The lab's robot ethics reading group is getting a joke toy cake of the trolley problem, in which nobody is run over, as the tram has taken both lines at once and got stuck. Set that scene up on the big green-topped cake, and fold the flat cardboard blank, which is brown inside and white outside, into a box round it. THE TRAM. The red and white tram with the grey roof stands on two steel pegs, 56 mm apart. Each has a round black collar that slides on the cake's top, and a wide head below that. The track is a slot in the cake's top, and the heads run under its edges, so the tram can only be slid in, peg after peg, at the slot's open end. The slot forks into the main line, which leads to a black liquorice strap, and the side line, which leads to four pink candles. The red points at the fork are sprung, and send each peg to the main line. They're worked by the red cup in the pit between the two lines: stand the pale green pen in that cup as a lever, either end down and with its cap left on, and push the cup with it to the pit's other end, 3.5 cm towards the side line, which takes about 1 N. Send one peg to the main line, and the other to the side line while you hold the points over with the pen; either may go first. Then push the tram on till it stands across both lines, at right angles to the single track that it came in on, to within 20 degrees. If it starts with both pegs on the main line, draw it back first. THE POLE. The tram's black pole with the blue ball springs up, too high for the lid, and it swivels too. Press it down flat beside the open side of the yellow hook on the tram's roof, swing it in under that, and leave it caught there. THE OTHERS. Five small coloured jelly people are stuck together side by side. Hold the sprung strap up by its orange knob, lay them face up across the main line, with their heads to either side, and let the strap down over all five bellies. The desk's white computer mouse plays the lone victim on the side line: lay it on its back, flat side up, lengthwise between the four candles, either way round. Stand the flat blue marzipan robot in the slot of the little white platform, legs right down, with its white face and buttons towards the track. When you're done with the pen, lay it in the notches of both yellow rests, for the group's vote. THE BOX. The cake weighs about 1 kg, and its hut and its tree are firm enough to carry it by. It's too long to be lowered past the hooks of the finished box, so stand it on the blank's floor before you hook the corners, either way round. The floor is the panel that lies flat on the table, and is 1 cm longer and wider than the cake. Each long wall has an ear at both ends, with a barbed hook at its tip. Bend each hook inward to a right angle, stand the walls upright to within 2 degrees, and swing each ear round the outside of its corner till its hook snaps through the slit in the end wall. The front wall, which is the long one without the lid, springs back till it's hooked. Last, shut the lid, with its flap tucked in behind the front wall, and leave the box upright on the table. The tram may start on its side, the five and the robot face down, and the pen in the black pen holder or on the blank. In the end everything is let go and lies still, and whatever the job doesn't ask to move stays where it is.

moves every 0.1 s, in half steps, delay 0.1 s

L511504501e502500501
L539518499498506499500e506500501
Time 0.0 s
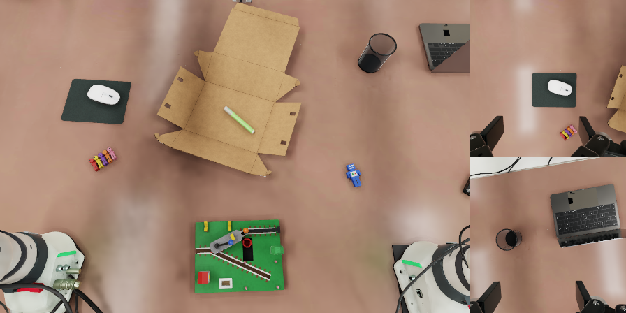C571 R658602396499599512599503483086e636555273 L374606395502600505600498493087e368551272

L586538496498512499500e512500502
L643562488496520498500e520502504
L698586475496528498500e529502504
L740606452495534497500e537502504
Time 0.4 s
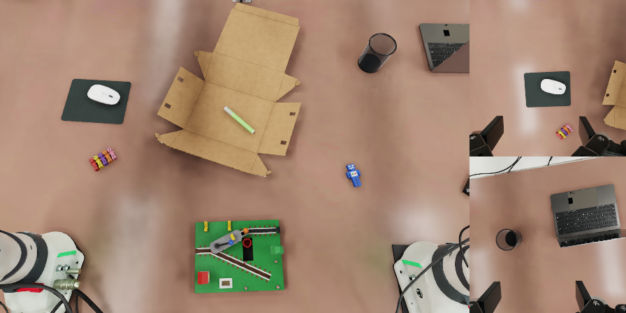C571 R658602396499599512599503483086e636555273 L386611393502600503599498486087e369551273

L679580458496524498500e529502502
L694590434495528497500e532502499
L711602404495534497500e537502495
L752626357494542499500e547502489
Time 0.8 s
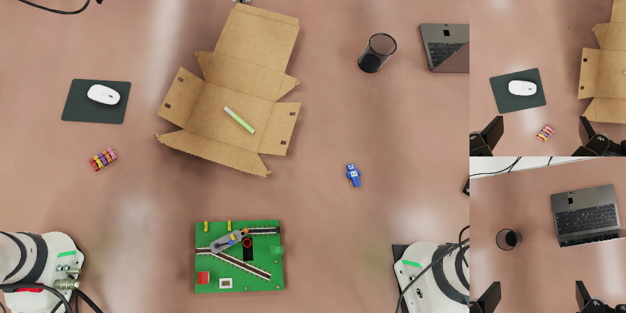C571 R658602396499599512599503483086e636555273 L418626385502600499595498470087e375551274

L696598381496530500500e536502488
L700610344494534499500e541502483
L690616312493538501500e544502478
L633588354496528500500e531500480
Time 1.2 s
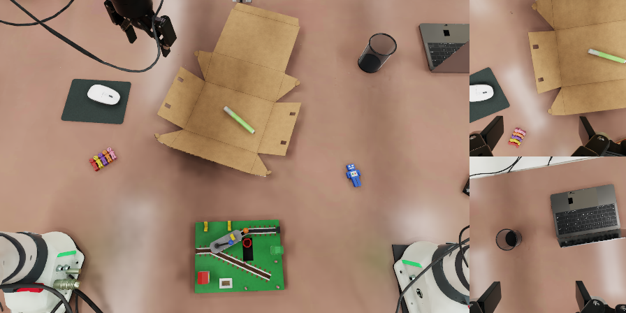C571 R658602396499599512599503483086e636555273 L452643363500600496587498452087e381552272

L640604312496532500500e535502473
L632614276495536502500e539502466
L594586326496528500500e526500473
L586596290495532502500e530502466
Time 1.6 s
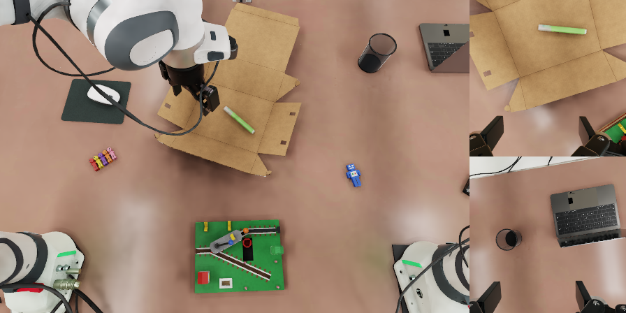C571 R658602396499599512599503483086e636555273 L475659334497600493577498436087e387552269

L569602271495534502500e530502462
L554612240495538504500e531502455
L530584305496528503500e522502464
L512580309498526504500e520502463
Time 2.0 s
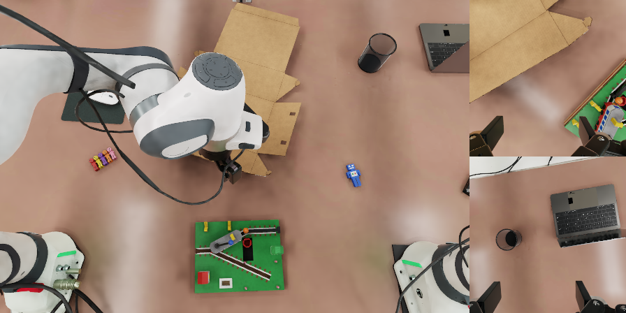C571 R658602396499599512599503483086e636555273 L486675299492599492563499422087e393553263

L495572324496526503500e515502465
L481572324496526503500e512500461
L472568333497524501500e509500462
L471556364499520502500e506500467
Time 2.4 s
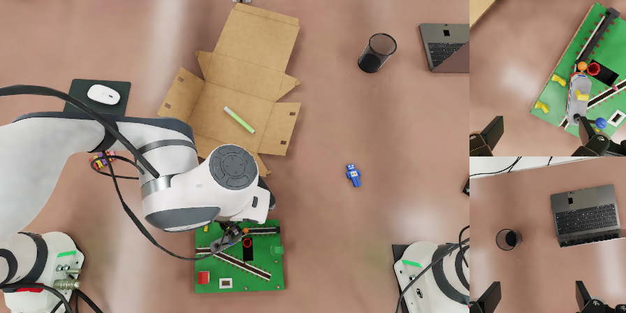C571 R658602396499599512599503483086e636555273 L486686271488599493550500414087e396553258

L477536412500512500500e502500479
L489518458e499500490
L498504487
hold
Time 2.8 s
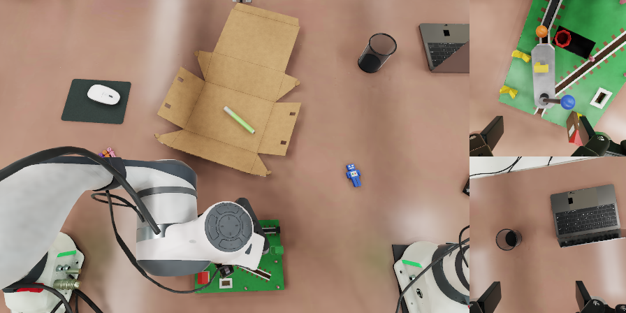C571 R658602396499599512599503483086e636555273 L482692256486599495543502410087e397554254

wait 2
R484514509503482499500
R465528518506464501500
R438552530512438502500
R415568540516420504500 L497500496
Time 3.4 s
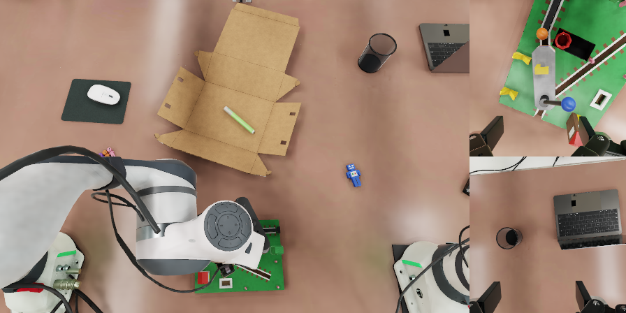C571 R656604398499599513600502494086e636555273 L482692257487599495544501410087e397554254

R399578539517410507500 L497498496
R394580532517406507500 L497498496
R393578526518404509483 L497496496
R393576522517402511483 L499496497
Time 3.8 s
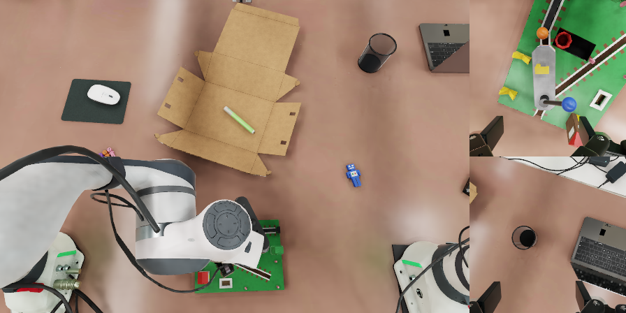C571 R642615404490598517592503539086e635555274 L482693257487599494544501410087e397554254

R393576513517402514469 L498496499
R393576508517402516483
R394576499514402517481
R396574491513404518493
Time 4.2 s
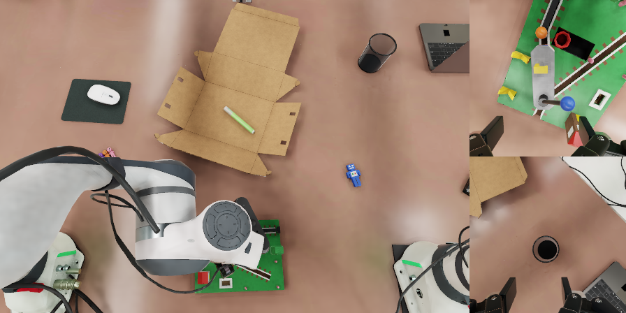C571 R627628405475596515560503580055e634556276 L482693256487599494544501410087e397554254

R397574481509404521495
R399574468508404523500
R403572452504402522500
R407570441501402523500
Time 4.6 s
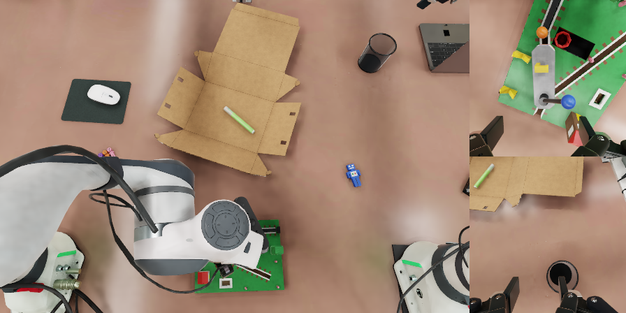C571 R612640402463593502514503599050e634558282 L482692256487599494544500410087e397553254

R412568427498402524500
R415566418496404525500
R421566407493404526500
R427568399490402522500
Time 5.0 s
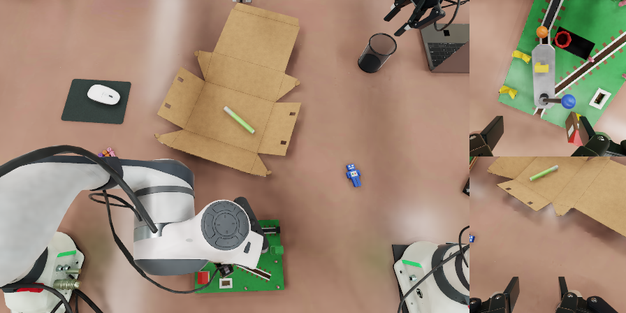C571 R598653390459589481463503593050e634562287 L482692256487599494544500410087e397553254

R441570386490402519500
R455574378488400514500
R464576365487400511500
R470576357486400509500
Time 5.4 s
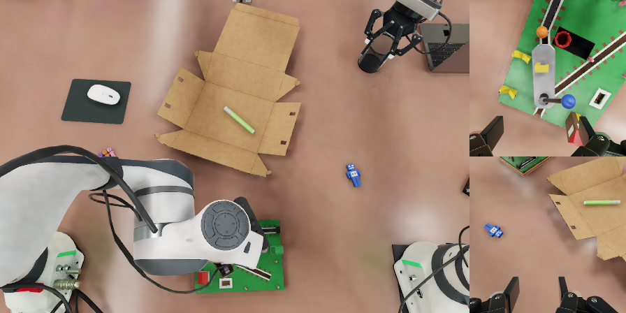C571 R588664373465583456423501563050e632565292 L482692256487599494544500410087e397553254

R479576350487410507500
R488576346488422505500
R500574339492442502500 L510512503500500500472
R514574335497458501500 L518522505500500500472
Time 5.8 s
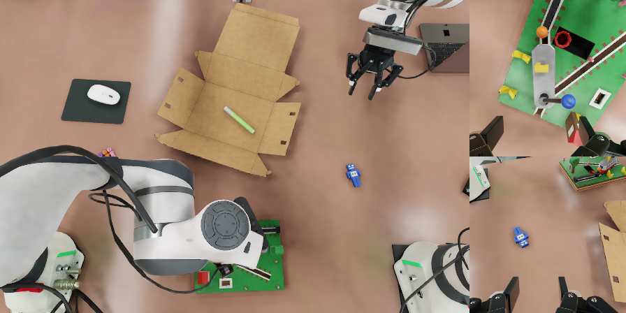C571 R583676351484577438403500525050e629566293 L482692256487599494544500410086e397553254

R525574336501472498500 L519534503500500500471
R533572334505480496500e501446419 L519544503499500502487
R533580368506486497500e510464448 L515554501
R531592401506490497500 L513556500
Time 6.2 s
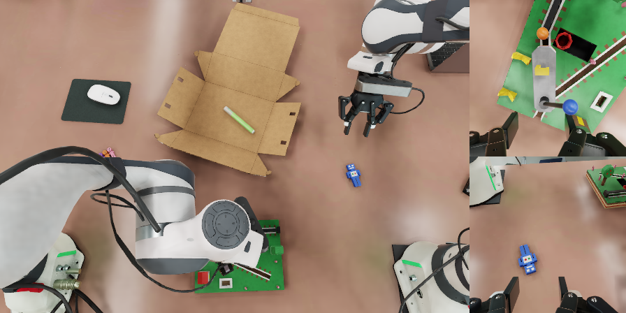C571 R582689328492575434401499511050e627563289 L482695257487599494545500410057e398554254

R529584445506494497500 L514556499
R523574474505496498500 L513554498
R514546494 L513542498
R510526503e522514519 L513530498
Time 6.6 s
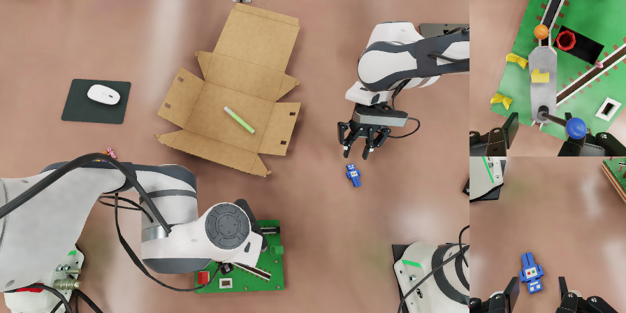C571 R585701318494576435400500509050e629562288 L482701257487599494545501411057e403556254

R511512506e518508512 L514518499
R509506505 L513512500
R506504506 L515510501
R504504505 L513510500
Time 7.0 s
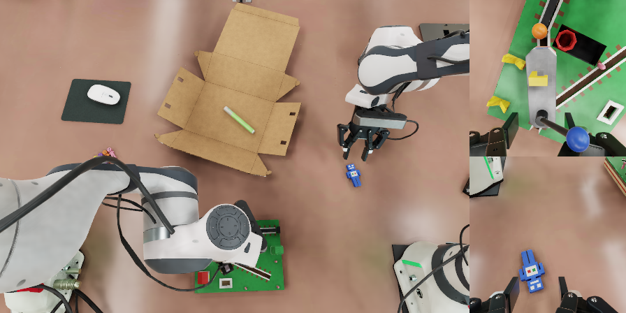C571 R585703318494576435400500509050e630563290 L482702256487599494545501410057e404557255

R504504502 L511510501
L507508499
L503506499
hold
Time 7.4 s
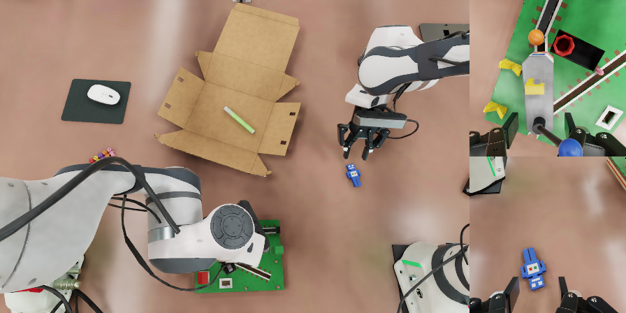C571 R586703319495577436400500507050e631564290 L484704256487599494544500410057e406558255

hold
L498496499
L498496499
L498496499
L498496499
L498496499
L498496499
L498496499
L498496499
L498496499
L497496501
L497496501
L497496501
L497496501
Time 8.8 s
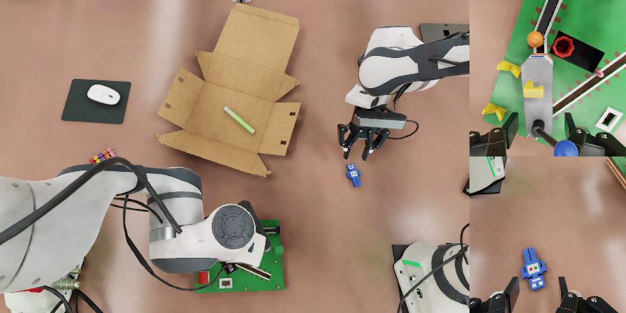C571 R586703319495577436400500508050e631564290 L484704256487599494544500410057e406558255

L496498500
L496500500
L496500500
L494502499
R505520496500496500500 L496500500500500500460
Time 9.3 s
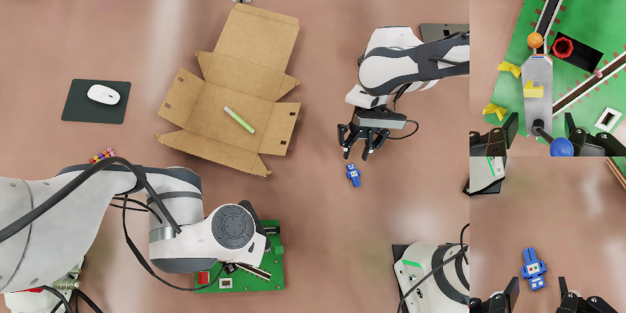C571 R586703319495577436400500508050e631564290 L484704256487599494544500410057e406558255

R511544492 L496500500500500500460
R510554485 L497500501500500500460
R507558479497496501500e527532539 L500500500500500500461
R503552477e529532538 L500500500500500500470
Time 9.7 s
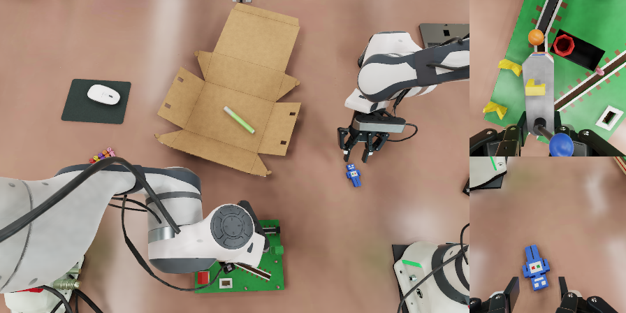C571 R587707318497578437400501506050e632565292 L484704256487599494544500410031e406558255

R497546476 L502500501500500500470
R495530484 L495494497500500500470
R496518491 L489490494
R497508496e529514513 L482490491
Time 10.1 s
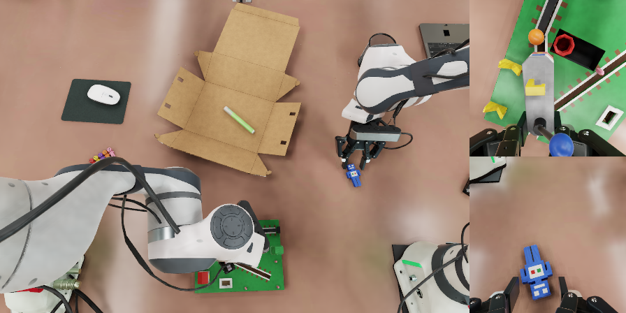C571 R588713314498577436400501504050e635568296 L483704256487599494544500410031e406558255

Re533514511 L479490489
L474492488501502498490
R500504500 L476492489501506498490
R501504498 L481492492501506498490
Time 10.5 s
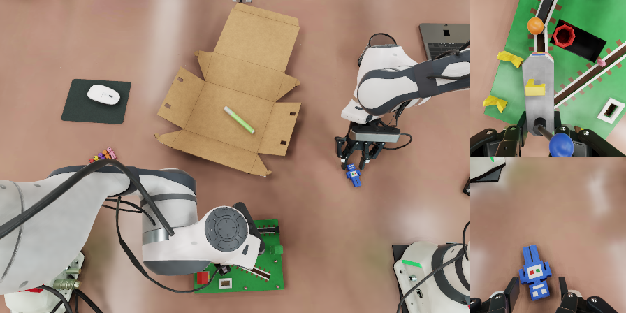C571 R587714314498577437400501505050e637569296 L480704255486599494544500410031e404557254

Re524514511 L482492495501510498490
Re525512509 L485492499501512498490
R496498503 L484492500501514498490
L487496500501512498490
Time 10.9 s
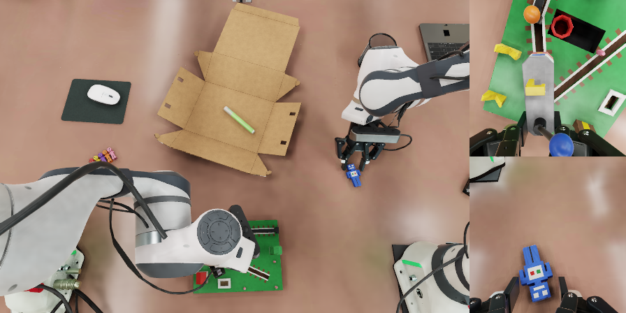C571 R587714314497577436400500505050e640570298 L478704254486599494540500409031e402556254

L491502500501508498490
L497502501501506498490
Re512506504
Re512504504
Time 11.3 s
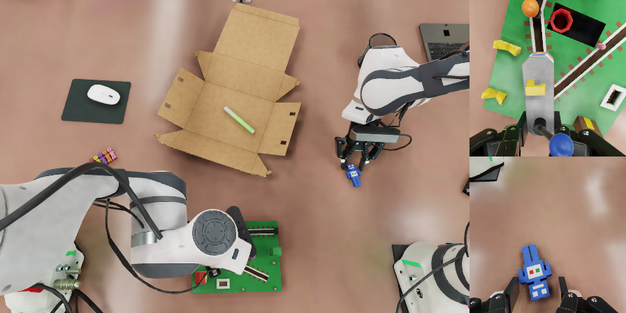C571 R587714314497577436400500505050e642571298 L476704254486599494537499407031e401555254

hold
hold
hold
hold
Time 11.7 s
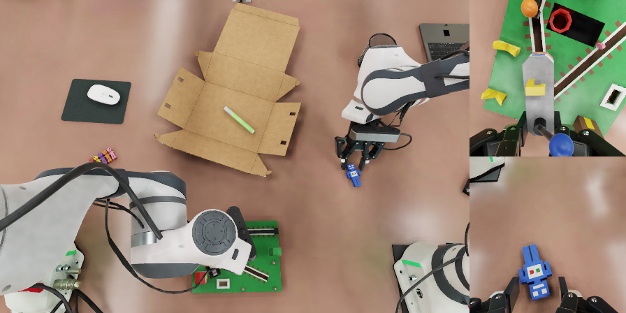C571 R588714314497577436400500505050e643572298 L476704254486599494537499407031e401555254

hold
hold
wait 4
R500500500500500500460 L495494502503508499490
R500500500500500500460 L487490500503514499490
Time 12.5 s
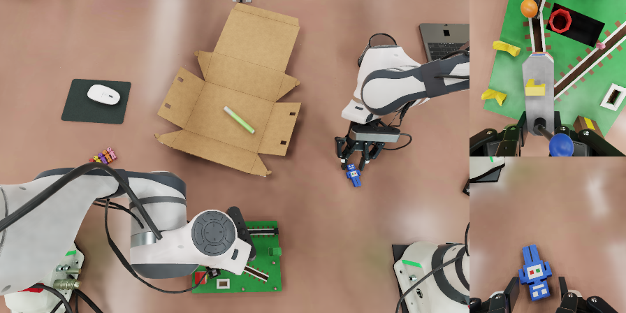C571 R587714314497577436400500505050e643572299 L476704254486599494536499407031e401555254

R500500500500500500460 L479490500503520499490
R498502499502500501466 L470490502500522500490
R498502499502500501479e517508502 L465490502500524500490
R498502499502500501479e520508504 L462490502499524502490
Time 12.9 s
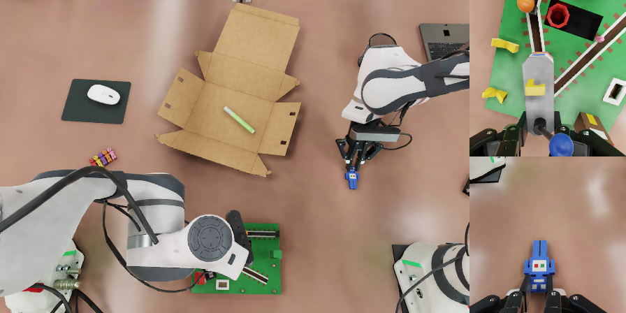C571 R588714314497577436400501505021e643572298 L475704254487599496528500404031e400555254

R498480499500502500479 L462490502500524500490
R500462496 L464490503500524500490
R503462495 L473490504500516500490
R503454495 L476490503500514500490
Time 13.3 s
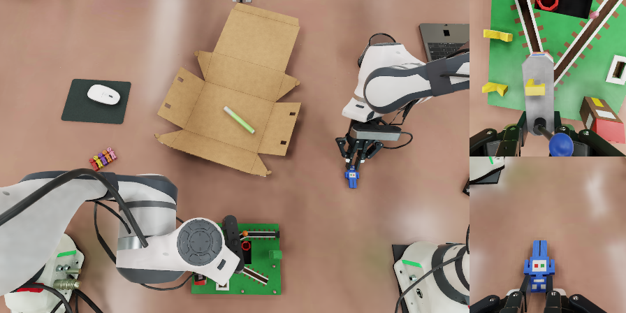C571 R587712315496577436400500505021e646572298 L470704254486599497516500401031e398554253

R505452496e500470466 L479490505502512501490
R506448497e498468462 L481490506502512501490
R506452497 L481490506502512501490
R509458496 L484492505499508502490
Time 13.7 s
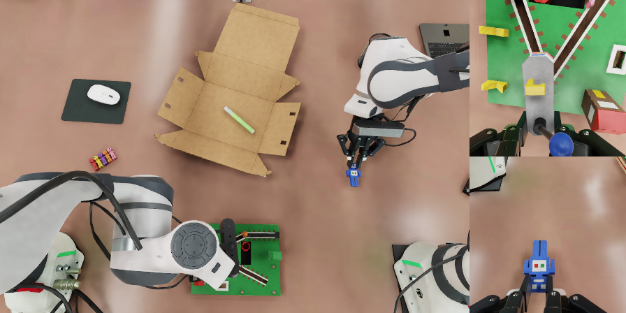C571 R586707315496576436400499505021e648571296 L469704254486599499510500400031e396553253

R508464493 L486494504
R505466491 L491496504
R503466490e493474471 L491498504
R502464488e496476470 L494500503
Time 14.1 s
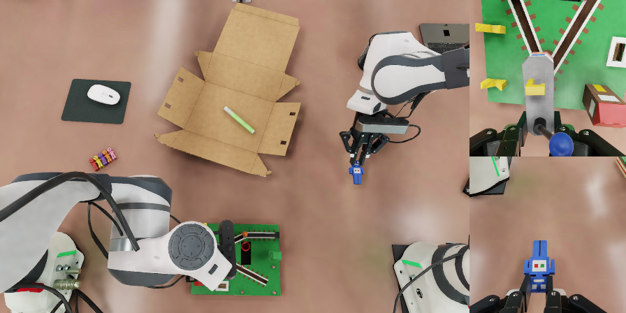C571 R587704316497577436400500504021e649569294 L468704254486599499507500400031e396553253

R502466488 L494500503
R504476488 L494500503
R505484487 L494500503
R505488487 L494500503
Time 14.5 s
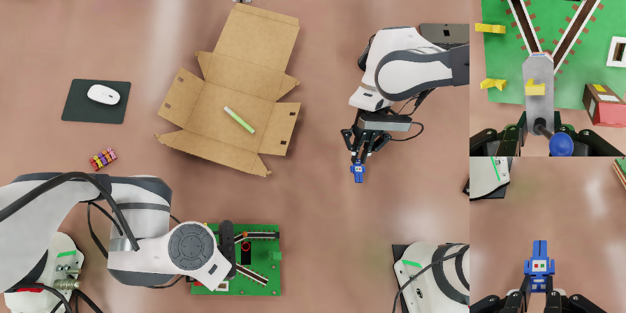C571 R587700316496577436400499505021e650569292 L468704254486599499506500400031e396553253

R503490486 L494500503
R503490486 L494500503
R503490486 L494500503
R502490488 L494500503
R502490492 L495500504
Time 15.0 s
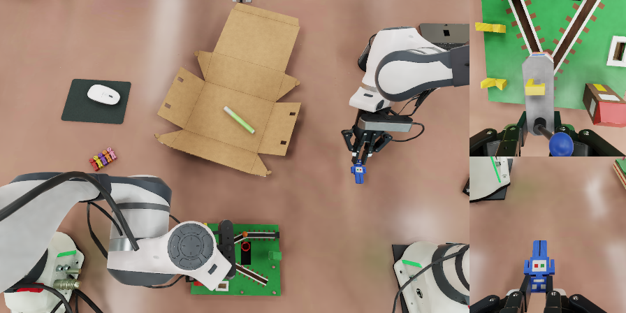C571 R587700315496577436400500505021e650568292 L467704254486599499507500400031e395553253

R502492496 L496500503
L496500503
L496500503
L496500503
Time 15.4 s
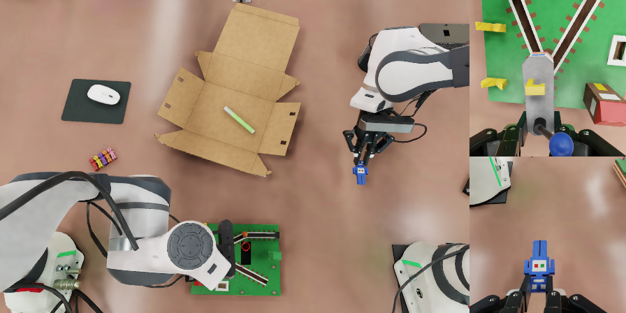C571 R588699314497577436400502506021e648566290 L467704254486599499506500400031e395553253

R496504500 L496500503
R496504500
R496504500
R495504502
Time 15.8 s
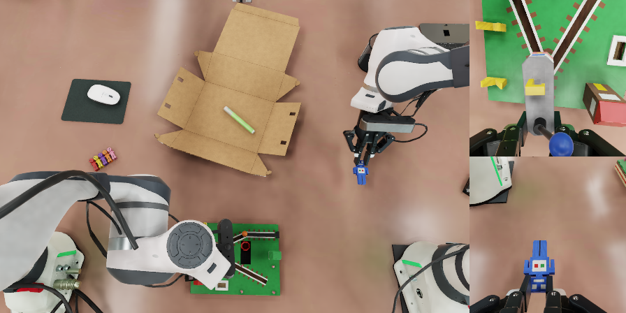C571 R588699314498577436400501505021e648565289 L467704255486599499507500400031e395553253

R496504503
R496504503
R496504503
R496502503
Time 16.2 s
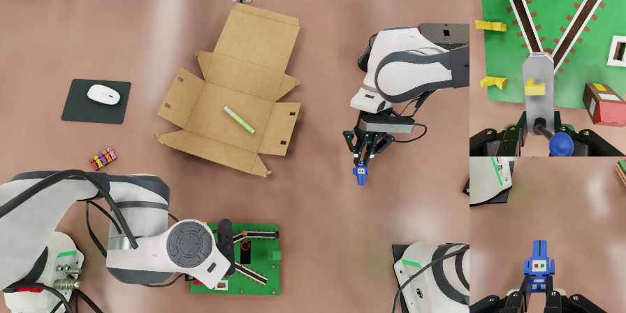C571 R588699314498577436400501505021e648566289 L467704255486599499507500400031e395553253

R496502503
R495502504
R495500504
R495500504
R498500504
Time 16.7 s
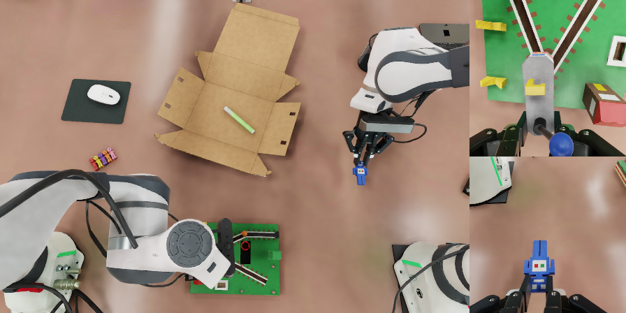C571 R588699314497577436400501505021e648566290 L467704255486599499507500400031e395553253

hold
hold
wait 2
L491494500500508500490
L484492500500512500490
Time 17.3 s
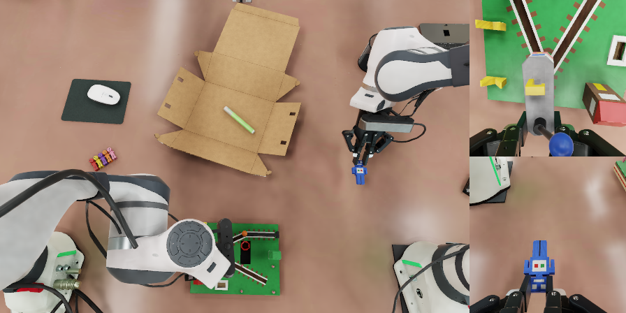C571 R587699314497576436400500505021e648566290 L467704255486599499507500400031e395553253

L484490500501512498490
L484490500501512498490
L484490500502514496490
L484490500502514496490
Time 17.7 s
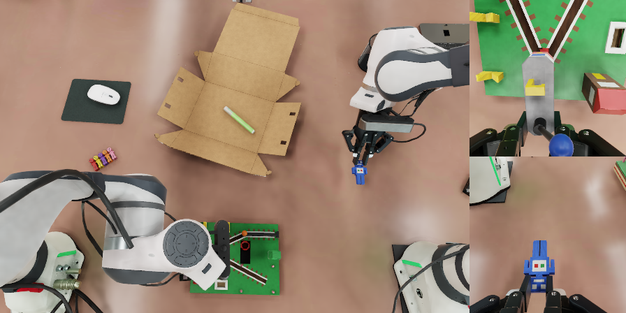C571 R587699314497576436400500505021e648566290 L464704255484599499501499400031e394552253

L490490501502512496490
L499496502503508495490
L506500501503506495490
L511500501503506495490
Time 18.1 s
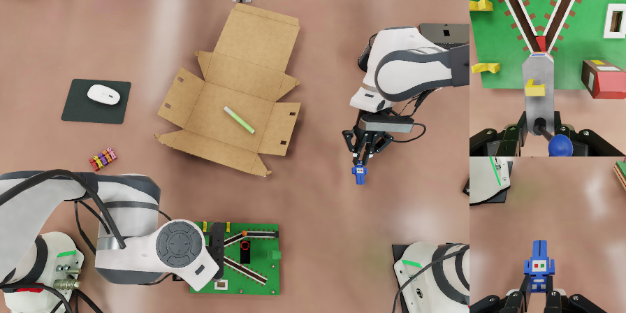C571 R587699314497576436400500505021e648566290 L461704255483599499498498400031e392552253

L513500500503506495490
L513500500503506495490
L513500500503504495490
L513500500503504495490
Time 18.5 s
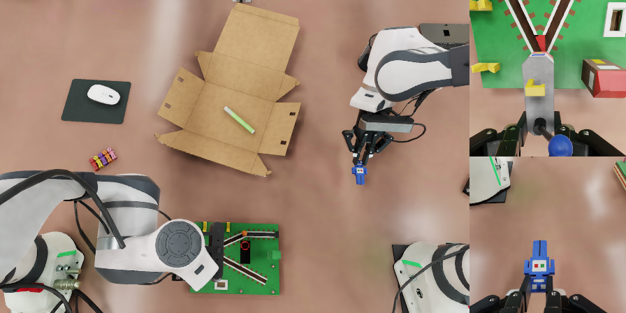C571 R587699314497576436400500505021e648566290 L460704255483599499497498400031e392552253

L513500500503504495490
L513500500503504495490
L513500500505504496490
L512500499505504496490
L508500498
L506500497
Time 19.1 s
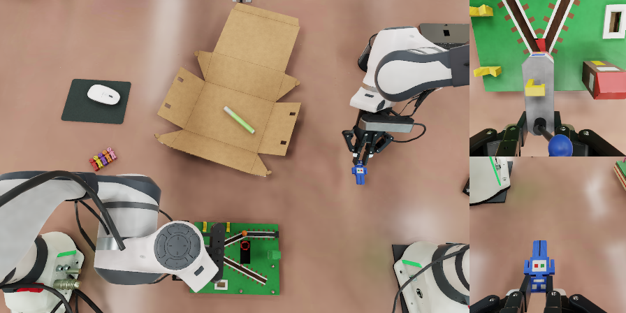C571 R587699314497576436400500505021e648566290 L461704255485599500495499400031e392552253

L504500497
L504500497
L504500497
L504500497
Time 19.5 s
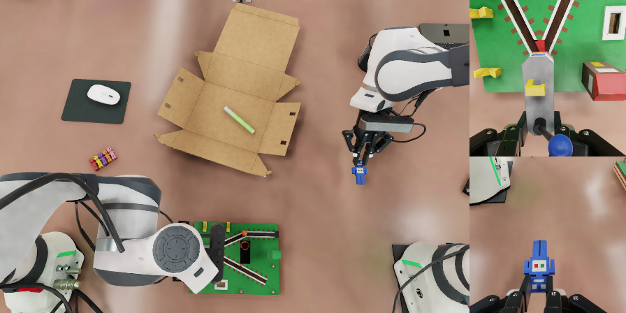C571 R587699314497576436400500506021e648566290 L462704255486599501495500400031e392552253

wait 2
L496498500
L488496501
L484494500
L477494501
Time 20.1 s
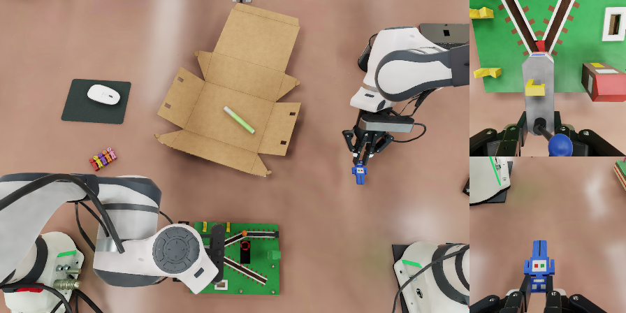C571 R587699314497576436400500506021e648566290 L462704255486599501495500400031e391552253

L470494500
L465494502
L468492501
L472496501
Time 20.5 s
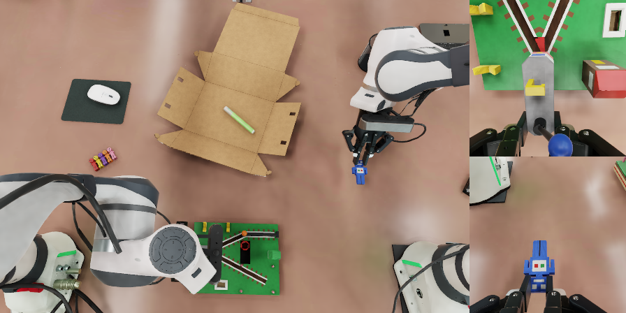C571 R587699314497576436400500506021e648566290 L460704255486599501495500400031e391551253

L478500502
L481500501
L483500502
L483498502
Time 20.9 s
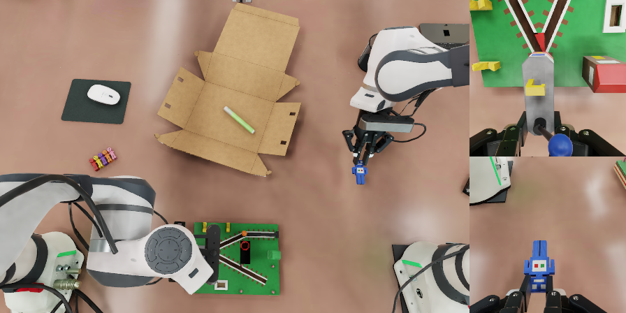C571 R587699314497577436400500506021e648566290 L460704255487599501495500400031e390551253

L483498502
L483498502
L483498502
L483498502
L485498503
L489498503
L495498502
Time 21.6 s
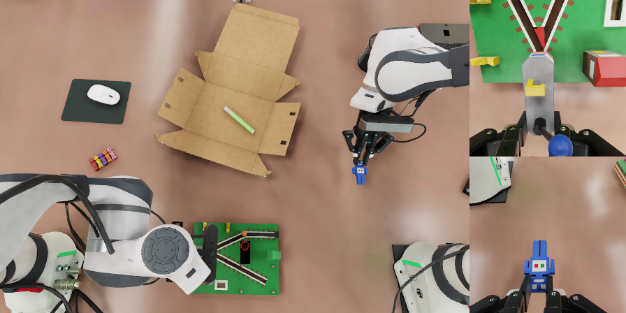C571 R588699314497577436400501505021e648566290 L458704255486599501495500400031e389551253

hold
L504498502
L504498502
L505498503
L504498502
L504498502
L504498500
L504498500
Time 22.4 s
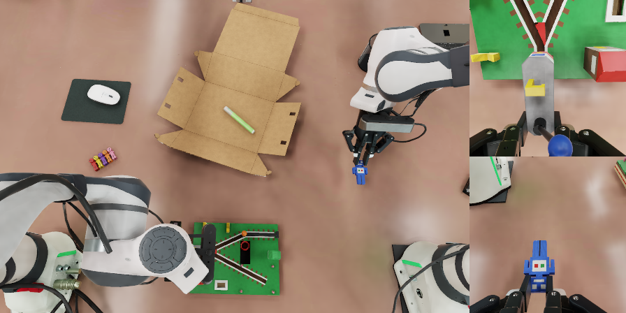C571 R588699314497577436400501505021e648566290 L457704255486599501495500400031e388551253

L504498500
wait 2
R473494508507514499490 L503500499499502502516
R449488515515530497490 L503500499500502500516
R405476528527556492490 L503500499500500500516
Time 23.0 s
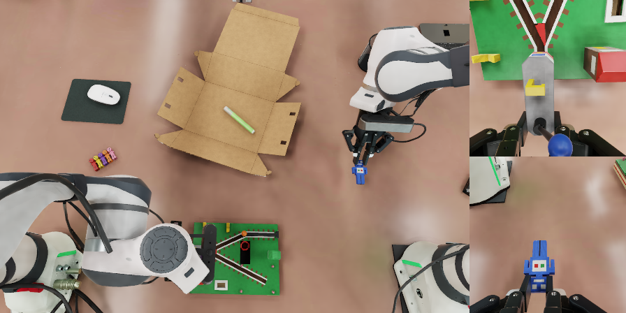C571 R586699315496578437400501508021e648565289 L457704255486599501495500400034e388551253

R373466534535574489490 L501502498500500500509
R358462535542586482490 L479498500
R358462532543590475490 L462494500
R363468522542592468490 L449480502500498500500
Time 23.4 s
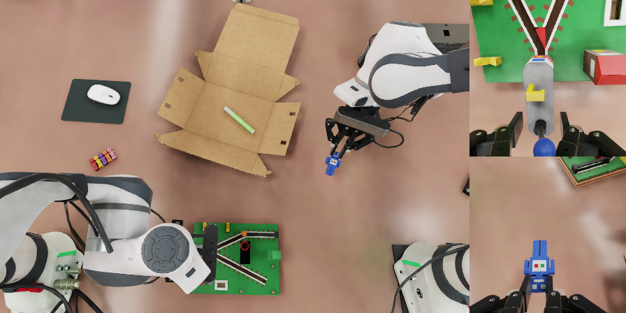C571 R566694320480586454410501543021e642560282 L458703255486599501494500400047e387550253

R364470516541592463490 L442466503498496499500
R373474511536586463490 L444442506499490497500
R395476509528568474490 L457450504499490497500
R401474510523560478490 L461438504497486496500
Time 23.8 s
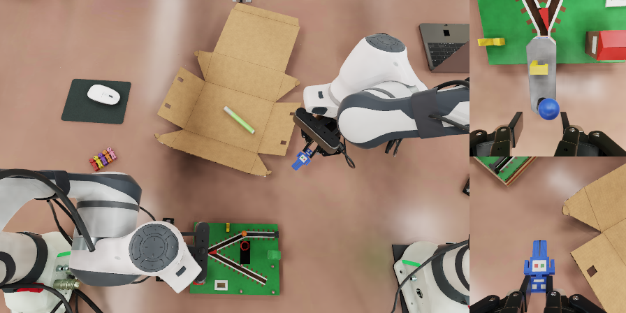C571 R547691319483596479437505578021e625553269 L452699256484599501496501400047e380549253

R423476517517550484490 L470458500497486496500
R414474513513554484490 L468450501497482496500
R417476507508548489490 L474466497496484498500
R400478492506552485490 L469454499496480498500
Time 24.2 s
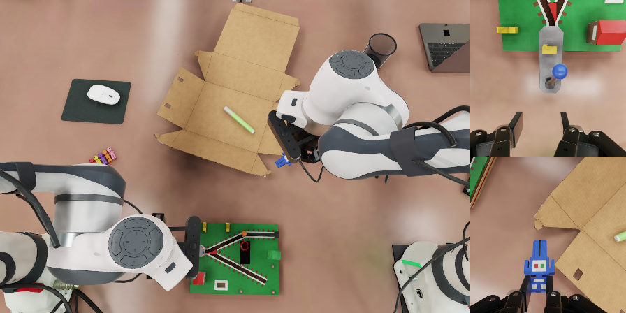C571 R537688318492600495461502592021e618553265 L449691258485599502499501400047e369548252

R411484488500544487490 L477468497496484498500
R395486475497556480490 L472454501496480498500
R413492480494544486490 L478468499497484496500
R394494468494558478490 L472454501497480496500
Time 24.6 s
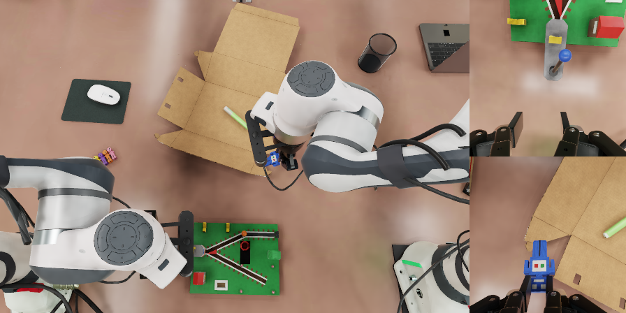C571 R527684315502600501485499599021e614554268 L447685258484599501504502400047e361548252

R383496451491570470490 L472452501497480496500
R371496432489584462490 L472450501497478496500
R366502412482590461490 L479466500496482495500
R370510405478592461490 L486482497496486495500
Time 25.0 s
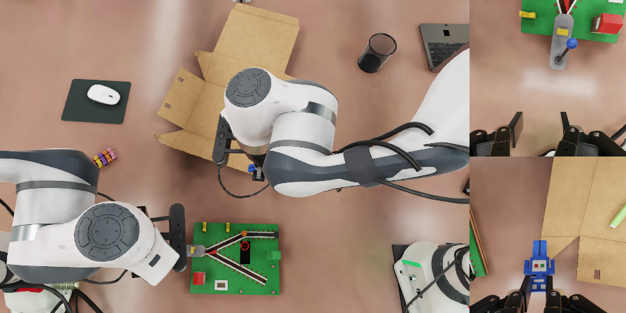C571 R514680306517598497521499598021e605560276 L444677259484599501510502400047e353549251

R385518397471592462490 L489498494495490497500
R395520387464594462490 L492506493496492498500
R407518373455596465490 L492508493496492500500
R416514364452596467490 L495508493496492498500
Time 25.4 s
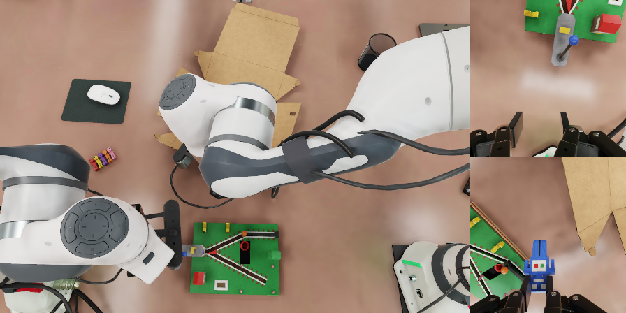C571 R500679290529593477563499578021e591572284 L443675260485599500511502401047e348550251

R428512355451594473490 L496506495496492498500
R440510350452592476490 L499504497
R454510341454584480490
R468512333458578484490 L504500500
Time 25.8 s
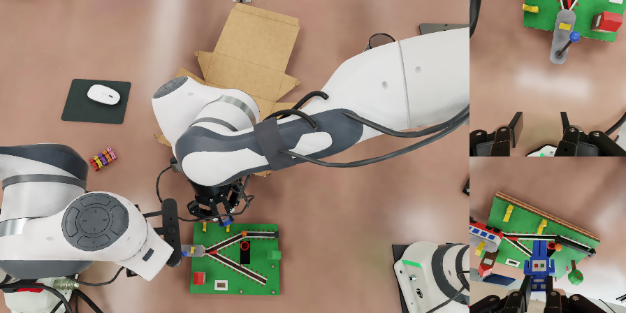C571 R490679269523581445592502540021e585579288 L442676259485599497515499401047e348550250

R488516328463568489490 L504500500
R506518328471558491490
R516534365479544493490
R519548401488534493490
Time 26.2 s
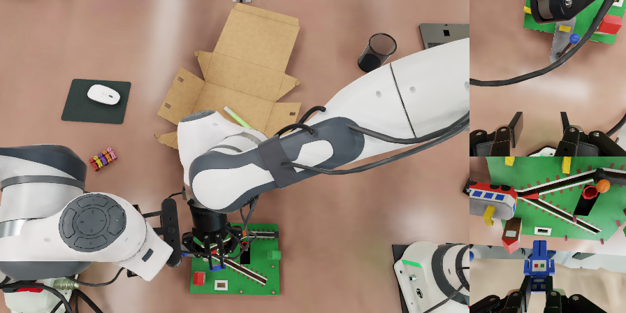C571 R486680243506567426600502510021e588577288 L442676259486599498515500401047e348550250

R511562449493524496490e493498492
R502568479495518497490
R494550494494512499490
R488532498495508502490
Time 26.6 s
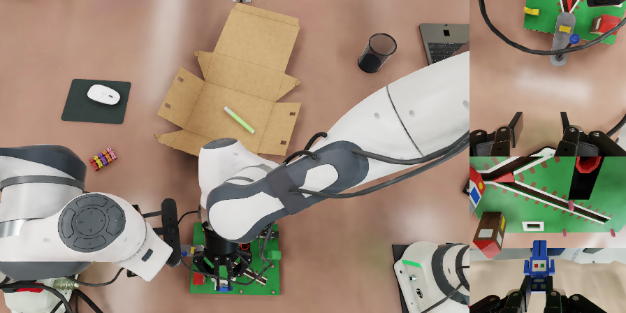C571 R490688235501566425600499500021e589575286 L442676259486599498515500401047e348550250

R481520492492506502490
R480514491494506503490
R480514491494506503490
R480514491494506503490
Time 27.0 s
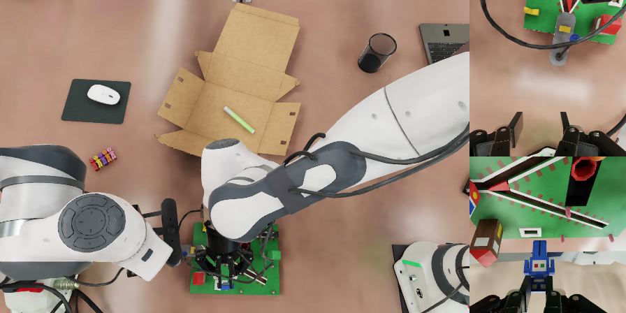C571 R491689235500566425600499499021e588575287 L442676259486599498515500401047e348550250

R484514491495504502490
R488510493
R490504497
R490498501
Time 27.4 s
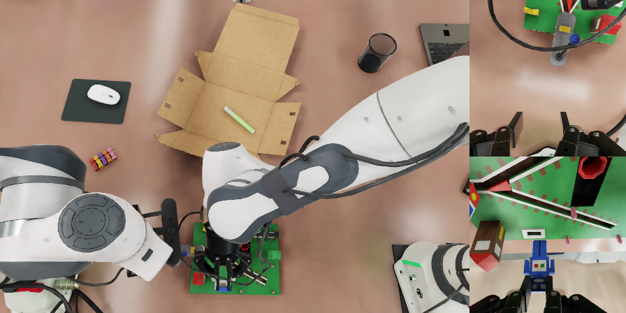C571 R489691234498565424600499498021e587576287 L442676259486599498515500401047e348550250

R494496503
R498496504
hold
R504498500
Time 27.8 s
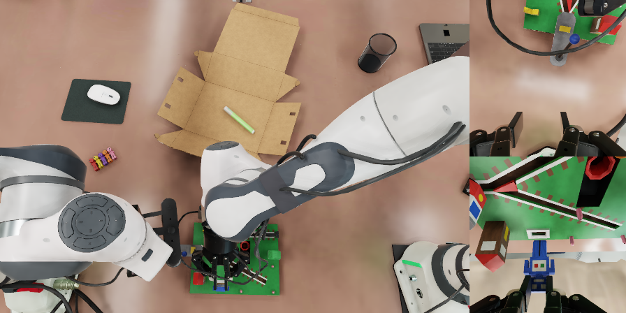C571 R488691234498564424600500497021e586577287 L442676259486599498515500401047e348550250

R505498498
R505498498
R505498498
R505498498
R505498498
R503498499
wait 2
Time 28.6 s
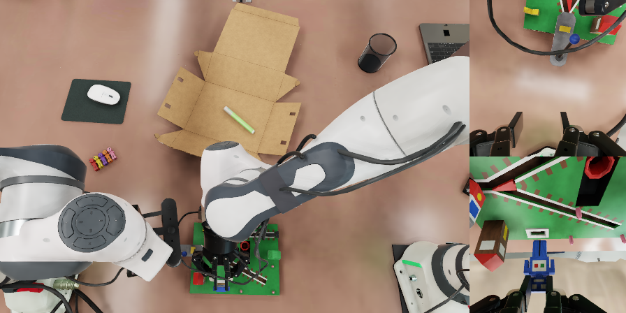C571 R488691234498564423600500497021e586577287 L442676259486599498515500401047e348550250

hold
R496506503
R489514503
R489514503
R486522504
R485526503
R485526503
R486528504
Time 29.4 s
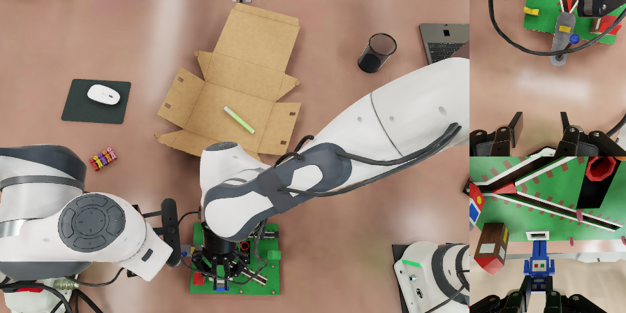C571 R488692234498564423600499497021e586578287 L442676259486599498515500401047e348550250

R488530505
R490526506
R494526506
R496526507
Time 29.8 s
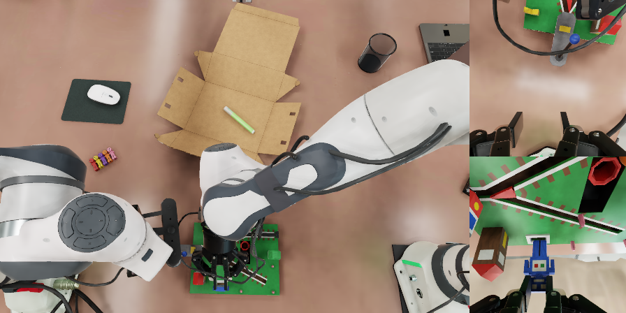C571 R487694234498563423600499497021e585579288 L442676259486599498515500401047e348550250

R496526507
R496526507
R496526507
R497526505
R497526505
R496526507
R496526507
R496526507
R494532506
R493538505
R493538505
R494544506
R497548505
R499548506
R497548505
R497548505
R497548505
R497548505
R497548505
R497548505
R497548505
R497548505
R498526504
R499502502
R499496506
R499490511
R500490509
R500490509
R500490509
R501490507
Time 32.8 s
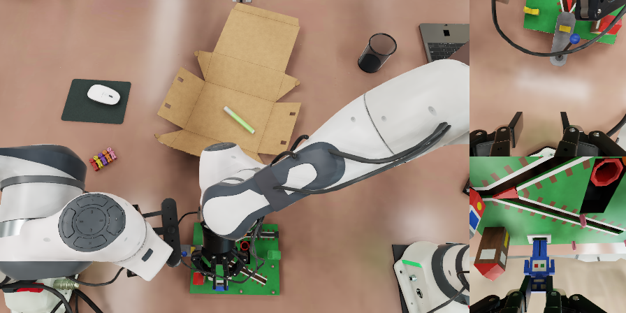C571 R487694234498563422600499497021e585579288 L442676259486599498515500401047e348550250

R501490507
R503492506
R503494506
R506498506
R508502502
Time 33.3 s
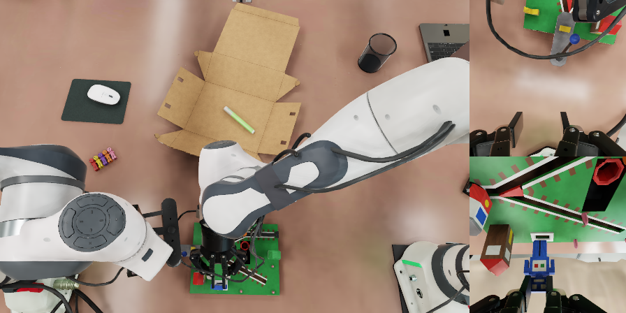C571 R486692235497564423600501497021e585579288 L442676259486599498515500401047e348550250

R509504500
R508504498
R505504498
hold
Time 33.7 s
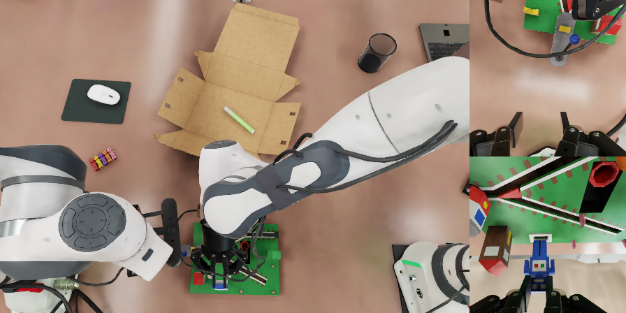C571 R487693235498564423600500497021e585579288 L442676259486599498515500401047e348550250

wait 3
R496504500
R491510500
R491512500
R494516499
R496520500
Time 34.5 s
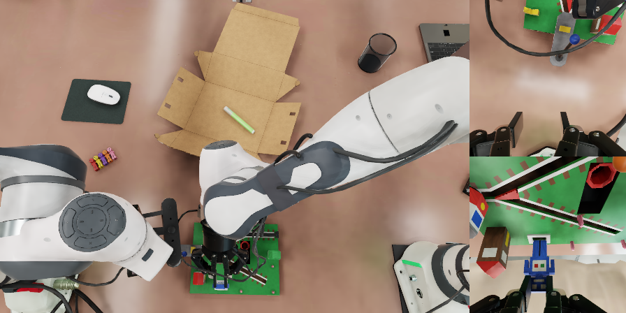C571 R487693235498565424600500497021e586578288 L442676259486599498515500401047e348550250

R496520498
R496518498
R494516499
R493514501
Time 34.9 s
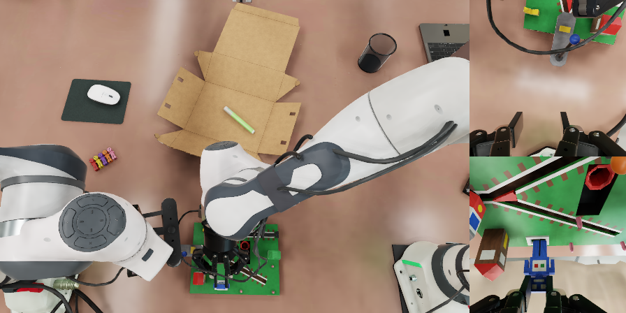C571 R488694235498565424600499497021e585579288 L442676259486599498515500401047e348550250

R493514501
R493514501
R492512498
R492510498
R492510498
R490504497
R488498496
R488500496
R488502496
R490504497
R493504496
R493504496
R493504496
R493504496
R493504496
R493504496
R493504496
R493504496
R493504496
R493508496
R493510496
R493512496
R500512500
R500512500
R500512500
R500512500
R500514500
R500514500
R500514500
R500514500
R500514500
R500514500
R500514500
R500514500
R500514500
R500516500
R500516500
R499516502
R499516502
R499516502
R502516501
R502514501
R502514501
R503514499
R501516498
R501516498
R501516498
R499516497
R499516497
R499516497
R496516498
R496516498
R497516501
R497516501
R497514501
R496514503
R498514504
R498514504
R500514504
R500514504
R501516503
R503516504
R503516504
R504516502
R504516502
R504516500
R504516500
R504516500
R505516498
R504516497
R504516497
R504516497
R503516495
R503516495
R501516494
R500516496
R498516495
R498516495
R497516496
R496516495
R496516495
R495516497
R495516497
R494516499
R494516499
R495516502
R495516502
R494516503
R494516503
R495516504
R495516504
R497516505
R497516505
R499516506
R499516506
R501516507
R501516507
R502516508
R503516506
R503516506
R505516507
R506516506
R506518506
R507518504
R507518504
R508518502
R508518502
R509518500
R509518500
R508518498
R508518498
R508518498
R506518497
R507518495
R506518494
R506518494
R504518493
R504518493
R502516492
R502516492
R499516493
R499518493
R498518492
R497518494
R497518494
R497518494
R494518494
R494518494
R493516496
R493516496
R492516498
R491516500
R491516500
R491516500
R492516502
R492516502
R491516504
R493516505
R493516505
R493516508
R493516508
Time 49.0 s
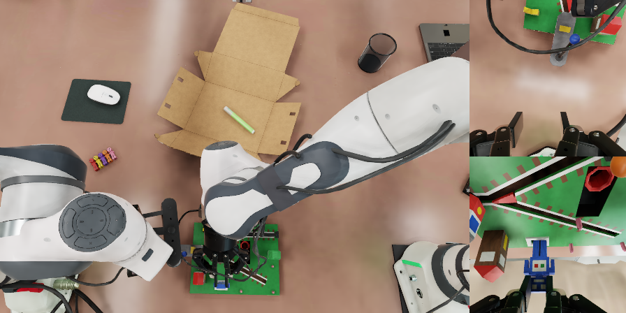C571 R488694235498565424600499497021e585579288 L442676259486599498515500401046e348550250

R495516509
R495516509
R497516510
R497516510
R499516511
R499518511
R501518510
R501518510
R503518511
R504518509
R504518509
R506518510
R507518508
R507518508
R508518507
R508518507
R509518505
R509520505
R510520503
R510520503
R511520501
R511520501
R510520499
R510520499
R510520499
R509520496
R509520496
R507520495
R507520495
R506520494
R506520494
R504520493
R504518493
R502518492
R502518492
R501520494
R499520493
R499520493
R498520495
R497520494
R496520495
R500500500
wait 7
R496492498
R495484497
R494488494
R490492493
R490492493
R490492493
R492492493
R492492493
R493492496
R493492496
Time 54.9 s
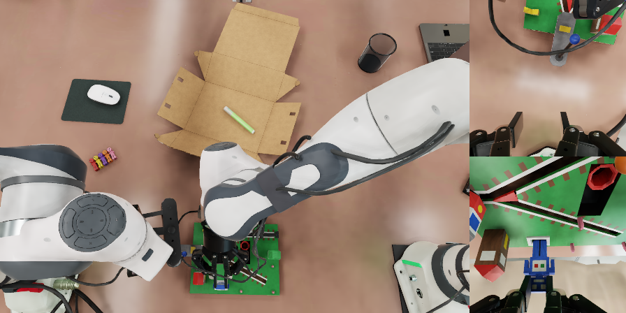C571 R487694235498565424600499498021e585579288 L442676259486599498515500401046e348550250

R495494497
R498496499
hold
hold
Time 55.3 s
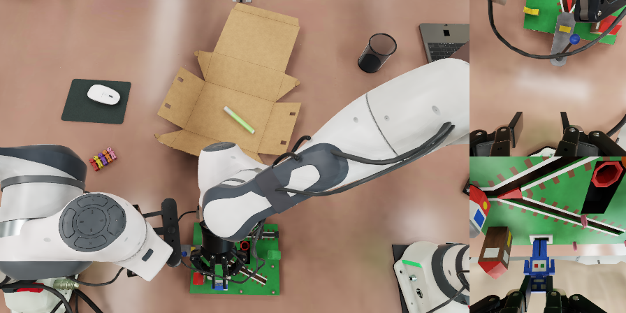C571 R487693235498565424600500498021e585579288 L442676259486599498515500401046e348550250

hold
R501502498
R500506500496500500490
R500510500
R502514501
R502512501
R501508503
R500506504
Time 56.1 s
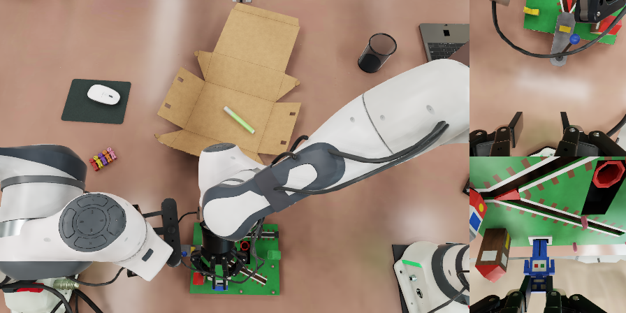C571 R487694234498564423600499497021e584580288 L442676259486599498515500401046e348550250

R501506503
R501506503
R501506503
R501504503
hold
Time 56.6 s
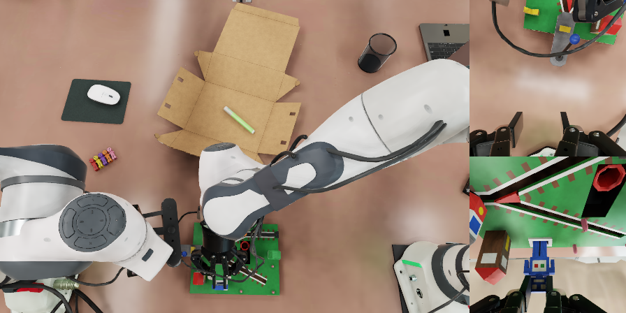C571 R487695235498564423600500498021e584581289 L442676259486599498515500401046e348550250

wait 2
R499506502
R497512501
R496514503
R497516501
R500518500
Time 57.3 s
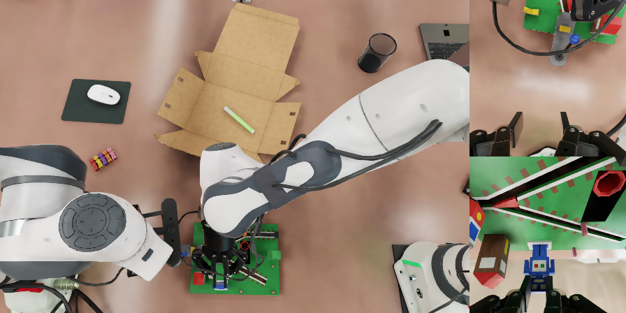C571 R487696235498563422600500498021e584581290 L442676259486599498515500401046e348550250

R500516500
R500510500
R500506500
R500504500
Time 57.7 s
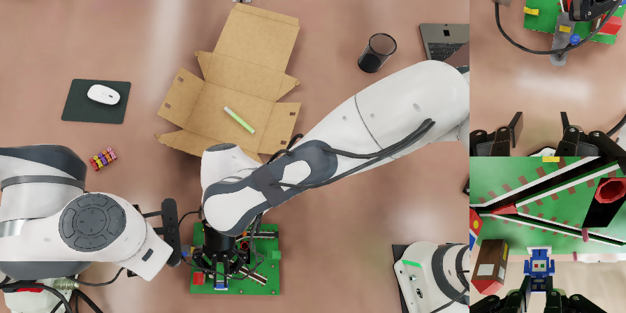C571 R487698235498562422600500498021e583583290 L442676259486599498515500401046e348550250

R500504500
R500504500
R500504500
R500504500
R500504500
R500504500504500500514
R502504501504500500513
R502504501504500500513
R502504501503500499508
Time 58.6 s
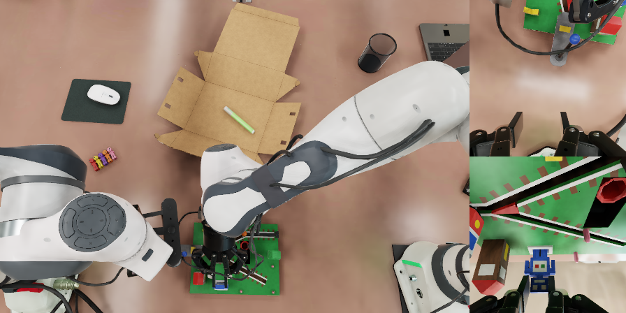C571 R487698235498563422600501497030e583583290 L442676259486599498515500401046e348550250

R507500499
R506498501
R507496504
R507496504
R505496503
R505496503
R505496503
R505496503
R505496503
R506466522
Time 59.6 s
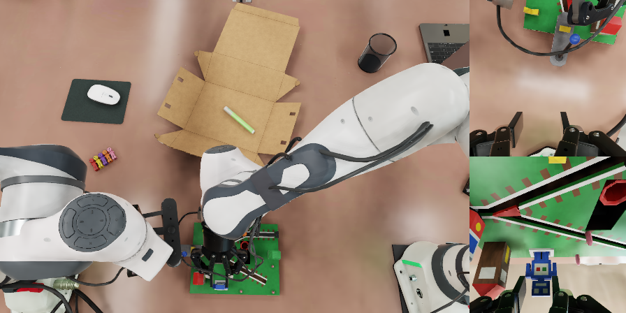C571 R486699235497563423600501497034e583582290 L442676259486599498515500401046e348550250

R508436541
R515406578513490500500
R520386606524482502500
R528384629539468503500
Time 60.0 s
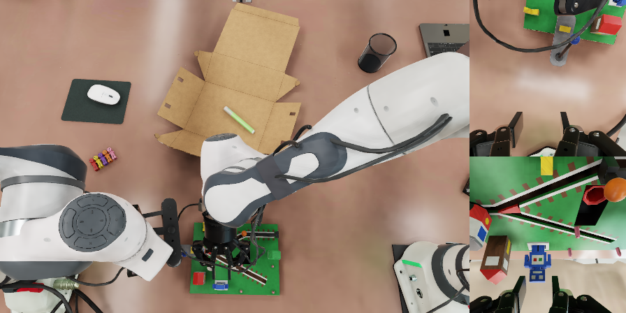C571 R489692242500565424600500500034e587578289 L442676259486599498515500401046e348550250

R532390638550460504500
R536404644557454508508
R536418649559452513508
R538430652558448520508
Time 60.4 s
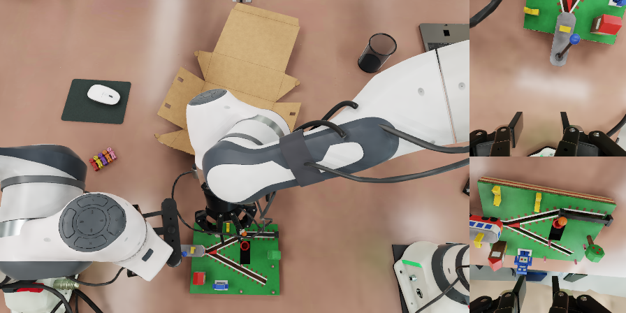C571 R495676263512582444598500520037e594568281 L442676259486599498515500401046e348550250

R543438657557446524500
R546446663556444528500
R549454665556442530500
R549468663555442537500
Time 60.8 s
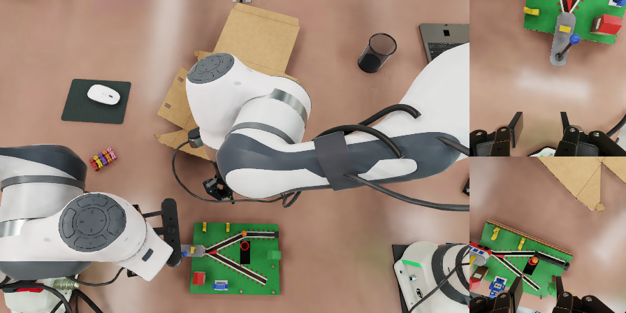C571 R501667288512596474590500544042e601560272 L442676259486599498515500401046e348550250

R550476656554442538500
R548486635546450536500
R545492615540456531500
R532494583531466523500
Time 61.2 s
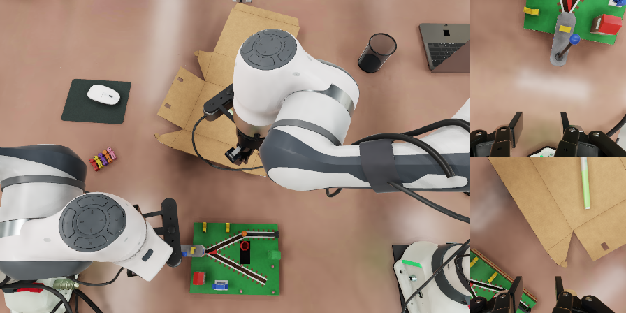C571 R508664311497600500575502566042e609554262 L442676259486599498515500401046e348550250

R517494557522474519500
R501492528511484513500
R492490511506490510500
R485488503502494508500
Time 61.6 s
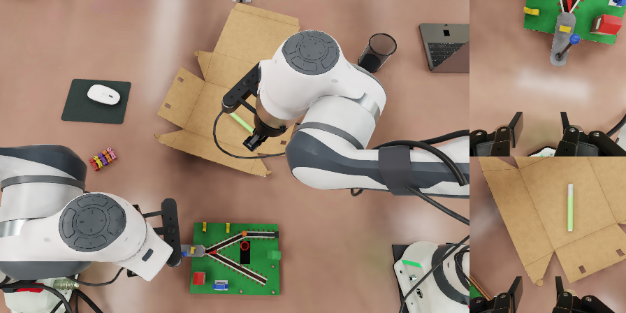C571 R513665320490599511567499574042e612552256 L442676259486599498515500401046e348550250

R484488500501494507500
R484488500501494507500
R484488500501496507500
R487490500499498506500
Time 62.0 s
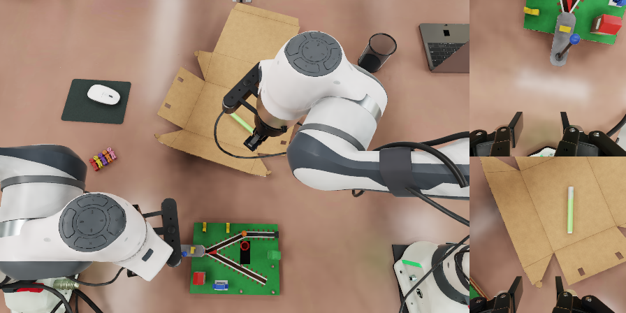C571 R512664321489599512566498575042e612551256 L442676259486599498515500401046e348550250

R492492498
R495496497
R496498498
R497500496
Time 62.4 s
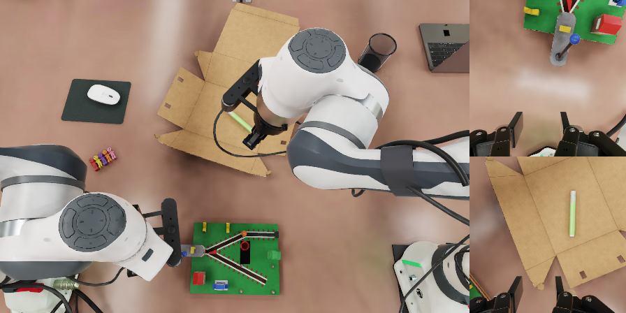C571 R511663321487598511565500576042e613551255 L442676259486599498515500401046e348550250

R497500496
hold
hold
hold
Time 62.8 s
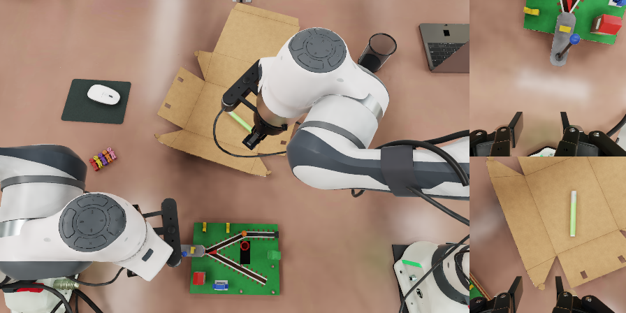C571 R511663321487598511565500576042e613551255 L442676259486599498515500401046e348550250

hold
hold
R496504503e499502506
R485512510499500506500e495504518
R468526521499500515500e488508535
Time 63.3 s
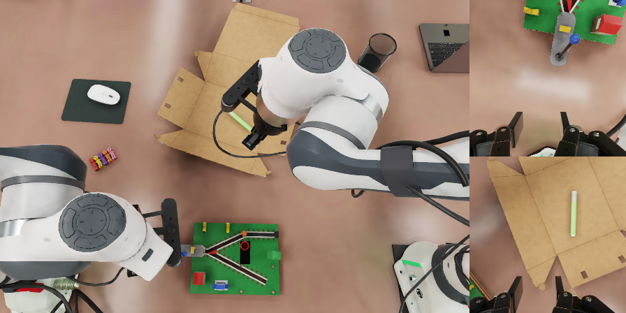C571 R511663321486598511565500576042e613551256 L442676259486599498515500401046e348550250

R451546535499502522500e480516555
R441572546498502529500e467526578
R437598554499504531500e453536595
R439620563502504530500e438548603
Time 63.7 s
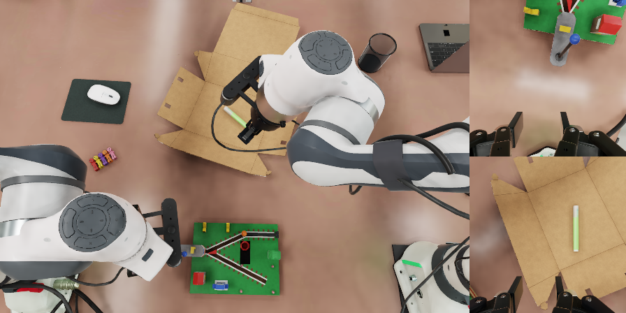C571 R506666326475596514566506575042e611553260 L442676259486599498515500401046e348550250

R450636568505506528500e424560602
R464646571512508525500e415568595
R480646571516508520500e406574581
R497642569522506514500e405578567
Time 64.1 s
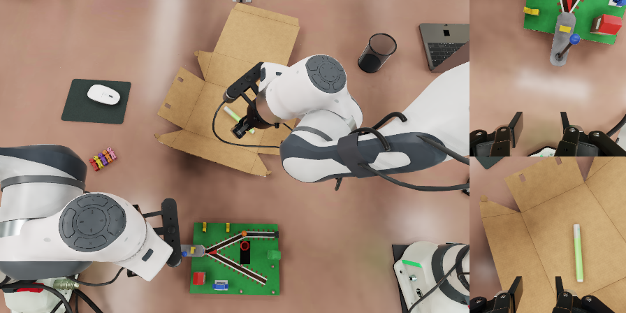C571 R500683338461590520568513572042e602559272 L442676259486599498515500401046e348550250

R511628565527504510500e406578552
R519610558528502506500e412574537
R523590546528500504500e423566524
R519572533522498501500e437556516
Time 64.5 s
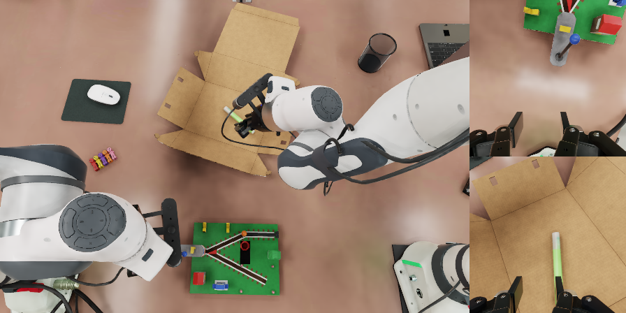C571 R503699349457583535570507571042e590569279 L442676259486599498515500401046e348550250

R511552517516496500500e454542509
R502536501508496498500e471526507
R495524493
R491520491
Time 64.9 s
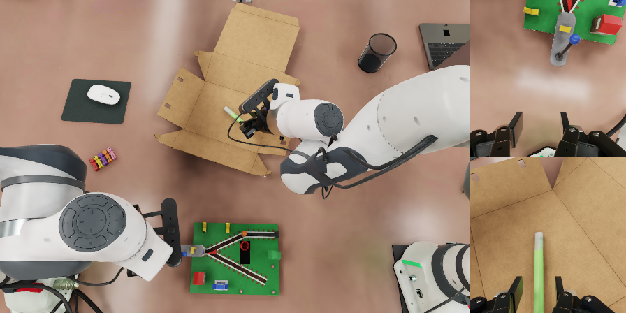C571 R507705354457580542570500571042e584574280 L442676259486599498515500401046e348550250

R491518488
R491518488
R491518488
R490518490
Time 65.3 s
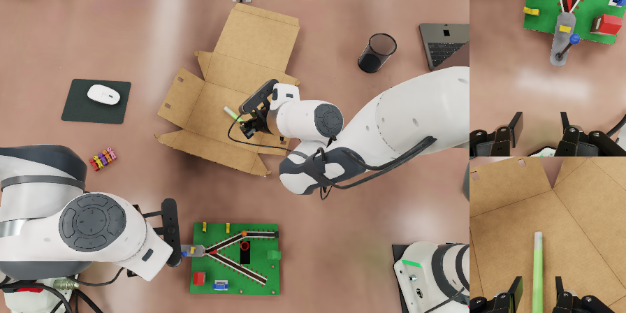C571 R506705353457580543570499571042e583574280 L442676259486599498515500401046e348550250

R492516493
R496512498
R498508504
R497502505
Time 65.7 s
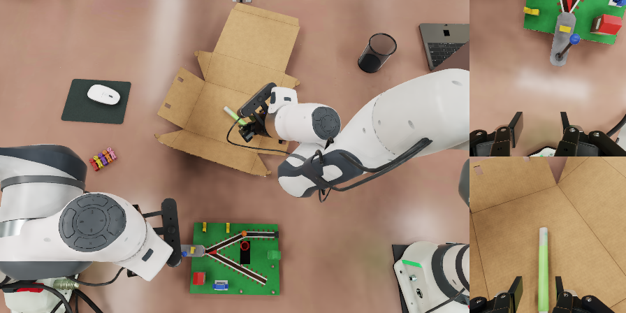C571 R506707351457580541569500572042e583575280 L442676259486599498515500401046e348550250

R499498506
R500498504
hold
hold
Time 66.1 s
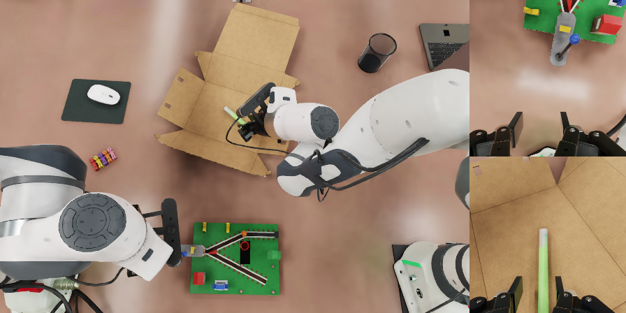C571 R505707352457580542569500572042e582576281 L442676259486599498515500401046e348550250

hold
hold
hold
hold
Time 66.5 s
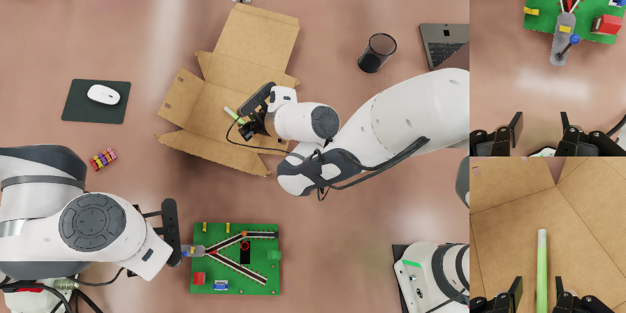C571 R505707352457580542569500572042e582576281 L442676259486599498515500401046e348550250

R489504512
R480508525
R473510533500498500500
R471520532
R474524527
R478526520
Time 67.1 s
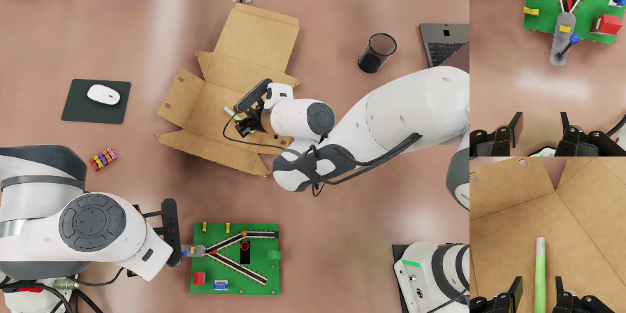C571 R502708356456579542570500572042e581578283 L442676259486599498515500401046e348550250

R484520512
R486518509
R489516508
R488518509
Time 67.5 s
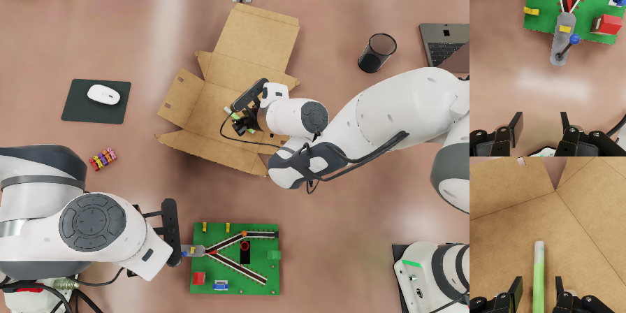C571 R500711358456579543570500572042e580581285 L442676259486599498515500401046e348550250

R488518509
R489516508
R491512504
R493508501
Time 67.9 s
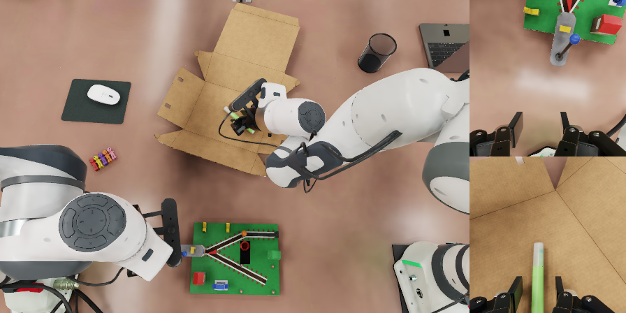C571 R499713360456579543570500572042e579583286 L442676259486599498515500401046e348550250

R496504500
R496502500
hold
hold
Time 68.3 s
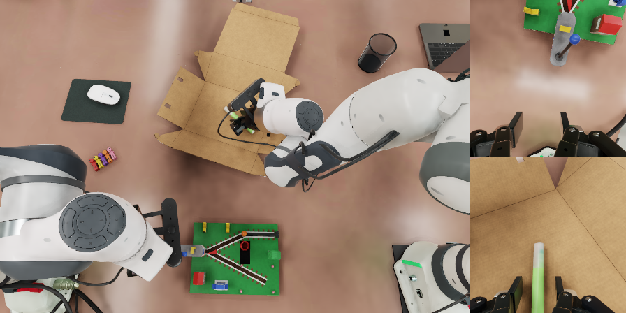C571 R499713360456580542570500572042e578584286 L442676259486599498515500401046e348550250

hold
hold
hold
hold
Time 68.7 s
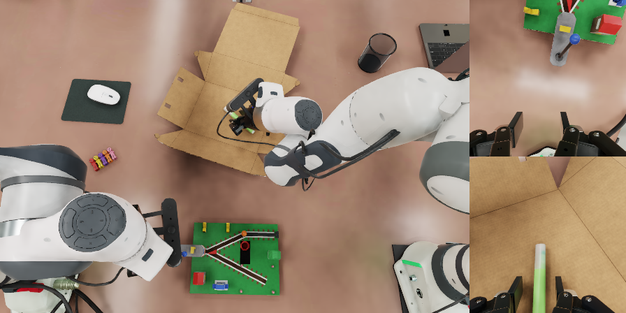C571 R498713360456580541569500573042e579584286 L442676259486599498515500401046e348550250

hold
hold
R501500498499500502460
R501500498499500502460
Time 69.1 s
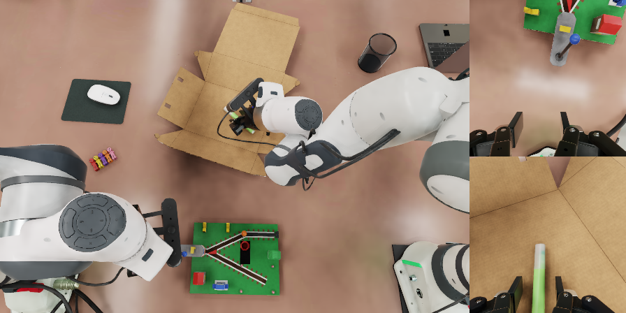C571 R498713360456580541568500573042e579584286 L442676259486599498515500401046e348550250

R503500499499500502460
R501500498499502502474
R500500496500500500487
R500500496500500500487
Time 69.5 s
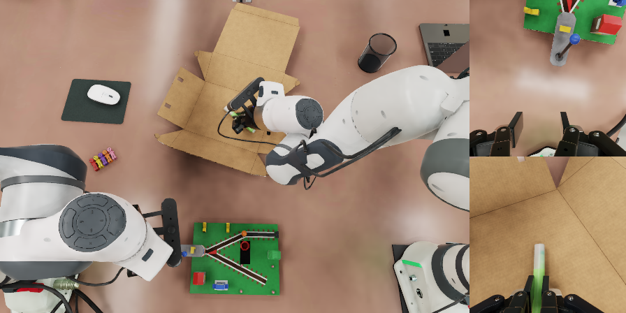C571 R499713360456580541569500573013e579584287 L442676259486599498515500401046e348550250

R500500496500500500487
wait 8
R501472498
R501446498
R509406487489500487490
R519374474478500474490
R533348452464496458490
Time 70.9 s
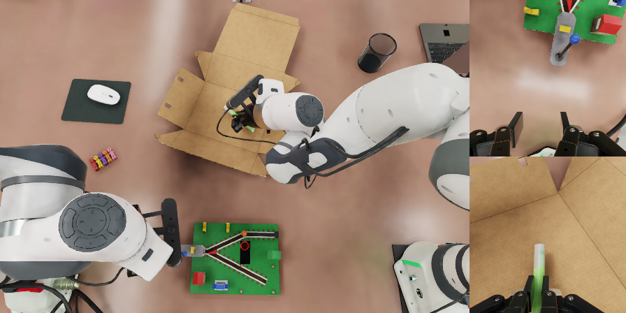C571 R499709359458582539568500573013e582580284 L442676259486599498515500401046e348550250

R541330436459492450490
R532366445468492462490
R532396433474474463490
R533432422477454463490
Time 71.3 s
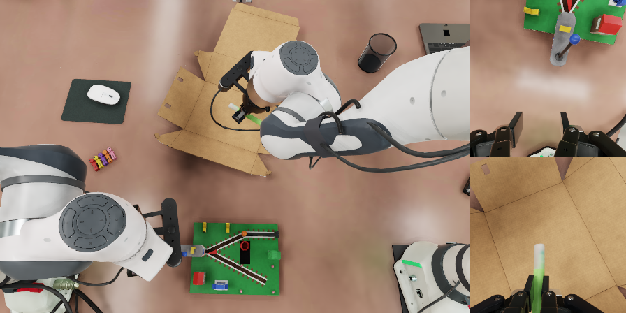C571 R504688351476595520566500575013e592564273 L442676259486599498515500401046e348550250

R534458403480432457490
R531460392482418458490
R529460388486412458490
R530460389491408459490
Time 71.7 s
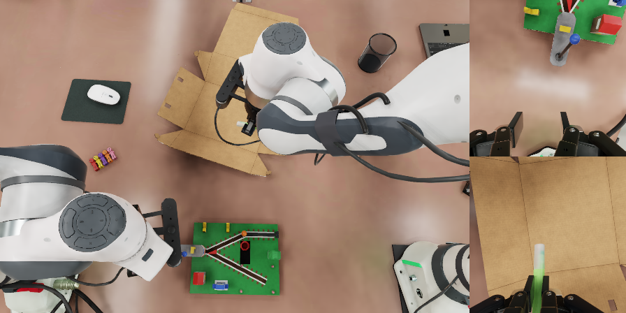C571 R510682335493600504540499592013e597560268 L442676259486599498515500401046e348550250

R530460394496408457490
R529462395500406457490
R525464400505406457490
R521466402509406457490
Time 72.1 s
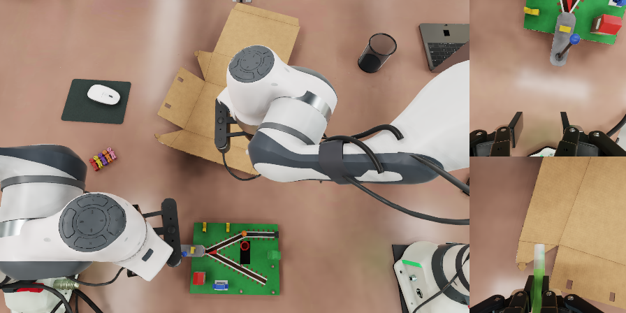C571 R515679317515599502494498600013e598558263 L442676259486599498515500401046e348550250

R518470407516406458490
R516472411519406460490
R513474414524406463490
R511476417528406465490
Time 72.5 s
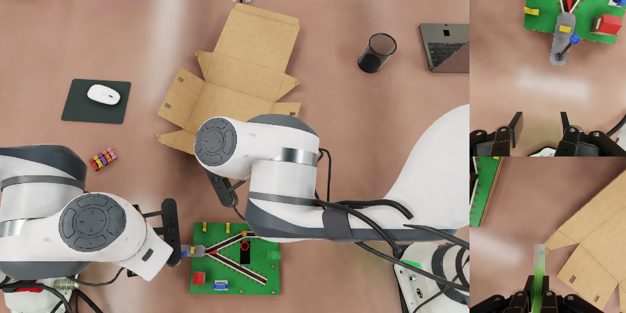C571 R517677302530593521449497586013e597557257 L442676259486599498515500401046e348550250

R504476420531408467490
R499478422534408471490
R491480425538408475490
R485482426541408479490
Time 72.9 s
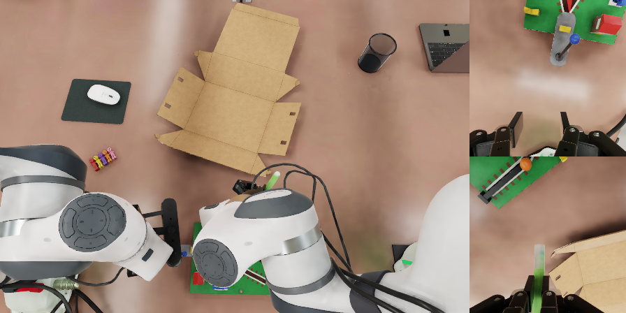C571 R516676289527582549415496553013e598555250 L442676259486599498515500401046e348550250

R477484424541410483490
R468488419541412488490
R455496407535426494490
R445502395529438497490
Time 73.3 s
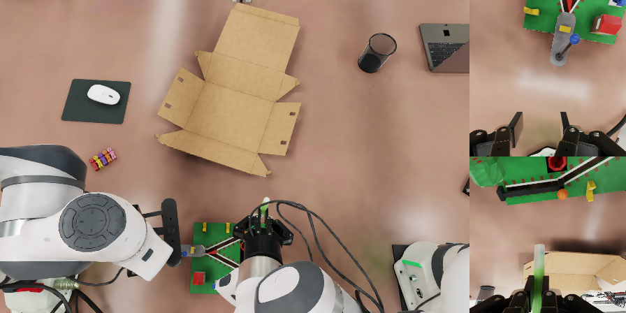C571 R513677276506568573400499509013e599555243 L442676259486599498515500401046e348550250

R441520402519460499490
R441538416513476500490
R451560448509490500490
R456576472506496501490
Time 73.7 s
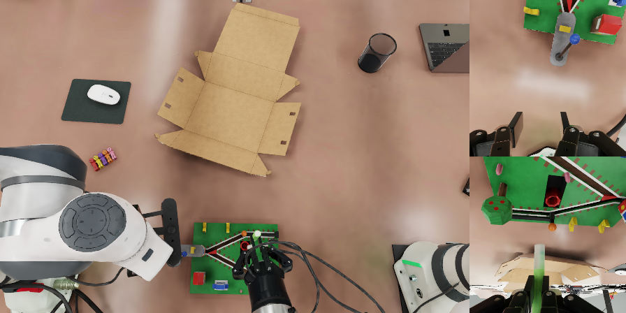C571 R508680261489561578401499486013e596556239 L442676259486599498515500401046e348550250

R465580490
R470576500
R474548502
R474522502
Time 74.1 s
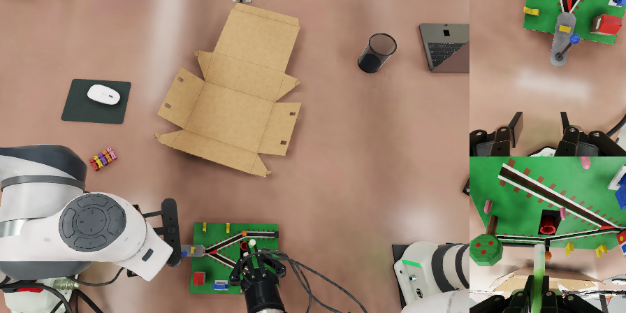C571 R507692258488561579401500485013e586561240 L442676259486599498515500401046e348550250

R472500501
R472490501
R474488502
R481492501
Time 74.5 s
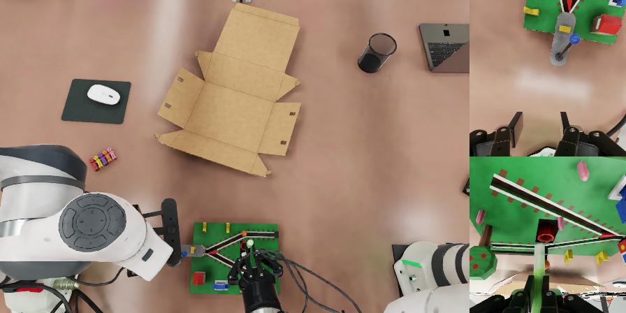C571 R505694258488560579401500486013e583563240 L442676259486599498515500401046e348550250

R488498501
R496504500
R499506502
R502504501
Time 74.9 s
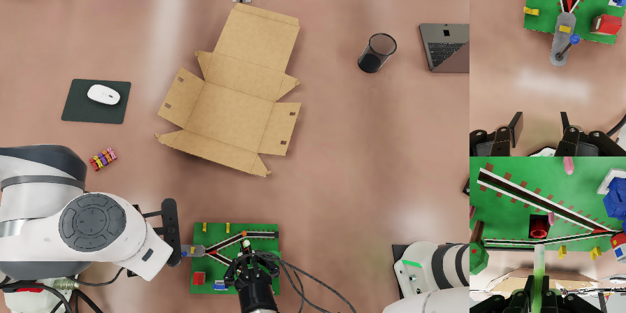C571 R503693258488559580401499485013e582564239 L442676259486599498515500401046e348550250

hold
hold
hold
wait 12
L511522492501510494484
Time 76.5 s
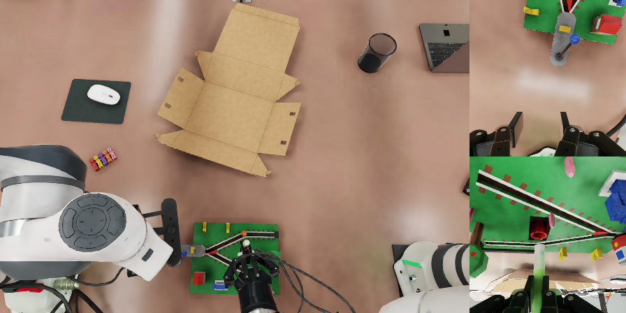C571 R503694259488559580401499485013e582564239 L442676259486599498515500401046e348550250

L519546485502518488484
L528568478501526480467
L526582478503528481482
L518576483502524488483
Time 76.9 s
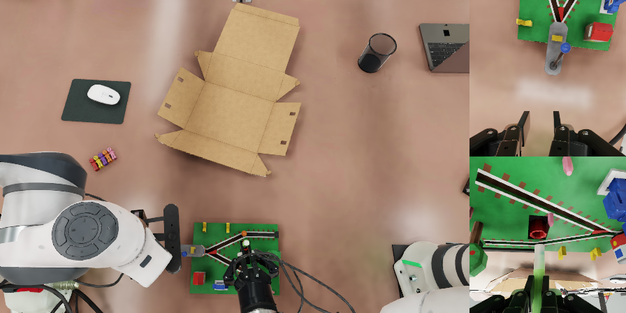C571 R503693258488559580401499485013e582564239 L445680257494600499509499400022e349550251

R502504496 L513570489502520492495
R501508494497500496490 L513562493502516496500
R502510492 L511556497503512499500
R502512492 L508548498503510499500
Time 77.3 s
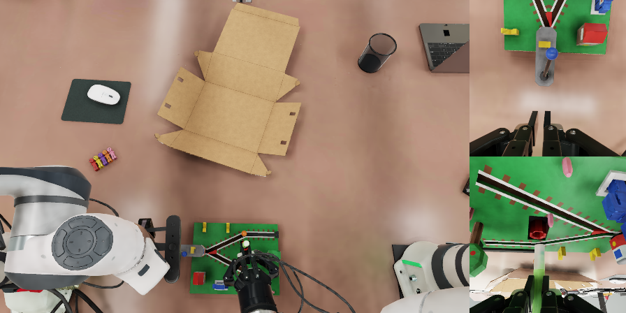C571 R503693258487559580401499485013e582564239 L447688255500600499502499400010e354549251

R503514495 L507544499502508501500
R502516496 L504540500502508501500
R503518499 L503540499502508501500
R503520499 L503538499502508501500
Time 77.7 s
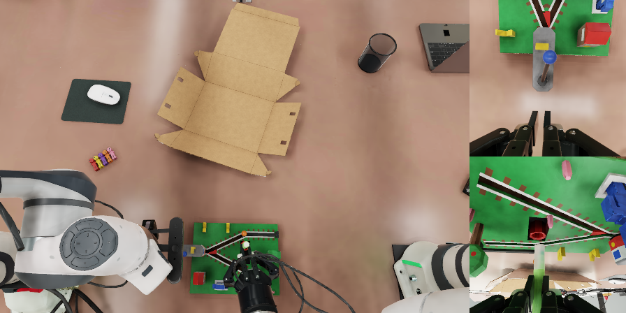C571 R503693258487559580401499485013e582564239 L448692255501600499500499400010e359548252

R503522499 L500540500504506502500
R501522498 L500534500503506504500
R500520500 L500530500503506504500
R498520499 L500524500504506502500
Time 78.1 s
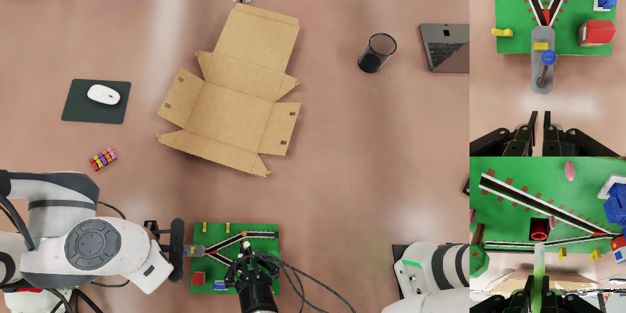C571 R503694258487559580401499485013e582564239 L448694255501600499500499400010e362548252

R498520499 L503520499502506501500
R498520499 L503518499502506501500
R498518499 L502518501502506501500
R496514498 L502516501502506501500
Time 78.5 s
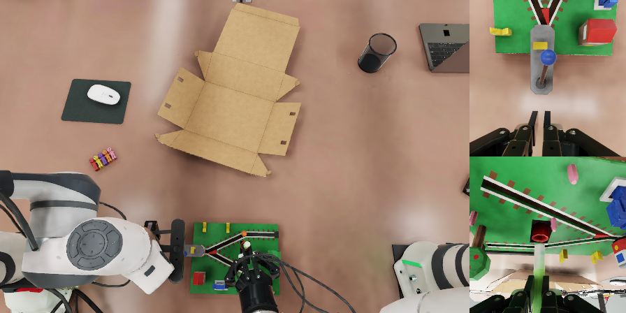C571 R504695258488559580401500485013e582564239 L448695255501600499500499400010e364548252

R494508499 L502512501
R491504500 L502508501
R493500501
L504496502
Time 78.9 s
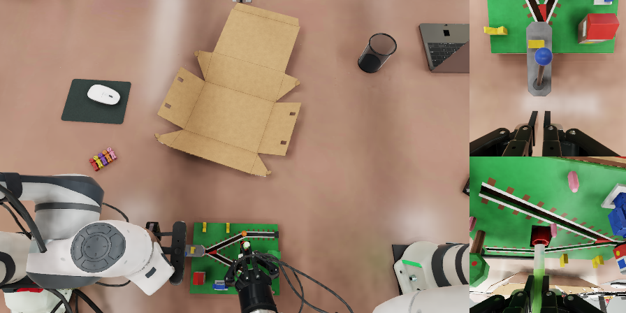C571 R504696258488560579401500485013e580565239 L448698255500600500497500400010e367548252

L504494502
L504494502
L501496503
L499496502
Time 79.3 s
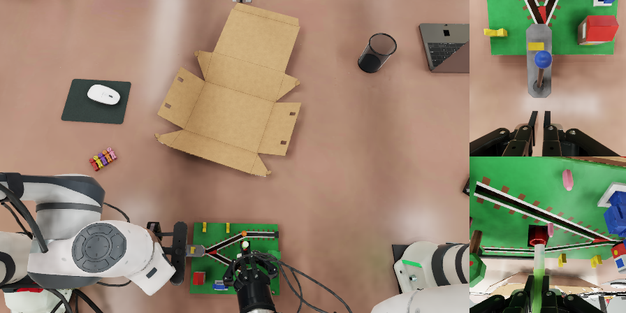C571 R503696258488560579401500485013e580565239 L448697255500600500497500400010e367548252

L496498503
L496498503
L496498503
L496498503
L496498503
L496498503
L496498503
L496498503
L496498503
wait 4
R503506499498498499490 L500510500
R501512498 L500524500
R500512500498496499490 L500524500
R499512502 L500534500
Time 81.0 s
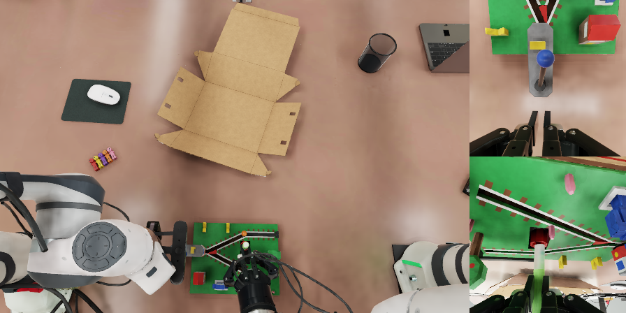C571 R503697257488561579401500485013e580565239 L448697255500600500497500400010e367548252

R498514504 L504542500
R497514505 L505546498
R497516505 L505542498
R497516505 L505542498
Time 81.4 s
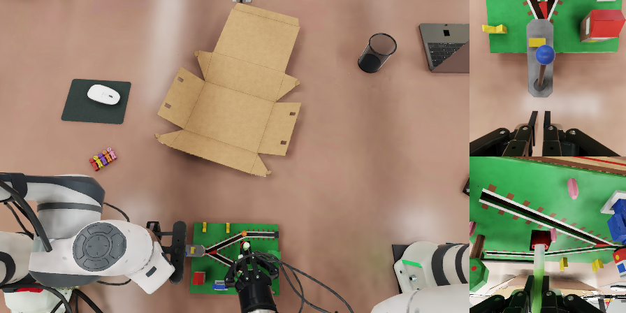C571 R504697257488561578401501485013e580565239 L447700255500600500497500400010e370548252

R497516505 L507540499
R497516505 L507540499
R497516505 L507540499
R497516505 L507536499
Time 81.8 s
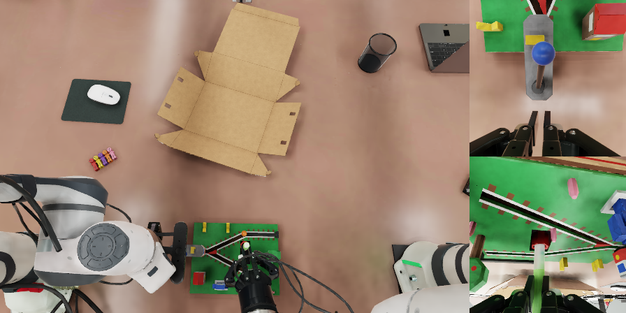C571 R504697257488561578401501485013e580565239 L447703255500600500497500400010e374548252

R495516504 L507532499
R496514503 L508526498
R496514503 L510522499
R496514503 L510518499
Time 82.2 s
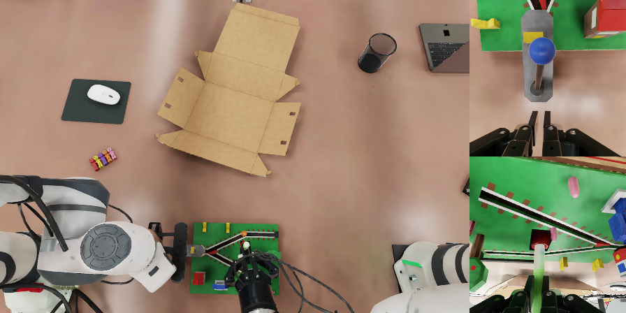C571 R504697257488561579401501484013e580565240 L447705255500600500496500400010e377548253

R496514503 L510518499
R496514503 L508518498
R496514503 L505514498
R496514503 L505510498
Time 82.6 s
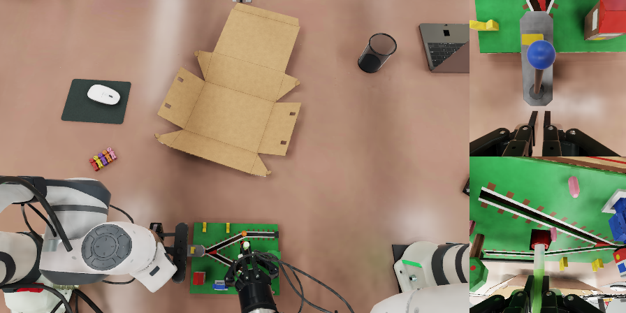C571 R504697257488561579401501484013e580565240 L448706255500600500496500400010e379549253

R496514503 L504502500
R496514503
R496514503 L500496500
R496514503 L498494499
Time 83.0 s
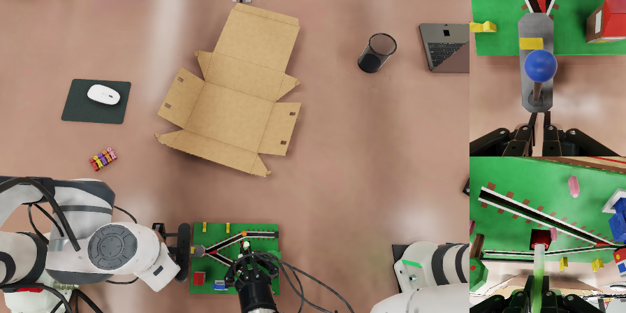C571 R504697257488561579401501484013e580565240 L448708255500600500497500400010e382549253

R496514503 L496496498
R496514503 L496496498
R496514503 L496496498
R496514503 L496496498
R496514503 L496496498
R496514503 L496496498
R497514501 L496496500
R497514501 L496496500
R497514501 L497496501
R497514501 L496496500
R497514501 L496496500
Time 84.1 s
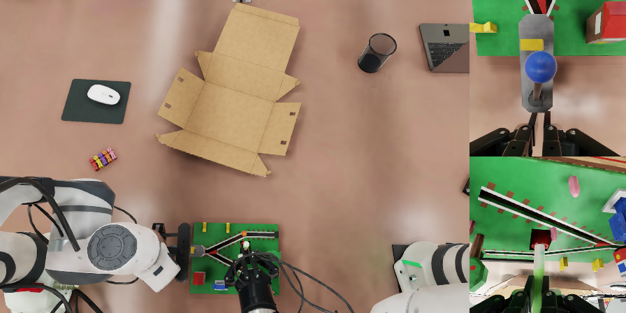C571 R504697258488561579401501484013e580565240 L449707255500600500497500400010e381549253

R497514501 L497498501
R497514501
R497514501
R497514501
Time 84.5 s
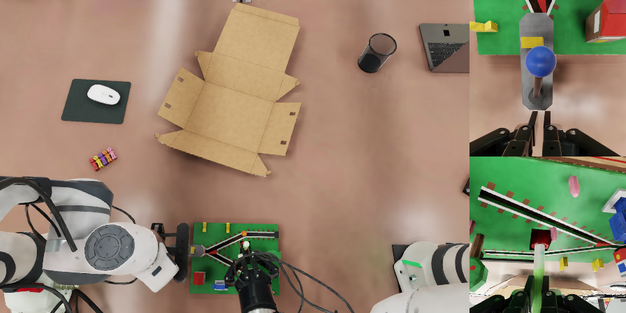C571 R504697258488561579401501484013e580565240 L448707255500600500497500400010e380549253

R497514501
R498498504
R497482505
R496486507
R495492509
R495492509
R496492507
R495490504
R496490503
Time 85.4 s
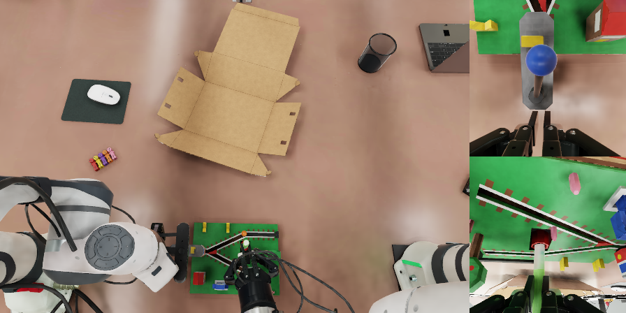C571 R504698258488561578401501485013e580565240 L448707255500600500497500400010e380549253

R496488503
R496488503
R496488503
R498490504
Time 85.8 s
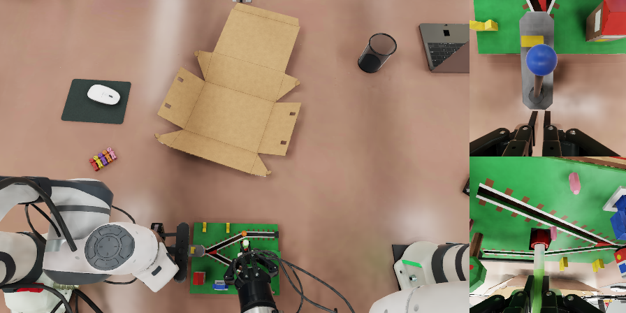C571 R503697258488561578401501484013e580565240 L448707255500600500497500400010e380549253

R498492504
R501496503
hold
hold
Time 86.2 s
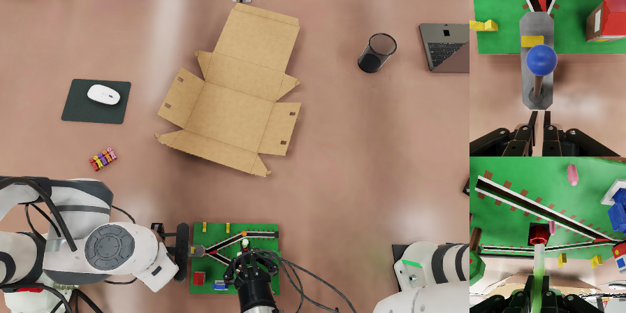C571 R503696259487561578401500484013e581565240 L448707255500600500497500400010e380549253

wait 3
R497508496
R497514496
R497514496
R499520497
R501526498
R501526498
R499524497
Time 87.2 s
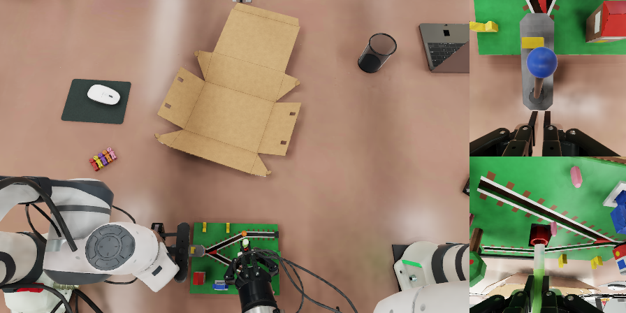C571 R503697259487561578402501482013e581565240 L448707255500600500497500400010e380549253

R497520496
R496518498
R496516498
R496516498
R496516498
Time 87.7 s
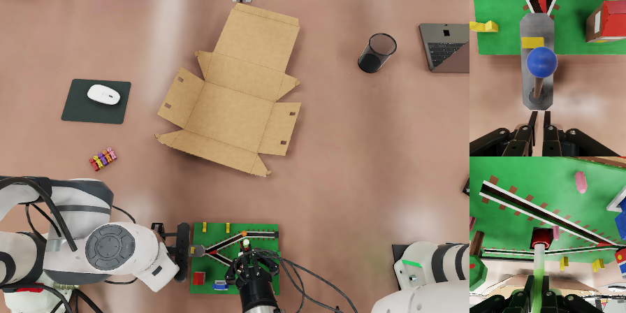C571 R504698259487561578402501482013e581565240 L448707255500600500497500400010e380549253

R496514498
R496512498
R498506499
hold
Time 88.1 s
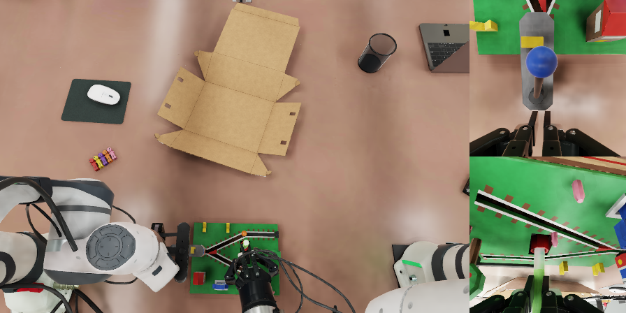C571 R504700258487561578401500483013e579566240 L448707255500600500497500400010e381549253

R497494501
R497492501
R498492499
R500492500
R500492500
R500492500
R500492500
R500492500
R500492500
R499494497
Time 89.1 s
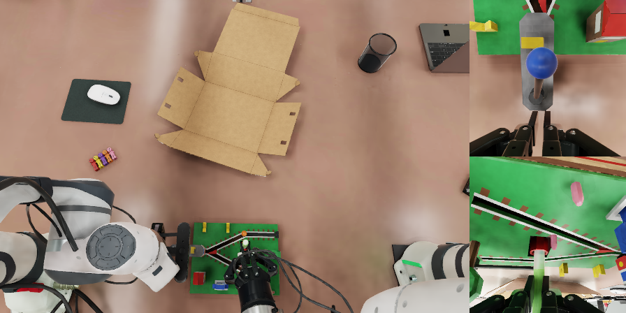C571 R503700259487561578401501484013e579567240 L448707255500600500497500400010e381549253

R499494497
R501494498
R500496500
R500496500
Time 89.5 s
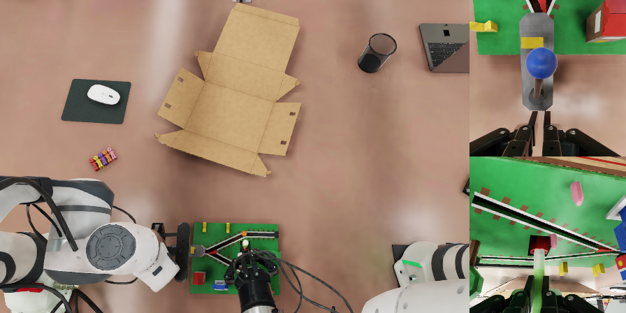C571 R503700258487561579401501483013e579567240 L448707255500600500497500400010e381549253

hold
R502504496
R504512493
R505512482
R506512472
R507512465
R507512463
R506512467
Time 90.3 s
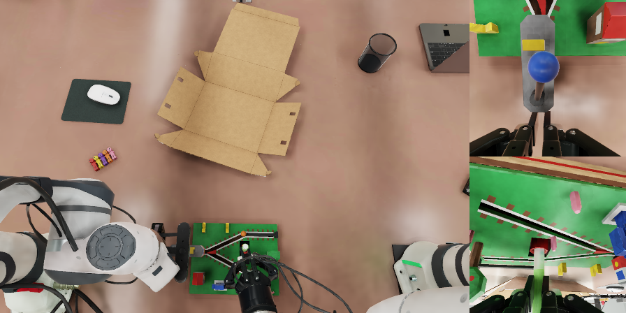C571 R503700256486560579402500482013e579567239 L448707255500600500497500400010e381549253

R504514475
R503514477
R503516477
R503518474
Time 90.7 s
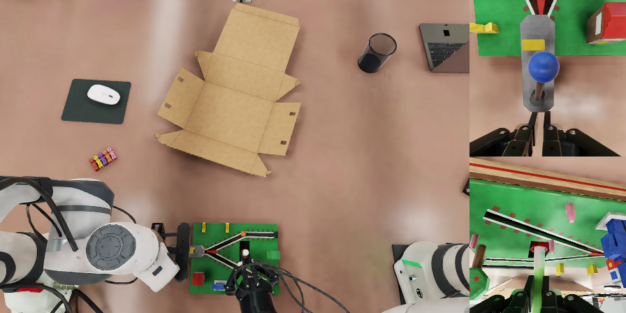C571 R503699253485560579402500481013e579567237 L448707255500600500497500400010e381549253

R502518471
R502520476
R502522483
R504524488498506499490
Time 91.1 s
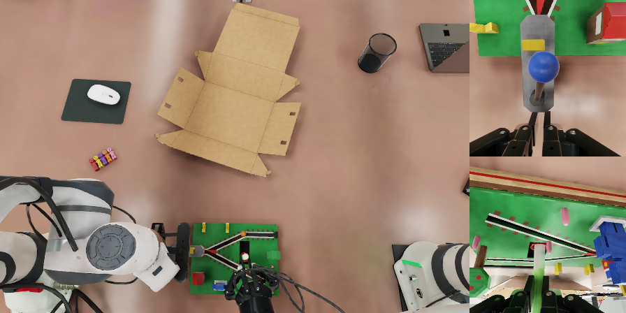C571 R503698251485560579402500481013e579567236 L448707255500600500497500400010e381549253

R505524491498506499490
R505524491496506498490
R504526488496504498490
R503524490
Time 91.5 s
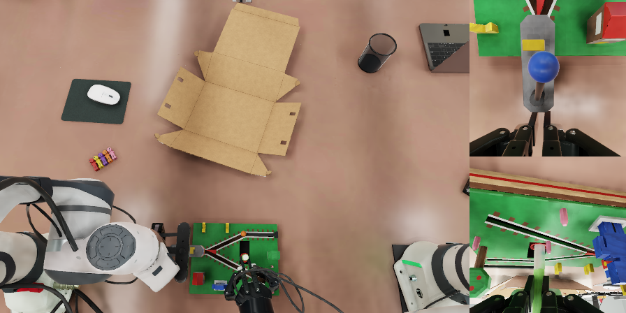C571 R503698250485559579402499482013e579567236 L448707255500600500497500400010e381549253

R504522493
R504516497
R505510498
R505504498
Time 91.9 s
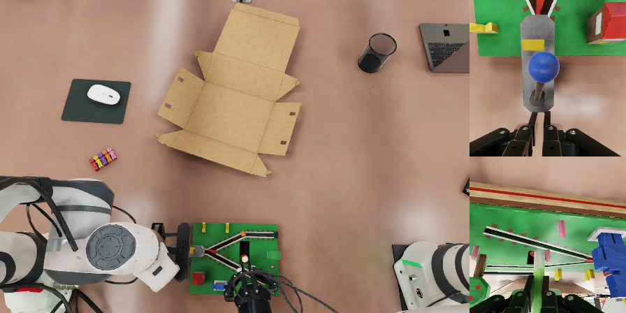C571 R503701249486560579401500483013e577569236 L448707255500600500497500400010e381549253

R505502498
R505500498
R505500498
R505500498
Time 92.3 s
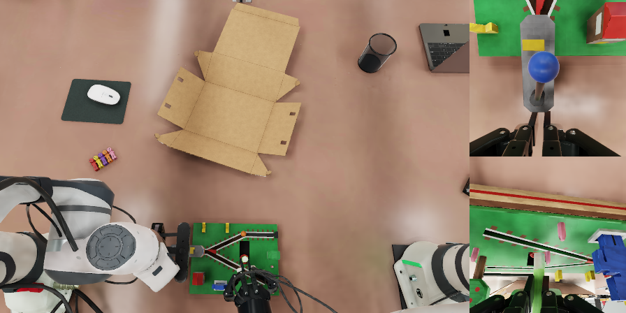C571 R503701249487560579401500484013e576569236 L448707255500600500497500400010e381549253

R505500498
R505500498
R505500498 L510500499500500496500
R504500500 L522500496500500491500
R504500500 L531502496500500491500
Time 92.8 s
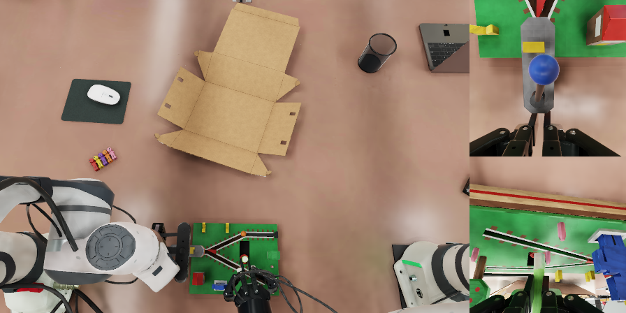C571 R503701249487560579401500484013e576569237 L449707255501600500497500400010e381549253

R504500500 L534504496
R504500500 L536506497
R504498502 L541506495
R504498502 L544506494501500498500
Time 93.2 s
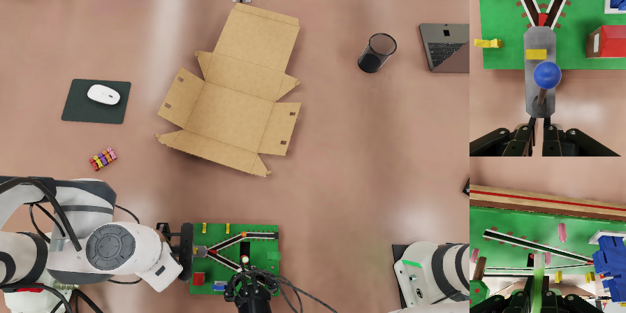C571 R503702249487561578401500484013e576569237 L453706255505600500497500400010e383549253

R503496504 L540506494
R503496504 L533506493
R501494503 L524506493
R500494504 L522506494
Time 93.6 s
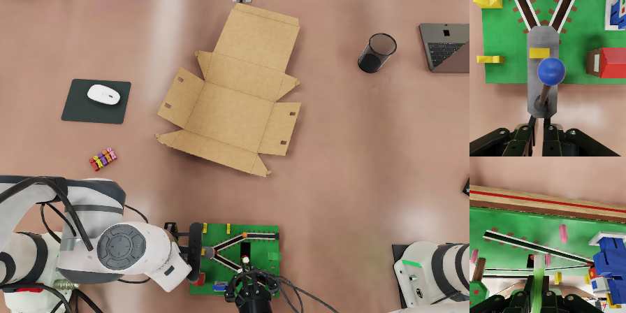C571 R503702249487561578401500483013e576569237 L458707255506600500496500400010e386550253

R500494504 L524504493501498498500
R498494504 L527504492
R498494504 L527504492
R498496504 L520504493
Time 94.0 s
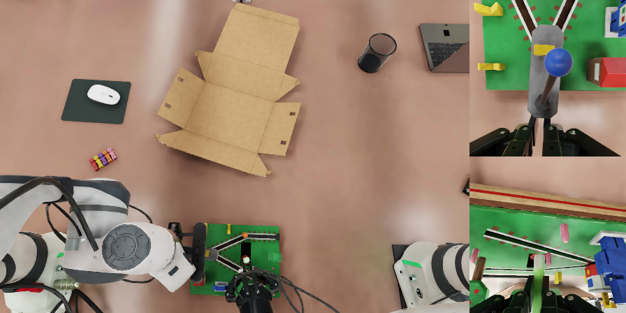C571 R504702249487561578401500483013e577568237 L460707255506600500496500400010e388550253

R498496504 L514504491
R498496504 L509504491
R498496504 L507504492
R496496503 L507504492
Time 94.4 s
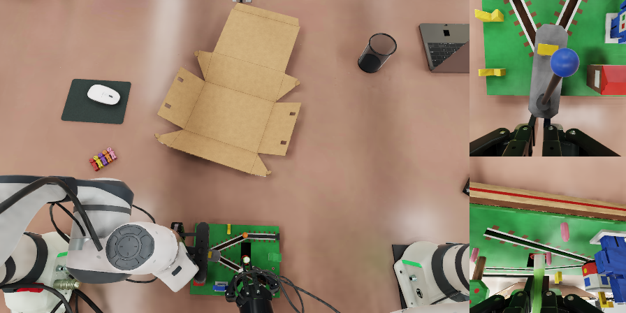C571 R504702249487561578401500483013e577568237 L462707255507600500496500400010e389551253

R496496503 L507504492
R496498503 L507504492
R496498503 L504502493
R496498503 L501502494
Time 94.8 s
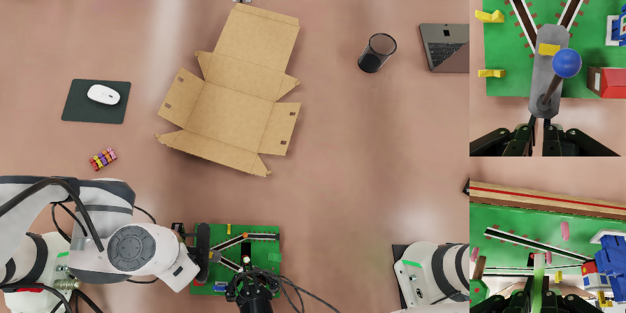C571 R504702249487561578401500483013e577568237 L462707255507600500497501400010e389551253

R497498501 L500500496
hold
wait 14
R500500509502504501490
R503500520502508501490
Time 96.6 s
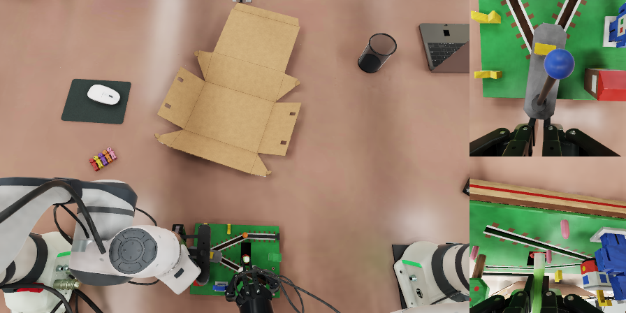C571 R504701249487561578401500484013e577568237 L463707254506600500497501400010e390551253

R503498529502508501490
R503498533501508503490
R501478523
R501458514
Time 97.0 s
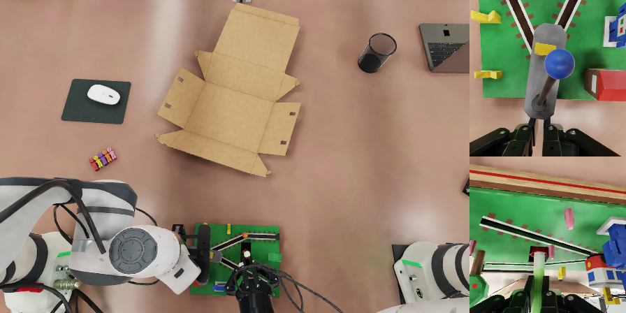C571 R504701253489560580401500486013e577568237 L463707254506600500497501400010e390551253

R502440505
R504426505
R524408502
R552400501
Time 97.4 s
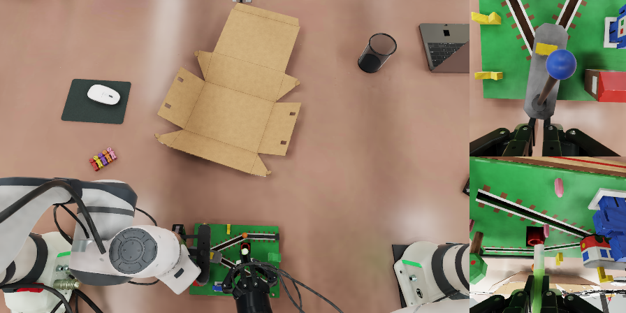C571 R502693254489559580401499487013e582565237 L463707254506600500497501400010e390551253

R577402510495508497490
R589408521492516498490
R588434547482540499490
R583462570472560501490
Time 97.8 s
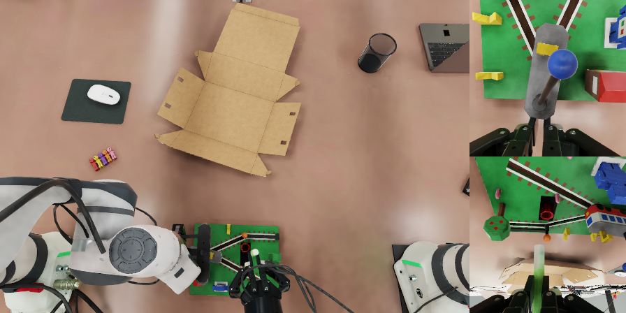C571 R509678253493562578400499493013e594557237 L463707254507600500497501400010e390551253

R575486584464578503490 L513500498499502493500
R566502592462586507490 L527502496499504486500
R558506590461590513490 L537502495499504486500
R553506583461592518490 L541506495499502488500
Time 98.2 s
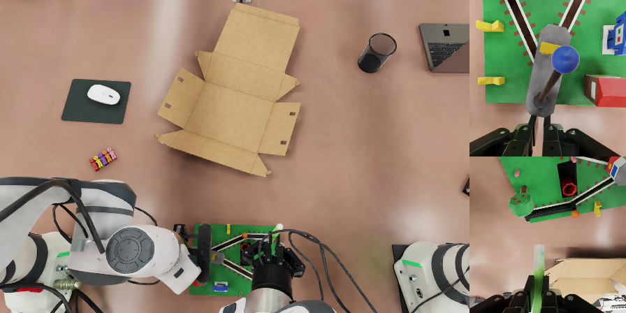C571 R520674264519574564405498531013e602553241 L465706254511599500497501400010e390551253

R552504576464594524490 L543510491499490493500
R551502573469594529490 L549514490499476493500
R555502571473596533490 L554518493498470495500
R558502570477596538490 L558522497500470496500
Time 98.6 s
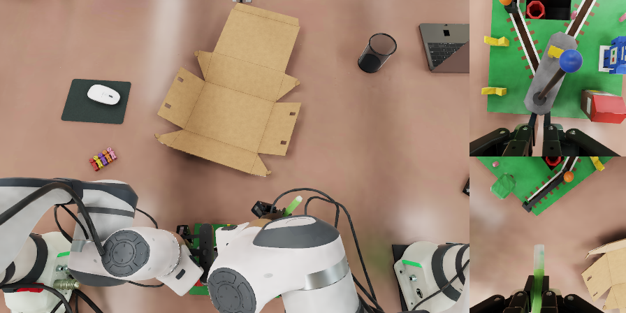C571 R528673276535587535429500570013e606552246 L469705253516599501504500400010e390551253

R563504568483598541490 L560524507500482496500
R569504567487598541490 L560526514502490496500
R573502562492598541490 L564526516
R574502560495598543490 L564524516502500496500
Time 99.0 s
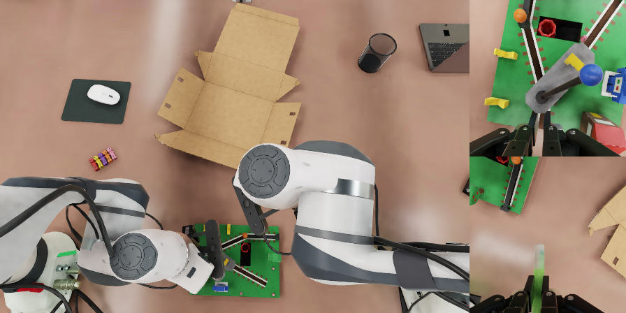C571 R534672288528596509469500595013e615550248 L475705254519598503514500401010e394552253

R575502559501600544490 L561524517501508498500
R578502558504600543490 L558526522501512498500
R574502552509594539490 L556526528500518500500
R571500545511588535490 L553526528499520502500
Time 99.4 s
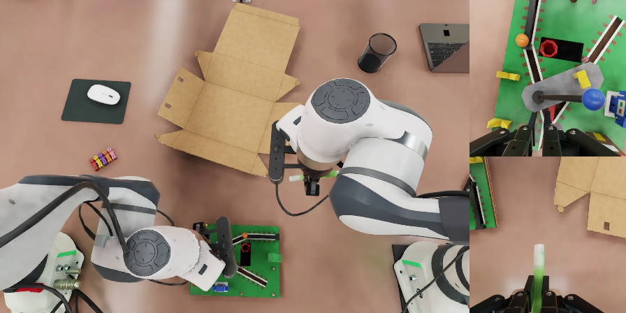C571 R543671298509600499517499599013e627549245 L482704256521598503511501401010e398554253

R558502531510570528490 L541526520499514502500
R546502520508556523490 L529526509498508504500
R531504510504536514490 L518526501
R520506504502524508490 L514524496
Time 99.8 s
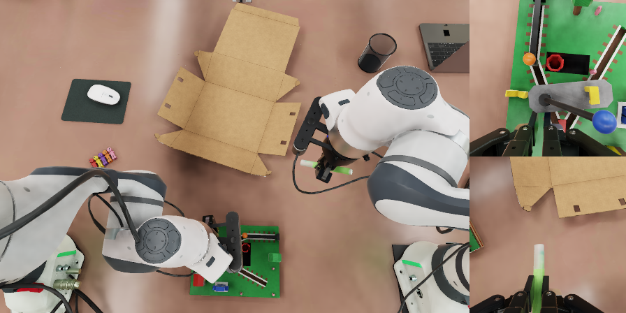C571 R550670304495600503547499588013e637549239 L486705260522597503505502400010e400555255

R512508502500514504490 L512524495
R510508503501512503490 L512524495
R510510503501510503490 L512524495
R510510503501510503490 L512522495
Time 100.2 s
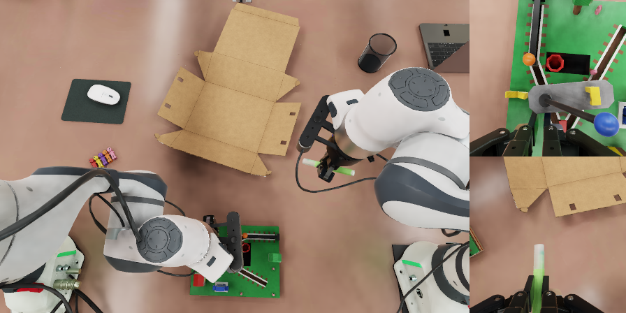C571 R551670304493600504551500586013e639549238 L486705260522598502504501400010e401555255

R511508501499508502490 L512520495
R507504499 L510518494
L510516494
L507512495
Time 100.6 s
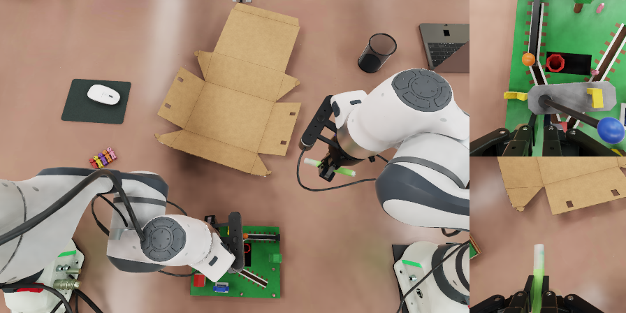C571 R552672304493600504554501584013e639549238 L487707260521598502504501400010e402556256

L506506497
L504502497
hold
L498496499
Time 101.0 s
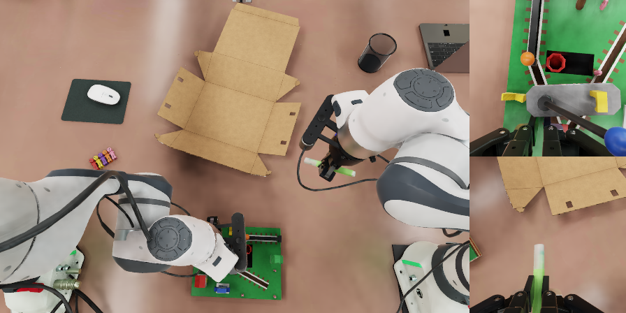C571 R552671304492600504554501584013e640549237 L488708259520598501504500400010e405557256

L498494499
L498494499
L498496499
L488480501
L478464502
L477426501497492501500
L477386501496486503500
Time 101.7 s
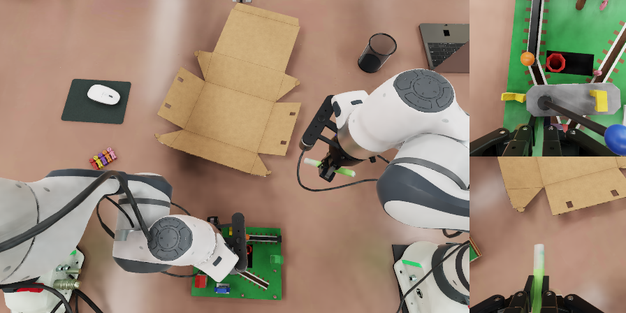C571 R552671304492600504554500584013e640549237 L488708259520598501504500400010e403556256

L477380506493464508500
L475386512491444513500
L476410514485422519500
L479434514483412523500
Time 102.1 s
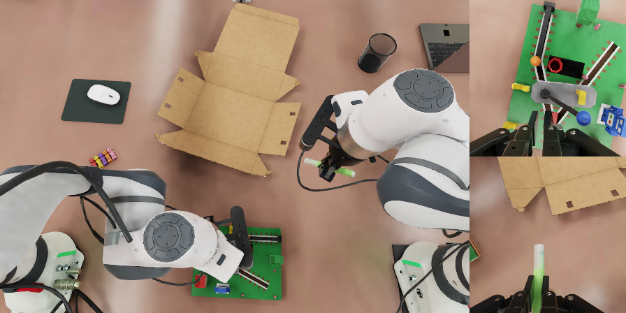C571 R552671304492600504554500584013e640549237 L487693257515599499522496403010e392552254

L484452512482406525500
L488460514481402526500
L490460515481400526500
L491460518480400528500
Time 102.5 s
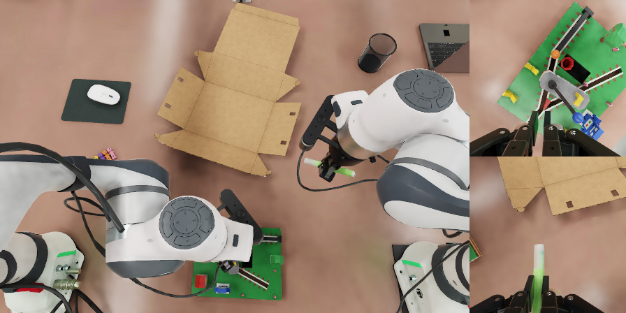C571 R552671304492600504554500584013e640549237 L486685256504600493563492423010e387550254

L495460518481404526500
L499462515482410525500
L509466500487428520500
L518470487491446516500
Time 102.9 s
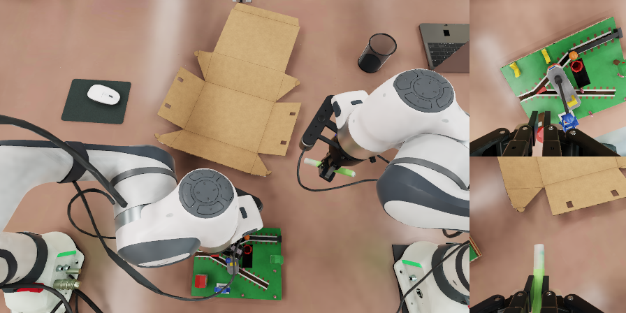C571 R552671304492600504554500584013e640549237 L486679255498598483591495460010e387550254

L527476476496466512500
L533484468500478509500
L525494479501486507500
L514502491502490505500
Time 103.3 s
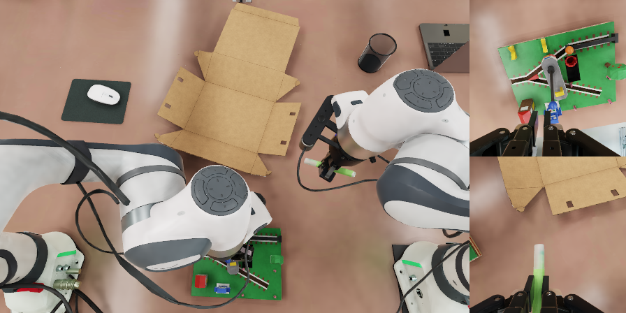C571 R552671304493600504554500584013e640549237 L490674250497598479597498474010e388551254

L502506508502492505500
L498506517502492505500
L495504518502492505500
L495504518502492505500
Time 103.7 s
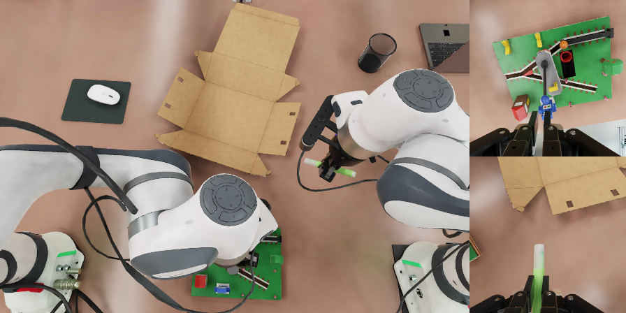C571 R552671304493600504554500584013e640549237 L492674248496598479597498475010e390551254

L496504516503494504500
L497504514
L500502509
L500502504
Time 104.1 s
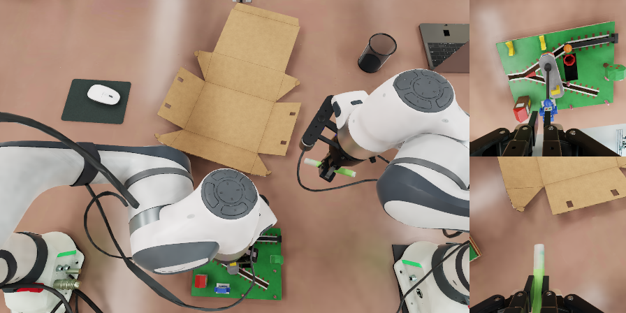C571 R552671304493600504554500584013e640549237 L491675250496598479598500478010e390551254

hold
hold
hold
L497500505
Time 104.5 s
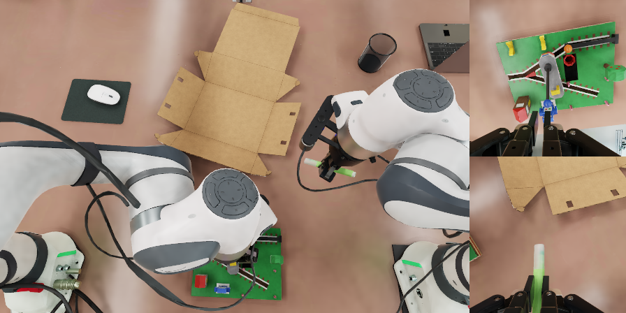C571 R552671304493600504554500584013e640549237 L491675250495598479598500479010e391551254

L499500506
L500500504
hold
hold
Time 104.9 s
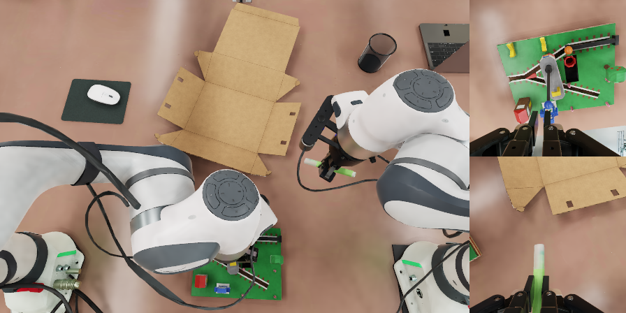C571 R552671304493600504554500584013e640549237 L491675250495598480598500478010e391551254

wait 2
L504512497500492500500
L507522495500486500500
L511534492501482498500
L515542490501480498500
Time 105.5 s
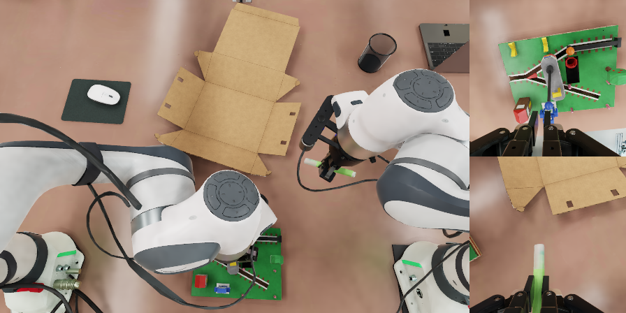C571 R552671304493600504554500584013e640549237 L491676250495598480598501482010e391552254

L512544491502486496500
L507542492500492496500
L496538486505496496500
L487534482510496494500
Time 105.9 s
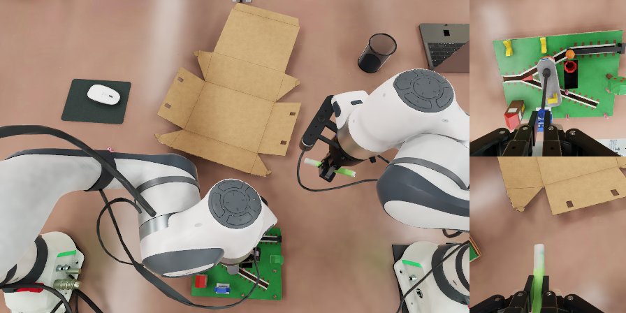C571 R552671304493600504554500584013e640549237 L493681249496598481599502488010e395553254

L481532476516498495500
L475532475519498494500
L476534478519500494500
L478538481517500493500
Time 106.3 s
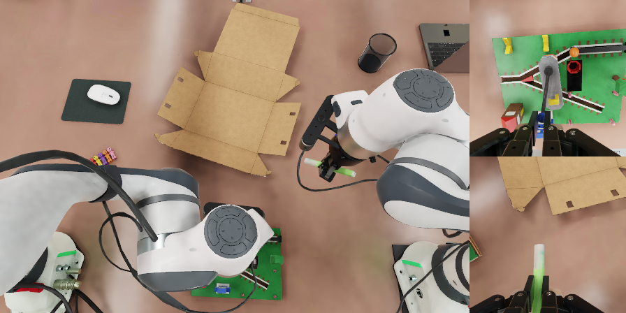C571 R552671304493600504554500584013e640549237 L491686246496599488599503489010e396553253

L483540484515500492500
L489542487515500492500
L491546491515500492500
L493548492514500494500
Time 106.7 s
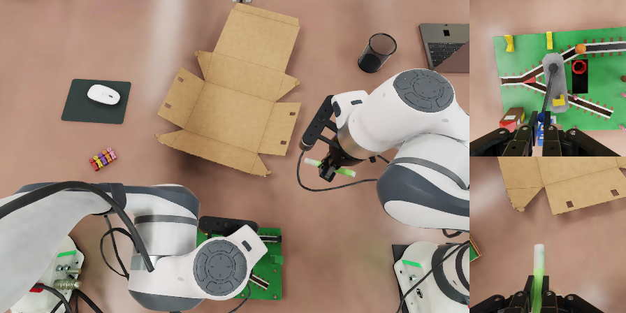C571 R552671304493600504554500584013e640549237 L489691244498600498599502489010e397553251

L495548493514500494500
L495548493512500495500
L496536495507500495500
L496522498
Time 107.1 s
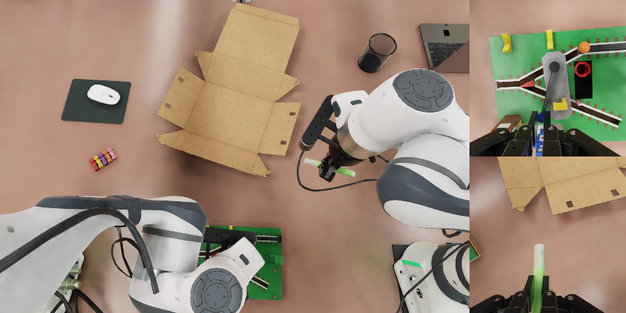C571 R552671304493600504554500584013e640549237 L489696243499600506599502489010e400555250

L501520498
L507522495
L514522494
L523522492
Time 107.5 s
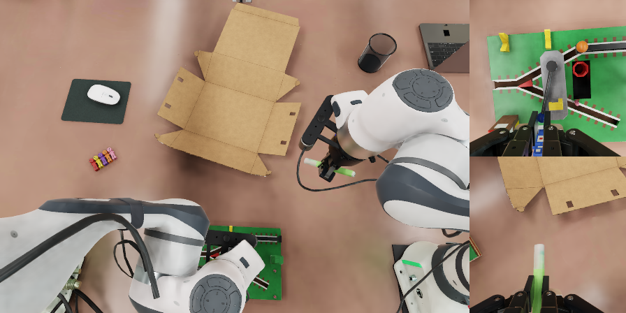C571 R552671304493600504554500584013e640549237 L490697243500600507599501489010e401555250

L529522493
L531522494
L529522497
L526522498
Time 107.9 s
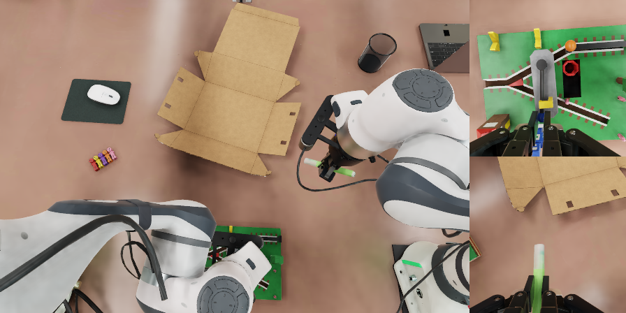C571 R552671304493600504554500584013e640549237 L494697242501600507599500489010e403556250

L516522500
L507522499
L502512501
L502502501
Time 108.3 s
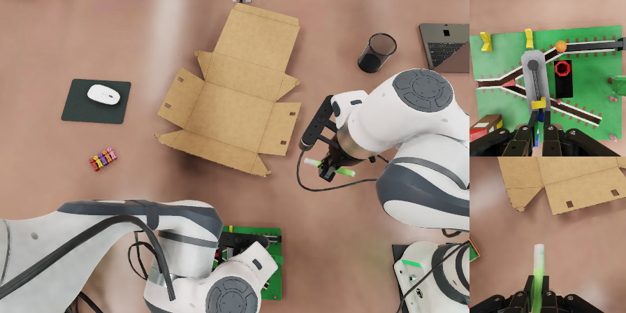C571 R552671304493600504554500584013e640549237 L496697242501600507599500489010e405557250

L502492501
L502482501
L502462501
L501446498
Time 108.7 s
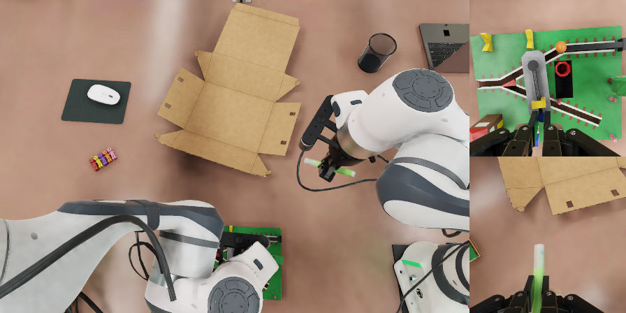C571 R552671304493600504554500584013e640549237 L497696242500600507599500489010e404557250

L498432499
L492424498
L487440495
L485460494
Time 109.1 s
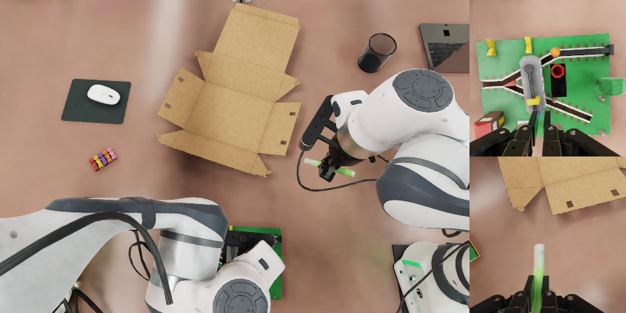C571 R552671304493600504554500584013e640549237 L499689243500600509599500490010e402556250

L484478491
L484490491
L484494491
L484494491
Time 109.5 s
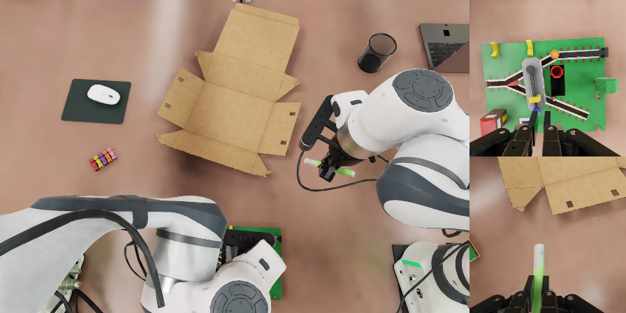C571 R552671304493600504554500584013e640549237 L499686243501600509599500490010e399555250

L484494491
L485494490
L488494493
L493494496
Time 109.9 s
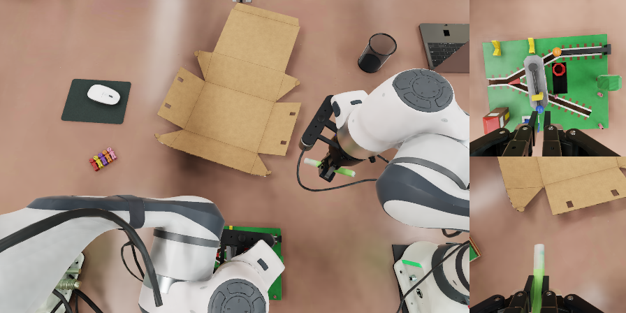C571 R552671304493600504554500584013e640549237 L497686242500600507599500489010e399554250

L496496498
hold
hold
L504504502
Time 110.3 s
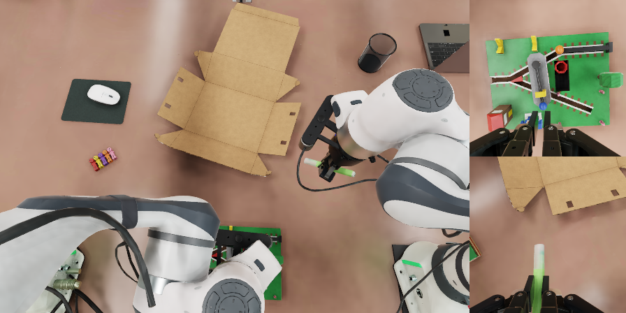C571 R552671304493600504554500584013e640549237 L496685242501600507599500489010e397554250

L504504502
L504504502
L504504502
L504504502
L504504502
L504504502
L504504500
L504504500
L503504499
L503504499
L503502499
L504502500
L505500498
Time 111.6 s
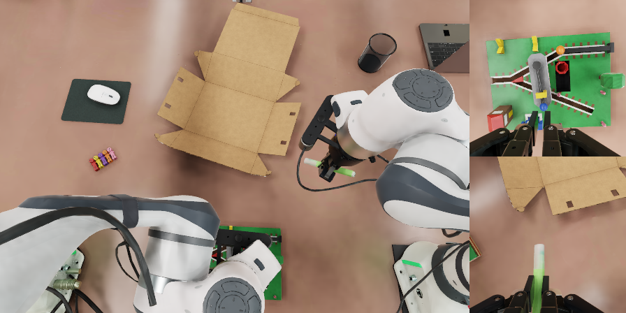C571 R552671304493600504554500584013e640549237 L496685242500600507599501489010e397554250

L505500498
L505498498
L504462500
L504426502
L500406534500492500500
L490394565497486501500
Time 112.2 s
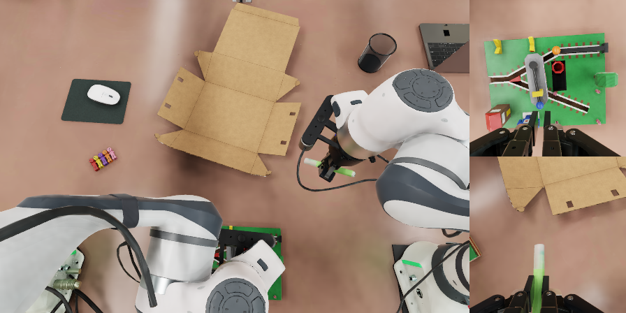C571 R552671304493600504554500584013e640549237 L498682242501600507599500489010e396553250

L483416616496476500500
L476444653493470501500
L470472674492464502500
L466490677492462502500
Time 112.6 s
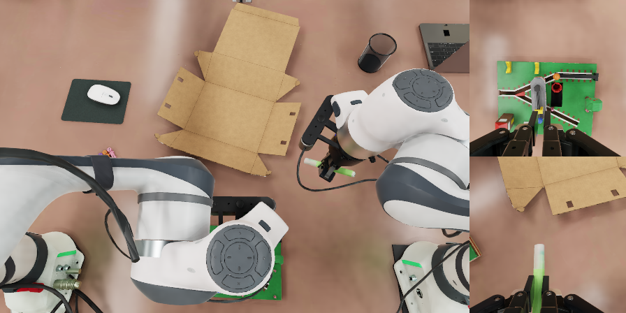C571 R552671304493600504554500584013e640549237 L499671258501600504600499500010e391551253

L458496671490462501535
L451498662490462501535
L444500658491462500540
L441502657491462500540
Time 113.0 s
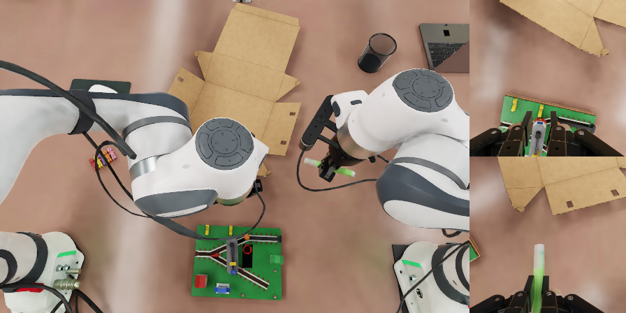C571 R552671304493600504554500584013e640549237 L494671286501600500598499520030e390551258

L434504653491462500540
L428508650491464500538
L419512647491464500525
L413514644492464498513
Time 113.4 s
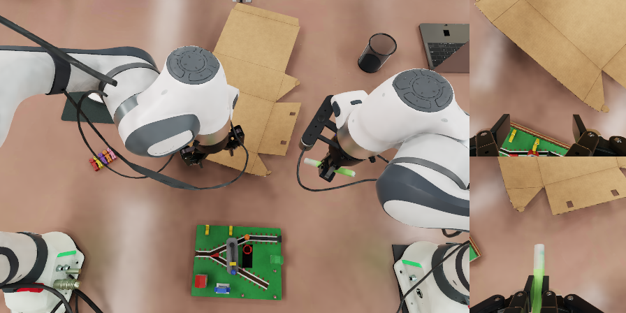C571 R552671304493600504554500584013e640549237 L484671311502600496592499539080e388551263

L408516641490462497500
L405518638490462497500
L398520631493462496500
L392522628493464496500
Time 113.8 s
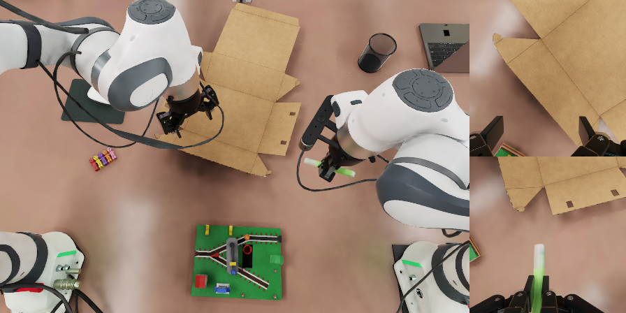C571 R552671304493600504554500584013e640549237 L469673334505600493583500556087e387552268

R466510495500496509490 L386524623494464494500
R431520488497492519490 L383524621494464494500
R380536474495486531490 L377526615496462495500
R345552459491480538490 L371528608496462495500
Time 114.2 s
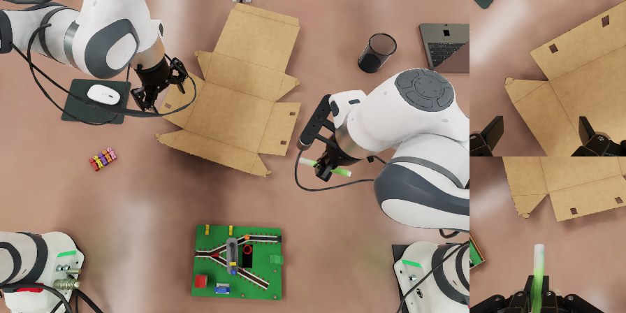C571 R547671304486599504552504585013e638549239 L451677353510599490571500570087e386553273

R329564446490476540490 L367530599496462495500
R325566442488476539490 L361532593497464494500
R334562442490476535490 L356534586497466494500
R376548460494482524490 L400524560497476496500
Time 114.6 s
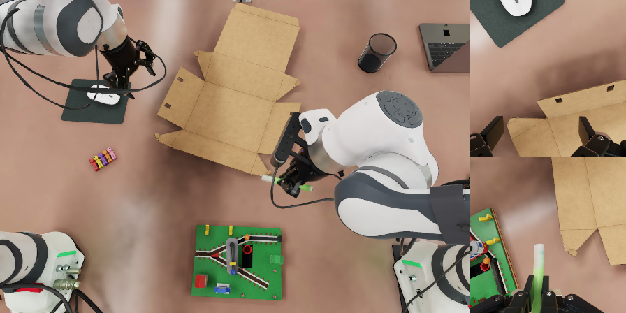C571 R523678294464593494539521590013e626549247 L430681368515598490557500583087e385554278

R377544459497482523490 L397526556499476497500
R411530475498490517490 L440516536498484499500
R397530456497486523490 L416522539499484497500
R379536433494482528490 L388528544499484497500
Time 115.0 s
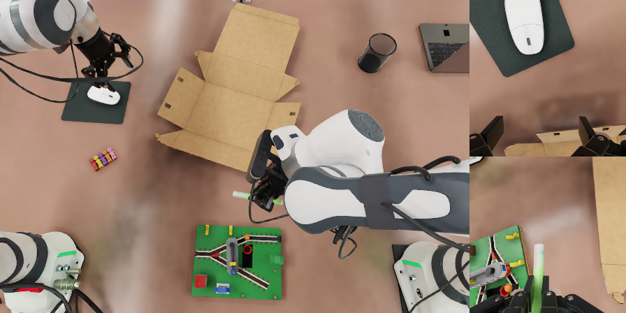C571 R507683287453587487527529592013e610552251 L414684375518598490547500588087e383556283

R367542410493476530490 L354536547499484497500
R364552402491474529490 L333542549498484499500
R392566426493480521490 L350552542498486499500
R420576450497488514490 L375560535498488499500
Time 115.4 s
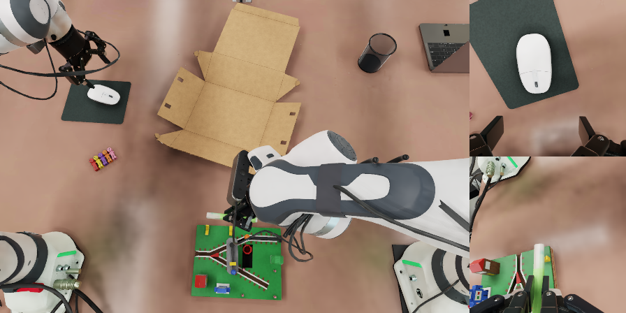C571 R489687274441577477511536593013e598556251 L393689382521598492540499592087e382558288

R455580478499494506490 L427562522497492501500
R475578491 L467562511
R488554498 L493542508
R491532500 L505524507
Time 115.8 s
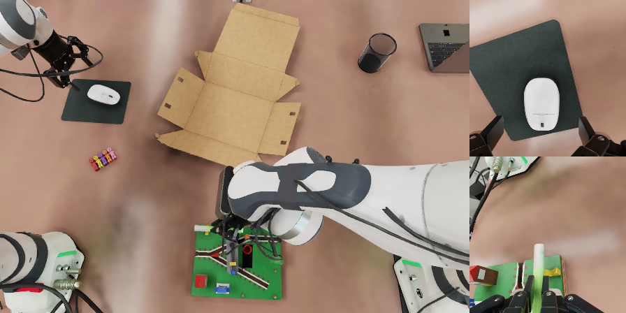C571 R482698269439575473506538593013e586562253 L380698385522597492536500593087e382562296

R493512501 L505508507
R495502502 L502498505
L498496504
L497496501
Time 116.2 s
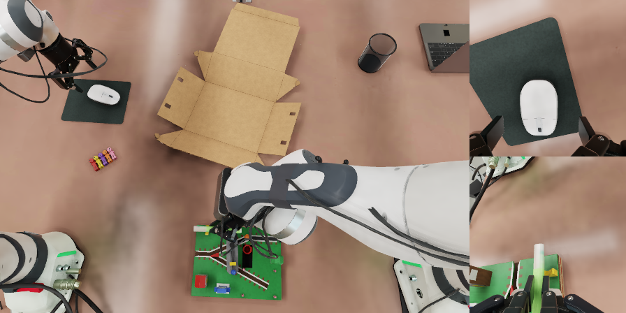C571 R481701269439575473505537593013e584564253 L381700386521597491536500593087e384564298

hold
hold
hold
hold
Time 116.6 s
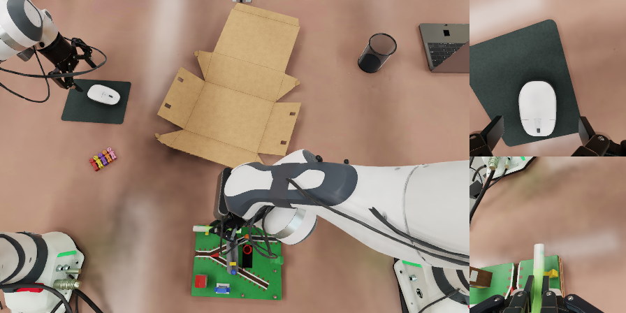C571 R481701269439574473506538592013e584564253 L381700386521597492536500593087e384564298

L502498496
L505498496
L505500496
L503500495
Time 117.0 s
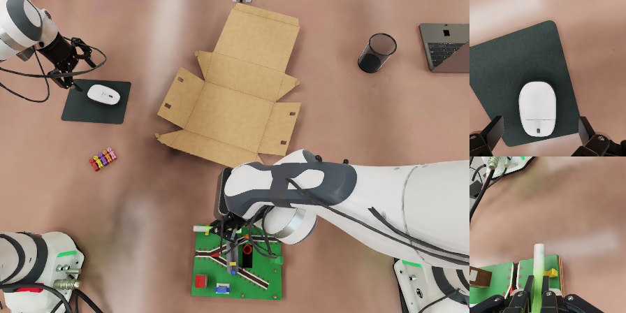C571 R481701269439574473506538592013e583564253 L381700386521598492536500593087e384564298

L500500496
L497500496
hold
hold
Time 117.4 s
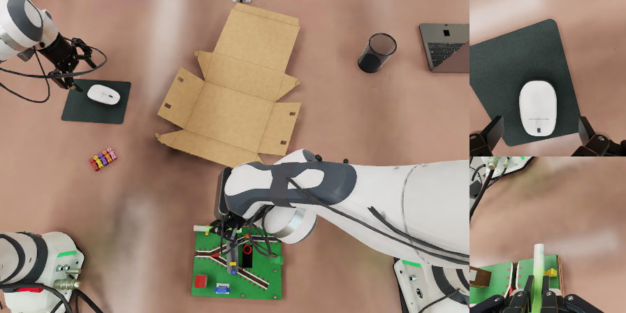C571 R482701269439574473506538592013e583564253 L381700386521598492536500593087e384564298

hold
hold
hold
hold
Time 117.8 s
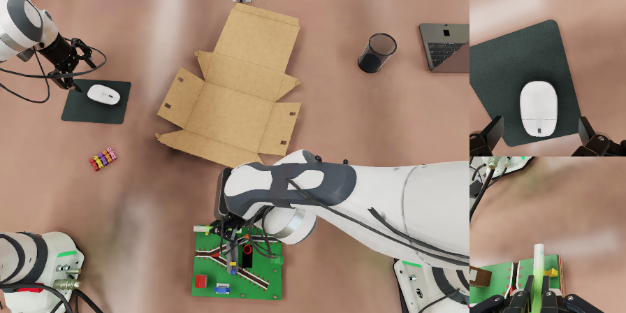C571 R481701269439574473505538593013e583564253 L381700386521598492536500593087e384564298

L500518500494500486500
L498540499488502471500
L495540497487504473500
R500506500 L489554503486504475500
R500510500 L496556512489504478500
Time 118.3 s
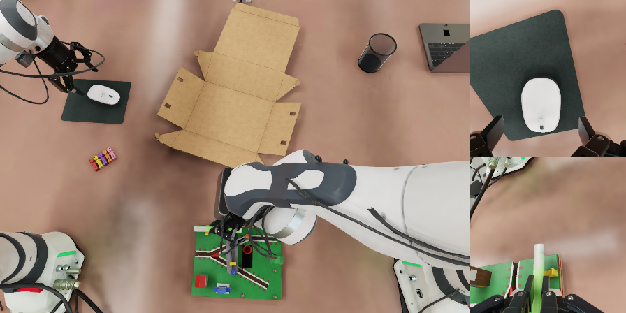C571 R481701269439574473506538592013e583564253 L381703384531594490535499594087e382566300

R500512500 L504550514490506481500
R500516500 L509550514492506489500
R497516501 L512544511495506493500
R496516500 L513540509496506495500
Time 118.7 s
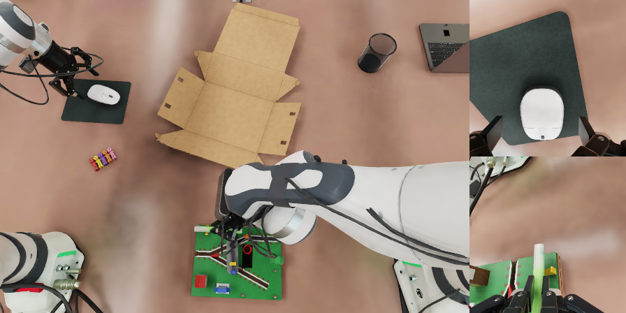C571 R482702269439575474506538592013e583564253 L381708384538592487534499594087e381569305

R495512502 L511530508496504495500
R495510502 L507530508497504496500
R495510502 L506530510
R495510502 L507532508
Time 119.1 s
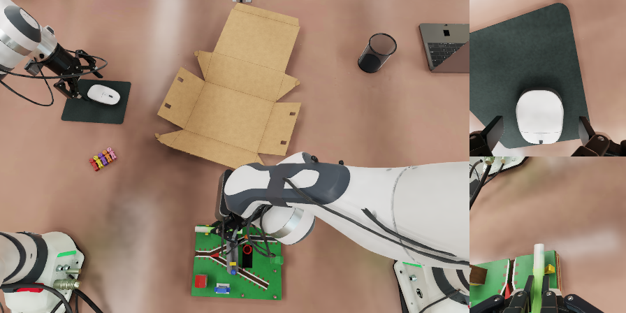C571 R482704269439575474506538592013e582565254 L382711383539591486535500594087e382571307

R494512503 L507536508
R494510503 L504532509
R494506503 L499528511
R495504502 L498524512
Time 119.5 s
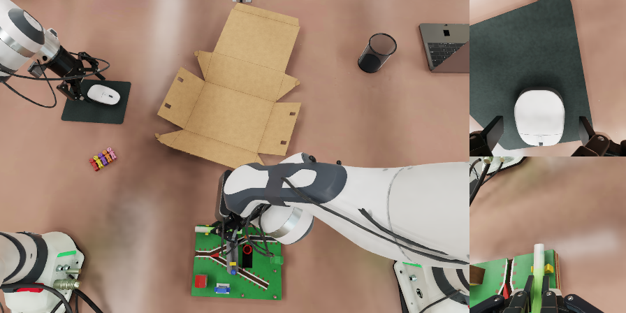C571 R482705269439575474506538592013e581566254 L384712383539591485535500594087e382572308

R495502502 L497522514
R495502502 L497520514
R495502502 L496520512
R496504500 L497516510
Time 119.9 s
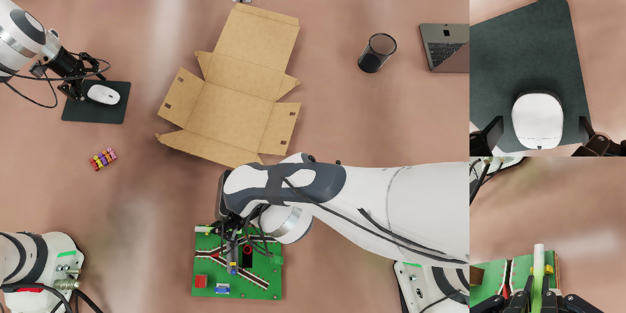C571 R482705269439575474506538592013e581566254 L384714384539591485536500593087e382573309

L500508504
hold
L504494497
L503492495
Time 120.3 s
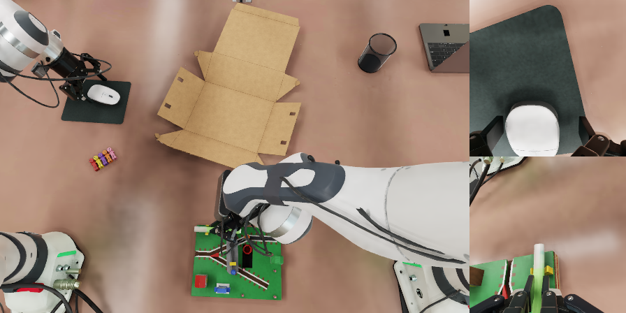C571 R481705269439574474506537593013e581566254 L383716385539591485537500593087e382575311

L503492495
L503492495
L503492495
L503492495
L500492496
L500492496
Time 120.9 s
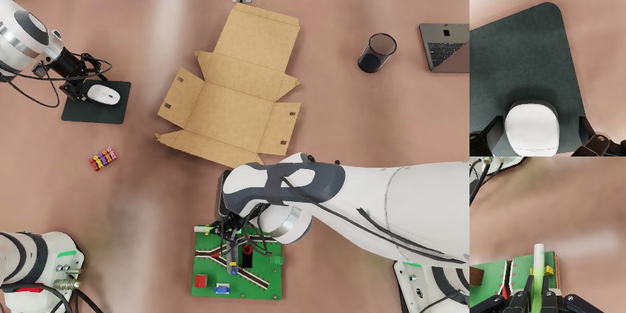C571 R481705269439574474506537593013e581566254 L383716385539591484537500593087e382575311

L499494497
L497496496
L498498495
L498500495
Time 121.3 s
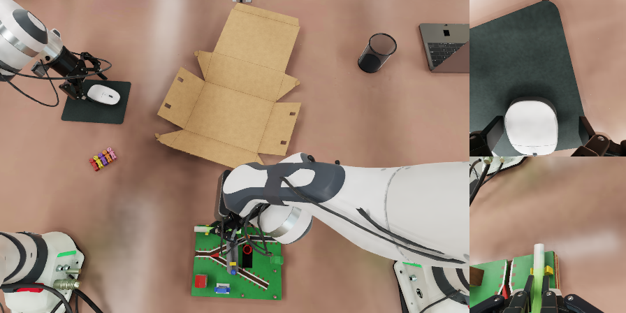C571 R481705269439574474506537593013e581566254 L384715385540591485537500593087e382575310

L498502495
L500502496
hold
hold
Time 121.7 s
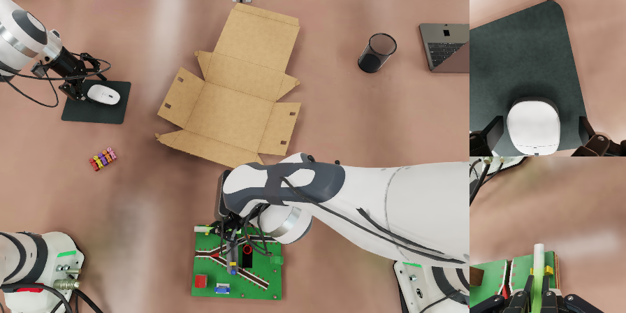C571 R481705269439574474506537593013e581566254 L383715384540590484536500593087e382575310

hold
hold
R499502502500502500521 L500500500499500502460
R500502500500500500521 L500500500499500502460
R500502500500500500521 L500500500499500502460
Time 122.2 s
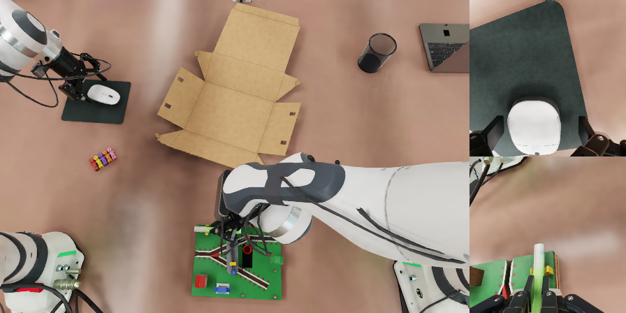C571 R481705269439574474506538593017e580566254 L383715384540590484536500593078e382574310

R500502500500500500513 L500500500499500502460
L498496499499500502460
R502494501 L498498499499500502460
R503492499 L498496499499500502460
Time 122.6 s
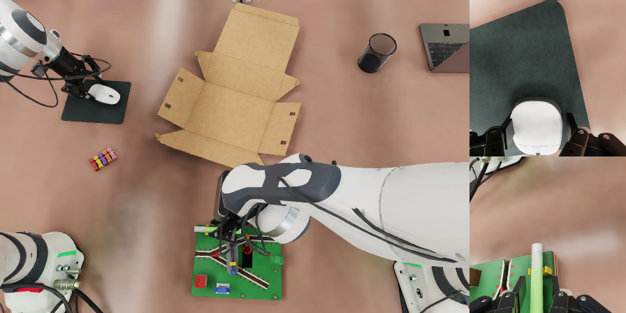C571 R481707269439575474506538592034e580567254 L383715384540590485536500593060e382574310

R503492499 L497496501
R503492499 L497496501
R503492499 L498496499
R503492499
R503492499
R504494500
R520458506
R534424514
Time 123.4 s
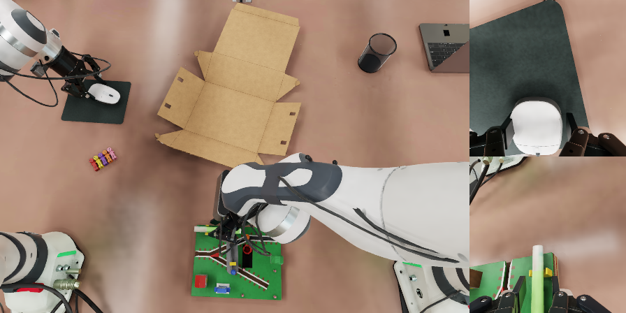C571 R480706270438574474506537593034e581566254 L383714385540591485536500593060e382574310

R546392545507498504500 L496462498
R556372573514496508500 L498424499
R557374610523494517538 L520398504506518510490
R554386636529492522538 L545384509515534519490
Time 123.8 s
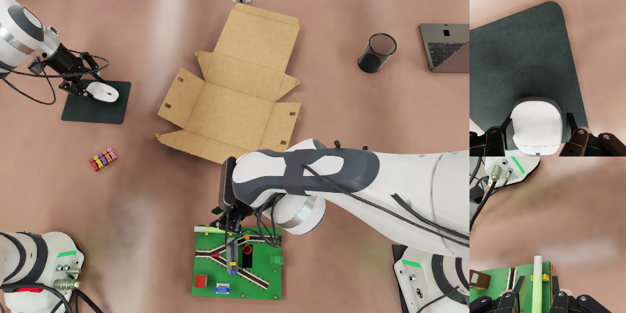C571 R483691277435572477504533594034e590560254 L383710385538591484537501593060e382572307

R552402648531490526540 L578400515524554531490
R548414651530488528540 L605422520531568539490
R546418650527490530527 L621444524535578540490
R545418649526490532515 L627456525535586537490
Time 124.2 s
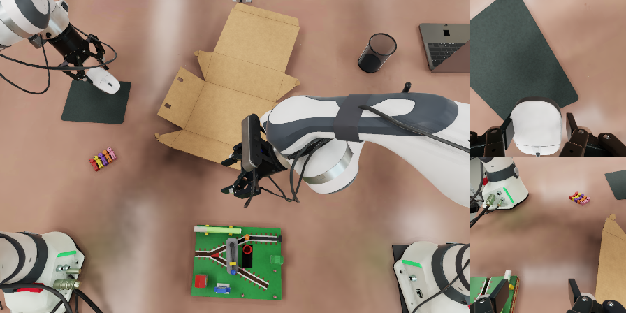C571 R489674301424564487498517598078e602554256 L394694387520597486560499580060e385564297

R546416647522492535500 L628458524531592526490
R544414646519494535500 L629454522526596519490
R540418637513496530500 L632446517520602509490
R536424631510496524500 L636440514515604506490
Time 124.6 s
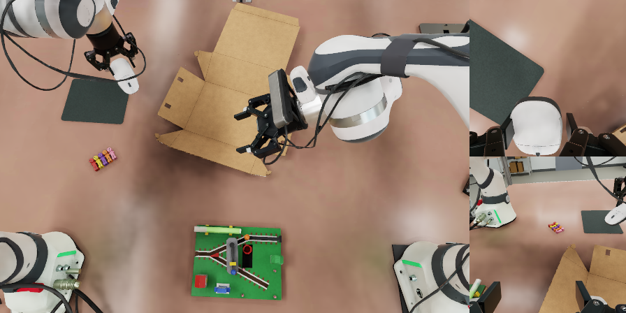C571 R497661324414550492494505600086e609553260 L415687387502600495590500544060e392561289

R527446598507496513500 L641438503512606502490
R518466571504494505500 L643438491509606500490
R506492535502492496500 L641438474510606499490
R498508512499492493500 L635438464514606496490
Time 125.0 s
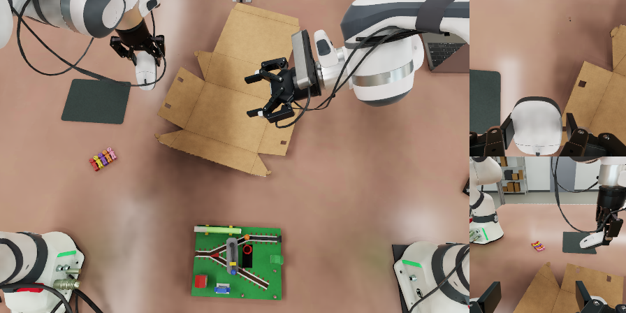C571 R502650340408540496496499600086e612553262 L437679385501600501600499493060e394560285

R496518503498492492500 L628440453523604492490
R496522498498492492500 L622440447529600484490
R496522498498494492500 L609444441538594471490
R498524499498494492500 L596448431541588461490
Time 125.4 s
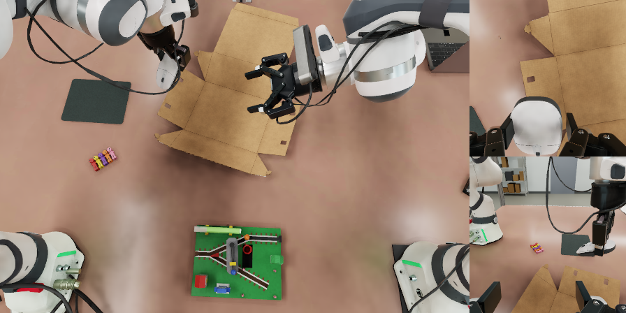C571 R502649341408539496495498600086e612553263 L458670378509599509583497445060e392557280

R497520501497494494500 L582452424543580450490
R496516503497496494500 L566458429536566449490
R495508504 L543466446533550456490
R496502503 L532468458528540461490
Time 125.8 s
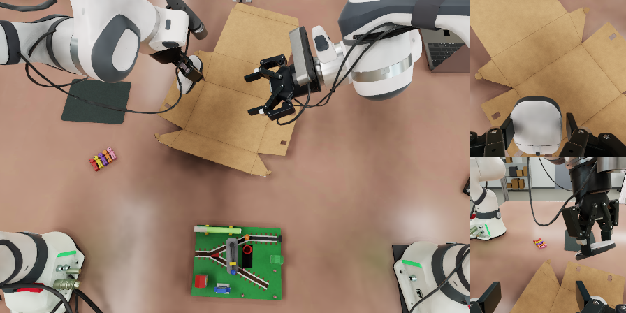C571 R502651341410542493492500600086e610554264 L472664367539591518554494416060e385553272

L529470468525532466490
R500496496 L535468469523530465490
R502496496 L536466472523528465490
R504498497 L543460457524530460490
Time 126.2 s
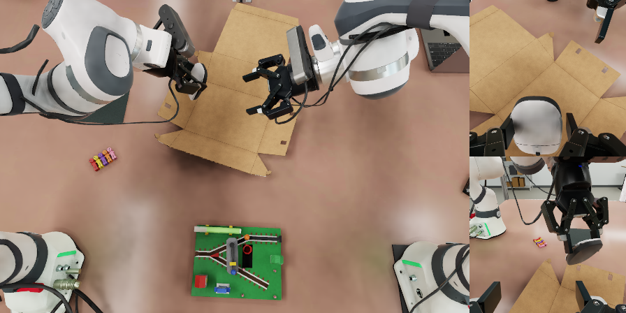C571 R501652342410543492492500600086e609554264 L477660359559579518537494407060e382551268

R504498497 L539462462519524465490
R504498497 L554450438519532451490
R504498497 L558444427517530448490
R504498497 L562440420518530446490
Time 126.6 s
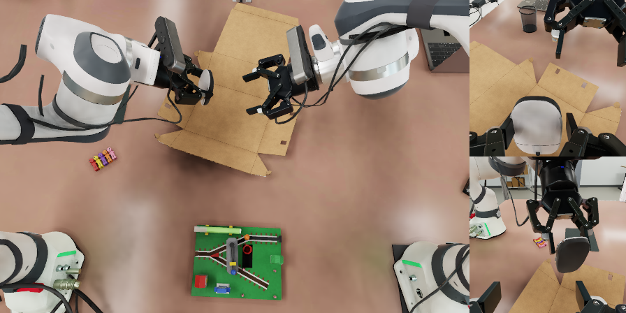C571 R501652342410543493492500600086e609554264 L484656351575564514522496402060e380550265

R504498497 L545448438515522456490
R504498497 L532456458511516467490
R504498497 L516468483507508479490
R504498497 L508476502506502485490
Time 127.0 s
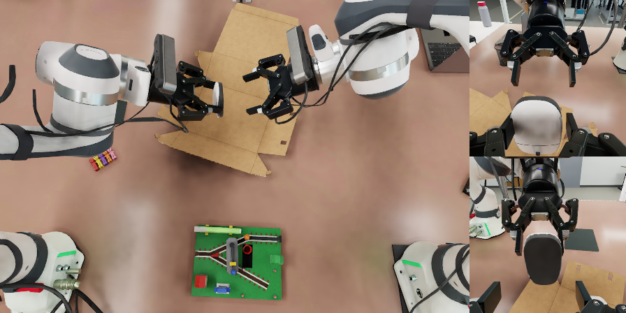C571 R501652342410543493492500600086e609554264 L490651339588547506508498400060e377549263

R502498496 L505480512506498489490
R502498496 L503484515507496492490
R502498496 L503486515506496494490
L504486514506496494490
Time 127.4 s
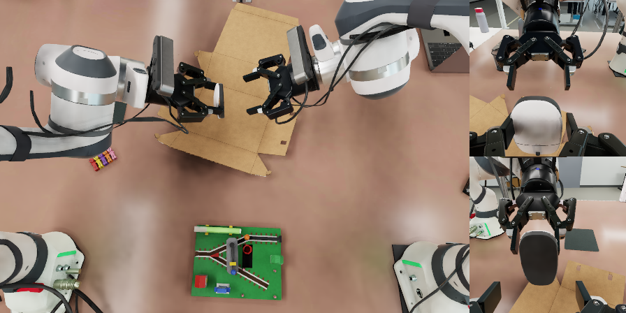C571 R501652341410543493492500600086e610554264 L491650338589545505506498400060e377549263

L504488514503498495490
L503490511
L503494506
L504498505
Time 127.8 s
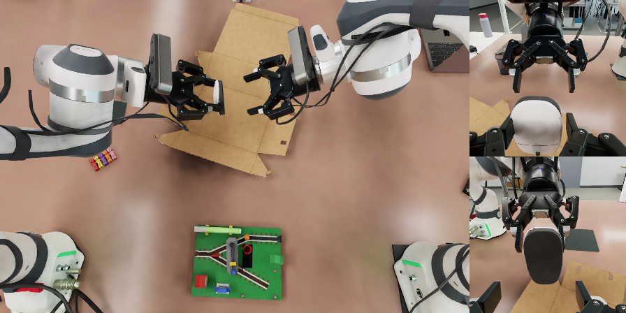C571 R502651341410543493492500600086e610554264 L491649340590542506507500400060e376549263

L506500501
L506500501
L504502502
L503502504
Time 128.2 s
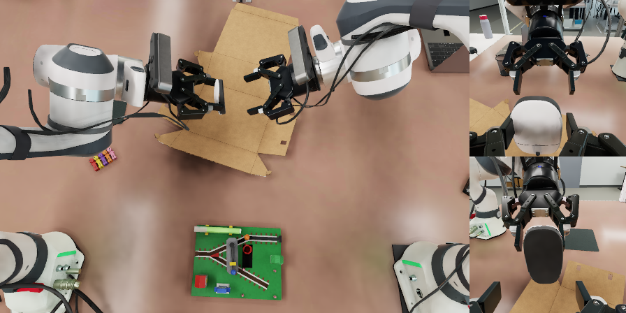C571 R502651341410543493492500600086e610554264 L491648340591542506507500400060e376549263

L501504503
L501504503
L502504501
L502504501
L502504501
L502504501
L502504501
L502504501
L502504501
L501504503
L501504503
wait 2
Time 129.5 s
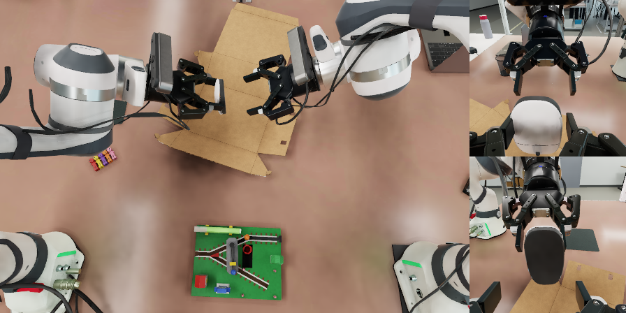C571 R501651341410543493492500600086e610554264 L491648340591542506507500400060e377549263

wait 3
R476508498
R456514497
R454514498
R445520505
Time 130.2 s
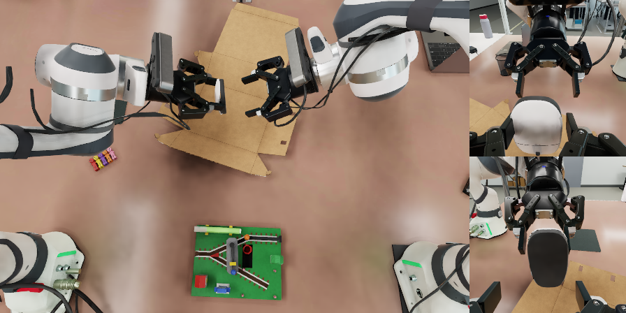C571 R500652339410543492491500600086e609554264 L491648340590542506507499400060e377549263

R443522508
R452520513497506501500
R454520514499506502500
R458518514498506504500
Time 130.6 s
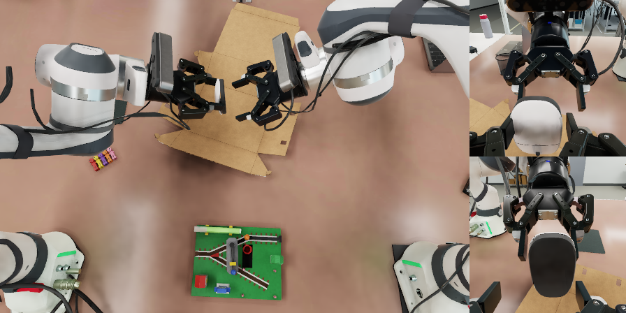C571 R494654338411544491490499599086e606555265 L491648340590542506507499400060e377549263

R461516513498506504500
R467514514498506504500
R469512515498506504500
R470512513498504504500
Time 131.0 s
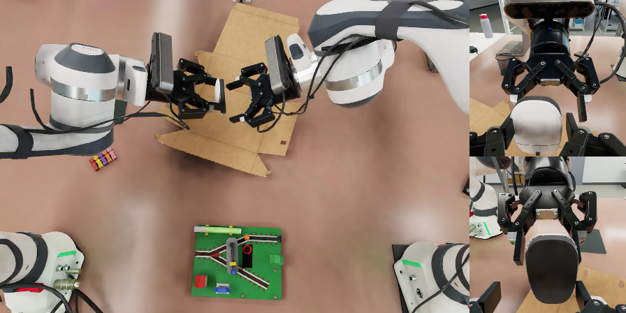C571 R491656338411544492491500600086e603556266 L491649340590542507507500400060e377549263

R468512512
R467512511
R468512512500506504500
R473510513500506504500
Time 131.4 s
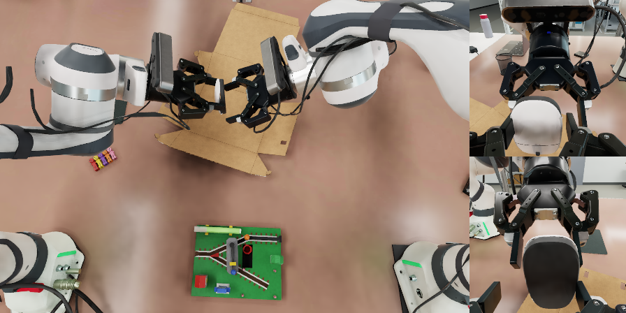C571 R489656338411544491490500600086e602557266 L491649340590542507507500400060e377549263

R480508512
R484506512
R486504513
R486504513
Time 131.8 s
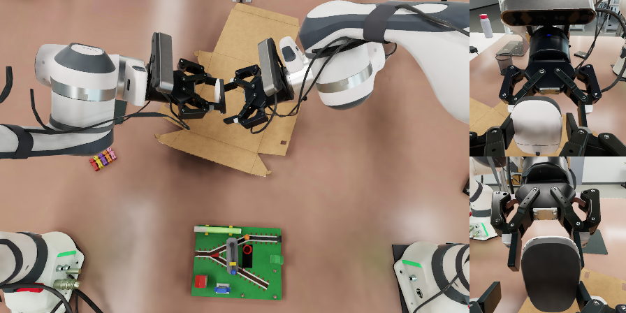C571 R488657338411544492491501600086e601558267 L491649340590542507507500400060e377549263

R487506511
R491506509
R494504506
hold
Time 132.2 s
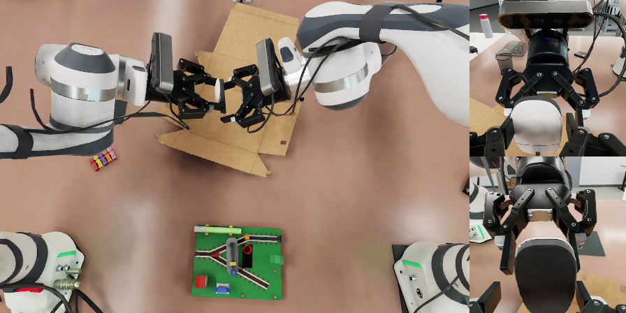C571 R486658339410543493493500600086e600558267 L491649340590542507507500400060e377549263

hold
R503496499
R503496499
R504498497
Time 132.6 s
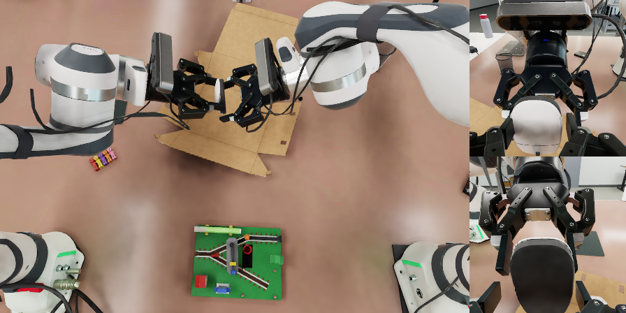C571 R485658340410543494493500600086e599559268 L491649340590542507507500400060e377549263

R504498497
R502498496
R502498496
R502498496
R502498496
R504498497
R504498497
R504498497
R504498497
R502498496
R502498496
R502498496
R502498496500500500460
R502498496500500500460
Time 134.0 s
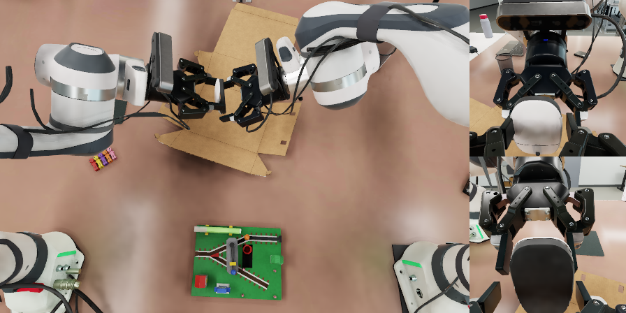C571 R486658340410543494493500600086e599559268 L491648340590542507507500400060e377549263

R502498496500500500460
R501498498500500500460
R499500497500498500460
R499500497500498500460
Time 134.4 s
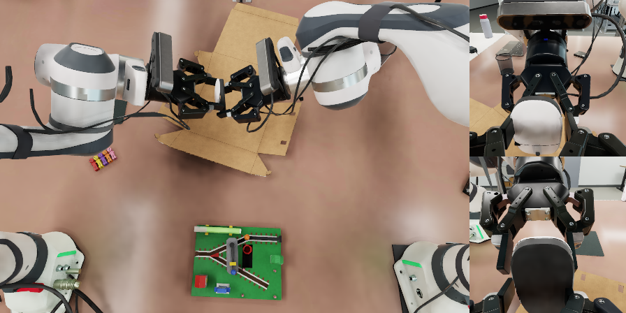C571 R486658340410543494493500600060e599559267 L491648340590542506507500400060e377549263

R499500497500498500460
hold
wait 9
L498502499500500500527
L498502499500500500527
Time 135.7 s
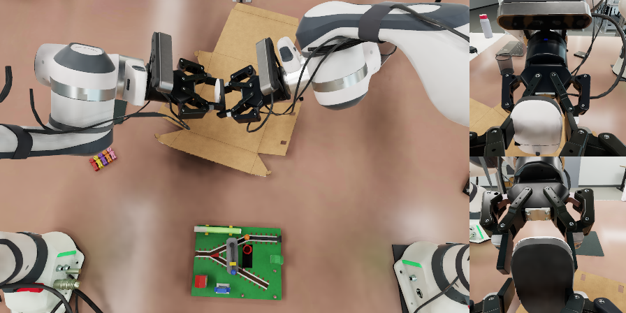C571 R486658340410543494493500600060e599559267 L491648340590542506507500400060e377549263

L498502499500500500527
L498502499500500500521
R503502506 L502502496500500500507
R503502506 L502502496
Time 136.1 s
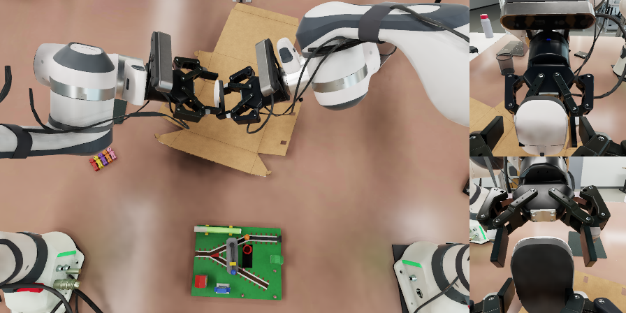C571 R485657339409542492492500600060e599559267 L491648341590542507508500400087e377549263

R502502508 L502502496
R502502508 L502500496
R502502508
R502502508
R502500508
R502500505
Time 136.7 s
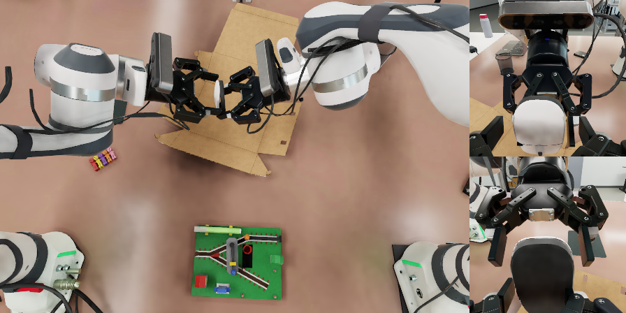C571 R486658339410542493492500600060e599559267 L491648340590542506507499400087e377549263

R500500504
hold
L465484497
L430466494
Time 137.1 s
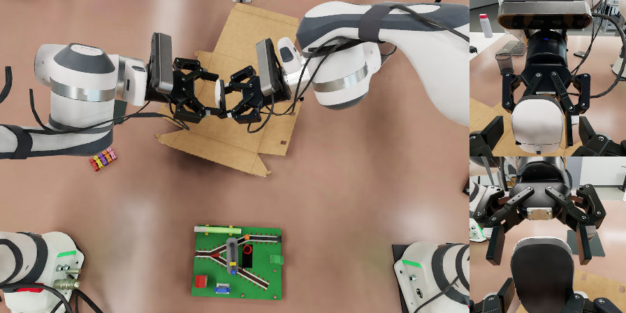C571 R486658340410543493492500600060e599559267 L491648340590542506507499400087e376549263

R525486500499502497490 L385452490500500504500
R553474499499502493490 L350442487500500509500
R540484465502504471490 L350482478498502533490
R518498424503504452490 L363530472496506557490
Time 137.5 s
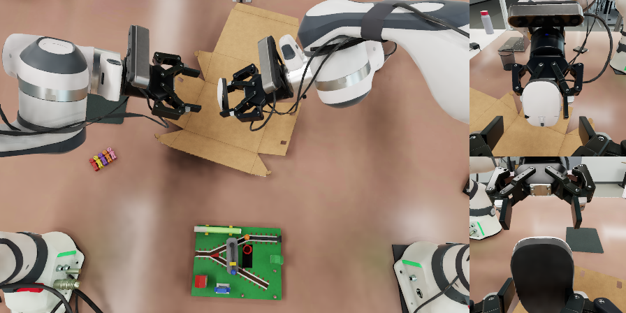C571 R489658341412546493493500600060e601558266 L477644340588547506507500400087e367548257

R486518379503504436490 L387572466495508577484
R470516384504504450490 L430566478497506560493
R465526383503504452490 L435582485498504567494
R479532409503502461490 L455564494499504547500
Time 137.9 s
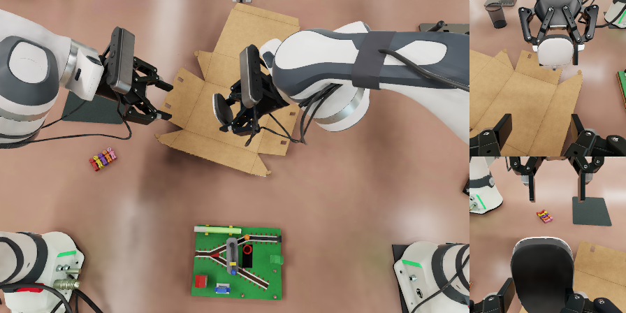C571 R487658328428570496495500600060e604555260 L461651335569573501502500400071e359548248

R492540409500504457490 L441580496498504563500
R498534419502504462490 L456562501499502545500
R499536402500504457490 L443582496496504562500
R500532411501504464490 L458564498496504546500
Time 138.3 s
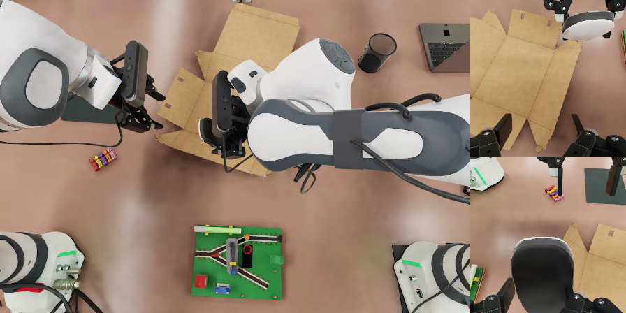C571 R484662316446584499497500600060e602554256 L454659333547588502499502400070e362548246

R511538383500504454490 L452572497495504552500
R521544359498504444490 L452572497496504554500
R540546337497504435490 L455566499495504552500
R545540329498504433490 L467554503493502542500
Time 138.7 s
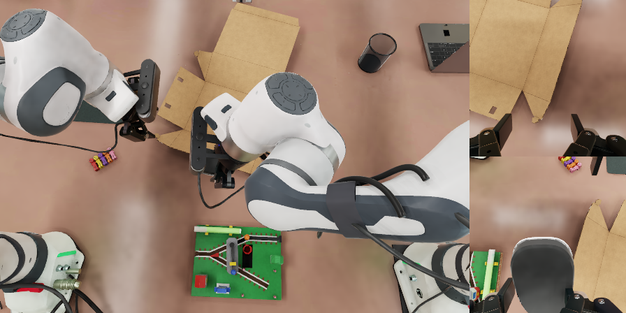C571 R485668298468595501500499600060e601554253 L446668330523597502496503400070e366548247

R558536334498504433490 L482536508493500526500
R567538343498504436490 L489524512493500517500
R576542350498504436490 L492516514494498511500
R583548354497502437490 L493510512495498509500
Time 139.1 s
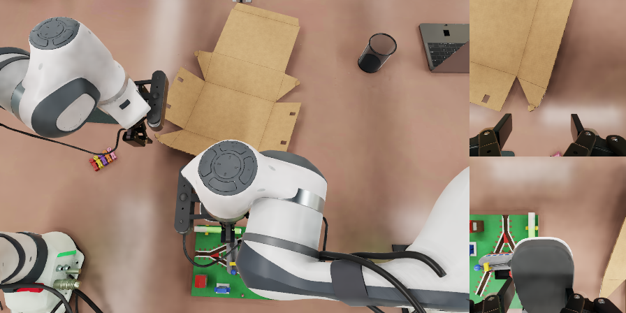C571 R494672272501600500503500600060e599555248 L444672330512599502494502400070e369548249

R592550359499502443490 L494508511495498509500
R598548360499500447490 L494508511495498509500
R602548369500500457490 L497508510494500506500
R606544375498498465490 L500508509
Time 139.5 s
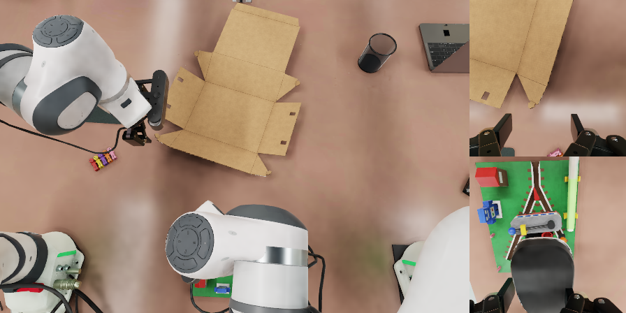C571 R508678251528596499506499600060e595556244 L443673330510600501495501400070e370548250

R588556400498498474490 L502508505
R572566421495498479490 L501504503
R541582449494500486490
R514596469493502492490 L499496497
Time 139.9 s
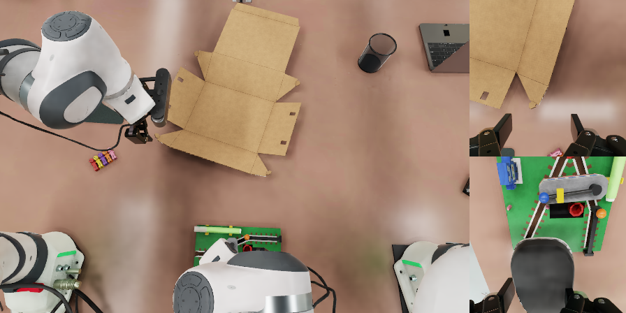C571 R519684238539592502504497600060e593557240 L443674331508600499495499400070e372548253

R498598478492502493490 L497496496
R492594482492502493490 L497496496
R495566479491502495490 L497496496
R495540479491502495490 L497496496
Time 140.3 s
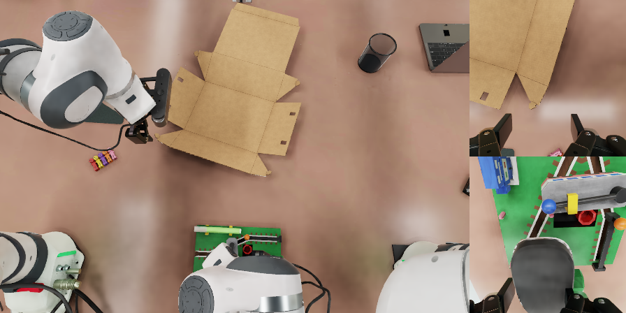C571 R519697238540591503504495600060e587561239 L443674331508600499495499400070e372548253

R498518478490502497490 L497496496
R501506478490502497490 L497496496
R503506477490502497490 L497496496
R505506478490502497490 L497496496
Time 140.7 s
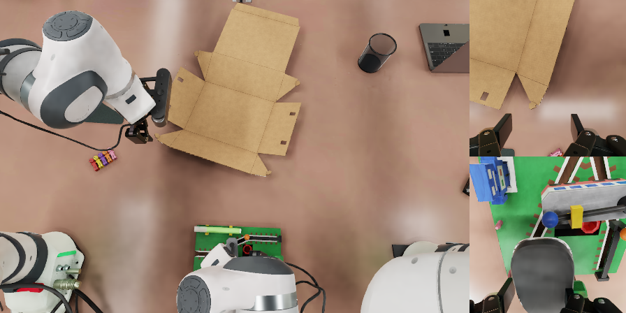C571 R518699238541591503504495600060e584563239 L443674331508600499495499400070e372548253

R506506480491502495490 L496498495
R506506485493500496490 L496498495
R505506491495498497490 L496500495
R503504495 L497502496
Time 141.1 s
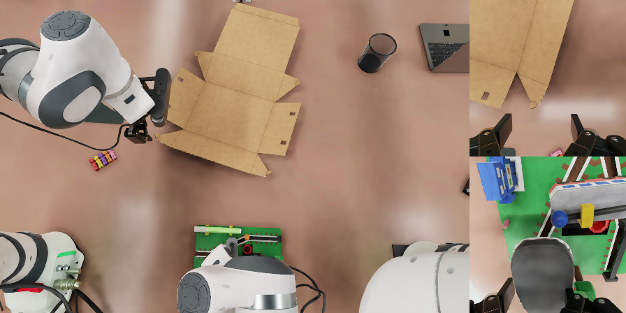C571 R518700236541591499506499600060e584563239 L443673331508600499494500400070e371548253

R501500498
hold
hold
hold
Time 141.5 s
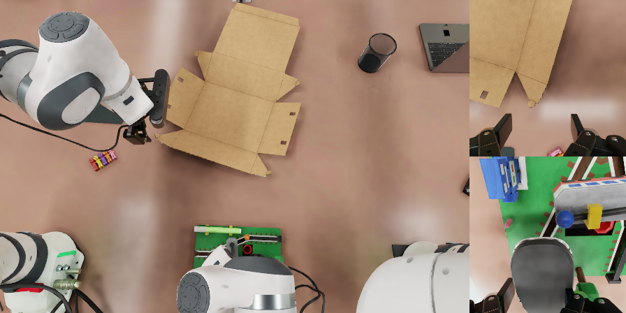C571 R518701235542591498505500600060e583563239 L442674331508600499494500400070e371548252

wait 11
R498508499
R495514497
R493522496
R492530498
R489532499
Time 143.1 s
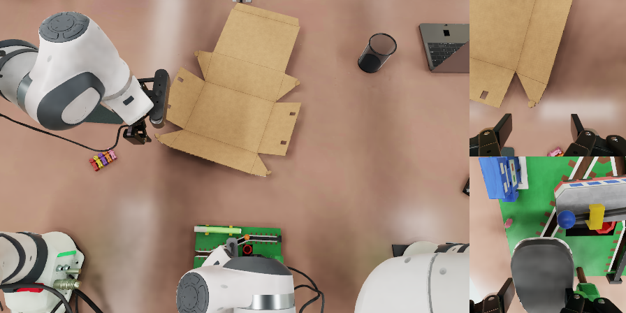C571 R519701235543590498505500600060e582564239 L442674331508600499494500400070e371548252

R487532500
R487530500
R488528498
R488526498
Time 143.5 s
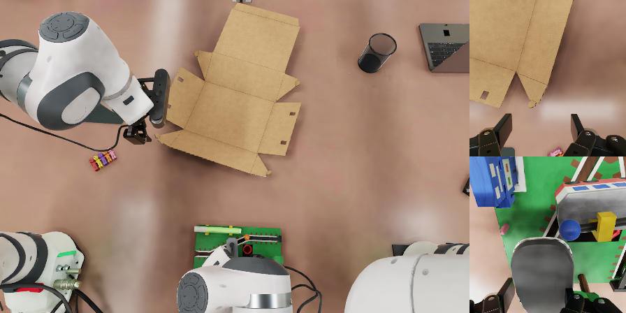C571 R519705235543590498505500600060e580565239 L443674331508600499494500400070e371548252

R488524498
R488520498
R489514499
R489510499
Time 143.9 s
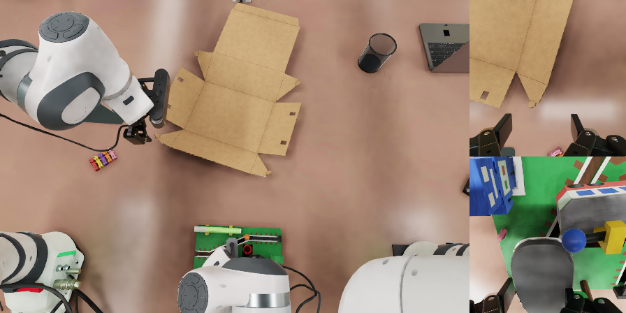C571 R519707235543590499505499600060e579566239 L443674331508600499494500400070e371548252

R489508499
R489508499
R489508499
R491506500
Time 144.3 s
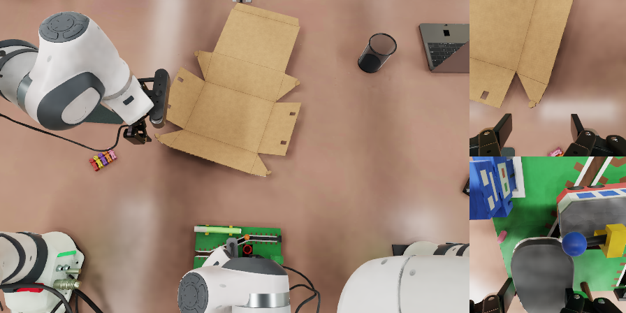C571 R518708235543590498505500600060e579567239 L443674331508600499494500400070e371548252

R494506499
R497502501
R498502499
hold
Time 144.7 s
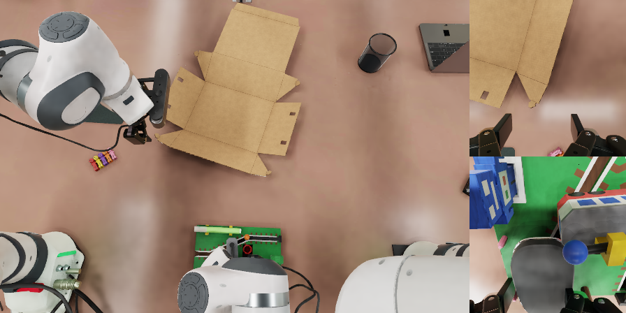C571 R517708235542591498505500600060e578567238 L443674331508600499494500400070e371548252

hold
hold
R500498500500500500514 L520504468
R500498500500500500510 L538506434
R502498501500500500510 L560510389
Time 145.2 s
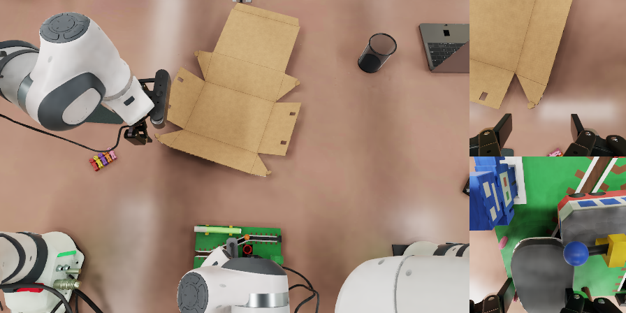C571 R517708235542591498505500600061e578567238 L444674330509600499494499400070e371548252

R502500501500500500507 L572512355
R502462501 L570510336504496502490
R502426501 L560506330504496500490
R507386508501500507500 L548502331506496501491
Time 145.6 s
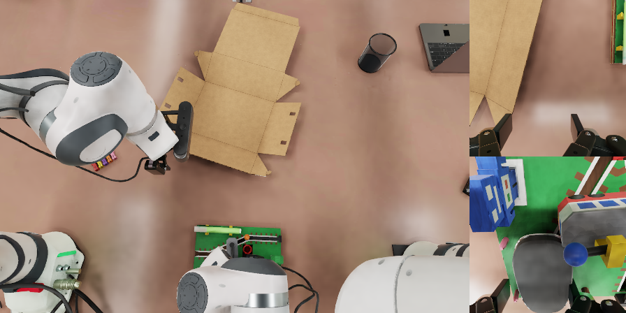C571 R517708234542591498505500600069e579566239 L457677309509600496493497400065e372548249

R513356518500500516500 L539500335506496501500
R529372547503500545484 L532500335506494501500
R550400575504498568484 L529502336507494499500
R570436590507498579484 L523504335507494499500
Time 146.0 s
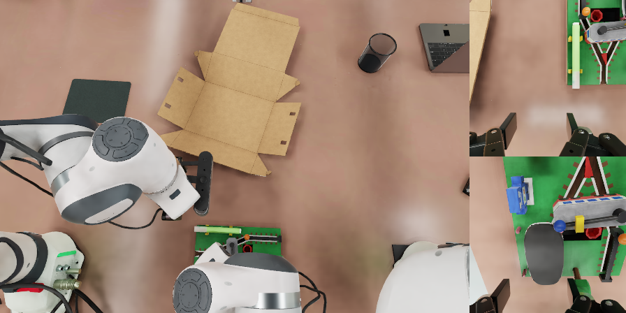C571 R512692236530595496506502600062e591559241 L467679282508600496493497400061e371548244

R588456590508498577500 L519506335507496499500
R583486561507496554500 L514506335505496498500
R561506542506496535500 L514506326505498498500
R539512521507496517500 L509518348504496500500
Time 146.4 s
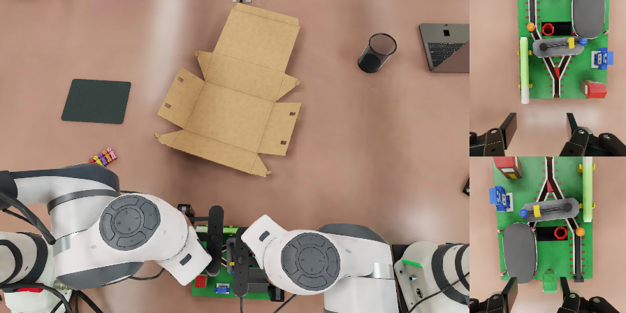C571 R519686247495600498507503600053e615550244 L472680256508600497494498400061e370549240

R519512510507496508500 L508532372
R510506507505496503500 L506546426
R508502507506496501500 L506556467
R508502507506496501500 L505546496
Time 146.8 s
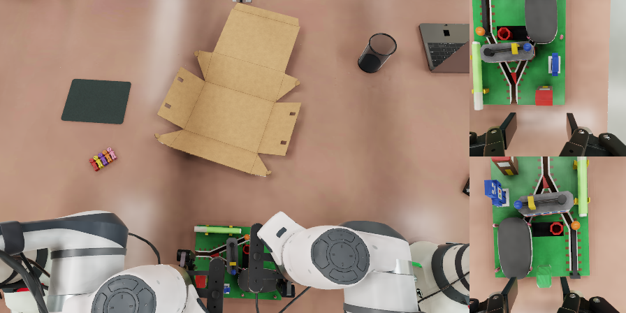C571 R522688248490599498506503600053e620549245 L472684236509600498495499400061e371549239

R508502507506496501500 L503532511
R508502507 L501518514
R507500504 L503506515506500501500
R506498501 L503500515507500499500
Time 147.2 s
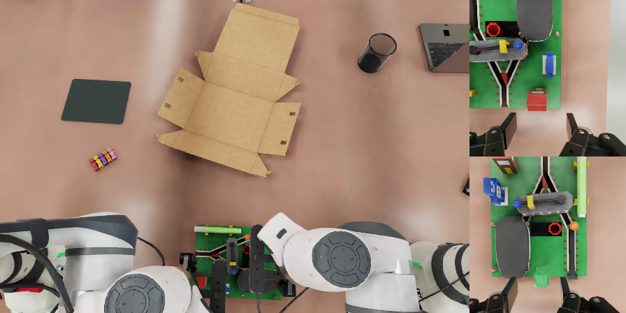C571 R522688249489599500504500600053e620549245 L472689234508600496496496400061e377549242

R503496499 L502498513507500499500
R502496496 L501498512507500499500
R502496496 L500500509
R502496496 L500500504
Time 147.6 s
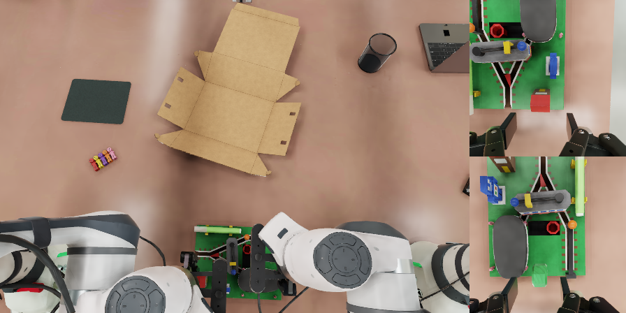C571 R523688250489599501505500600053e620549245 L473689235508600498496499400061e377549242

R502496496
R502498496
hold
hold
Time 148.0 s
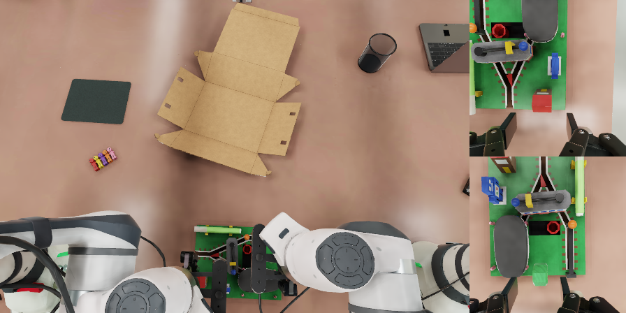C571 R523688249489599501505500600053e621549245 L473689236508600499496500400061e377549242

hold
hold
hold
R502520501 L504518502
R504536500 L507536499
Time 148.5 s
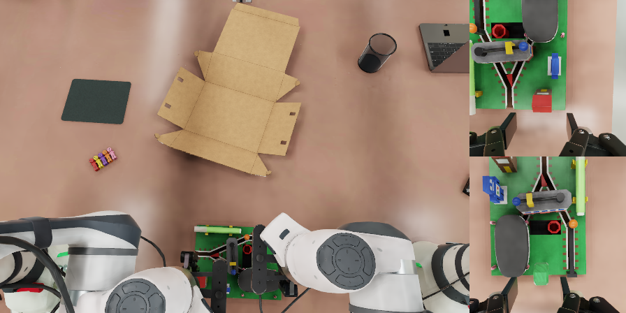C571 R523688249489599500505500600053e621549245 L473689236508600500496500400061e378549242

R503538499 L505538498
R500544500 L502548492
R493548501 L500552491494502503500
R490540501 L500542491495502502500
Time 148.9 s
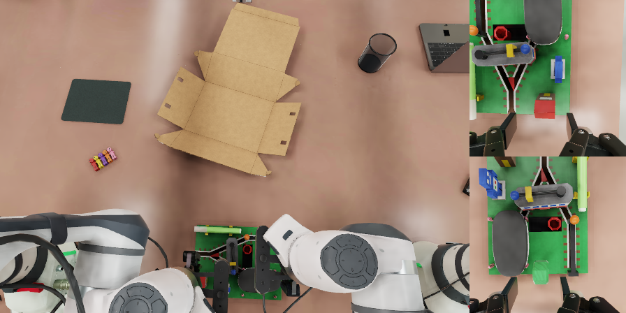C571 R524691249488599501504500600053e619549245 L474692237509600502495503400061e382549245

R488540501 L500540491495500502500
R488538501 L500536491495500502500
R488536501 L501532494
R488530501 L500526496
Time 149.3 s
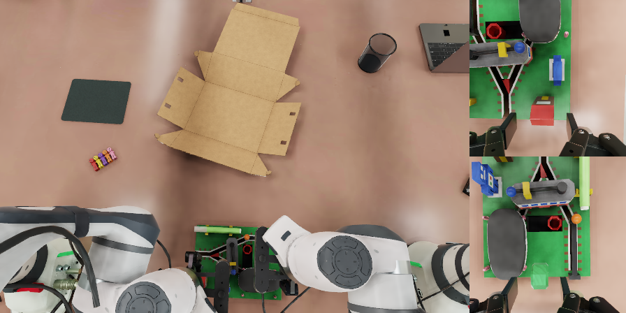C571 R524695249488599501504500600053e616550245 L474697236510600502495502400061e387550249

R488530501 L502524496
R487530500 L504524497
R487532500 L504526497
R487534500 L505528496
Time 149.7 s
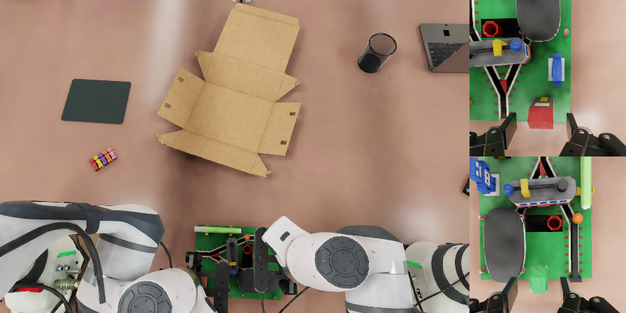C571 R524697249488599501504499600053e613550245 L474699236510600502495502400061e390551252

R487528500 L503524495494500503500
R487524500 L502518492494500503500
R487518500 L502514492
R487514500 L502510492
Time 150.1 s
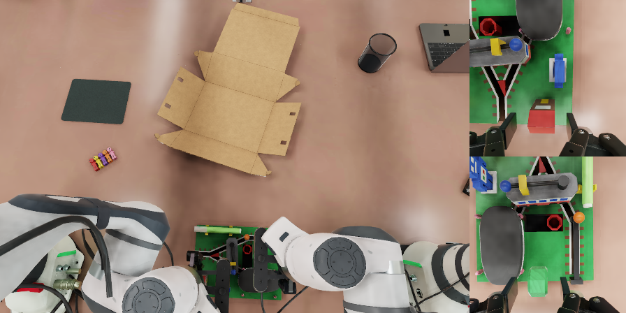C571 R524699249489599501504499600053e611551244 L474701237509600501495501400061e392552254

R487514500 L501508494
R487514500 L501508494
R487514500 L501508494
R489512499 L501506494
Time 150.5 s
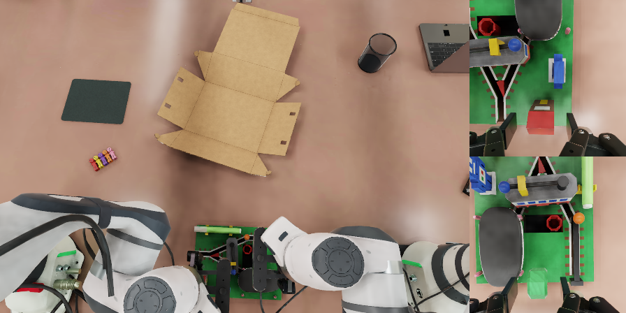C571 R524700250489599501505499600053e610551244 L475702236509600500495501400061e393552255

R492508498 L502504496
R497502496
R500498496
R502494496
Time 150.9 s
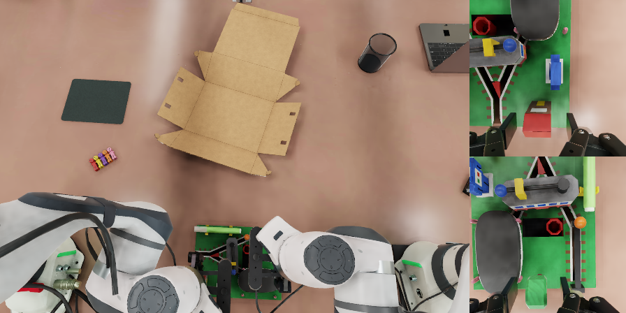C571 R522702250489599501505500600053e607552244 L475703236508600499495499400061e394553256

R504494497
R503494499
R503494499
R503494499
R504494500
R504494500
R504494502
R504496500
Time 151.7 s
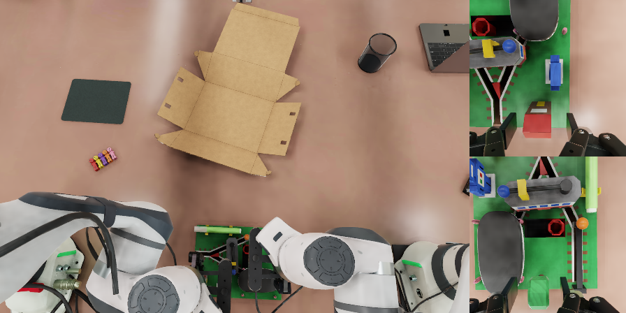C571 R522701249489599501504500600053e607552244 L475703236508600499495499400061e394553256

R506498501
R506500501
R506500501
R506500501
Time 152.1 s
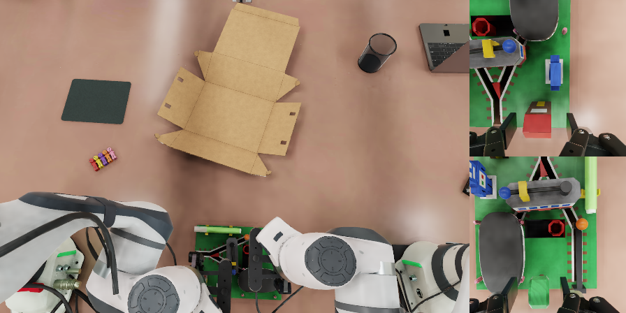C571 R522701249489599500504500600053e608552244 L475703236508600499495499400061e394553256

R504500502
hold
hold
hold
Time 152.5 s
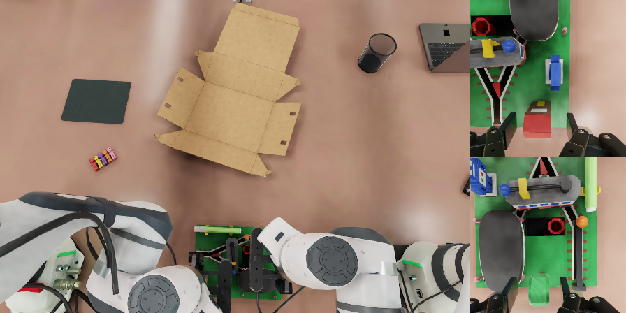C571 R523701249489599500505500600053e608552244 L475703236508600499495499400061e394553256

hold
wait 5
R500500500501500498460 L496502500500498500460
R500500500501500498460 L496502500500498500460
R500500500501500498460 L496502500500498500460
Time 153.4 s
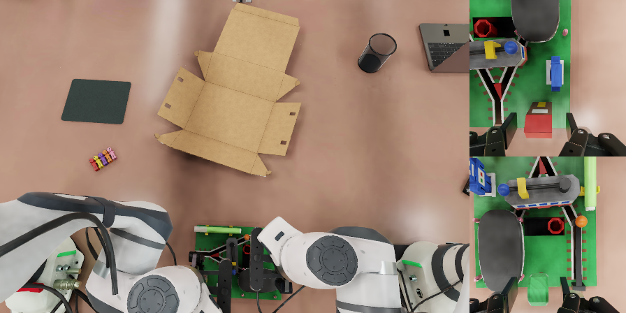C571 R523701249489599500505500600045e608552244 L475702236509600499495500400052e394552256

R497500501500500500463 L496502500500498500460
R497500501500500500477 L498502499500498500472
R497500501500500500476 L498502499500498500471
R497500501500500500476 L498502499500498500471
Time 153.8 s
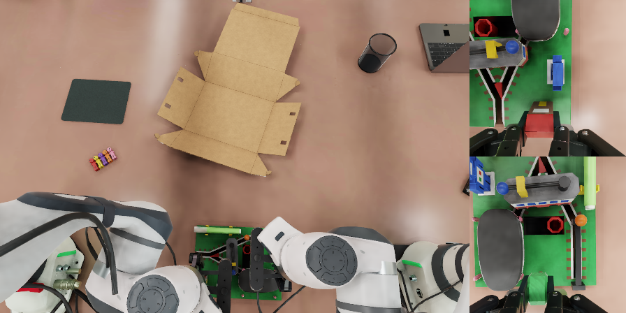C571 R523701249490599500505500600023e608552244 L475702236509600499495500400029e394552256

hold
hold
hold
hold
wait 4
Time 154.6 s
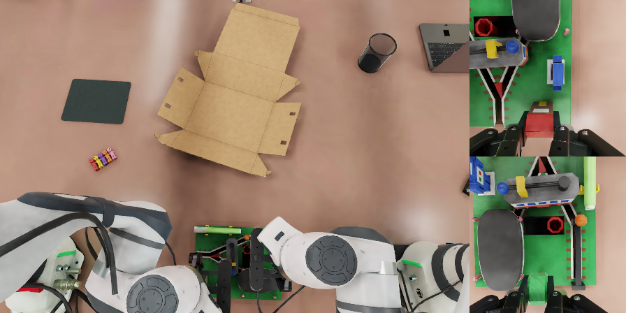C571 R523701249490599500504500600024e608552244 L475702236509600499495499400029e394552256

hold
hold
R497472501 L498474499
R497446501 L498446499
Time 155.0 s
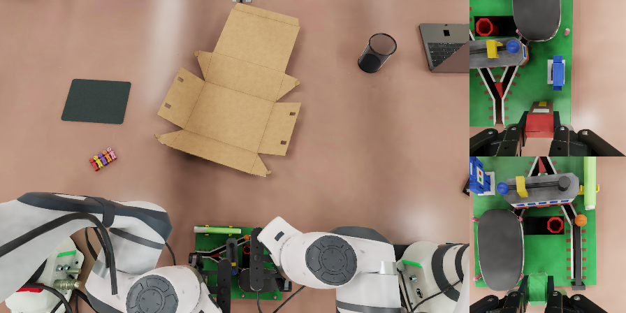C571 R523701249490599500504500600024e608551244 L475702236509600499496499400029e393552255

R497420501 L497420501
R501398503 L499398506504504500490
R503390511 L502390517508506498490
R504392518 L505388525506508497490
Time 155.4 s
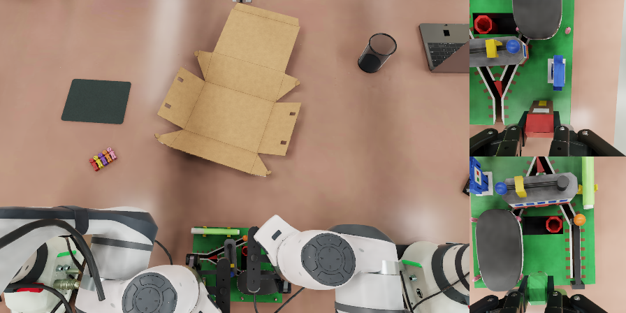C571 R522693249492600499504501600024e614550244 L474695235507600497498497400030e386550249

R503404536503502506490 L502400542505510498490
R503420549504502505490 L501410557503512499490
R501444569504504505490 L500434575500512500490
R502462581 L501452587497512501490
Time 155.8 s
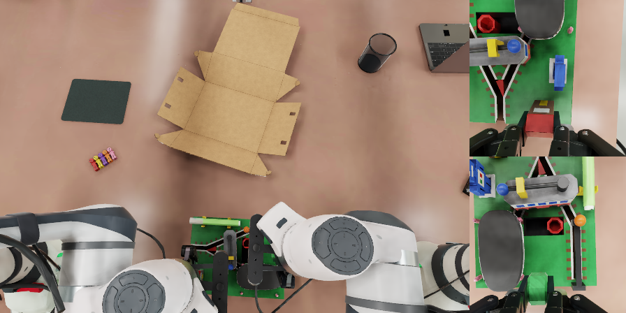C571 R522681254490600499507502600024e624549245 L473684241508600501496502400030e374549240

R502478585504502502490 L499466590496512500490
R500486589504502500490 L500476593496512500490
R500490589504504500490 L499480595496512500490
R498494592 L495482597496512500490
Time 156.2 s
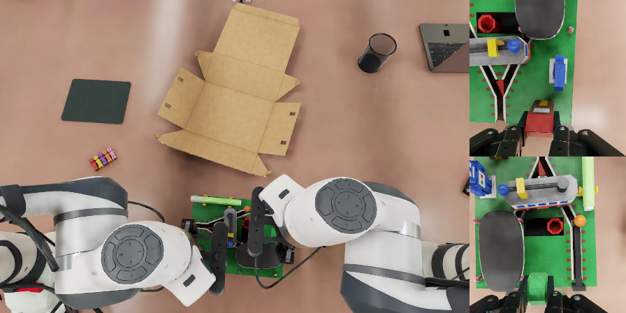C571 R522678266489599499511502599024e626549247 L473681255509600501493501400030e371549241

R497496573504502497490 L495484577497512501490
R496500575504502497490 L494488579497512501490
R498502576504502497490 L495488581497512501490
R497504585504504497490 L495490593499514502490
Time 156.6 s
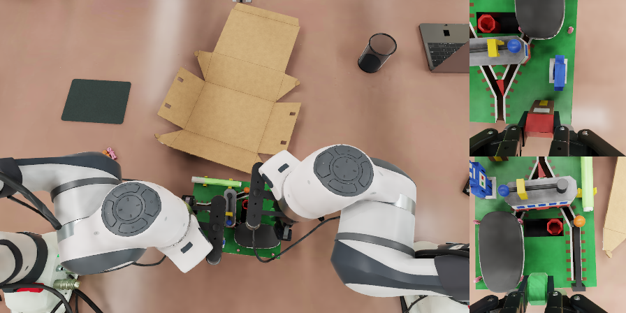C571 R521676276488599500513502599024e625549248 L472680267509600500490501400029e371548243

R501506573 L498490580498512504490
R501508578502504496490 L499492586498514504490
R505510580500504496490 L502494590498514504490
R507510588500506496490 L503496599496516503490
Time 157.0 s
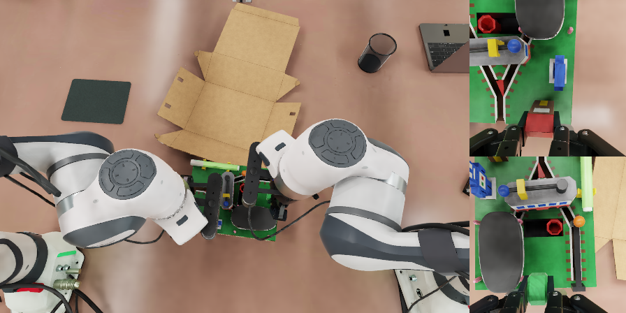C571 R520676287488599501516500599024e622549250 L471679279510600500488502401029e372548245

R508510573500504496490 L506496582496514503490
R509512575500504496490 L506498585495514504490
R508512577498506495490 L504498589495516504490
R507512588498506495490 L503496599497516505490
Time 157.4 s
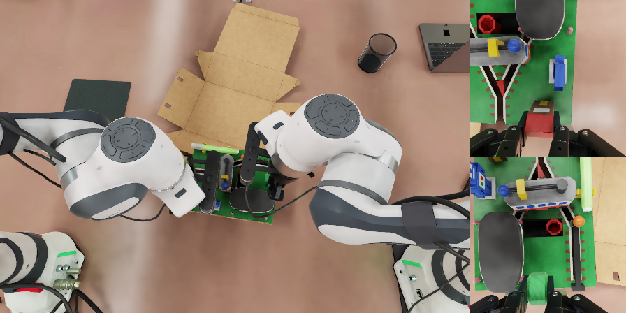C571 R519676297488599502518500598024e618550251 L470679290510599500485502401029e374548249

R507512576498506495490 L504496586497516505490
R506512578498506495490 L503496590497516505490
R505512580497506496490 L502496594497516505490
R503510588497508496490 L500494602495518504490
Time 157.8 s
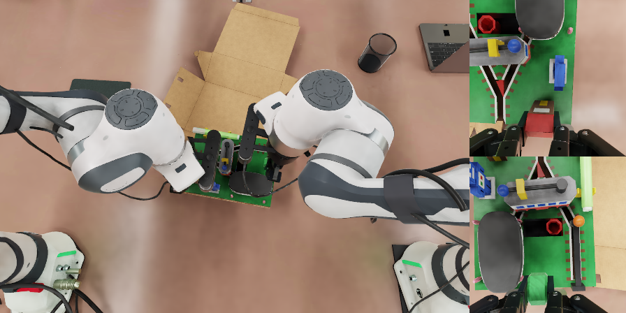C571 R519676308489599503521500598024e614551253 L470680302510599500483502401029e377549254

R503508574499506497490 L500492589497516505490
R503508579499506497490 L502492594497518505490
R503508583499506497490 L501492596497518505490
R503508590499508497490 L500492605495518504490
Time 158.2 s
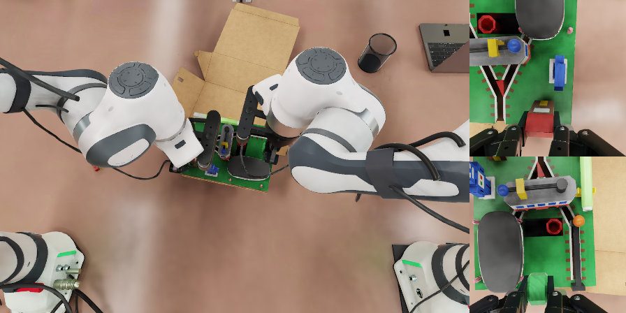C571 R518676318489599503524500597024e609552256 L469680314510600500480502402029e380549259

R503508579499506497490 L501494591496516503490
R503508583499506497490 L501494596498518504490
R501508587499506497490 L500494600498518504490
R502506594499508497490 L498492610498518504490
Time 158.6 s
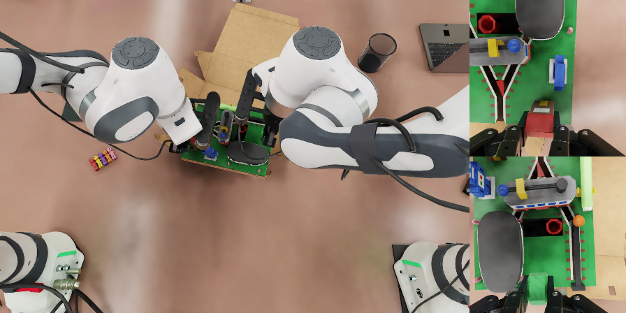C571 R518676328489599503527500596024e604554259 L469680325510600499477501403029e383551265

R502506581499506497490 L499492595498518504490
R502508585499506497490 L499494599498518504490
R501510587499508497490 L500494602498518504490
R501508596499508497490 L499494611498520504490
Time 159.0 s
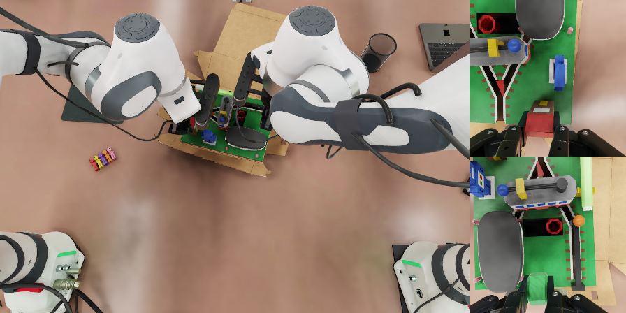C571 R517676339489599503529500596024e600557262 L468680337510600499475501403029e386552271

R501508578499506497490 L501494591498518504490
R501518578499506497490 L501506591498518504490
R501528573501506498490 L499514586498516504490
R501526562 L500514572496516503490
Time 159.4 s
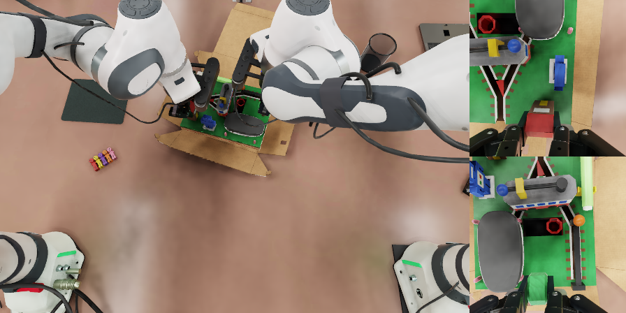C571 R517677349489599503532501595024e595560266 L467681348509600499472501404029e389555277

R501536548 L500524559496516503490
R501542537 L501528544496514503490
R501542528 L502530535497514501490
R500536525 L500524530499512502490
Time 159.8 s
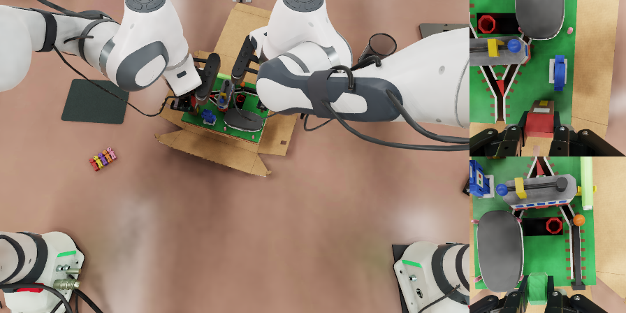C571 R517682353490599502534502594024e591563269 L467685354509600497470500405029e391558282

R500530525 L500522530500512500490
R500526525 L500516530500512500490
R501524523 L501514528500512500490
R499524522 L501514528500512500490
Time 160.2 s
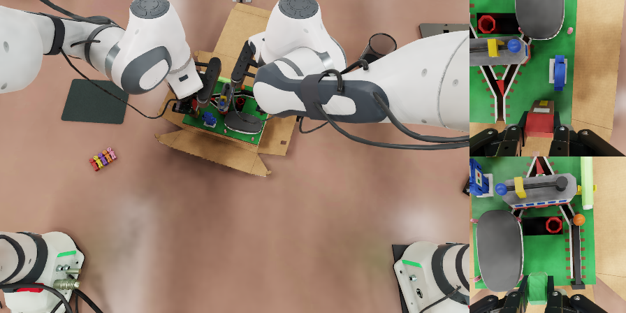C571 R517686353491600501534502594024e589565271 L467689354508600497470499405029e393559284

R499524522 L501516528500512500490
R499524522 L501516528500512500490
R499520522 L502512526500512500490
R500514521 L502506526500512500490
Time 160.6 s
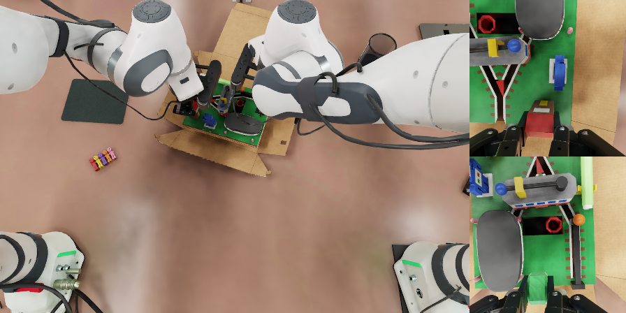C571 R517689354491600501534502594024e588566271 L467692354508600497470499405029e394560285

R500508521 L502500526501512498490
R500504521 L502496526501512498490
R500504521 L502496526501512498490
R500504521 L501496523500512500490
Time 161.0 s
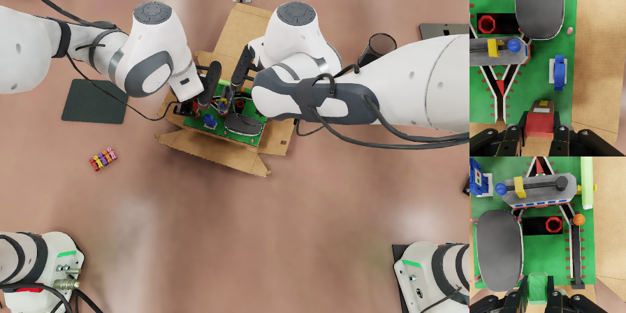C571 R517690354491600502534502594024e588567272 L467692355508600497470499405030e394560286

R500504516 L499498518500510500490
R500504509 L500500509499508502490
R501502503
R500502500 L499498493
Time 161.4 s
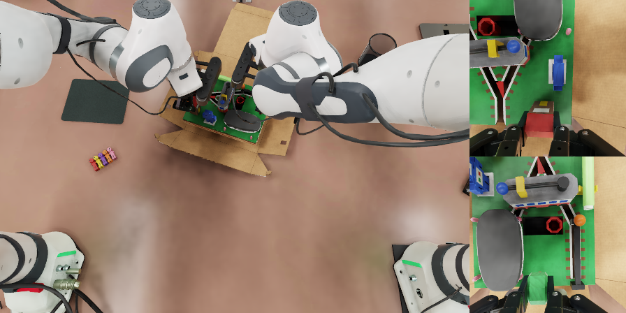C571 R517690356490599503535500594024e587567272 L467692358508600497466500406030e394561287

L499498493
L499498493
L499498493
L501498494
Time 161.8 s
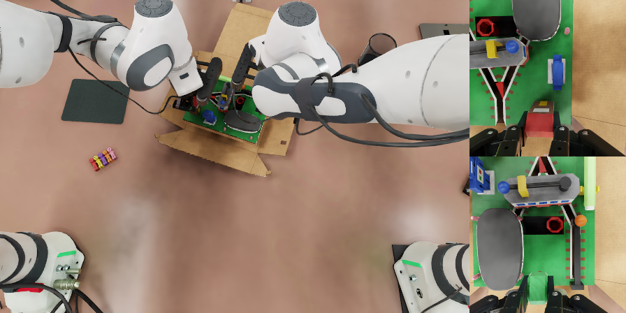C571 R517691356490599503533500594024e587567272 L467692358508600497465500406030e395562288

L500498496
L500498496
R499510502 L500510496500498500490
R500522504 L500522496500496500490
R500530504500500500490 L500532496
R499538506 L500540496
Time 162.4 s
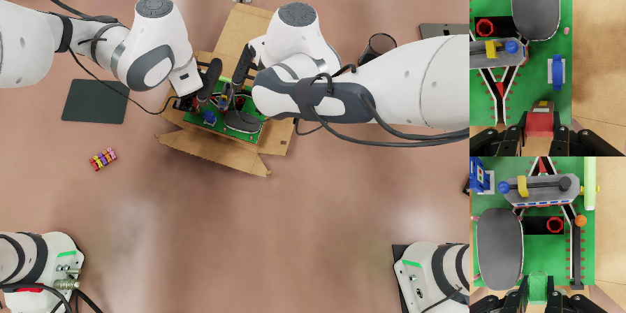C571 R517692356490599503533500594024e587568273 L467693358507600496465499406029e395562288

R501532507 L501534498
R502528508 L502532501
R501524510 L502528501
R500522509 L502526501
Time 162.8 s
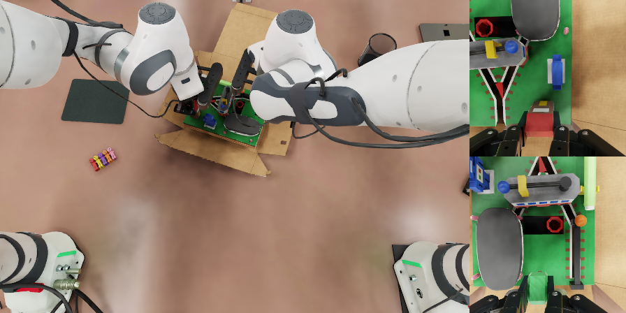C571 R517696356490599503532501595024e585569273 L467697357507600496465498406029e396563289

R500522509 L502526501
R500524509 L502526501
R500524509 L502528501
R500518509 L502522501504496497490
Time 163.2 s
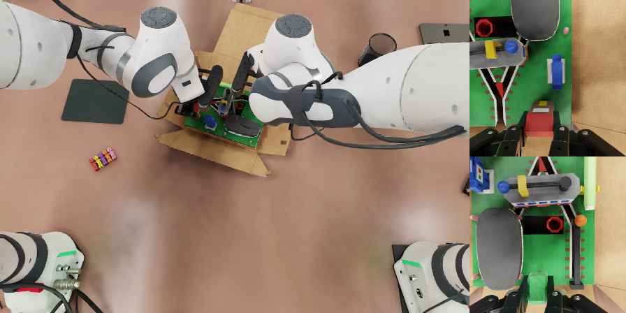C571 R517698356491600503532500595024e584570274 L467700357507600495465498406029e397564291

R500514509 L502516501504496497490
R500508509 L501512503504496497490
R500506509 L502510501
R500506509 L502510501
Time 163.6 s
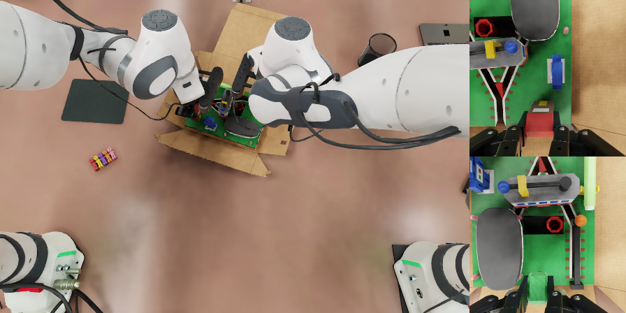C571 R517699356491600503532500595024e583571274 L467701357507600496465498406029e397565291

R500506509 L502508501
R499506506 L500508500
R500506504 L500506500
R498504504 L499504497
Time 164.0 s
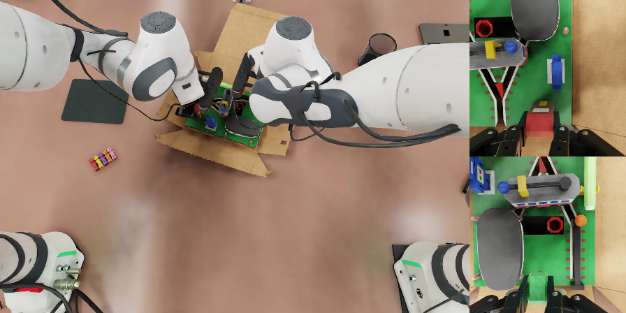C571 R517700357490599503532500595024e584571275 L468701358508600497465500406029e397565291

R499504502 L499504497
L499504497
L499502497
hold
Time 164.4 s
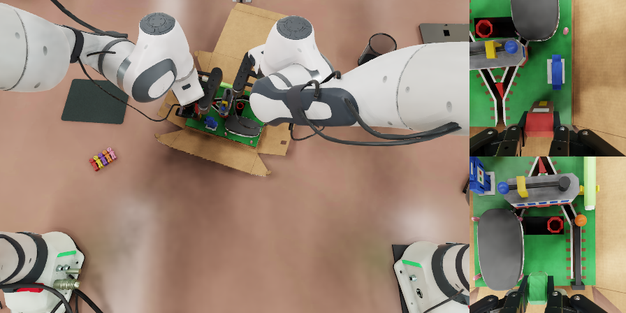C571 R517700357490599503532500595024e584571275 L468702358509600498465501406029e397565291

hold
hold
hold
hold
R498502499501502498520 L499502497497498501521
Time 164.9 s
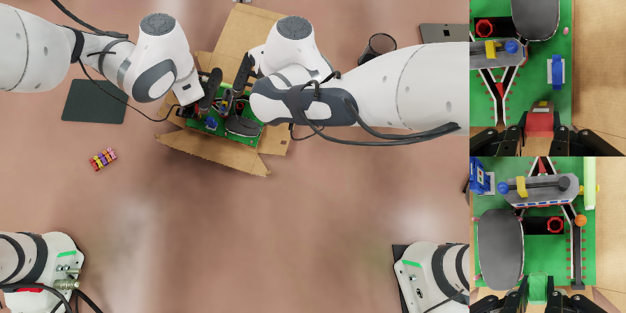C571 R517700357490599503532500595024e584571275 L468702358508600498466501406029e398565291

R498502499501500498520 L499502497497498501521
R500502500501500498520 L499502497497500501521
R501502498499498497514 L500500500497500501514
R506502494
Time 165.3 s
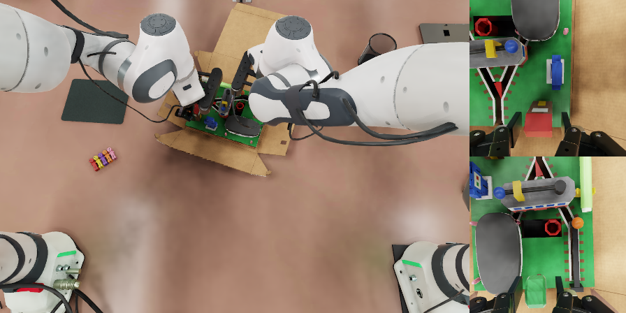C571 R516700358489599504534500594043e583572275 L467702357508600497467500405050e398565291

R507500490
R507498490 L503498504
R507498490 L503498504
R507498492 L503498504
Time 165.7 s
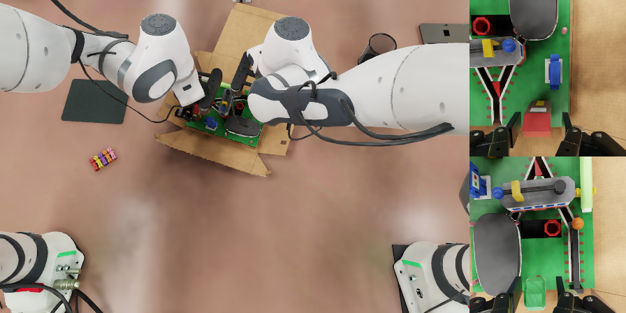C571 R516701358490599504534500594044e583572276 L467702357507600497467499405050e398565291

R504496493 L503500504
R503496495
R502494496
R502494496
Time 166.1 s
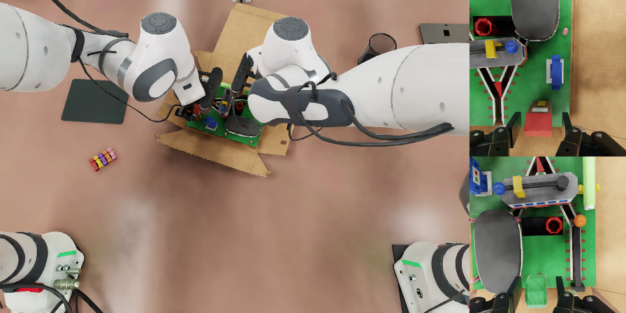C571 R517701357491600503533500594044e583572276 L467702357508600497467499405050e398565291

R502494496
R501454498 L499464502
R501416498 L499424502
R483408527503502511488 L477390497502492501500
R467412557506504522488 L449366489503484504500
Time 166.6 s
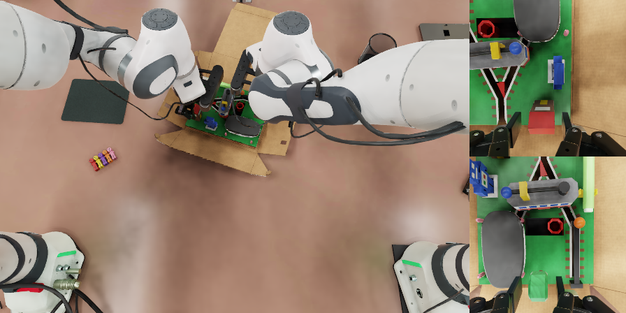C571 R516695358490600503531500595043e585570275 L468699358507600496467499406050e397564290

R453456588511504531488 L394384473504464509513
R439498608511504535500 L347414459504448514513
R447536590508504532500 L316452442504438518536
R457564568505504521500 L300476429505434521525
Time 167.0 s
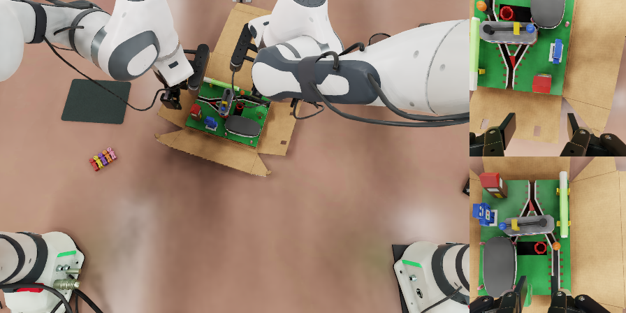C571 R511685368478597508531499595031e588569276 L456683358504600497483498402063e389557281

R468560542502504513500 L301492418506432523523
R471544525501504510500 L305500411505432525510
R475524516501504510500 L314510402503430524500
R479510514501504510500 L322518397501430523500
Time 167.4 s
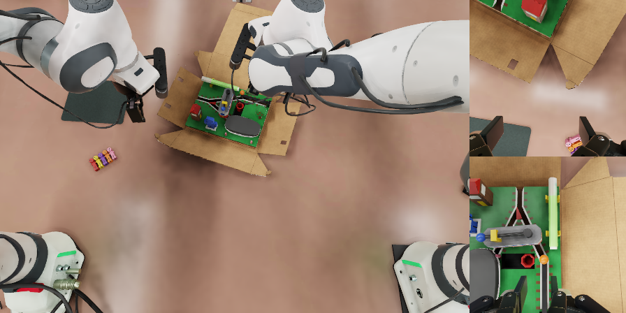C571 R509691373474596509531499595031e586573281 L429683349493600495517496402087e378551270

R483508514501504507500 L332530389500436521500
R486508513501504507500 L340540384501440519500
R487510511501504507500 L363556392501456514500
R491512509 L386566404503468511500
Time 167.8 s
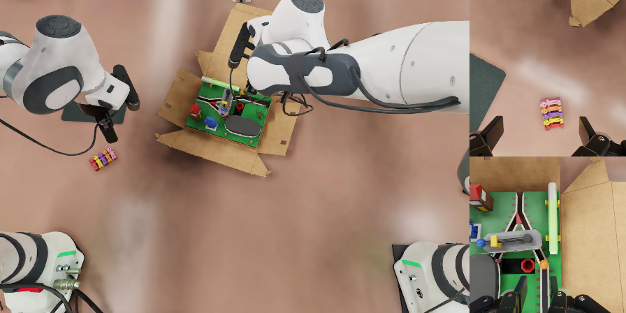C571 R508691373472596510532500595031e585574282 L405689334485598487549496413087e371549263

R494510506 L429566439508482507500
R498506504 L460562465510490503500
L483540486510496503500
R498496499 L492524498508498502500
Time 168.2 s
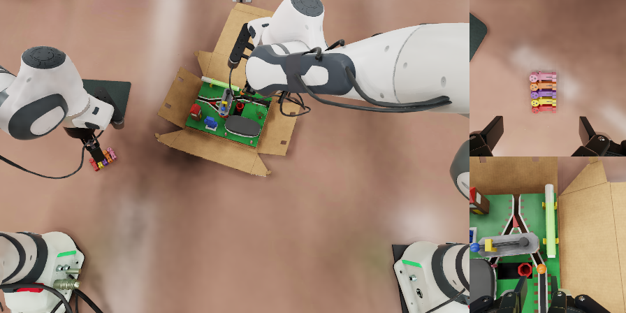C571 R507693375471595510533500594031e585575283 L395698325484597485557497418087e369548261

R499496497 L495514502508500502500
R502496496 L494508503508500502500
R502498496 L494506503508500502500
R502498496 L494506503508500502500
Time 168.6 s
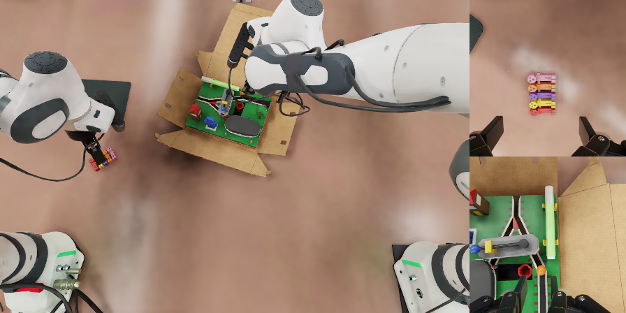C571 R506693375471595510533500594031e584575283 L394700324484598485558497418087e369549262

R502498496 L496506500
R502498496 L495506497
R502498496 L496502495
R502498496
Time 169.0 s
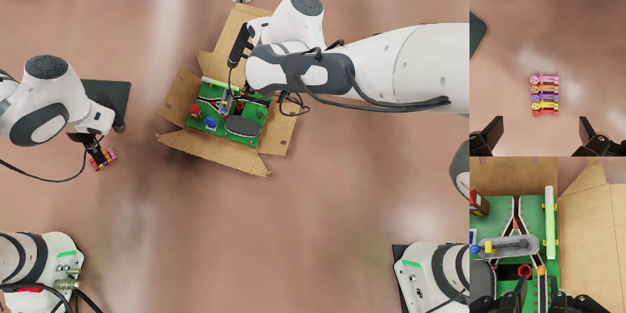C571 R506693375471595510533500594031e584575283 L394701325483598488558500418087e369549262

R502498496
R502498496
R502498496 L501496503
R502498496 L502496501
R504498497
R504498497
R504498497
R504498497
R504500497
R504500497
R504500497
hold
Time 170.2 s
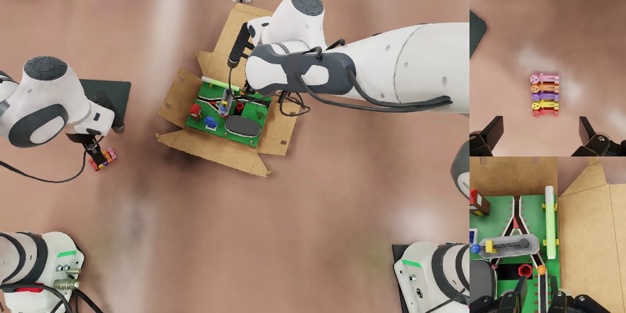C571 R507692375470595510533500594031e585575283 L394701325483598488558500418087e369549262

hold
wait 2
R494518503499498497500 L509520505493500510500
R489536508499496497500 L518536509486500517500
R488536509 L519538510486500517500
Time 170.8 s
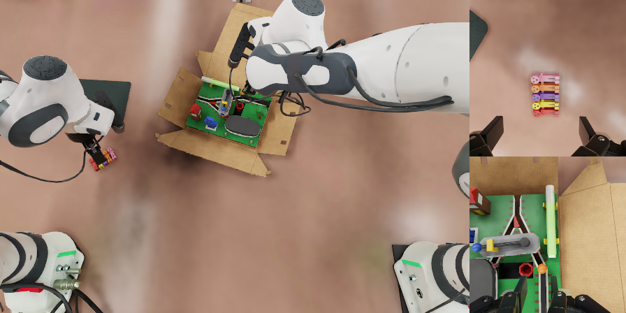C571 R507692374471595510533500594031e585575283 L394701325482598488558501418087e370549263

R484544512 L524554515485500519500
R482544517 L522562514486502517500
R480538521 L515556510487502516500
R478536524 L509552505489502512500
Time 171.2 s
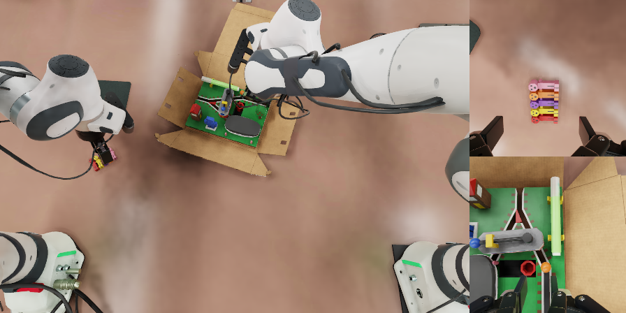C571 R507697373472596508532501595031e584576283 L396705326476596484558501419087e375550270

R477534526 L504546502491500509500
R475534525 L501540498494500506500
R478528524 L500532500
R479522523 L502530501
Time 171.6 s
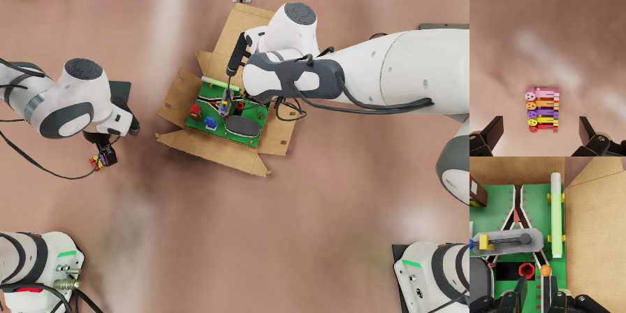C571 R506700373472596508531501595031e583579285 L396710326473594481558500419087e379552276

R480516524 L502532501
R481512522 L502536501
R485512519 L500540500
R491510513 L500536500
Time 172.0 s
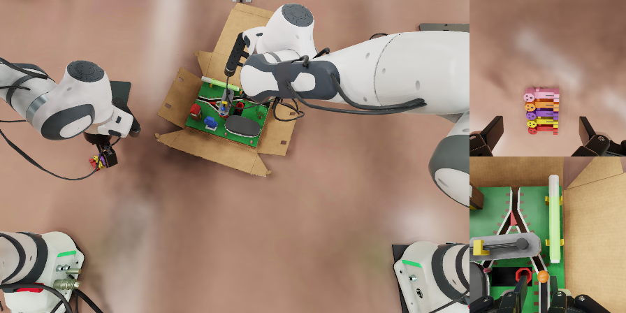C571 R505701375472596509532501595031e581580286 L396711325472594481558500418087e379553277

R493508508 L500532500
L499526502
L501522503
R502494496 L500520504
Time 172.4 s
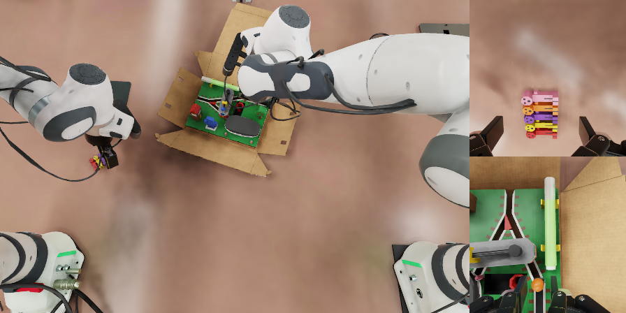C571 R503703376471595510532500595031e580582287 L395713325472594480558500418087e380554279

R503494495 L501520503
R503496495 L501520503
R505496496 L501516503
R503496495 L503510504
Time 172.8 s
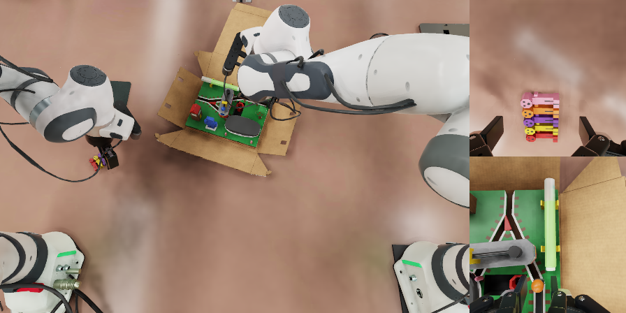C571 R503703377471595510532500595031e580583287 L395715325472594480558500418087e381554280

R503496495 L504502505
R503496495 L504498502
R505496496 L502494501
R505496496 L499494497
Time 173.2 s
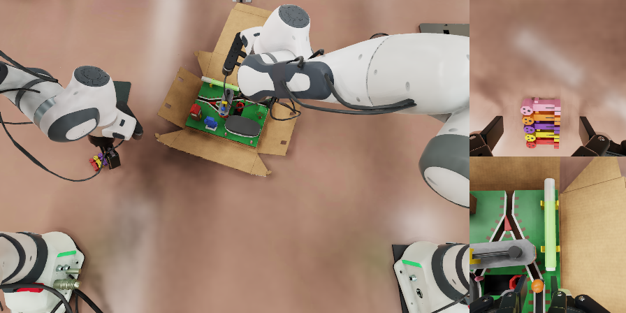C571 R503703377471595510532500595031e580582287 L396716326472594480558500418087e382555282

R505498496 L499494497
R506500494 L499494497
R505500496 L499494497
R503500495 L499494497
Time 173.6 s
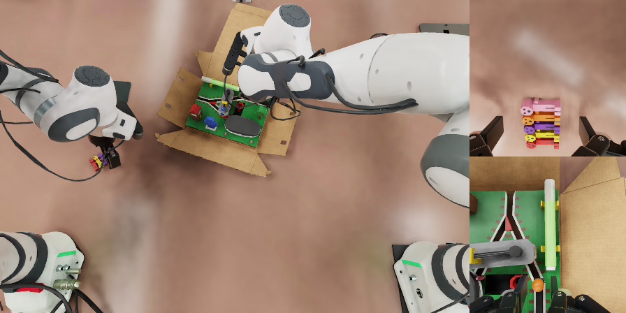C571 R503702376471595510532500595031e581582287 L396716326472594480558500418087e382555282

R501500498 L499494497
L499494497
L499494497
L499494497
L497496496
L497496496
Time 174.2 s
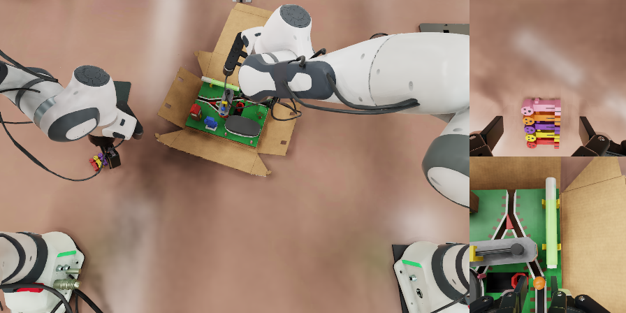C571 R504702376471595509532500595031e581582286 L396716326472594480558500418087e382555282

L498498495
L498498495
L498500495
hold
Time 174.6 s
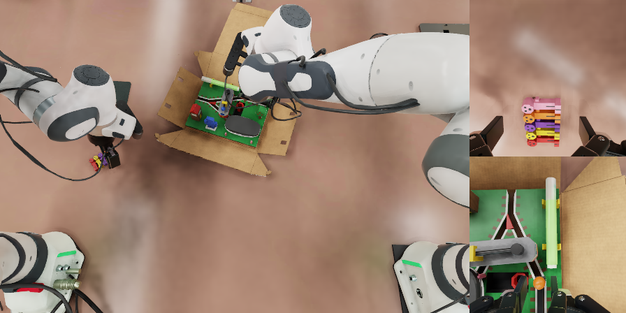C571 R504702376471595509532500595031e581582286 L396715326472594480558500418087e382555282

hold
hold
hold
hold
R500500500500498500468 L502506501500500500460
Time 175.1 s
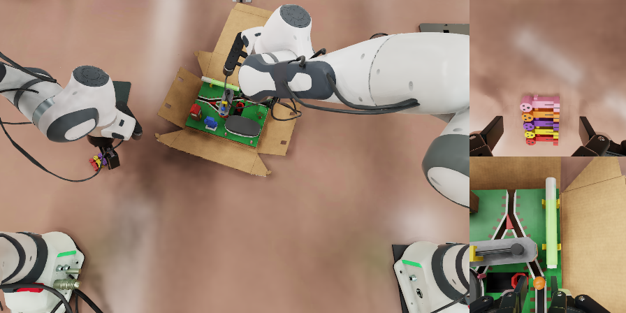C571 R504702376471595509532500595031e581582286 L395715325472594480558500418087e382555281

R500500500500498500468 L502510501500500500460
R500500500500500500469 L502510501500500500460
R500500500499500502484 L501510503500500500460
R500500500499500502485 L501510503500500500460
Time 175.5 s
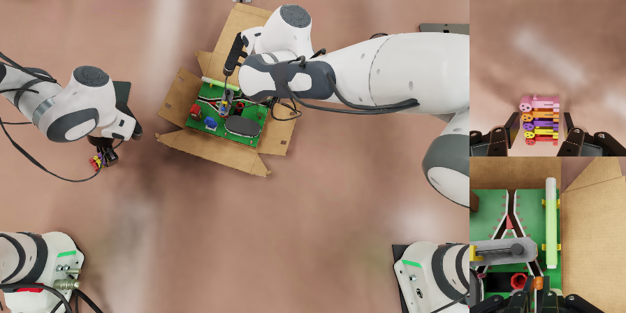C571 R504702376471595509531500595015e581582287 L395715325472594480558500418050e382555281

R500500500499500502485 L501510503500500500460
R503486499500500500485 L501510503500500500460
R505472498 L501510503500500500460
R511458497 L501472503500500500460
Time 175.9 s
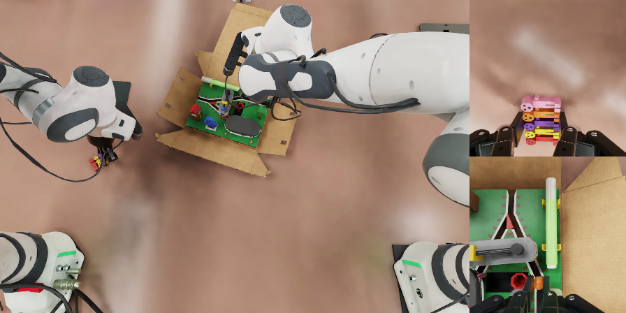C571 R504702376471595509531500595015e581581287 L395715325472594480558500418043e382555281

R514446494 L501434503
R522436494 L515394519500488500490
R525432491 L530360537501478498490
R531434489 L565364569502454496490
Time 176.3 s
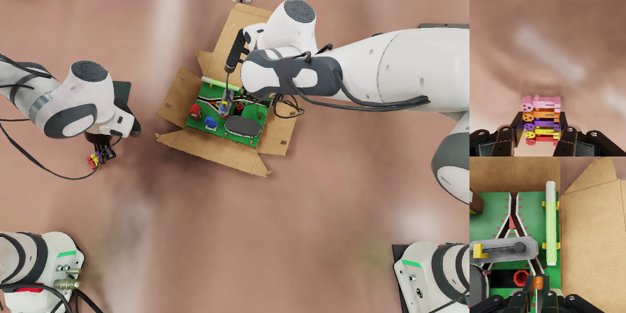C571 R505698376470595509532501595015e583579286 L395709326470593479559501419043e380553278

R535436489 L592382595500436496490
R541440488 L615414615498420495490
R543442487 L628440626495414497490
R547446484 L639462630492408498490
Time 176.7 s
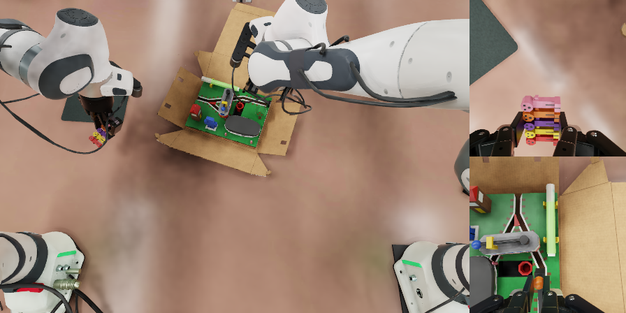C571 R508692374469595509532502595015e586574283 L406690339480595475581502442043e377551273

R551450485 L648476630491406500490
R555454482 L657486626491404500490
R559456484 L665486621492402498490
R561462483 L668486609493400496490
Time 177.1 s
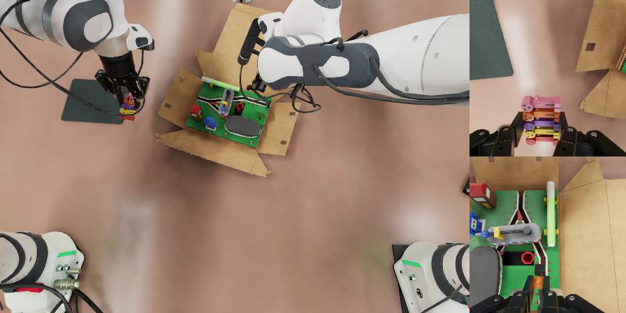C571 R513687372469595509532502595015e590570280 L426683356494595469599502487043e384557284

R566466483 L670484601491398495490
R568476484 L668486588491398495490
R568482484 L667488579492398493490
R555488491503500495490 L664496566494398494490
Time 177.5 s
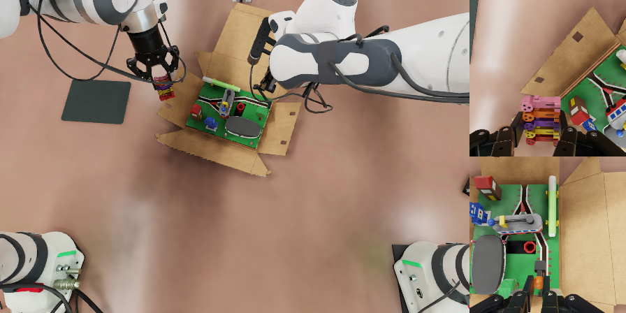C571 R519684370469595508532502595015e594566278 L449680370511595470592501539043e392564293

R543492496503500495490 L665502560497398494490
R534494500503500495490 L666510546498402495490
R528496504505500496490 L666514537498406495490
R525496504505500496490 L667524527498426495490
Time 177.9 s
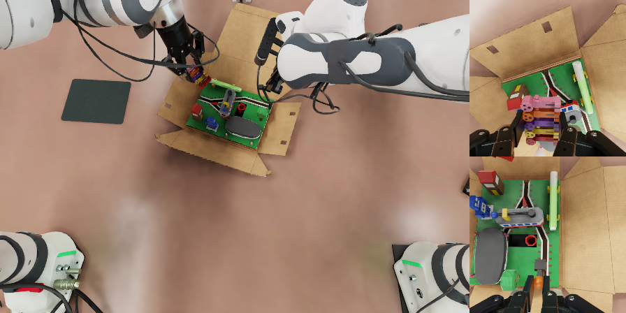C571 R522683368469595508532503595015e597564277 L472679376525595480560501580043e399568295

R524496506505500496490 L671532520498444495490
R522496505505500496490 L650548513497466494490
R520498506 L629564510497480494490
R512498507 L595580508497488494490
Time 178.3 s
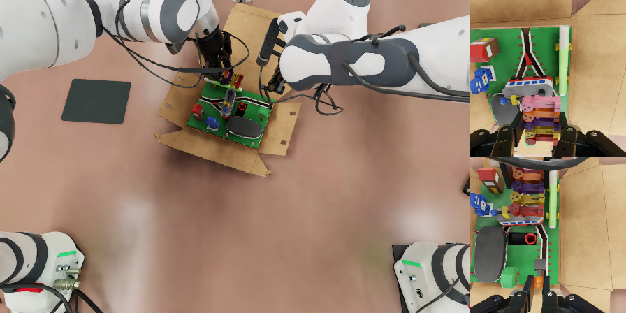C571 R524683368470595509531501595015e597563276 L494682375529595488537501593043e408574294

R504498505 L574588506498492495490
R500500504 L557582504499494493490
R496500503 L551574498498496492490
R496500503 L540548501498496492490
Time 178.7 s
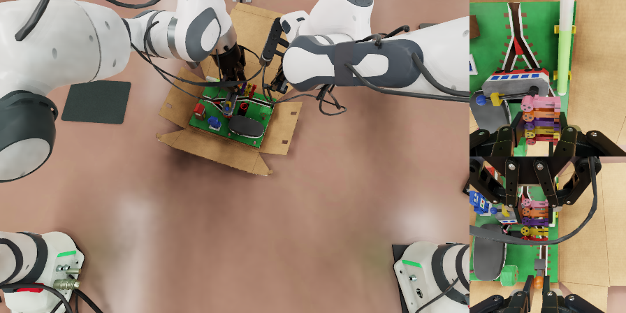C571 R525683369471595509531500595015e598563276 L503694373529595489534501594043e415581296

R496500503 L530526507498496492490
R495500502 L520524509497496494490
R495500502 L516522509497496494490
R495500502 L516522509497496494490
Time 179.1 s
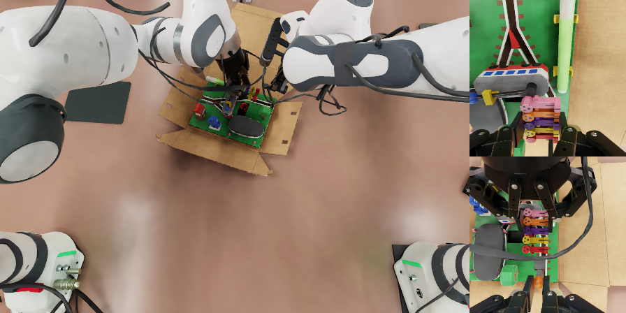C571 R526683369471595509531500595015e598563276 L506696373529595489534500594043e417583297

R495500502 L516522509497496494490
R495500502 L513522509498498495490
R495500502 L509522509
R495500502 L508512507
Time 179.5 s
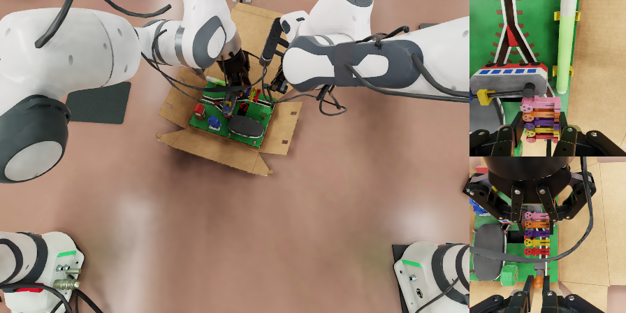C571 R526683369471595509531500595015e598563276 L507698373531594489533501595043e417584297

R495500502 L506500506
R495500502 L500500504
R495500502
R496500503
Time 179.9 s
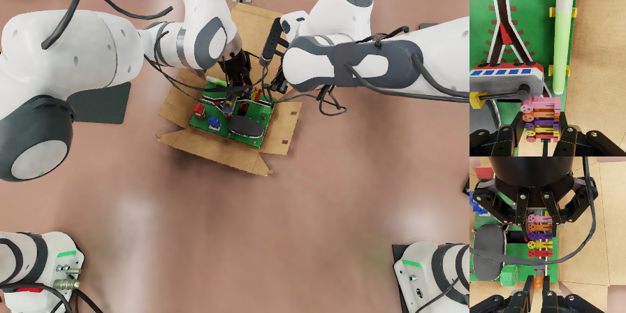C571 R525683369471595510532500595015e598563276 L508699374532594488533500595043e418586298

R496500503
R496500503
R496500503
R496500503
R496500503
R496500503
R496500503
R495500502
R495500502
R496500503
R497500501 L511502497498500495490
L523502494495500488490
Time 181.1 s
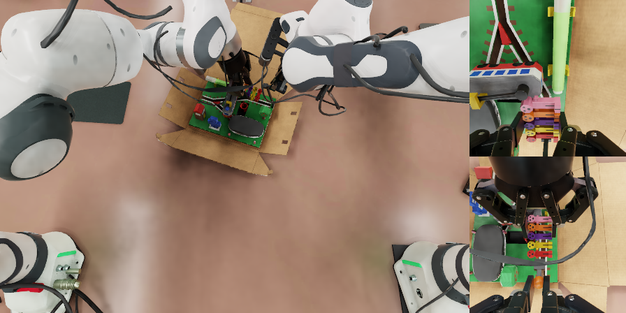C571 R525683369471595510532500595015e598563276 L508699374533594488533500594043e418586299

L534506491495500484490
L539508491493500483490
L533514493496500486490
L529514497496500491490
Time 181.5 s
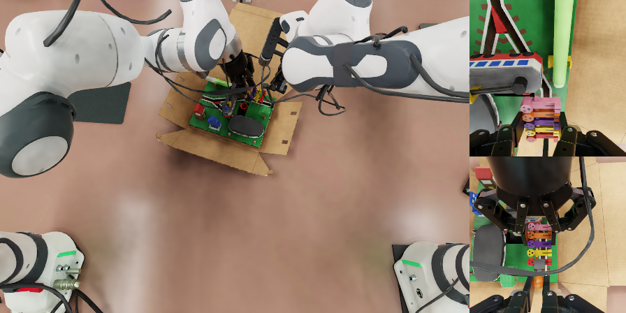C571 R525683369471595510532500595015e598563276 L511701372539591486533500594043e418587300

L525512500498500495490
L522508501
L519502503
L517500502
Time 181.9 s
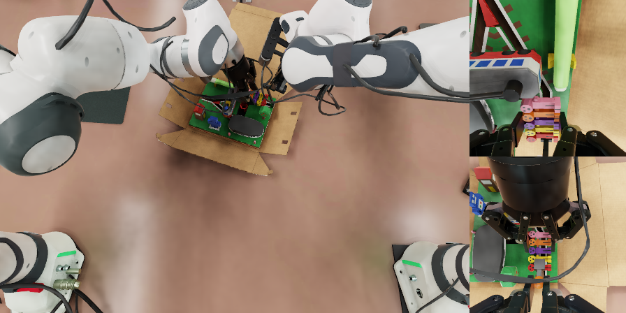C571 R525683369471595510532500595015e598563276 L513705372540590485533501594043e419590301

L515500501
L515498501
L513500500
L515502501
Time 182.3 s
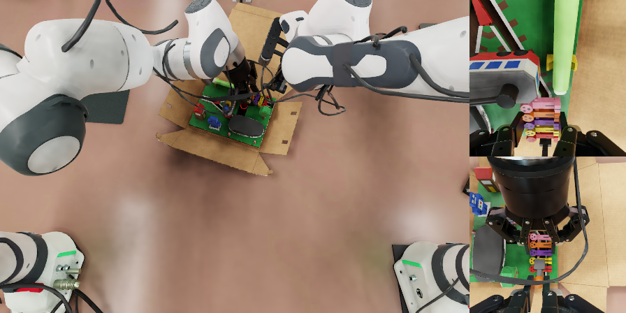C571 R525683369471595510532500595015e598563276 L514707372540590485533501594043e419592302

L513500500
L512496502
L512490502
L511490501
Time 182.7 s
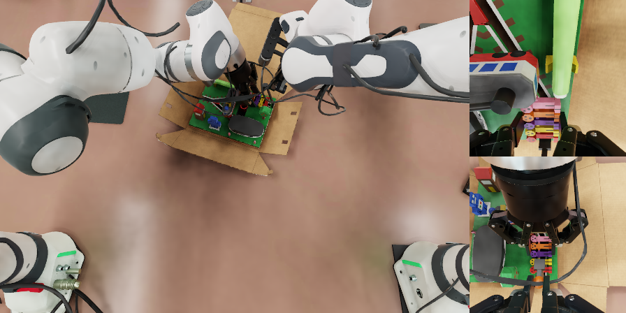C571 R525683369471595510532500595015e598563276 L515708372540590485533501594043e420593302

L511490501
L509490500
L509490500
L506492501
L502494501
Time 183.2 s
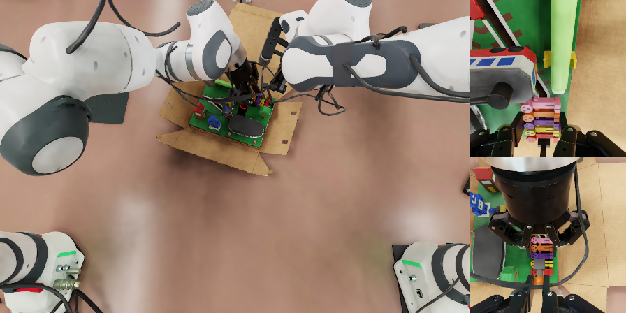C571 R525683369471595510532500595015e597563276 L516708372541590485533500594043e420593302

L500498500
hold
hold
hold
L499500497500500500518
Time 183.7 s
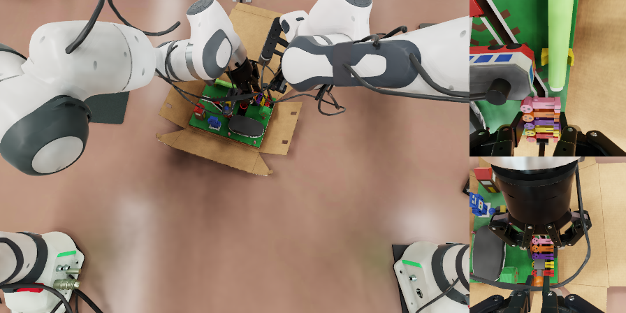C571 R525683369471595510532500595015e597563276 L516707372541590486533500594043e420593302

L499500497500500500518
L499500497500500500518
L498500499500500500513
hold
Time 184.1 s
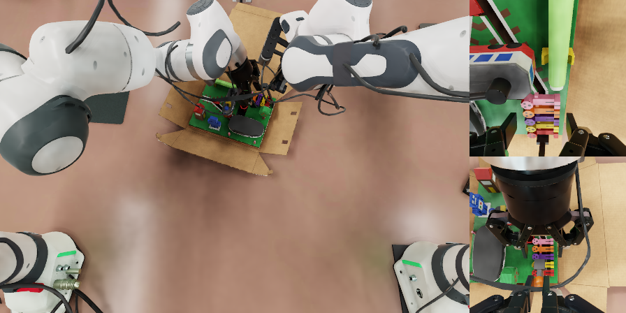C571 R525683369471595510532500595015e597563276 L516707372542590485533500594061e420593302

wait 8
L486466501
L474430506
L452392508499508502500
L432364504500516504500
L408376494502540508500
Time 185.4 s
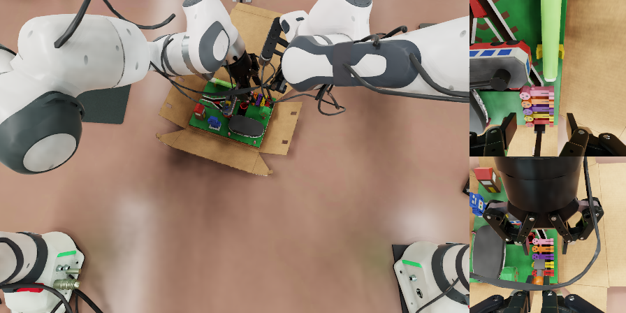C571 R525683369471595510532500595015e597563276 L515700374543589485534499594061e418589302

L391400482504560514500
R482506504 L380438474508578518500
R465512511 L377466470510590519500
R448518517 L380484469513596518468
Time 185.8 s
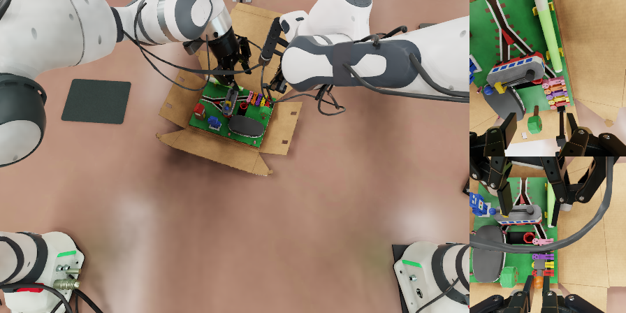C571 R525683369470595510532500595015e597563276 L502684373535590475560498580061e411581300

R435524524 L384488471514598517468
R430534528 L385488472517598516460
R432544529 L385484472517598514460
R435554528 L385484470518600512472
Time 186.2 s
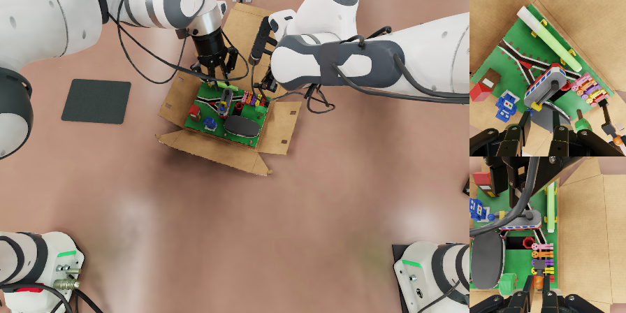C571 R518684371470595509529500596015e594566278 L487684369517593469591497540024e408578300

R439562529497506496490 L382484466518600509482
R446570525497506496490 L379486464519600508500
R451576524497506496490 L375488462520600506500
R459580521499506497490 L377490463520598504500
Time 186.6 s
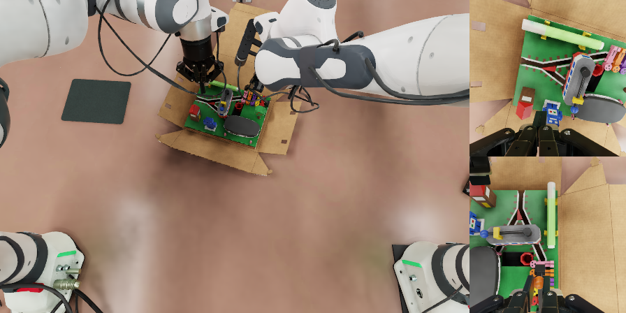C571 R510689374470595509529500596015e588572282 L473683365501596472599496489001e404572296

R467584519499506497490 L379492464521598500500
R478570515498508499517 L381496463520598497500
R489554512498508499517 L381498463521600495500
R497540510498508499517 L382500461519600494500
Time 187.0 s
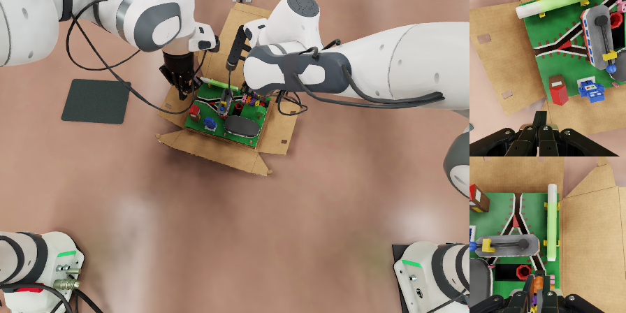C571 R505696375470595509528500596018e584577285 L459684360492598481581495441001e397564289

R502530508498508499510 L383502460518600492500
R509488509501508498500 L386504459516600491500
R514450508501508498500 L389504458516600491500
R520410493499506490500 L391508457515600490500
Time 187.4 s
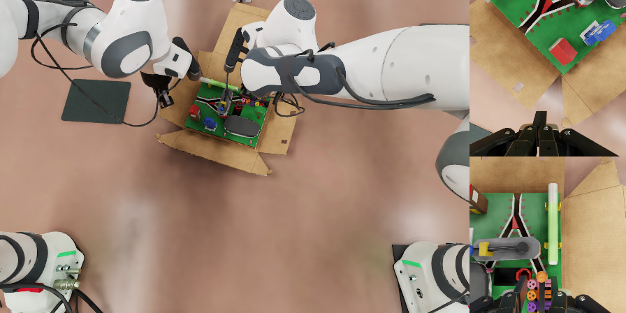C571 R503697375470595508529501596032e584578285 L445687354492599491541495409001e389556281

R528378474496504482500 L394510456513600489500
R528394422490504460477 L405520458510594490500
R526422380485504444477 L413530460507590490500
R534468348488504446468 L445556468507566492500
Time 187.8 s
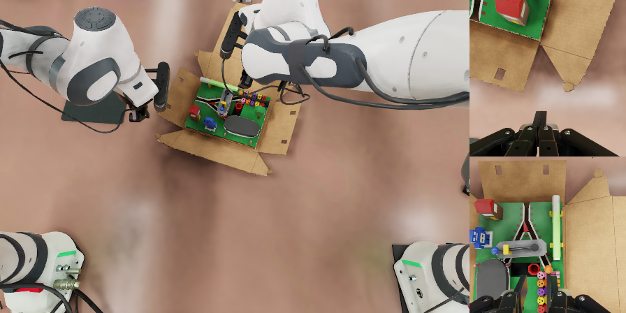C571 R504681370477597504530503595024e586573280 L431692348497600497491496400001e381552274

R542502341492504455484 L472578476506544494500
R569528346500504470491 L497576485505522496500
R600540349501504480500 L513572493503510499500
R625540352504504488500 L515550501
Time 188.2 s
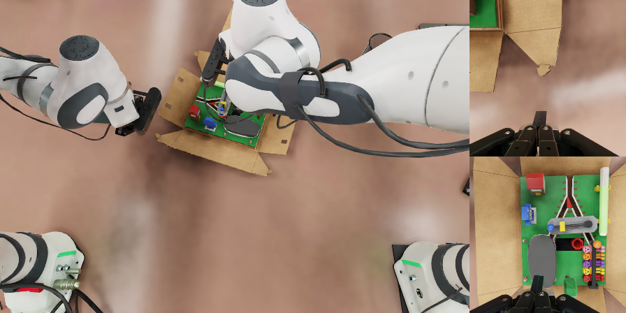C571 R503679346495600498531504595000e587567271 L425702344500600499468499405001e381552275

R637538351506504494500 L517528507
R644538351507504495500 L515510510
R644540351507504495500 L516498513
R634554361506502494500 L514494512
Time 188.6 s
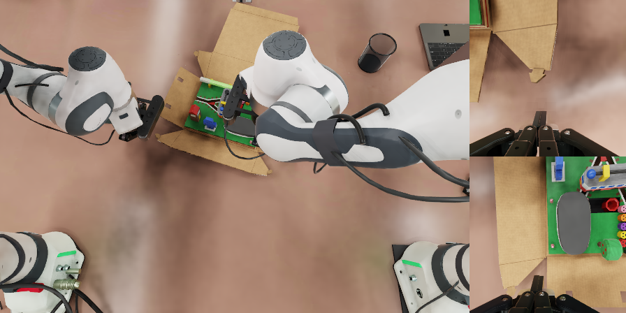C571 R517686326497600498532503595000e596558262 L425707343500600499467499406001e384554279

R623564373503502495500 L512496511
R587586415503500495500 L510498507
R553604449505500496500 L506500506
R525596479505500496500 L501502503
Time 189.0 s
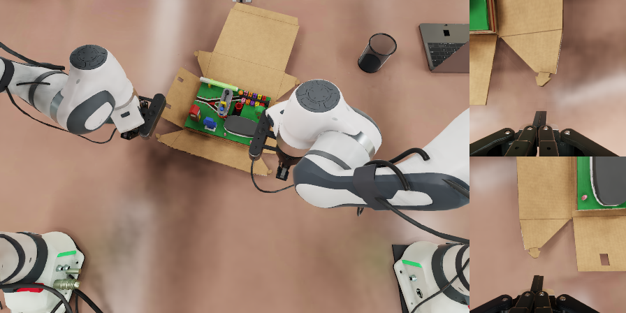C571 R531695309498600498533503594000e605554257 L427706344500600500466500406001e384554279

R507586495505502496500 L498502504
R503562499 L496504503
R502540501 L497502501
R502520501
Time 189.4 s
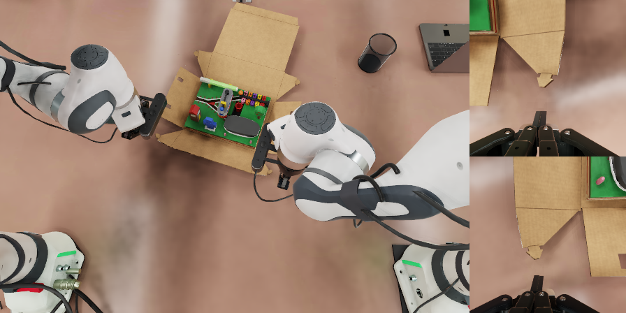C571 R532705307500600500532500595000e599556259 L427706344500600500467500406001e384554279

R502510501
R503508499
R505510498
R505510498
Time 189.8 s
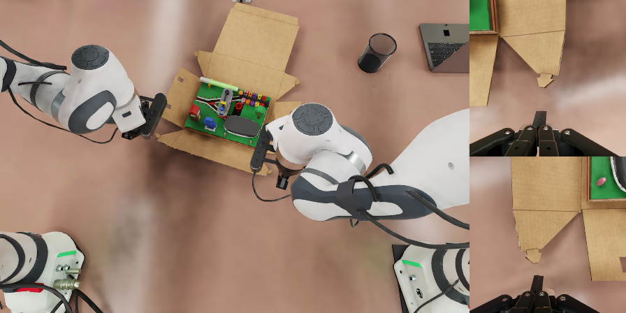C571 R532706308500600500532500595000e598557259 L427707344500600500467500406001e384555279

R505510498
R505508498
R504504497
hold
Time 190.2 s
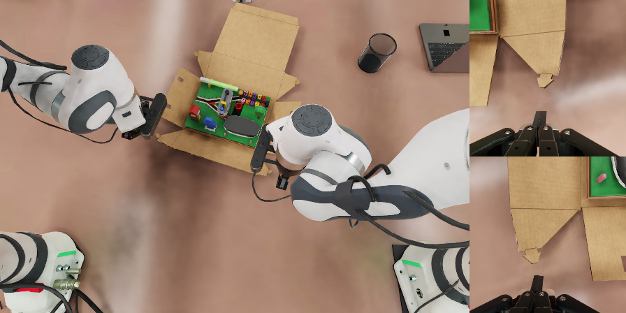C571 R532707308500600500533500594000e597557259 L427707344500600500467500406001e384555279

hold
hold
hold
hold
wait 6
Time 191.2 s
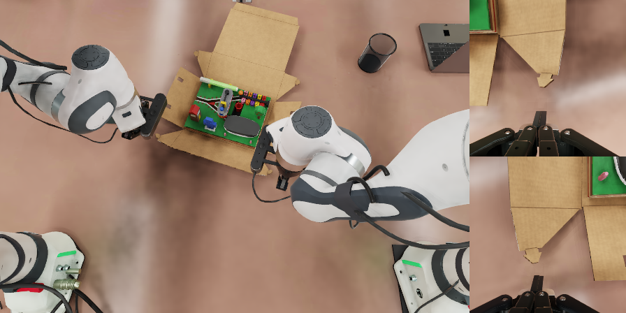C571 R532707307500600500533500594000e597557259 L427707344500600500467500406001e384555279

hold
hold
hold
hold
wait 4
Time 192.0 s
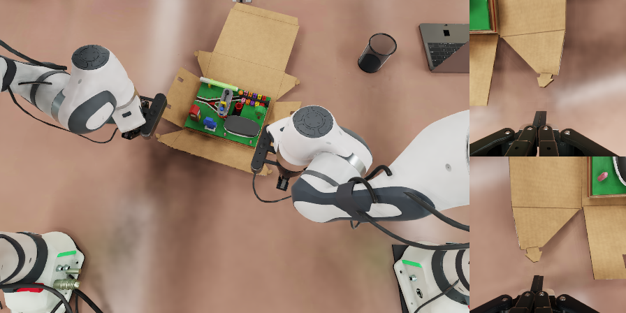C571 R533707307500600500533500594000e597557259 L427707344500600500467500406001e384555279

hold
R490502506 L513500493
R480502507500498500500 L525500488
R475502509 L533500486
R469502511 L538500484
R469502511 L537500486
R470506509499496497500 L532500488
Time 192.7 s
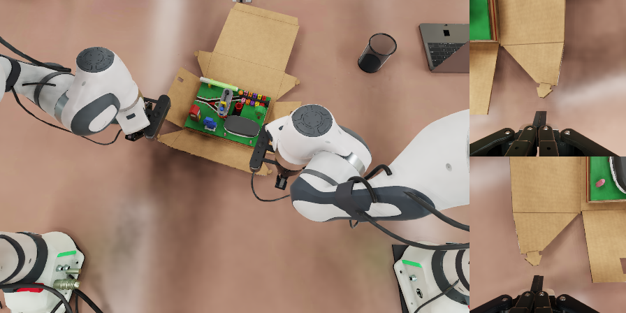C571 R531706308499600501533500594000e597557259 L430706343500600500467500406001e385555279

R472508510 L526502489
R473510508 L524500490
R472510510 L524498490
R475510509 L521498491
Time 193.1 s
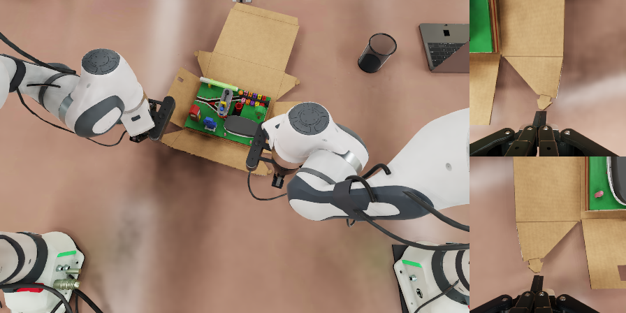C571 R528705309498600501533500595000e597557259 L433706342500600501467501406001e386555278

R480512507 L515500492
R483514507 L510500494
R486516506 L508502493
R486516504 L507502495
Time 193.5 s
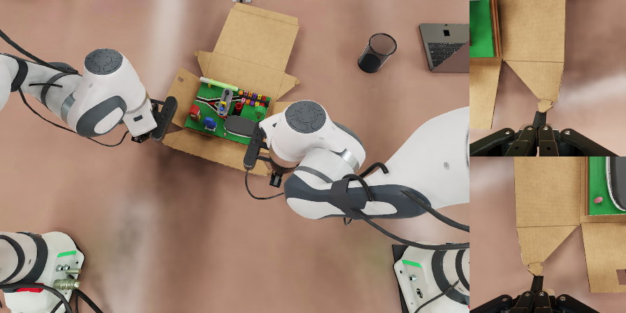C571 R527704309498600501532500595000e596558259 L435705341500600501467501406001e386555278

R486516504 L508502493
R488514505 L507502495
R490512506 L506502497
R495506504 L503502499
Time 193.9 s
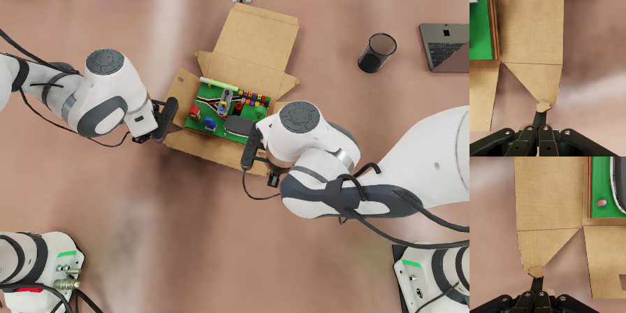C571 R526706309500600501532499595000e594559260 L435705341500600500467500406001e386555278

hold
R502496501
R504494500
R504494500
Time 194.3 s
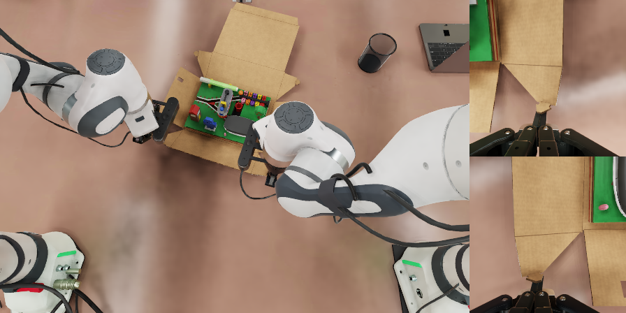C571 R525707310501600501531499595000e592560260 L436705340500600500467500406001e386555278

R504494497
R504494497
R502494496
R502494496
R502494496
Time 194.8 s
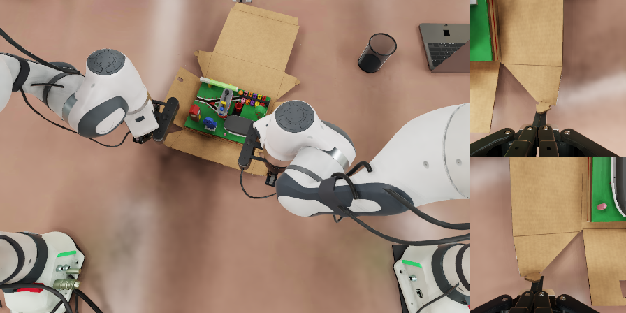C571 R525707310501600500532499595000e593560260 L436705340500600500467500406001e386555278

R505496496
R505496496
R505498496
R505500496
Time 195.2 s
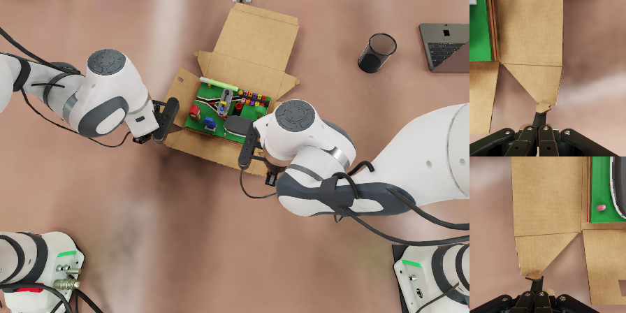C571 R525706310500600500532500595000e593559260 L436706340499600500467500406001e386555278

R504502497
hold
hold
hold
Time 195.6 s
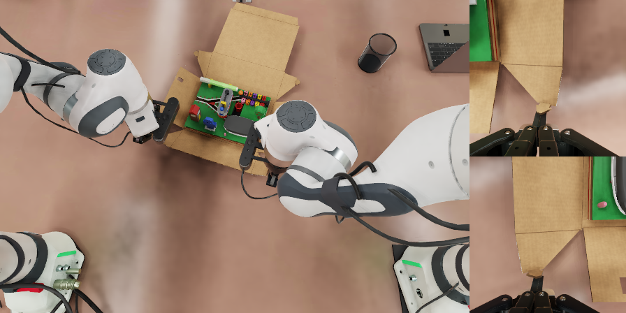C571 R526706310501600500532500595000e594559260 L436706340499600500467500406001e387555278

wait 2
R499498502494490486500 L501498503506510514500
R500494504488482471500 L501494503512520529500
R497492510486474458500 L504492505516528543500
R489494524488468450500 L512490504517530548500
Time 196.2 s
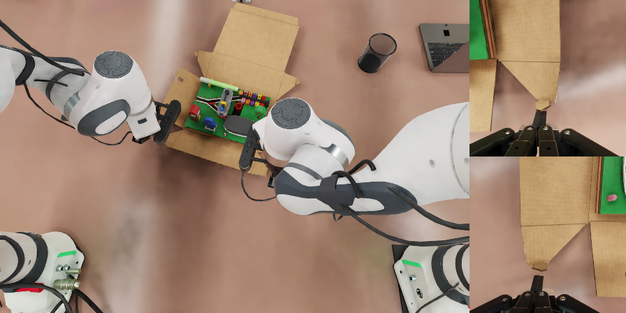C571 R527705307507600495528503596000e593560260 L434705341492600503462500408001e387555278

R486506531492470455500 L513494505515526540500
R484520534498474462500 L512498504512520532500
R482528533503482474500 L507504504507512520500
R486528531505488482500 L503506504505506512500
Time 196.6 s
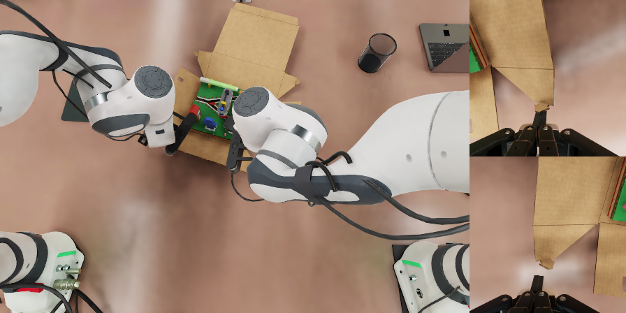C571 R526702307525596489518507598000e587563262 L437704340474596512451497413001e392556277

R491522529507490488500 L500506504503504506500
R496514528506492489500 L497502505
R498510524507492490500 L498500504
R498508524507492492500
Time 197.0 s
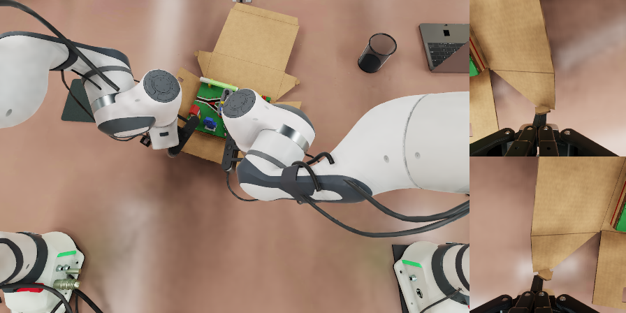C571 R525704308528595489516507598000e584566263 L437705340471595513450496413001e394557278

R500508525507492492500
R499510520507494492500
R499510515505498496500
R497508510
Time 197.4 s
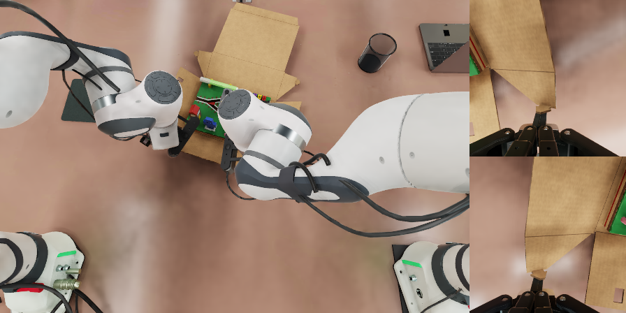C571 R525704310531595491513505599000e583567263 L437704341470595514449497414001e394557278

R500502504
hold
R500494500
R501494498
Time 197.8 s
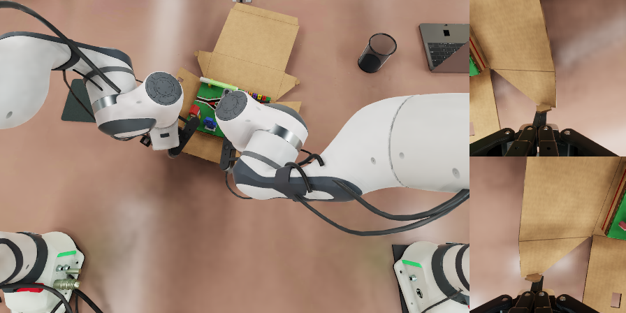C571 R525706311532594492513504599000e581568264 L437704341470594514449497414001e394557278

R499496497
R500496496
R500496496
R502496496
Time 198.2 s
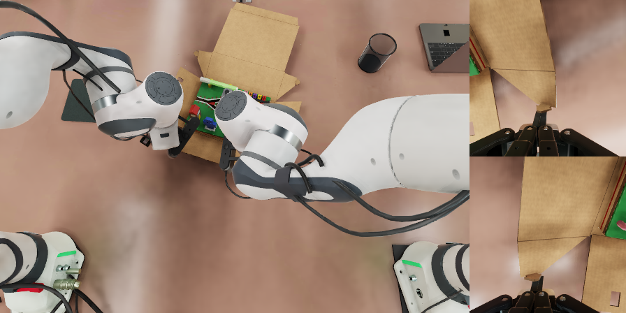C571 R524705311532594492514503599000e581568264 L437704341470594514449497414001e394557278

R501496498
R501496498
R501496498
R504498497
R504500497
R504502497
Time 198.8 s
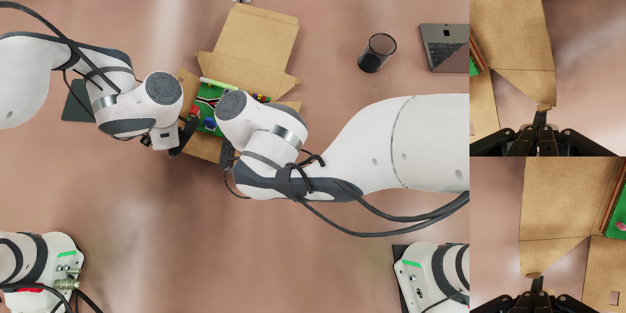C571 R524705311532595493514503599000e581568263 L437704341470594514449497414001e394557278

R505502498
R504502497
R504502497
hold
hold
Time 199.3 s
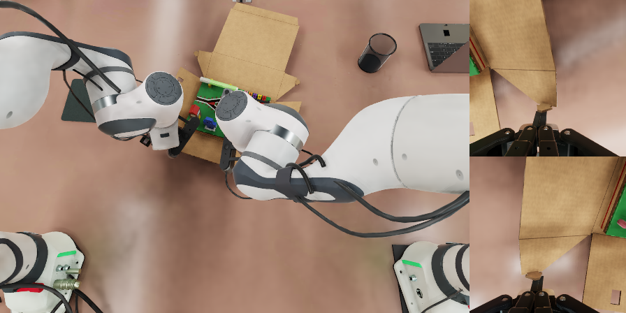C571 R525705311532594492514503599000e581568263 L437704341470594514449497414001e394557278

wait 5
L501502498
L502502496
L504502497
L504502497
L504502497
L504500497
L504500497
L504500497
L504500497
hold
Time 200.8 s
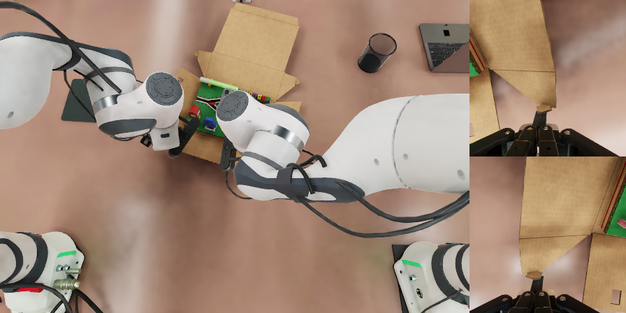C571 R525705311532595492514503599000e582567263 L437705340470594514449497414001e394557278

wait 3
R521498495 L479498509497498496500
R544496490502500505500 L458496518497498494500
R553496494505504516500 L452498533490494476500
R559494504506506526500 L452502542482492458500
R557492512509508534500 L457502545474488443500
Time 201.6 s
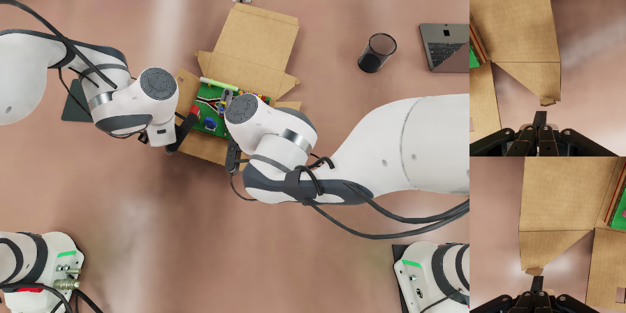C571 R528706310528596494514502599000e585565263 L435705344474596512451497413001e393557279

R555492516509510539500 L460500549473486436500
R549494515509510541500 L467496548475486432500
R545496513509510543500 L475494546477486433500
R542496511506510544500 L483498548479486434500
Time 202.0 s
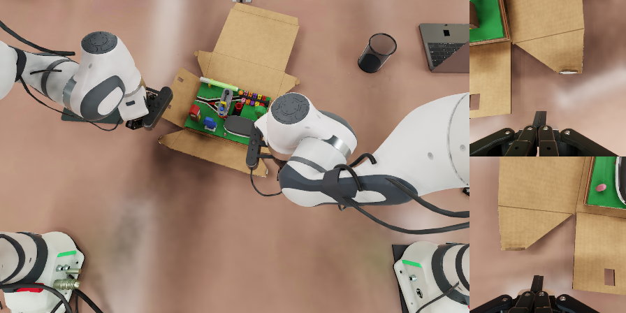C571 R534707314509600500519499598000e594559262 L430707351505600495457498410001e386557285

R541496513506510544500 L488502555480486437500
R539496516509512543500 L501506562478488443500
R536496517508510541500 L512510570479488446500
R529496513507508529500 L519508558487492461500
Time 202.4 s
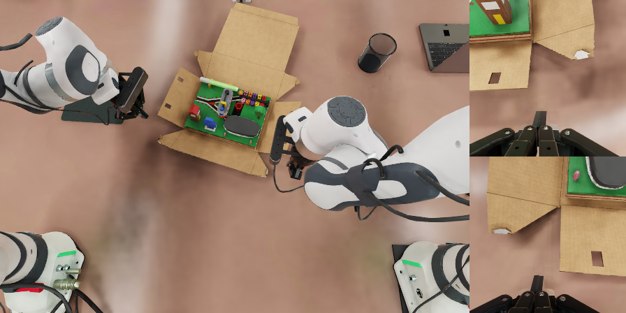C571 R539708316486599504524499597000e601556262 L427707358534593485463499407001e380559291

R523496517506506523500 L535512566493494471500
R515494515506506519500 L534508546498496483500
R512494520505506521500 L548504555498496483500
R511498517503504520500 L535500541499496486500
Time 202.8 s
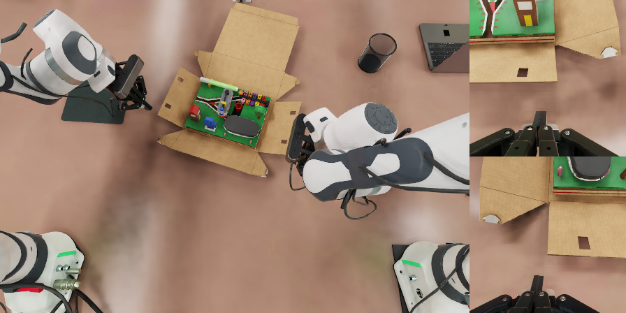C571 R543708318474596509527499596000e604556264 L429709366545587482465498406001e378565300

R508500527504504522500 L542502557499496488500
R498500529503504520500 L530502546500496491500
R496504541503506524500 L543504559499496493500
R491512559502506522500 L545506560498496495500
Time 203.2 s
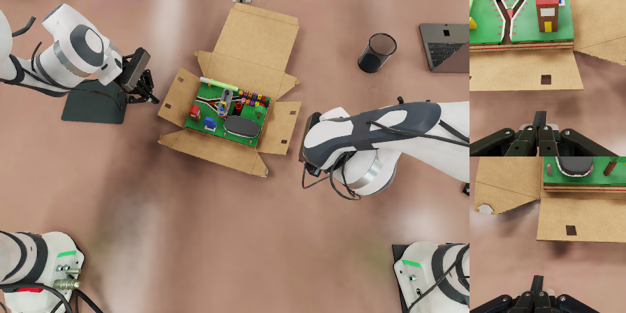C571 R548707320466593512529498596000e606556266 L434709372548586482465500406001e379568304

R486518577500506521500 L546508561
R482524601499504515500 L532508547
R480528617498504512500 L513508530
R479528611497502510500 L499504515
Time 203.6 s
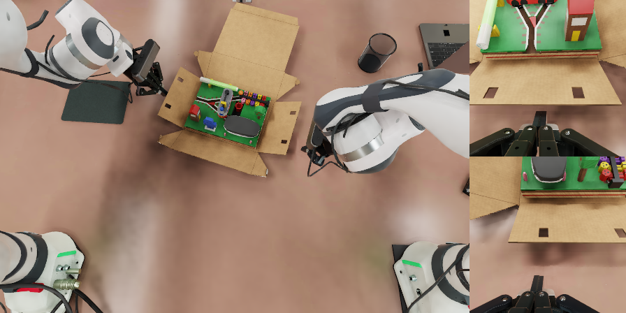C571 R550707330460590515531498595000e607557271 L441710379550585482466500406001e381573309

R479530598496500507500 L491500509
R479526564495502504500 L488496505
R478520536495502504500 L489496503
R479514518495500504500 L493496501
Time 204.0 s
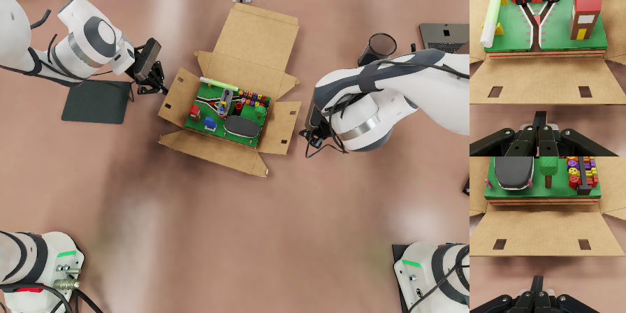C571 R550709343459590516531498595000e606561278 L441711380550585482466500406001e381574310

R481510510495500504500 L498496499
R484508509
R484508509495500504500
R486508509
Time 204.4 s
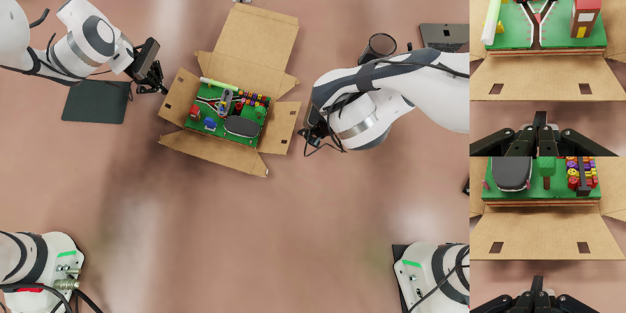C571 R549710343458590515531499595000e605561279 L441711381550585482466500406001e381574310

R491508509
R495508504
R497504501
hold
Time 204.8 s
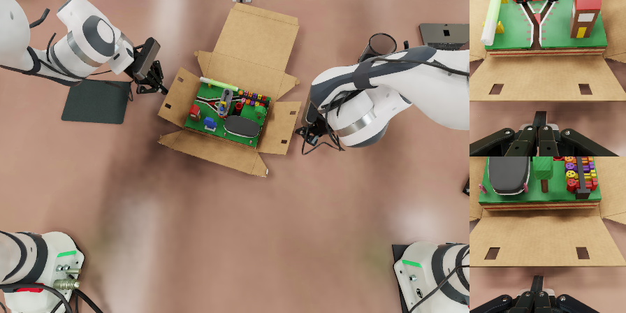C571 R547711344457589514531500595000e605562281 L441711381550585482466499406001e381574310

hold
R501496498
R501496498
R501496498
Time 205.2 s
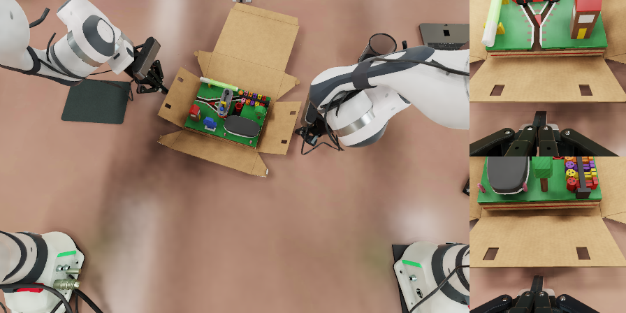C571 R547711345457589514531501595000e605563281 L441710381550585482466500406001e381574310

R501496498
R501496498
R501496498
R501496498
R501496498
R501496498
R501496498
R501496498
R501496498
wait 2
R502500496
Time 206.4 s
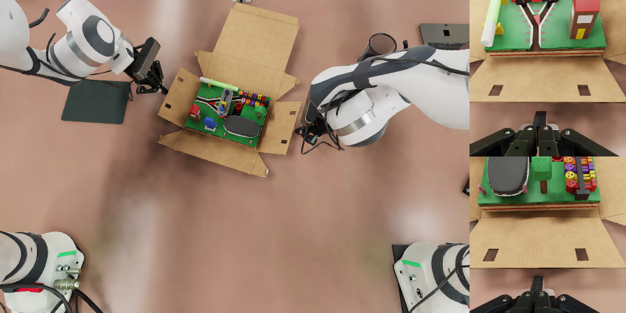C571 R547711345457589514531500595000e605563281 L441710380550585482466499406001e381574310

R503502495
R503502495
hold
hold
hold
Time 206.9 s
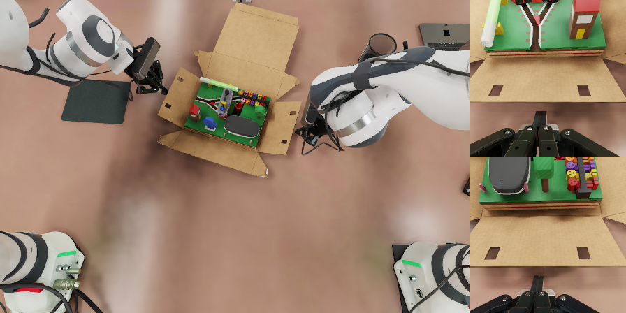C571 R547711344457589514531500595000e605562281 L441710380550585482466499406001e381574309

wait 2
R483498507 L514500496
R467496511 L530500491
R457482516 L541486488
R453470520 L547474484
R454460523 L545460488
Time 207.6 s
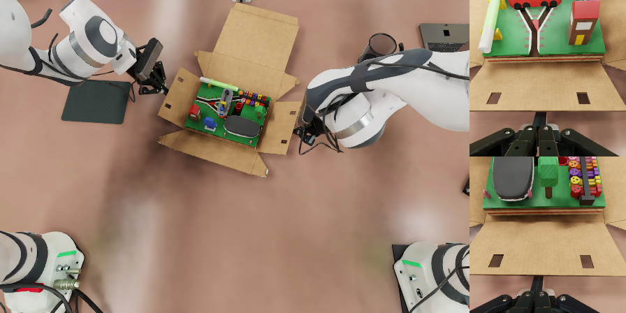C571 R544710344457589513530501595000e604562280 L444710379550585481466499406001e382573309

R458452523 L541450488
R454448523 L543446487
R449444523 L547444484
R446446523 L551446482
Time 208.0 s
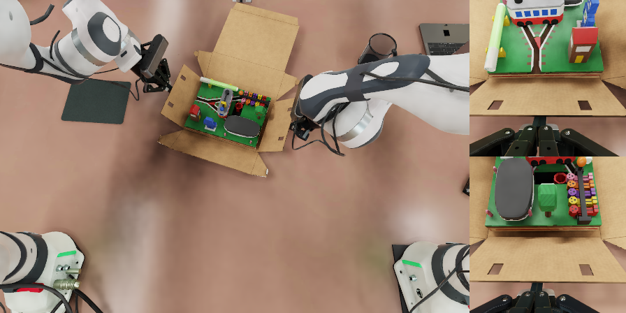C571 R539704346458590513530500595000e604561277 L449704378549585482466499406001e383571306

R444448524 L554450479
R443458526 L553458478
R445468527 L549468481
R454478525 L538478484
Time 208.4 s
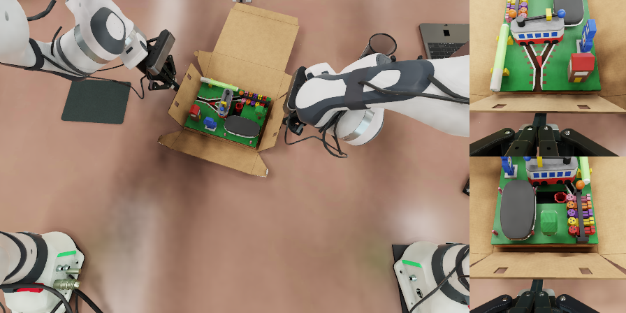C571 R534698347458590513531500595000e604559274 L454698376549585483467500406001e384568303

R457484525 L534484487
R459488526 L533486489
R457490525 L534488487
R456492526 L539488487
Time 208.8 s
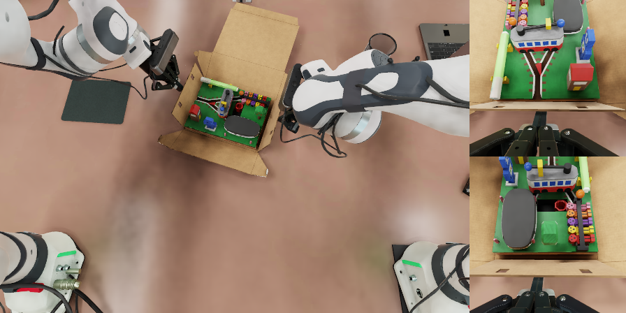C571 R531696348458590513531500595000e603559274 L457697375549585482467500406001e385567302

R454494527 L539490487
R453496529 L541490488
R458500527 L537492490
R463502526 L532494492
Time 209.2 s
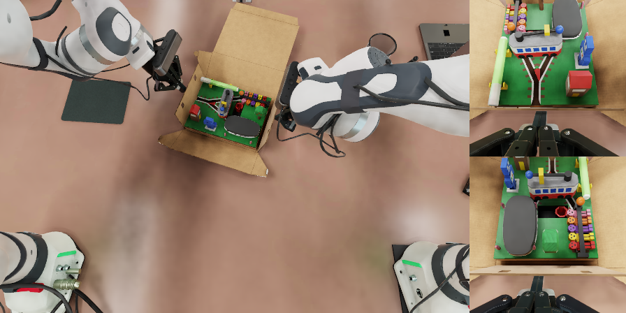C571 R529695349458590513531500595000e603559273 L459696374549585482467499406001e386567301

R468506526 L528494495
R471506525 L525494495
R471506525 L525494495
R471506525 L525494495
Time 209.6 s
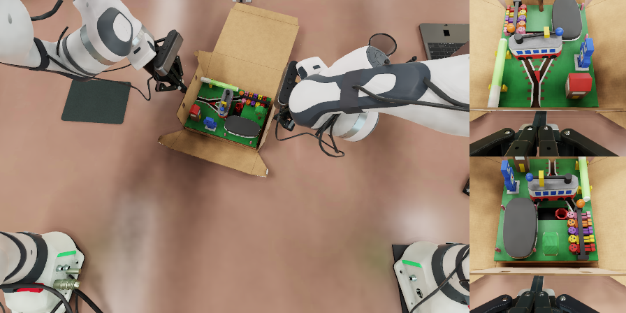C571 R528695349458590513531500595000e603560273 L460696373549585482467499406001e386567301

R473506524 L522494496
R481506519 L516496500
R491506513 L510498503
R498504508 L504498505
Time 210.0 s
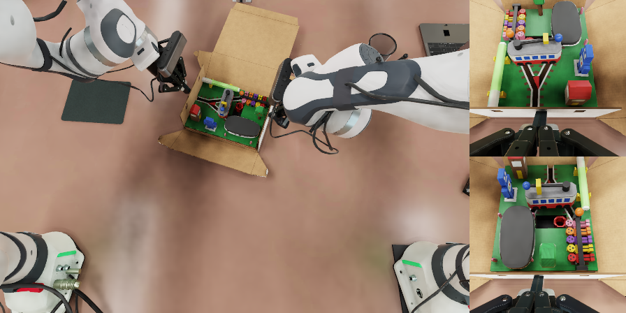C571 R524695351457589513531501595000e601561275 L462696372549585482466499406001e387567301

R504500502 L504498505
R505498498 L504498505
R506496497 L504498505
R506496497 L504498505
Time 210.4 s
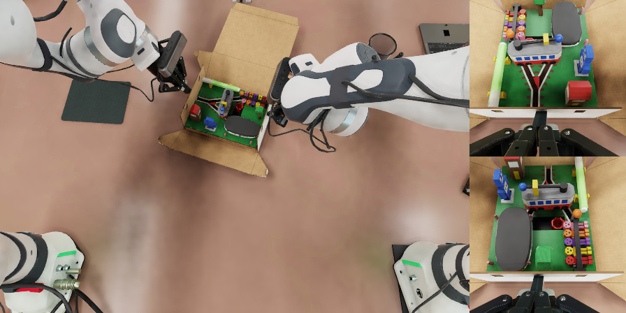C571 R524696352457589513531501595000e600562276 L463696372549585482466500406001e387567301

R506496497 L503500504
R506496497
R506496497
R506496497
R506496497
R506496497
R505496496
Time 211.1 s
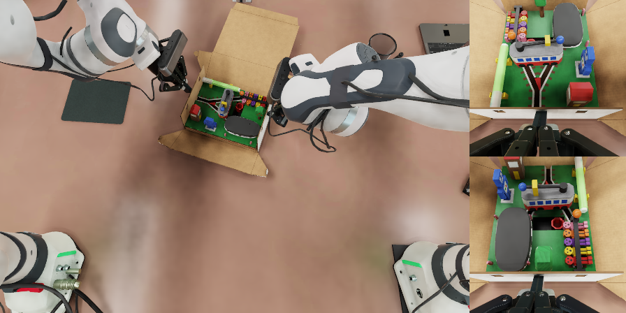C571 R524696353457589514531501595000e600562276 L463695373549585482466500406001e387567301

R505496496
R504498493
R503500495
R503502495
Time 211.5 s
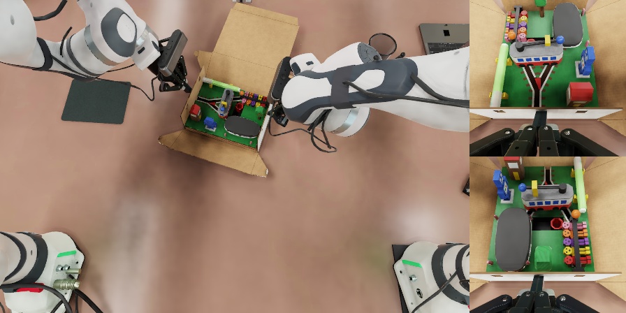C571 R524695352457589514531500595000e601562276 L463695373549585482466500406001e387567301

R502502496
hold
hold
hold
hold
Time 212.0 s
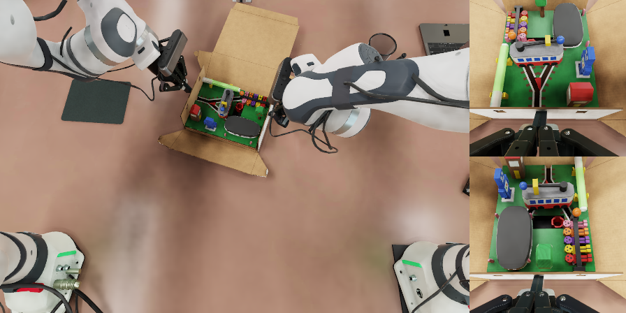C571 R525695352457589514531500595000e601561276 L463695373550585482466500406001e387567301

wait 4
R525498495499502497500 L475498512501500503500
R553494490498502495500 L451494524502500505500
R580494507493502483500 L430494567510500528500
R585492516492502477500 L435496561510502528500
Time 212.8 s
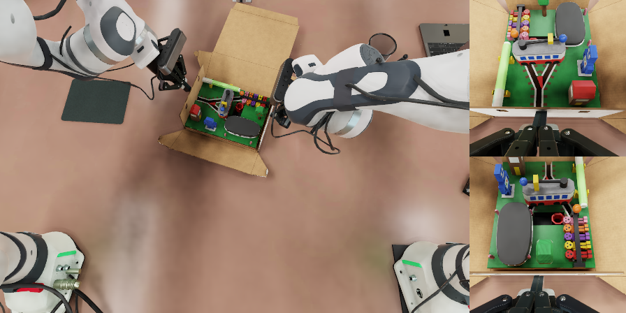C571 R528696352459590514531500595000e602561275 L461695375549585483467500406001e387568301

R604490535486502463500 L434496589517502548500
R619492553482502449500 L437498613522502564500
R633494569477502438500 L430502642529502581500
R611506605480504448500 L461514661526502571500
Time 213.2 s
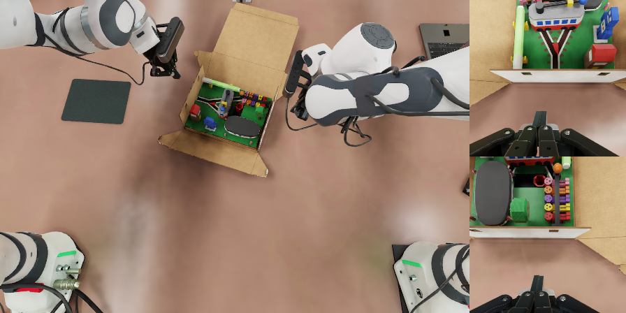C571 R545695356479598507530499595000e604559274 L452694387529595489467499406001e390570302

R583522633487504461500 L490530670521502554500
R545552645492502477500 L515552658513502534500
R521578643494500486500 L525570648510500524500
R498592608496498491500 L517576607508500515500
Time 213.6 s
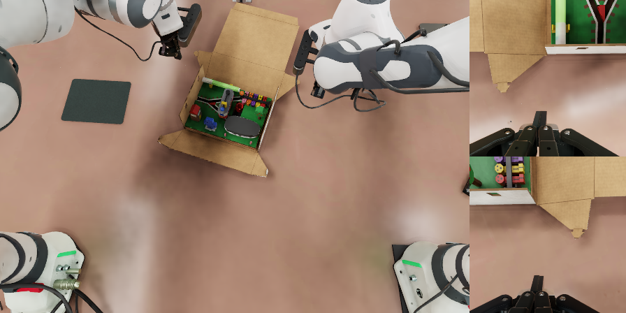C571 R559694371497600501533500594000e602563280 L454696406506600497466499406001e400582309

R486590577497496494500 L507572572507500513500
R479566543 L492544544505500512500
R478538524 L482516529505500512500
R481516519 L476492523506500510500
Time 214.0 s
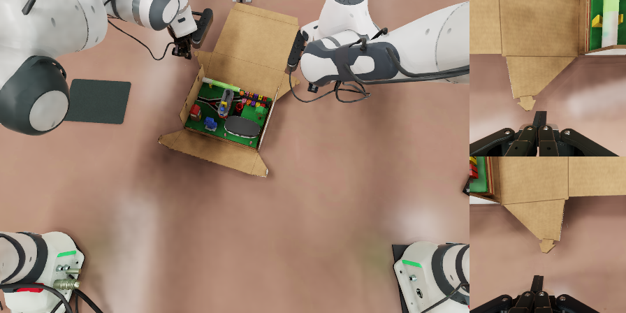C571 R560706380502600500533499594000e595572289 L459709414504600497466499406001e405597316

R486504517 L473482520506500510500
R490502515 L473482517506500510500
R491504513 L469484515506500510500
R493506510 L473488513504500509500
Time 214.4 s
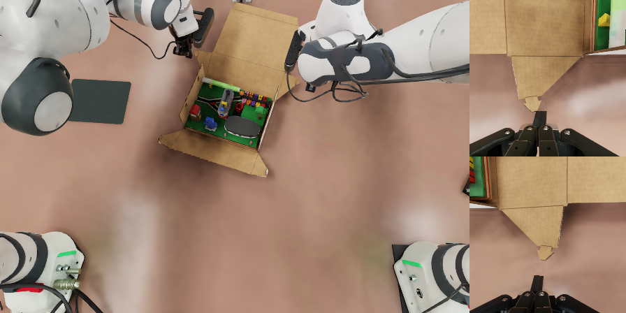C571 R559706381502600501532499595000e595574290 L459708416503600498466499406001e406599317

R493508505 L478490506502500505500
R494510503 L486492501
R495508502 L494494499
R496504500 L497498496
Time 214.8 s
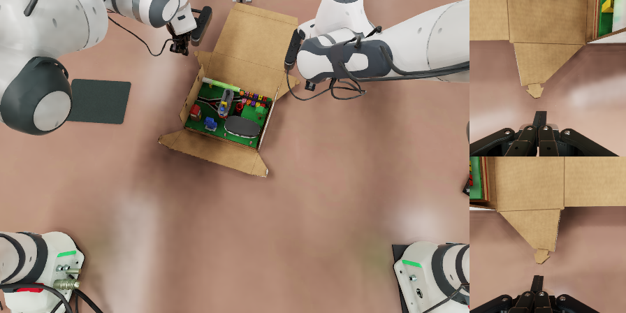C571 R558707382501600500532500595000e594575291 L456707417500600500466500406001e405598317

L500500496
R499496497 L501502494
R501496498 L501502494
R502496496 L503502495
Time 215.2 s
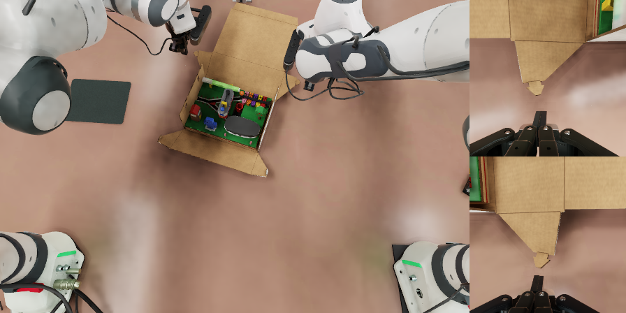C571 R557707383501600499532500595000e594575292 L455707418500600500466500406001e405598317

R502496496 L503502495
R502496496 L502500496
R502496496
R502496496
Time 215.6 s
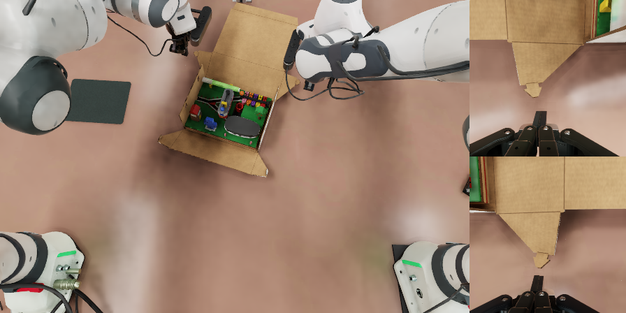C571 R557707383501600499532500595000e594575292 L456707417500600499466499406001e405598317

R502496496
R502496496
R502496496
R502496496
R502498496
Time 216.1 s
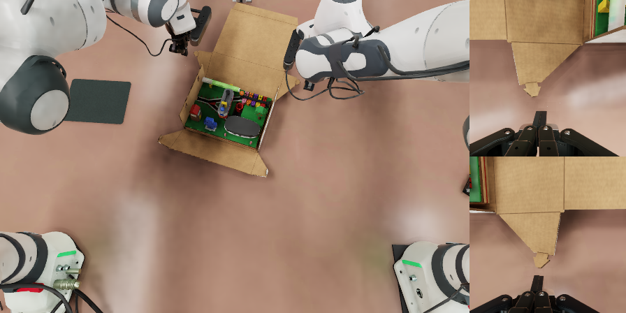C571 R557707383501600499532500595000e594575292 L455707417500600499466499406001e405597317

R502498496
R502500496
R504502497
R504502497
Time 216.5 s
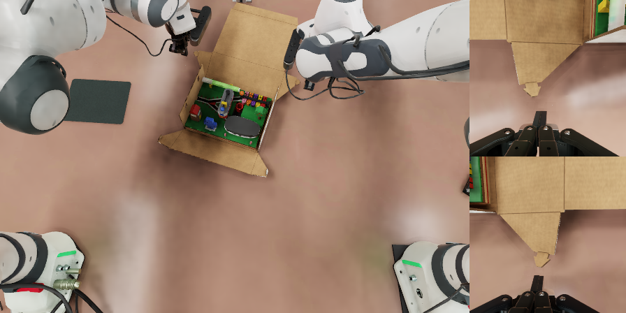C571 R557707382500600499532500595000e594575291 L455707417500600499466499406001e405597317

hold
hold
hold
hold
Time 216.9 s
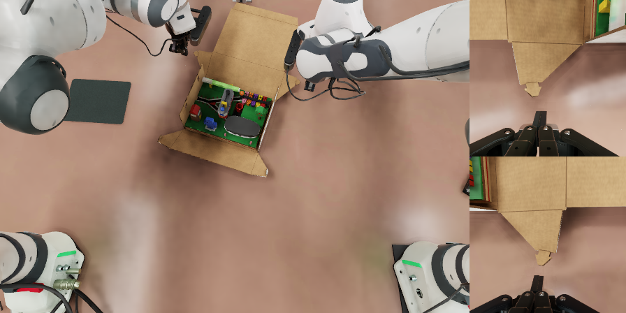C571 R558707382501600499532501595000e594575291 L456707417500600499466499406001e405597317

hold
R490498506 L511502497
R482498508502502501500 L519502494500498500500
R481498510 L521502495
R475498514 L522502496
R470498513 L522500498
R467498514 L523500499501496503500
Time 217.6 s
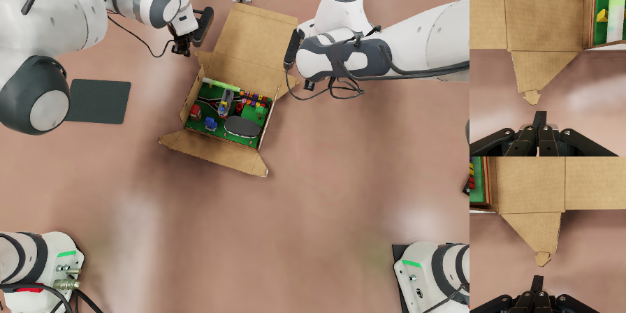C571 R557706382500600500532500595000e594575291 L458707416501600499466499406001e405597316

R467498514 L523498499
R467498514 L525494500
R473502513498506499500 L521494502
R475506512499506497500 L514496503
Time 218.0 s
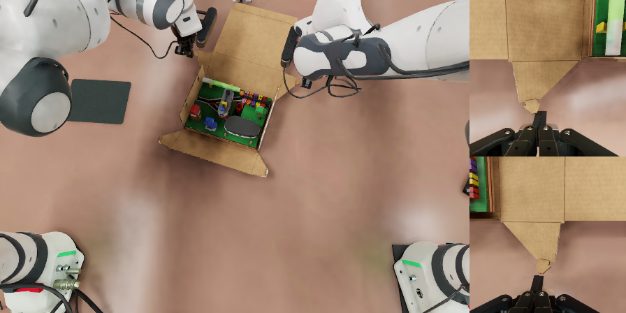C571 R554705383499600500531500595000e594575291 L460706415501600499467500405001e406597316

R481510510499506497500 L509498505
R484512509 L507500504
R485512510 L504500505
R485512510 L504500505
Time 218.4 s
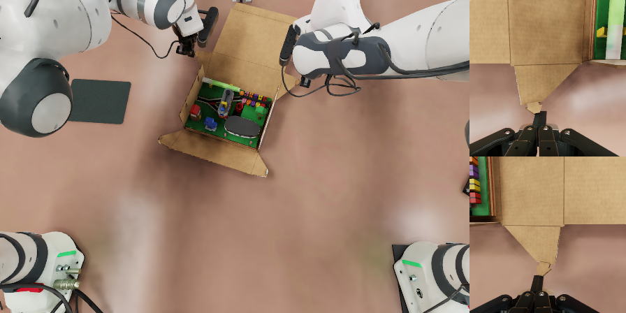C571 R553704383499600500532500595000e594575291 L461706415501600500468500405001e407597316

R487512511 L504502505
R491510509 L503504504
R495506509 L502506505
R500502504 L500506504
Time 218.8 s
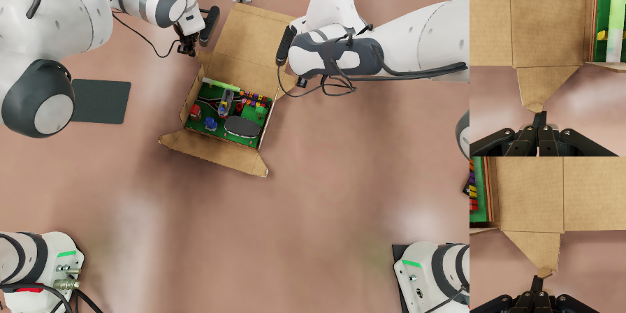C571 R552706384500600500534500594000e592577292 L462705415500600499468499405001e407598316

R503496504 L499502502
R506494501
R507494499
R506496497 L498496499
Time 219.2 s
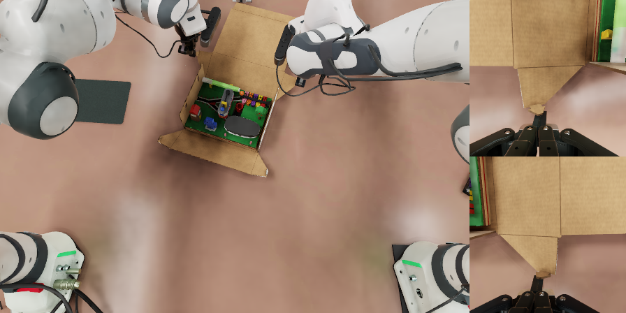C571 R551706385500600500534500594000e592578292 L462706415499600499468499405001e408600316

R503498495
R502498492
R502498492 L499498497
R501498494 L499498497
R503498495 L499498497
R503498495 L499498497
R503498495 L499498497
R503498495 L499498497
R503498495 L499498497
R502496496 L499498497
hold
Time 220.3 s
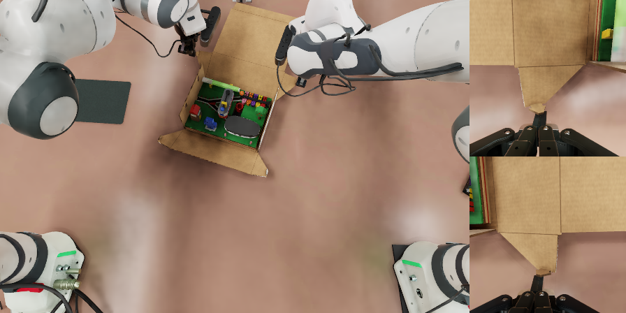C571 R552706385500600500534500594000e592577292 L462706415499600500468499405001e408600316

hold
hold
L497500496
L497500496
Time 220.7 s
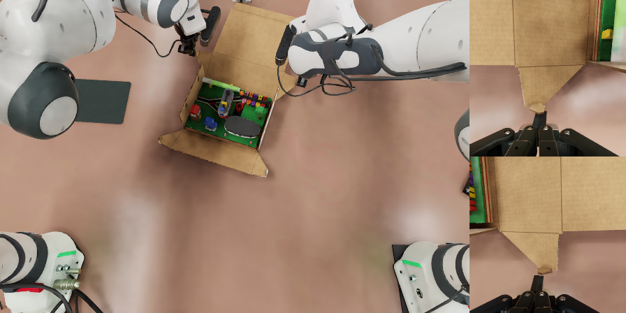C571 R552705384500600500534500594000e592577292 L462706416499600500468499405001e408600316

L497500496
hold
hold
hold
hold
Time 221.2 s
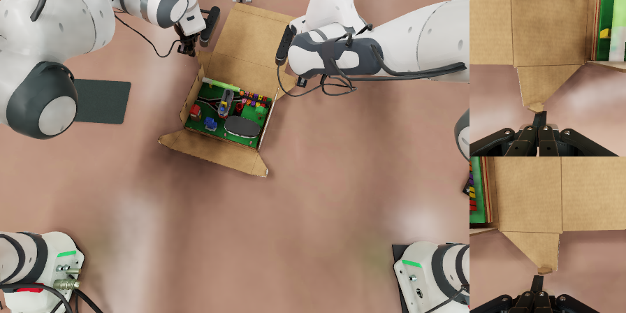C571 R552705384500600500534500594000e592577292 L462706415499600499468499405001e408599316

hold
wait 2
R501502503494508486500 L502500501506492514500
R502502501489518469500 L501498498512482529500
R501502503485526456500 L501496498517476545500
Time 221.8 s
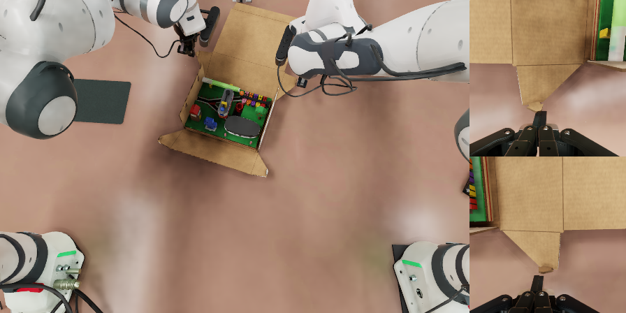C571 R552705383503600498535501594000e591578292 L461706415498600499470499405001e408599315

R493506512486530449500 L508494502521472554500
R488512523490526456500 L515498510520478547500
R489518528493522462500 L519506519519484537500
R490522531497514476500 L517516527514492524500
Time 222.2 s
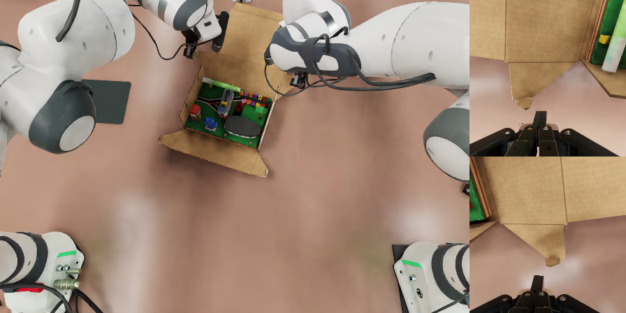C571 R552703381522597488546500589000e586584293 L461703411476597502483498401001e415602312

R493518530500510484500 L512518529512496516500
R496512525500506491500 L507514529509498509500
R499504518501506494500 L505510525510500507500
R500502513501504494500 L506504522508500507500
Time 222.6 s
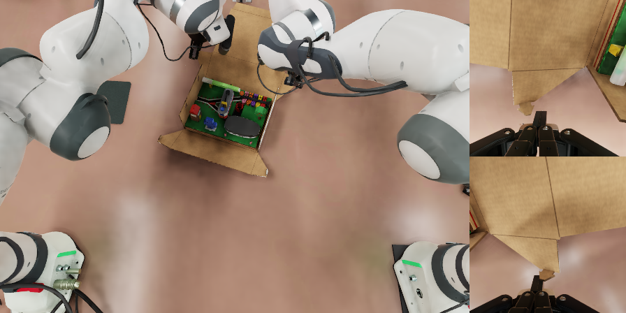C571 R551706383528595486549498587000e582591296 L462705412470595504487500401001e418609312

R501500510500504496500 L506504519508502507500
R500502509500504496500 L506504519506502506500
R500504509 L504506518506502506500
R501506507 L505506516506500506500
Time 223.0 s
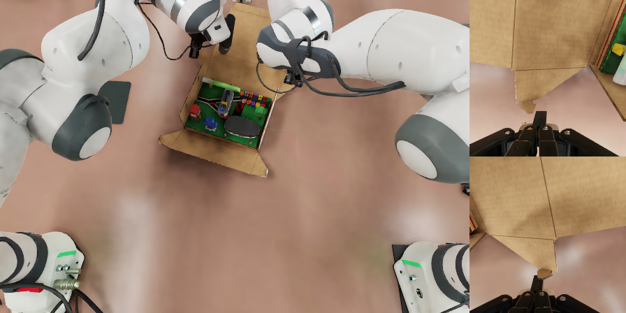C571 R551705384529595486550498587000e582592297 L462705413469595505486500401001e418610312

R501506507 L509504514505500503500
R502504505 L509498512
L510494507
L504490505
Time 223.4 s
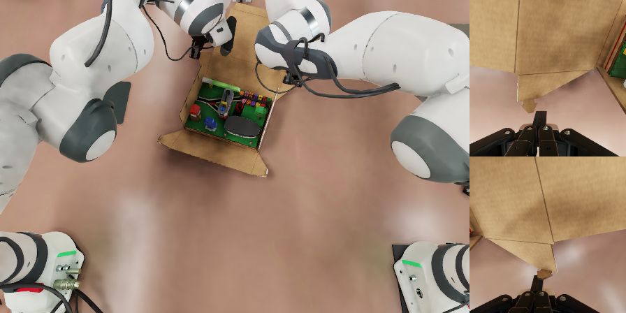C571 R551706385530594486550497586000e581594297 L463707414467594506486502401001e419614313

R502496501 L502492501
R502496501 L496494498
R502496501 L496498495
L497500494
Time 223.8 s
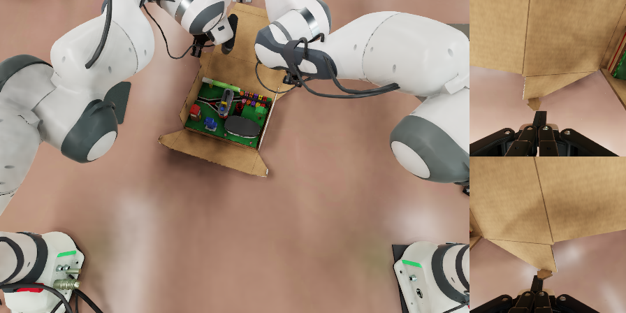C571 R551706385530594486550497586000e581594297 L463705415468594508486503401001e419615313

L497500494
R497500494 L497500494
R496500491 L498500495
R496500491 L498500495
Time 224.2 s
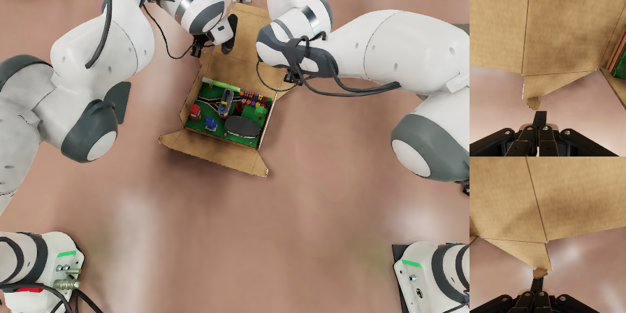C571 R552706386530594486551497586000e581594298 L463706415468594507486503401001e419615313

R496500491 L497500496
R496500491 L497498496
R498500495 L499498497
R500498496 L499496497
R502498496 L501496498
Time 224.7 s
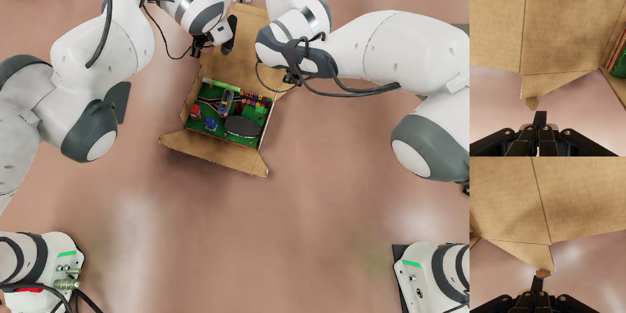C571 R551706385530594486550497586000e581594298 L463706415467594507486503401001e419614313

R502498496
R502498496
R502498496 L503502499
L504504497
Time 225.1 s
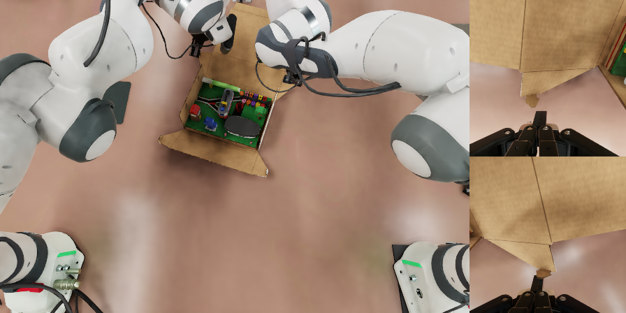C571 R551706385530594486550497586000e581594297 L462705415467594507487503401001e419613313

L504504500
L504502500
hold
hold
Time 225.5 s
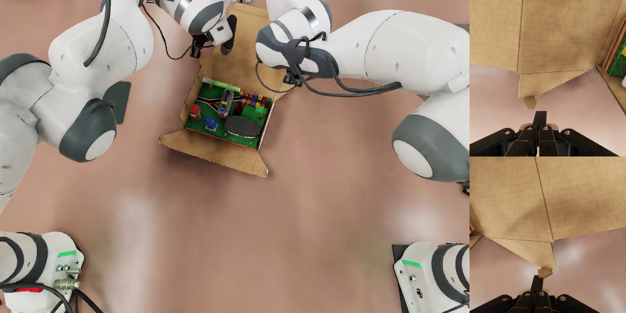C571 R551706385530594486550497586000e581593297 L463705414468594506487502401001e419613313

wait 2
L489494508501502498500
L477490513500504496500
L468496517494510486500
L463504519490516476500
L463512519486520467500
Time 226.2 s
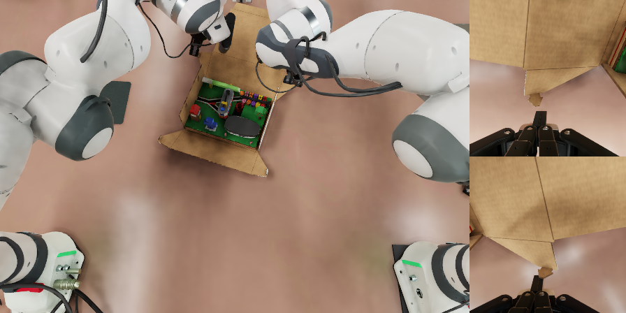C571 R551706385530594486550497586000e581593297 L461705417470595508484504401001e417611313

L471518512484520462500
L480514503484514466500
L493516496486510472500
L504516493487508477500
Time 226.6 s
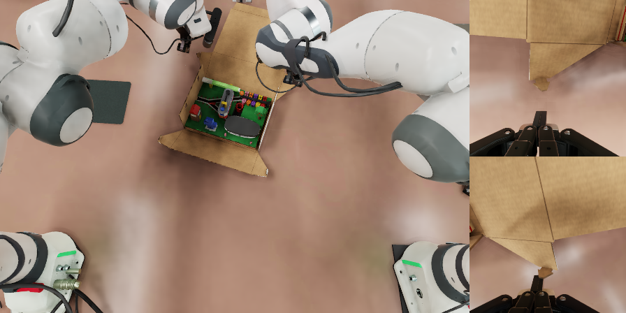C571 R551706385530594486550497586000e581593297 L456707420484599506475502403001e411605316

L511514492492508482500
L514516494494504486500
L517514493495502488500
L517514493496500491500
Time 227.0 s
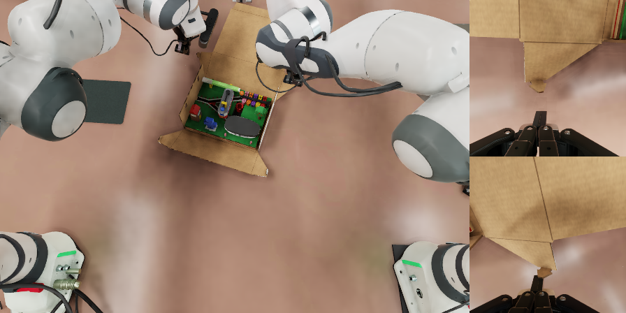C571 R551706385530594486550497586000e581593297 L457709420490599504471501404001e409604317

L515514497496500491500
L510512499495500493500
L506510501497500494500
L505510503497498494500
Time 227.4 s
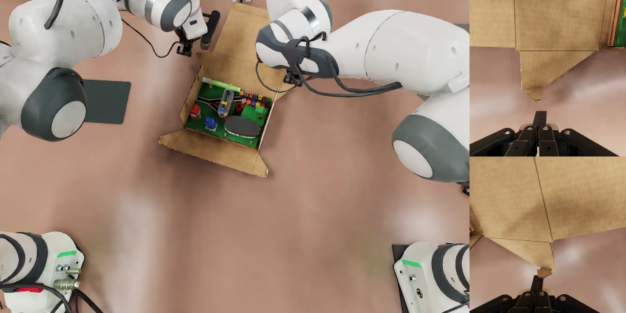C571 R551706385530594486550497586000e581593297 L458710419491600503471500404001e409604317

L505510503497498494500
L505510503497498494500
L502508505497500494500
L499508506
L498504508
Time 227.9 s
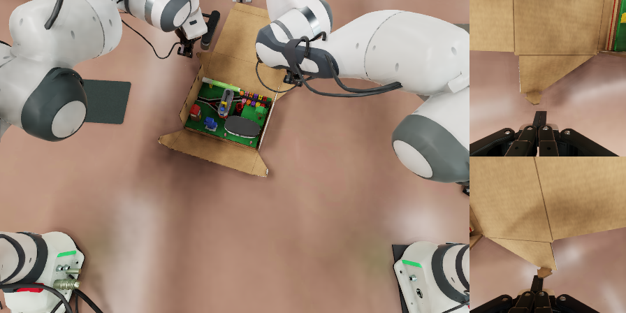C571 R551706385530594486550497586000e581593297 L459711418493600501471499404001e409604317

L500502509
L503500506
L506498506
L504498505
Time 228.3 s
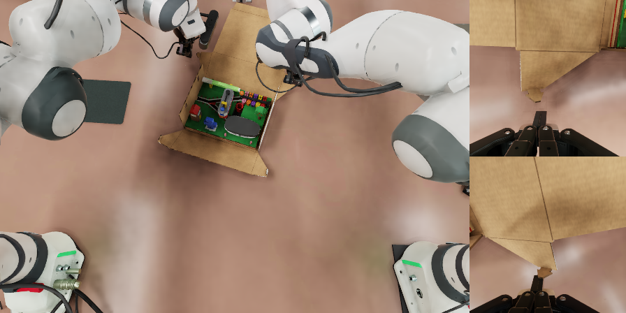C571 R551706385530594486550497586000e581593297 L458711419494600501471499404001e408605318

hold
hold
hold
L497500496
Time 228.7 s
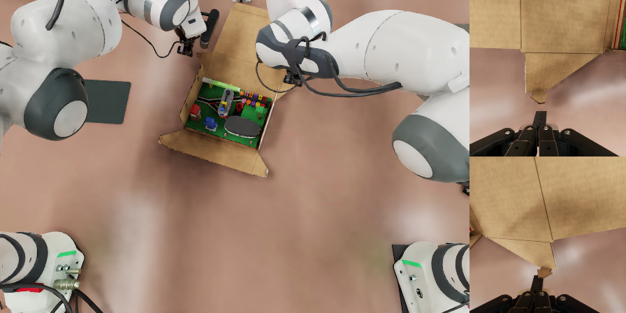C571 R551706385530594486550497586000e581593297 L459711419495600502471500404001e409605318

L497500496
L497498496
L497498496
L497498496
L498498495
L497498496
L499498497
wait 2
L506498497
L513500493
L515500492
L518500492
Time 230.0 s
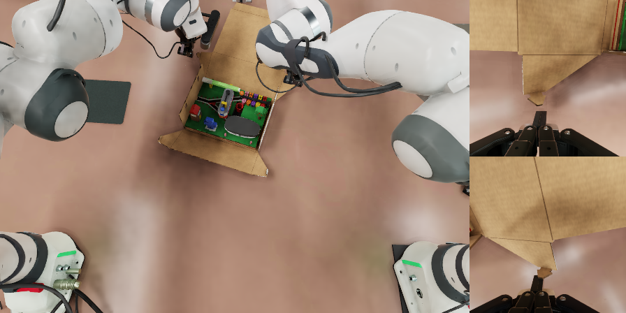C571 R551706385530594486550497586000e581593297 L460711419494600501471499404001e409605318

L515498492
L515498492
L513496493
L513494493
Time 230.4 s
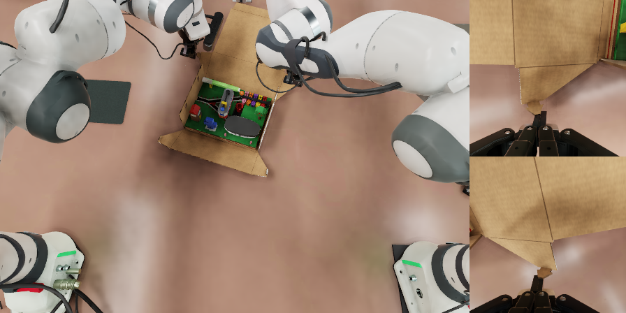C571 R551706385530594486550497586000e581593297 L462711417494600501469499405001e410605317

L507494495
L506496497
L504496497
L501496498
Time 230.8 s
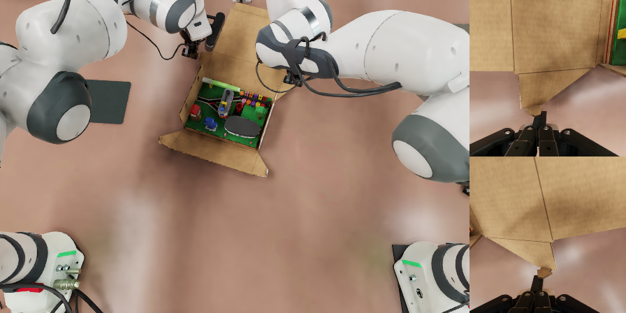C571 R551706385530594486550497586000e581593297 L463711417494600501469499405001e410605317

L501496498
L501496498
L501496498
hold
hold
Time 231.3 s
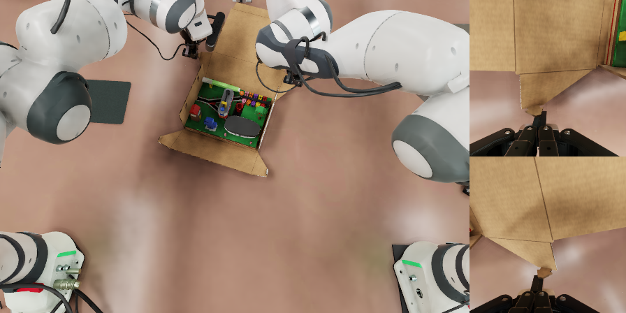C571 R551706385530594486550497586000e581593297 L463711417494600501471500404001e410605317

hold
hold
hold
hold
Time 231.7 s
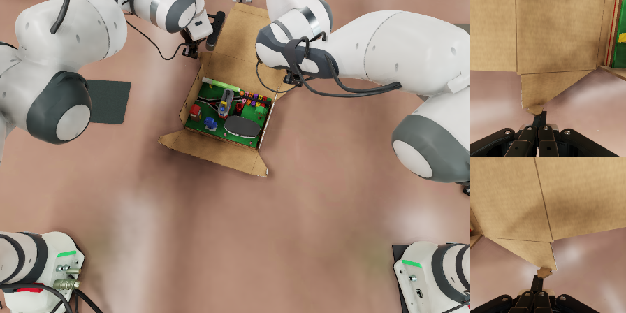C571 R551706385530594486550497586000e581593297 L463710417494600501471500404001e410605317

hold
hold
L499502497
L502502496
L502500496
L503500495
L503500495
L502500496
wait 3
R523498492 L479498505
R544494485 L459496512
R561494505 L456494535
R570490522 L460492558
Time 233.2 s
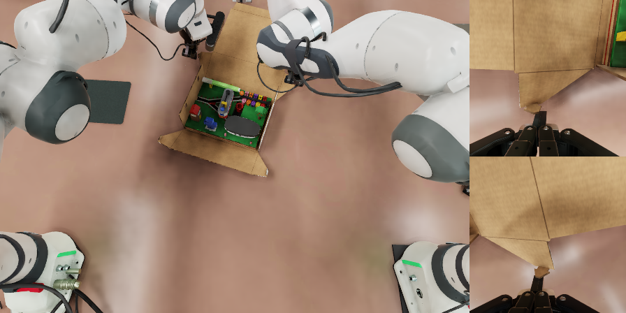C571 R553706386530594487550496586000e582593297 L462710416494600501472499404001e410605317

R554490534507498520500 L483494570499498488500
R534494543513494539500 L506498578499496477500
R512500541522490564500 L535510574497488451500
R493500526525488584500 L553520565494480431500
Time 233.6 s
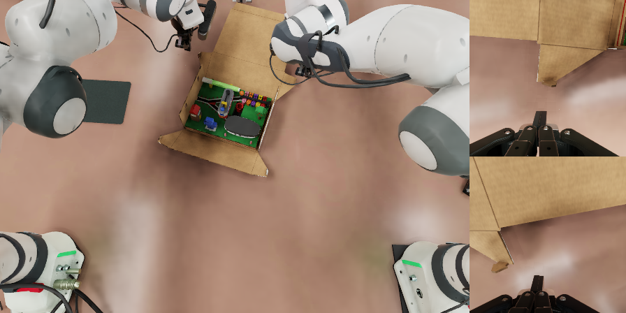C571 R560707396523597494547494588000e586591299 L459707423499600500476500403001e406607320

R483498514530488596500 L558522561494474418500
R481492506531486598500 L556518560496470411500
R481490501530488591500 L556514557496468411500
R488484496523492567500 L536512542497478437500
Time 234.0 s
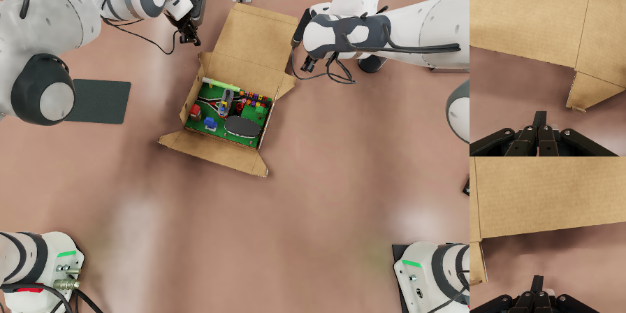C571 R557711404476597511540500591000e600584303 L468708429538593497489501401001e398612325

R485484503523492562500 L537510541499476438500
R481482501518496546500 L528506533502484458500
R465488515519494549500 L544508533503484461500
R455500528520494552500 L553514533503484465500
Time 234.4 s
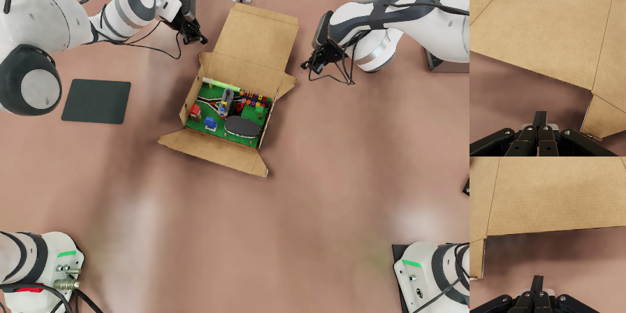C571 R557710407448583519535500594000e617584309 L473709432562579499500499400001e391615328

R439504537515496540500 L564514530504488472500
R428506550508500527500 L564516528506490480500
R422500547503504515500 L558514527507492488500
R410492536502504508500 L554510527507492492500
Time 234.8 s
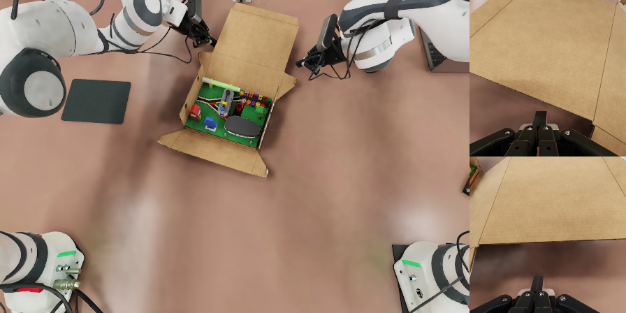C571 R552713411434572522532500595000e625591314 L483710430569572499502497400001e392620329

R428486520502502505500 L535508528506492494500
R451484510 L517506532506492494500
R475464500 L500484530507492495500
R488444493 L493460526505492496500
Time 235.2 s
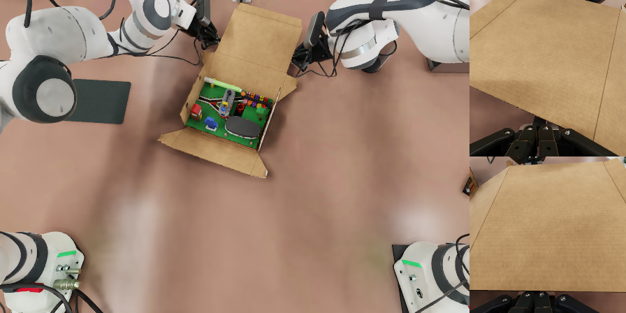C571 R543713415433570523532499595000e622596316 L489711430570571500502497400001e395623328

R488424484496504503500 L491440518505492496500
R486406476 L488424505505494496500
R482396465 L486414497502498496500
R480392457 L485410490502502496500
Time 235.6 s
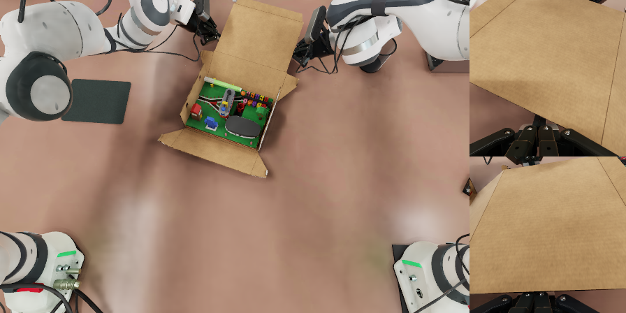C571 R543707416433570525533498594000e621593315 L489705431570571501503499400001e394619328

R482392458 L489410494500506496500
R484394462495500502500 L493412496500510496500
R488398464495498502500 L494414499498512495500
R489400465493498501500 L495416502500512496500
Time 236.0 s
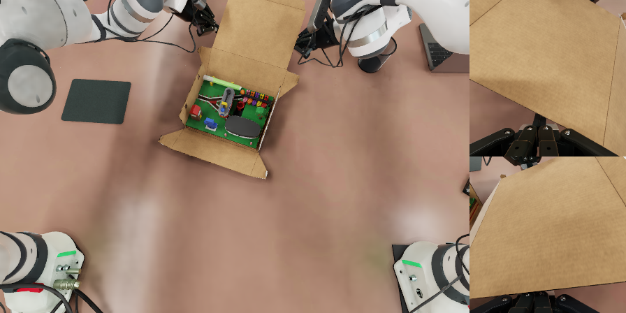C571 R542695415433569526534498594000e621585310 L488693429570571499499499400001e392610327

R490404463493498501500 L495416502502512496500
R491406461494498499500 L495414502502512496500
R489410453 L493416496504512497500
R487412448 L491416491504514497500
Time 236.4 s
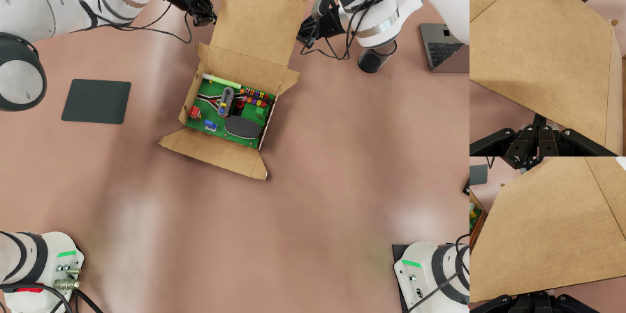C571 R541683414432569526534498594000e622579306 L487683427571570494493498400001e391605326

R485424440 L489426483503512499500
R483434434 L485436474503512499500
R482450431 L482452470503510499500
R482462429494500499500 L481464467503510499500
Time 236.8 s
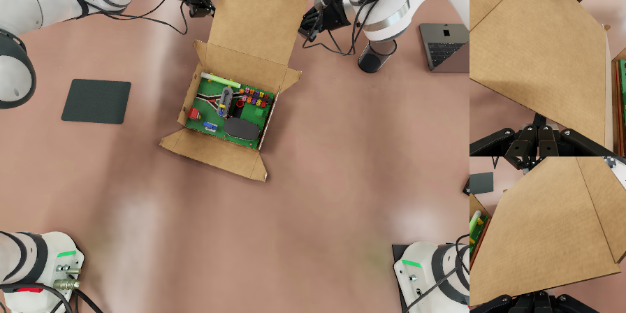C571 R540673411432569526533498594000e621573300 L486673425571570490488498401001e389600325

R482470429494500499500 L481472465503510499500
R482474431 L480476462503510499500
R484474432 L480478462502510496500
R483474434 L480476462502510496500
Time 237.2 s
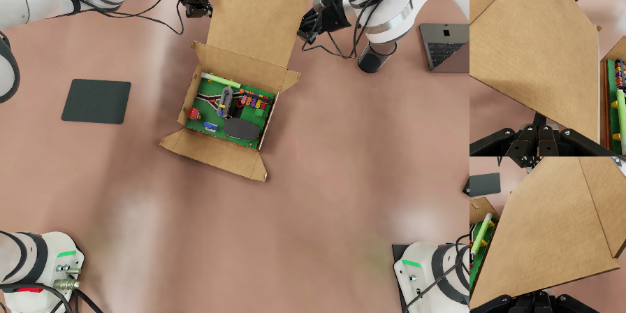C571 R538670405432570524532498595000e621569296 L485670420570570488485498401001e387595323

R485472435496504503500 L481476463502508496500
R485472435496506503500 L481476463502508496500
R487474436497504501500 L482476461502506496500
R487474436 L484476462503506495500
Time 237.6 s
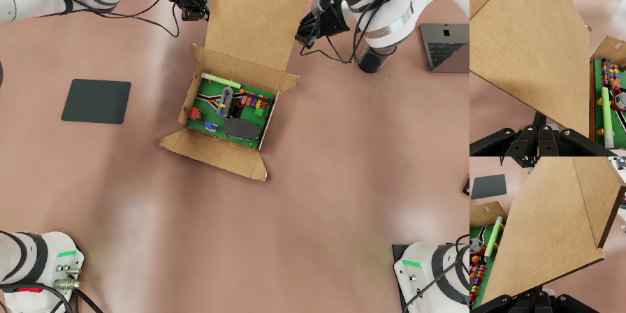C571 R535668400432570523532499595000e621566293 L483668415569571486481498402001e385590321

R490478447 L487478473503504495500
R495482459 L492482485501502494500
R499486468 L498484495502500492500
R501488473497506501500 L500486500502500492500
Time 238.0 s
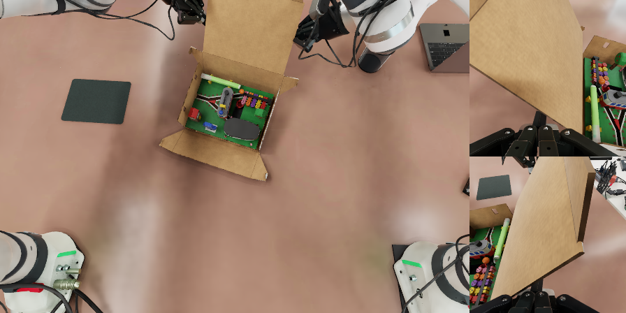C571 R534667396432570523531499595000e620564290 L481667411568572484479498402001e383585318

R502490476 L503486504502500492500
R501490480 L502484505504500493500
R501492489 L501486507504498493500
R502494496 L499490506
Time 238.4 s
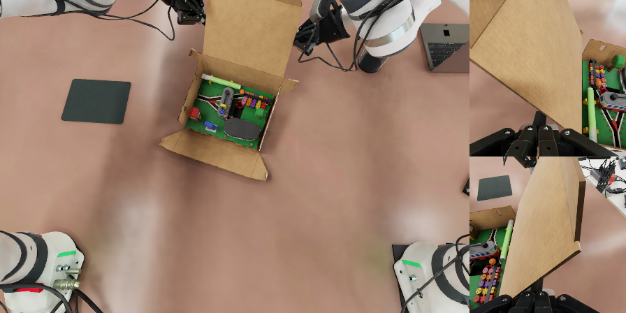C571 R534666393433570524533500594000e620563287 L481666410569570484478498402001e383585318

R501496503 L498496504
R497500505
R497502505
R495502504
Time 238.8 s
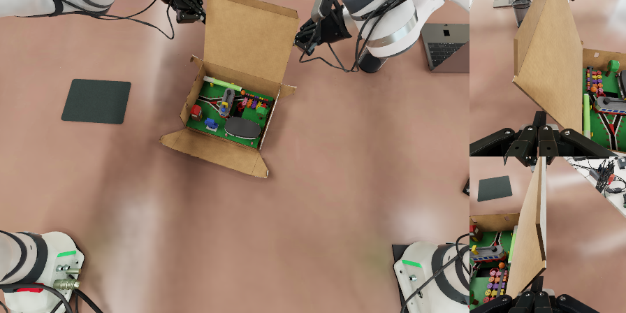C571 R534665392433570524534500594000e620562286 L481665411570569485479500402001e382584318

R495502504
R495502504
R495502504
R495502504
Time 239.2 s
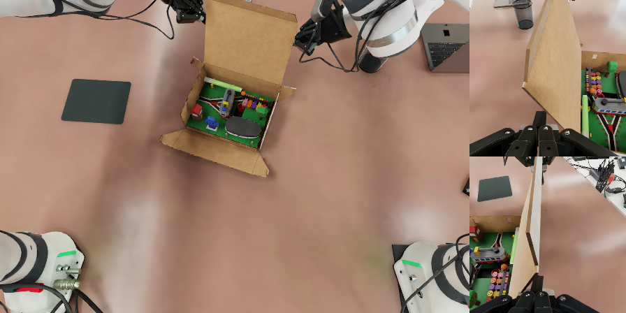C571 R534665392433570524534500594000e620562286 L481665411570569485479500402001e382584318

R495502504
R497502505
R498502504
R498502504
R499502502
hold
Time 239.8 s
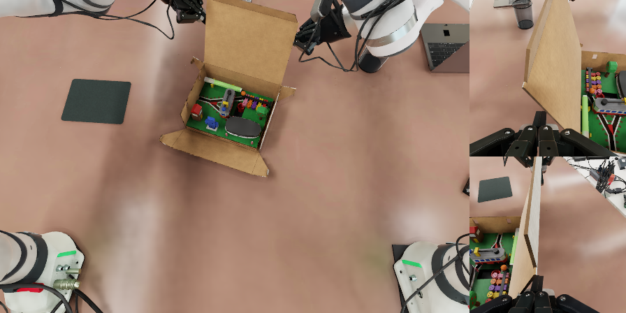C571 R534665393433570524534500594000e620562287 L481665411571569485479500402001e382584318

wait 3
R529500497 L476502514
R558500493 L452502531
R577522483500498496500 L433522536502504505500
R589542471499498490500 L417544540501508510500
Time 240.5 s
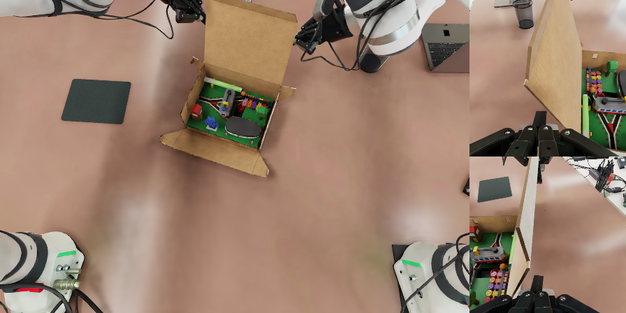C571 R537666393432570523534501594000e621562287 L479666411570569485480500402001e382584318

R576586448495500479500 L421590528505516521500
R558620431491500470500 L432634516506522531500
R530634432494498469500 L458654502507520529500
R509640446497498471500 L482656495506516526500
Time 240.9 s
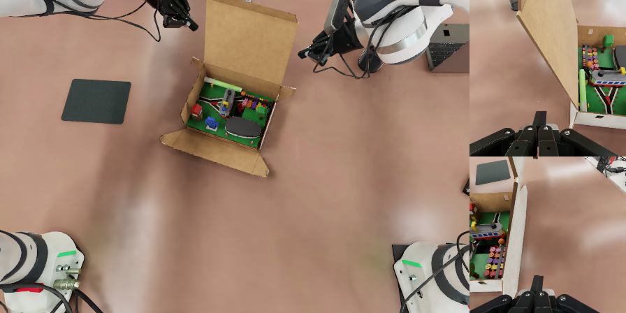C571 R546677389437575521534503594000e623563288 L469676412564575482474500404001e381587320

R491618466500500479500 L497630496507510517500
R487596482500500487500 L502604501507506513500
R497560494503498490500 L493566510508504511500
R503530504504498493500 L483540516506504510500
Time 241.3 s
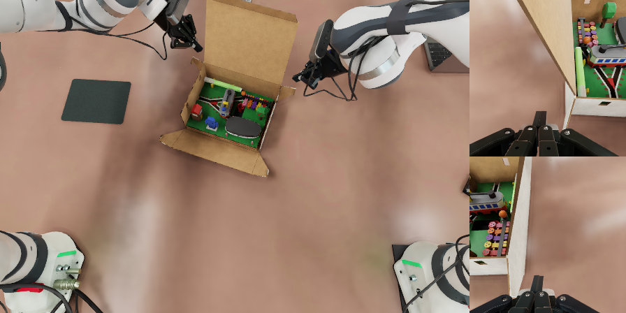C571 R544694382443580518534503594000e620567294 L471693408560578480469498405001e384593323

R504508509506498494500 L478522520506502510500
R505498507507498495500 L475518521506502510500
R506498506507498495500 L475516521506502510500
R508502502506498494500 L478516520506502510500
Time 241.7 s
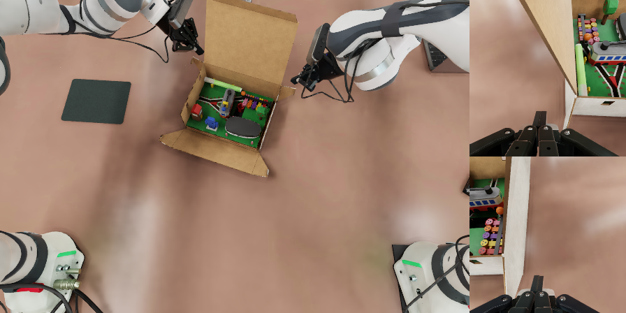C571 R544696383443580518534503594000e620569296 L471695408559578480469499405001e384594323

R507502499505498496500 L482514517504502509500
R505502496 L491510513
R503504495 L500506509
R504504493 L504506505
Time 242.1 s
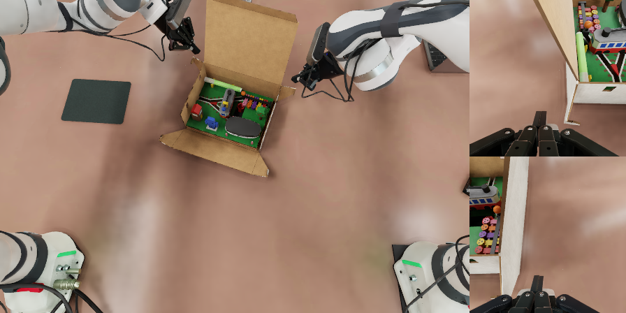C571 R544696383444580520534501594000e619569296 L468696410556581481467500405001e384594323

R504502493 L505506503
R503502495 L504504500
hold
hold
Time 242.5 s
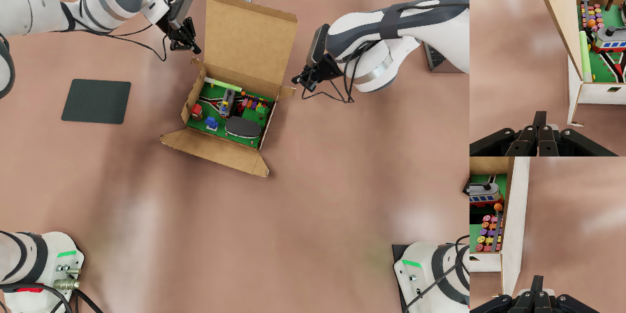C571 R545697383444581520534500594000e619569296 L469697411555581481468500405001e385595324

L496496498
L497496496
L497496496
L497498496
L497498496
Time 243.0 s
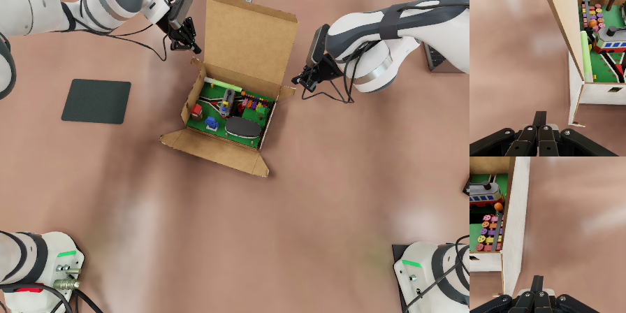C571 R545697383444581520533500594000e619569296 L469697411555581481468500405001e385595324

L497498496
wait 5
R502498488 L491498486
R504498472 L486500475500504500500
R505498462 L480500462
R504498454500498500500 L476498453
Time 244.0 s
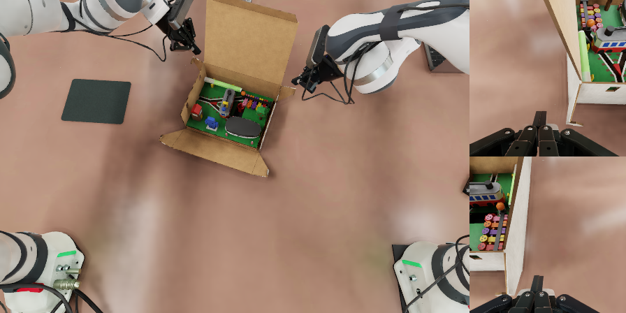C571 R545697381445581519533500594000e620568295 L468698410555581480468499405001e385595323

R501496453 L473496449
R498496453 L473494449504504497500
R490496456 L478492447505502496500
R485496456 L485492444506502494500
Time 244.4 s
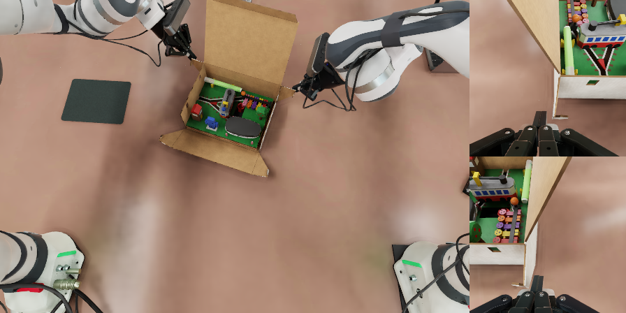C571 R544697375445582518532500595000e620566293 L464698404553582478466497406001e383590322

R479496459 L492492443504500493500
R475496462 L500492441504498493500
R472496464 L506492442502498492500
R465496468 L512492443504498493500
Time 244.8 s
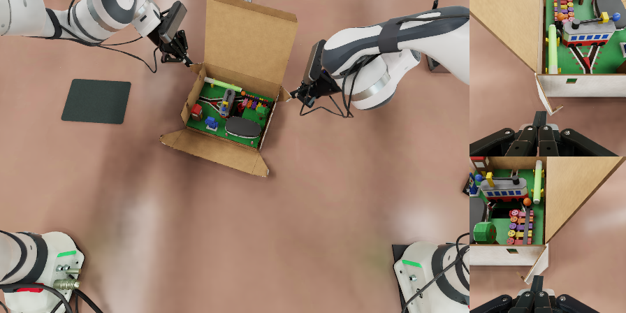C571 R542697369445582519532499595000e619565291 L462698398552582478465497406001e381585319

R464498474 L517492448504498493500
R463498480 L520492454504498493500
R464500487 L521492461502498492500
R465500493 L524492468502498492500
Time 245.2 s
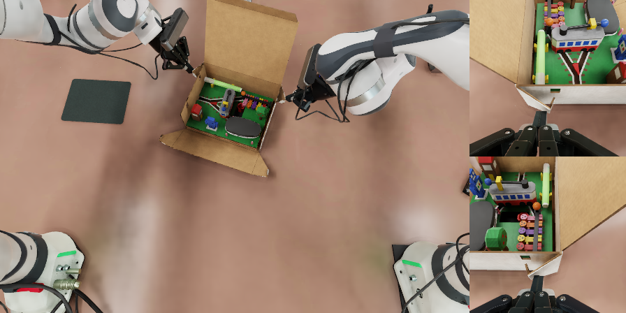C571 R538697366445582519531499595000e619565291 L464698392552582478465497407001e381582316

R463502496498504504500 L525494475502498492500
R461502501496506503500 L528494477504496493500
R460502503495506504500 L529494479504496493500
R459502508498506504500 L531494480504496493500
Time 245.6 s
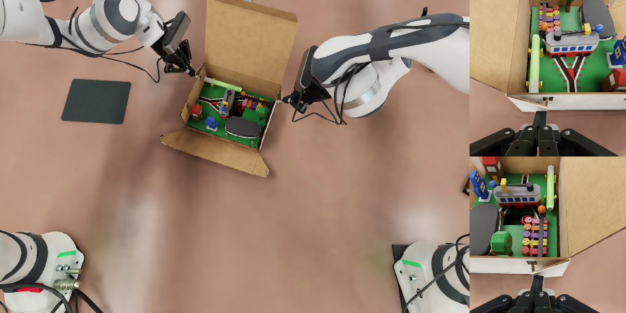C571 R536696365445582519531499595000e617565290 L466698389552582477464497407001e381581316

R465502511498506504500 L528494481504496493500
R467504514498506504500 L528494481503496495500
R465506515498504504500 L531492480501496494500
R464506517497504505500 L534492480501496494500
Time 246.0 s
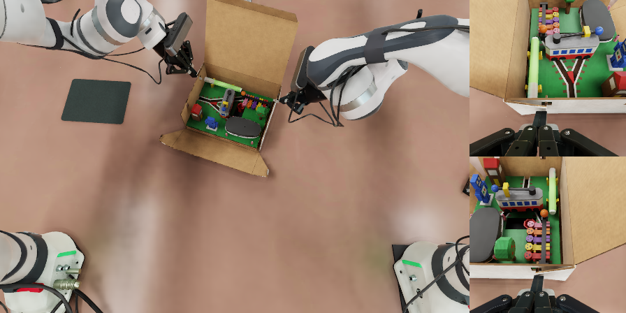C571 R534696364446582519531498595000e616565290 L467698389552582478464498407001e381580315

R465506515497504505500 L532494479501496494500
R465506515497504505500 L531494480501496494500
R465506515497504505500 L530494482501496494500
R465506515497504505500 L524494486501494494500
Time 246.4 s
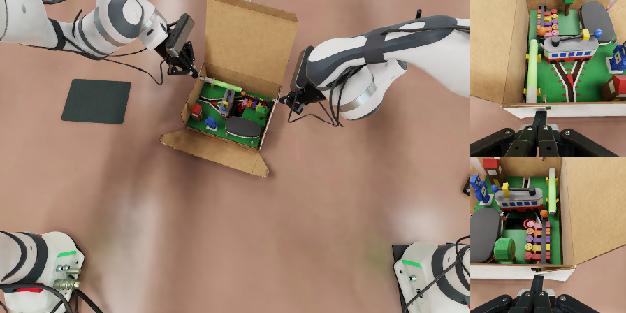C571 R533696364446582519531498595000e616565290 L468698388552582478464498407001e382580315

R465506515497504505500 L523494487501494494500
R469506515 L523494487501496494500
R477506513 L523494487501498494500
R480506512 L523494487
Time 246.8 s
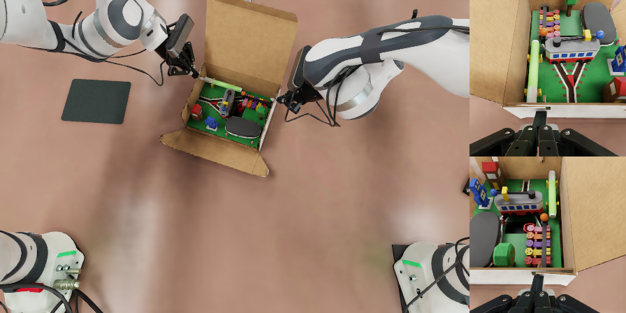C571 R531696365445581519532499595000e615566291 L468698388553582479466499406001e382580315

R483504511 L523494487
R483502511 L523494487
R483502511 L523494487
R483502511 L523494487
R492500507 L511492492
R503500504 L503492495
R508500502 L495492497
R513498500 L491490500
R519498499 L486490501
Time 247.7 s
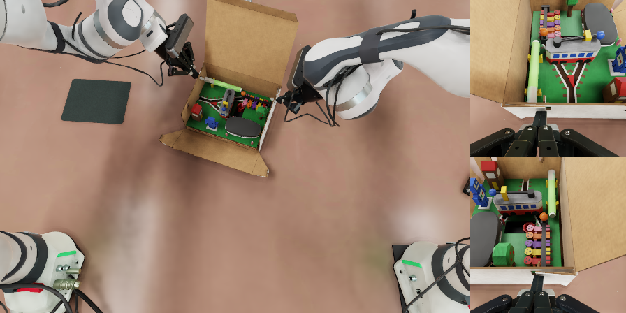C571 R531697365445582519532500595000e615566291 L468698388554582480466499406001e382579314

R523498494 L480490503
R527498492 L475490505
R530498487 L469490506
R528498486 L470492504
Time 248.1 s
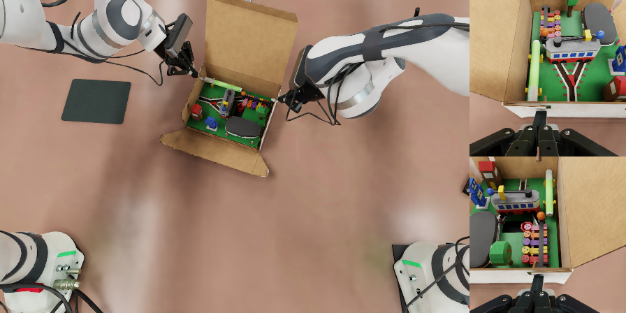C571 R533696365445581520533500594000e616566291 L467698388554582480466500406001e381579314

R522498485 L476492503
R518496487 L479494500
R515496485 L485494499
R515496485 L485494499
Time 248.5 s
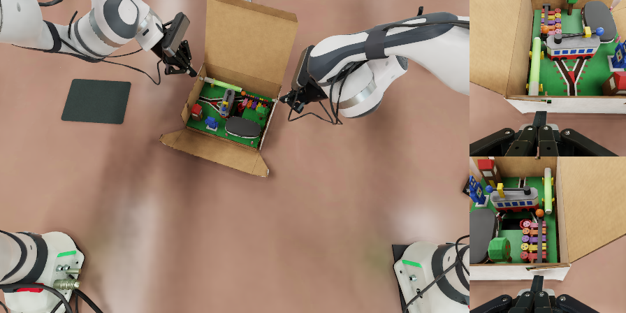C571 R534697365445581520533500594000e617566291 L466698389554582480466500406001e381579314

R515496485 L485494499
R516496488 L485494499
R514494491 L488496501
R507492495 L494498499
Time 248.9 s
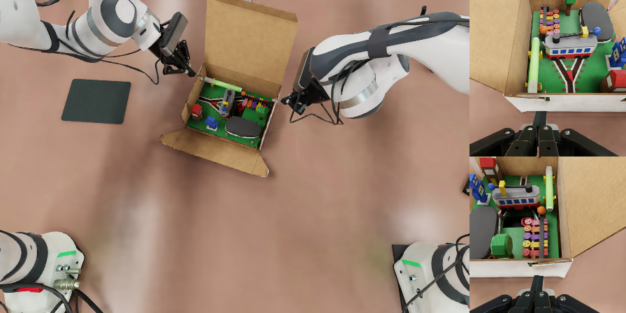C571 R535697364444581519533500594000e617566291 L465697388555581480466500406001e380578314

R502492496
R499494497
hold
hold
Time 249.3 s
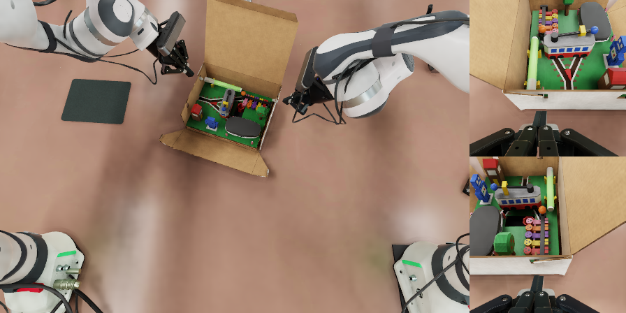C571 R536696364444581519533500594000e618564290 L464697388555581479465500406001e379578314

R497504501 L504500502
R497504501 L504500502
R496504503 L504500502
R496504503 L504500502
R496504503
R496504503
R496504503
R496504503
R496504503 L500500504
R496504503 L500500504
R498504504 L500500504
R498502504
R500502504
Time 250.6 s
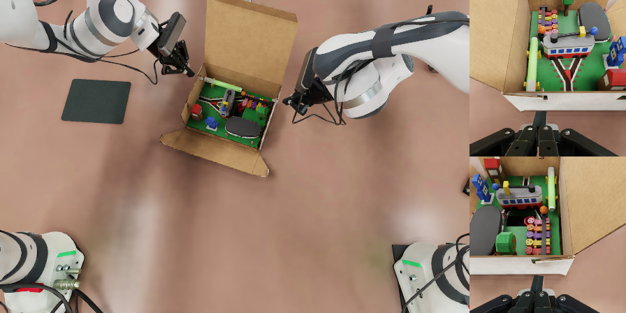C571 R536696363444581519533500595000e618564290 L464697388555581479465500406001e380578314

R500500504
R499500506
R500500504
hold
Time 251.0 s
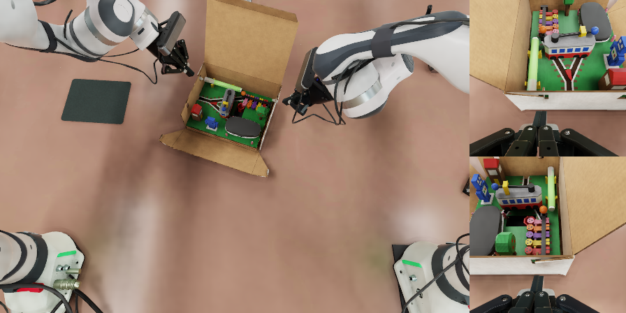C571 R536696363444581519533501594000e618565290 L464696388555581480465500406001e380578314

hold
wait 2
R498480495497500489500
R498474492496500486500
R496450482494498478500
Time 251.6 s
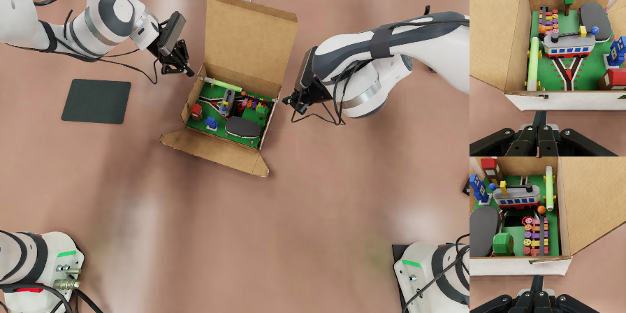C571 R536696364445582519534501594000e617564289 L464696388555581479465500406001e380578314

R497446476496496482500
R499432468493496476500
R509442466493496476500
R510434460488498464500
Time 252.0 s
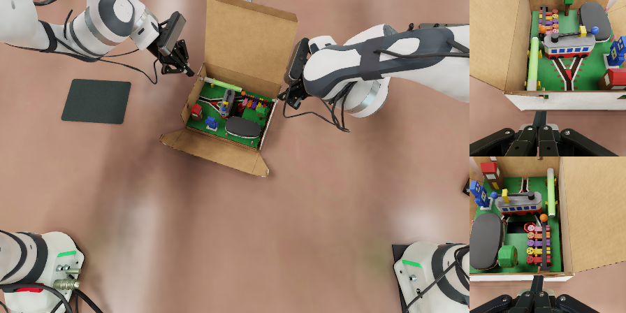C571 R532690364453587516534501594000e612561283 L464696388555581479465500406001e380578314

R488442464484498450500
R462446468481498438500
R432456484479498430500
R410470502478498427500
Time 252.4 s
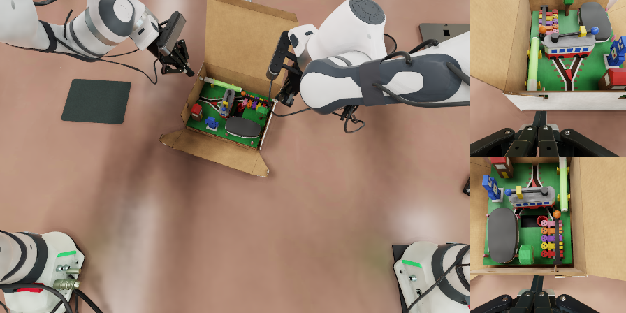C571 R528682358475596507533502595000e607560277 L464696388555581479465500406001e380578314

R412502521481500435500
R418536538485500444500
R442576548490500460500
R463598548496500473500
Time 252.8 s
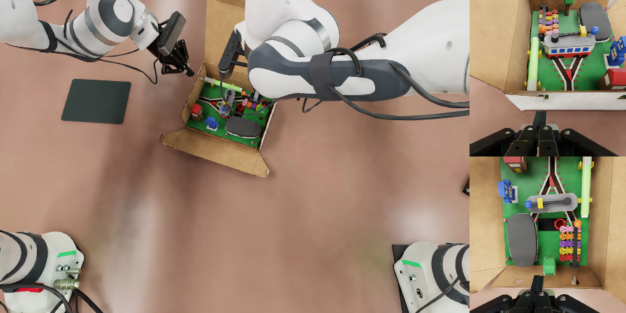C571 R513679355504600496532502595000e594568282 L464696388555581479465500406001e380578314

R486598543500500484500
R503584533502500488500
R511562526503500490500
R513548523504500493500
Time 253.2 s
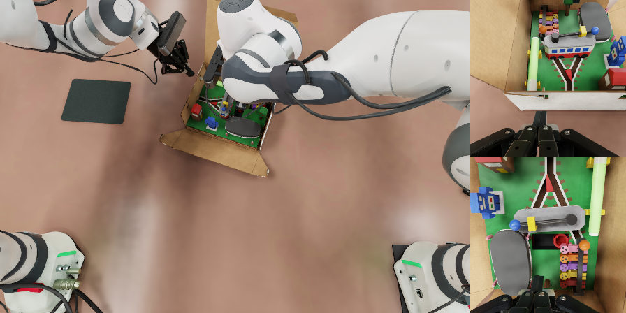C571 R508694358510599493533503595000e584581289 L464697388555581479466500406001e380578314

R513528518506500494500
R513512518506498494500
R514502517506498494500
R514496517505498496500
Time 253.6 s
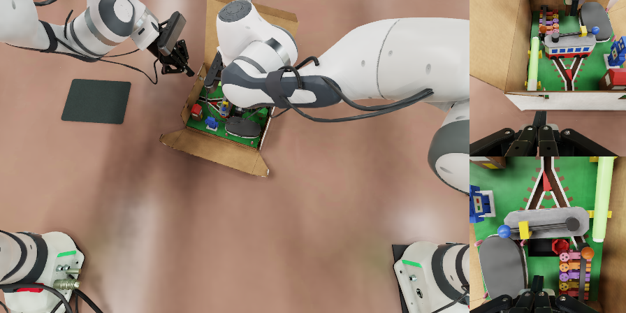C571 R508700359511599493533503594000e583584291 L464697388555581479466500406001e380578314

R514496517505498496500
R515498515505498496500
R514498512505500496500
R510498507
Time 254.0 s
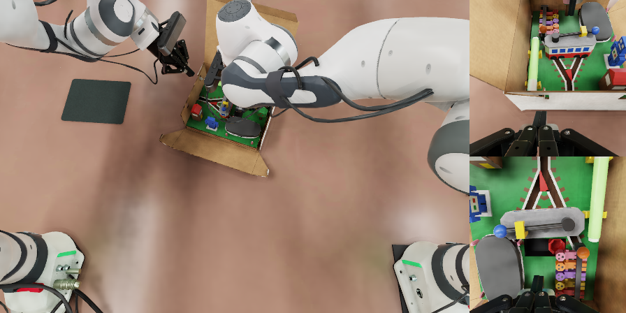C571 R509699360512599495532501595000e583584291 L464697388555581479466500406001e380578314

R505498503
hold
hold
hold
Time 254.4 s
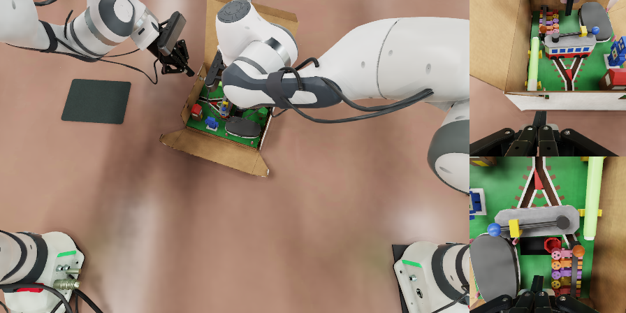C571 R509699361513599496533500595000e583584291 L464697388555581479466500406001e380578314

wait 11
R501510498
R500520500
R500520500
R500530500
R499534502
R496536503
R495532504
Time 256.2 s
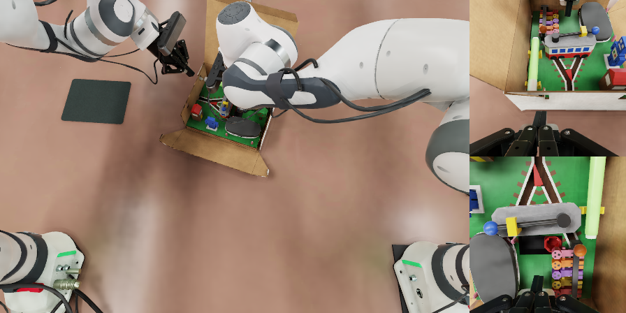C571 R510701360514599495533500594000e582585292 L464697388555581479466500406001e380578314

R492530507501502503500
R491530509
R490532510
R490532510
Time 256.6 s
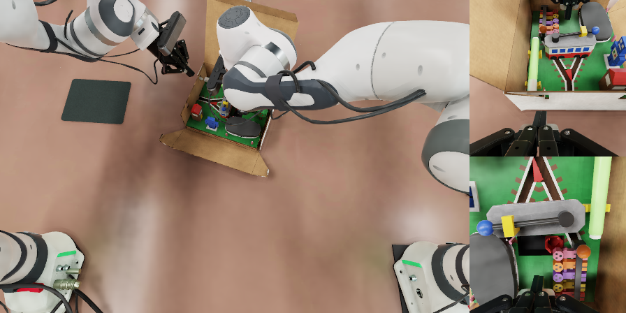C571 R511704360515599494533501594000e582586292 L464697388555581479466500406001e380578314

R488528509
R488522509
R488516509
R488514509
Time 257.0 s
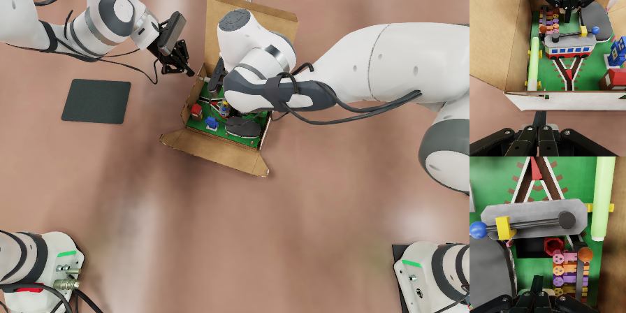C571 R511706360514599494533501594000e582587293 L464697388555581479466500406001e380578314

R488514509
R491514509
R493510505
R495506504
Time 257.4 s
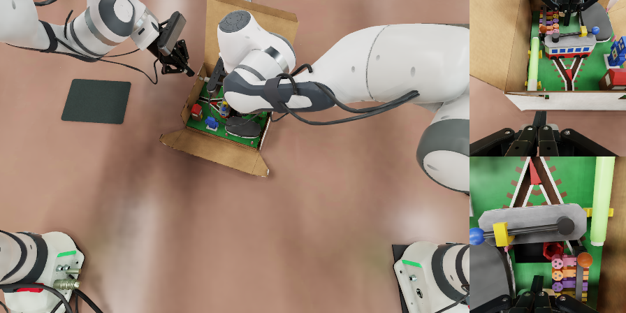C571 R510707361513599495533500594000e581588293 L464697388555581479466500406001e380578314

hold
hold
hold
hold
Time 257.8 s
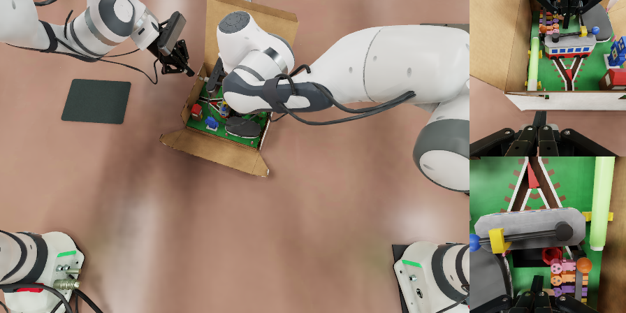C571 R509708361513599495534500594000e581589293 L464697388555581479466500406001e380578314

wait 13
R504498502
R506498506
R508498511
R509498514
R508498515
R508498515
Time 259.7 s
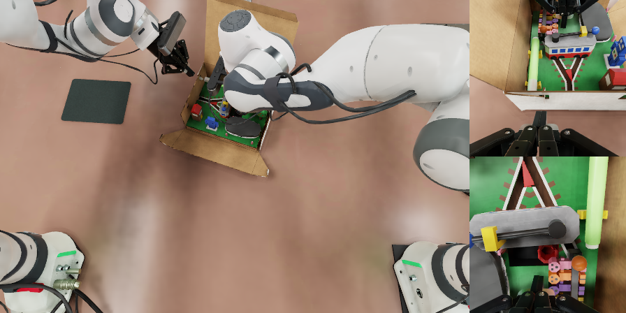C571 R510708363513599495534500594000e581589294 L464697389555581480466500406001e380578314

R507498517
R506500519
R503500515
R500500513
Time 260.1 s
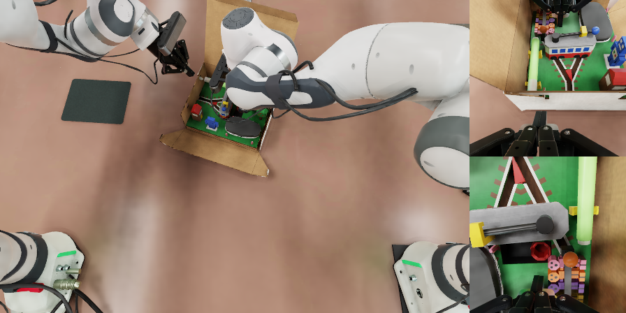C571 R512707364513599495535500594000e582589294 L464697389555581480466500406001e380578314

R497500510
R496500507500494500500
R496502507500494500500
R496502507498494499500
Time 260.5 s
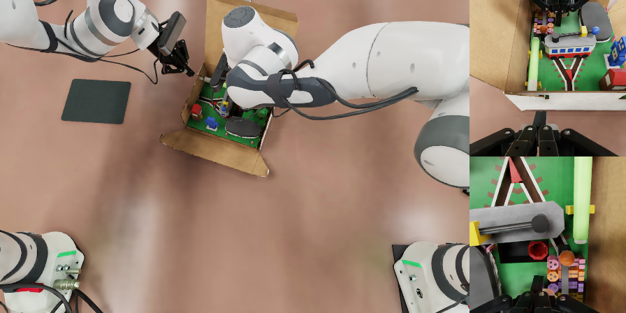C571 R512707365513599495535500594000e582589294 L464697389555581480466500406001e380578314

R496502507
R494502506
R495504504
R496504503
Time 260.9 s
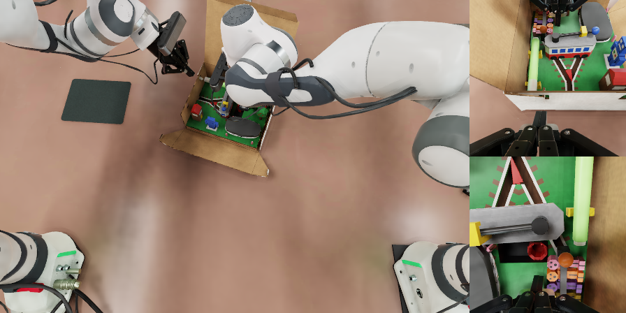C571 R512707365513599495533500594000e582589295 L464697389555581480466500406001e380578314

hold
hold
hold
hold
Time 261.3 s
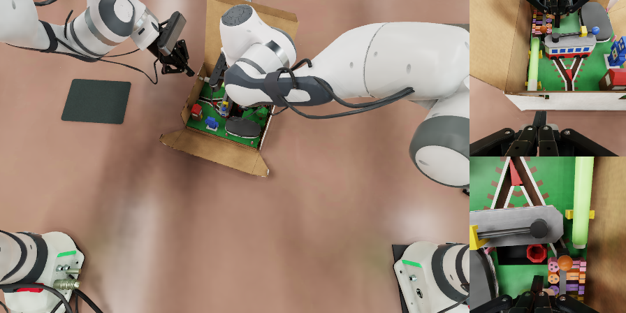C571 R511707366514599495533501594000e581590295 L464697388555581480466500406001e380578313

R494490490 L480494473501500503500
R489480483 L463490446502500505500
R490446481 L451482414507500520500
R492412482 L442472392513500534500
R496380482 L439464376517500548500
R501360482 L441460368522500557500
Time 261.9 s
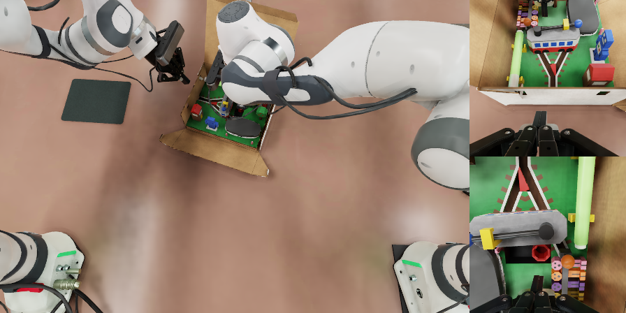C571 R510702365514599495532500595000e582588294 L460697380548586482465499406001e380572307

R499370459500502504500 L444460368527498555500
R496390436501502507500 L445466370530496550500
R492430384502502513500 L448474374534496539500
R493462340502504517500 L447482376536494531500
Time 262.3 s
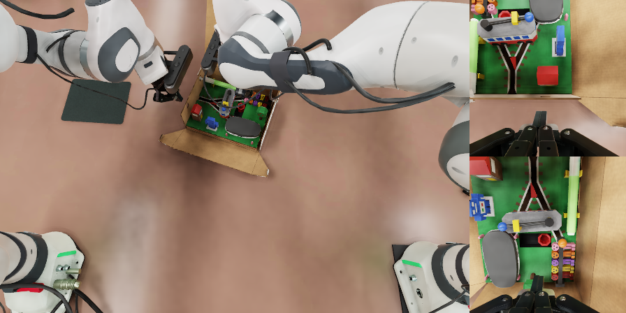C571 R508684363512599497531499595000e585580289 L456693362523597493465502406001e384559290

R496486309506504519500 L450490378538494523500
R506496294508506518500 L453492377541494517500
R519506292514506512500 L457492377541494513500
R526514296520506506500 L462490377542494511500
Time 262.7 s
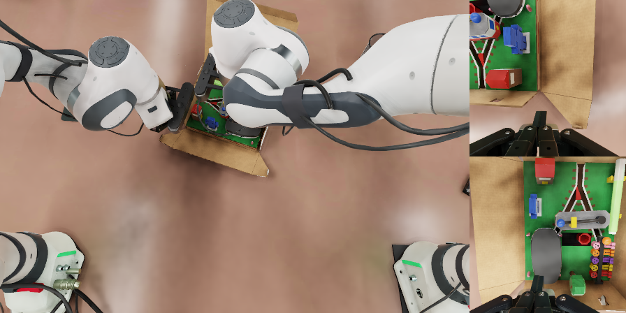C571 R502682341505600501530498595000e589569278 L452693344510599513466516407001e383553274

R530522305525506500500 L464492390539494507500
R532528315530504496500 L468496403537494504500
R530542348533502493500 L477514429529496497500
R529552379535502494500 L485530451523500492500
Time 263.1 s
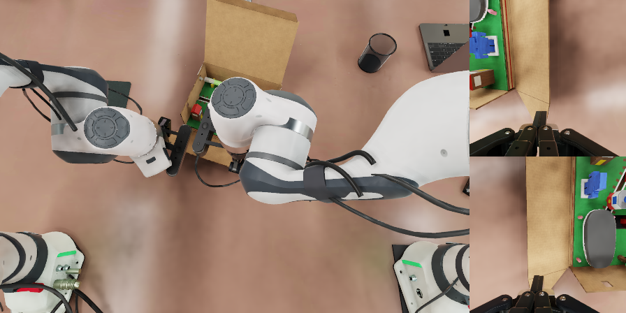C571 R503686312507599512531487594000e593561265 L449695327506595532467532411001e380550265

R527568433541502492500 L490544481514502487500
R526582473542502493500 L496558500506502485500
R521584500535502494500 L499564511499500488500
R512582507524502497500 L507564517497498494500
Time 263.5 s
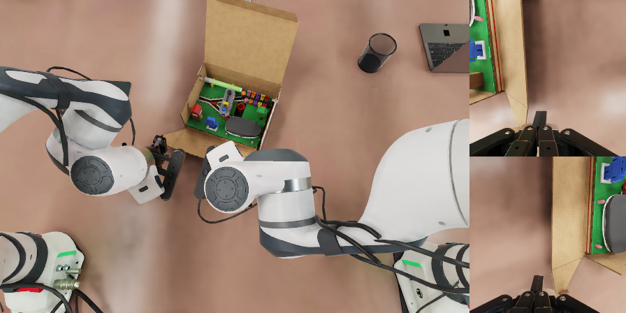C571 R505695301513594532529466589000e590561259 L447700320512591541467542416001e381551267

R508572507513502500500 L511562522
R502558505507502504500 L512556525
R499546502 L508540527
R496542498 L504524527
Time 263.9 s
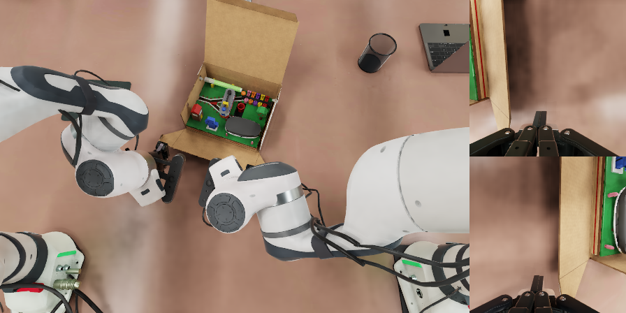C571 R507706302515591538529459586000e583566260 L447708319515591538468540414001e386554276

R497528496 L504512527
R497518494 L501502528
R498508495 L498500529506498501500
R498502495 L498500529506498501500
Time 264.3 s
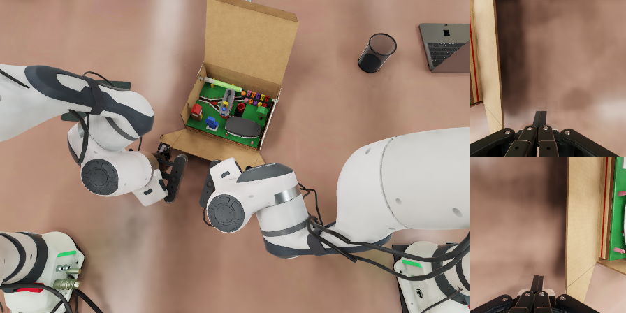C571 R507710303516591538529459586000e580568261 L448711319514592537468540414001e387555279

R500500496 L499500522
R500502496 L500502513
R503502495 L502504505
R507502492 L500504500
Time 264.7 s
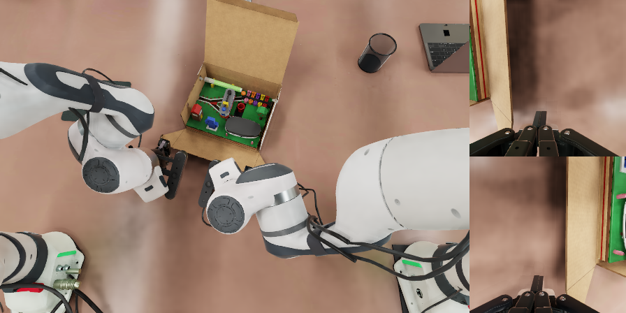C571 R506710303514591539530458586000e580568261 L448710323514591539469542415001e387555280

R508502493
R508500498
R505498498
R504494502
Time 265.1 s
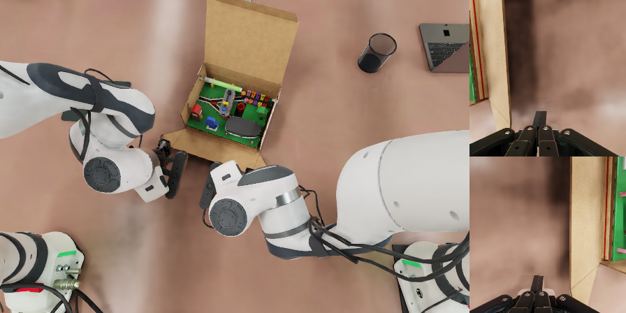C571 R506711302514591539530458586000e580568261 L448711323514591539469541414001e388556280

R502494501
R500494500
R500494500
R501494498
R503496499
R503496499
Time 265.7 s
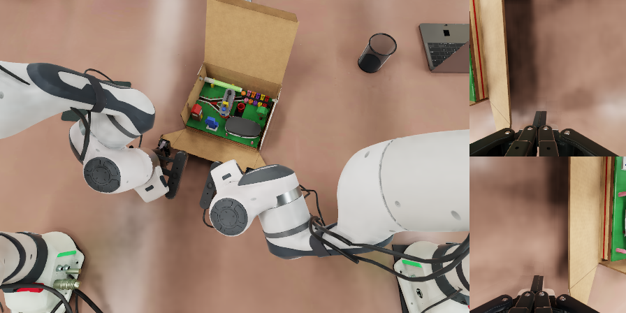C571 R506711302513591539530458586000e580568261 L448711323514591539469541414001e388556280

hold
hold
hold
hold
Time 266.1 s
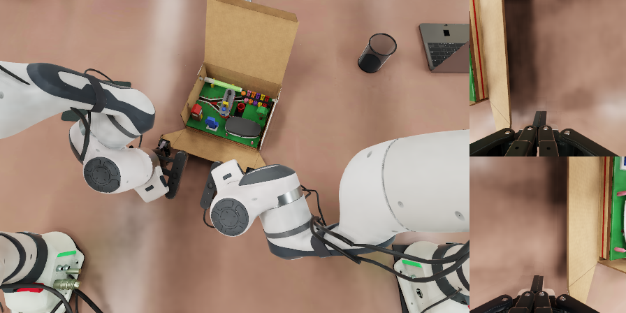C571 R507710302513591539530458586000e581567260 L448711323514591539469541415001e388556280

hold
R499504511 L506502510
R499508522 L509504521
R503502536 L513500534
R507496547 L516498543
R506480548496498500500 L516486543495500502500
R504462548493498501500 L515472535492500502500
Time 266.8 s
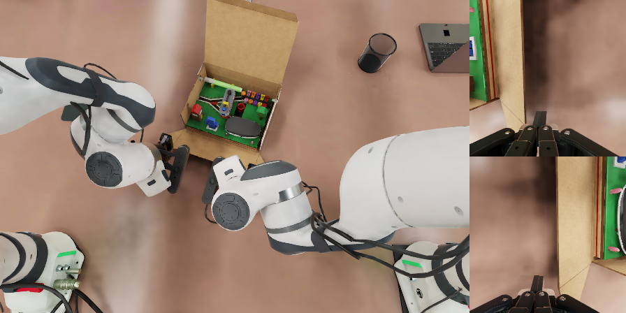C571 R508710306514591540531458585000e582567261 L449709327514590541470543415001e387556281

R503450545491498504500 L516462534487502502500
R506444540487498507500 L515450535485502499500
R511448535485498510500 L514444542483504498500
R516454534482498513500 L510440544482504495500
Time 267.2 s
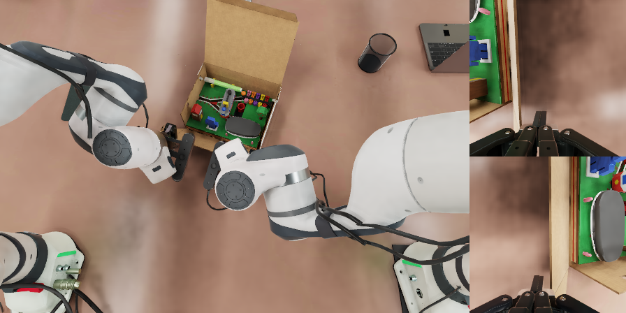C571 R509703314512591539530459586000e586565263 L453705332513593536468538413001e386556281

R519464535481498515500 L506448548483504493500
R520472534482498513500 L502460542485504494500
R517480527484498512500 L499472531487502495500
R512488520485500510500 L500480525488502496500
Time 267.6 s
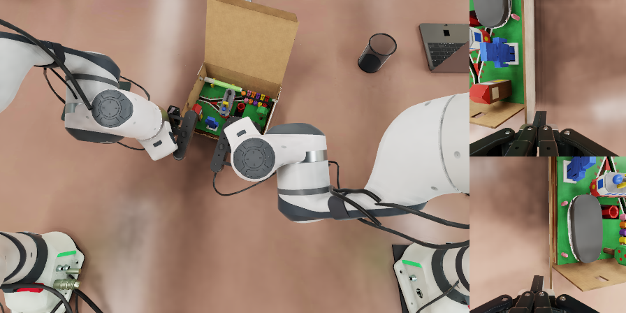C571 R511697320506594534531466589000e592561264 L455699340515595528468531411001e384555279

R509494514486500509500 L500484521491502495500
R507496513487500507500 L499486522491502495500
R505498512489500508500 L500488521492500498500
R505498512490500506500 L499492522494500499500
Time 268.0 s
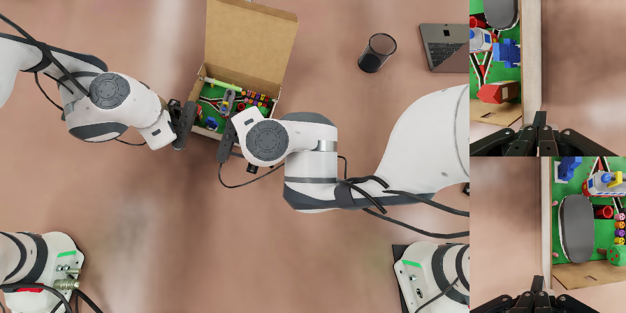C571 R513696324502595531531470590000e594560265 L456697343517596523467527410001e383554280

R505498512490500506500 L499494522494500499500
R504498514490500506500 L501498523494500499500
R503498511490500506500 L502500522492500498500
R502498508491500504500 L502504517494500499500
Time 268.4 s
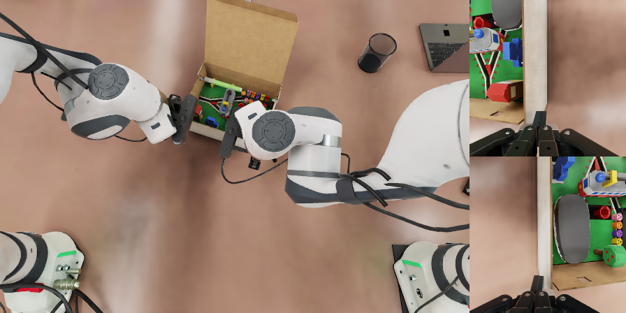C571 R514696326500596529531472591000e595560266 L457696345517596522467527409001e382554280

R501500503493500505500 L501506512494500499500
R498500499494502503500 L501508507494500499500
R497500496494502503500 L501506507494500499500
R496500498494502503500 L499506506494500499500
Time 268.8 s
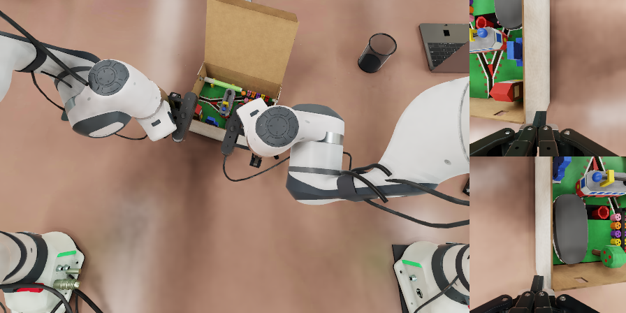C571 R514696327499596529531473591000e596560266 L457695346518596521467526409001e382555281

R496498498494502503500 L498504508
R498498499495500502500 L499504506
hold
hold
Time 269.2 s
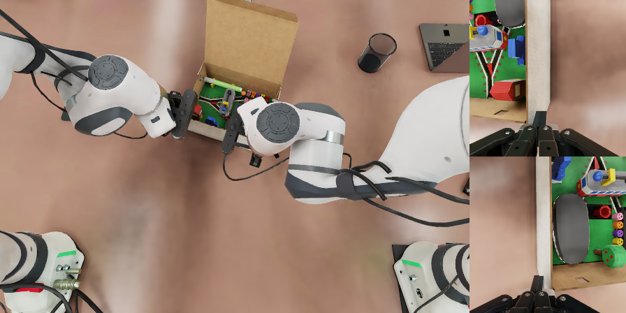C571 R514696327498596527532475591000e596560267 L457696347518596519467524409001e382555282

hold
hold
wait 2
R514502496495500509500
R529504493493498517500
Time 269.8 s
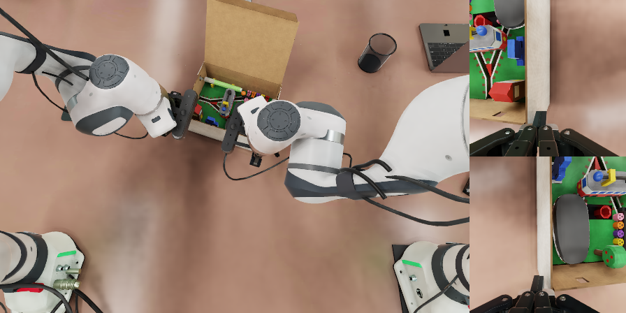C571 R514696327498597526532476592000e597560267 L457696347518597519467524409001e382555283

R547504493493498517500
R562504490495498513500
R565500489498498508500
R562496490497500505500
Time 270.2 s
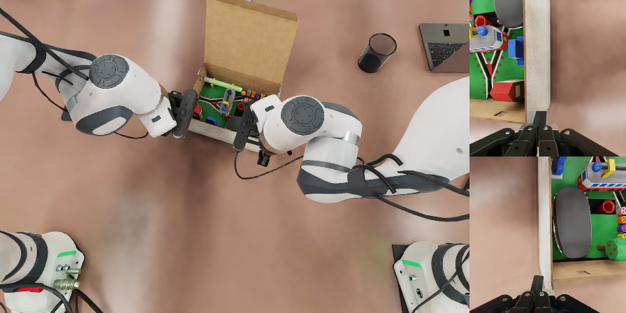C571 R519697326490597522533482593000e600558267 L457696347518597519467524409001e382555283

R546494507494500511500
R532494522491498518500
R513496534489498521500
R502498542487498520500
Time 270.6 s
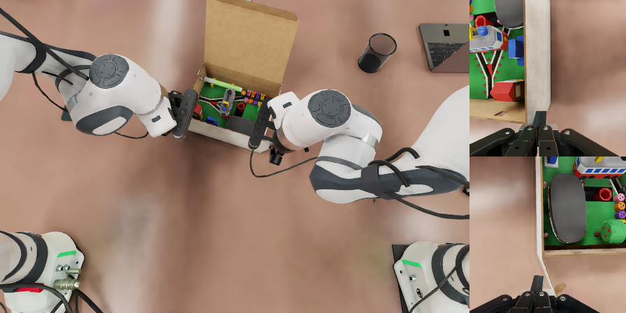C571 R525696327484597518533488594000e605556266 L457696347518597519467524409001e382555283

R496500532492500514500
R488504530493500510500
R481506526492500507500
R477508522493500505500
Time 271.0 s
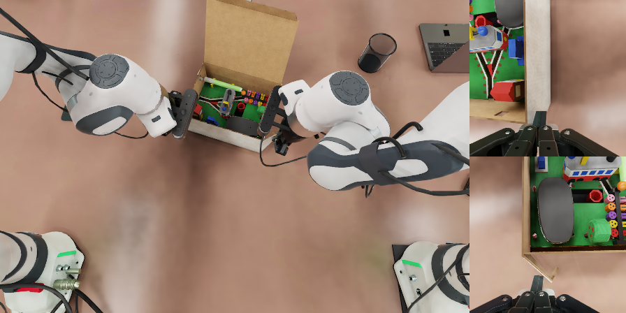C571 R527695331477596514533495594000e607556269 L457696347518597519467524409001e382555283

R473510524493500505500
R472510523492500502500
R472512523492500502500
R469510524493500501500
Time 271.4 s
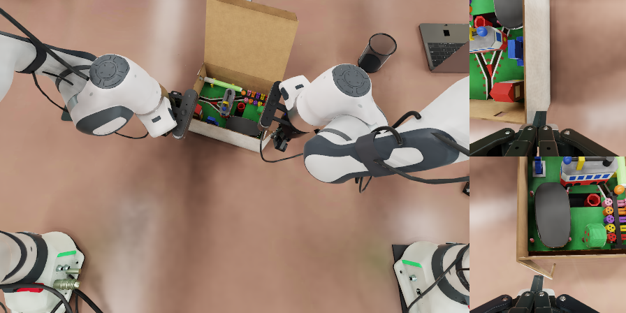C571 R526695333474596511533498594000e607557270 L457696347518597519467524409001e382555283

R469512524
R470512522
R474512518
R481512515
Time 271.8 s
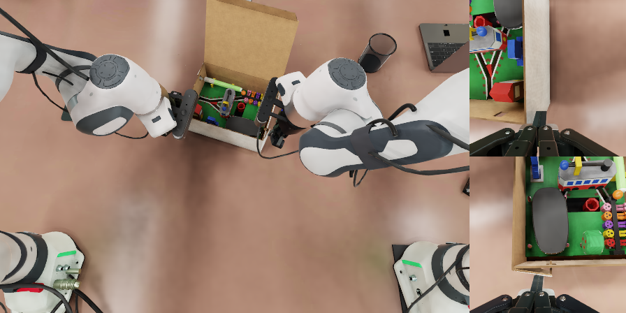C571 R524695335474596510534499594000e607558272 L457696347518597519467524409001e382555282

R482510513
R482510513
R483510511
R485508510
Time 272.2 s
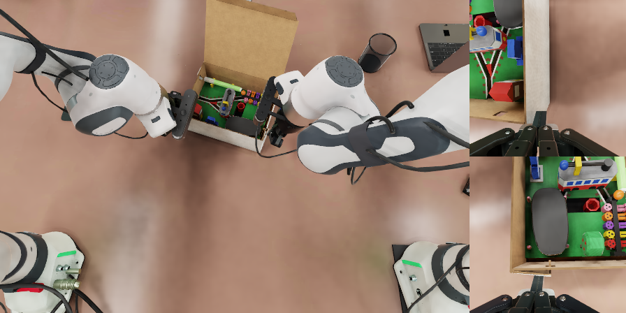C571 R523695336474596509534500594000e606558273 L457696347518597519467524409001e382555282

R489506508
R494502506
hold
R503496499
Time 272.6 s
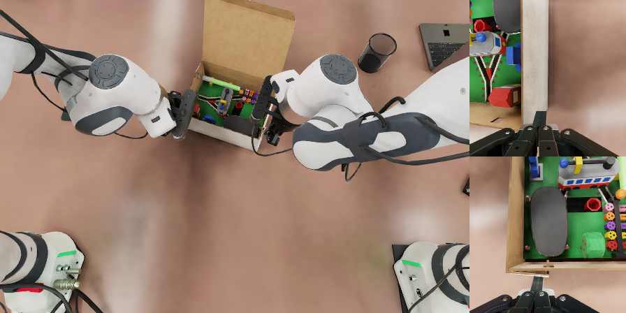C571 R521697337474596508534501594000e605560275 L457696347518597519467524409001e382555282

R504496497
R504496497
R504496497
R504496497
R504496497
R504496497
R504496497
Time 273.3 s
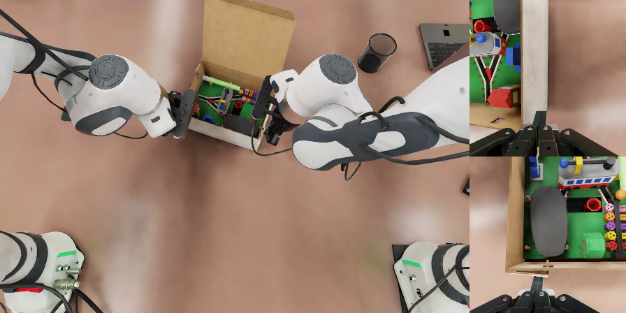C571 R521697337474596508533501594000e605560276 L457696347518597519467524409001e382555282

R504496497
R504496497
R504496497
R504496497
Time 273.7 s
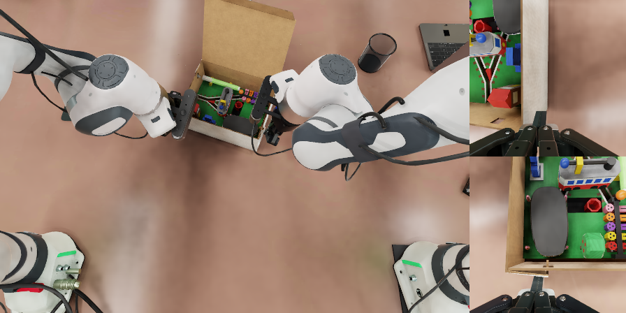C571 R521697337474596508533501594000e605560275 L457696347518597519467524409001e382555282

R504496497
R504498497
hold
hold
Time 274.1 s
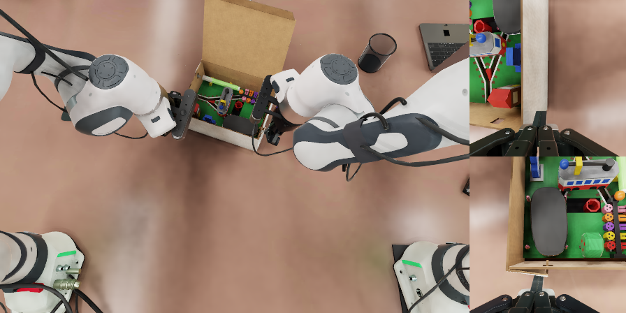C571 R521696337474596509533500594000e605559275 L457696347518597519467524409001e382555282

hold
R501504498
R501504498
L489502508495502497500
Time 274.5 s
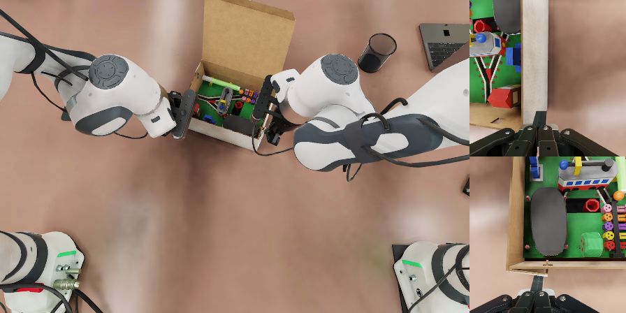C571 R521696337474596509533500594000e605559275 L457696347518597519467524409001e382555282

L476502514491504495500
L465504522488506493500
L455504528486506492500
L454506527489506494500
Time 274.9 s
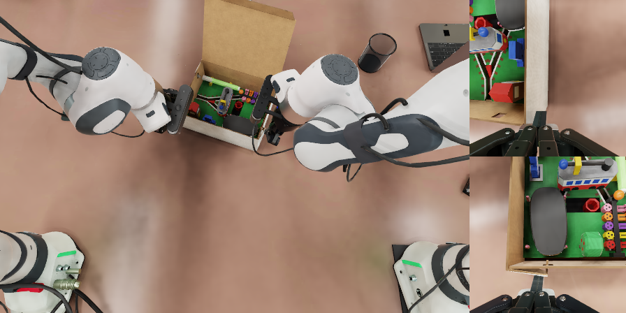C571 R522696337474596509534500594000e605559275 L454696349521597515467521408001e380555282

L458506527493504496500
L466506525495504497500
L472506522495504497500
L492504527487504495500
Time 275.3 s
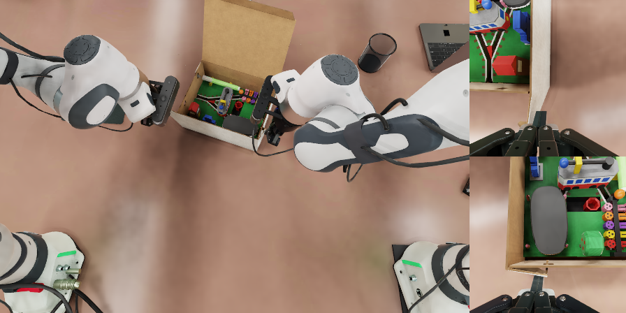C571 R522696337474596509533500594000e605559275 L446696353522597512467519408001e376555283

L508504532480506491500
L528502536474506488500
L544502537473504488500
L544504533480504487500
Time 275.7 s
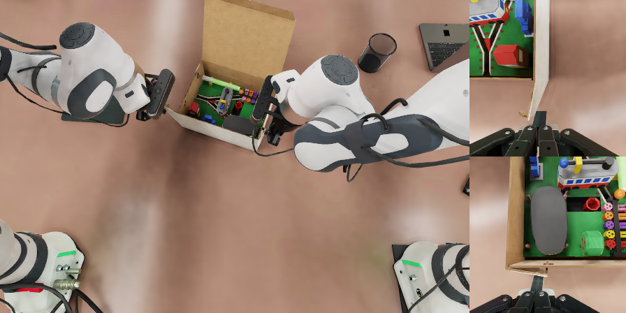C571 R522696337474596509533500594000e605559275 L444696356522597504466512407001e374556286

L545504531483504489500
L541502525485502490500
L538500523486502492500
L537498524488502493500
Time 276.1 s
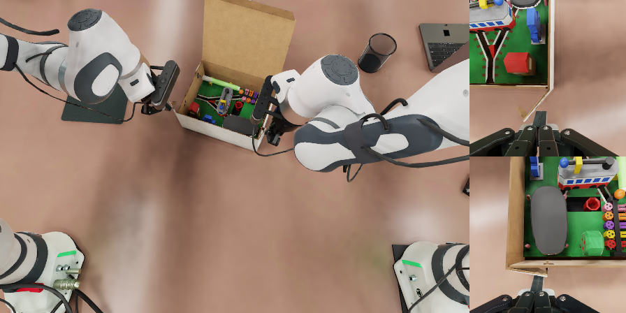C571 R522696337474596509533500594000e605559275 L447696358524597497466505406001e372559292

L538498523488502496500
L538498523490502497500
L534500521493502496500
L528500520
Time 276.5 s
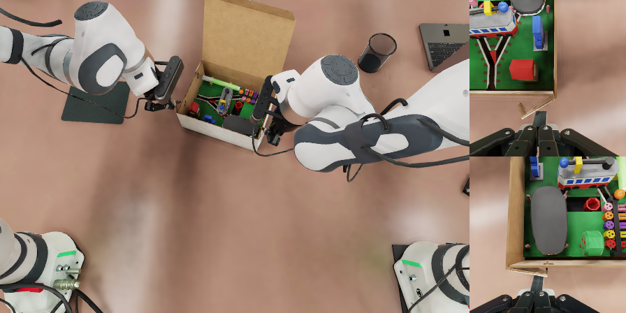C571 R522696337474596509533500594000e605559275 L450696359524597492465501406001e372560295

L522502519
L517502518
L516502517
L516502517
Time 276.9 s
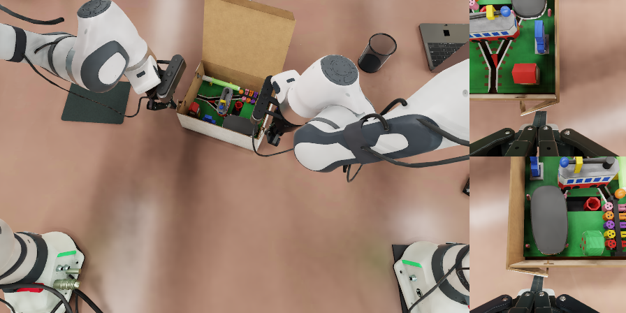C571 R522696337474596509533500594000e605559275 L451696359525596491464500407001e372561296

L514502517
L509502512
L503504506
hold
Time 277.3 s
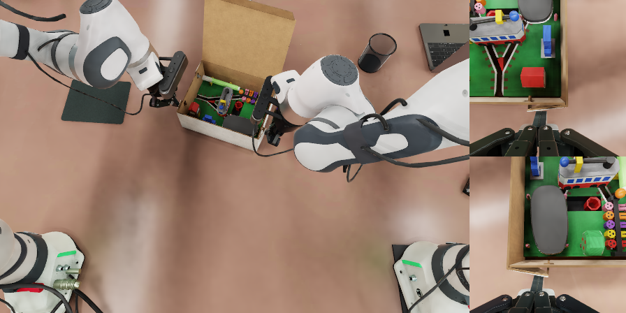C571 R522696337474596509533500594000e605559275 L453696361527596490465500406001e372563298

hold
hold
L497498496
L497498496
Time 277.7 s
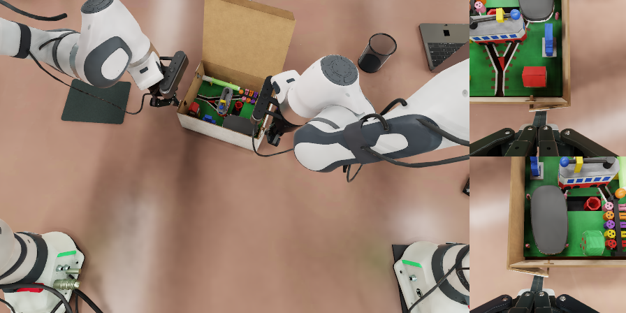C571 R522696337474596509533500594000e605559275 L453696362526596490465500406001e372563299

L497498496
L497498496
L497498496
L497498496
L497498496
L497498496
L497498496
L497498496
L497498496
L497498496
L497498496
L496498498
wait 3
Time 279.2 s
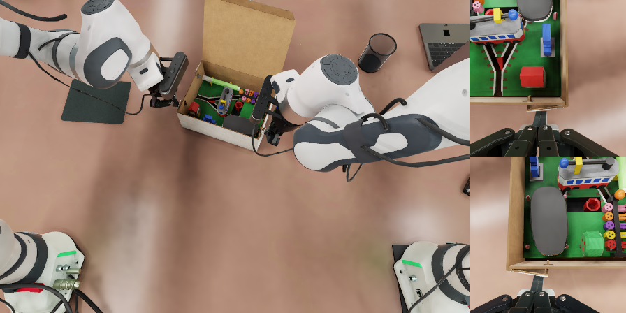C571 R521696337474596509533500594000e605559275 L453696361526596490464500407001e372563299

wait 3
R495500504 L507500504
R489500508 L514500503
R484500509 L519500503
R483500511 L526500503
R480500512 L528500504
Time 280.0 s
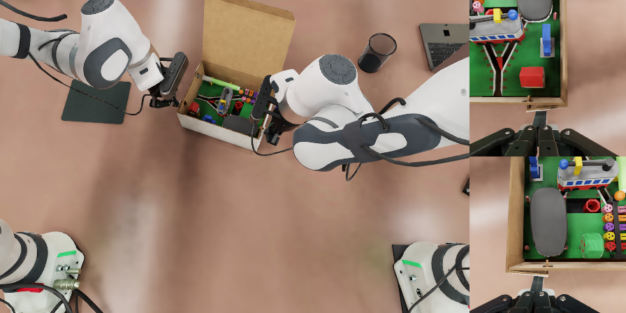C571 R521696337474596509533500594000e605560275 L453696361526596490465500406001e372563298

R476500514 L532500504
R477500513 L537500504
R475500512 L539500503
R476498510 L539500503
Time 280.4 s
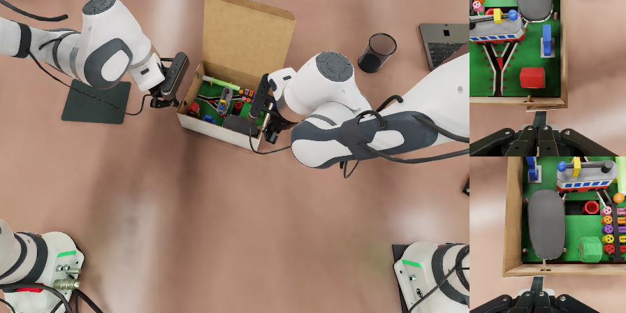C571 R520696339475596508533500594000e604560276 L454696361525596490465500406001e372563298

R476498510 L536500506
R477496508 L531502505
R477496508 L531502505
R477496508 L531502505
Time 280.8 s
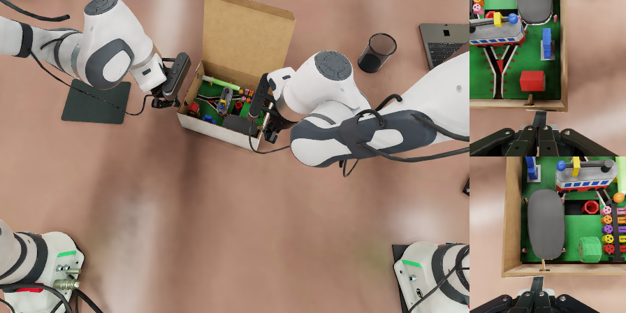C571 R520697339475597508533501594000e604560276 L454696360525596491465500406001e372563298

R477496508 L531502505
R477496508 L531502505
R477496508 L531502505
R477496508 L531502505
R477496508 L531502505
R503490499 L506496514
R528484490 L481490526
R549462502504502509500 L472468548499498490500
R571438511507502517500 L462446566495496484500
R584406534512500529500 L476410591489492469500
R576414527510500524500 L486424572489494474500
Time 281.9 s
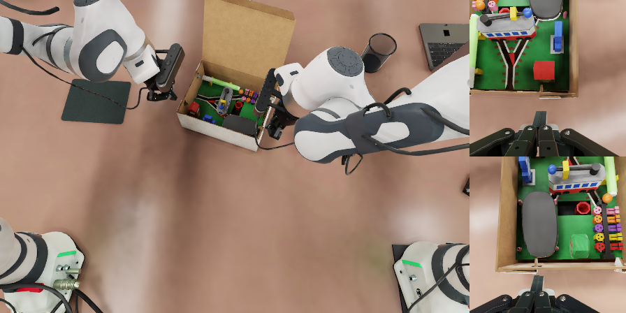C571 R523693342470595509534502594000e607559275 L451692367529595491467501405001e370562298

R579402538514500525500 L505406584489492465500
R559428521510500519500 L515434556490496472500
R558412536513498527500 L530418571488494464500
R560396553512498532500 L537402591487492457500
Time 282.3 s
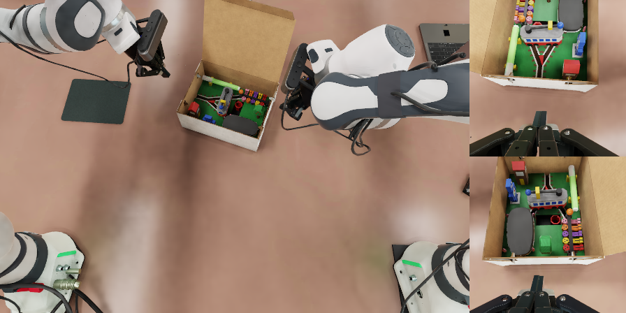C571 R532680351457589515535501594000e615554268 L449680378540591491473503404001e364562297

R555380580514498537500 L556384612486490449500
R542366602515498540500 L568376627486490447500
R525362618515498540500 L583378633484492446500
R512366625513498539500 L595382635484492446500
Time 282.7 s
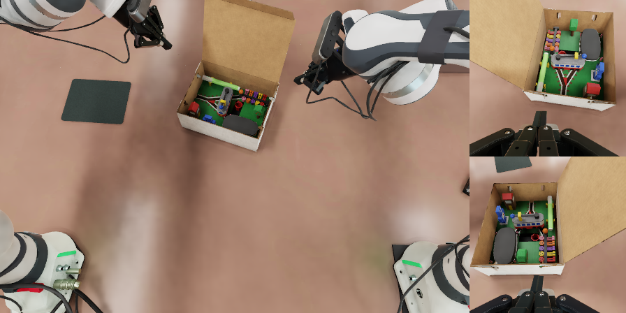C571 R540664365443580521535500594000e619552263 L454662391555583492480504402001e361565301

R503372629512498541500 L603386637484490446500
R498376635512498541500 L608388638483490448500
R486398636511498538500 L611408628484492453500
R477418635510498533500 L611426619485492460500
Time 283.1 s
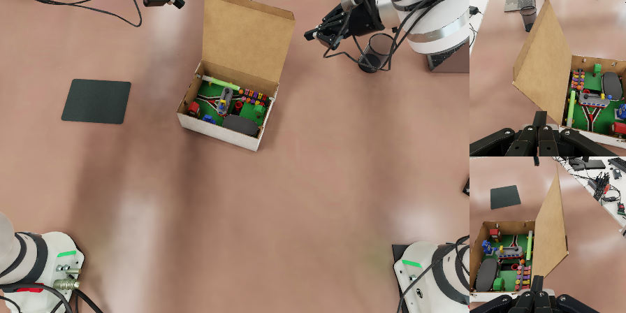C571 R543644384431568526535499594000e621553266 L466643408571570492485504401001e361574311

R453454613507498524500 L606466586487496470500
R433482591504496518500 L603498558490498481500
R421500562502496513500 L589520530491500488500
R416506541502496508500 L576528511493500492500
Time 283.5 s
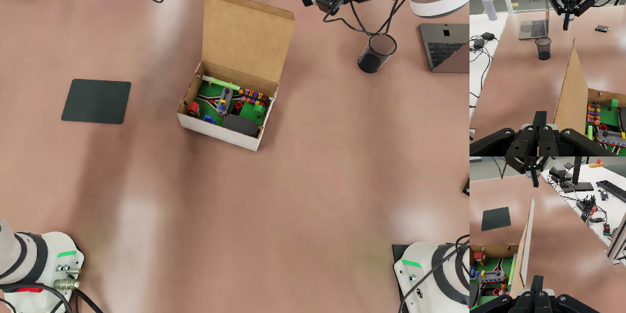C571 R540637400425560528535500594000e622556277 L481634418580560492488502401001e368584319

R436504522 L546528511496500495500
R458500511 L521526516
R478496504 L503524524
R488494501 L497524526
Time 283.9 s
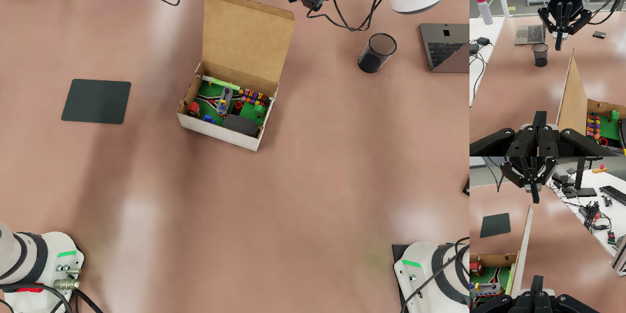C571 R532638404423558527534500594000e620560284 L489635416581558490487500401001e373587321

R491494500 L498526524
R490498497 L501526523
R492500498 L503524520
R495500497 L506516514
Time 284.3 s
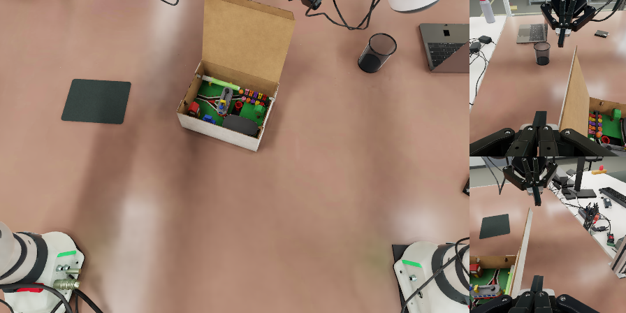C571 R531637405423557528534500594000e620560284 L488636418581558490488500401001e373588322

L507508508
L505500503
L501496498
L497494496
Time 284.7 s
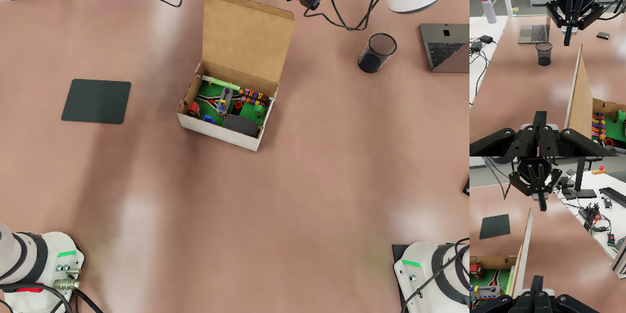C571 R530637404423557528534500594000e620560284 L489638420582557490489499401001e374591323

L495496497
L496498495
L496498495
L496500495
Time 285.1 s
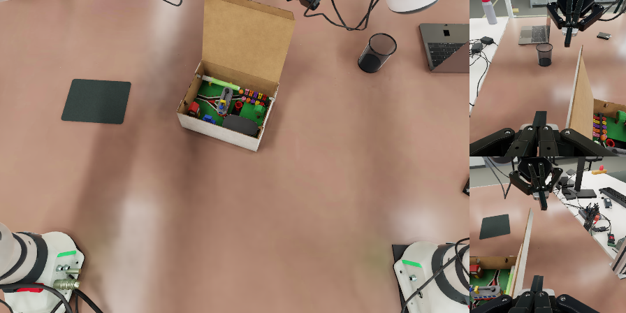C571 R530637404423557528534500594000e620560284 L490638420582557490489500401001e374591323

L496500495
L496500495
L496500495
L496500495
L496502495
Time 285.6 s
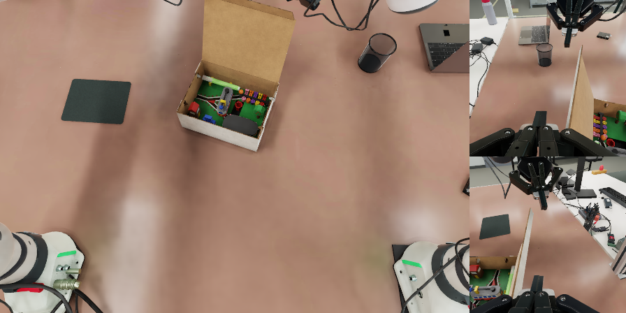C571 R530637404423557528534500594000e620560284 L490637420582557491489500401001e374591323

L497502494
L497504494
L497502494
L497502496
hold
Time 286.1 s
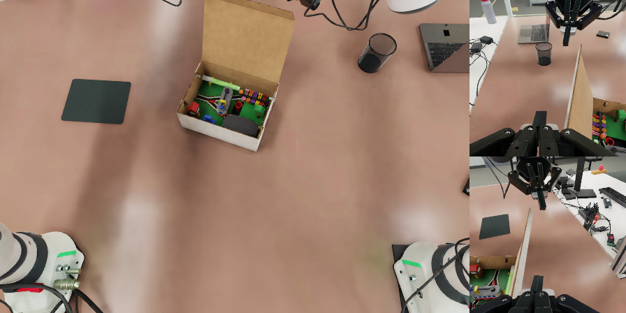C571 R530637404423557528534500594000e620560284 L489638420581558490488500401001e374590323

hold
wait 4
R493506492 L505504491
R488514484 L506512480
R484512475 L504510472
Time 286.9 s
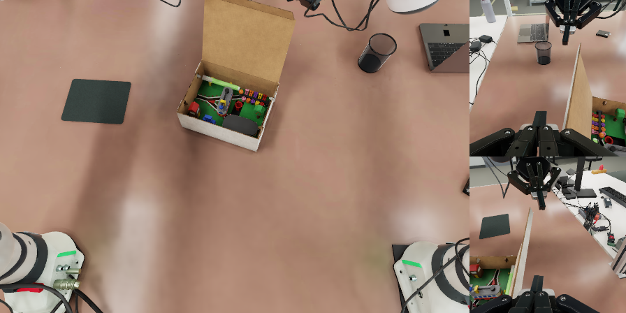C571 R530638404423558528534500594000e620560284 L489639419581558490488499401001e373589323

R479508471 L500506470
R479504468 L496502473
R481500467 L492500473
R486502467 L494506474
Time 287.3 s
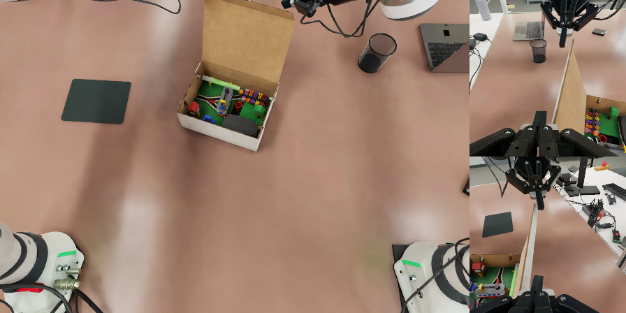C571 R528641401423558526534502594000e619560283 L489640415580558489487499401001e372587321

R489506467 L494514474
R490506467 L495516475
R490504467 L499516477
R491500470 L500512479
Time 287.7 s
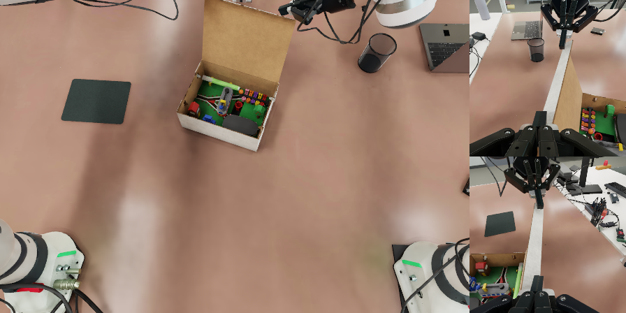C571 R527643398423558526534502594000e619560282 L487642411580558489487499401001e369584319

R489500469 L501508480
R489502469 L502506479
R490502467 L504504480
R491502470 L503502486
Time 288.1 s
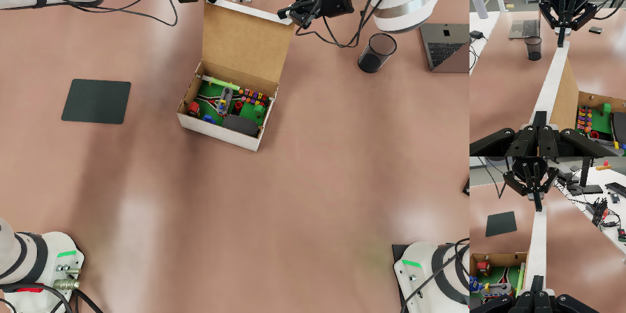C571 R526643396423558527534502594000e619559281 L486644408580558489487498401001e367582318

R493500476 L504498493
R494500481 L505496498
R497498485 L505494503
R496498486 L507494504
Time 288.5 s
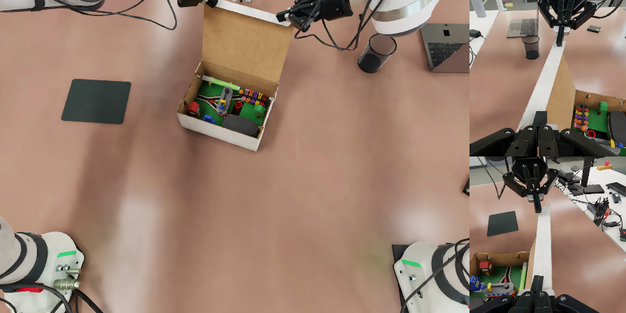C571 R525644394423558527534502594000e618558280 L486645406580559489487498401001e366581317

R496498486 L506494506
R498498487 L505494503
R499498490 L503494504
R500498496 L501494503
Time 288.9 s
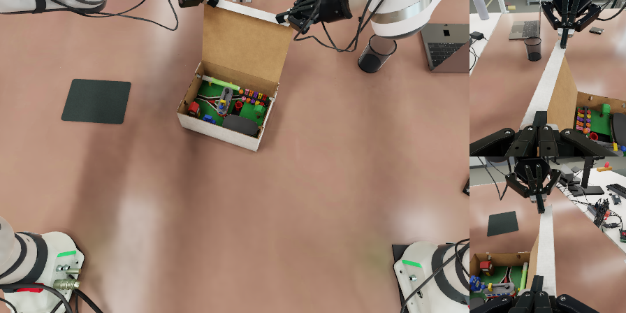C571 R525644393423557527534500594000e618558279 L487644406581558490488499401001e366581317

L501496503
hold
R500498504
R500498504
R500498504
R500498504
R500498504
R500498504
R500498504
R500498504
R500498504
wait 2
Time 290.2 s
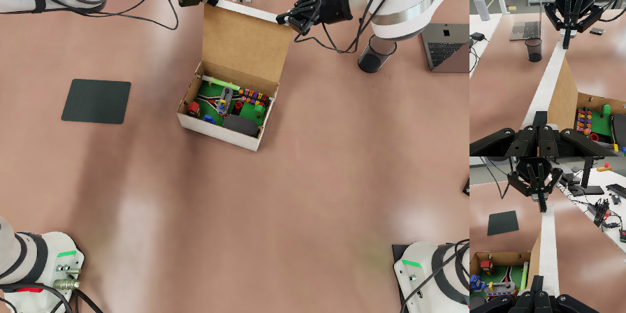C571 R525644392423558528534500594000e618558278 L487644407581557490488500401001e366581317

hold
hold
hold
hold
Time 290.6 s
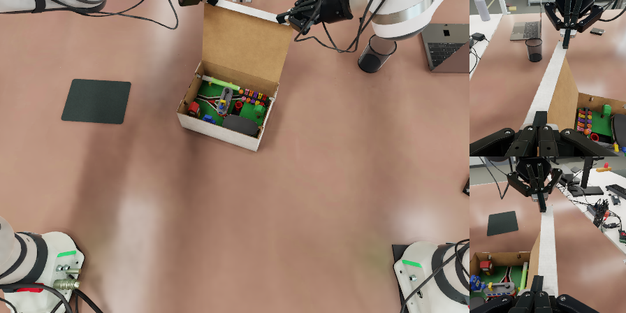C571 R525643392423557528534500594000e618558278 L487644407581557491489500401001e366581317

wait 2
R499488502 L502488501
R499476502 L504474502
R500466504 L503466504
R502462501 L502460501
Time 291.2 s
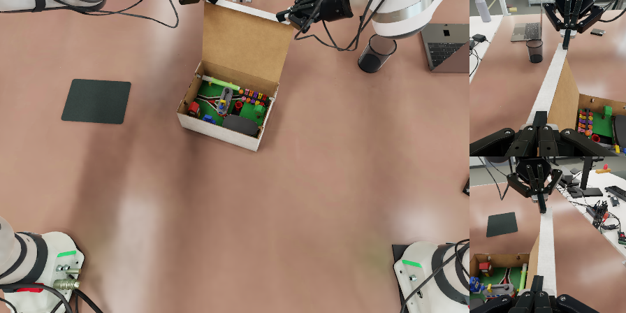C571 R525642393423557529534499594000e618558278 L487642407582557491489501401001e366581317

R504470497 L498472499
R507482492 L497484496
R507492488496498495500 L496494495
R507498488494498494500 L497500494
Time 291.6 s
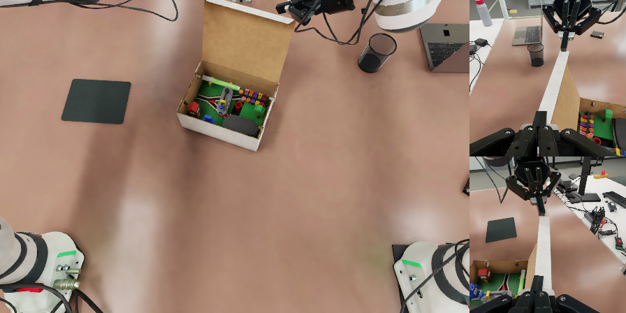C571 R524638395422555529535499594000e618557278 L488638408582557491488502401001e367580316

R507500488494498494500 L496502495
R508500489496498495500 L496502495
R507500490 L497500496
R505500491
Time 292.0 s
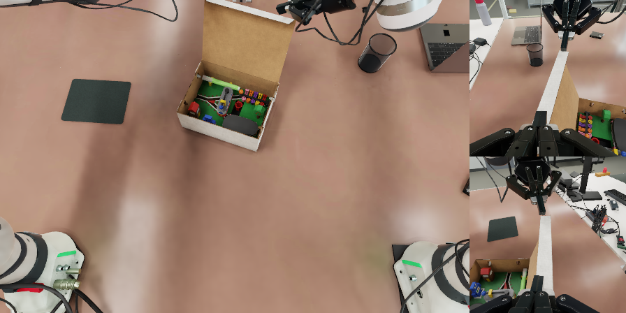C571 R525637394422556528534500594000e618557277 L488638407582557490488500401001e367580316

R504502493
R504504493
R503504495 L497502501
R503504495 L497502501
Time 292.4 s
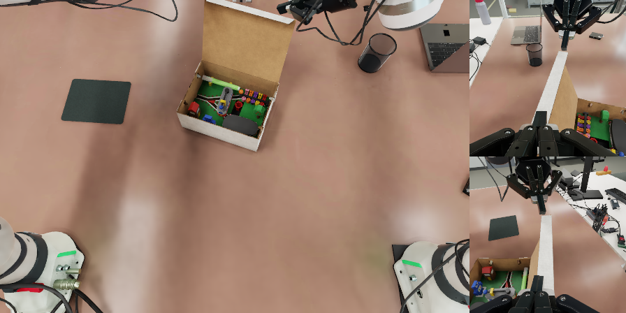C571 R525637394423557528534500594000e619557277 L488637407582557490488499401001e367580316

L497504501
hold
hold
hold
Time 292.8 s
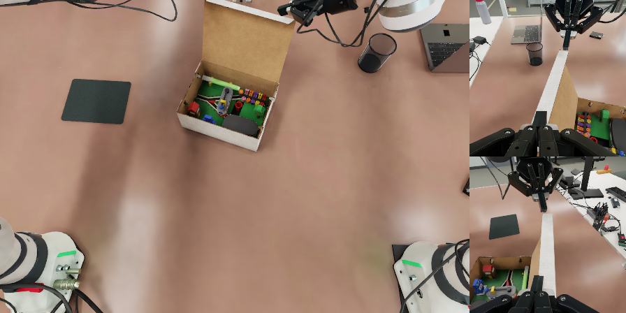C571 R525638393423557527534500594000e619557276 L487638407582557490489499401001e367579316

hold
R514488521 L499490522
R528476540 L499478547
R536478560 L503480570
R536484576 L511492585
R526512573 L520524581
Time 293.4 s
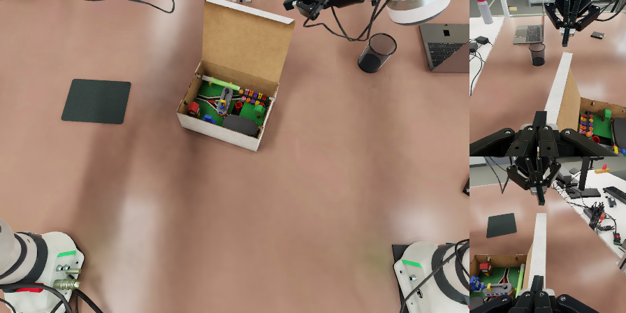C571 R530635396424558528534499594000e619557277 L486634412581558490488500401001e369581317

R513540568 L526554573
R498566549 L521580550
R490580531 L513592527
R484578517 L501592510
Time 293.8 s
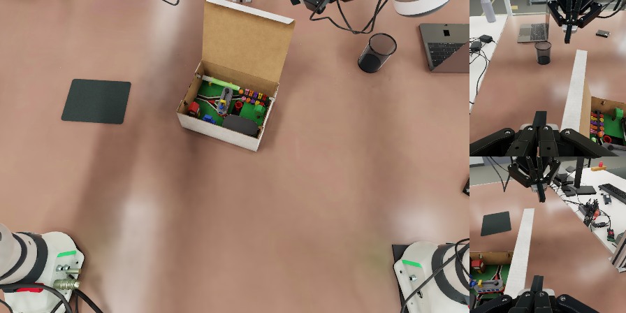C571 R534640402424559527534501594000e620559281 L488639419581558490488499401001e374588322

R482572508 L495584502
R473538483504502505500 L486552476
R466508457504504505500 L476522448
R462486436504504505500 L467496426
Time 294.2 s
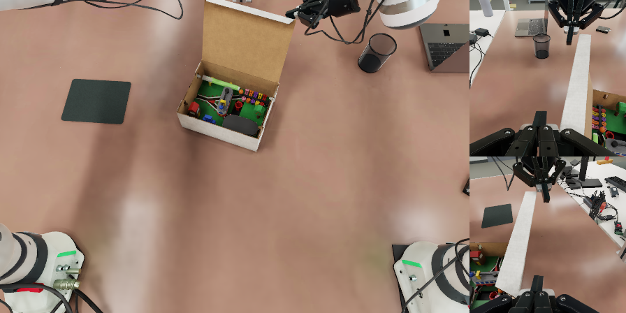C571 R532650400424560525532502595000e619561285 L488649418581558489488498401001e373591323

R461472420504504505500 L459480407505502498500
R470476429505502503500 L461484420
R469482422 L460492415504504502500
R469488418 L462500411504508502500
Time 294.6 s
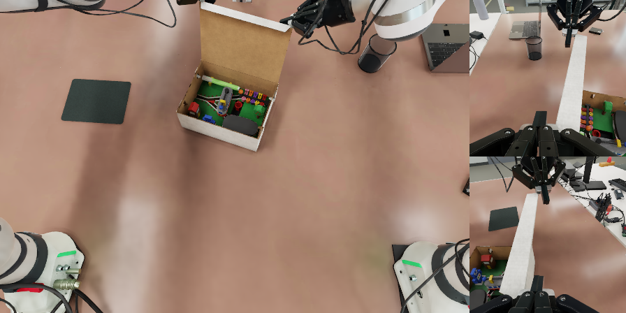C571 R527647391423559526533502594000e619558279 L484646408581557488487498401001e366583319

R474494434 L472504426503506499500
R474502427 L470510420504510497500
R472506421 L467512414504510497500
R477508438 L473512428504510497500
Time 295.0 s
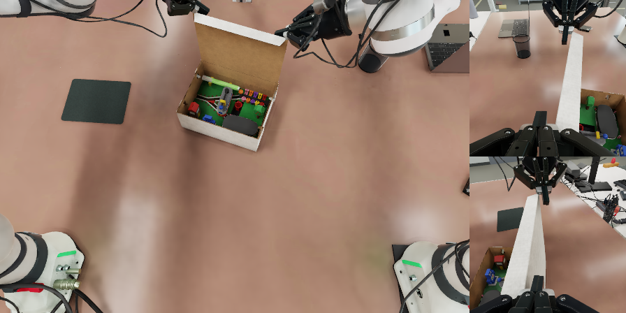C571 R524646381423559526533501594000e618555272 L480646398580558484482498402001e362576313

R473516428499502493500 L471518423505510503500
R471524423497502485500 L469520418506512506500
R473522436495504484500 L476516430506510506500
R473532428492502477500 L476524423507512508500
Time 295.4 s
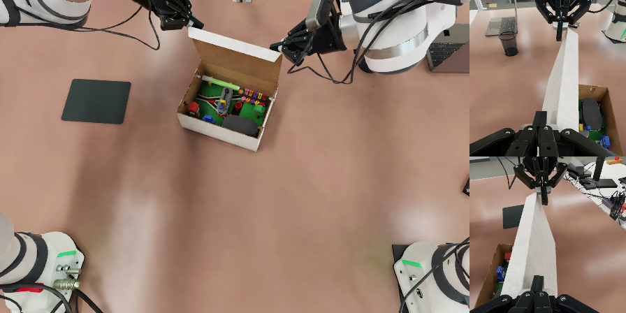C571 R520648372425561526533501594000e617553267 L477648388578559480477498403001e359572309

R470540425490502472500 L471530419508514511500
R474536438493500476500 L477524433507512508500
R473546436494500474500 L474534429508512511500
R473556433490500472500 L474542427508514511500
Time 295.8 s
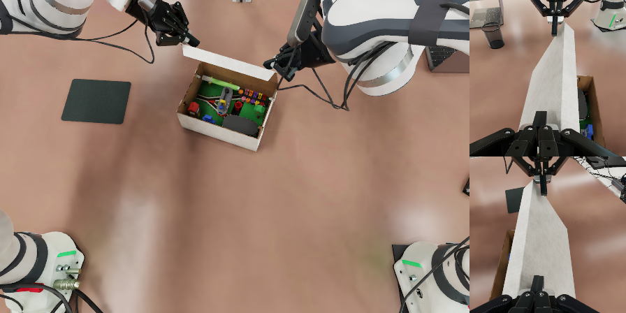C571 R517652363434571523534501594000e615553264 L474653379574564477472498404001e358568304

R479548446492502477500 L479534438507512508500
R478560445491502475500 L479546438508512511500
R477568449492500473500 L478552440509510512500
R478560461492500477500 L482546449510508510500
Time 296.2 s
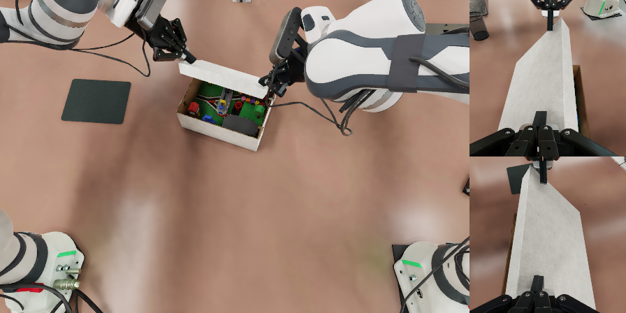C571 R514658354445581520534500594000e614553263 L471659371569568474467497406001e359565301

R477564467493500480500 L483550457512506511500
R478564474492500482500 L483550464512504511500
R479564480491500484500 L486550467510504510500
R478560481491500486500 L487548470511504508500
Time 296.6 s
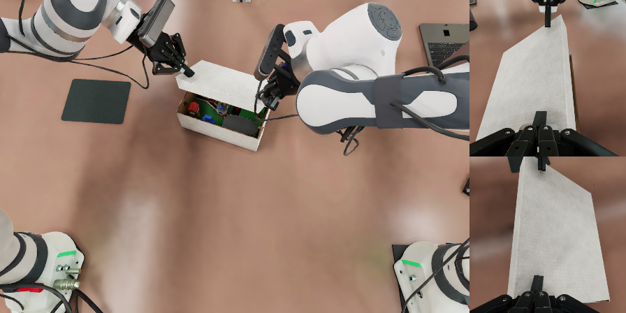C571 R513665349455588518534499594000e612553264 L469665365565571474466497406001e360564299

R481548490492498489500 L491536479511504508500
R479540493493498492500 L493532483511504508500
R480534496494498494500 L493526487510504507500
R479532498494498494500 L495526488511504508500
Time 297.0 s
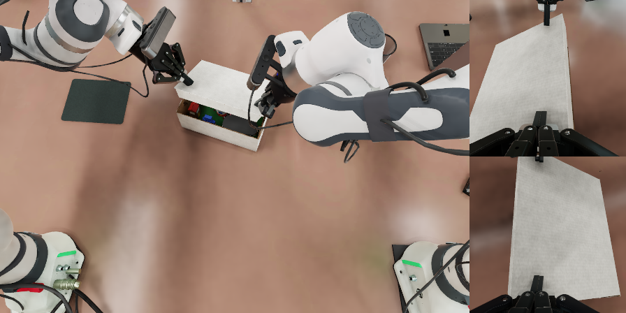C571 R513670346461590516535499594000e611554266 L468670362564573474466496406001e361563299

R479534498494498494500 L495528488511504508500
R479534498494498494500 L495530488511504508500
R479534498494498494500 L493530487511504508500
R479530500494498494500 L494526490510506507500
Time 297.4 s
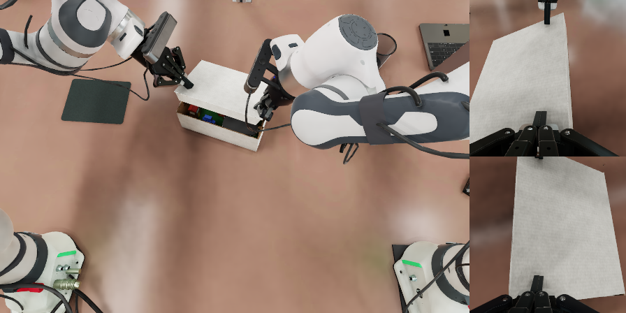C571 R512673345463592515535499594000e610555268 L468672361563574475467497406001e361563299

R478526502495498497500 L495522493511506506500
R480520503 L495516493509506505500
R479518505 L496514495509506505500
R481516506 L496514495509506505500
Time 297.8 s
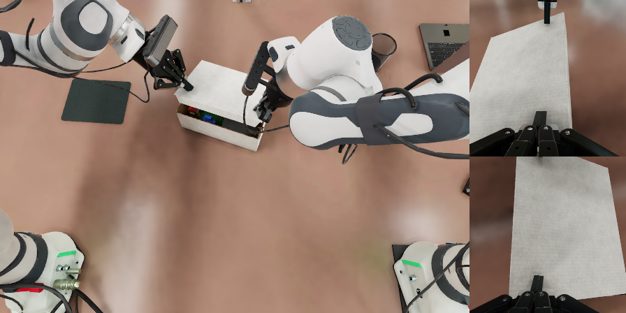C571 R512674345465593514535499594000e609556269 L468674361562574475467497406001e362563299

R481516506 L496514495509506505500
R481516506 L497512496509504505500
R484510505 L497508496505502503500
R489506503
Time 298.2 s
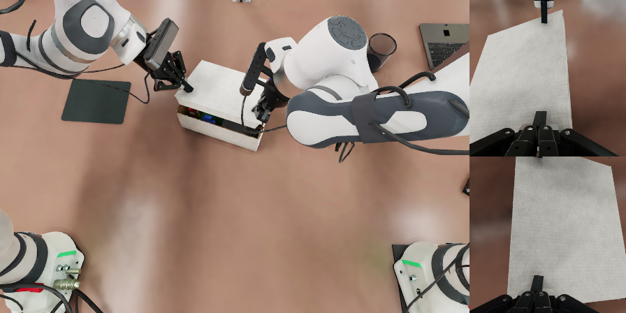C571 R511676345465593512534500594000e608556270 L467675360560576476465499406001e362563299

R495500502
L501496503
R502494496 L501494503
R504494497 L503494504
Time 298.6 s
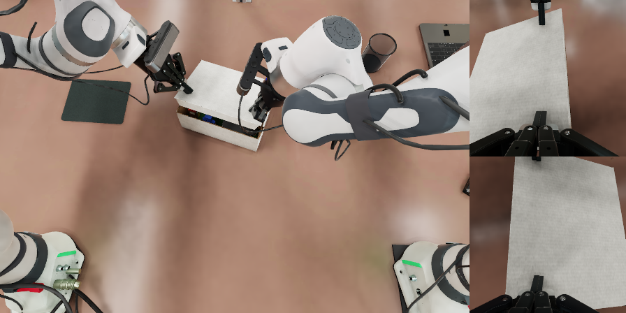C571 R509677346465593512534501594000e607557272 L467676360560577477464499407001e362563298

R504494497 L503496504
R504496497 L504496502
R504496497 L504496502
R504496497 L504496502
R504496497 L504496502
R504496497 L504496502
R504496497 L502496501
R505496498
R507496499
R506496501
R506498501
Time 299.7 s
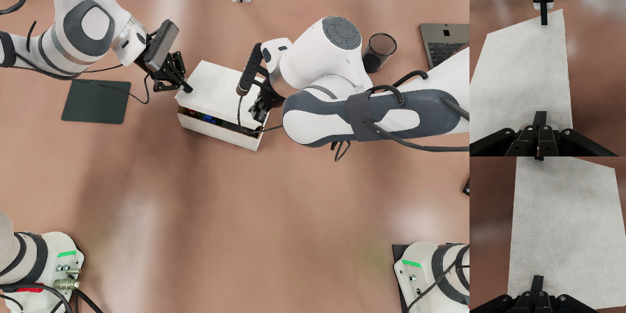C571 R509677345465593512534501594000e607557272 L467676360560577477464500407001e362563298

R504500502
hold
hold
hold
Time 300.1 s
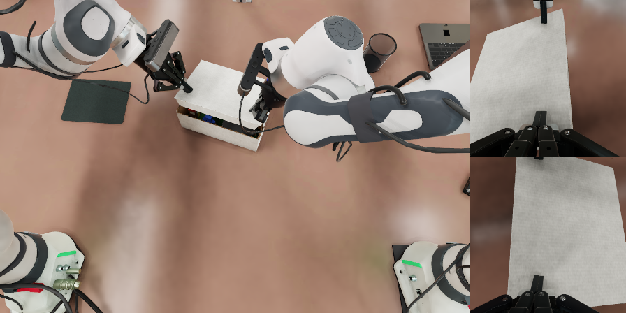C571 R510676345465593512534501594000e607557271 L467676360560577477465500406001e362563298

hold
R498506499 L501506498
R498512499 L500512496
R497518496 L498518495
R495520497 L499522493
R495524497 L498528492
R494530494 L498532495
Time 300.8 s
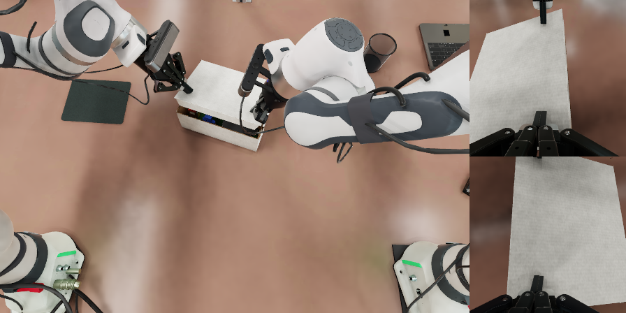C571 R510677345465593513534500594000e607557271 L467676360560577477465499407001e362563298

R493536492 L497534496
R490540493 L497538496
R490542493 L497542496
R490546493 L499544497
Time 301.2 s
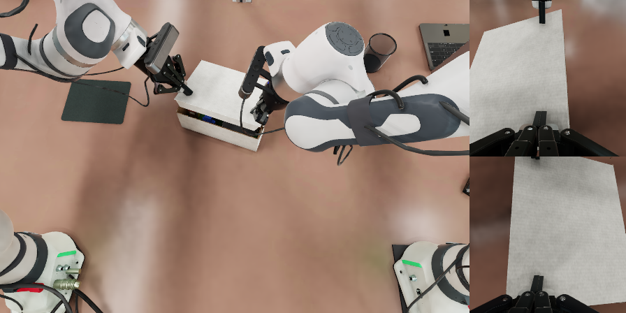C571 R510678345464593513534500594000e607557271 L467677359560576476465498406001e362563299

R490546493 L499546497
R492546493 L501546498
R491546495 L501546498505504498500
R491548495 L501546498507504499500
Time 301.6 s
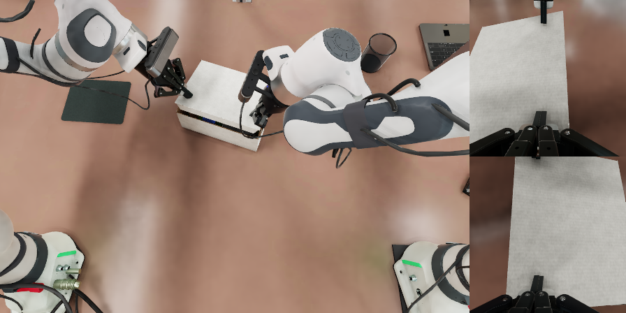C571 R510681344464593513534500594000e606558273 L466680359560576476466497406001e361564301

R493548496 L501546498507504499500
R492548498 L501544498506504501500
R492548498 L503544499506504501500
R494548499 L503544499506504501500
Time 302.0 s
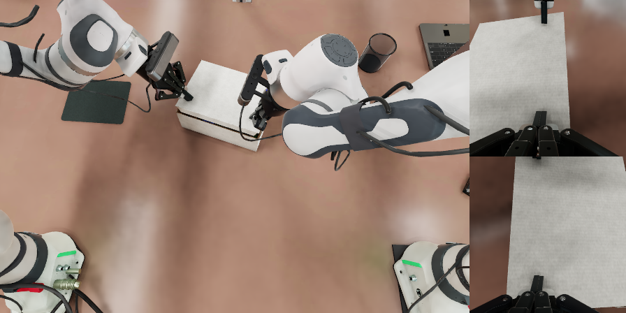C571 R510684344464593513534500594000e605559274 L466683358561576476466498406001e361566302

R494548499 L502544501506504501500
R493548501 L502546501506504501500
R493544501 L502540501506504501500
R495538502 L502534501506504501500
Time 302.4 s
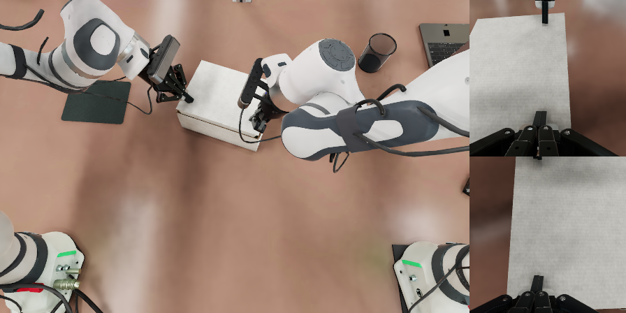C571 R510687343464593513534500594000e604560275 L466686358561576476466498406001e361567304

R495532502 L502528501506504501500
R495530502 L502526501506504501500
R495526502 L500522500504504500500
R492524502 L501518498
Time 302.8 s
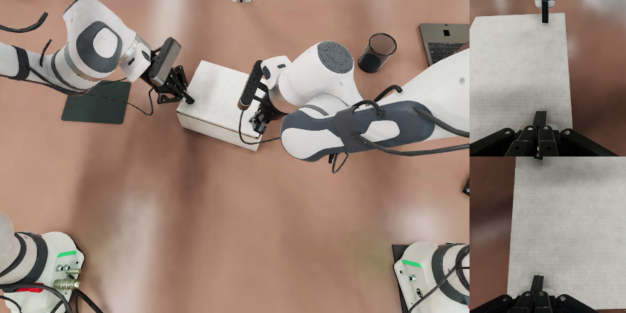C571 R510688343465593512534500594000e604560276 L466688358560576477465499406001e361568305

R492518502 L498512499
R492512502 L498506499
R500500500 L500500500
hold
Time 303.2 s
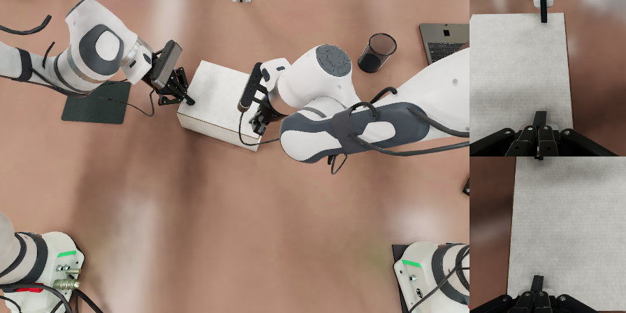C571 R510690343465593513534500594000e603561277 L467690359560576477464500407000e361569306

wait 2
R503478499 L496478503
R508458498 L492456502
R525434495500500500517 L476430514502500508519
R541410492499500497517 L460406524507500517519
R567388489499500497540 L436386534511500531540
R589376482497500496535 L419376540513498543536
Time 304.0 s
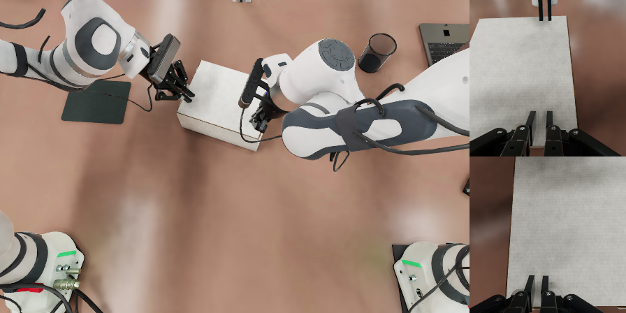C571 R511686344465593513534500594014e605559274 L465685362559578479464502407017e362566303

R602376475497498496540 L413378539513498548540
R606380471497498496540 L412384537512496550540
R590402469498498499540 L428406527509496541540
R572420468500498500531 L445426518508494532529
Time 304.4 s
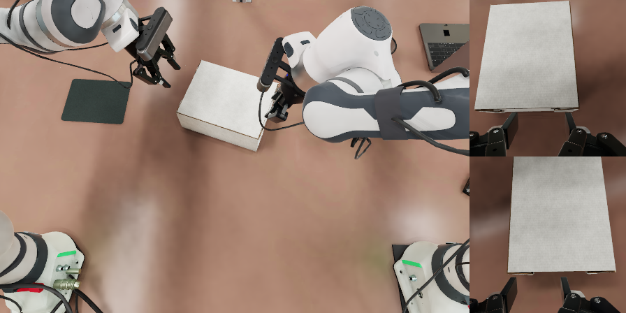C571 R523671345468594512535500594061e613553263 L454670369542589485462502407064e367558291

R549448472499498502519 L468450505503496520517
R531468476499498502506 L479468498498496512500
R520480479 L484478491495496509500
R514484483 L489480492496496507500
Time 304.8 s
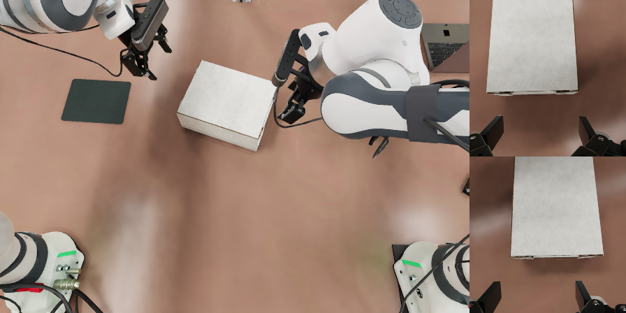C571 R529665343469594513535499594086e617550255 L450665372534593489463503407087e370555286

R511482483 L490480493496496507500
R510480485 L493480492496496507500
R509480487 L493480492497496505500
R510484490 L494482494
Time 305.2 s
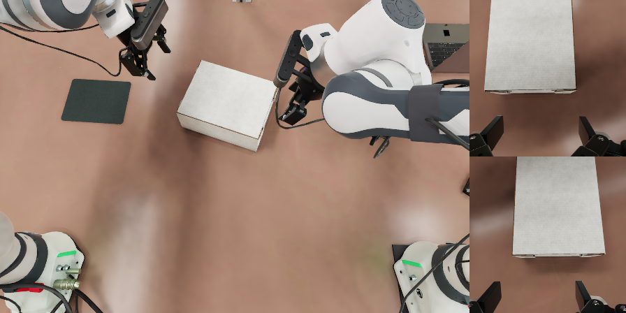C571 R529664342468594512534500594086e618550254 L450664371533593487463500407087e370555285

R507490492 L493490496
R501498494 L496496498
R497502496
R496504500 L502504496
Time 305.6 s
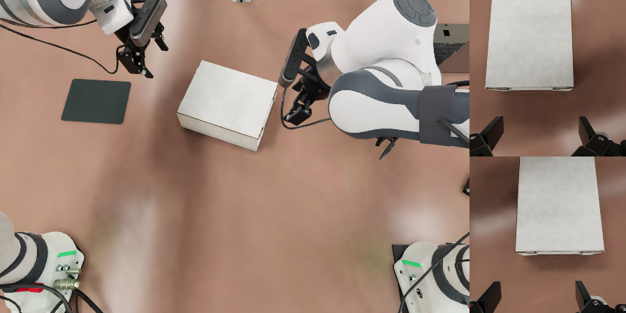C571 R531662341468594512534500594086e619550251 L449662371531594488464500407087e371554283

R495504504 L502506496
R497502505 L502506496
R497502505 L504504497
R495502504 L504504497
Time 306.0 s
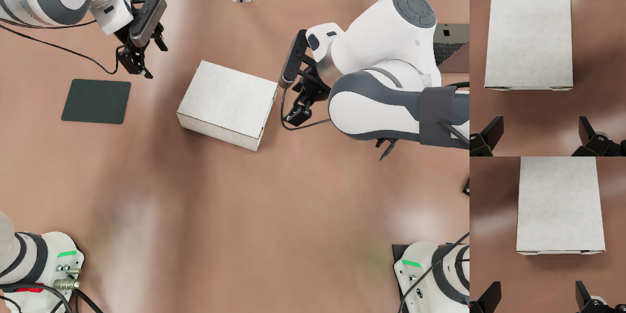C571 R531662340468594512534500594086e619550251 L448662371531594488464500407087e371554283

R495502504 L504502500
R495502504 L504500500
R495502504 L506500501
R495502504 L505500503
R495502504 L505500503
R495502504 L504500502
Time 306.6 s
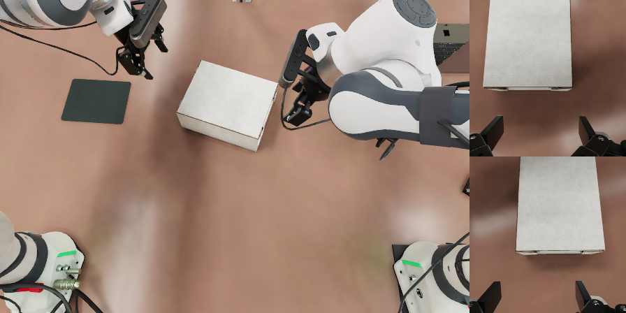C571 R531662341468594512534500594086e619550251 L448663370531594487465499406087e371554283

R495502504 L504500502
R495500504 L503500504
R496500503
hold
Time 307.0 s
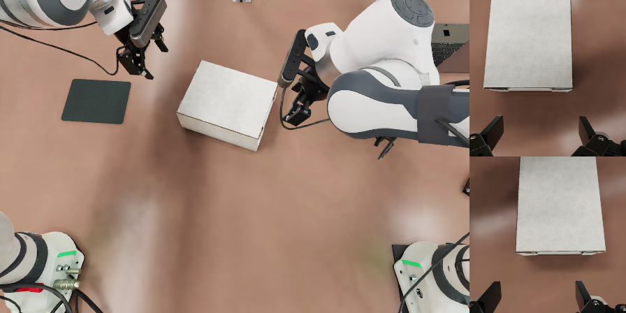C571 R531663341468594511534500594086e619550252 L449663370532594488465499406087e371554283

hold
hold
hold
hold
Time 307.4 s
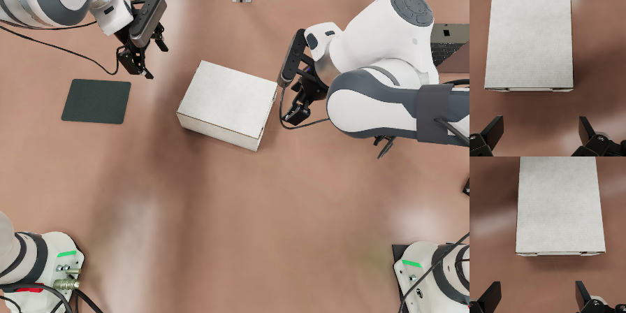C571 R530662341468594511534500594086e619550252 L449662371532594488464500407087e371554283

hold
hold
hold
hold
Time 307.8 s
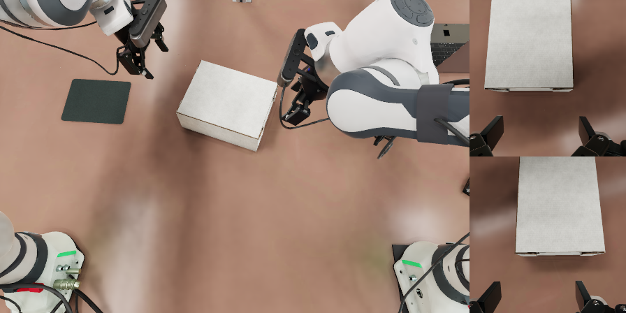C571 R530662341468594511534500594086e619550252 L449663371532594488464500407087e371554283

hold
hold
hold
hold
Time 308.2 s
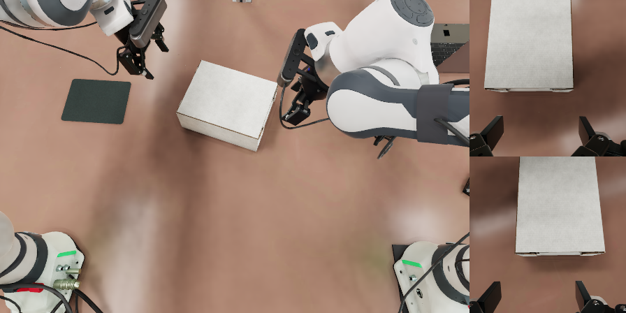C571 R530662341468594511534500594086e619550252 L449663371532594488464500407087e371554284

hold
hold
hold
hold
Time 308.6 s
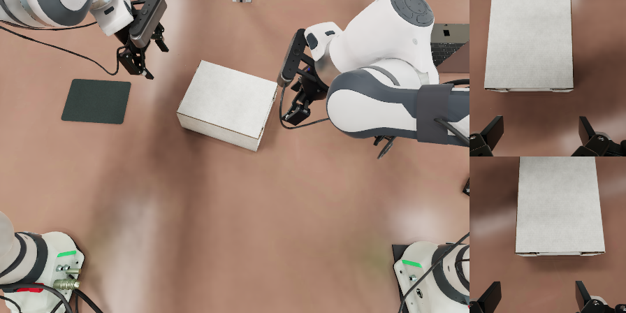C571 R530662341468594511534500594086e619550252 L449663371532594488464500407087e371554284

done
